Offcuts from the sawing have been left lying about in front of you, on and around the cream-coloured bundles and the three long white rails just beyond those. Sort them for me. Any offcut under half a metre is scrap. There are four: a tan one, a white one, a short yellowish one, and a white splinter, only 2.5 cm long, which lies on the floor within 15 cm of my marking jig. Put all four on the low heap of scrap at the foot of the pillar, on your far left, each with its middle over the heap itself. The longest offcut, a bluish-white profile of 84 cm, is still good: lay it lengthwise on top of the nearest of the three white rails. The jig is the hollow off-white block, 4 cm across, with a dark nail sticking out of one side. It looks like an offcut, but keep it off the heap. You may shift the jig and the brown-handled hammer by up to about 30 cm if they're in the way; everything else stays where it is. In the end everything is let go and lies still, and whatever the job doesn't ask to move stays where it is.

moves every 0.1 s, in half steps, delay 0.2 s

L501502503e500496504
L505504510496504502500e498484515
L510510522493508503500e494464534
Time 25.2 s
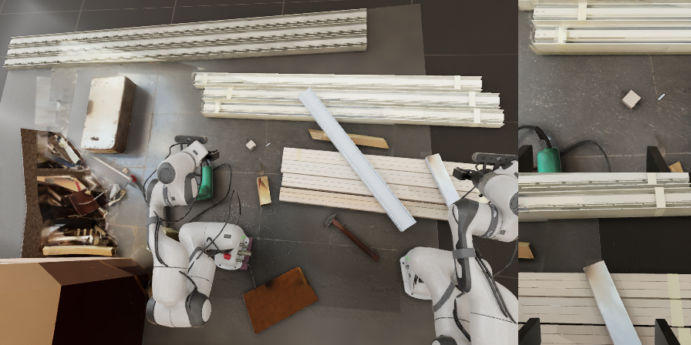C571 R626811327505588547599501487088e592765180 L376809358505587549599501488088e373766206

L518518539490514508500e491440558
L529522560487520511500e487418586
L541530579483526513500e485398617
L552542595479530515500e488386647
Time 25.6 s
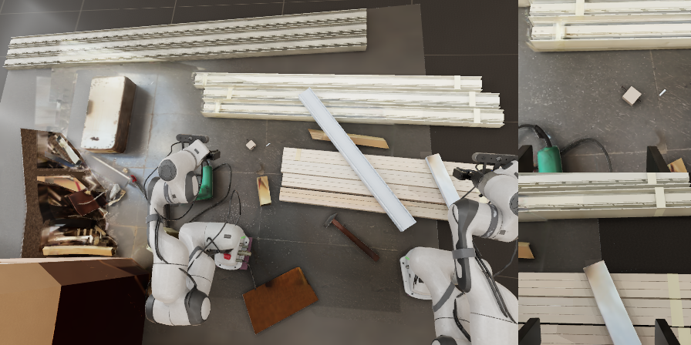C571 R626811327505588547599501487088e592765180 L376812359505588546599502485088e373762209

L563558608475534518500e493382676
L572578616472538518500e501388702
L580598622471540520500e512400723
L589616622471542520500e524418737
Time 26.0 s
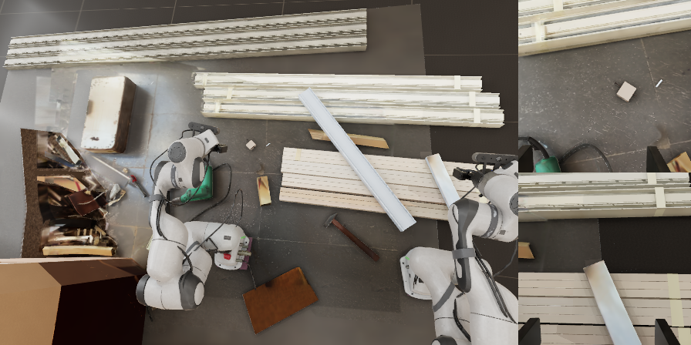C571 R626811327505588547599501487088e592765180 L383819369505593537596506471088e372750225

L597634618471544520500e536440744
L602650609470546519500e548466747
L604664598471548517500e559490742
L602674586473546517500e567514733
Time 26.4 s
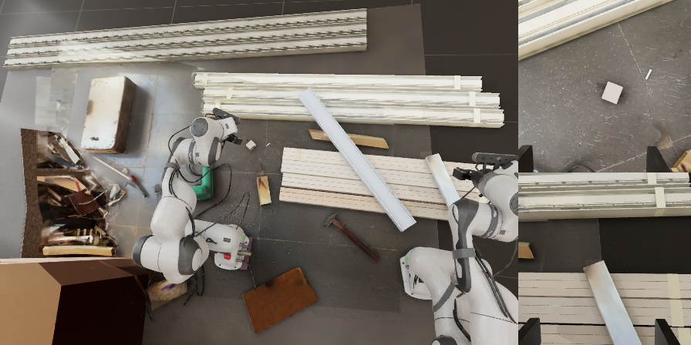C571 R626811327505588547599501487088e592765180 L396837382503597523587508452088e374739254

L599678572475544515500e571534714
L595676556476542513500e572550694
L587666541479540511500e568560668
L575650531483536508500e563564642
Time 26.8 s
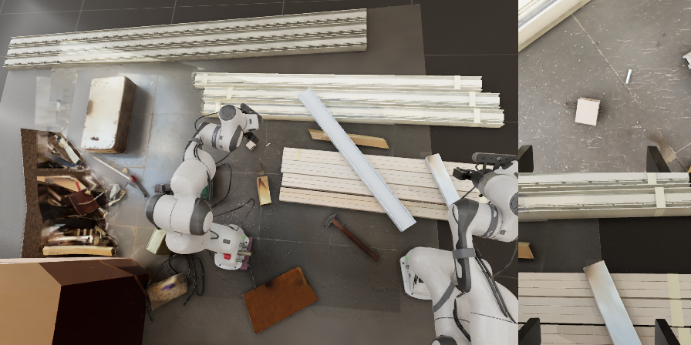C571 R626811327505588547599501487088e592765180 L410863391499600508574506433088e382739285

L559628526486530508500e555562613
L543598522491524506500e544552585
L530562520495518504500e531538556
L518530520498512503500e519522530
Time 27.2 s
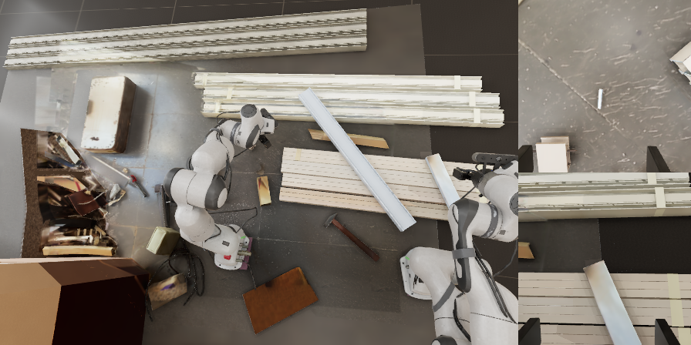C571 R626811327505588547599501487088e592765180 L422888392496600497561500421088e391747306

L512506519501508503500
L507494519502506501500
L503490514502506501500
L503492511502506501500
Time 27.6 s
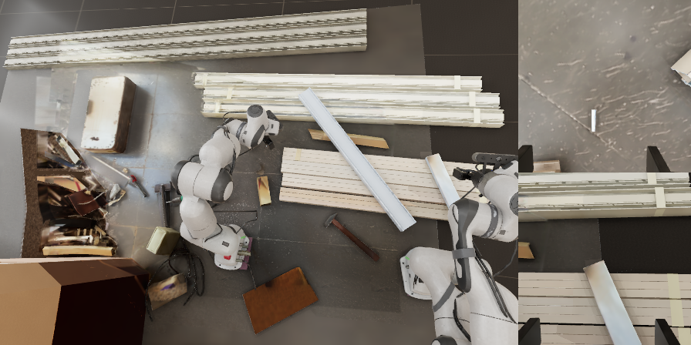C571 R626811327505588547599501487088e592765180 L424893393495600495559499419088e394751311

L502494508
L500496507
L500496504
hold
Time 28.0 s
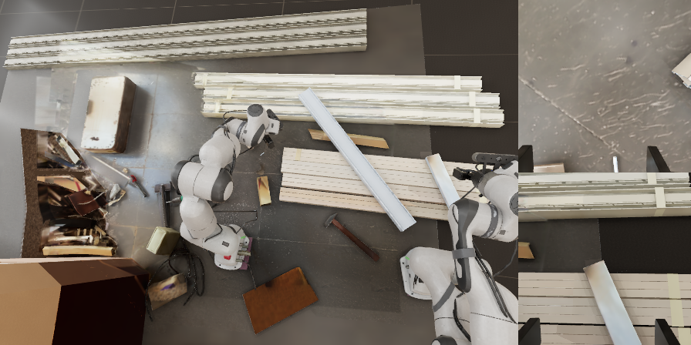C571 R626811327505588547599501487088e592765180 L424892394495600496558500418088e394751311

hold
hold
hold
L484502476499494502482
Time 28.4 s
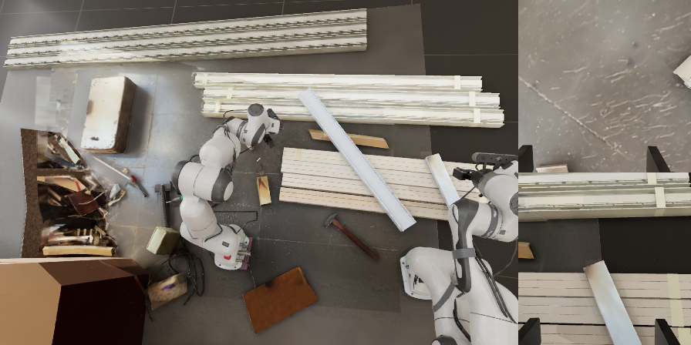C571 R626811327505588547599501487088e592765180 L424892394495600497557500418088e394751311

L472504455499488502482
L459504433500480500460
L456500419500476500463
L460494419504476498472
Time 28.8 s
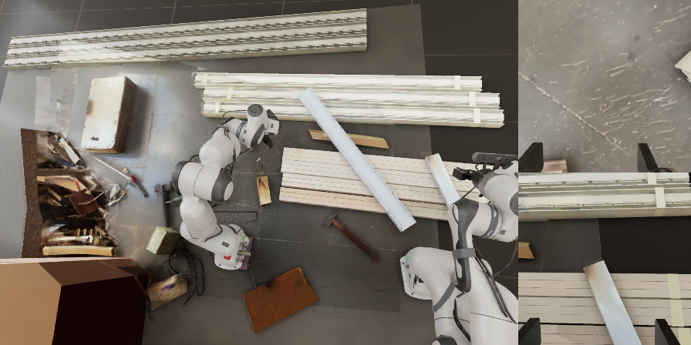C571 R626811327505588547599501487088e592765180 L422893392494600495558500418072e394750310

L467490428507478497481
L479488443507482497490
L484488450507482497481
L488488458507484497482
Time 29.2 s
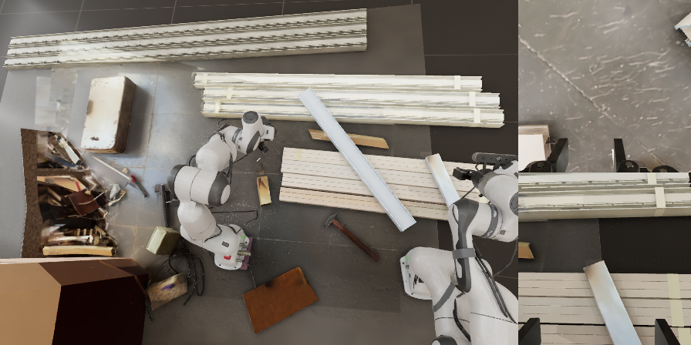C571 R626811327505588547599501487088e592765180 L416895384493599493564499423039e392748307

L488490462507486497482
L490492466507486497489
L491492469507486497500
L493492470507486497500
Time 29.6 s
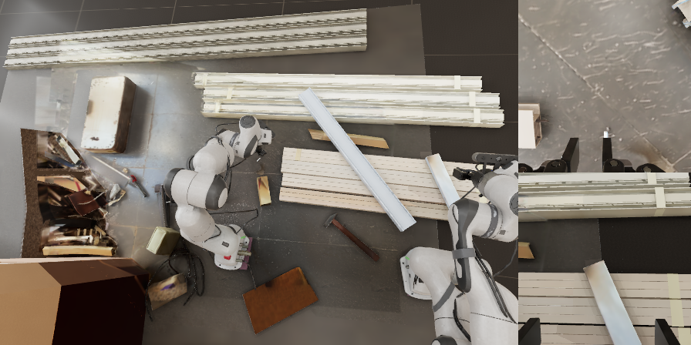C571 R626811327505588547599501487088e592765180 L413894379493599493567499426021e391746304

L492492471507488497500
L493492473507488497500
L496492479507490497500
L499492483507490497500
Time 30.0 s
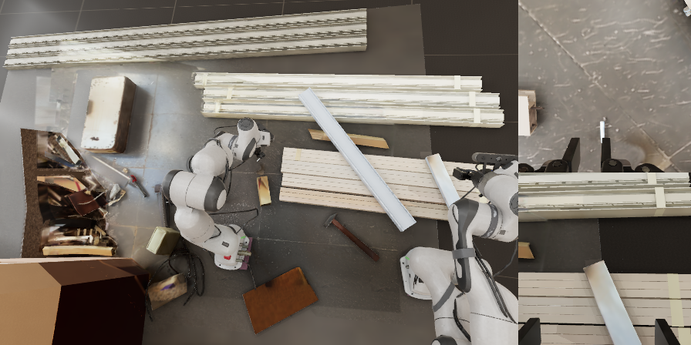C571 R626811327505588547599501487088e592765180 L412894376493599493569500428020e390745302

L501492487507492497500
L502492489507492497500
L502492489507492497500
L502492489505492496500
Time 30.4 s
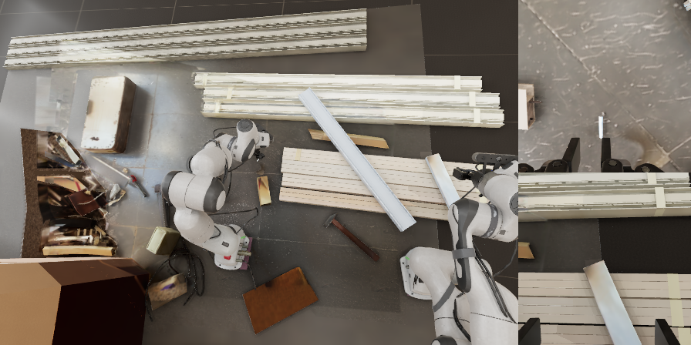C571 R626811327505588547599501487088e592765180 L411894375493600493570500428020e389745301

L502492489504494498500
L502492492504496498500
L503496495
L504498498
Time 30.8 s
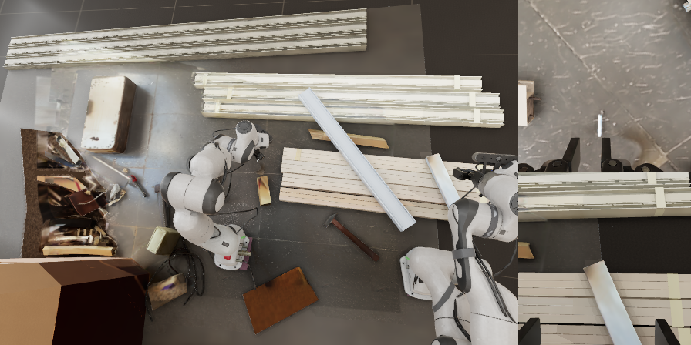C571 R626811327505588547599501487088e592765180 L411894374494600495571501430020e389744300

hold
L504502500
L503502502
L503502502
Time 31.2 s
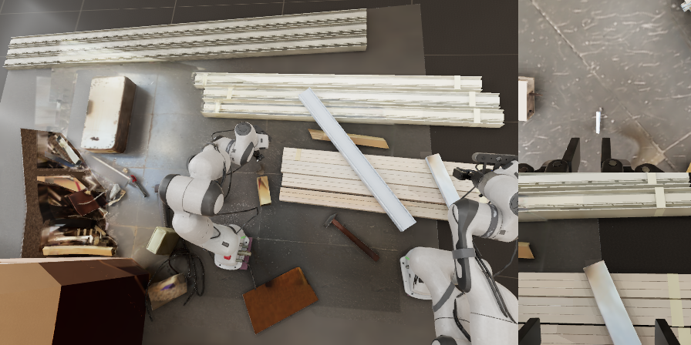C571 R626811327505588547599501487088e592765180 L411893374495600496572501430020e388743298

L503502502
L503502502
L503502502
L501502503
L501502503
L501502503
L501502503
L501502503
L501502503
L501502503
L501502503
L500508504
L498514503
L498516503
L498520503501500498500
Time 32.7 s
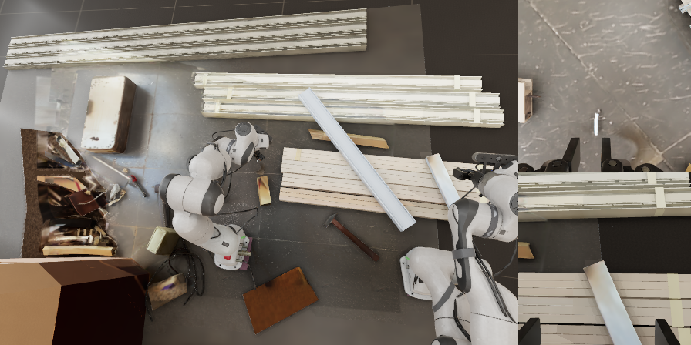C571 R626811327505588547599501487088e592765180 L412893374495600496572501431020e389743299

L498520503
L498518503502502497500
L496518502
L495520501
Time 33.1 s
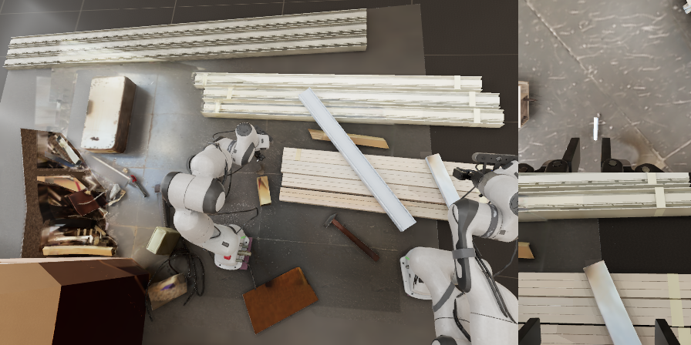C571 R626811327505588547599501487088e592765180 L412896374495600496572501431020e389744301

L494518499
L494518499502506497500
L494518499502506497500
L494516499502506497500
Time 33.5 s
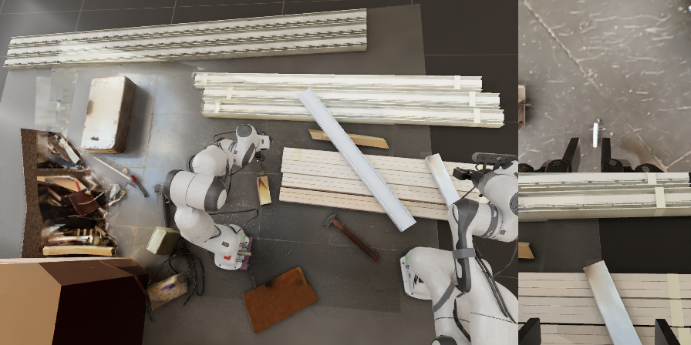C571 R626811327505588547599501487088e592765180 L412899374496600497573501431020e390745303

L493518496501506498500
L493518496501506498500
L493518496501506498500
L493518496501506498500
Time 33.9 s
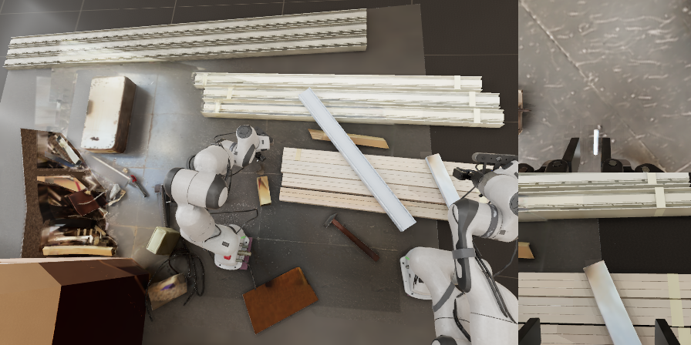C571 R626811327505588547599501487088e592765180 L412901375497600497573501431020e391746305

L493518496501506498500
L493516496501506498500
L493518496501506498500
L493518496501506498500
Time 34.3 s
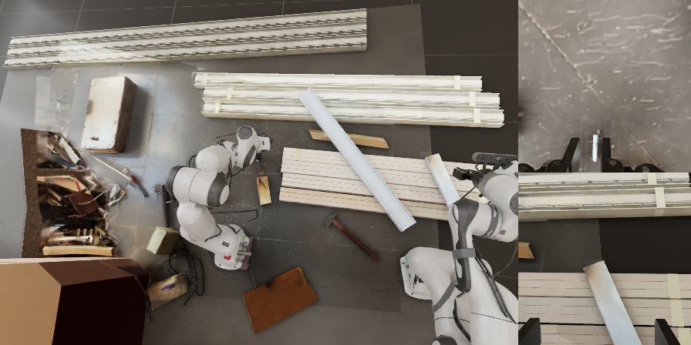C571 R626811327505588547599501487088e592765180 L412904375497600498573501431020e392748307

L493516496
L493514496
L493514496
L492512498
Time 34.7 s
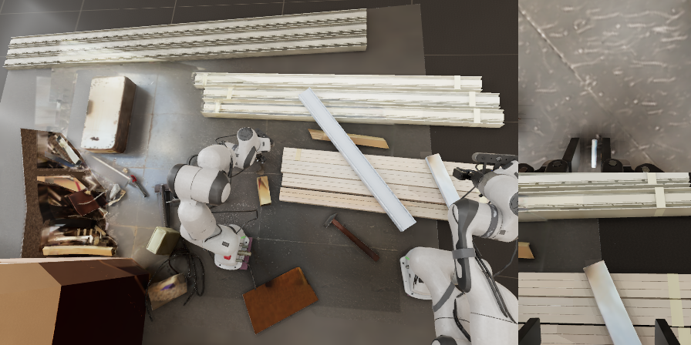C571 R626811327505588547599501487088e592765180 L412906375497600498573501431020e392749308

L492512498
L500500500500500500500
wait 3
L500500500500500500479
L500500500500500500479
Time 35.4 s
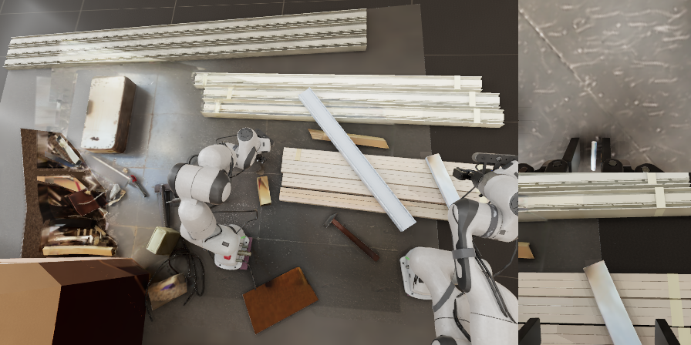C571 R626811327505588547599501487088e592765180 L412907375497600498573501431020e392749309

L500500500500500500482
L499500497500500500491
L500500500
hold
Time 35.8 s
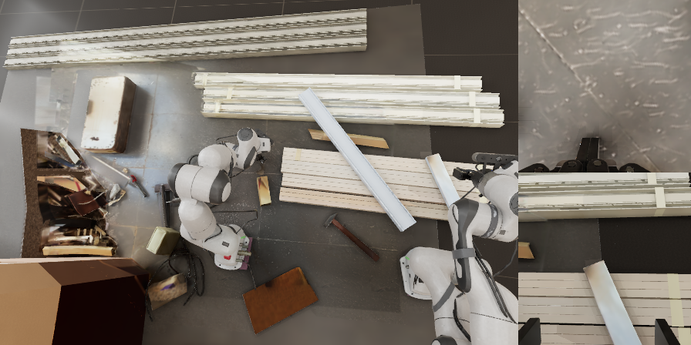C571 R626811327505588547599501487088e592765180 L412907375497600498573501432003e393749309

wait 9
L501480503498502503497
L501460505494502506497
L501424505494500506497
L497394505494500506497
L493364500
L488346493500498500497
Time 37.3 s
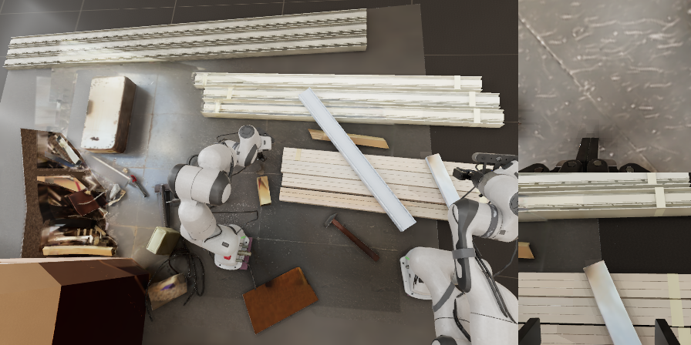C571 R626811327505588547599501487088e592765180 L414902376496600496572500431003e392747305

L485338486
L483338482504500498497
L482360480
L481382477
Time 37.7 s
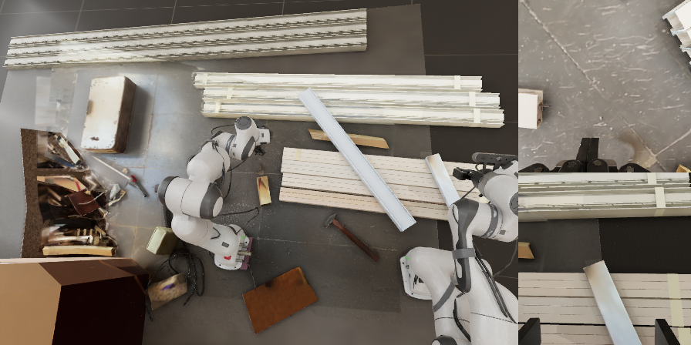C571 R626811327505588547599501487088e592765180 L414884377496600496573500431003e387742294

L480426479
L481460481
L482484484
L482494484
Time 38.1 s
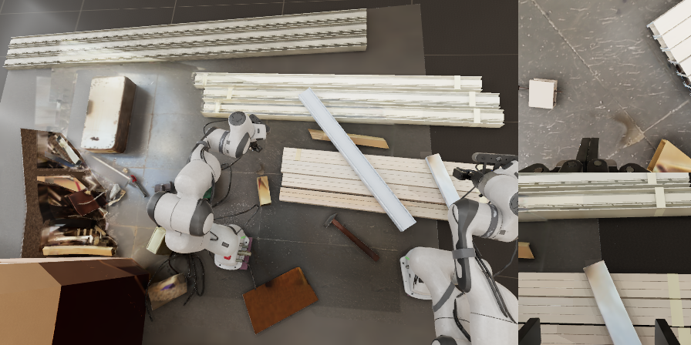C571 R626811327505588547599501487088e592765180 L414867377498600498573500431003e382738282

L481496486
L483494490
L485492493
L490492497
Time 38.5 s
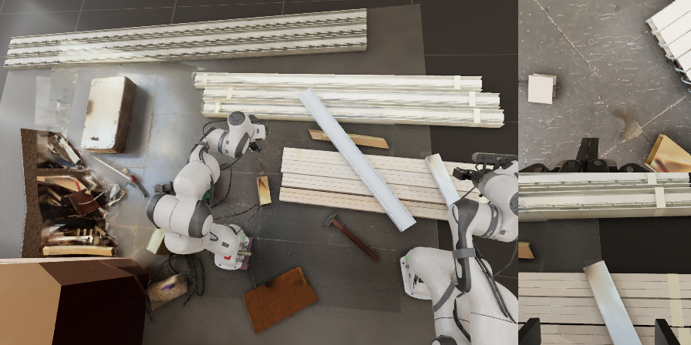C571 R626811327505588547599501487088e592765180 L414867375498600497573499432003e382738281

L494494499
L495498501
L495500501
L496502502
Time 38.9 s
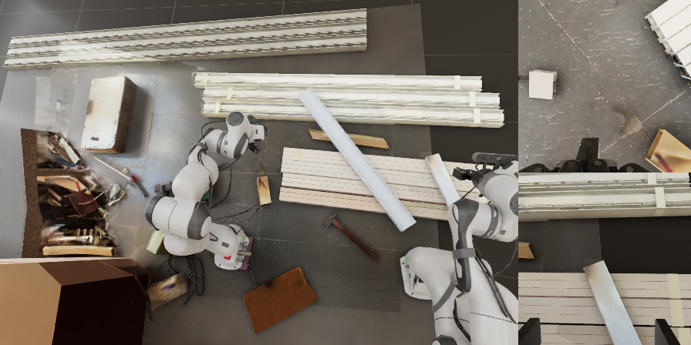C571 R626811327505588547599501487088e592765180 L413866374498600497573500431003e381738280

L498502503
hold
hold
hold
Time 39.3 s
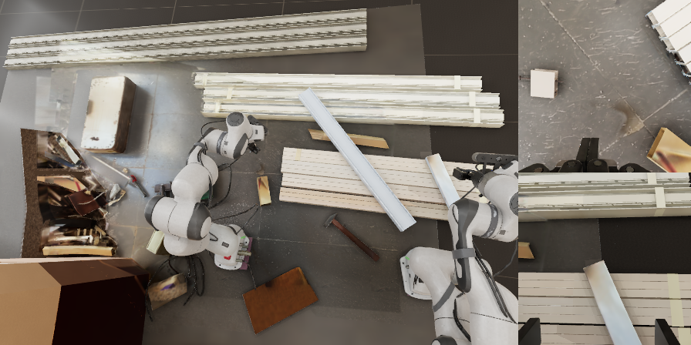C571 R626811327505588547599501487088e592765180 L412866374497600497572500431003e381738279

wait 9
L496502507503496499497e501500503
L482500522503490499497e500502507
L461498542505482499497e500502516
L431496568508472498497e499504528
L400496591510460499497e498506541
L366496608511450497497e494510552
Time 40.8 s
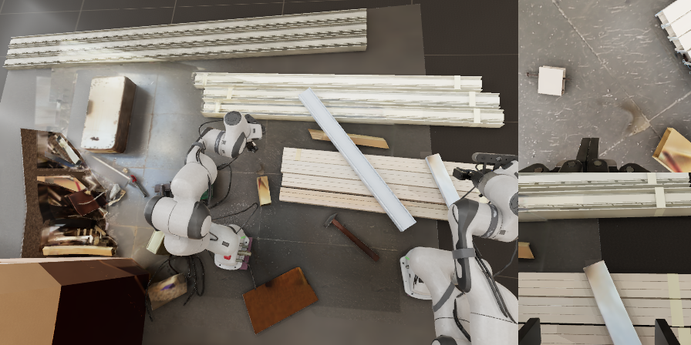C571 R626811327505588547599501487088e592765180 L408865377497600498575501434003e380738280

L331498620513442498497e488514563
L296498624514434499497e480516572
L263500620516428500497e469520577
L231500608518422501497e454526580
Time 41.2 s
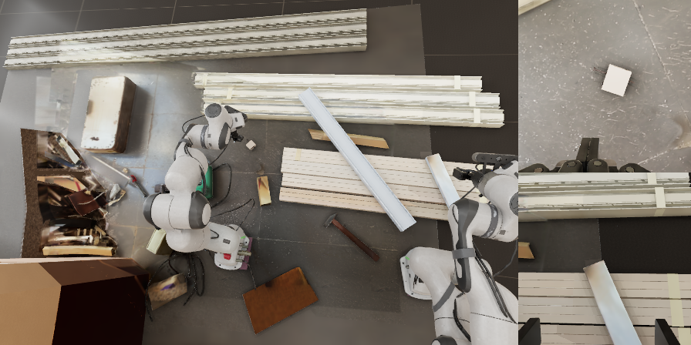C571 R626811327505588547599501487088e592765180 L387864391498600503588503453003e378739286

L307502574513442498497e463520561
L287504557514440499497e450524559
L256504543516432500497e435528556
L194502522520420503497e415534556
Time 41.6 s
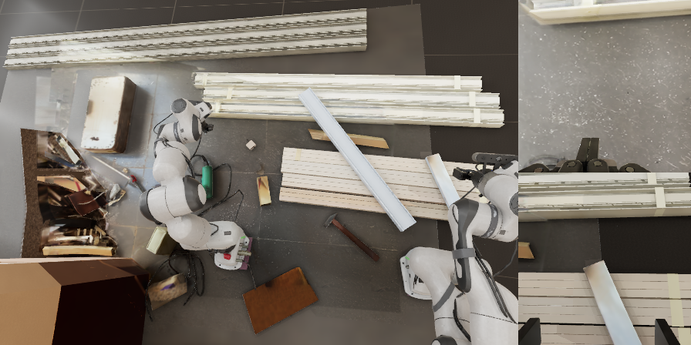C571 R626811327505588547599501487088e592765180 L344864404494599509599507488003e371742295

L263504512513438501497e432530543
L236506484515434502497e419534537
L217508456517428503497e406538527
L287506469515444502497e426532521
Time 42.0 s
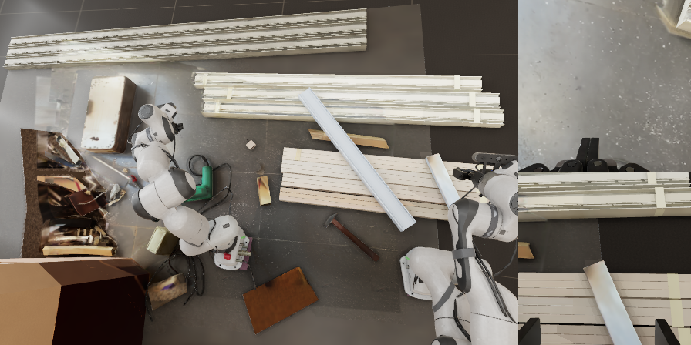C571 R626811327505588547599501487088e592765180 L306863403489599513598508519003e362745300

L247508430517438503497e411538511
L224508392518430504497e400544500
L291506420516444505497e421534499
L267508379517438506497e409540484
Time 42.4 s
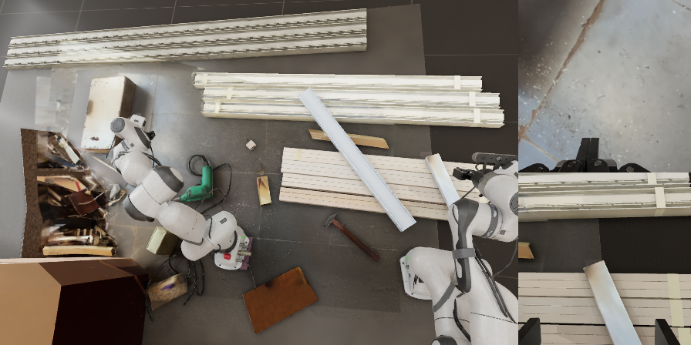C571 R626811327505588547599501487088e592765180 L267864391482597514587509549003e350749301

L257510345519432507497e403546471
L319508385516448505497e426538479
L304510345516444508497e418542466
L306510319518440509497e418546454
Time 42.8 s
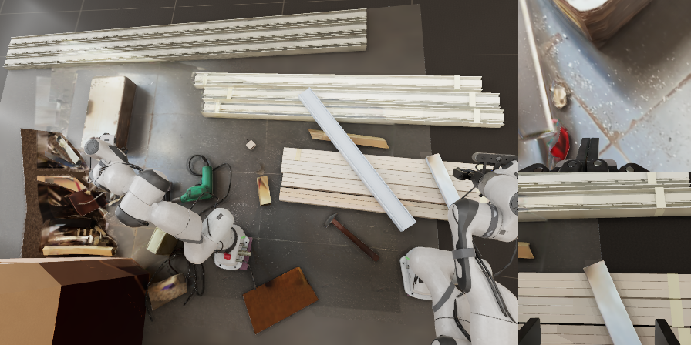C571 R626811327505588547599501487088e592765180 L231865367474596513568508573003e337754297

L298510281519434511497e414550441
L353508338514452508497e434540455
L367510334514454508497e439542451
L383508342515454509497e446540451
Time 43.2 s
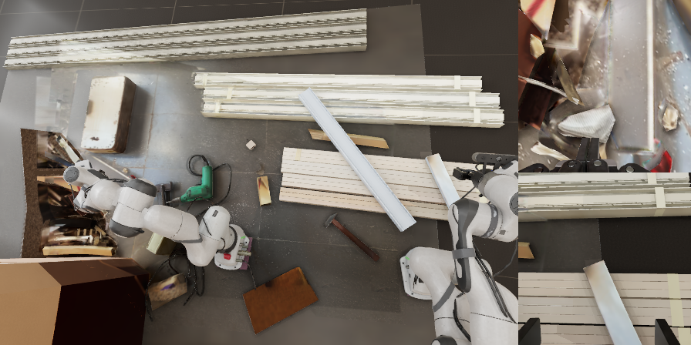C571 R626811327505588547599501487088e592765180 L203866335467594509544507590003e326759290

L388506334514454511497e450540448
L401506336513458510497e454538449
L422506366511466509497e463534457
L447504421510476506497e474526473
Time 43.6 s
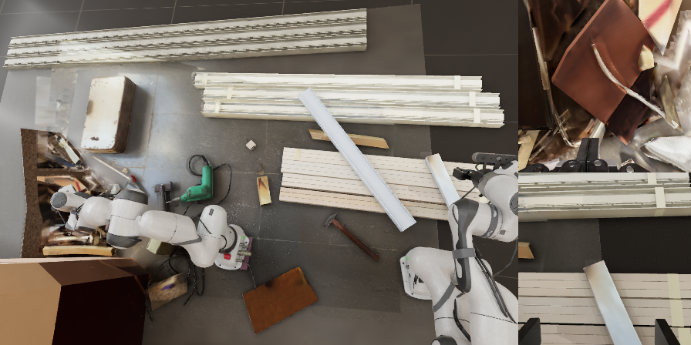C571 R626811327505588547599501487088e592765180 L186868305462592505523505597003e319764281

L465500476510484506497e485518491
L478498513509490505497
L484496526509494505497
L487496525507494504497
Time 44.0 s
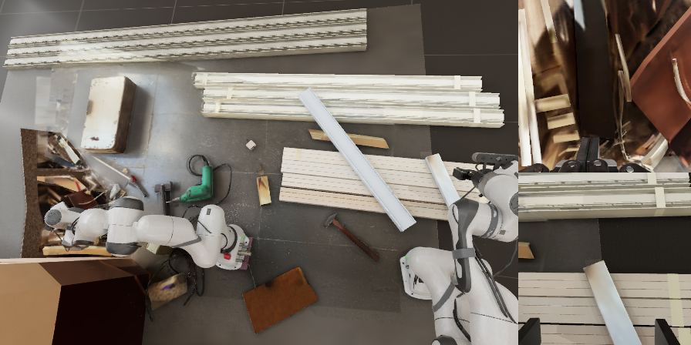C571 R626811327505588547599501487088e592765180 L180869288460591502513504599003e315767275

L488496516507494504497
L487496513505494503497
L491498511505496503497
L492500509
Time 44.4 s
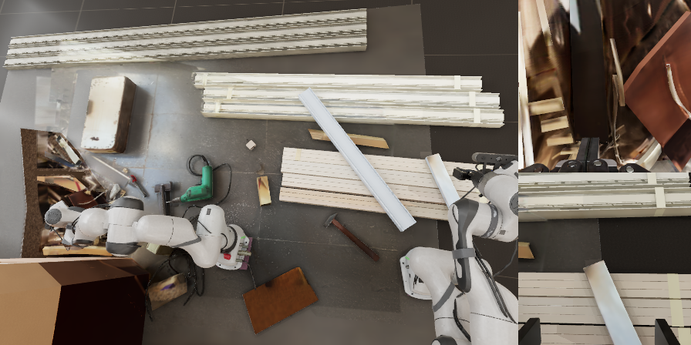C571 R626811327505588547599501487088e592765180 L179869290459591503511502599003e315767275

L497500505
hold
hold
L500498496
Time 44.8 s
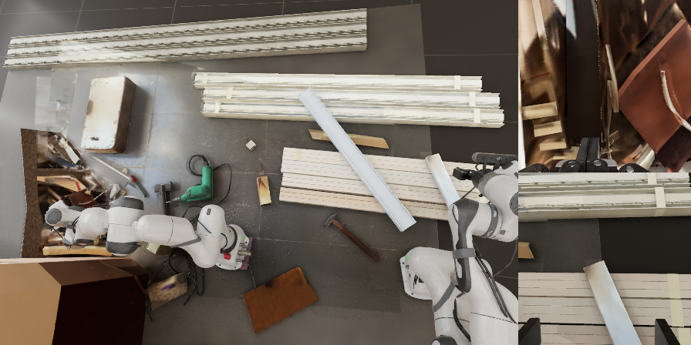C571 R626811327505588547599501487088e592765180 L178869292458591504510500599003e314768276

L500500496
hold
hold
hold
hold
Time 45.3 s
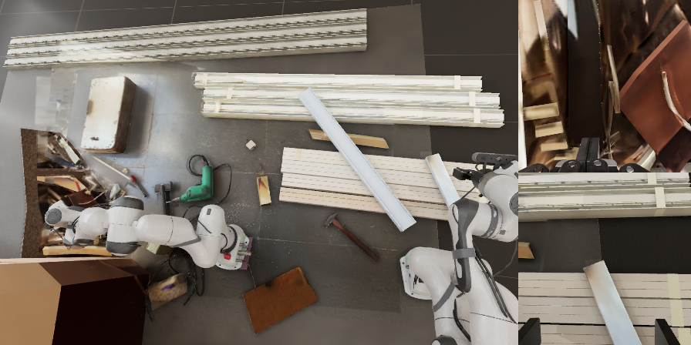C571 R626811327505588547599501487088e592765180 L178868291458591504510500600003e314768276

Re502498501
R499502502498502503500e503496502
R498506503497506505500e507490507
R497510505494512510500e513484513
R495514509491516515500e521476520
R492518509489520519500e528468527
R490520513485524524500e536460534
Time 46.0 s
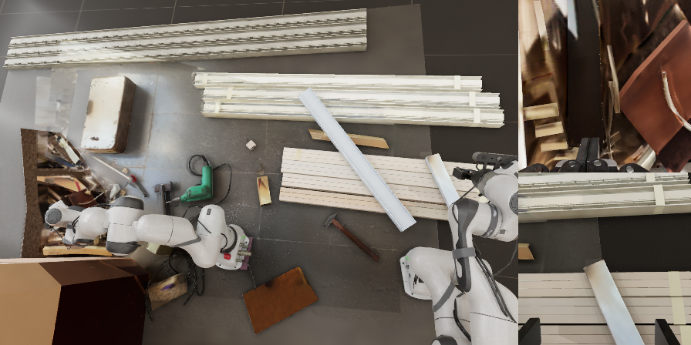C571 R626812327505589546598504483088e593764181 L178869291458591504510500600003e314768276

R492522514482530526500e541454541
R492524516479534527500e544448550
R491528518476538528500e546444559
R493532519473542528500e548442567
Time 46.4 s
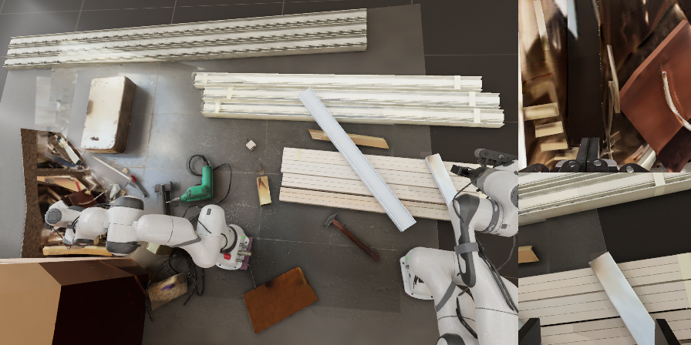C571 R625815328501591541595512471088e596761184 L178869291458591504510500600003e314768276

R495536520470546526500e549440574
R497538520467550527500e549440581
R499542521465554523500e546440589
R500544519461556521500e545442595
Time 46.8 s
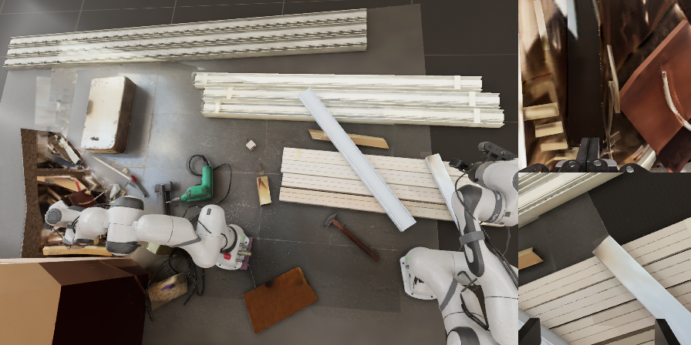C571 R623821330495595532584521450088e601754191 L178869291458591504510500600003e314768276

R503548518459560517500e542444603
R506550518457562513500e539446608
R508554517456566511500e533450614
R508556517455568505500e529454618
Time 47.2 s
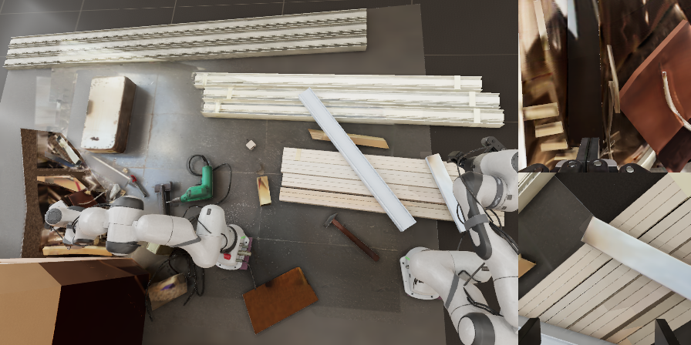C571 R621828332490598518564520426088e607747202 L178869291458591504510500600003e314768276

R509556515453570500500e523460624
R511558513453570497500e517464625
R513558513451570491500e511470628
R517558510453570485500e505476630
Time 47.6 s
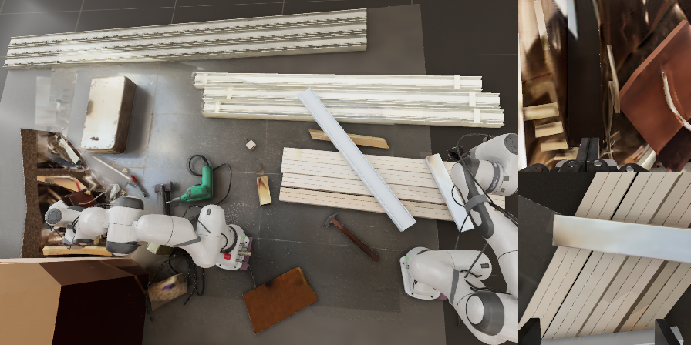C571 R621837333488599502534505406088e611742216 L178869291458591504510500600003e314768276

R520556510453570481500e498482630
R521554508455570475500e492488629
R524552507457570471500e486494627
R525550506457568467500e479498623
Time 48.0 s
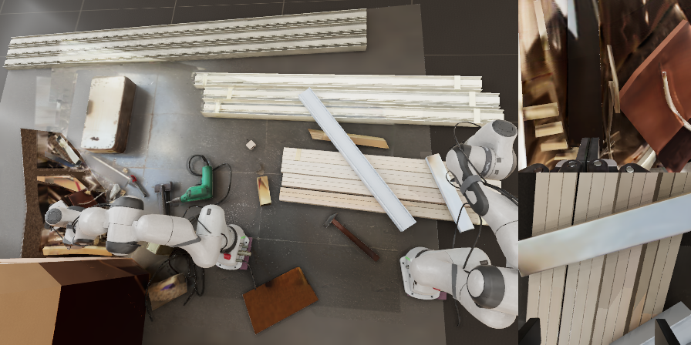C571 R621846334490598484499484401088e612738232 L178869291458591504510500600003e314768276

R526548504460566462500e474504620
R528544503462564458500e470508615
R528540503466560456500e466512610
R529536502469558455500e464516605
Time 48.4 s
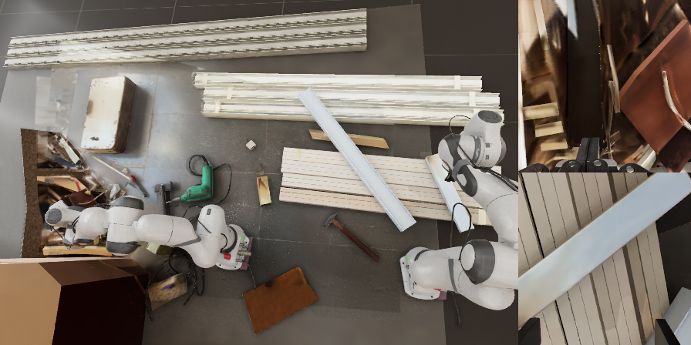C571 R623855334495595468462469413088e610738248 L178869291458591504510500600003e314768276

R529532502470554453500e461520598
R529528502473552453500e460522593
R528524503477548453500e459524587
R527518505480544453500e457526579
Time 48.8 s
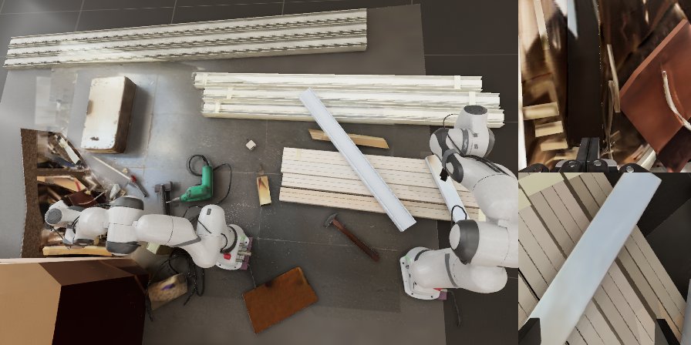C571 R625862333502589455433468433088e605739261 L178869291458591504510500600003e314768276

R527514505481538454500e457526570
R526510504484534457500e460526562
R526506504486530458500e463526557
R524502503488528462500e466524547
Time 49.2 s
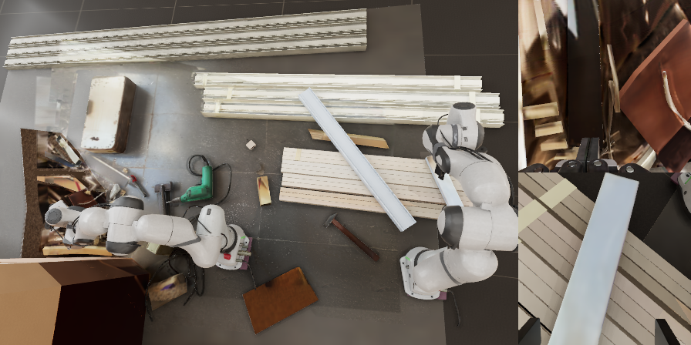C571 R628866333509584446414479453088e600742271 L178869291458591504510500600003e314768276

R521500504490524466500e469522540
R520496503492518471500e473518533
R518494501493514477500e480514525
R513490501493510484500e484510518
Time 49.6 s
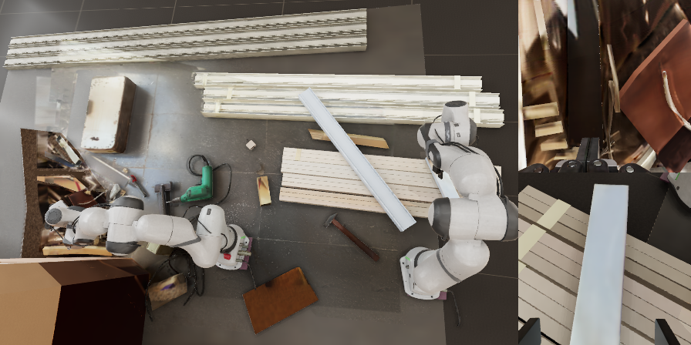C571 R630868333515579441406492466088e596745277 L178869291458591504510500600003e314768276

R512488500495506490500e490508513
R509488501495504492500
R507488500497502493500
R504488500
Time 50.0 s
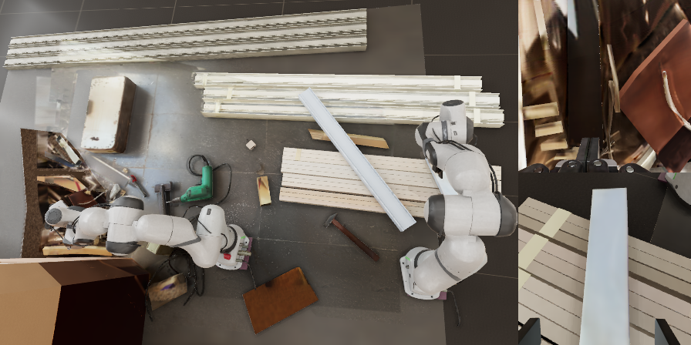C571 R631869334518577439405498470088e594747280 L178869291458591504510500600003e314768276

R504490500
R504492500
R503496499
hold
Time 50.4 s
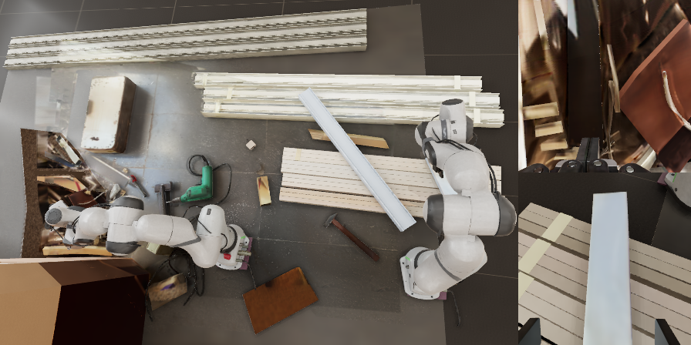C571 R631868334519576438404500471088e593747280 L178869291458591504510500600003e314768276

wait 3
R497520501507500504500 L486512496
R495540501513500506500 L470526491
R491560504521502508500 L454540486
R487576499524502510500 L436552482
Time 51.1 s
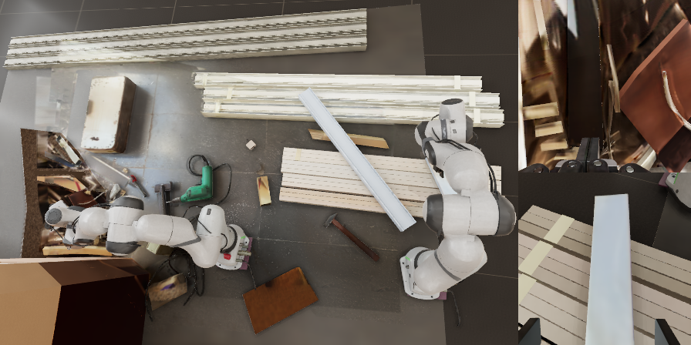C571 R632868334519576438404500471088e593747280 L178869291458591504510500599003e314768276

R483582494526504511500 L430562483
R479582492523506512500 L434566485
R479560492519506511500e495496492 L446552493
R482554491513506510500e487502502 L459548498
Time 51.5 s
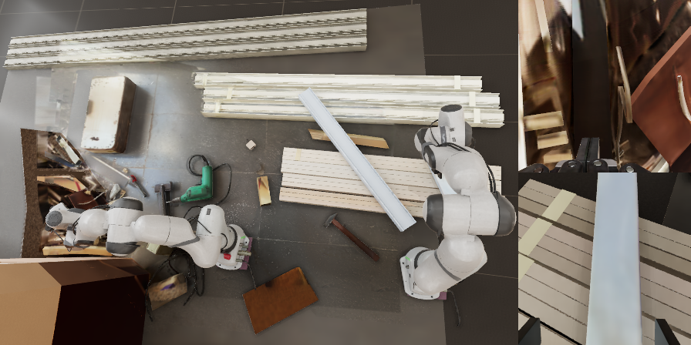C571 R632877335519582446405502469088e593747280 L173875289458591504510501599003e310773276

R485550493511504509500 L467540501
R487550494509502508500 L473538502
R490542494506500509500 L476530502
R491538495505500508500e480510514 L476526502
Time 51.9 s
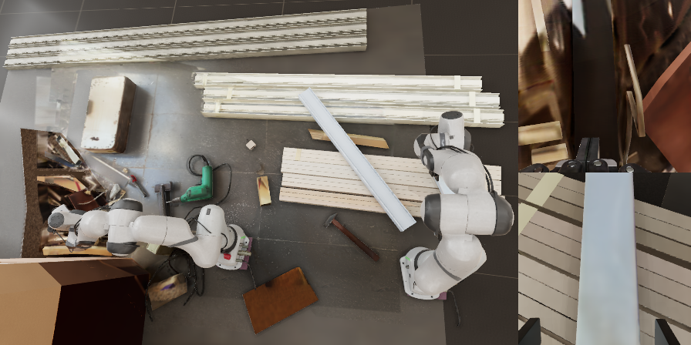C571 R631884334517585449404502472088e592747281 L170882288459591503510501599003e306779275

R490534497505500508500e478510513 L476524502
R490534497505500508500 L476524502
R490536497505500508500 L478524501
R493536496505500508500 L478524501
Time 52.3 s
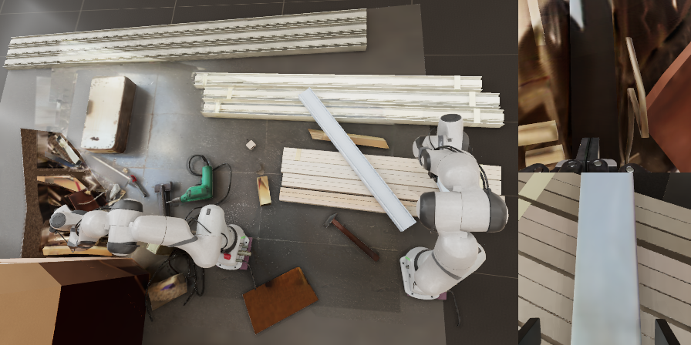C571 R631887333517585450404502472088e589749283 L170885288459591503510501599003e305782276

R494534494505500508500 L478524501
R493528496505500508500 L478520501
R492522498505500508500e486506503 L478514501
R489518498506500509500e488502500 L478510501
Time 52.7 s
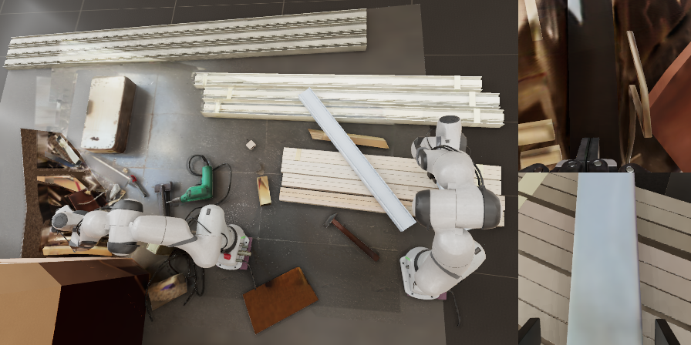C571 R631891332517584449404502472088e587751285 L170888288459591503510501599003e305783276

R491514499506500509500 L478506501
R491514499505498508500 L478506501
R491514499505500508500 L478506501
R493512496504500505500 L481508500
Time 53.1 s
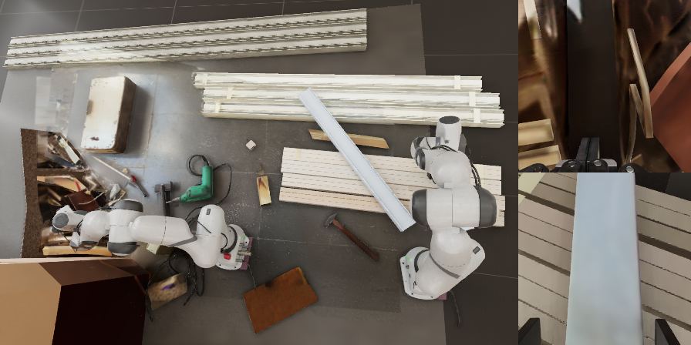C571 R631891333516585450404502472088e586751285 L170888288459591503510501599003e304784276

R495508497 L487508502
R497504498 L491504504
L495500504
L500498504
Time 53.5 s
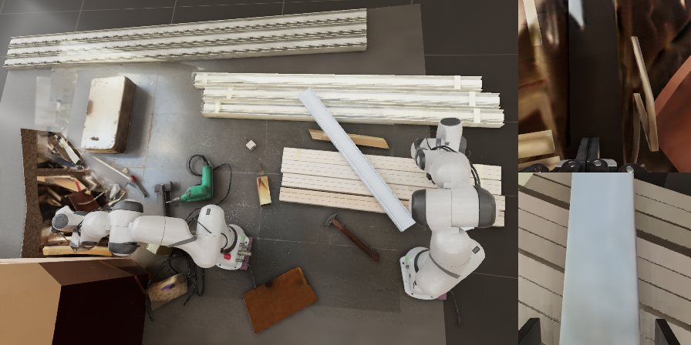C571 R631893332515586451404500472088e585751285 L168889287458591504510501600003e303786275

L503496502
L504498500
L505498499
L505498499
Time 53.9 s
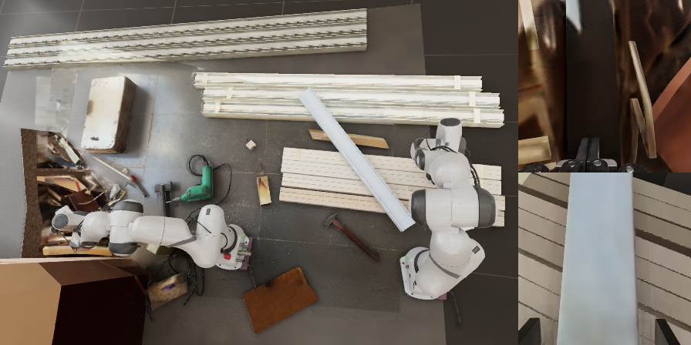C571 R630893332515586451404500472088e585751285 L167889288457590504510500599003e303787275

L505498499
L505498499
L505498499
L505498499
L505498499
L505498499
L505498499
L505498499
L504498500
L504500500
L505500499
L504500500
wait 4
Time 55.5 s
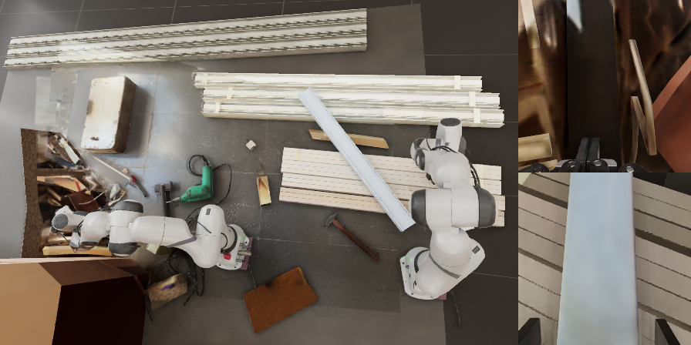C571 R630893332514586451404500472088e585751285 L167889288458590504510500599003e303786275

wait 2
R501500498500500500460 L500502500498500499515
R501500498500500500460 L500502500498500499515
R501500498500500500460 L500502500498500499514
R501500498500500500460 L500500500498500499505
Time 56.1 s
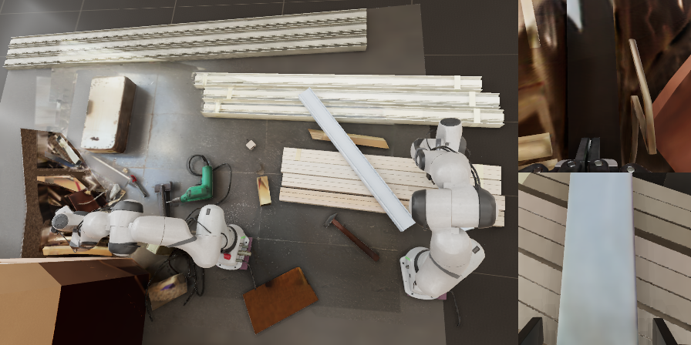C571 R630893332514586451404500472081e585751285 L168889288458591504510500599008e303786275

R501500498500500500460
R501500498500500500460
R501500498500500500460
R501500498500500500460
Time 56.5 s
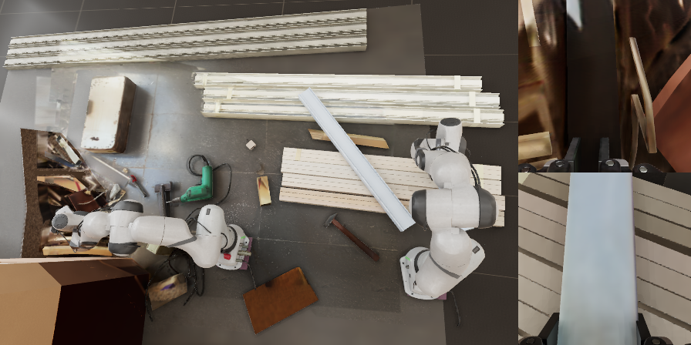C571 R630893332514586452404500472059e585751285 L168889288458591504510500599018e303786275

hold
hold
L498500496
L498500496
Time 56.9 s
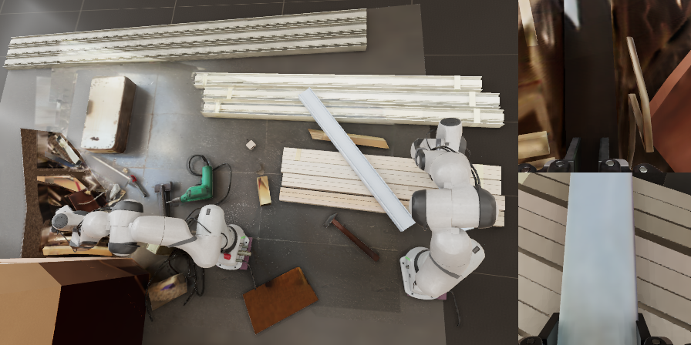C571 R630893332514586452404500472059e586751285 L168889288458591504510500599018e303786275

R501482498 L504478498
R501462498 L508454498
R495436504500494500490 L523426497500500500510
R487412506497490501490 L535406496500500500510
R475394518498480499490 L561388493501500498540
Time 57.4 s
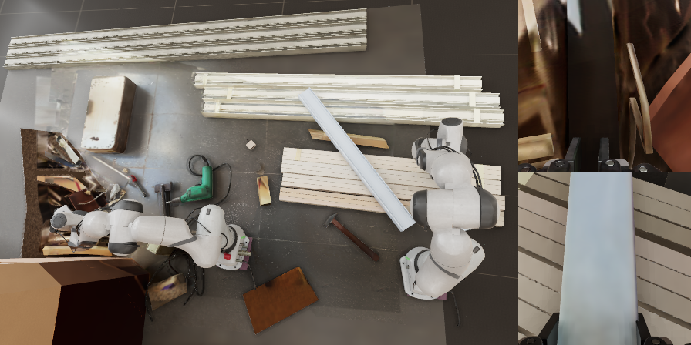C571 R631891333514587452404500471059e586750284 L167886288458591504510501599019e304784275

R468382525500474500490 L581380491501500498537
R464376532500470500490 L588390490499500497540
R464376532500468500490e544466428 L589406489499500497540
R474400527499476497490e532478447 L571444492500500496540
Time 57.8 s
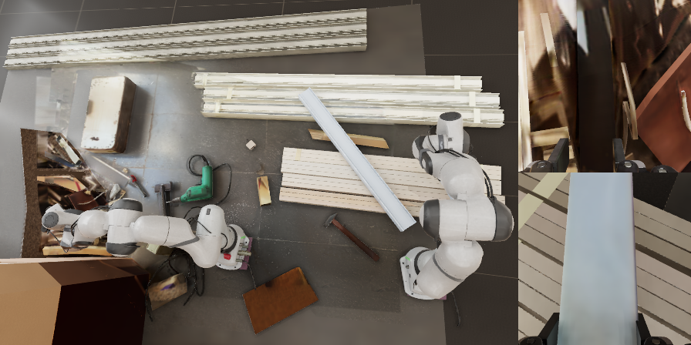C571 R628876336520587454409499459059e592744274 L172867288457590504510501599047e311772275

R482428517499484497490 L551478494499500497532
R491452511498490496490 L533500496501500498523
R498464508498492496490 L520512498501500498514
R499468509499492495490 L512512500500500500505
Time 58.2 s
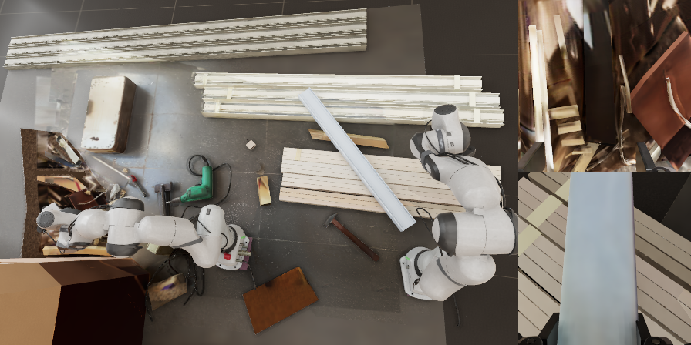C571 R624865339523587457413498451059e597741267 L179858287458591504510501599078e318763274

R498466511499492495490 L507508500
R498468511499492495490 L504502500
R498472511499496495490
R499476509498496496490 L499494502
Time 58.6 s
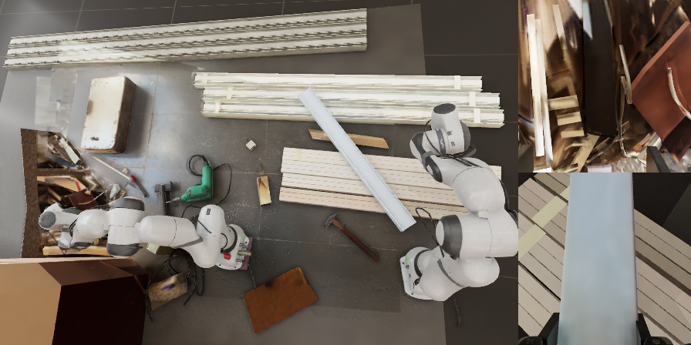C571 R624863339524587458415498448059e598740265 L181860286459591504510501599088e319762274

R500480507498498496490 L499496502
R500482507497498493490
R500482507499498495490
R500482507499498495490
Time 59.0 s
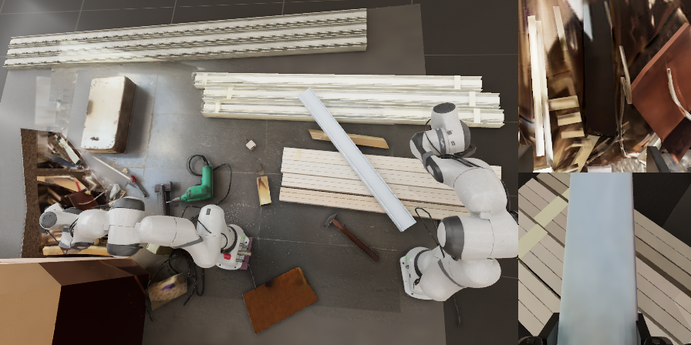C571 R623862339524587458415498447059e599740265 L181860286458591504510501599088e319762274

R500484507
R501490505
R502496501
hold
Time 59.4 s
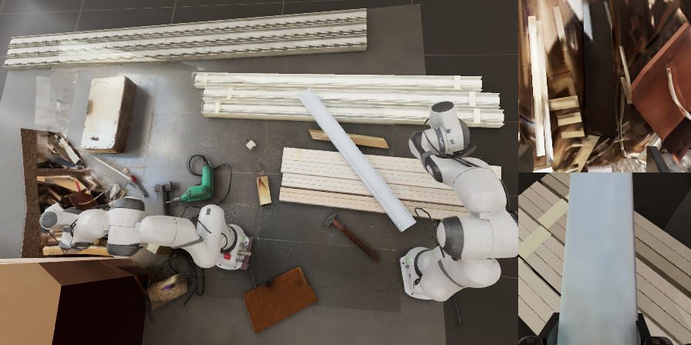C571 R623860340526587458416499446059e599740265 L181860286458591504510501599088e320761274

hold
hold
hold
hold
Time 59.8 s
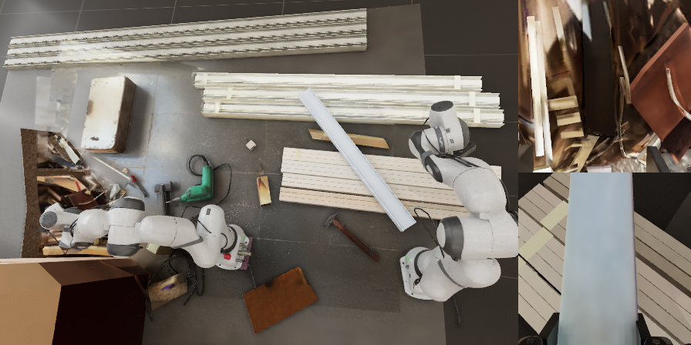C571 R623859340527587458415500447059e599740265 L181860287458591504510501599088e320761274

R486500508500490500490
R471500517498480499490
R448496532499464502490
R432494543499452502490
R424492552499446502490
R421492557499444502490
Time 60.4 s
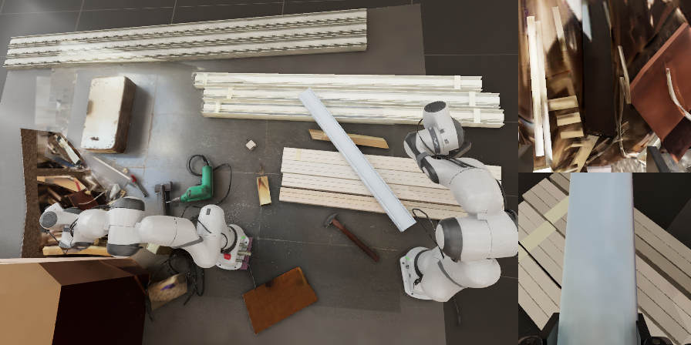C571 R619859342531586460421500439059e598740264 L181860287458591504510501599088e320761274

R423494561501442503490
R425496562500440500490
R428498561500440500490
R426500563500440500490
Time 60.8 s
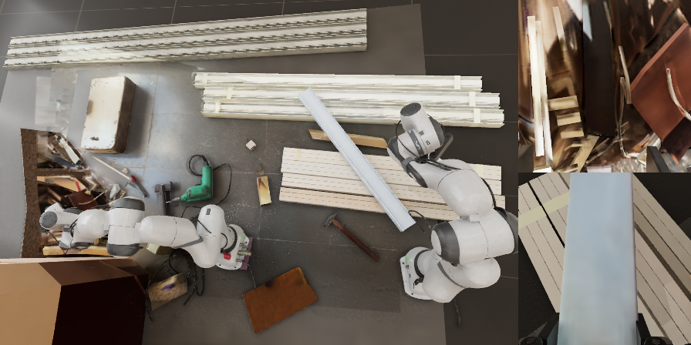C571 R606856348540586469439500421059e594740264 L181860287458591504510501599088e320761274

R425500562498440499490
R425500562498440499490
R422502558498440499490
R422502555498440499490
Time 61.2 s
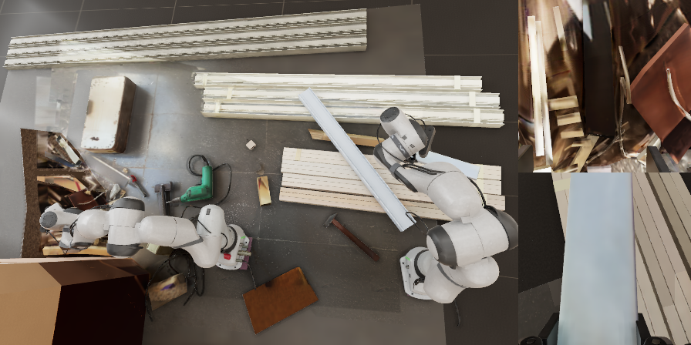C571 R595855355547587482464500407059e591740264 L181860287458591504510501599088e320761274

R422502551498440499490
R421504548498440499490
R421504545498440499490
R420504543498440499490
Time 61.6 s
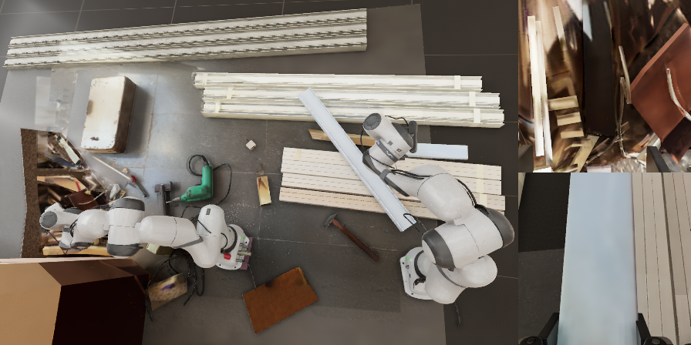C571 R583854362550586496491501400059e588741263 L181860287458591504510501599088e320761274

R420506538497440498490
R418506534496440500490
R418508530496440500490
R418508527498440499490
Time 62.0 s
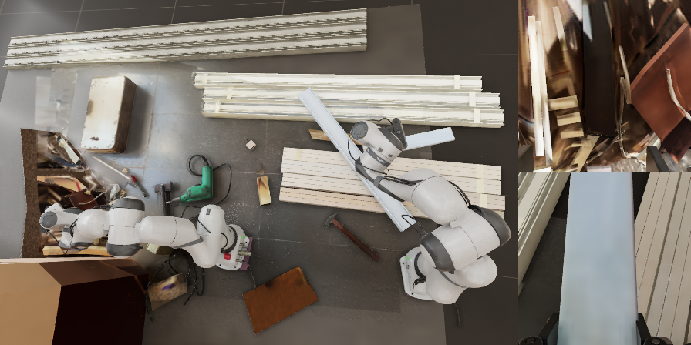C571 R571852366550586510519501402059e586741262 L181860287458591504510501599088e320761274

R418510523498440499490
R417512517498440499490
R417514513496440500490
R417514510496438500490
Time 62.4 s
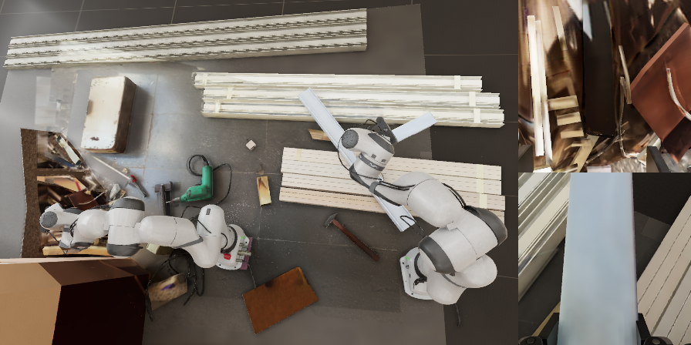C571 R559851370545586524545501411059e585741262 L181860287458591504510501599088e319762274

R418514508496438500490
R418514508497438501490
R417512506497438501490
R417512506497438501490
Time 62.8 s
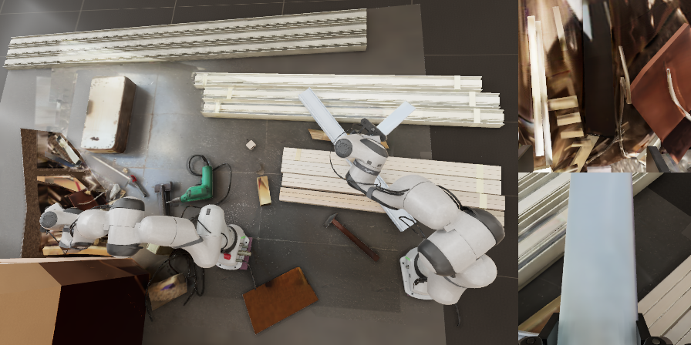C571 R545851373536586536570500429059e584741261 L181860287458591504510501599088e319762274

R417512506496438500490
R417512506497440498490
R417512506498440499490
R416514507498440499490
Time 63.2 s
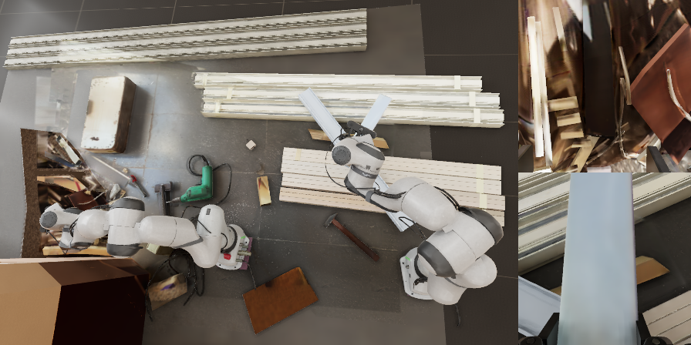C571 R533851374524586545587500452059e583741261 L181860287458591504510501599088e319762274

R415516509498438499490
R415518509498438499490
R414518506498440499490
R412520505497442498490
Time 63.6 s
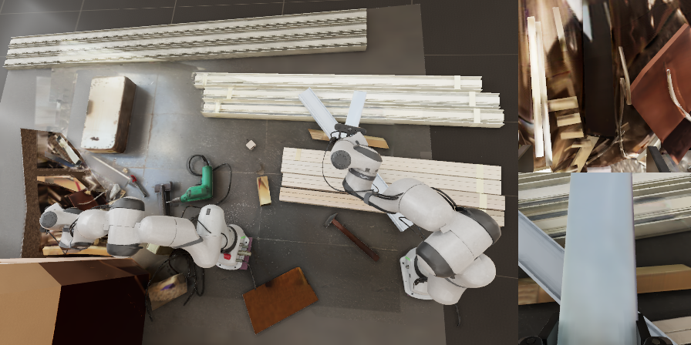C571 R522850375513586550597500475059e582741261 L181860287458591504510501599088e319762274

R412520505496442500490
R409518508497442501490
R408514509500442500490
R408514509500442500490
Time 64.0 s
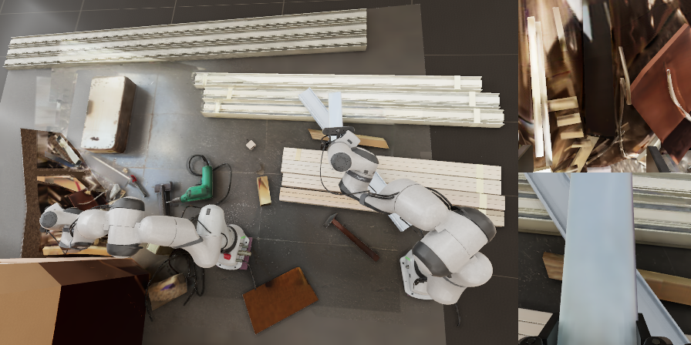C571 R510850374499586550600500503059e580742261 L181860287458591504510501599088e319762274

R406514508500442500490
R406514508502442501490
R407514507502442501490
R405516506502442501490
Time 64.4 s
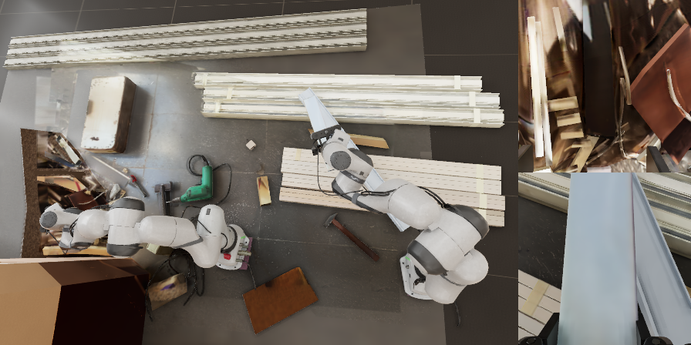C571 R497850372485587547595499531059e577743263 L181860287458591504510501599088e319762274

R405516503502442501490
R405514503503444502490
R405514503502444504490
R405514503502444504490
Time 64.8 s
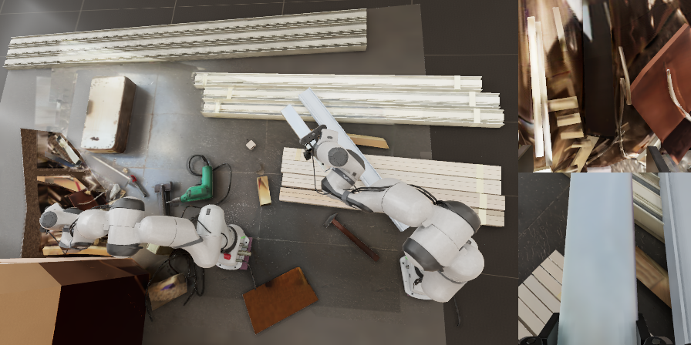C571 R483850369472587539580499560059e574746266 L181860287458591504510501599088e319762274

R405516503502444504490
R405518503501446503490
R404518500500446504490
R402516499498446503490
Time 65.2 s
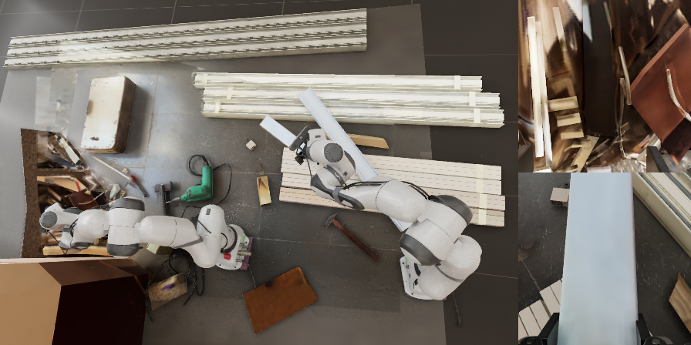C571 R471850366462587532563498578059e571748270 L181860287458591504510501599088e319762274

R402516499498444503490
R406514501497448505490
R427514509496462507490
R434514512498466508490
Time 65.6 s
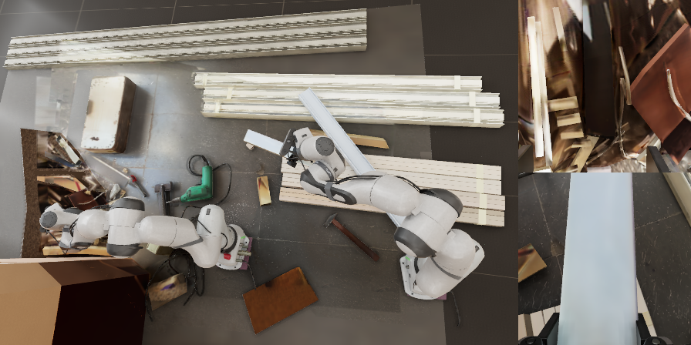C571 R457850362456588519535498593059e568752276 L181860287458591504510501599088e319762274

R442514511498470508490
R444514508496472507490
R446512507496476507490
R457512509496482507490
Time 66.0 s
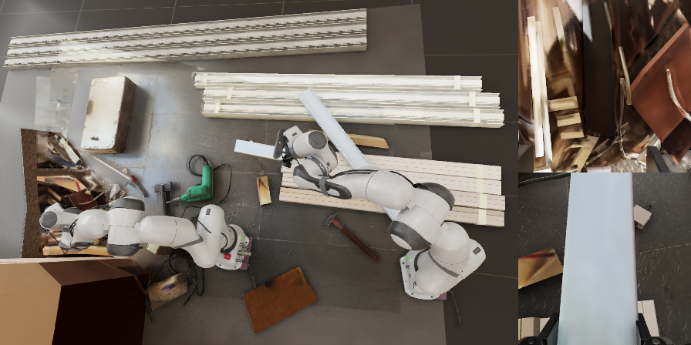C571 R450850361454588513522497598059e566756280 L181860287458591504510501599088e319762274

R462512512496484507490e494534541
R468512511496486507490e495532539
R471512513496486507490
R472512516499486506490
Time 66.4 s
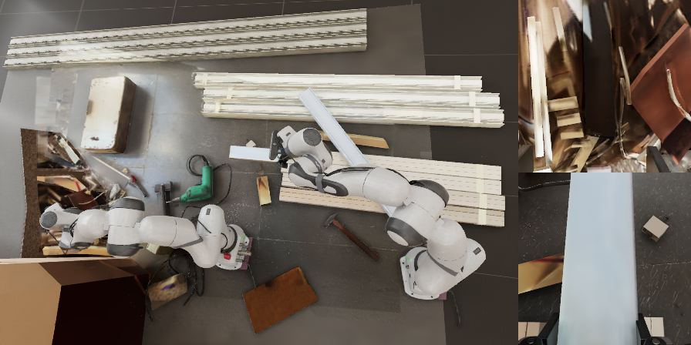C571 R445850360453588508513498599059e564759283 L181860287458591504510501599088e319762274

R472512516499486506490
R475512515499488506490
R482512515497492505490
R487512518497494505490
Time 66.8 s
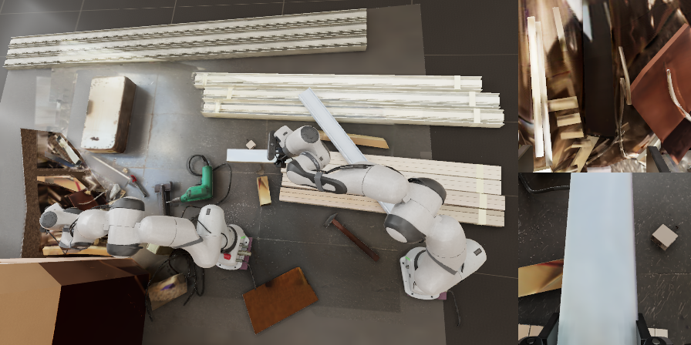C571 R442850359452587504507499600059e563761285 L181860287458591504510501599088e319762274

R491512518
R491510518
R492510516
R493510515
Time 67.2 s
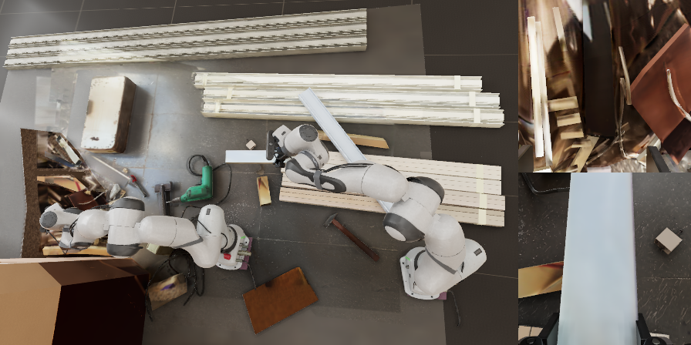C571 R441851359451587503504499600059e563762287 L181860287458591504510501599088e319762274

R495508509
R495504504
R496500500
R498496496
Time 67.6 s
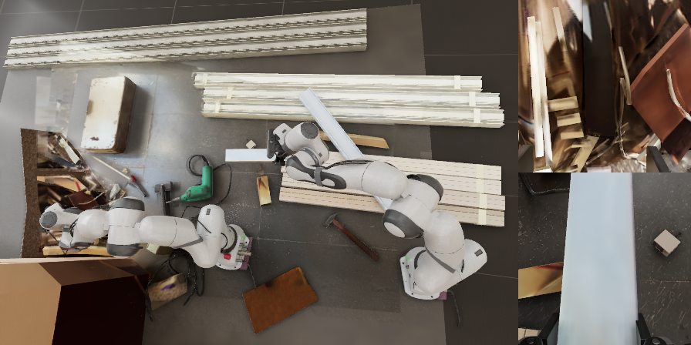C571 R440852361450587501503500600059e563764289 L181860287458591504510501599088e319762274

R499496497
hold
hold
hold
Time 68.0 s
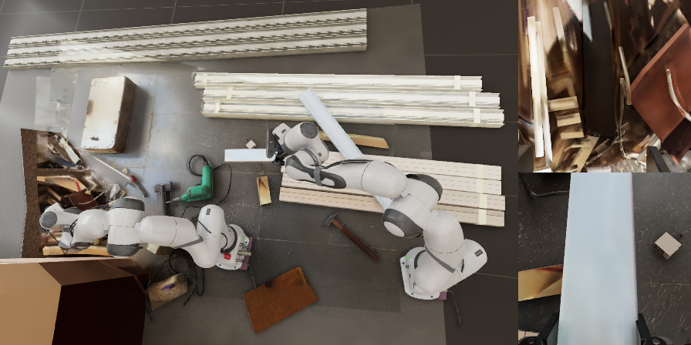C571 R440852361450586501503500600059e563764289 L181860287458591504510501599088e319762274

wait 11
L505498508500502500500e502498501
L513494532499510497500e509492508
R502500497 L530486570498520496500e519484519
R500500496 L554478615494534494500e532474531
L584466659494550491500e549460542
L618458694492562490500e569448549
L653452718491574488500e586438550
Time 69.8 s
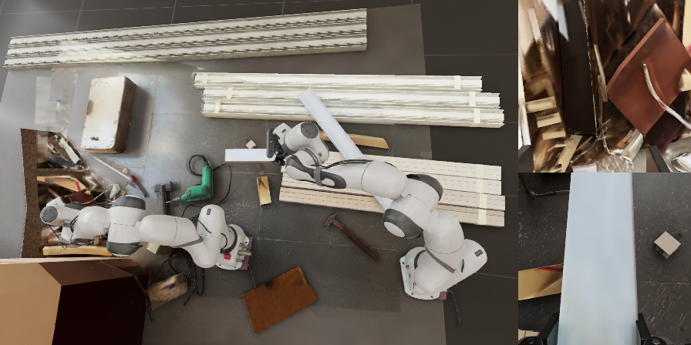C571 R440852361450586501503501600059e563764289 L183859297460591506519502598088e321761276

L629462654495556490500e572448535
L654462659495562490500e585444530
L686460667495576490500e598442524
L737456696494592487500e616436521
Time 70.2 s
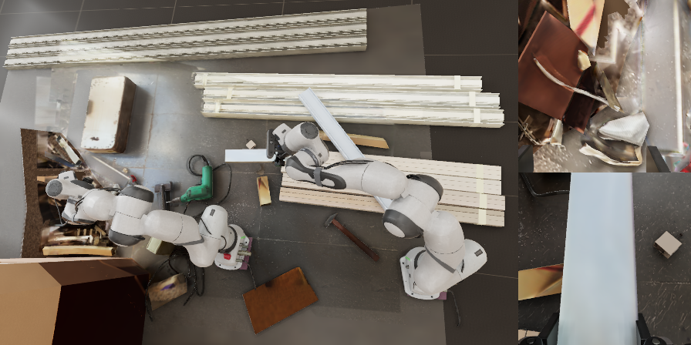C571 R440852361450586501503500600059e563764289 L199853328467593514549505587088e329755284

L692464645496570491500e596448512
L723460645499578490500e607448502
L756460637499592490500e615448488
L705472594501572491500e591458485
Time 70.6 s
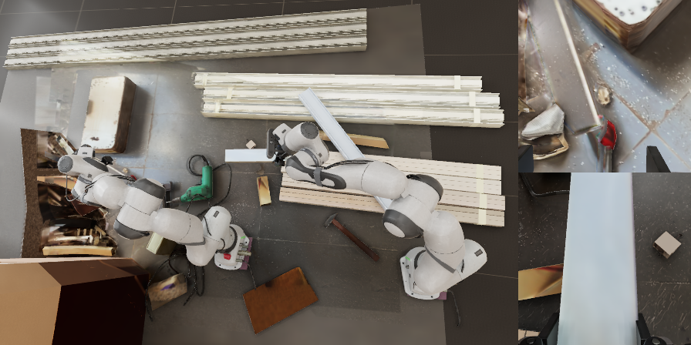C571 R440852361450586501503500600059e563764289 L227847357478595521579504562088e341749289

L744466599502582492500e603458474
L783464593503596490500e609458459
L726474560505576491500e587468462
L761468556506586490500e592468446
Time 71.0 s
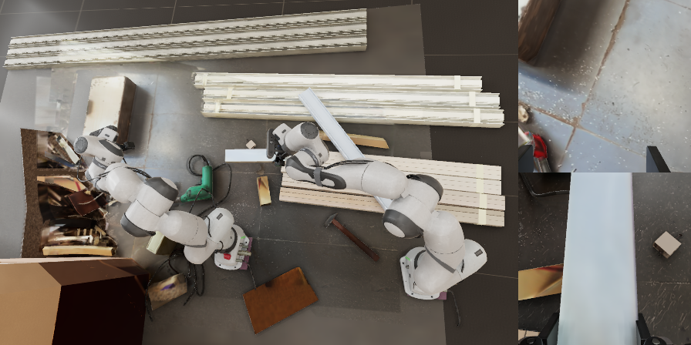C571 R440852361450586501503500600059e563764289 L264842379494597525598501519088e355743288

L791468537509598489500e592470430
L727476516509576489500e572478439
L758474507512584488500e573480423
L780474486513596487500e569484411
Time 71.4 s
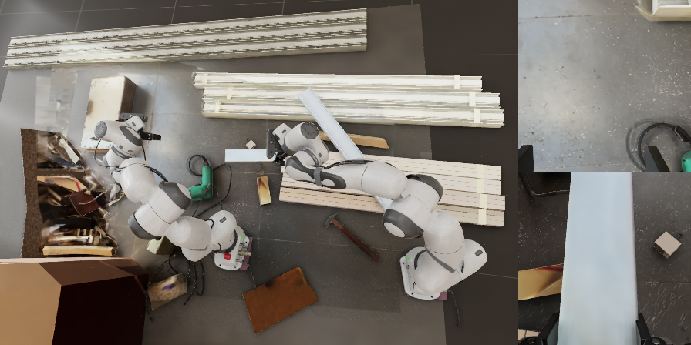C571 R440852361450586501503500600059e563764289 L303838390510596524597496475088e366739283

L718480481512576488500e551488424
L737478464516582486500e547492411
L746478442518588483500e540496400
L769478420520600479500e533500389
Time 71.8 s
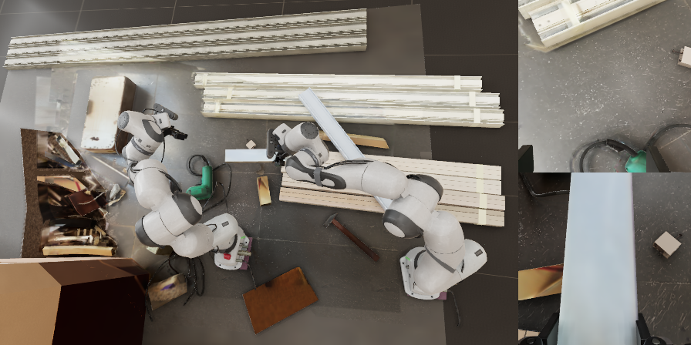C571 R440852361450586501503500600059e563764289 L335835391522595520581493442088e374737276

L698482433518572483500e520502409
L683482422518570483500e512506407
L674484411519570481500e502510408
L681484399519576476500e495512408
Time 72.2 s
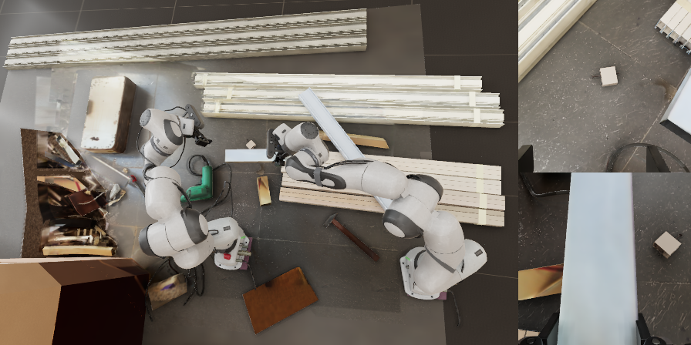C571 R440852361450586501503500600059e563764289 L369833383535593512548492413088e379737265

L670486398519570476500e489514411
L643486404516560477500e485514421
L607488420514548481500e484514434
L572490443512532484500e484510450
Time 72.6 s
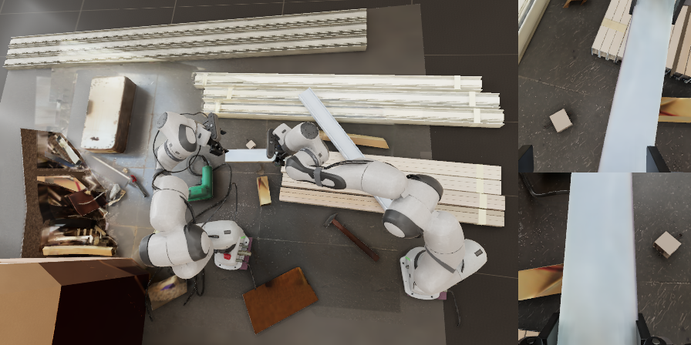C571 R440852361450586501503500600059e563764289 L394831371544590502514495401088e379738255

L542492465509520485500e486508466
L527494479508510486500
L517494487506506487500
L518494490505504489500
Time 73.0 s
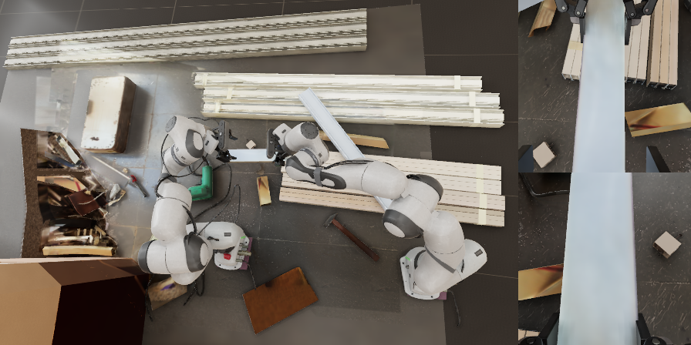C571 R440852361450586501503500600059e563764289 L403831363547588497498498400088e378739250

L519494493505504489500
L519494493505504489500
L514496492503504490500
L509498494503502495500
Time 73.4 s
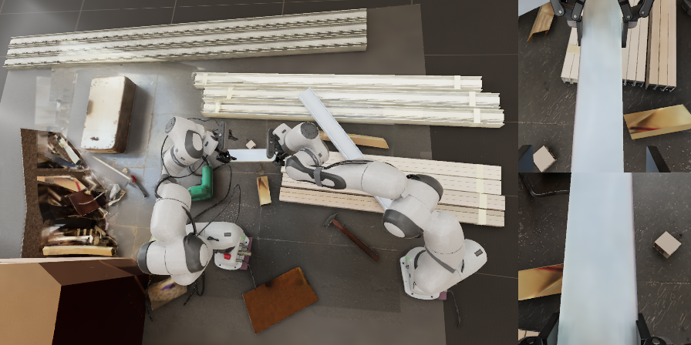C571 R440852361450586501503500600059e563764289 L404830363549587498497499400088e378739249

L505498496
hold
hold
hold
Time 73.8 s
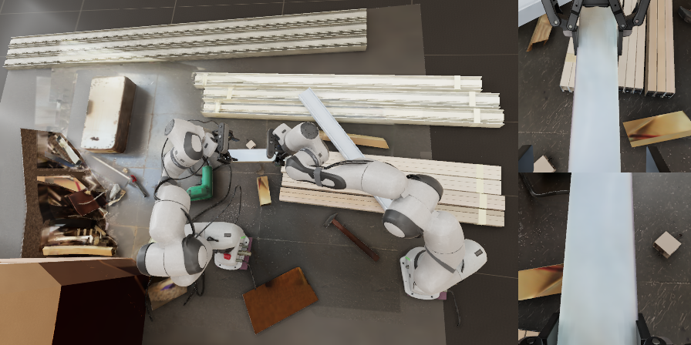C571 R440852361450586501503500600059e563764289 L405830362552585498496500400088e377739248

L498502503
L498502503
L498502503
L498502503
L498502503
L498502503
L498502503
L498502503
L498502503
L498502503
L498502503
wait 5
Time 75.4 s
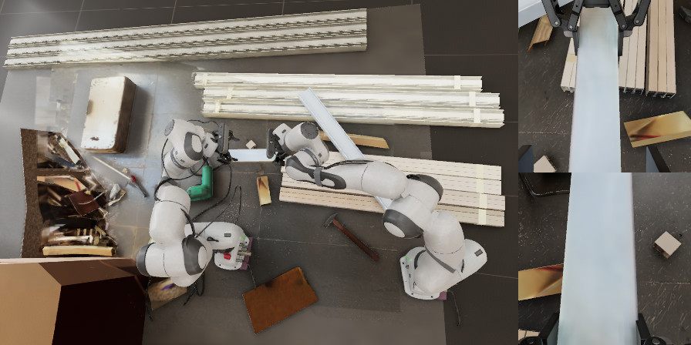C571 R440852361450586501503500600059e563764289 L405830362552586498496501400088e377739248

hold
L509516501
L519534500
L529552499
L540564496
L543566496
L540564496
L530546497
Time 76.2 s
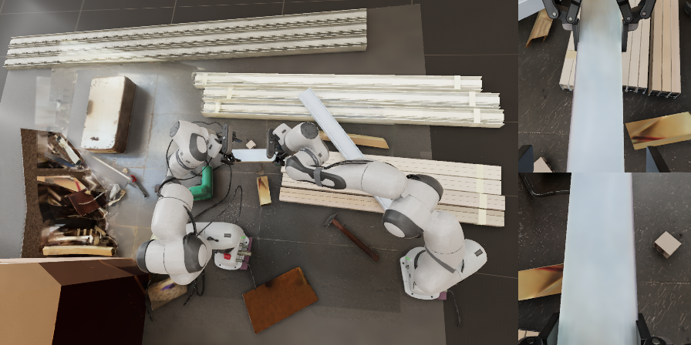C571 R440852361450586501503500600059e563764289 L408837362551586498497500400088e377739250

L524540496
L521534496
L521532496
L518526497
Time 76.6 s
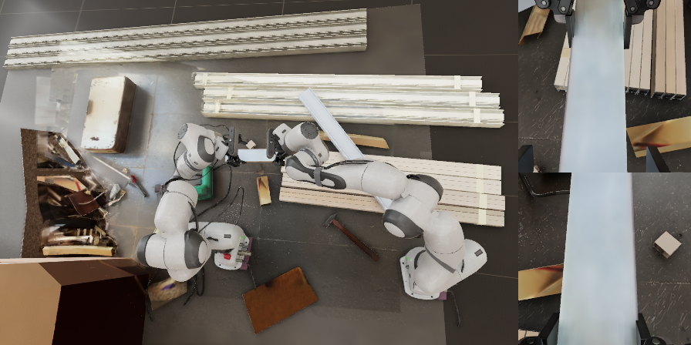C571 R440852361450586501503500600059e563764289 L411844362551586498497499400088e377738253

L516522496
L515520498
L515520498
L516522496
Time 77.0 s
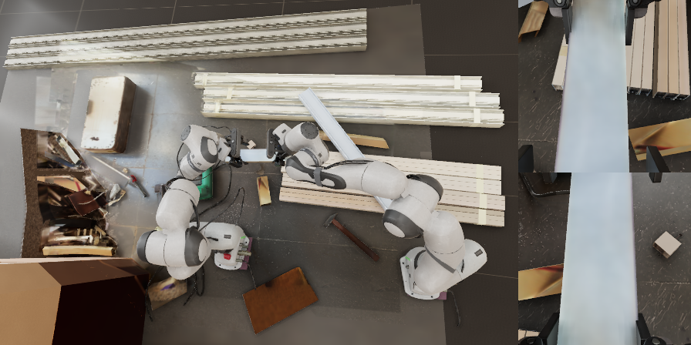C571 R440852361450586501503500600059e563764289 L413848362551586498497499400088e377738256

L516522496
L516520496
L514514497501502498460
L511508497501502498460
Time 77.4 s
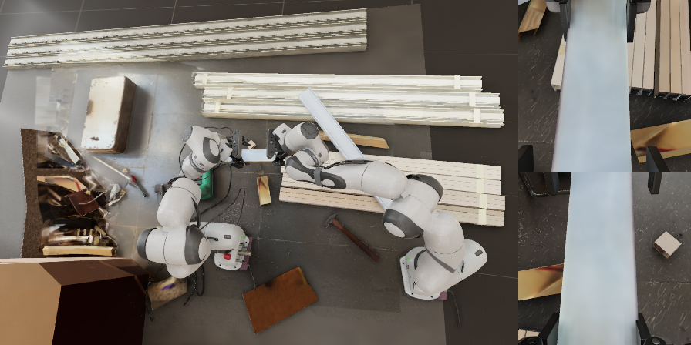C571 R440852361450586501503500600059e563764289 L414851362551586498497499400088e377738257

L511504497501502498460
L511502497504502498460
L510500499504502498460
L510500499504502498460
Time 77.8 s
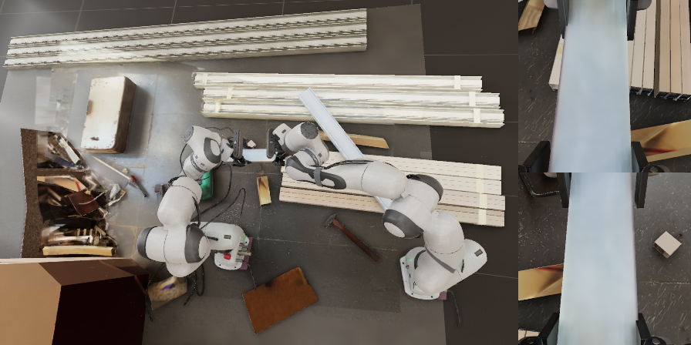C571 R440852361450586502504500600059e563764289 L414852362551586498497499400059e377737258

L510498499504502498460
L510498499504502498460
L510498499
R498498496 L510498499
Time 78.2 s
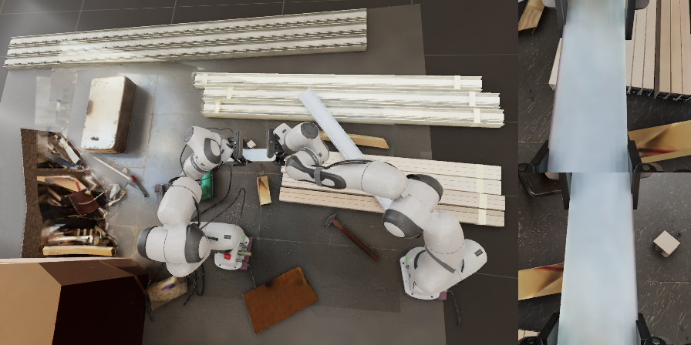C571 R440852362450586502504500600059e563764289 L414852362551586498497499400058e377737258

R498498496 L508496498
R498498496 L508496498
R498498496 L508496498
R498498496 L508496498
R498498496 L508496498
R498498496 L508496498
R498498496 L508496498
R498498496 L508496498
R498498496 L508496498
R498498496 L508496498
R498498496500500500530 L508496498
R498498496500500500530 L508496498
R498498496500500500530 L508496498
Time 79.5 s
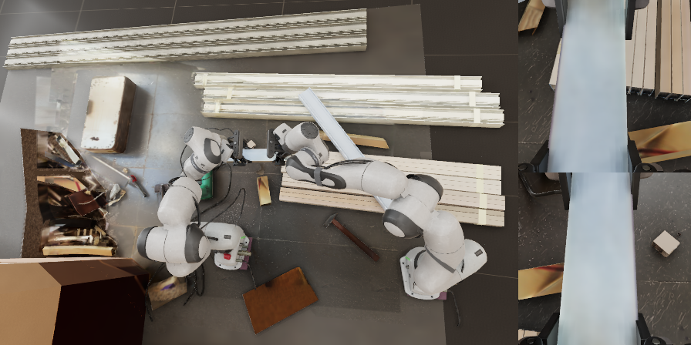C571 R440852362450586502504500600059e563764289 L414852362551586498497499400058e377737258

R502502501501502498523 L504496498
R509506505501502498514 L498496499
R511506509501502498505 L496496500
R511506509 L496496500
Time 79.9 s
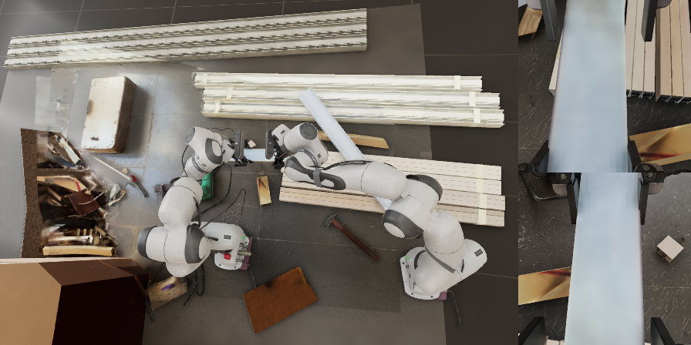C571 R439851360449586501503501600086e563764289 L416852362552586498496501400058e378737258

R512506507 L496496500
R509506505 L496498500
R506504501 L495498497
R504504498 L495500497
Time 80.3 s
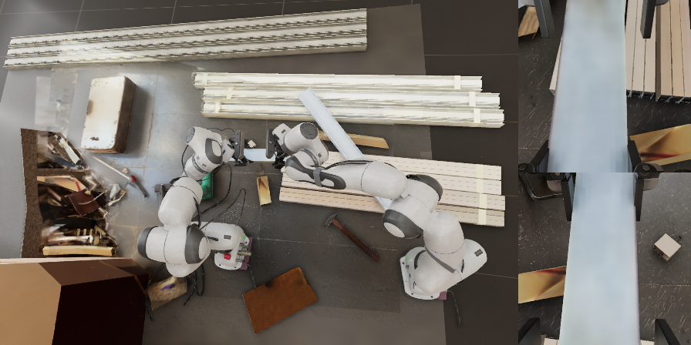C571 R439851361449586502504500600088e563764289 L416852362552586499496501400058e378737258

R502504497 L497500498
R502502497
R515480498
R527458498
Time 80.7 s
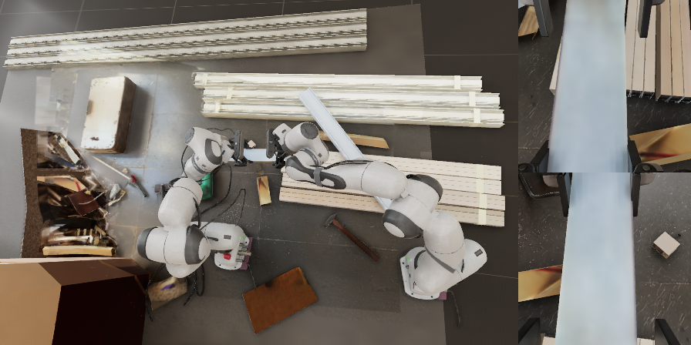C571 R440852361449586502504500600088e563764289 L415852362552585499496501400058e377738257

R549424497
R568396492
R583378483
R591370474
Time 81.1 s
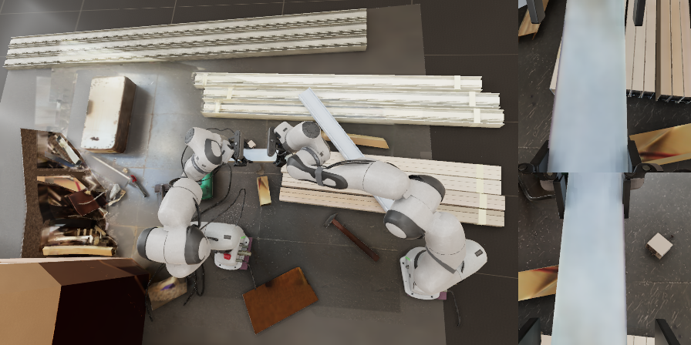C571 R442847363449586504505499600088e565762287 L415852362552585499496501400058e377738257

R583386468497494498500
R572406467497494498500
R548446468497494498500
R528476470496492500500
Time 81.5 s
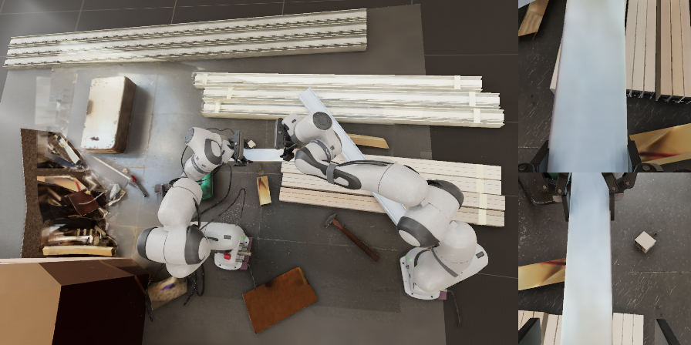C571 R453829364450586505507498600088e572753281 L415852362552585499496501400058e377738257

R513494471496492500500
R507500476495492501500
R506498478495492501500
R504494482496494502500
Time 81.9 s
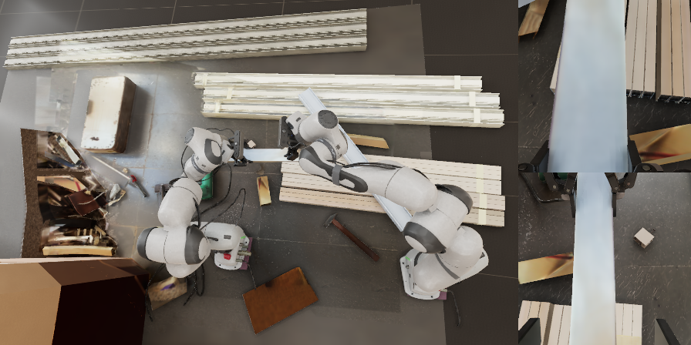C571 R457825363450587505507498600088e575750278 L415852362552585499496501400058e377738257

R505492484497494501500
R505492489
R504494493
R502496497
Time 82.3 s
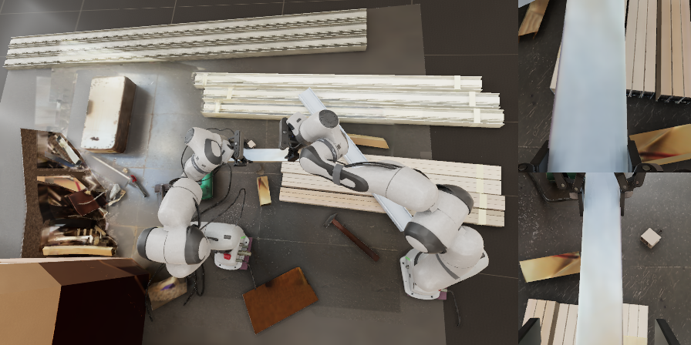C571 R457825361450586502504500600088e576750278 L415852362552585499496501400058e377738257

hold
hold
hold
hold
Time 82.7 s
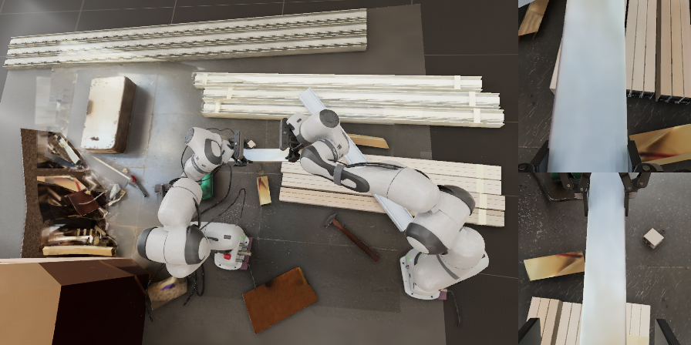C571 R458824360450587502503500600088e576749277 L415852362552585499496501400058e377738257

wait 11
L494498506499498502490e501500505
L483498520499492502490e503498511
L463496541497482505490e504498521
L438494563496472507490e506496536
L411494589495460509490e505494553
L383496611492448509490e503494572
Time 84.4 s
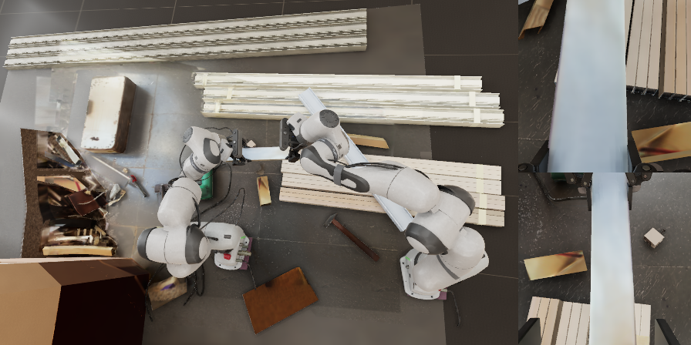C571 R458824360450587502503500600088e576749277 L412851364551586500502500400058e378737258

L352500628491438511490e498496588
L321504639490430513490e491498602
L290506641489420514490e481502612
L259506639489412514490e468506618
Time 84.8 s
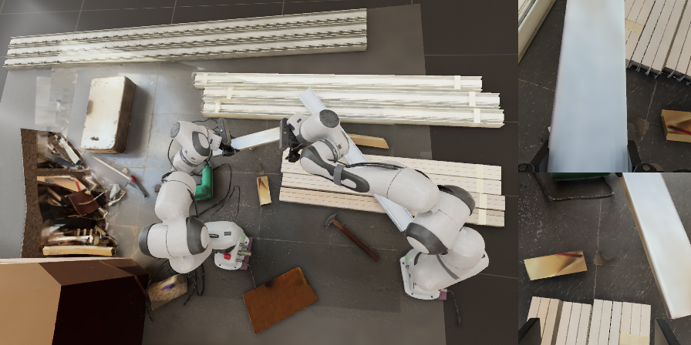C571 R458824360450587502503500600088e576749277 L391848380543589512533496406058e378737265

L325510602492438509490e472506593
L305510594493434507490e462512594
L266512587495422509490e449518595
L203510579495404511490e431524601
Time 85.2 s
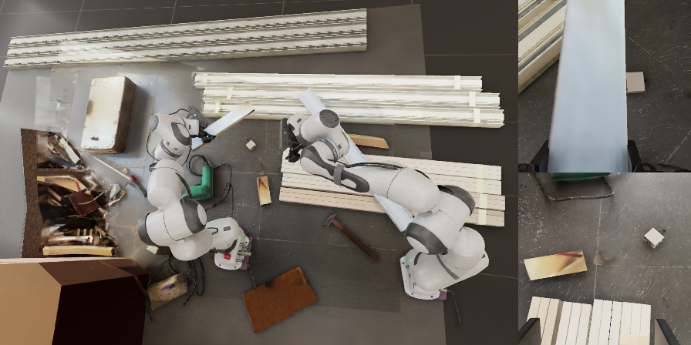C571 R458824360450587502503500600088e576749277 L359847395531592522566495425058e375737277

L268512558498428508490e444522581
L243516540498424508490e429528581
L217518522498414508490e415536577
L282516519499434506490e429530562
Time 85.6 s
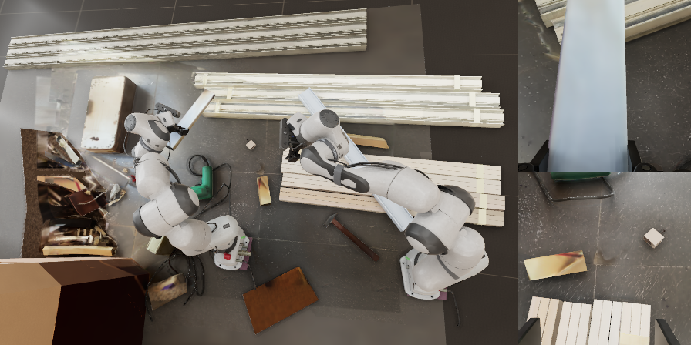C571 R458824360450587502503500600088e576749277 L325846401517594529590497456058e368739286

L243520495500426507490e412540559
L212522469503414507490e399548553
L278520480505434508490e420540543
L246522448505428508490e405548536
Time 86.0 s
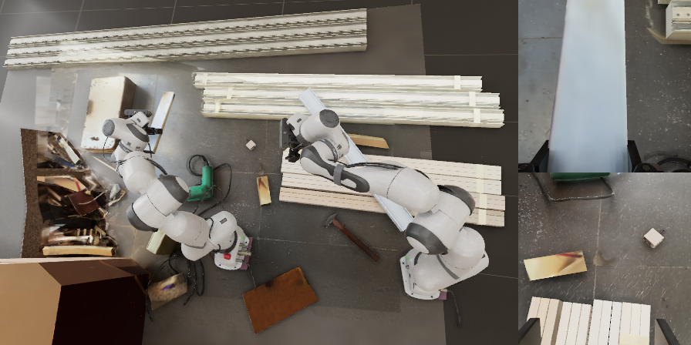C571 R458824360450586502503500600088e576749277 L282847398499595531600501501058e357744293

L222526417506418509490e395558527
L284522439506436509490e415548521
L261526404508430510490e403556513
L248528375510422511490e396564502
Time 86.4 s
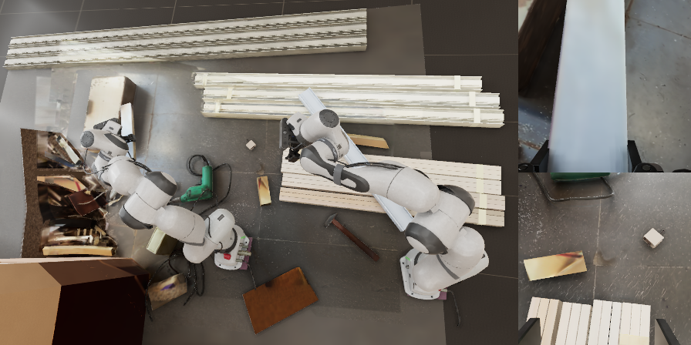C571 R457824360450586502503500600088e576749277 L249848386486594530594503535058e346748295

L308522408508442510490e418554504
L294526377509438512490e411562493
L290528353511432513490e409568484
L279530321511424516490e402574473
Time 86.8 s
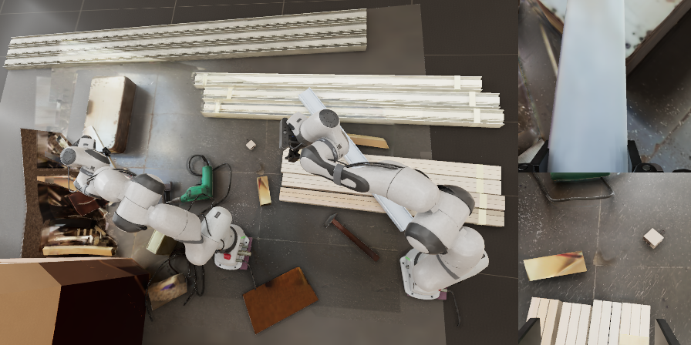C571 R457824360450586502503500600088e576749277 L216849366472593525575505566058e334755294

L335528367509446512490e423562481
L347528360511450513490e426564476
L361526364511450513490e432564473
L361524352511448516490e434566469
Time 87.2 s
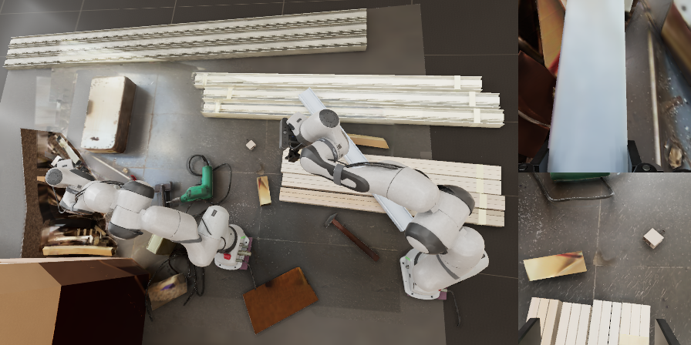C571 R457824360450586502503500600088e576749277 L189851338461590516547505588058e323762289

L370526348508450517490e436566466
L390526365507458516490e446562469
L415524401506470513490e455554477
L439520446504482512490e467542489
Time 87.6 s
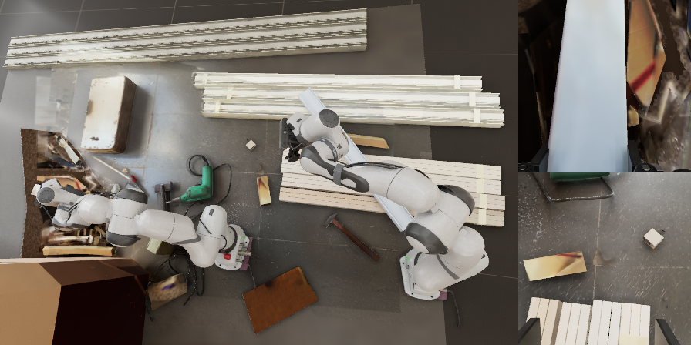C571 R457824360450586502503500600088e576749277 L172853313453588508521502598058e315768283

L459516487504492509490e478532501
L473512509502498508490
L480510518500502507490
L482510517499502506490
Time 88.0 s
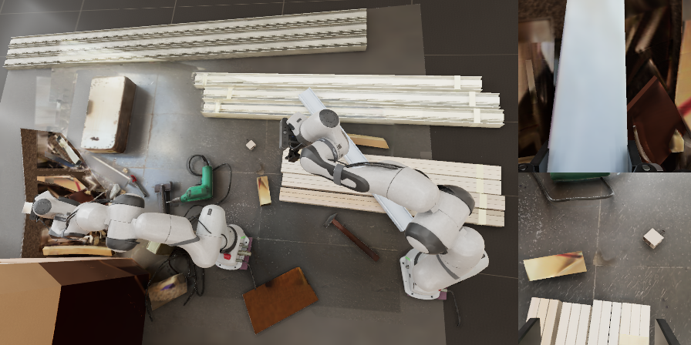C571 R457824360450586502503500600088e576749277 L165855301450586505509500600058e311772279

L484512518499502506490
L484514518499502506490
L486514515
L490510508
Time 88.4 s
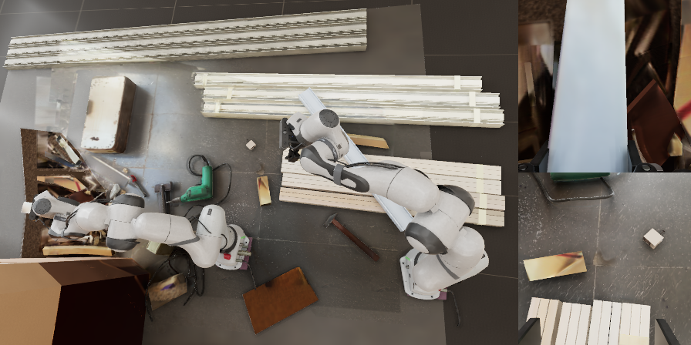C571 R457824360450586502503500600088e576749277 L164854302449586505509500600058e311773279

L494504499
L496498495
L499494495
L502494497
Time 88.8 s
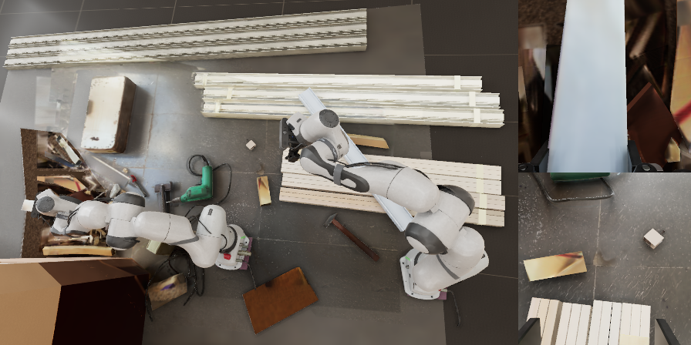C571 R457824360450586502503500600088e576749277 L163857304447585505510501600058e310775281

L503498499
L506500501
L506502501
L506502501
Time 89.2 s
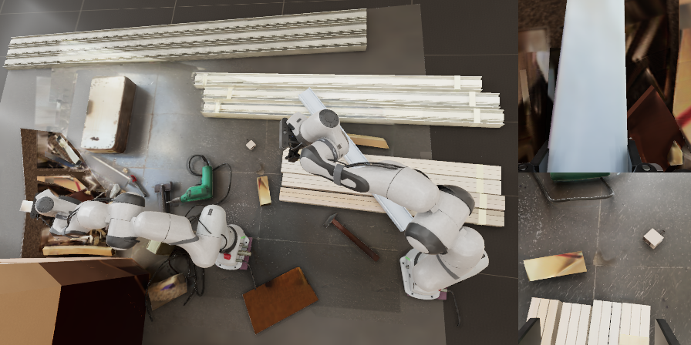C571 R457824360450586502503500600088e576749277 L162856303447584504510501600058e310775281

L506502501
L504502500
L505502499
L505502499
L505502499
L505502499
L505500499
L504500500
L504498500
L503498499
L503498499
R510510503498504499500e501500498 L503498499
R532532513495514492500e503498499 L503498499
R570564524489528484500e505498499 L503498499
R611600533483542473500e510496499
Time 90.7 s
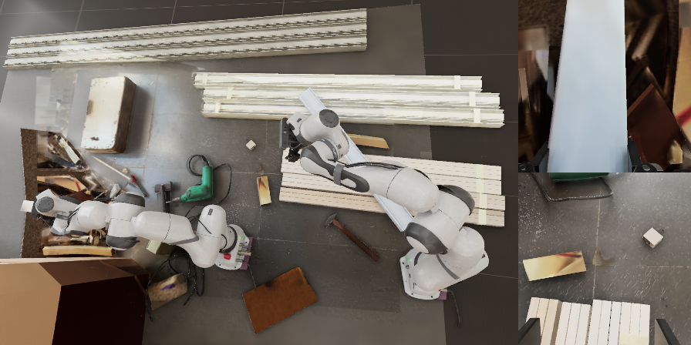C571 R458825361450587502505500600088e576749277 L162856303447585504510501600058e310775281

R652626534478554468500e514494497
R687642532476566462500e518492494
R711644523476574459500e520488491
R725636508476578459500e524486487
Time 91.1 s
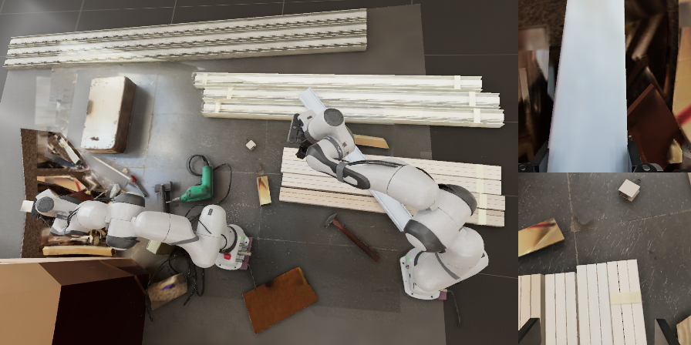C571 R474839368462593505527506596088e577750278 L163856303447585504510501600058e310774281

R725622492479578461500e525484482
R713602478482574464500e525480478
R691578464485566467500e525480475
R654554458490552475500e524478472
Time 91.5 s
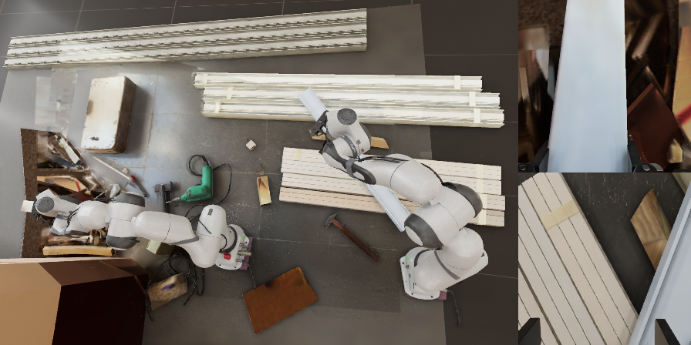C571 R506861374485599504564506577088e579750280 L163856303447585504510501600058e310774281

R606528457492536483500e521480473
R561508462494522491500e517482473
R530494467498510496500
R515488472
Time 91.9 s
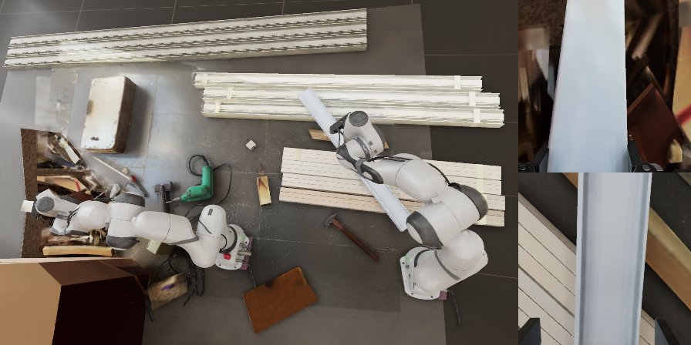C571 R528872372499600501582500558088e580749279 L163856303447585504510501600058e310774281

R509488473
R513490475
R515492476
R514494481
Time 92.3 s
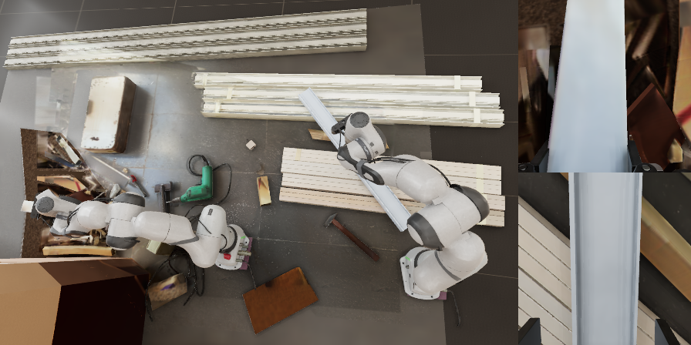C571 R529872371499600501583500555088e581748278 L163856303447585504510501600058e310774281

R509494485
R505496491
hold
hold
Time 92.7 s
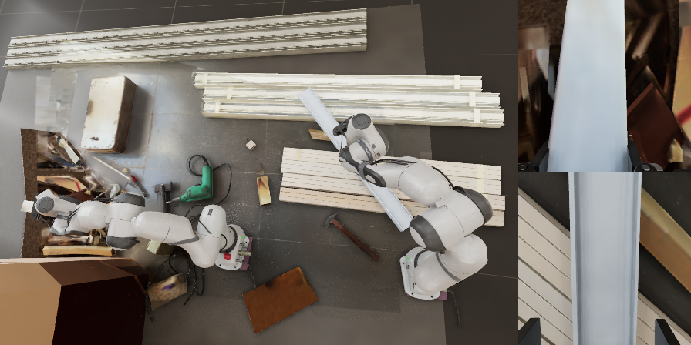C571 R531871369500600501584500555088e582747276 L163856303447585504510501600058e310774281

hold
R498502503
R498502503
R498502503
R498502503
R498502503
R498502503
R498502503
R498502503
R498502503
R498502503
R498502503
R498502503
R498502503
R498502503
hold
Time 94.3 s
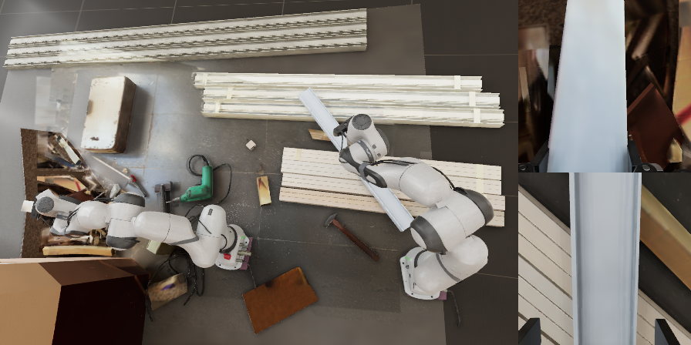C571 R531871368500600501584500555088e582747276 L163856303447585504510501600058e310774281

hold
hold
hold
hold
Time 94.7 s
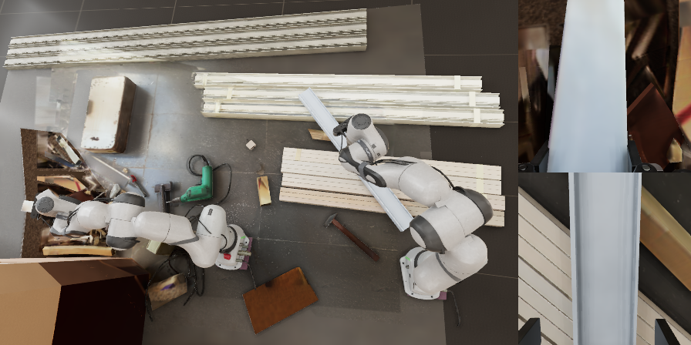C571 R531871369500600501584500555088e582747277 L163856303447585504510501600058e310774281

R502522501 L492518502
R501544503 L483538501
R502566504 L473560502501502498490
R502580508 L463576503
R501586510 L456586503
R502584508 L450586505499502502490
R501578505 L452584506
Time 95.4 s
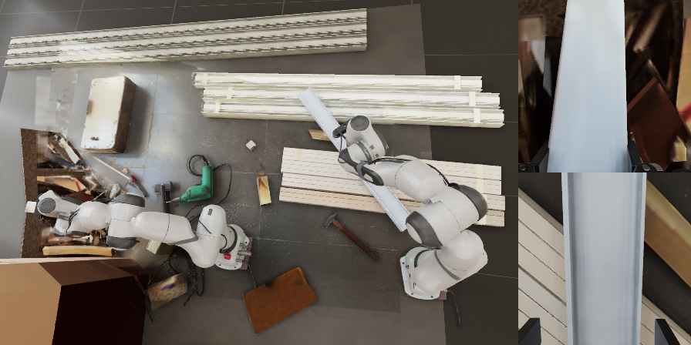C571 R532879368501600499584500555088e580750280 L162863303449586505509500600058e308778281

R502570504 L454578507
R501548503 L461556507
R501526503 L468548506
R501510503 L472542504
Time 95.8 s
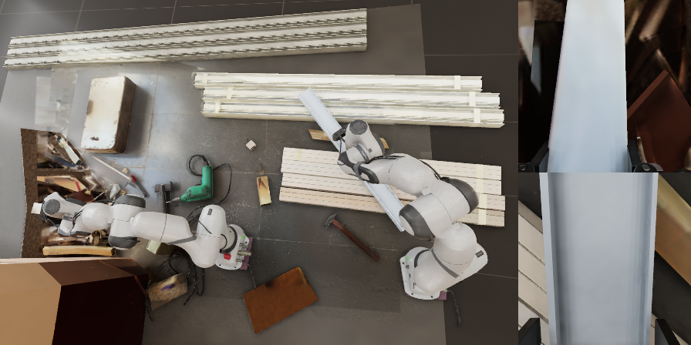C571 R532891369501600499584500555088e577754285 L159874303450587504509500600058e304787281

R500500504 L477538503
R500498504 L477532503
R501498503 L479530504499502506490
R501498503 L479526504499502506490
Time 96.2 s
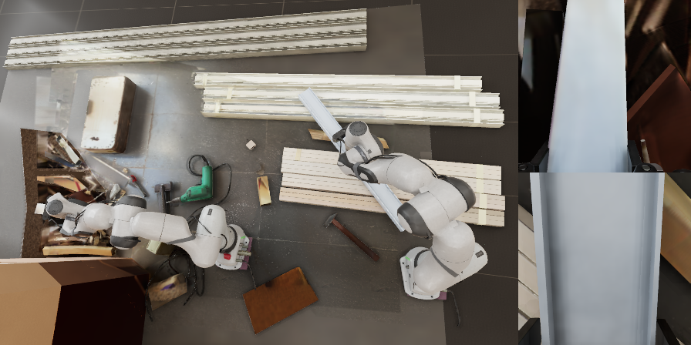C571 R532893369501600499584500555088e576755287 L158880303451587504509500600058e302792281

L481526505500502507490
R504500498 L481528505500502507490
R505500496 L482528503500502507490
R503498495 L482528503500502507490
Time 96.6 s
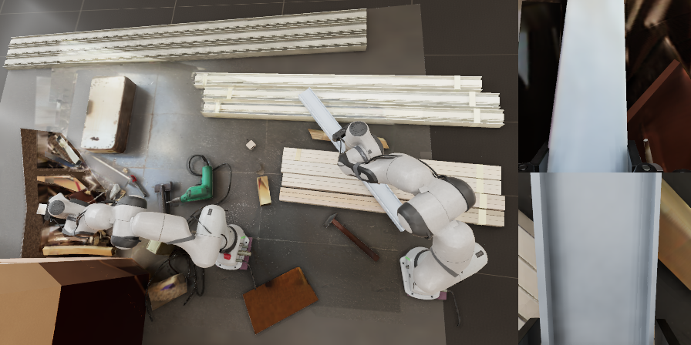C571 R531893370500600500584500555088e576755287 L158883303451587504509500600058e301794281

R503496495 L482522503500502507490
R500494496 L481516505500502507490
R500494496 L481512505500502507490
R499494497 L484510504499502506490
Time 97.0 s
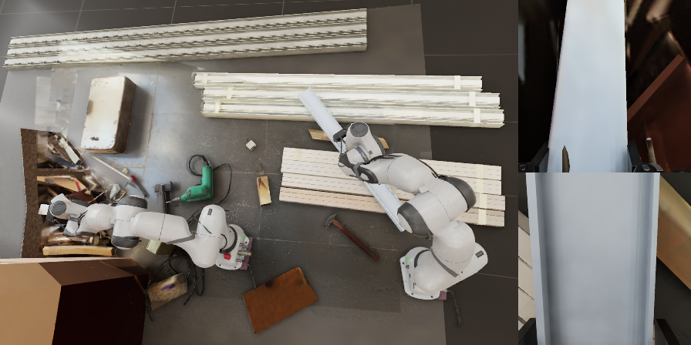C571 R532894370500600501584499555088e576755287 L158885303451587504509500600058e301795281

R499494497 L484510504499502506490
R499496497 L484510504499502506490
L486510503499502506490
L489508503
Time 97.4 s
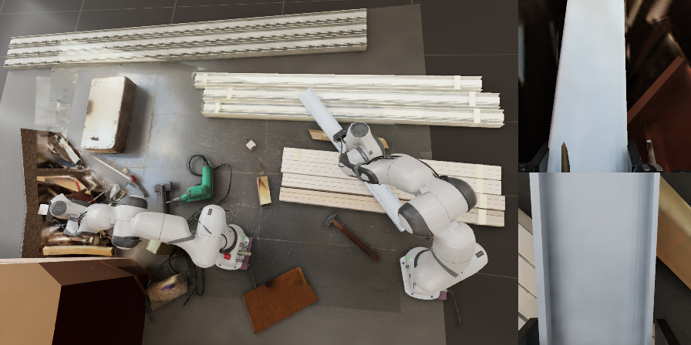C571 R532893369500600501583499555088e577755286 L157886303451587504509500600058e300796281

L495508501
L497508501
L500508500
L503508499
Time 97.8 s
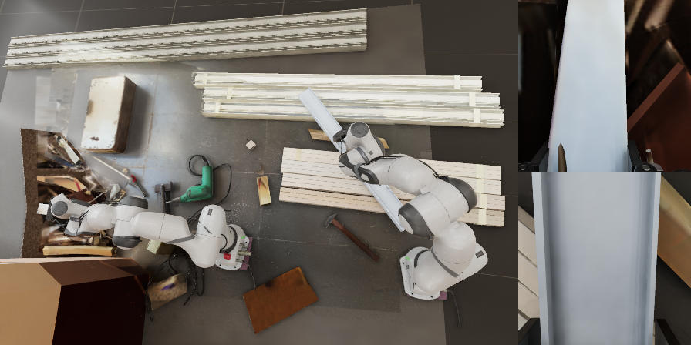C571 R532893369500600501583500555088e577754286 L155886304449586505509500600058e300798282

L503508499
L504508500
R500502500498500499460 L504508500498502499514
R500502500498500499460 L505508499498500499513
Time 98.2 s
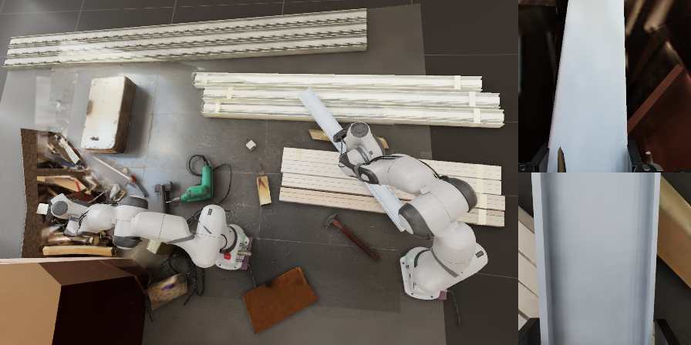C571 R532893369500600501583500555088e577754286 L155886304448585505510500600058e300798282

R500502500498500499460 L505508499498500499513
R500502500498500499460 L503504499498500499508
R500502500498500499460 L501494498
R500502500498500499460 L500486500
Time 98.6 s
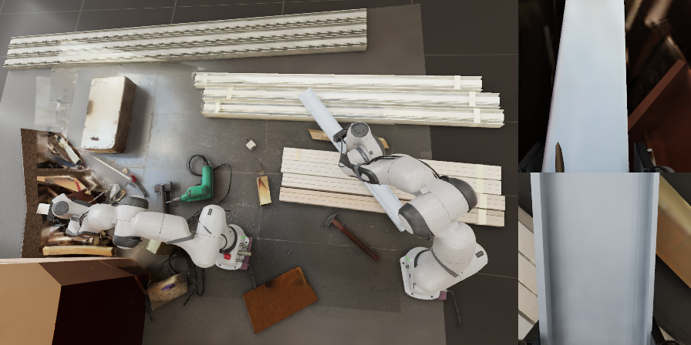C571 R532893369500600501583500555074e577754286 L155888304449586505510501599071e300799282

R500502500498500499460 L499486497
L501488498
L504492498
L505494499
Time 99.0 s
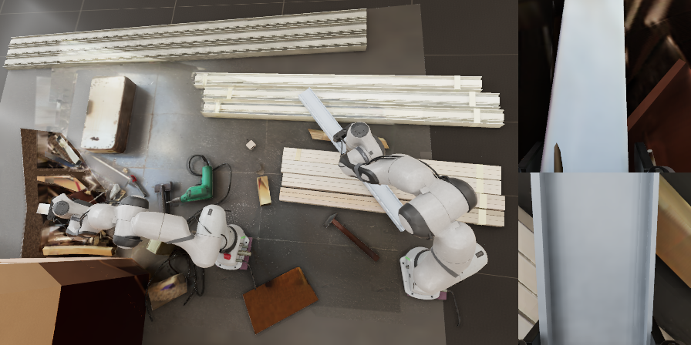C571 R532893369500600501583500555074e577754286 L155888304448585504510501599071e300799282

L505496499
R500486500 L513478498
R500470500 L518458497
R499446502 L531434495
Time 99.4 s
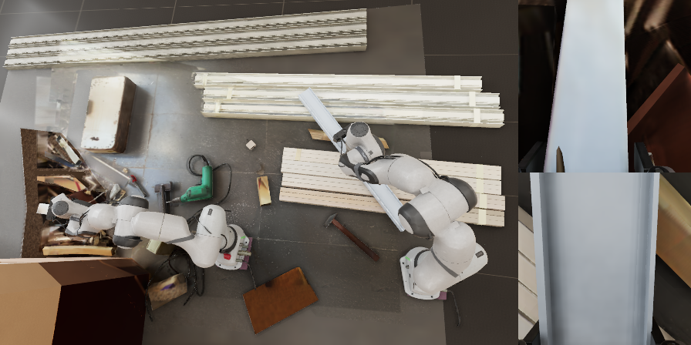C571 R532893369500600500583500555074e577754286 L154886304448585504510501599071e300798282

R497420505 L543416496
R495410509 L558414493500500496511
R494408510507500504490 L567424494500500493511
R492416514509500505490 L570440493500500493509
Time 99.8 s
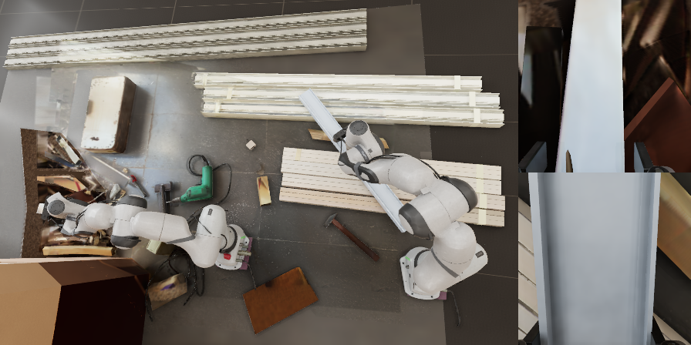C571 R533890367502600497583500555074e577754285 L155875304446584505510501599073e303790281

R492428514509500505490 L567456494500500493500
R493440512509500505490 L557474495500500493500
R493450512507500504490 L550482498499500495505
R493456512507500504490 L543486498500500496505
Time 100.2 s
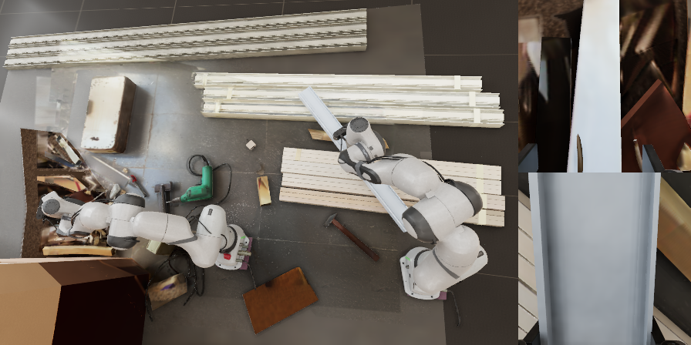C571 R533885368502600497583500555074e579752283 L161865303447585505510501599083e307780281

R493458512507502504490 L538488500
R492458514509502505490 L533486499
R491458515509502505490 L528486501
R492460514509502505490 L528486501
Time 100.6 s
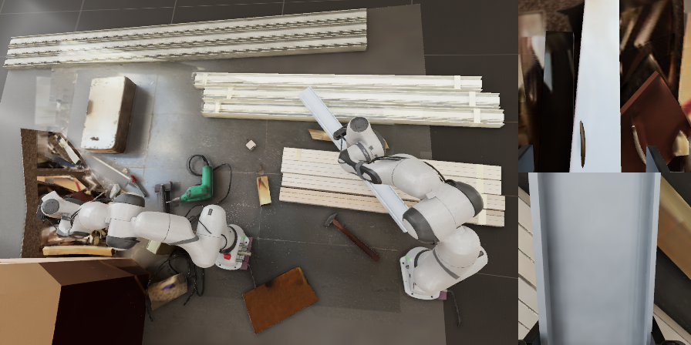C571 R533884367502600497583500555074e579751282 L165863302448585505510501600088e310775280

R494470510507502504490 L525486501
R497486505 L522490502
L520496503
R503510495 L517500503
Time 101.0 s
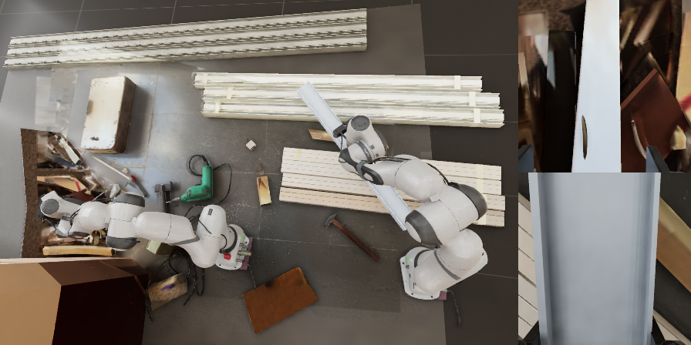C571 R532878369500600500583500555074e580750280 L167860302448585505510500600088e312772280

R503514495 L514502504
R501510498 L511502505
R499506502 L510502503
R497502505 L509502505
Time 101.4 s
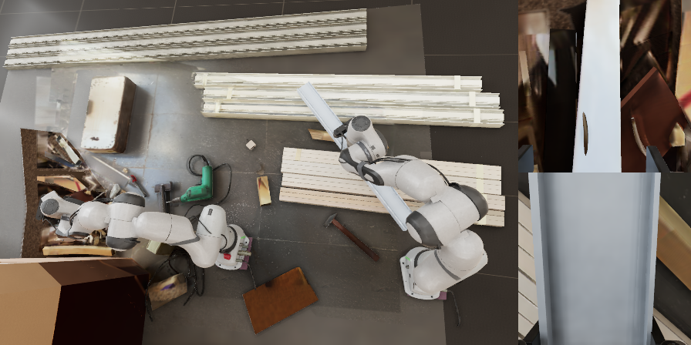C571 R532878369500600500583500555074e580749279 L168859302449586505510500600088e312771280

R497500505 L505500503
R497500505
hold
hold
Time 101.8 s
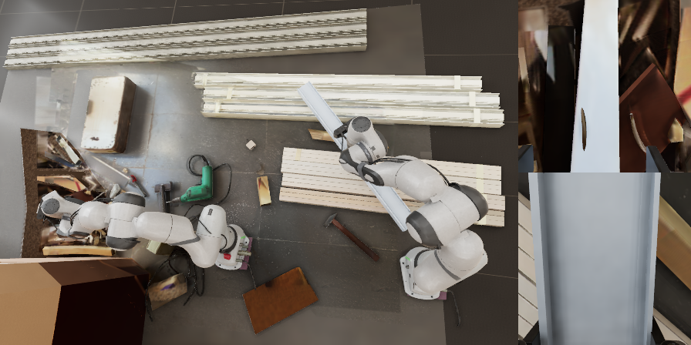C571 R532879369500600500584500555074e580749279 L169860302449586505510500599088e313770280

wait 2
R500502523500490500490
R503502544500482500490
R505502573500468500490
R509506597498460499490
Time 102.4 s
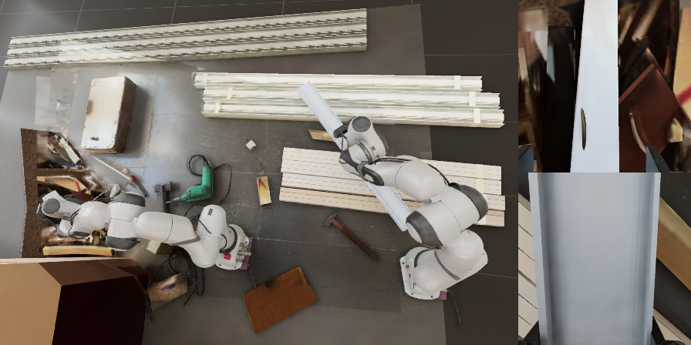C571 R532878369500600501583500555074e580750280 L169860302449586505510500599088e313770280

R509508590497464498490
R508510591495462497490
R504512594495458497490
R502510581495460497490
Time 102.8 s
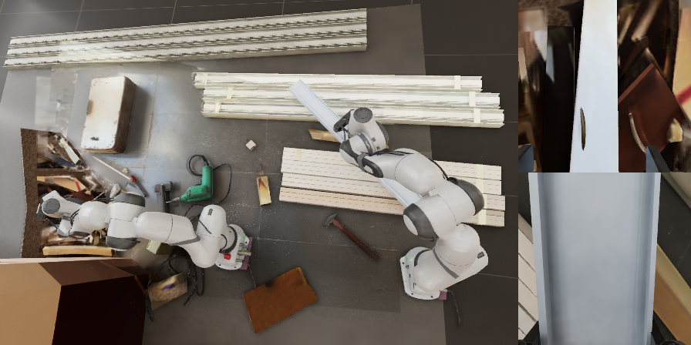C571 R533878381499600502574499567074e580753285 L169860302449586505510500599088e313770280

R501510587497460498490
R502510593497458498490
R503508584495462497490
R506510590496458495490
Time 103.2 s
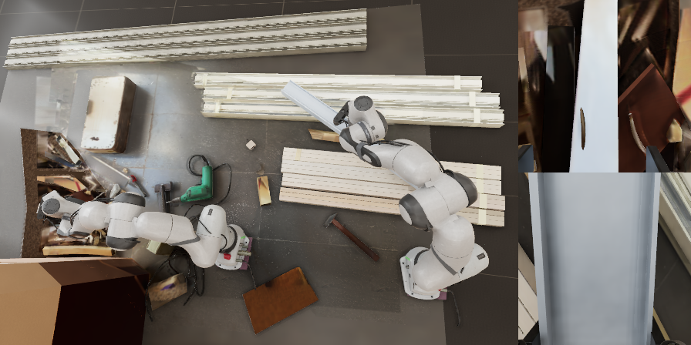C571 R534878392498600502562500579074e579759293 L169860302449586505510500600088e313770280

R507510596496456495490
R506510586498460496490
R507512593498460496490
R508512598498458496490
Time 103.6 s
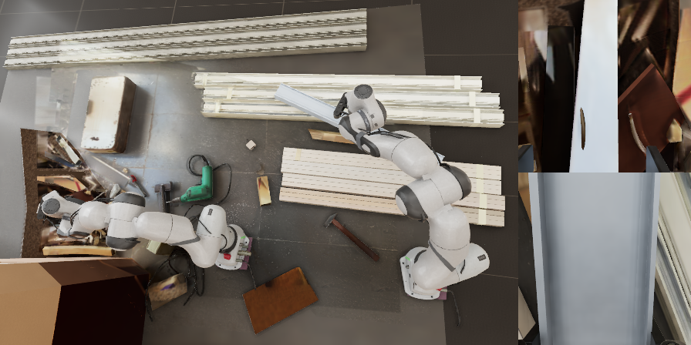C571 R535878404498600501546500589074e578766300 L169860302449586505510500600088e313770280

R507512589498462496490
R508520594498460496490
R508528591498462496490
R508530582498464496490
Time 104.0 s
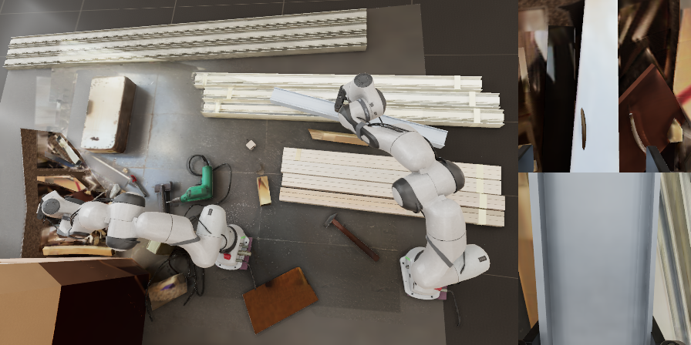C571 R535878415498600501530500595074e578776307 L169860302449586505510500600088e313770280

R507542565499474497490
R507550546499482497490
R506550532498486496490
R506544520498490496490
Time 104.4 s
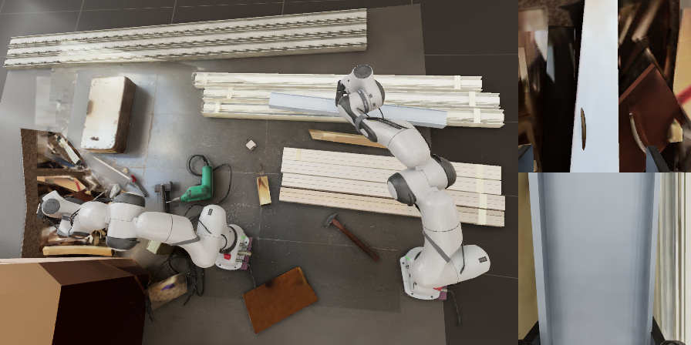C571 R536882425498600501517499599074e577789314 L169860302449586505510500600088e313770280

R505536515498492496490
R505528510499492497490
R507524507499494497490
R507524507499494497490
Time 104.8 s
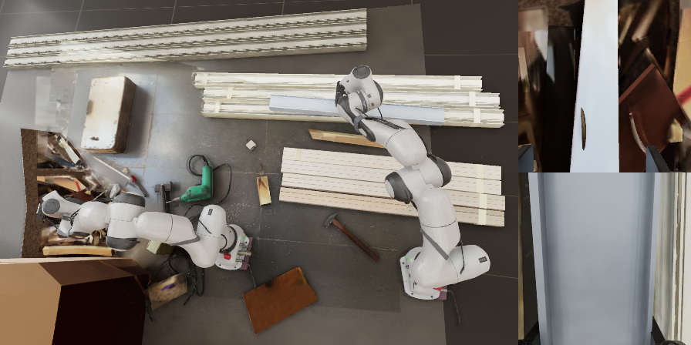C571 R536888427498600500514500599074e577796316 L169860302449586505510500600088e313770280

R507526507499494497490
R506528506499494497490
R506526506499494497490
R505520508499494497490
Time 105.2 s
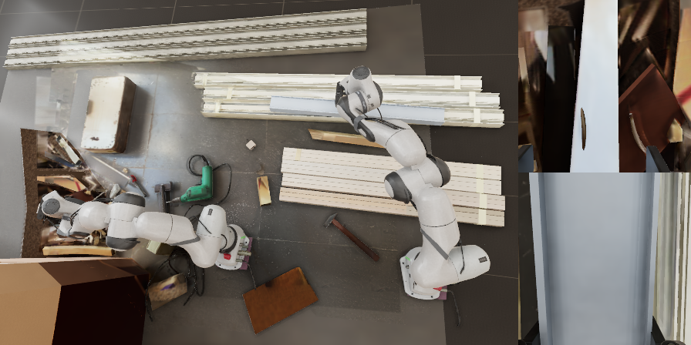C571 R536889427499600500514500599074e577797316 L169860302449586505510500600088e313770280

R505516508501494498490
R505512508501494498490
R505512508501494498490
R505512508501494498490
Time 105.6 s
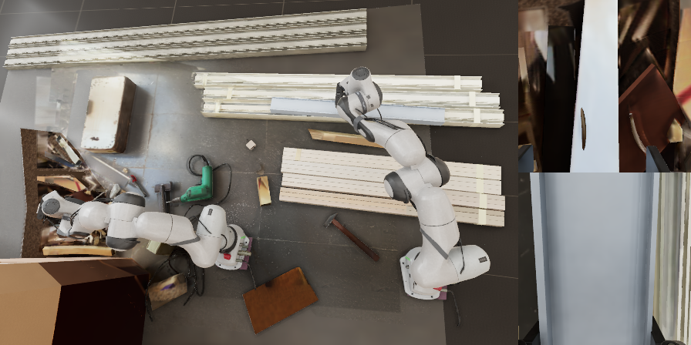C571 R536891427499600500514500599074e577798317 L169860302449586505510500600088e313770280

R505510508
R503508507
R502504504
hold
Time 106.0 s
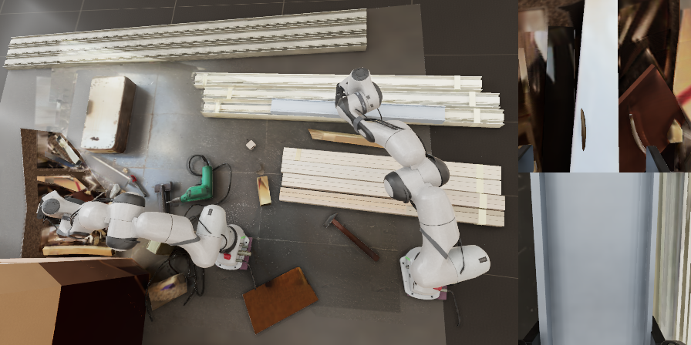C571 R536892428500600500512500599074e577799317 L169860302449586505510500600088e313770280

hold
hold
hold
hold
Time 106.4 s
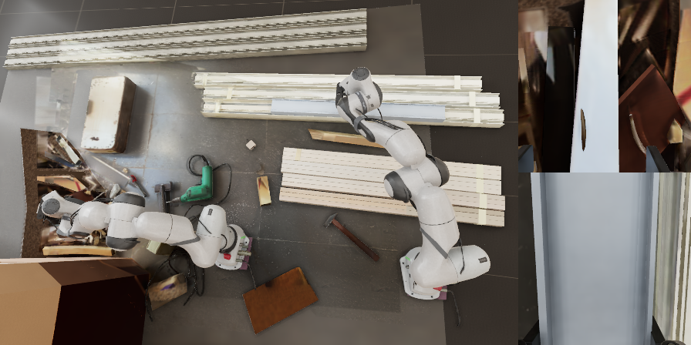C571 R537892428499600500511500599074e577800317 L169860302449586505510500600088e313770280

R499500497498500499515
R499500497498500499515
R499500497498500499515
R501504494498500499509
R505518489
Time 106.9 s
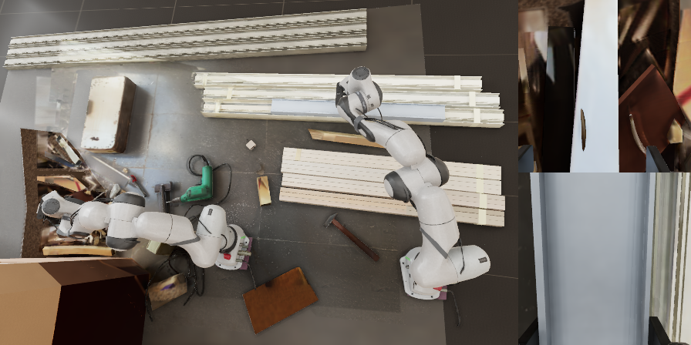C571 R536891429499600501511499599083e577800317 L169860302449586505510500600088e313770280

R506522487
R505520489
R503516490
R503508495
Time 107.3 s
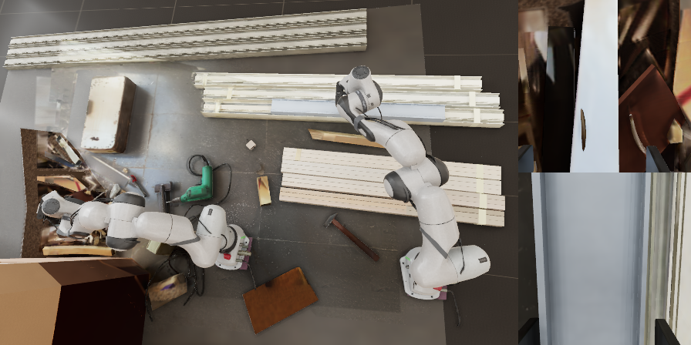C571 R536891429499600501511499599088e577801317 L169860302449586505510500600088e313770280

hold
hold
R502470501
R500444500
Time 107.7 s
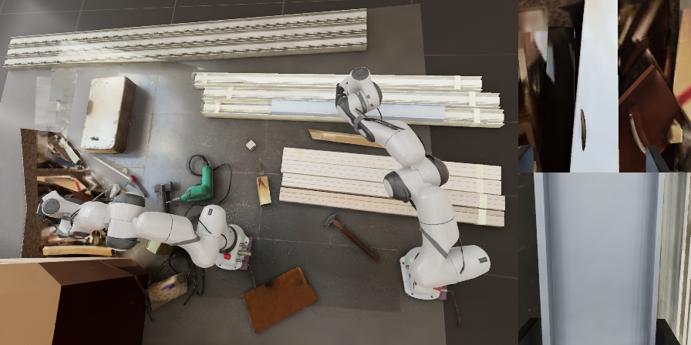C571 R536893428500600499511501599088e577800317 L169860302449586505510500600088e313770280

R508408495
R517382487500504500500
R548378468497508501500
R576384453496514500500
R594412442495518501500
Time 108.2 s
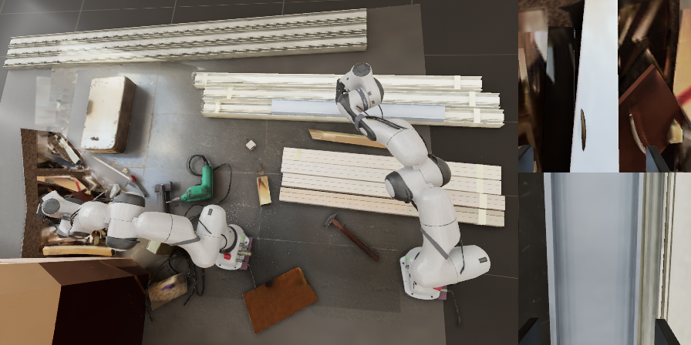C571 R537882430499600502511498599088e578795316 L169860302449586505510500600088e313770280

R601436435493522503500
R594454433495522504500
R561474446497518505500
R556476447499518506500
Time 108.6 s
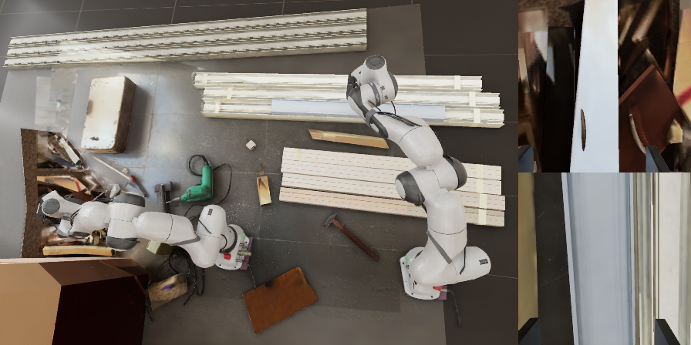C571 R550868426500600501517499599088e583780312 L169860302449586505510500600088e313770280

R557472448500520507500
R569466448500522507500
R554468458500520507500
R558464458500520507500
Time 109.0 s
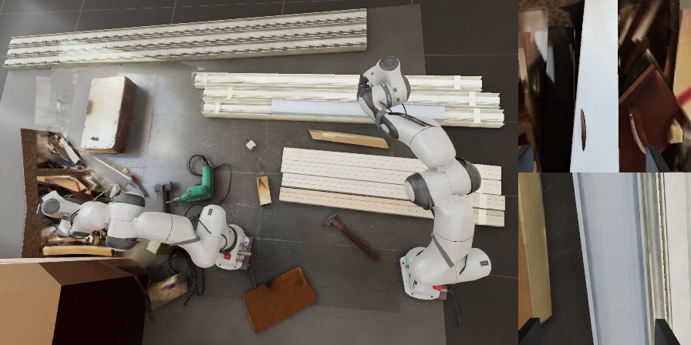C571 R561865420500600500524500597088e589770306 L169860302449586505510500600088e313770280

R559464457502520508500
R568462455502522508500
R551470463502518508500
R553466462502520508500
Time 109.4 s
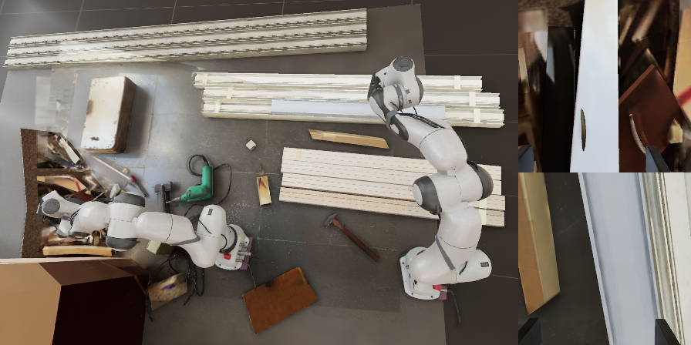C571 R570861416499600500530500596088e592764301 L169860302449586505510500600088e313770280

R556466462502520508500
R565462458503522507500
R549468466503518507500
R551466466505518508500
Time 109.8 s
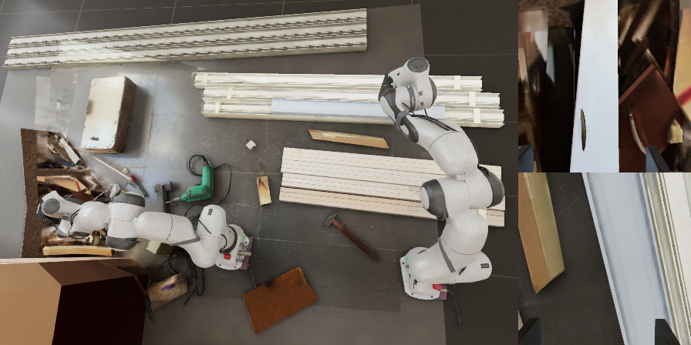C571 R582857411499600500537500593088e596757296 L169860302449586505510500600088e313770280

R555464463504520509500
R566462461504522509500
R549468469505518508500
R552466468505518508500
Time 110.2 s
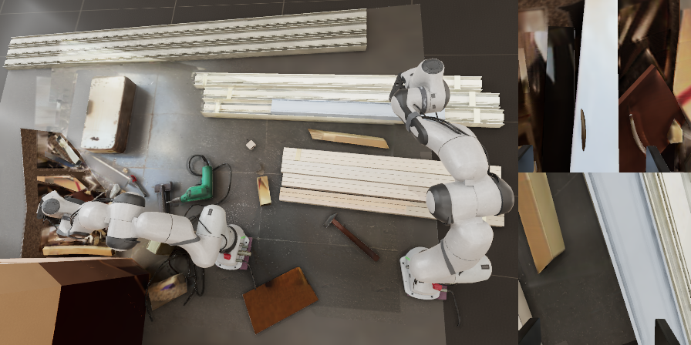C571 R590854407498600501542500591088e599754291 L169860302449586505510500600088e313770280

R553464467505518508500
R562462463504518509500
R545468472505516508500
R551466470504516509500
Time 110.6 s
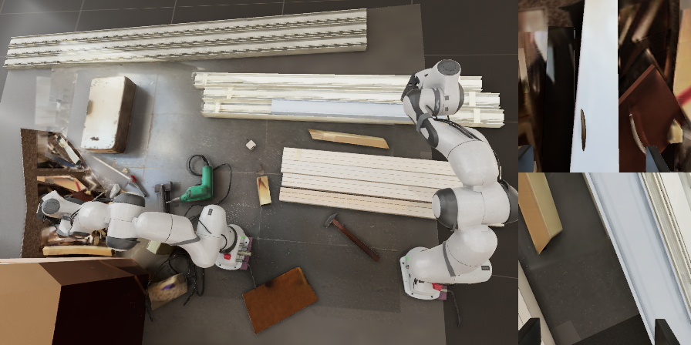C571 R600850403498600502549500587088e601750286 L169860302449586505510500600088e313770280

R553464467504516509500
R564462464504518509500
R548468471504514509500
R548466468504514509500
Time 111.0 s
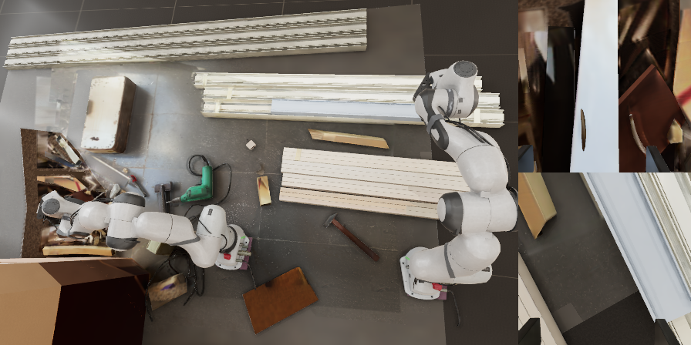C571 R610846399497600503555499583088e603747282 L169860302449586505510500600088e313770280

R545466469504512509500
R545466469502512508500
R541468471502512508500
R527472474502508508500
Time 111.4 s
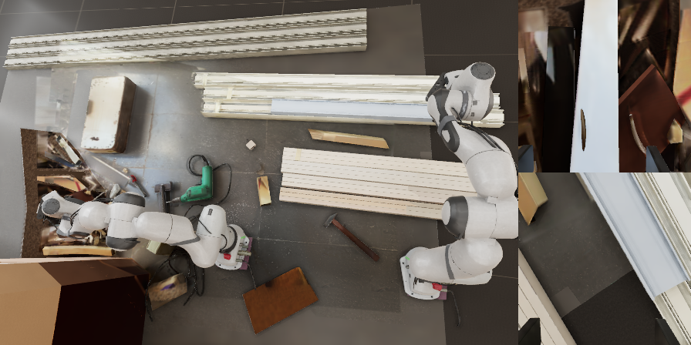C571 R620842395497600504561499580088e605745277 L169860302449586505510500600088e313770280

R520476479502508508500
R513478482502506508500
R510480483502506508500
R509480485502506508500
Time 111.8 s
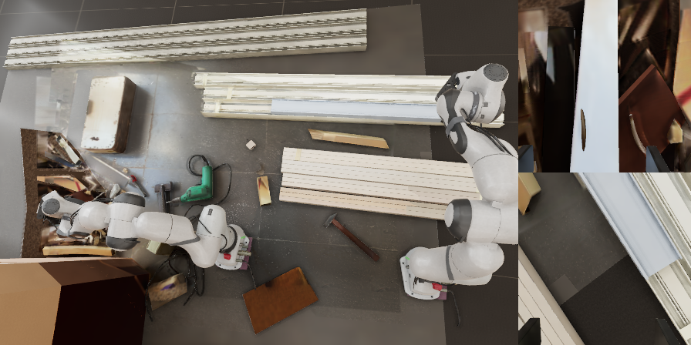C571 R627839393497600505564498577088e606744274 L169860302449586505510500600088e313770280

R509482485502506508500
R508482486502504508500
R508482486500504507500
R506482487500504507500
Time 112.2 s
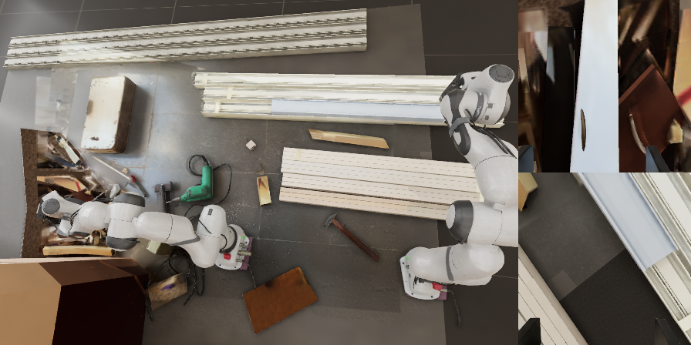C571 R629838391497600506566498576088e607743273 L169860302449586505510500600088e313770280

R502484489500504507500
R498486492502502508500
R494488494502502508500
R491488495502502508500
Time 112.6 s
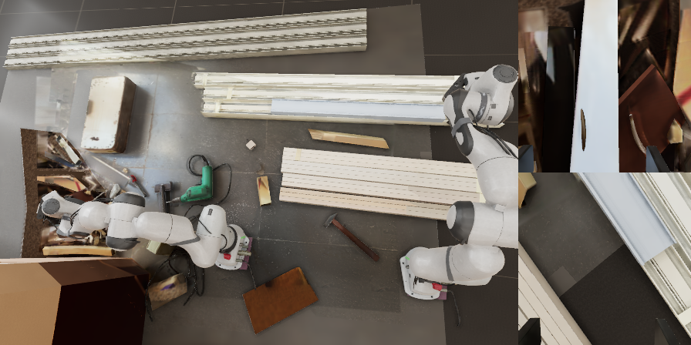C571 R631838390497600505566498575088e607743273 L169860302449586505510500600088e313770280

R491488495502502508500
R491488495502502508500
R494488494501500505500
R498492496
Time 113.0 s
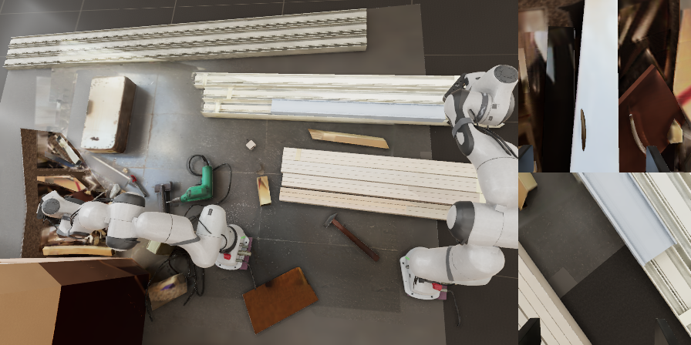C571 R631837390495600506567499574088e607743272 L169860302449586505510500600088e313770280

R498496496
hold
hold
hold
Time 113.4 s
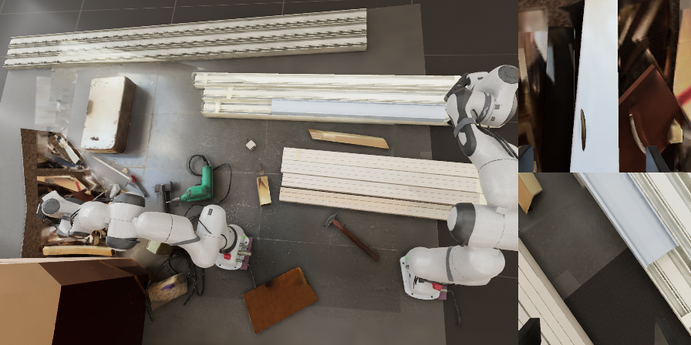C571 R630836389493600506567500574088e607742271 L169860302449586505510500600088e313770280

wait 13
L504500512498502499500e501500505
L512502545498510499500e503500514
L525506597498520496500e507498530
L547510662496534495500e512498549
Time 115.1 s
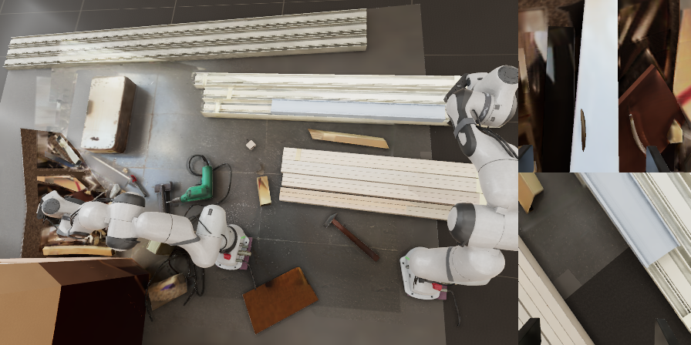C571 R630836389493600506567500574088e607742271 L169860302449586505510500599088e313770281

L573512722495548492500e520496566
L604516774495562492500e529496583
L583512705497548493500e525496562
L611512725497554493500e533494569
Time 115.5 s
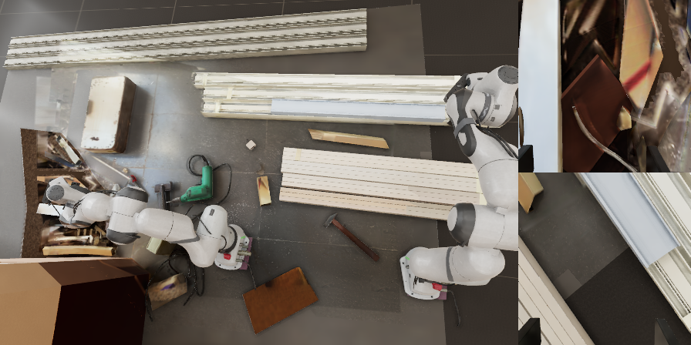C571 R630836389493600506567500574088e607742271 L176861326452587511525502597088e315770287

L647514751497566493500e543492575
L620512691498554496500e536492557
L669514737497566493500e551490571
L727516769496580495500e566488580
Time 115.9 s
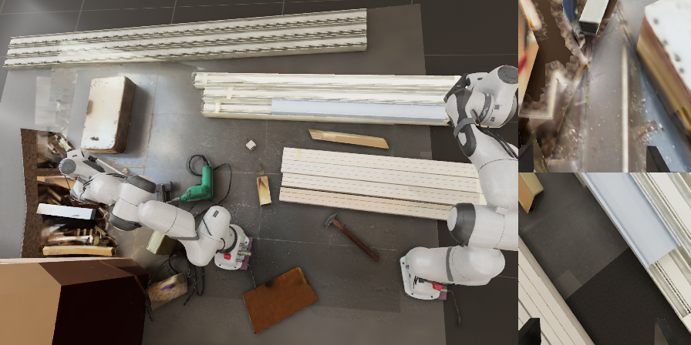C571 R630836389493600506567500574088e607742271 L193863364459588522551502586088e319770299

L685510704496564495500e555488559
L744510733497574493500e572486570
L668504643498552496500e552486541
L739506676498570496500e572484551
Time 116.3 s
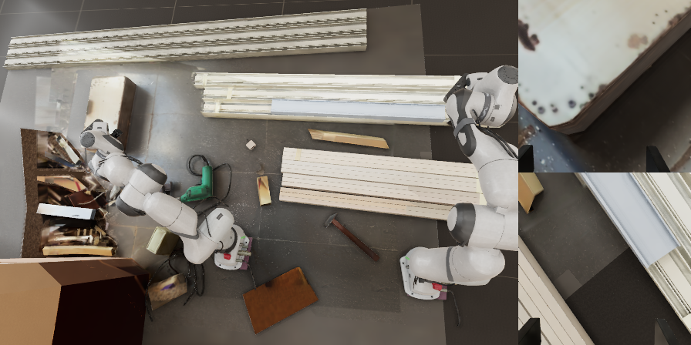C571 R630836389493600506567500574088e607742271 L222866403471590533577502564088e327770310

L676502614499552497500e553484532
L768504656499572495500e580482546
L700500606500554496500e559484529
L795502635500574496500e588482540
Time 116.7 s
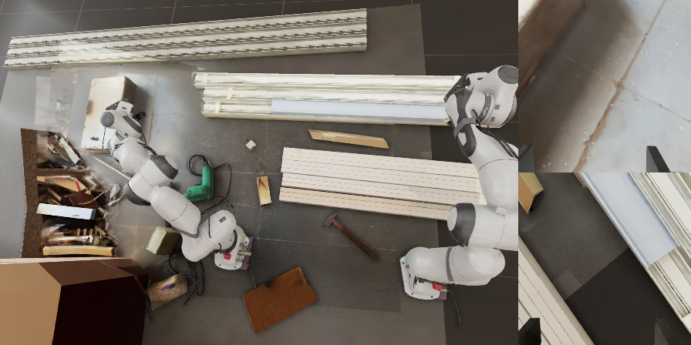C571 R630836389493600506567500574088e607742271 L253868430483591539592501538088e336770319

L716500587499556497500e564484525
L810502602500576496500e591482532
L725498562502556497500e567484517
L817500567503576495500e594482522
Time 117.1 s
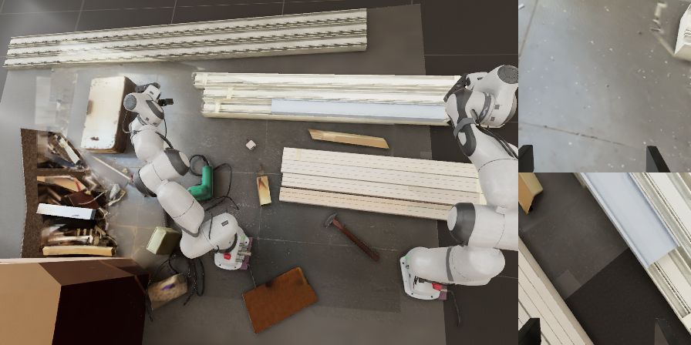C571 R630836390493600506567500574088e607743271 L292869450498591541600499507088e347769326

L727498538502556497500e568484511
L819500533505576496500e593484512
L729496513504556498500e568484504
L818498497506574494500e592484502
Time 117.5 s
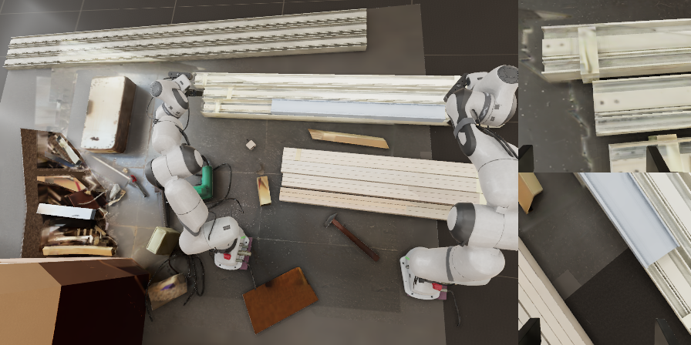C571 R630836390493600506567500574088e607743271 L335871462513591540597498475088e360769330

L725496488505556496500e566484496
L807496465506574494500e590484494
L714494464505554496500e565486490
L790494436507570493500e587484485
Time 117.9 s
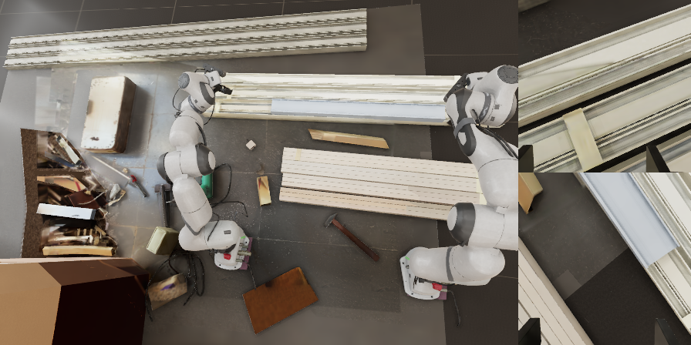C571 R630836390493600506567500574088e607743271 L379872464526590535584496445088e372768332

L702492445506552494500e560486485
L770492411507566493500e581484479
L817492372508580491500e596484469
L746492392506564490500e573486472
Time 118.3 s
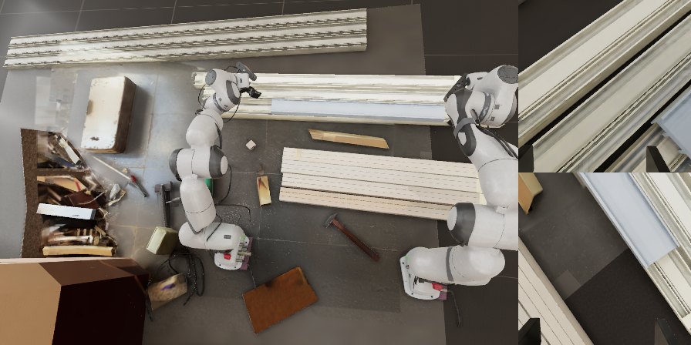C571 R630836390493600506567500574088e607743271 L419872458538589526563496423088e385767332

L764490363507566488500e582484466
L757490340509570489500e579484459
L679490375508554491500e554484465
L684488359507556488500e557484460
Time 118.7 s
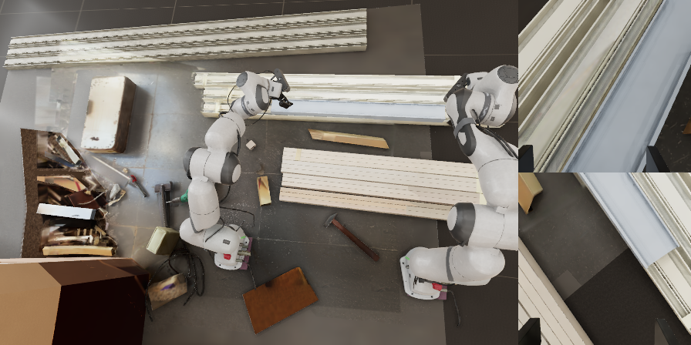C571 R630836390493600506567500574088e607743271 L463872440549586513533495406088e398767328

L674488349507556488500e554486458
L673488336508558486500e553486455
L657488343507552488500e549486455
L621488367506542490500e537486462
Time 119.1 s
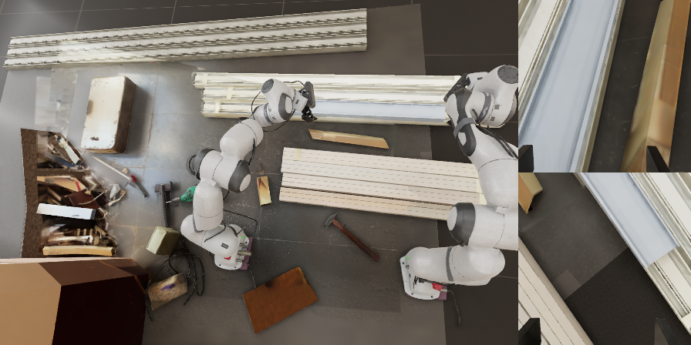C571 R630836390493600506567500574088e607743271 L498872415555584498500497400088e409766323

L570488412503528490500e522488471
L525490455502516492500e506488483
L497490482501508494500
L487490494503506495500
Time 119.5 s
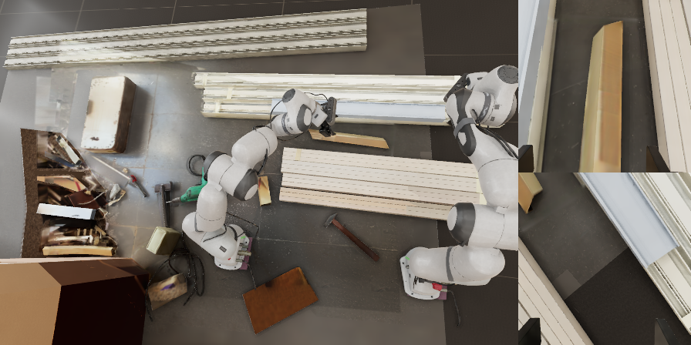C571 R630836390493600506567500574088e607743271 L515871399556582490484499401088e415766319

L489490495502504497500
L490490494500504496500
L493490493
L493492493
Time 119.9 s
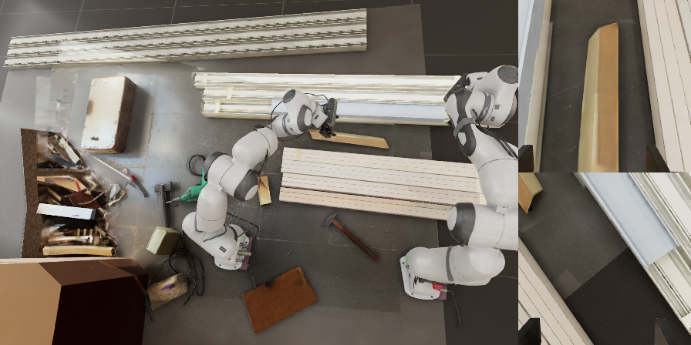C571 R630836390493600506567500574088e607743271 L515871398556582489482500402088e415766318

L494494494
L498496496
hold
hold
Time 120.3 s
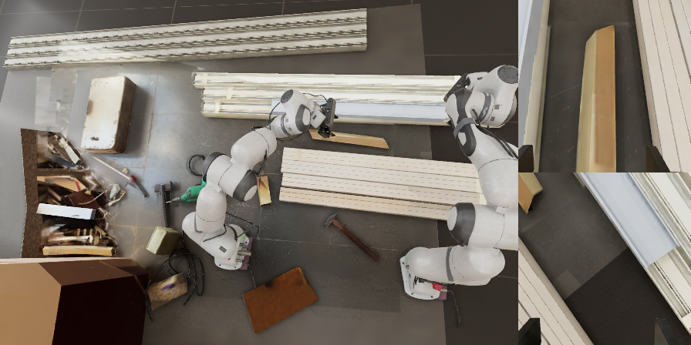C571 R630836390493600506567500574088e607743271 L514870397558581489481500402088e414765318

hold
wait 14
L502530504502500504495
L501560505502500508495
L503586507503500511489
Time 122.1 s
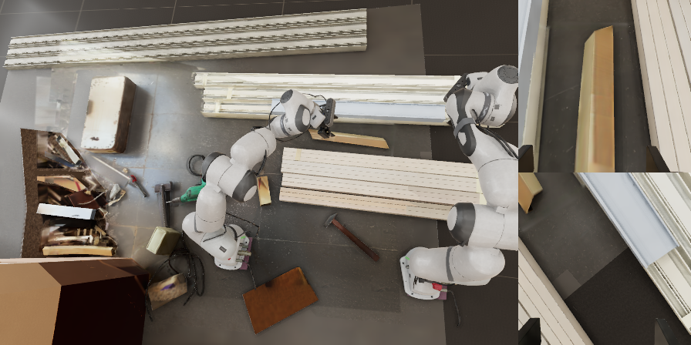C571 R630836390493600506567500574088e607743271 L514870397558581488481500402087e415765318

L506602513505500515493
L507596519508500514495
L510588522509500512500
L510574522508500510500
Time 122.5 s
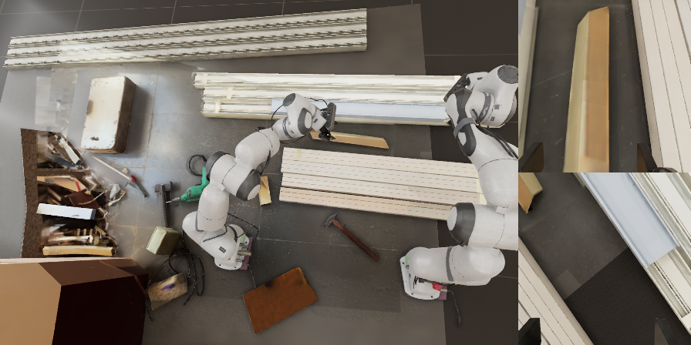C571 R630836390493600506567500574088e607743271 L513881395554583487481497402075e417768319

L510562522507500507500
L508550521507500507500
L508540521507500507500
L509534520509500505500
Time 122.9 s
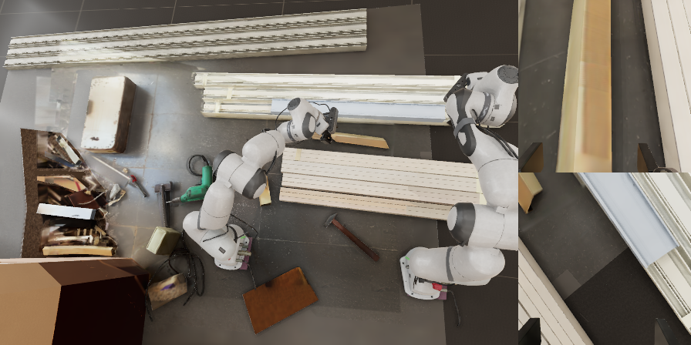C571 R630836390493600506567500574088e607743271 L514892396551585488481497402076e421774322

L509528520507500504500
L508526517507500504500
L507524516505500503500
L507524516508500502500
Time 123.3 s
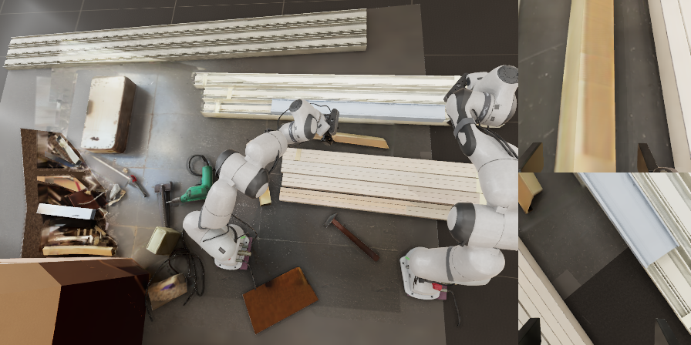C571 R630836390493600506567500574088e607743271 L515896396550586488480498402076e423777323

L507524516508500502500
L507518516506500501500
L508512514506500501500
L508506514506500501500
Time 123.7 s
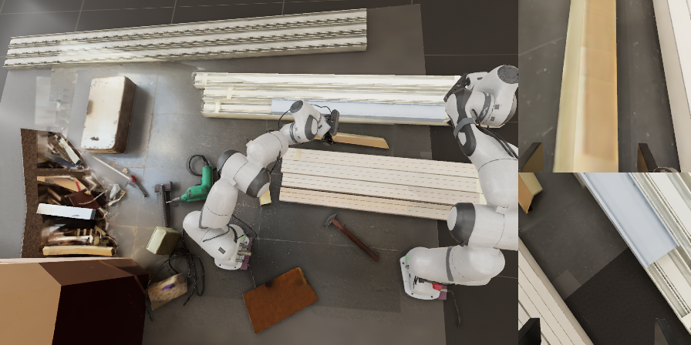C571 R630836390493600506567500574088e607743271 L515899396550586488481498402076e423779324

L506504513506500501500
L506504513506500501500
L506504513506500501500
L505504510
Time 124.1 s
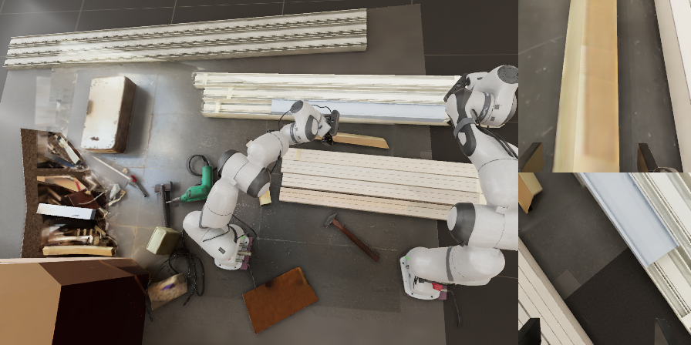C571 R630836390493600506567500574088e607743271 L515900397550586489481498402076e424780324

L503504507
L503502502
hold
hold
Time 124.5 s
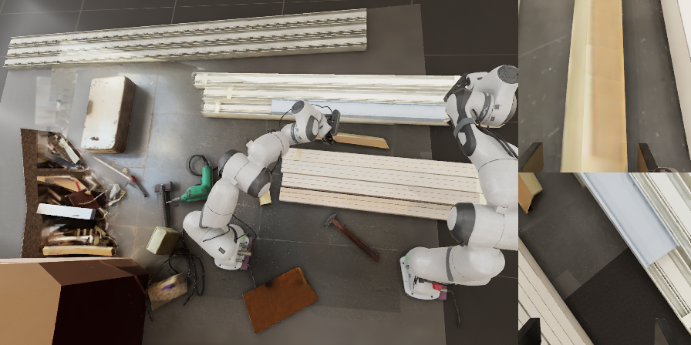C571 R630836390493600506567500574088e607743271 L516901398549587491480501402076e424781324

hold
hold
hold
L497504501
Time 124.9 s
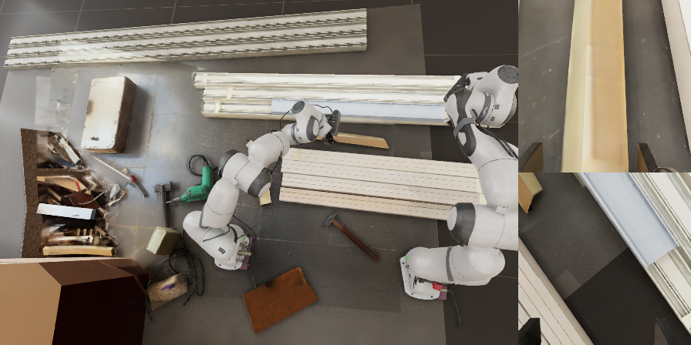C571 R630836390493600506567500574088e607743271 L516901398549587491480501402076e424781324

L497510501
L499512502
L499516502
L501518503
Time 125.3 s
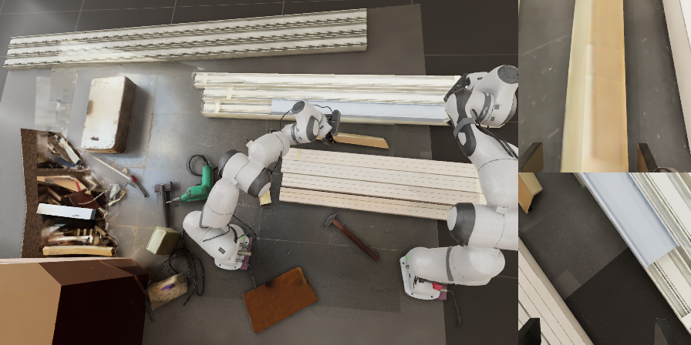C571 R630836390493600506567500574088e607743271 L516901398549587491481500402076e424781324

L501516503
L501518503
L501518503
L501516503
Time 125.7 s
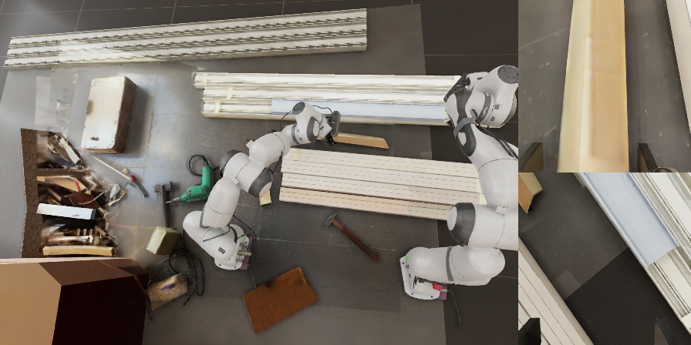C571 R630836390493600506567500574088e607743271 L516904398549587491481500402076e425783325

L502514504
L503512502
L503512502
L501512503
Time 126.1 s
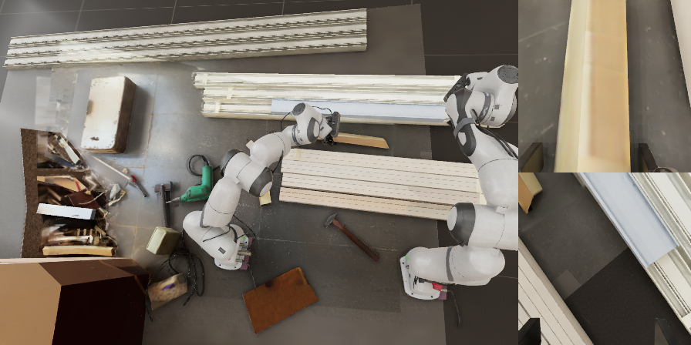C571 R630836390493600506567500574088e607743271 L516906398548587491482500402076e425784325

L501512503
L501512503
L501512503
L501514503
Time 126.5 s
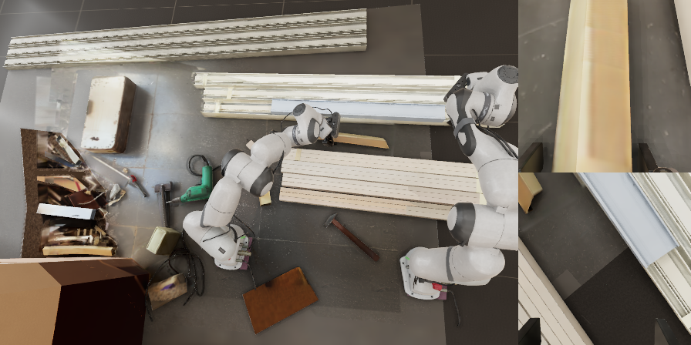C571 R630836390493600506567500574088e607743271 L516908398548587491482500402076e425785326

L499514502
L498514499
L500500500500500500500
hold
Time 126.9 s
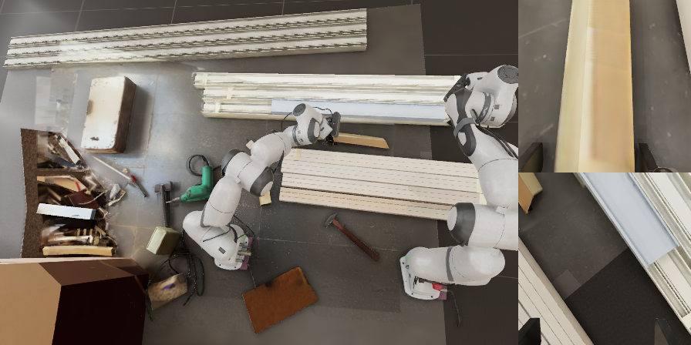C571 R630836390493600506567500574088e607743271 L516908398549587491482500402076e425785326

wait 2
L499496497
L500490493501502498500
L500490493501502498495
L500492493501502498495
L497492493
L496494491
L496494491
L496494491
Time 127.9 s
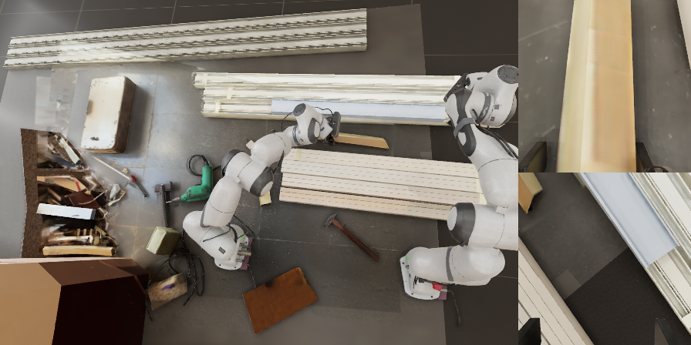C571 R630836390493600506567500574088e607743271 L517908398549587491482500402071e425785326

L495494492
L495494492
L495494492
L494494494
L496494495
L498496496
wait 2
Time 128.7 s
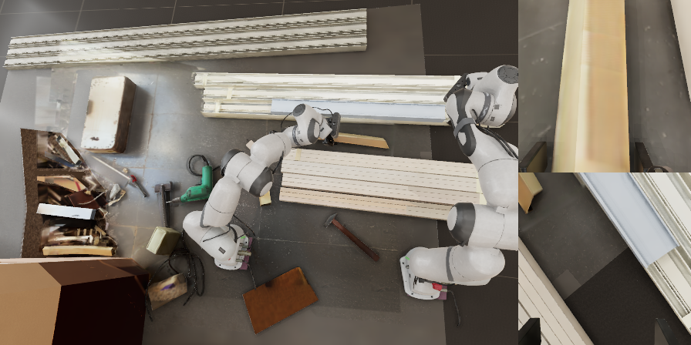C571 R630836390493600506567500574088e607743271 L516907397549587491481500402071e425784326

hold
hold
hold
hold
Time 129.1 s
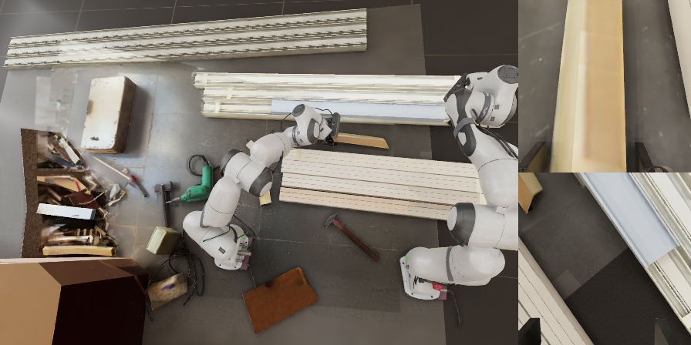C571 R630836390493600506567500574088e607743271 L516907397549587491481500402071e425784325

hold
L501502503500500500460
L501502503500500500460
L501502503500500500460
L502502501498500499460
L502502501498500499460
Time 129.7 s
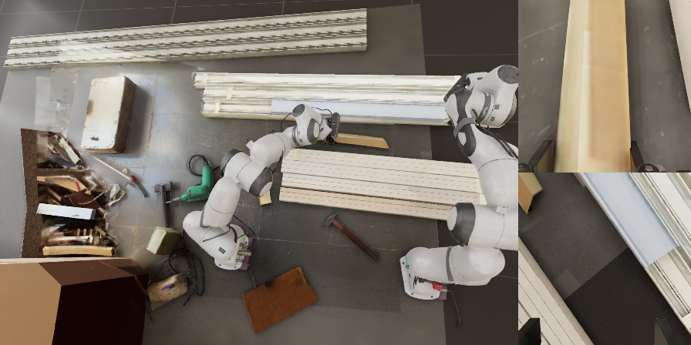C571 R630836390493600506567500574088e607743271 L516907397549587491481501402061e425784325

L502502501498500499460
hold
hold
hold
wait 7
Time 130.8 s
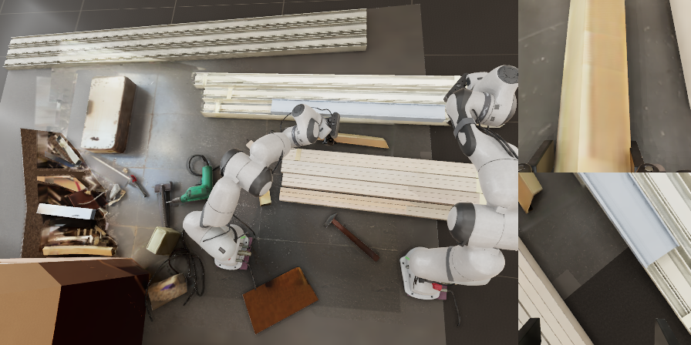C571 R630836390493600506567500574088e607743271 L516907397549586491482500402061e425784326

hold
hold
hold
hold
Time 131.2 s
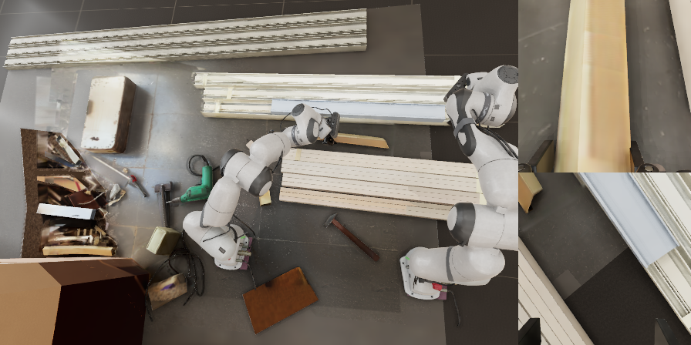C571 R630836390493600506567500574088e607743271 L516906397550586490481500402061e425784326

hold
L502480501
L500456500
L497418498
L491382495
L482352491
L469338486501498505490
L456338480499496509490
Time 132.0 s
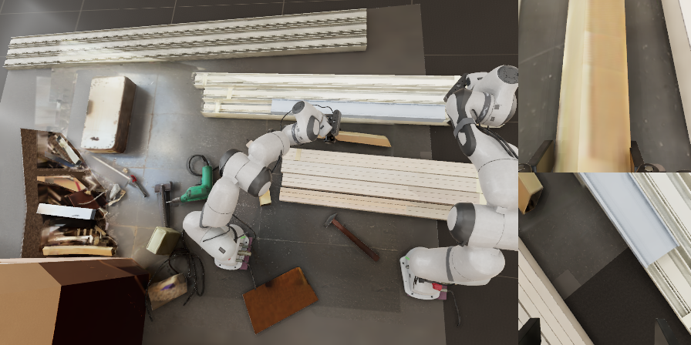C571 R630836390493600506567500574088e607743271 L518899398552585490480501402061e423781324

L448342473500496512490
L448348470500494512490
L448352470500494512490
L449354469500494512490
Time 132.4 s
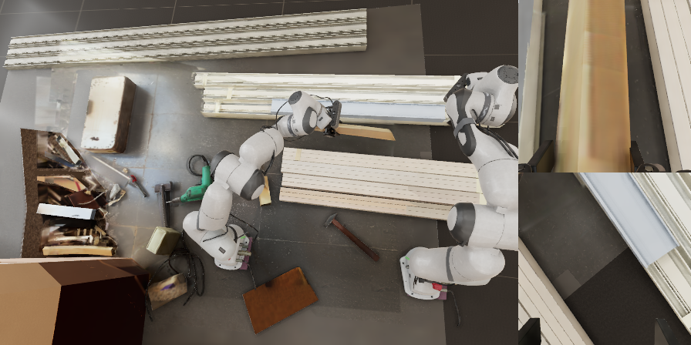C571 R630836390493600506567500574088e607743271 L518876399553584489479501402061e419770319

L448356470500494512490
L449370472500492512490
L453386474500492512490
L458426477498492511490
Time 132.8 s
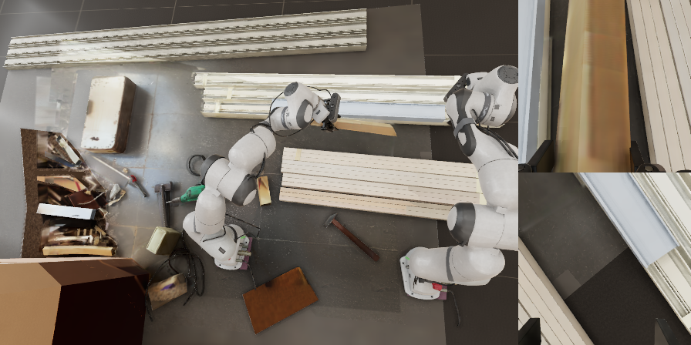C571 R630836390493600506567500574088e607743271 L516855397553584489478501402061e414761313

L463460480499492509490
L467486485501492510490
L469498486501492510490
L472498488501492510490
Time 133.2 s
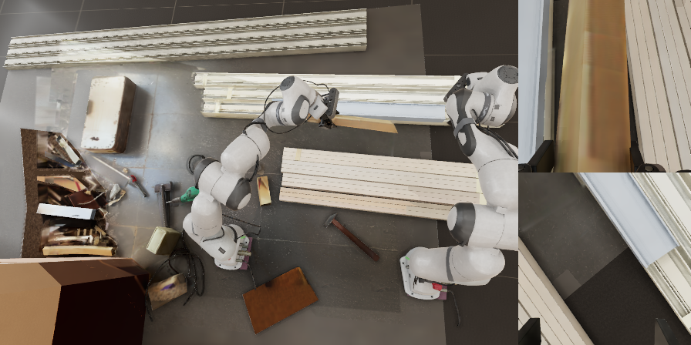C571 R630836390493600506567500574088e607743271 L514844396553584489478501402061e411756309

L473492491501492510490
L479488492502494508490
L485488493502494504490
L491492495
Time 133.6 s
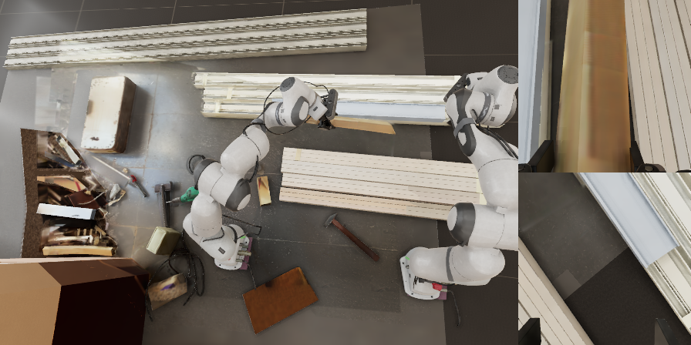C571 R630836390493600506567500574088e607743271 L511845395550586489479500402061e410755308

L496500500
L499504502
L504506505
L504504505
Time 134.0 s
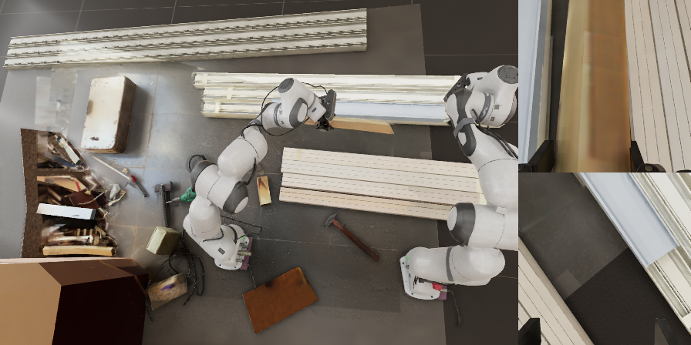C571 R630836390493600506567500574088e607743271 L509843393549587491481500402061e409753306

L506502506
L506502506
L505502503
L505502503
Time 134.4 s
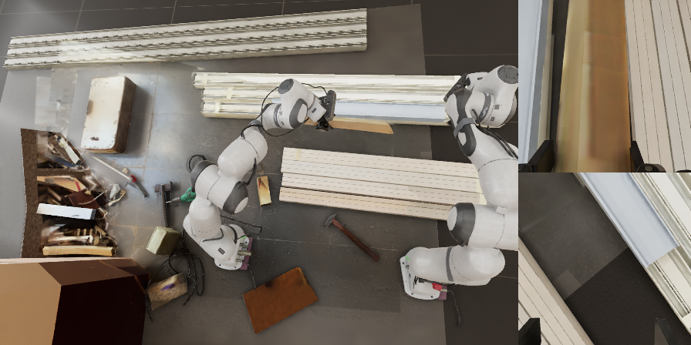C571 R630836390493600506567500574088e607743271 L509843394549587491482500402061e409753306

L505502503
L505502503
L505502503
L505502503
L505500503
L505498503
L505498503
L503498502
hold
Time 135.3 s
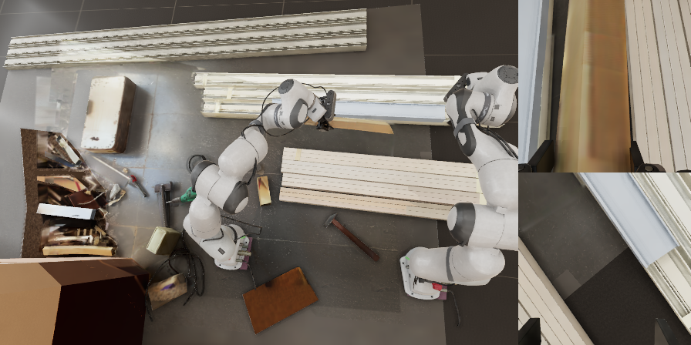C571 R630836390493600506567500574088e607743271 L510844394549587491482500402061e409753306

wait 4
L493500507e498502503
L471502532499492502490e494502510
L439504569498480503490e486506519
L395508614497466505490e474508531
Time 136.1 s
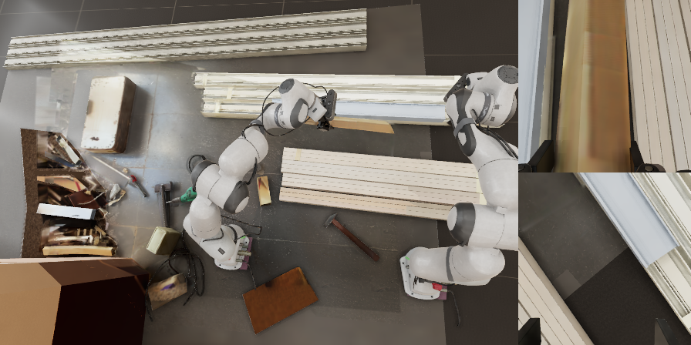C571 R630836390493600506567500574088e607743271 L510844394549587492482501402061e409754307

L347512655497450510490e463510541
L300516685495438511490e453514551
L347512636497452510490e464510536
L319512643496444507490e456512541
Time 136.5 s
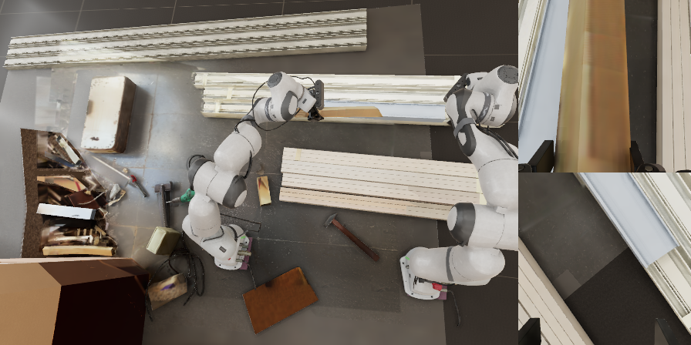C571 R630836390493600506567500574088e607743271 L491845414547588501502500400061e405755311

L279514656495432509490e445514544
L327510619496444507490e459512533
L263514634495434509490e440516541
L203516642495420509490e425518543
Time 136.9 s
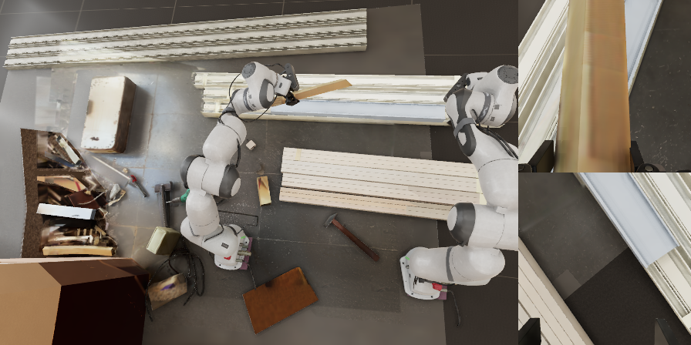C571 R630836390493600506567500574088e607743271 L465847434543590511527499404061e398756317

L266512608496436507490e440516534
L203514607497424505490e423518535
L303508565498446503490e447512522
L227510568497430505490e427516523
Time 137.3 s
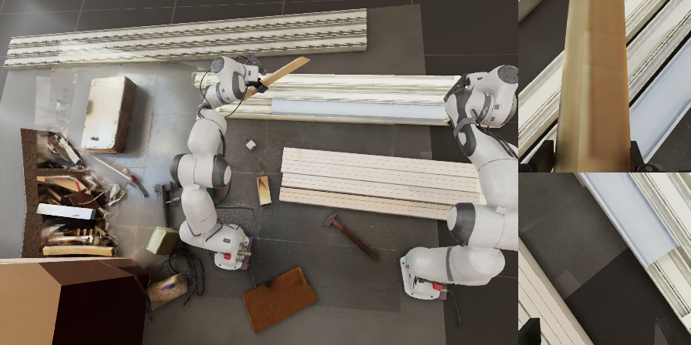C571 R630836390493600506567500574088e607743271 L424849453533591523559499419061e388758323

L143512556497412505490e402522522
L209508540500428504490e420518517
L140512515500416504490e399522511
L266508503499442502490e433516506
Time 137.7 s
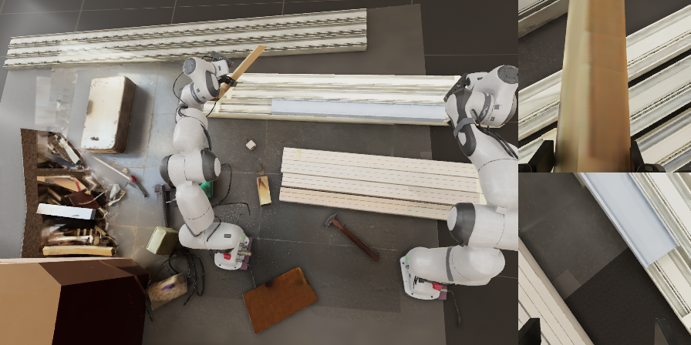C571 R630836390493600506567500574088e607743271 L380850463521592532584500445061e377761326

L197508479501426503490e413520501
L291504482502446501490e441516501
L199506448503426502490e412520491
L283504457502444501490e437516492
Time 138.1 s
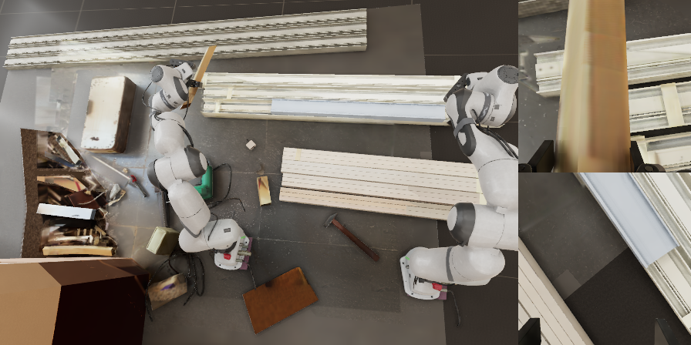C571 R630836390493600506567500574088e607743271 L334852462506593537597502478061e363763326

L196506411503426502490e411520481
L286504433503446502490e436516487
L211506382505428503490e412522472
L296504413503446502490e438516479
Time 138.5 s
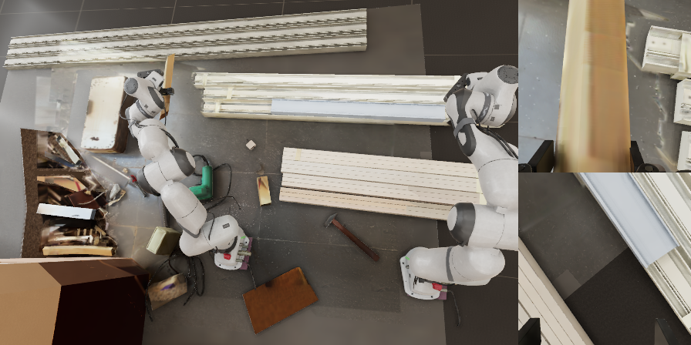C571 R630836390493600506567500574088e607743271 L293853452493592538599503510061e352765324

L230504359505430503490e417522463
L310502396505448503490e441518474
L252504337507432504490e423522458
L328502383505450503490e446516469
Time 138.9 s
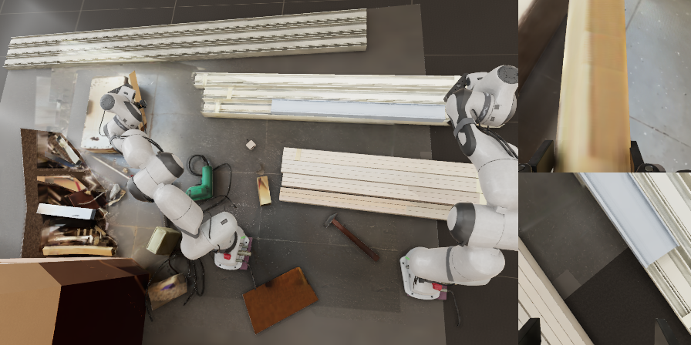C571 R630836390493600506567500574088e607743271 L250854431479592534590504544061e339768319

L280502324506436506490e429522452
L250502268507424507490e420524435
L306502314507440507490e436520447
L297502276507436507490e432522435
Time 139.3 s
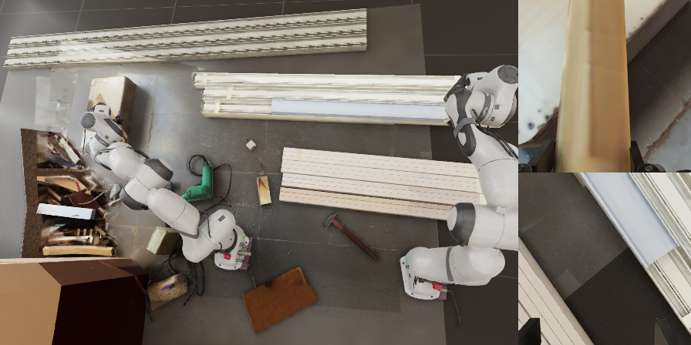C571 R630836390493600506567500574088e607743271 L223854410469591529575505566061e330770313

L310502258509432508490e435524430
L365500326509448505490e454520449
L368500305507448507490e454520441
L379500300509446508490e457520441
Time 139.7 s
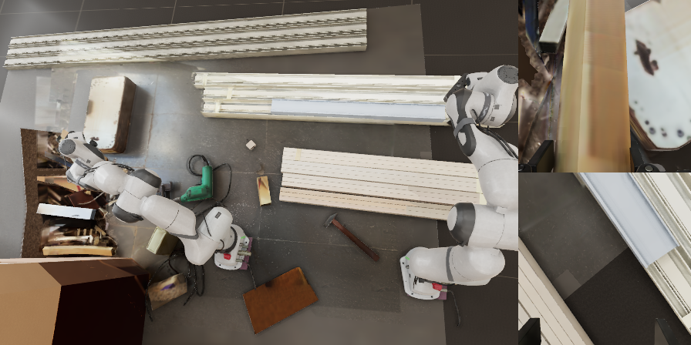C571 R630836390493600506567500574088e607743271 L191855373458589519548504587061e320773303

L383500288508446510490e459520437
L397500297506450509490e463520438
L422500333505460508490e470516449
L450498394506472506490e480512467
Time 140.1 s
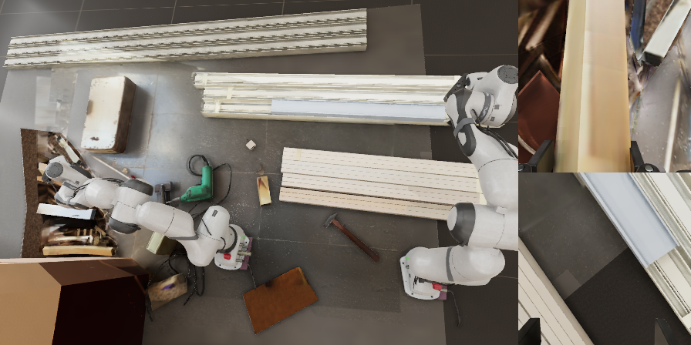C571 R630836390493600506567500574088e607743271 L173855341452587509523502597061e314775294

L473496456504486505490e491508485
L489496495502494504490
L494496510
L495496509
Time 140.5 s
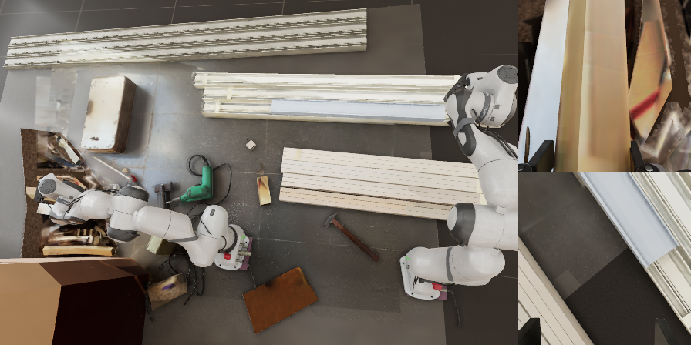C571 R630836390493600506567500574088e607743271 L165856322449586504510501600061e311776288

L493498503
L494498499
L496498500
L496498500
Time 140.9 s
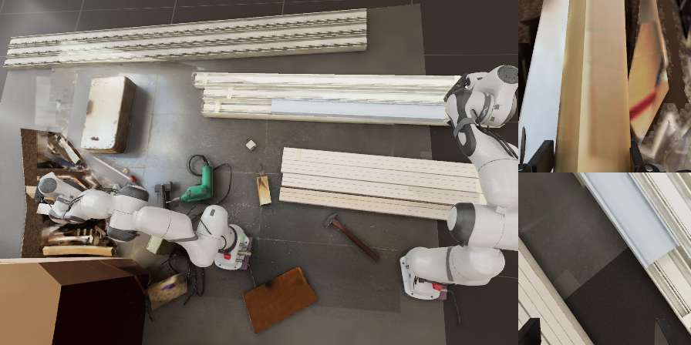C571 R630836390493600506567500574088e607743271 L165855323449586504509501600061e310776288

hold
hold
hold
hold
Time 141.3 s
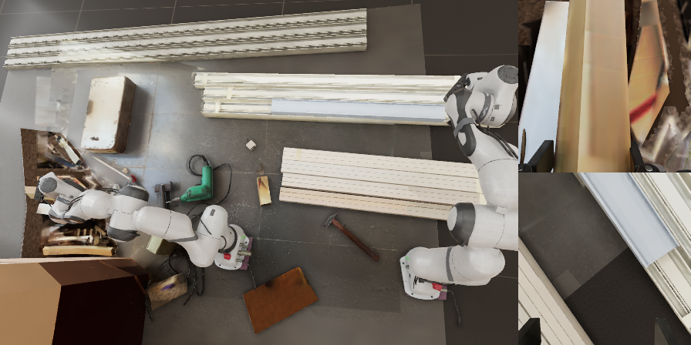C571 R630836390493600506567500574088e607743271 L165855323448585504509501600061e310777288

hold
L493522500
L486542501
L477562500501500498490
L469574500
L463578499
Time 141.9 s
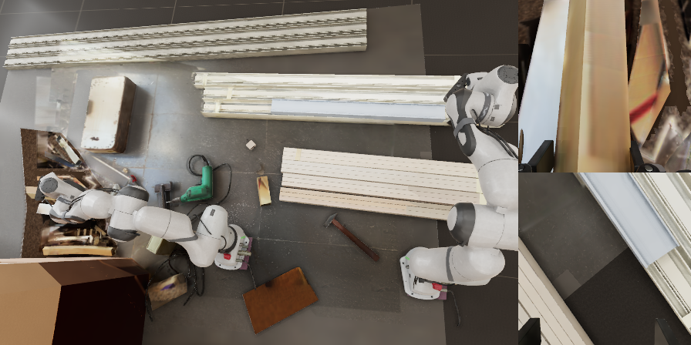C571 R630836390493600506567500574088e607743271 L164858323448585504509501600061e309779288

L461576499
L463572499501500498490
L467568501
L474546501
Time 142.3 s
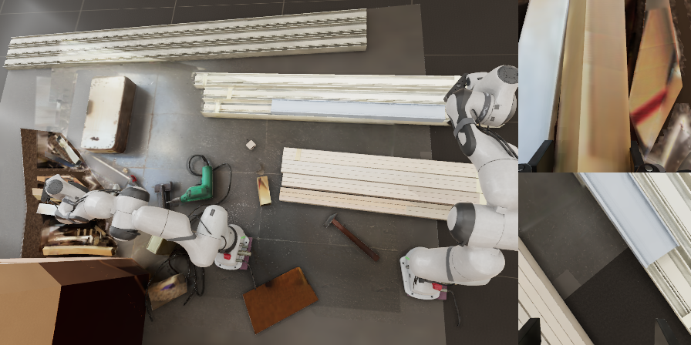C571 R630836390493600506567500574088e607743271 L161870323449586503509501600061e305788289

L483540501
L488534500
L492532498
L495524497
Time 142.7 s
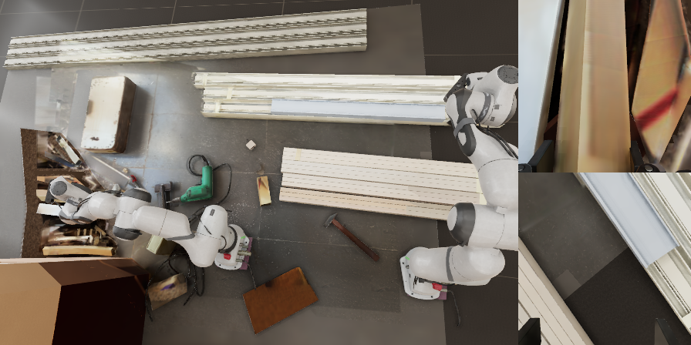C571 R630836390493600506567500574088e607743271 L158879323449586503509502600061e302796290

L495520497
L497516498
L497516498
L497518498
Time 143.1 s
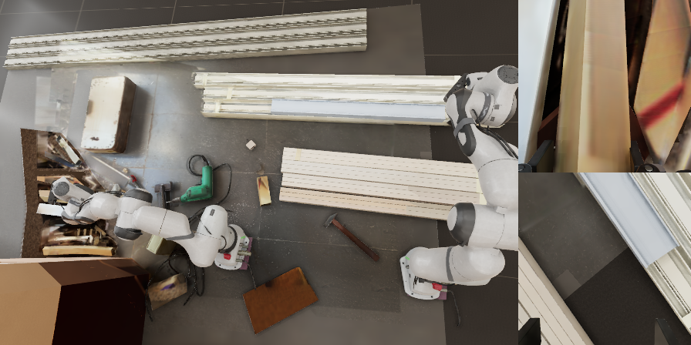C571 R630836390493600506567500574088e607743271 L158883323450586503509502600061e301800290

L497518498
L497518498
L498512496
L498506496
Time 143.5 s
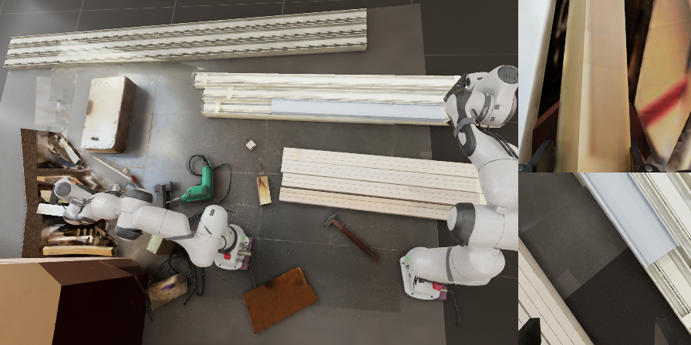C571 R630836390493600506567500574088e607743271 L158886323450586503509502600061e301801290

L498500496
L498498496
L498498496
hold
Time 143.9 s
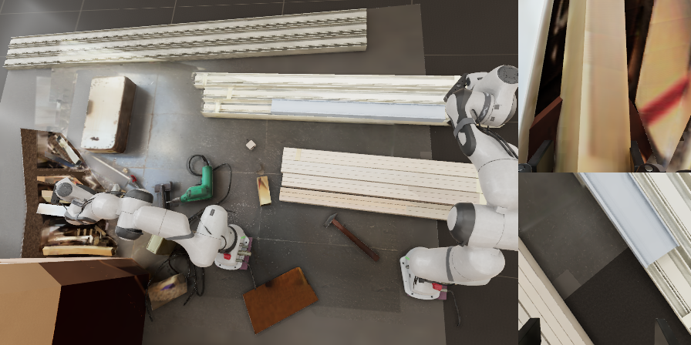C571 R630836390493600506567500574088e607743271 L158887323450586503509502600061e301802290

hold
hold
L500500504
L501500505
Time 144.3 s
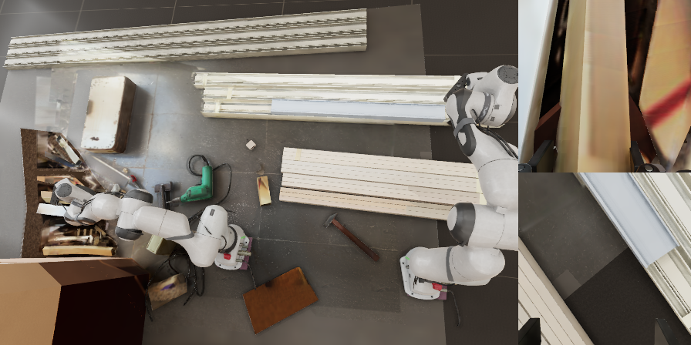C571 R630836390493600506567500574088e607743271 L157887322449586503508502600061e301802289

L501502505
hold
hold
hold
L500500500500500500514
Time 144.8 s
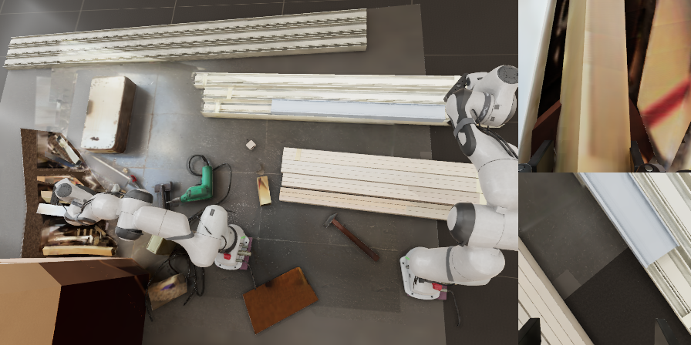C571 R630836390493600506567500574088e607743271 L157887323450586504508501600061e301802289

L500498500500500500511
L500498500500500500511
L500500500500500500506
L503504499
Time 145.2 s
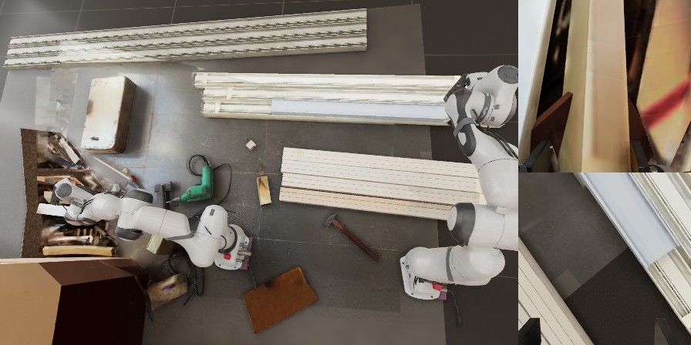C571 R630836390493600506567500574088e607743271 L157887323449586504508500600072e301802289

L504506498
L504504498
L503504499
hold
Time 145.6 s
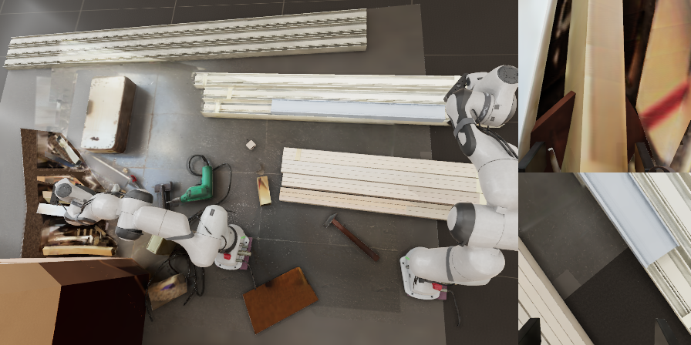C571 R630836390493600506567500574088e607743271 L157887323449586504508500600072e301802289

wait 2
L508478498
L513456498
L525428497
L539406493
L564386492498500496511
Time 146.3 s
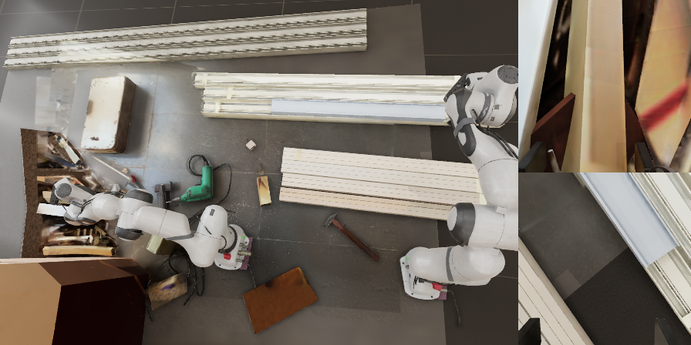C571 R630836390493600506567500574088e607743271 L157884323448586504508500600072e301799289

L588378490498502496511
L597390491496502495514
L599406488497500493505
L583442487497500493500
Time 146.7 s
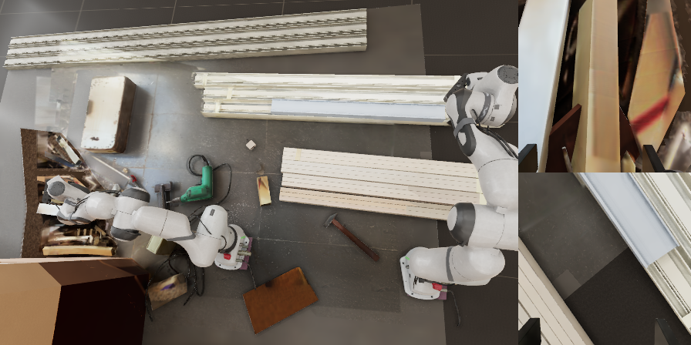C571 R630836390493600506567500574088e607743271 L160869324447585505508499600083e305789289

L563472485496500495500
L546494486496498495500
L534504490
L526502492
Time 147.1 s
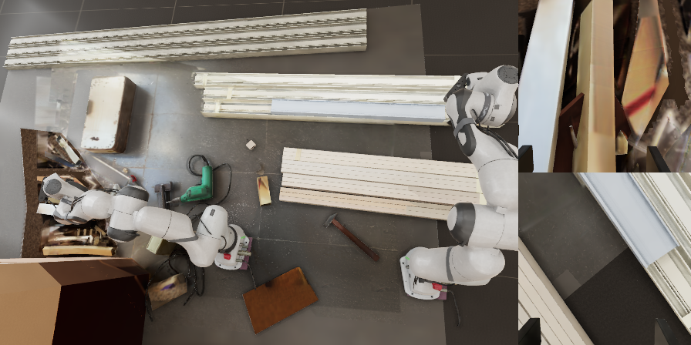C571 R630836390493600506567500574088e607743271 L167859323449586505509499600088e311776288

L520498494
L517494492
L511492493
L507494493
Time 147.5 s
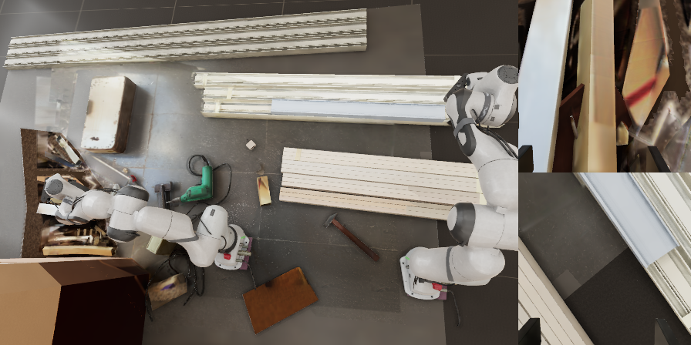C571 R630836390493600506567500574088e607743271 L170861323450586505509499600088e312774288

L502498497
hold
L497504501
L497504501
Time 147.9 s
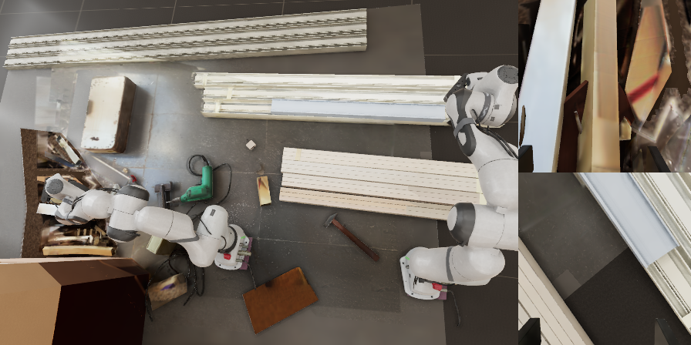C571 R630836390493600506567500574088e607743271 L171859322450586504509501600088e313772287

L495502501
L495502501
L495500501
L495500501
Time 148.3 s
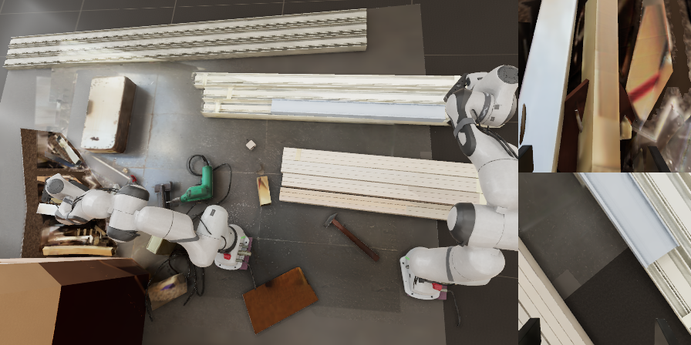C571 R630836390493600506567500574088e607743271 L172859322450586503508501600088e313772288

L495500501
L495500501
L495500501
L495500501
L495500501
L495500501
L495500501
L495502501
L497502501
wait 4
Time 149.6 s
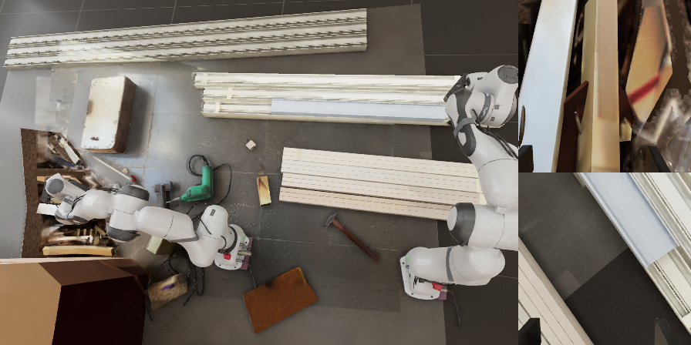C571 R630836390493600506567500574088e607743271 L171860322449586503508501600088e313772288

hold
L502500501500502500500e501498498
L507502511498506499500e502498501
L516504524497510498500e504496505
L530508544496518495500e509492508
L543510564493526493500e513488513
L560514579492534490500e517484515
L577518589489540487500e523478516
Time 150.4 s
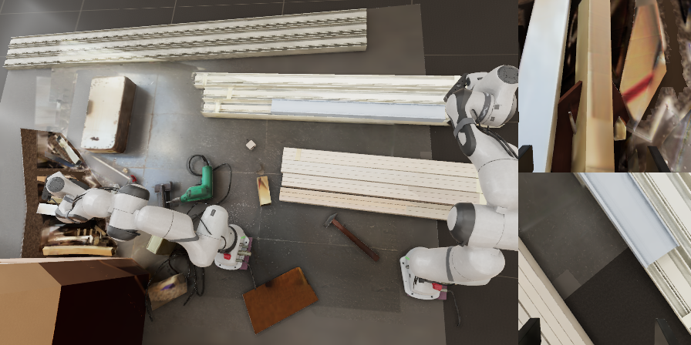C571 R630836390493600506567500574088e607743271 L172860325449586504511502599088e313773289

L594520599488546486500e529472518
L612518608487552483500e535466519
L630516617485558482500e541458521
L649512621484564481500e549452520
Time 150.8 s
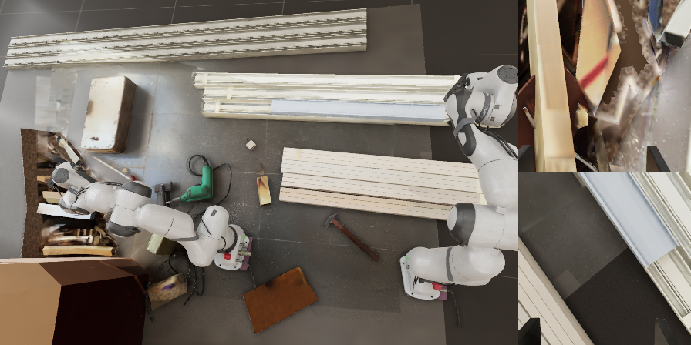C571 R630836390493600506567500574088e607743271 L179863340453588508529507595088e315772292

L664510626484570481500e554448519
L681510626484576481500e557446518
L696510624484580481500e561444516
L710510621482584480500e565444516
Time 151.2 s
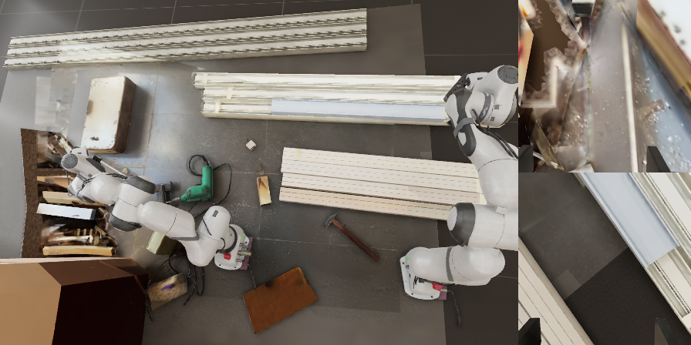C571 R630836390493600506567500574088e607743271 L196866361462591514557512581088e319770297

L723510615482588480500e568444516
L736508609484594481500e570444512
L747506599484598481500e574442510
L758506587484600483500e576442506
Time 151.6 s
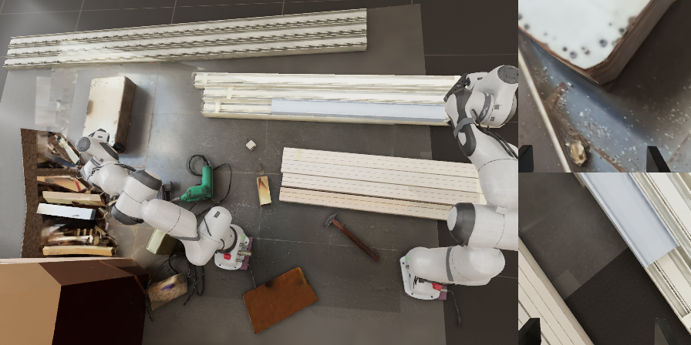C571 R630836390493600506567500574088e607743271 L222869383475595518586513550088e326765302

L767504574484604483500e578442503
L776502558486606484500e581444498
L701498524489578487500e562454491
L702496511491578488500e563454489
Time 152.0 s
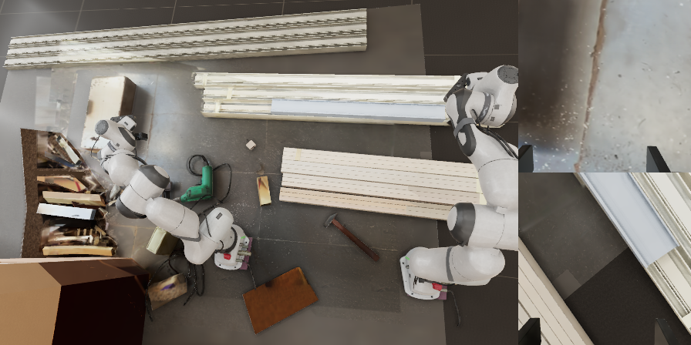C571 R630836390493600506567500574088e607743271 L257872401491598518600509502088e334760306

L715498500489588487500e565454486
L751500496491602485500e574452486
L776500490490610482500e582450484
L706494481494580487500e567458482
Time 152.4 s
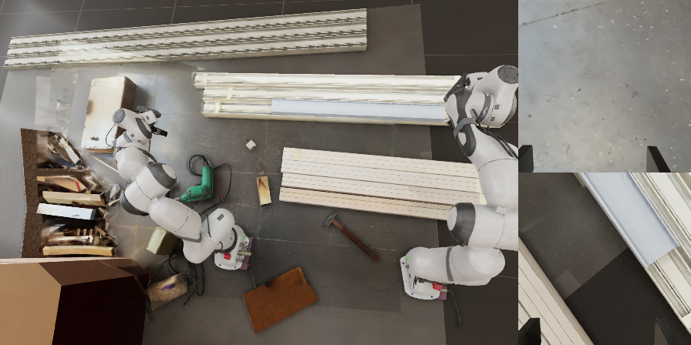C571 R630836390493600506567500574088e607743271 L286873409502599514592504460088e342756307

L701492463494580487500e566460477
L703492448495588485500e566460472
L729496431493602481500e573458469
L744496419493608481500e578458468
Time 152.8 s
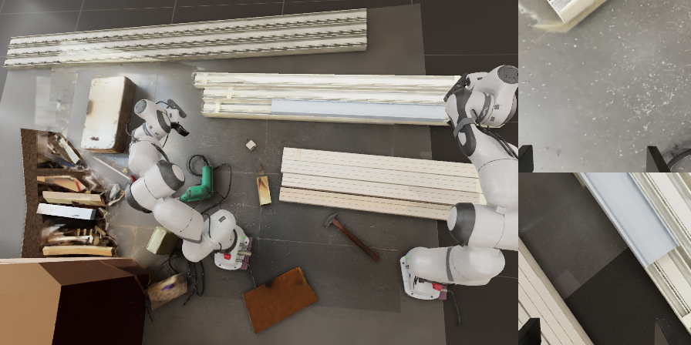C571 R630836390493600506567500574088e607743271 L319874411513599507565497424088e351753308

L742494406493608481500e580458462
L730494392495608481500e577458458
L709494379494606480500e576460453
L689494367494602480500e571462449
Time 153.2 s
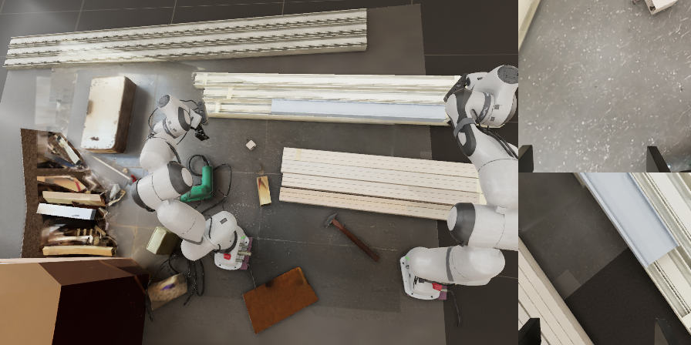C571 R630836390493600506567500574088e607743271 L353876404521598494518490402088e359749307

L671494361494598480500e567464447
L656492356495594478500e565466444
L639492353495590478500e561468441
L623492352493586477500e557470441
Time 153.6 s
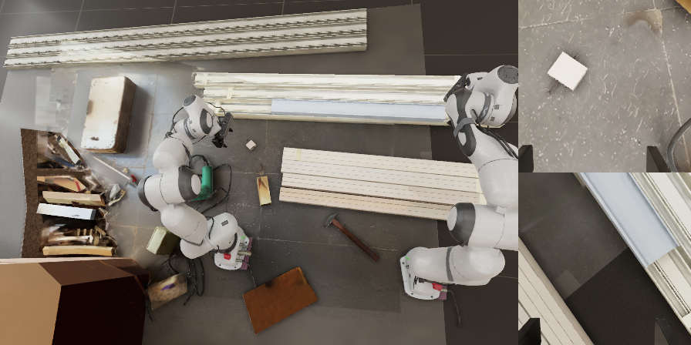C571 R630836390493600506567500574088e607743271 L382877390523595480467488406088e368746304

L608492353492582479500e554474442
L594494358492576479500e550476441
L582492362494570480500e545478441
L569492368494564480500e541478441
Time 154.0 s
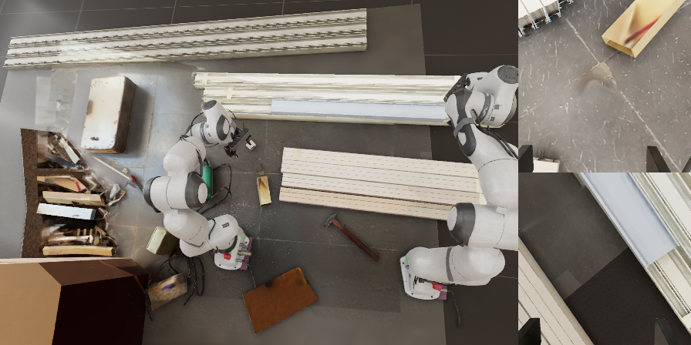C571 R630836390493600506567500574088e607743271 L401878373520592467431489429088e374743300

L556492377493560481500e538480441
L544492386494554482500e534482444
L537492396493546484500e531484446
L528490407495540485500e527484448
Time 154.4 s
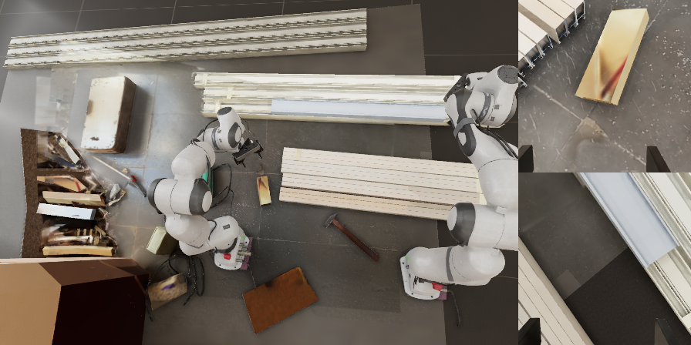C571 R630836390493600506567500574088e607743271 L412878358515589458411494454088e379742297

L519488418494532487500e522486452
L511488432495524490500e518488455
L506488445496518491500e513488459
L502488454498512492500e511490462
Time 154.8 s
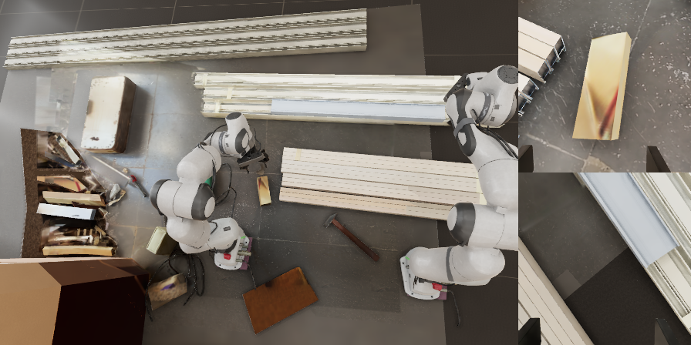C571 R630836390493600506567500574088e607743271 L417879349511587453404497472088e382741294

L500488462497508493500
L500488465499506495500
L501488468499504495500
L501488468499504495500
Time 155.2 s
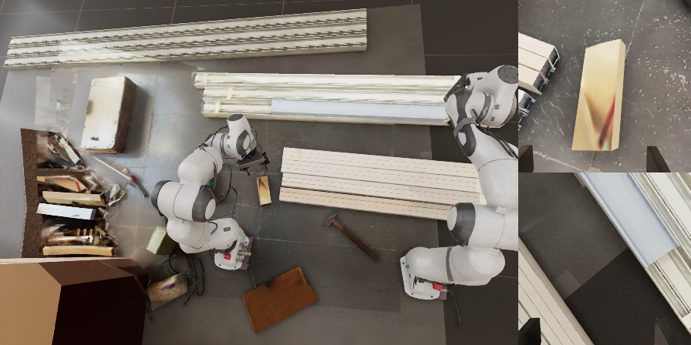C571 R630836390493600506567500574088e607743271 L417879347510587452403498476088e383741293

L499490471
L498492480
L499496490
hold
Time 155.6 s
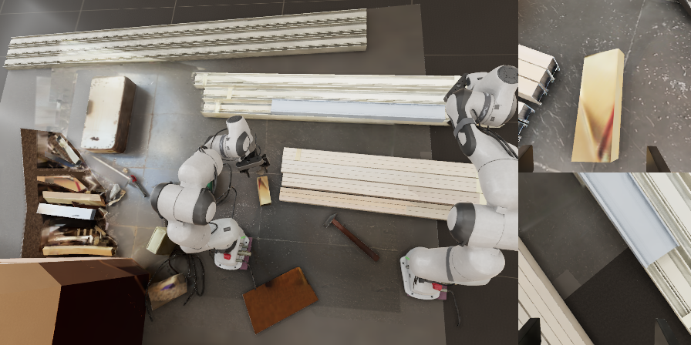C571 R630836390493600506567500574088e607743271 L417878343512586451402501478088e383740290

hold
L502502504
L502504504
L502504504
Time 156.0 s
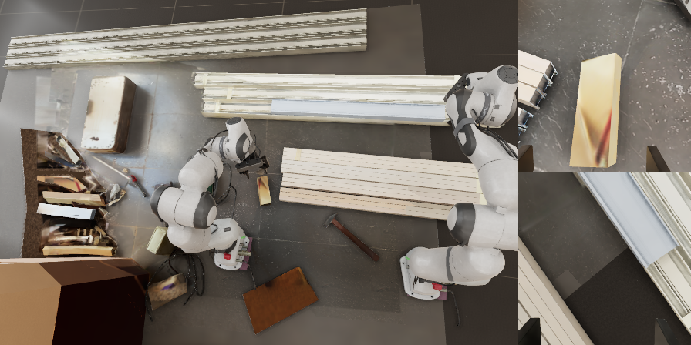C571 R630836390493600506567500574088e607743271 L417877342511587452402501478088e384739288

L502504504
L502504504
L502504504
L502502504
L502502504
L503500507
L503500507
L501500505
hold
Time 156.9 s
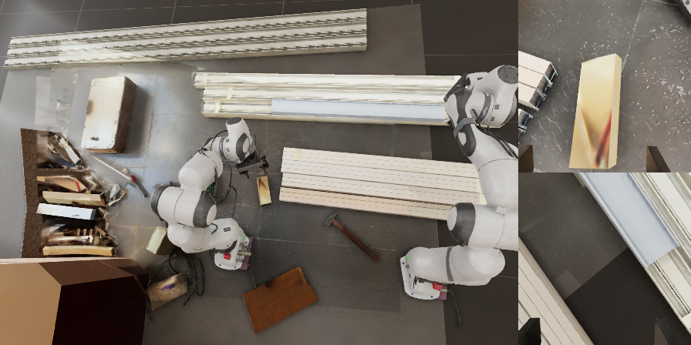C571 R630836390493600506567500574088e607743271 L417877342512586451402501478088e384740289

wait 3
L500520496499502502500
L502538492499506502500
L505560489501508503500
L504574486501512503500
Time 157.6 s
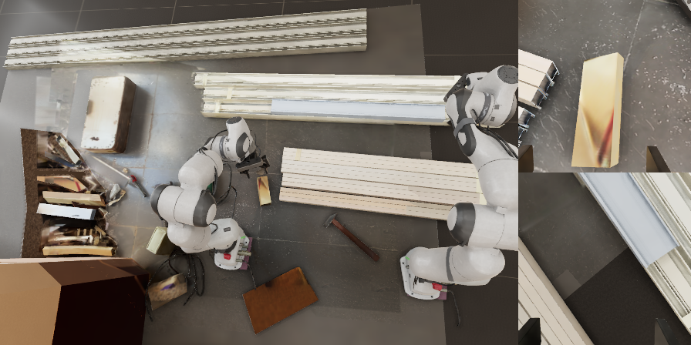C571 R630836390493600506567500574088e607743271 L418878342512586450402501478088e383740291

L503582483501512503500
L503582480501510503500
L500560484502508504500
L498552487502504504500
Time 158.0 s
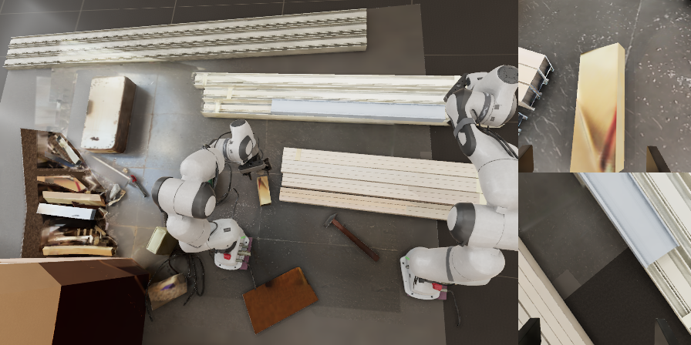C571 R630836390493600506567500574088e607743271 L419887341511586450402502482088e382742297

L497546489504504505500
L495542490504502505500
L495534490503502507500e482510522
L492530490503500507500e478510521
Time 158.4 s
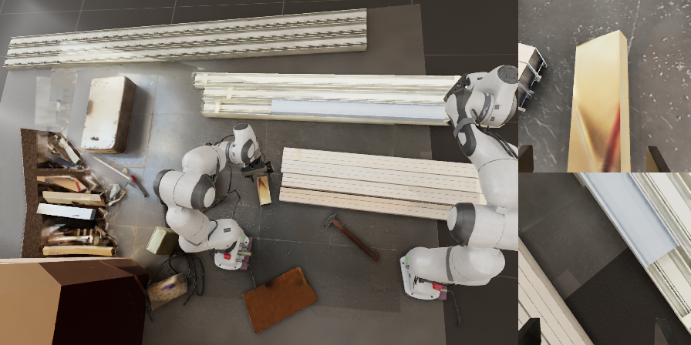C571 R630836390493600506567500574088e607743271 L419894340511585449401503484088e381745304

L494526491503500507500
L493526493504498505500
L493526493504498505500
L494526491504498505500
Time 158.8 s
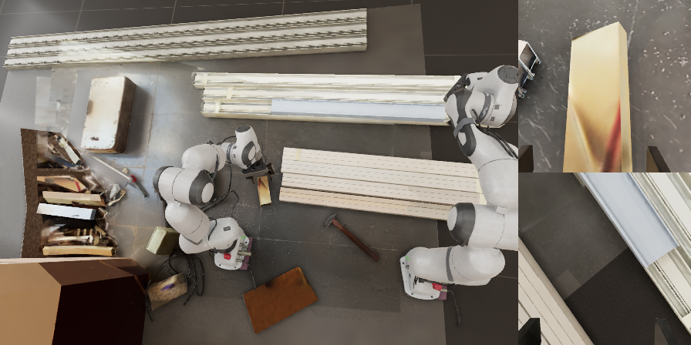C571 R630836390493600506567500574088e607743271 L419898339509585449401502485088e379747308

L495524490
L494518491e478508513
L493512493e480504506
L493506496
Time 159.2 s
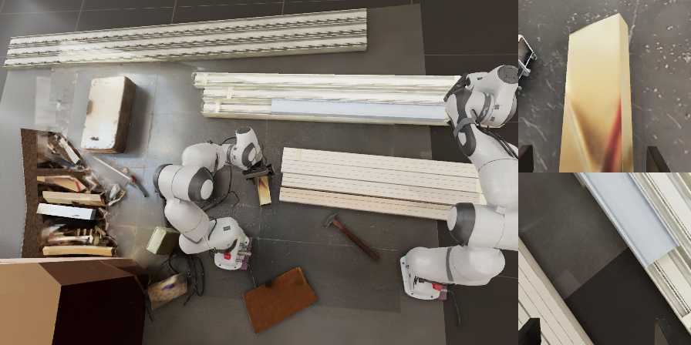C571 R630836390493600506567500574088e607743271 L419901338510585449401502485088e377748310

L495504497
L495504497
L496504495504500505500
L496502495
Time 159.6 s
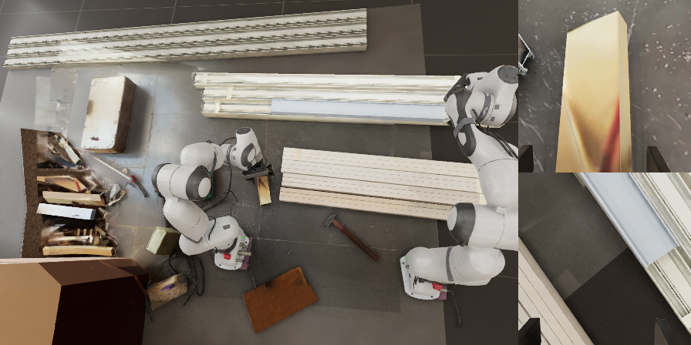C571 R630836390493600506567500574088e607743271 L419902338509586449401502485088e375749311

L496502495
L497500498
L496500500
hold
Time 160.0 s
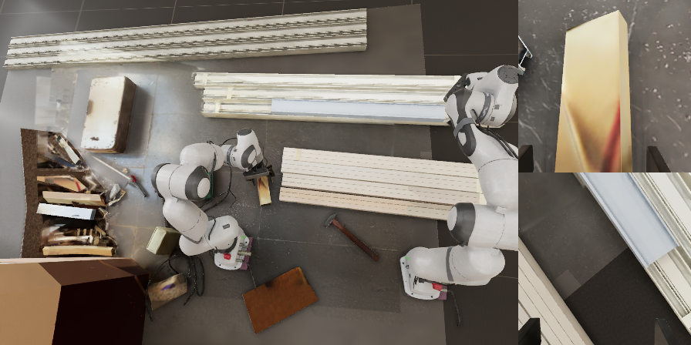C571 R630836390493600506567500574088e607743271 L419903338508586450401501485088e375749311

hold
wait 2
L499498502500500500460
L499498502500500500460
L499498502500500500460
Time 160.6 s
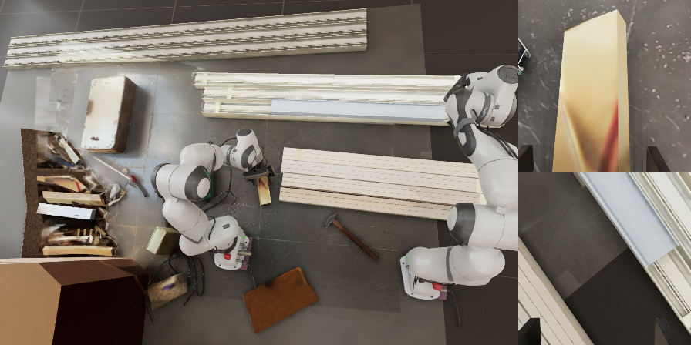C571 R630836390493600506567500574088e607743271 L419903338508586450401500485087e375749311

L499498502500500500460
L499498502500500500460
L499498502500500500460
L500498500500500500460
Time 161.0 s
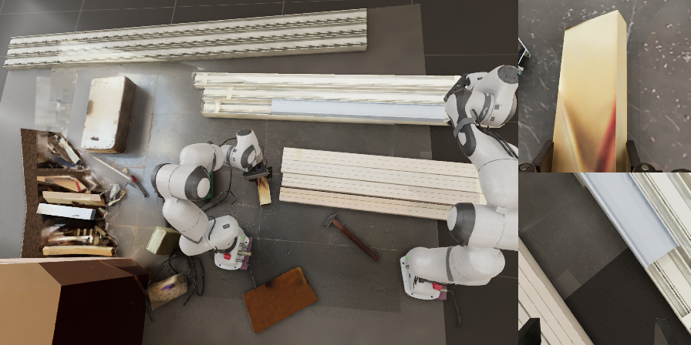C571 R630836390493600506567500574088e607743271 L419903338508586450401500485052e375749311

L500498500500500500460
L500498500500500500460
L500498500500500500460
hold
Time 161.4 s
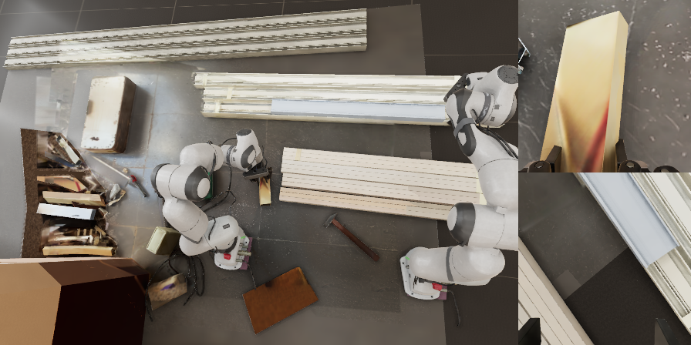C571 R630836390493600506567500574088e607743271 L419903338508586450401500485041e375749311

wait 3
L501480498
L499460497
L496428502498494499490
L491400506498486499490
L482378515499478497490
L475366522501472498490
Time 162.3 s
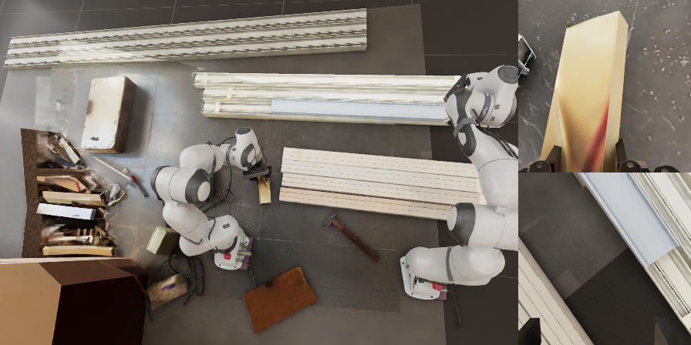C571 R630836390493600506567500574088e607743271 L419898339509586451402500482041e377746306

L473362526501468498490
L474360527502468497490
L476360528502466497490
L478362529502466497490
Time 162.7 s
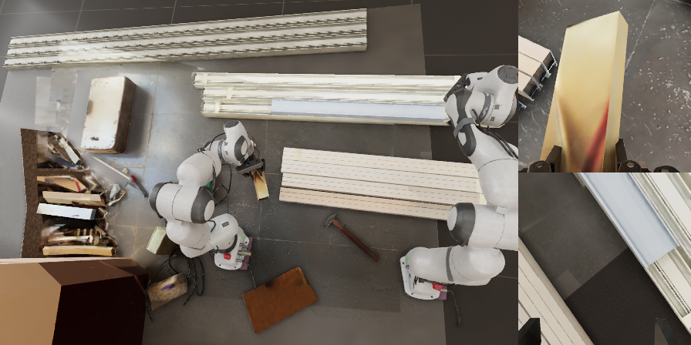C571 R630836390493600506567500574088e607743271 L415880342516586452406498466041e383740290

L479362531501464494490
L481362531500462496490
L485378528500464496490
L489394526499468495490
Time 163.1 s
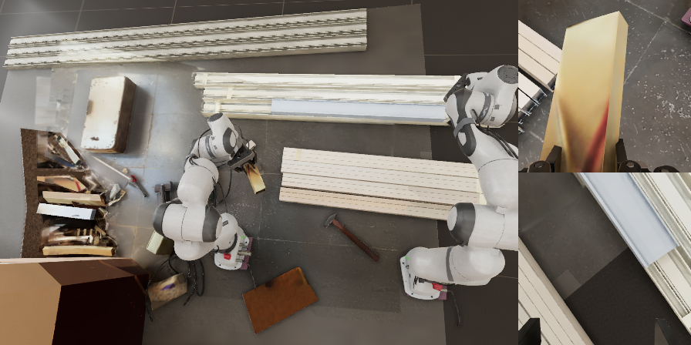C571 R630836390493600506567500574088e607743271 L410859347524587457414499449041e390738273

L499430518499478495490
L504460512496488495490
L509480508496492495490
L510488506496494495490
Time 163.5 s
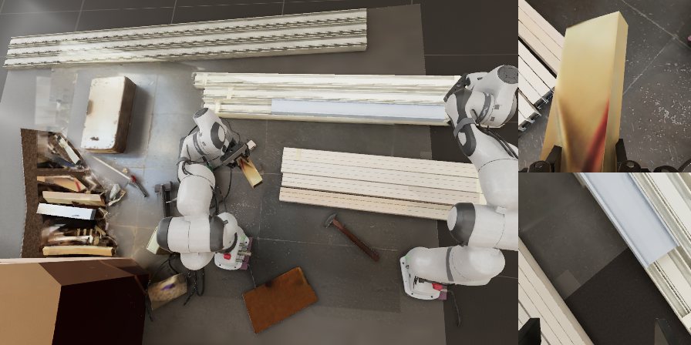C571 R630836390493600506567500574088e607743271 L407847349529588462420500440041e393738266

L510490506497496493490
L510490506497496493490
L507490507496496495490
L505492508
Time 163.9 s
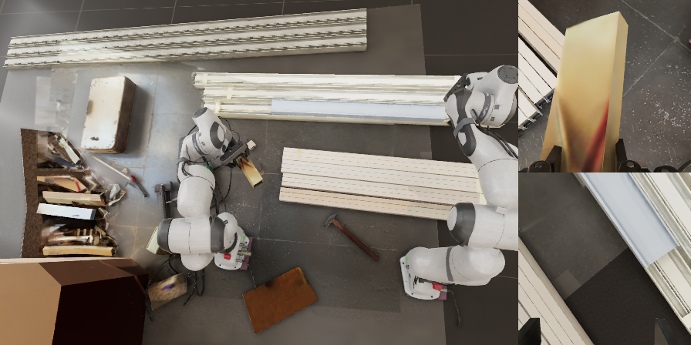C571 R630836390493600506567500574088e607743271 L408846349529588462421500438041e394738265

L503496507
L503500507
L502502504
hold
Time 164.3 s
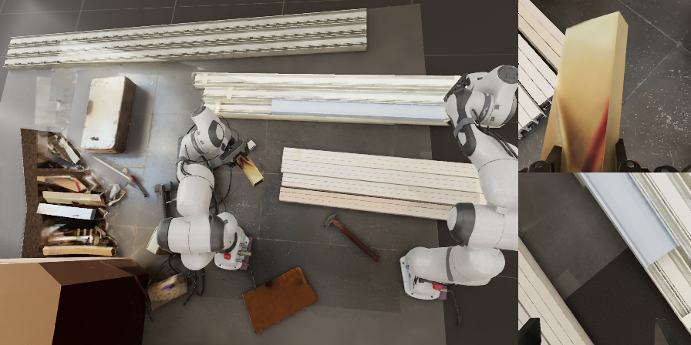C571 R630836390493600506567500574088e607743271 L408845350531587461422500437041e393738266

hold
hold
hold
hold
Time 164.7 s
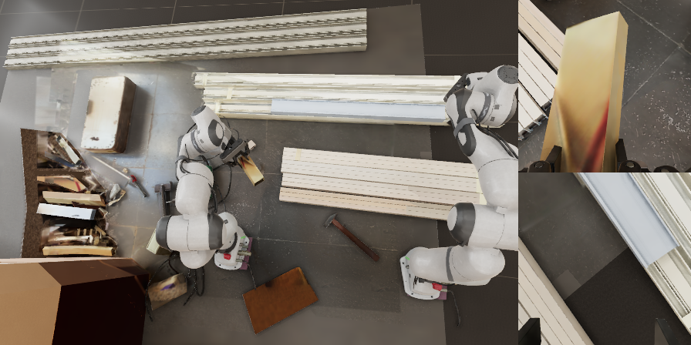C571 R630836390493600506567500574088e607743271 L409845350532586461422500437041e392738267

L497500501e502500497
L490500508502496501490e499500502
L481498524502488504490e496500507
L469496540503480507490e489498514
L455496559505470508490e481498524
L439498577504462509490e472496534
L420500592504454512490e464496544
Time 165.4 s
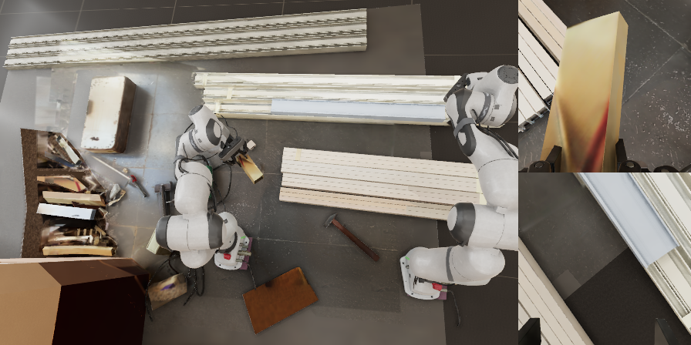C571 R630836390493600506567500574088e607743271 L407844353533587463427499432041e392738268

L403500602503446514490e456496553
L384500610502440515490e448498558
L365500614501432517490e442500561
L347502617500426516490e435502564
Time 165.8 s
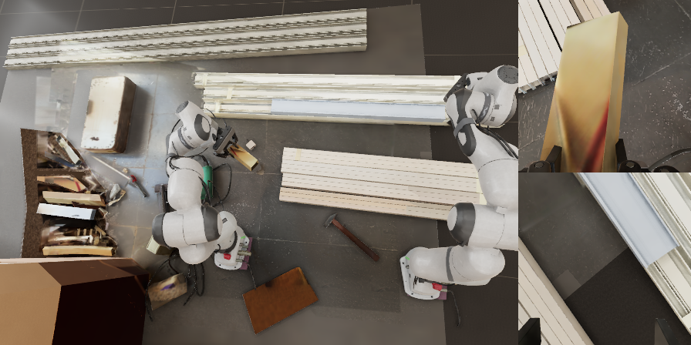C571 R630836390493600506567500574088e607743271 L394842367538589476450498413041e387738273

L328504617500420516490e428506564
L306506614498414515490e421508564
L286508606498408515490e415512563
L266512596498402515490e411516561
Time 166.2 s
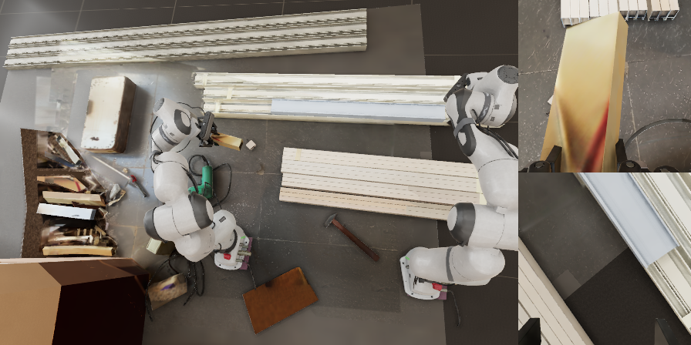C571 R630836390493600506567500574088e607743271 L373841381538592490485496401041e380738280

L248516583496398514490e409522557
L235520566497394512490e404526554
L219522546497392512490e399530546
L299518530498424508490e424524533
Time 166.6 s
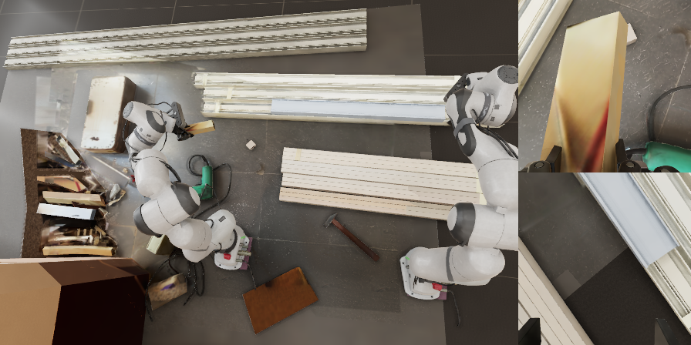C571 R630836390493600506567500574088e607743271 L337841394533594509537496407041e369739286

L294520515499424506490e421528529
L275522501499414509490e417532524
L228524477499398509490e408538521
L292522476500426507490e427532516
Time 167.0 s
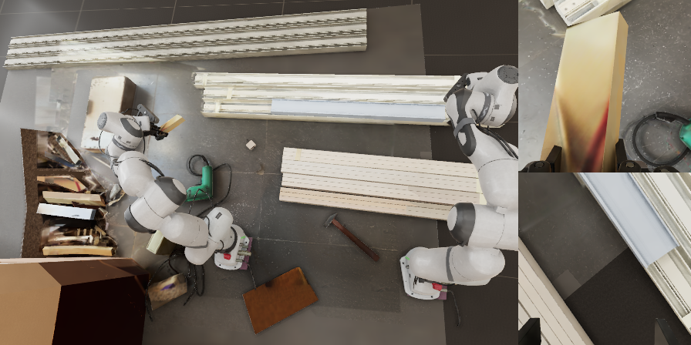C571 R630836390493600506567500574088e607743271 L302843396523595521576496435041e356743291

L279528455500424507490e420538512
L267532437502414508490e418542508
L235532409503400511490e410548501
L302528429502428508490e431540502
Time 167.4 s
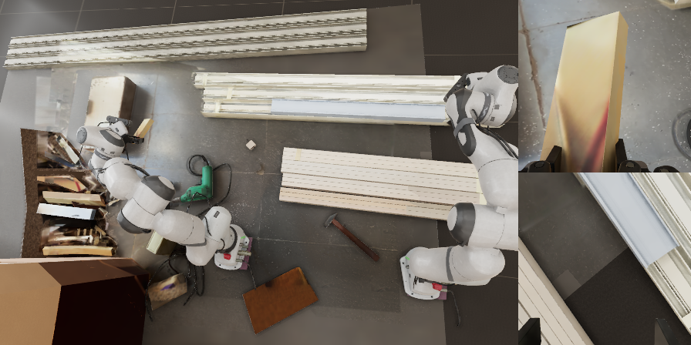C571 R630836390493600506567500574088e607743271 L266845389509595529597498476041e345747291

L299530410502428508490e427544497
L293530395504420509490e426548495
L272532363504408512490e420556489
L329528396504434509490e437544492
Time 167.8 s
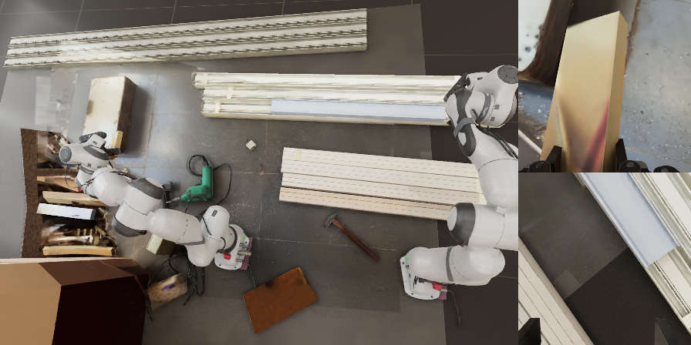C571 R630836390493600506567500574088e607743271 L234848373493595531598501521041e335752290

L331530381505436510490e437548488
L333528370506432513490e438550483
L324526343507424516490e435556479
L325528323507422516490e435558472
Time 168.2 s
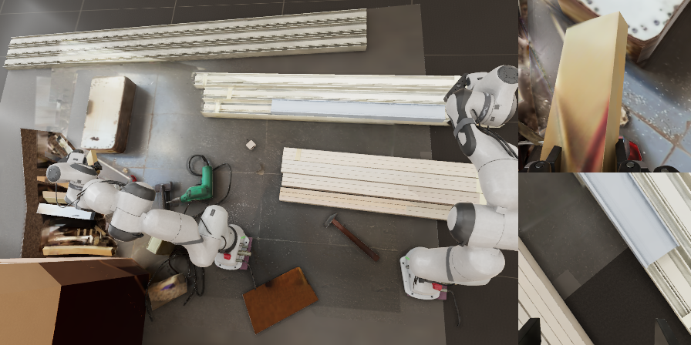C571 R630836390493600506567500574088e607743271 L206852351478594527582502558041e326758287

L338530319507426516490e436560470
L356528328507432516490e442560472
L374524346506438518490e448558473
L391520363506446518490e455554477
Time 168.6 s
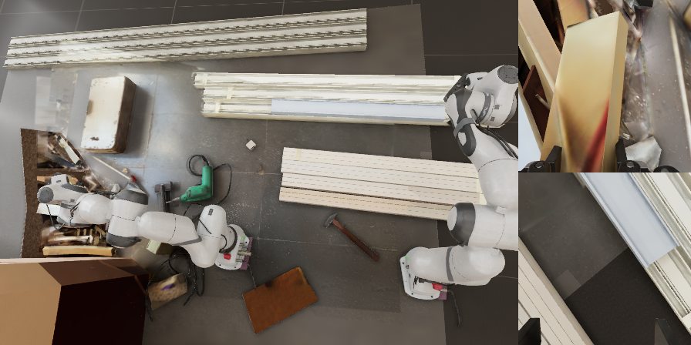C571 R630836390493600506567500574088e607743271 L182856322464591519551502586041e318765282

L409516381506454518490e461548479
L423512399504462516490e468542483
L438510418502470515490e473536486
L449506441499478513490e479530492
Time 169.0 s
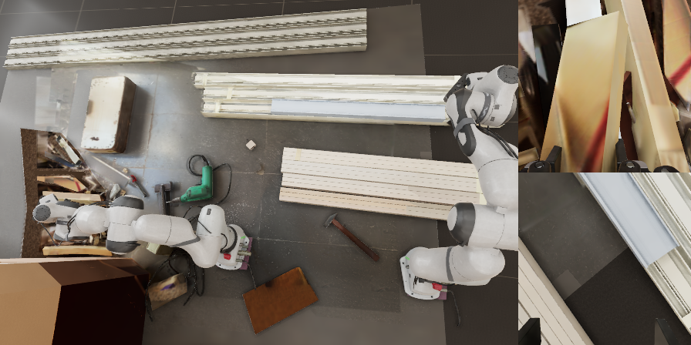C571 R630836390493600506567500574088e607743271 L168859298455588511523500597041e312771277

L463504465498486511490e483524497
L472502488497494510490e488518500
L478500501496500507490
L482500506496502507490
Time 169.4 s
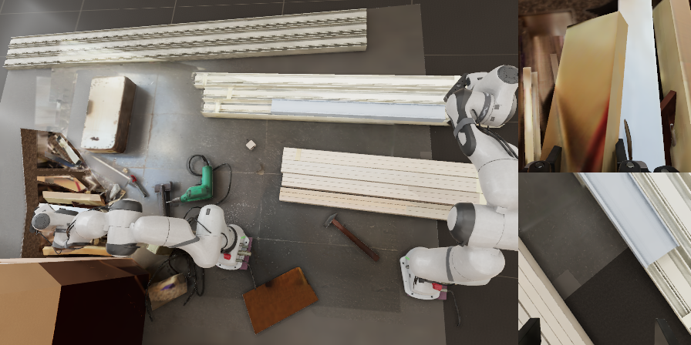C571 R630836390493600506567500574088e607743271 L163860287451587506510498600041e309774274

L484500507496502507490
L487502506496502507490
L487502506496504507490
L489502507497504505490
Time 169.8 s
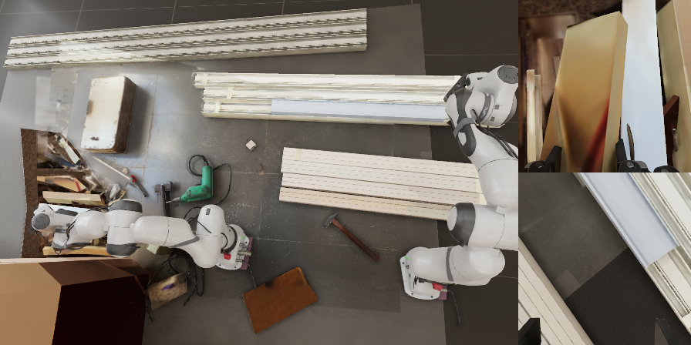C571 R630836390493600506567500574088e607743271 L162859287450586506509499600041e309775274

L493502507
L497500505
hold
hold
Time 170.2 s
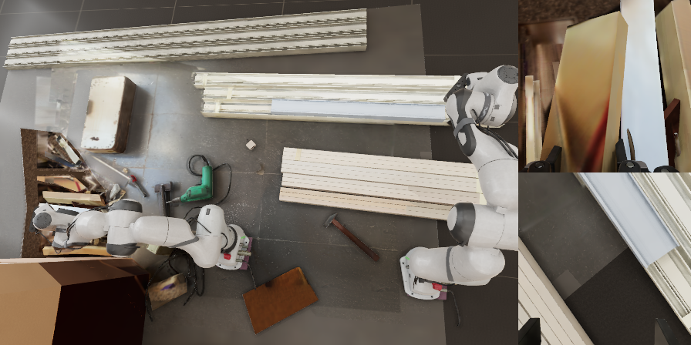C571 R630836390493600506567500574088e607743271 L161860288448585505510500599041e308776274

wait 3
L493516496
L484532492
L474550489
L464562485499500497490
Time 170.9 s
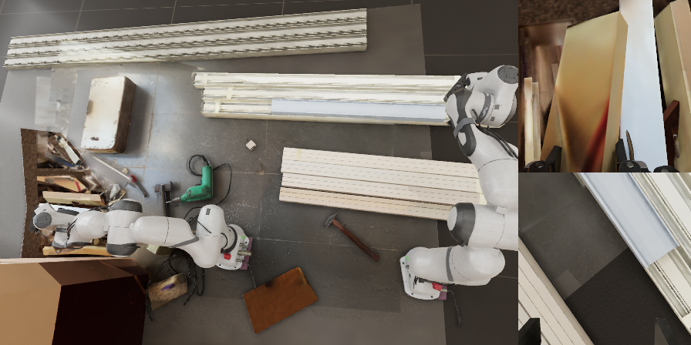C571 R630836390493600506567500574088e607743271 L160861288448585505510500599041e307778274

L461566483
L458566484
L465564488
L471560490
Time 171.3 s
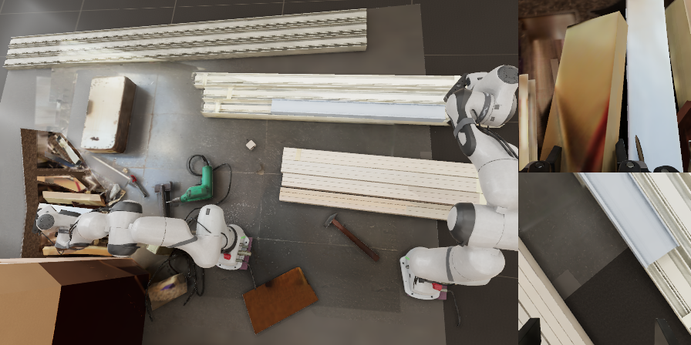C571 R630836390493600506567500574088e607743271 L157869286449586505509500600041e304783274

L480542495
L486536496
L489530498
L492528498
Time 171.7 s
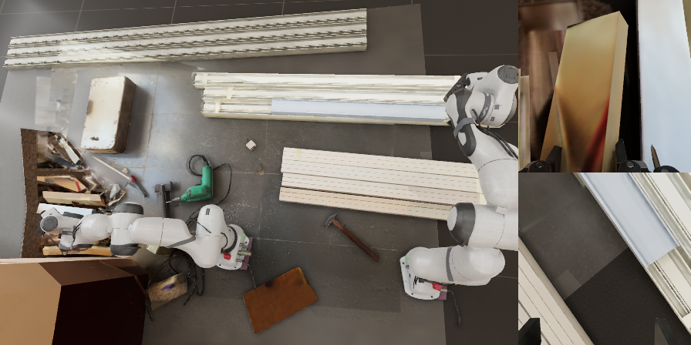C571 R630836390493600506567500574088e607743271 L154878285449586504509500600041e301792274

L494522499
L494520499
L496518500
L496518500
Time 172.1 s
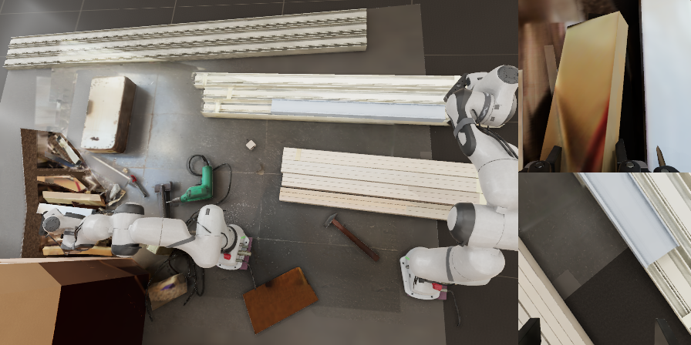C571 R630836390493600506567500574088e607743271 L154882285450586504508500600041e300795274

L496520500
L496520500
L496516500
L496510500
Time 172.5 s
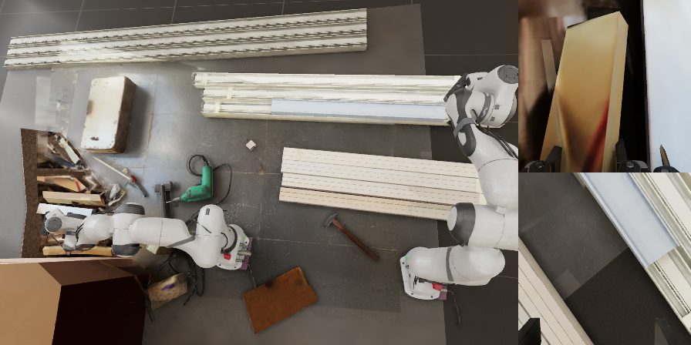C571 R630836390493600506567500574088e607743271 L154884285450586504508500600041e299796274

L496506500
L498504499
L498504499
hold
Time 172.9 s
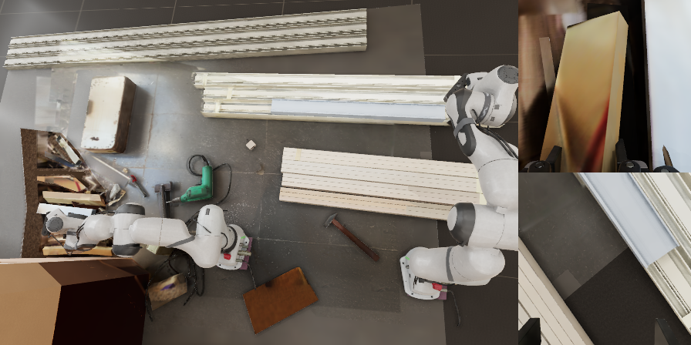C571 R630836390493600506567500574088e607743271 L153886285449586504508500600041e299797274

hold
hold
hold
hold
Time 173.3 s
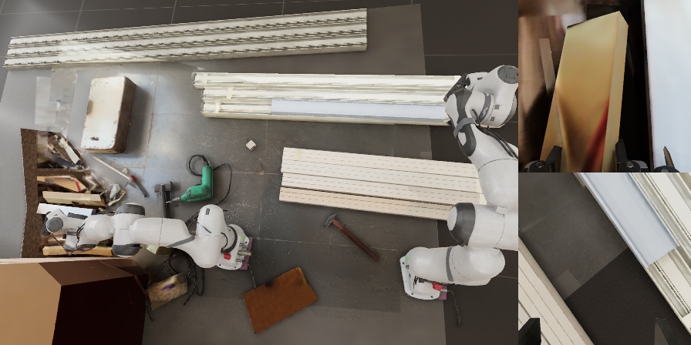C571 R630836390493600506567500574088e607743271 L153886285449586504509501600041e299798274

hold
hold
hold
hold
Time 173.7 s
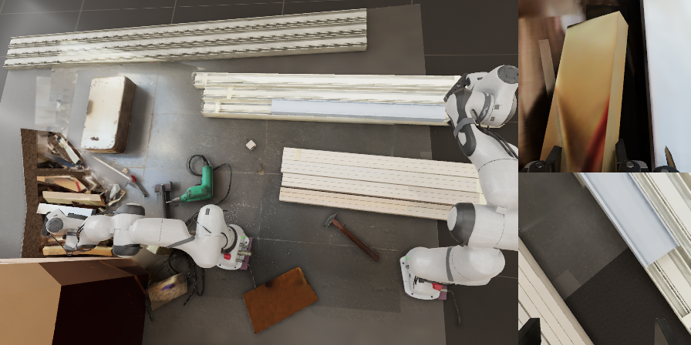C571 R630836390493600506567500574088e607743271 L153886284449586505510501599041e299798273

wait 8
L502502501501500498516
L502502501501500498516
L502502501499500497516
L502500501498500499511
L498490499
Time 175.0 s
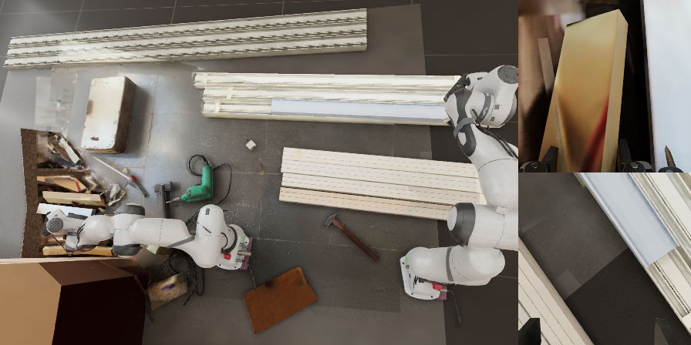C571 R630836390493600506567500574088e607743271 L153887285449586505510500599055e299798273

L497486498
L498486499
L501492498
L503496499
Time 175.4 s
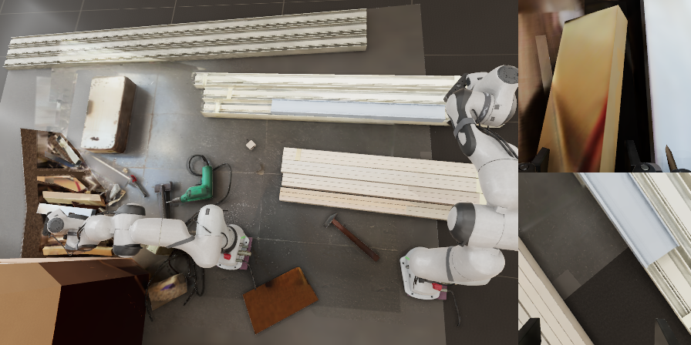C571 R630836390493600506567500574088e607743271 L153887285449586505510500599057e299799273

L505498499
L504498498
L504498498
L509476496
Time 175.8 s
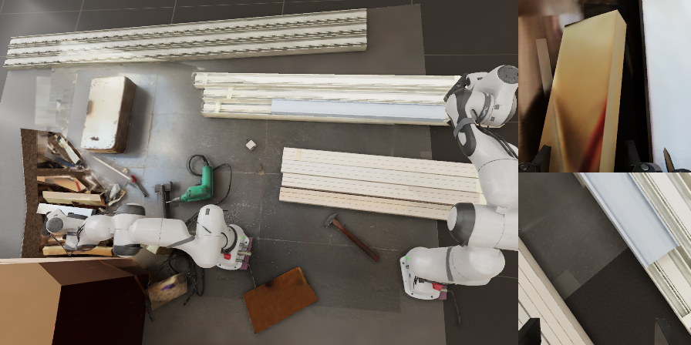C571 R630836390493600506567500574088e607743271 L153886285449586505510500599057e299799274

L514456497
L526430495
L541414494
L565400493500500496521
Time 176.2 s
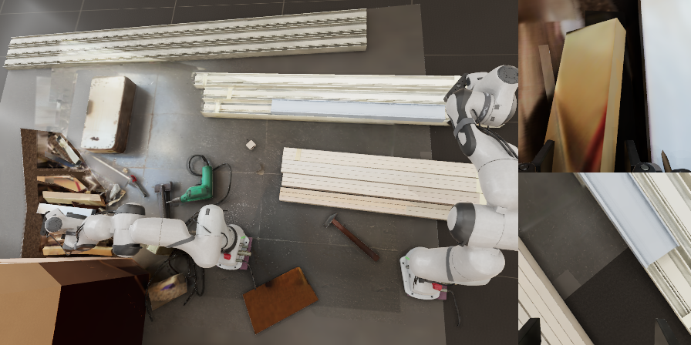C571 R630836390493600506567500574088e607743271 L152883285448586505510501599057e299797274

L587394492500500496521
L593404489500500496529
L595418490501500494520
L578452491500498496511
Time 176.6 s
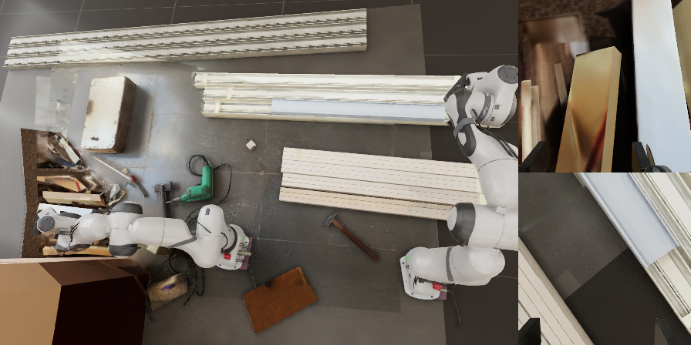C571 R630836390493600506567500574088e607743271 L156868284448585505510501599073e304785273

L558482493
L543504496
L529512499
L519510500
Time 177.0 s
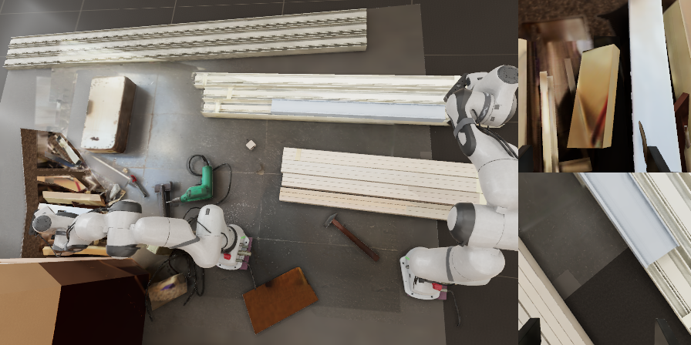C571 R630836390493600506567500574088e607743271 L164858283449586504510501599088e310773273

L513504501
L509498501
L504496500
L502496501
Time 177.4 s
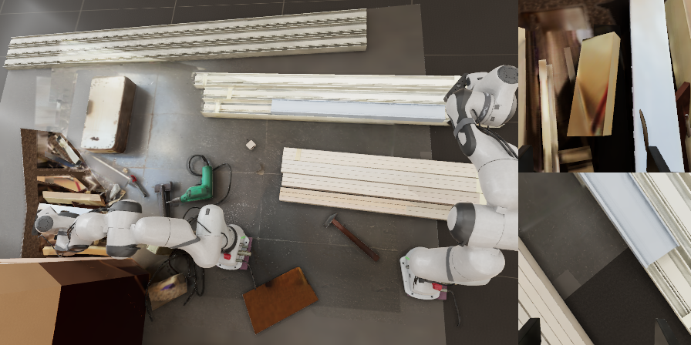C571 R630836390493600506567500574088e607743271 L166860283450587504510501599088e311771273

hold
hold
hold
L496502502
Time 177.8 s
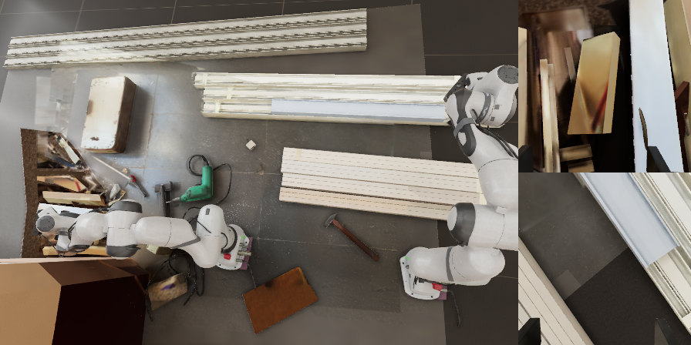C571 R630836390493600506567500574088e607743271 L167859283449586504510501599088e312770273

L496502502
L496502502
L496502502
L496502502
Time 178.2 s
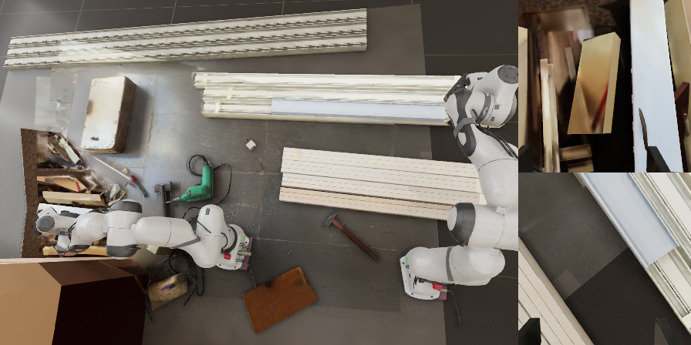C571 R630836390493600506567500574088e607743271 L167859283449586504510501600088e312770273

L496502502
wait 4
L497502498
L497502498
L497502498
hold
L496500500
L496498500
L496498500
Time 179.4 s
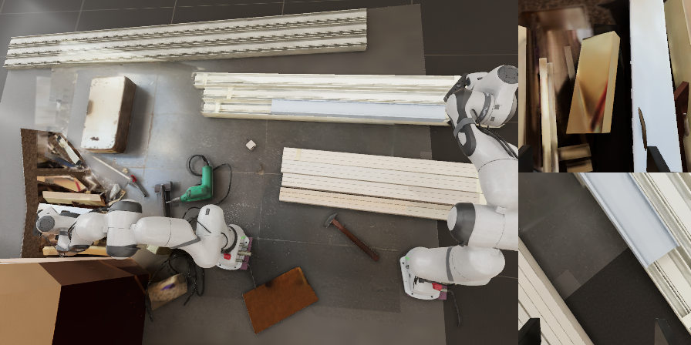C571 R630836390493600506567500574088e607743271 L167860283450586504510501600088e312770273

L497498501
hold
hold
hold
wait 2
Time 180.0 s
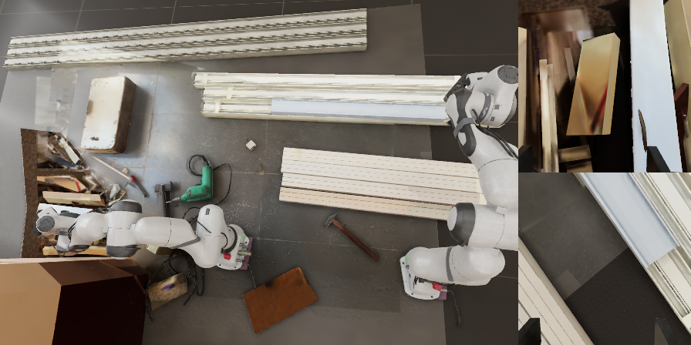C571 R630836390493600506567500574088e607743271 L167860283449586504509501600088e312770273

hold
hold
hold
hold
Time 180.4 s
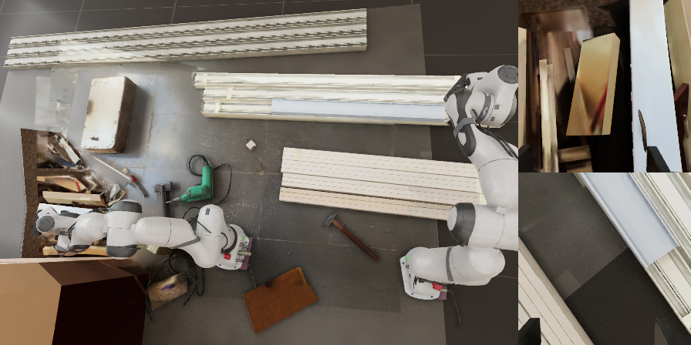C571 R630836390493600506567500574088e607743271 L167860283449586504509501600088e312770273

hold
hold
hold
hold
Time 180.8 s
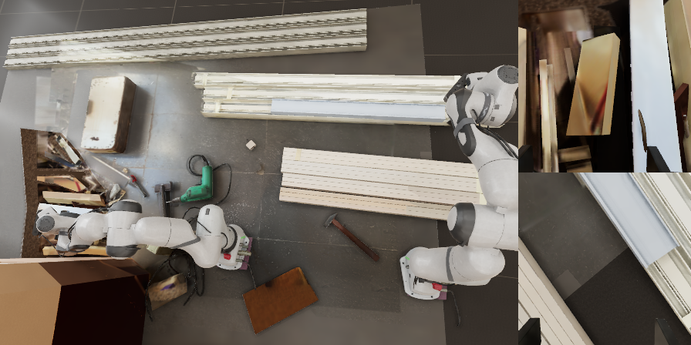C571 R630836390493600506567500574088e607743271 L167860283449586504509501600088e312770273

done
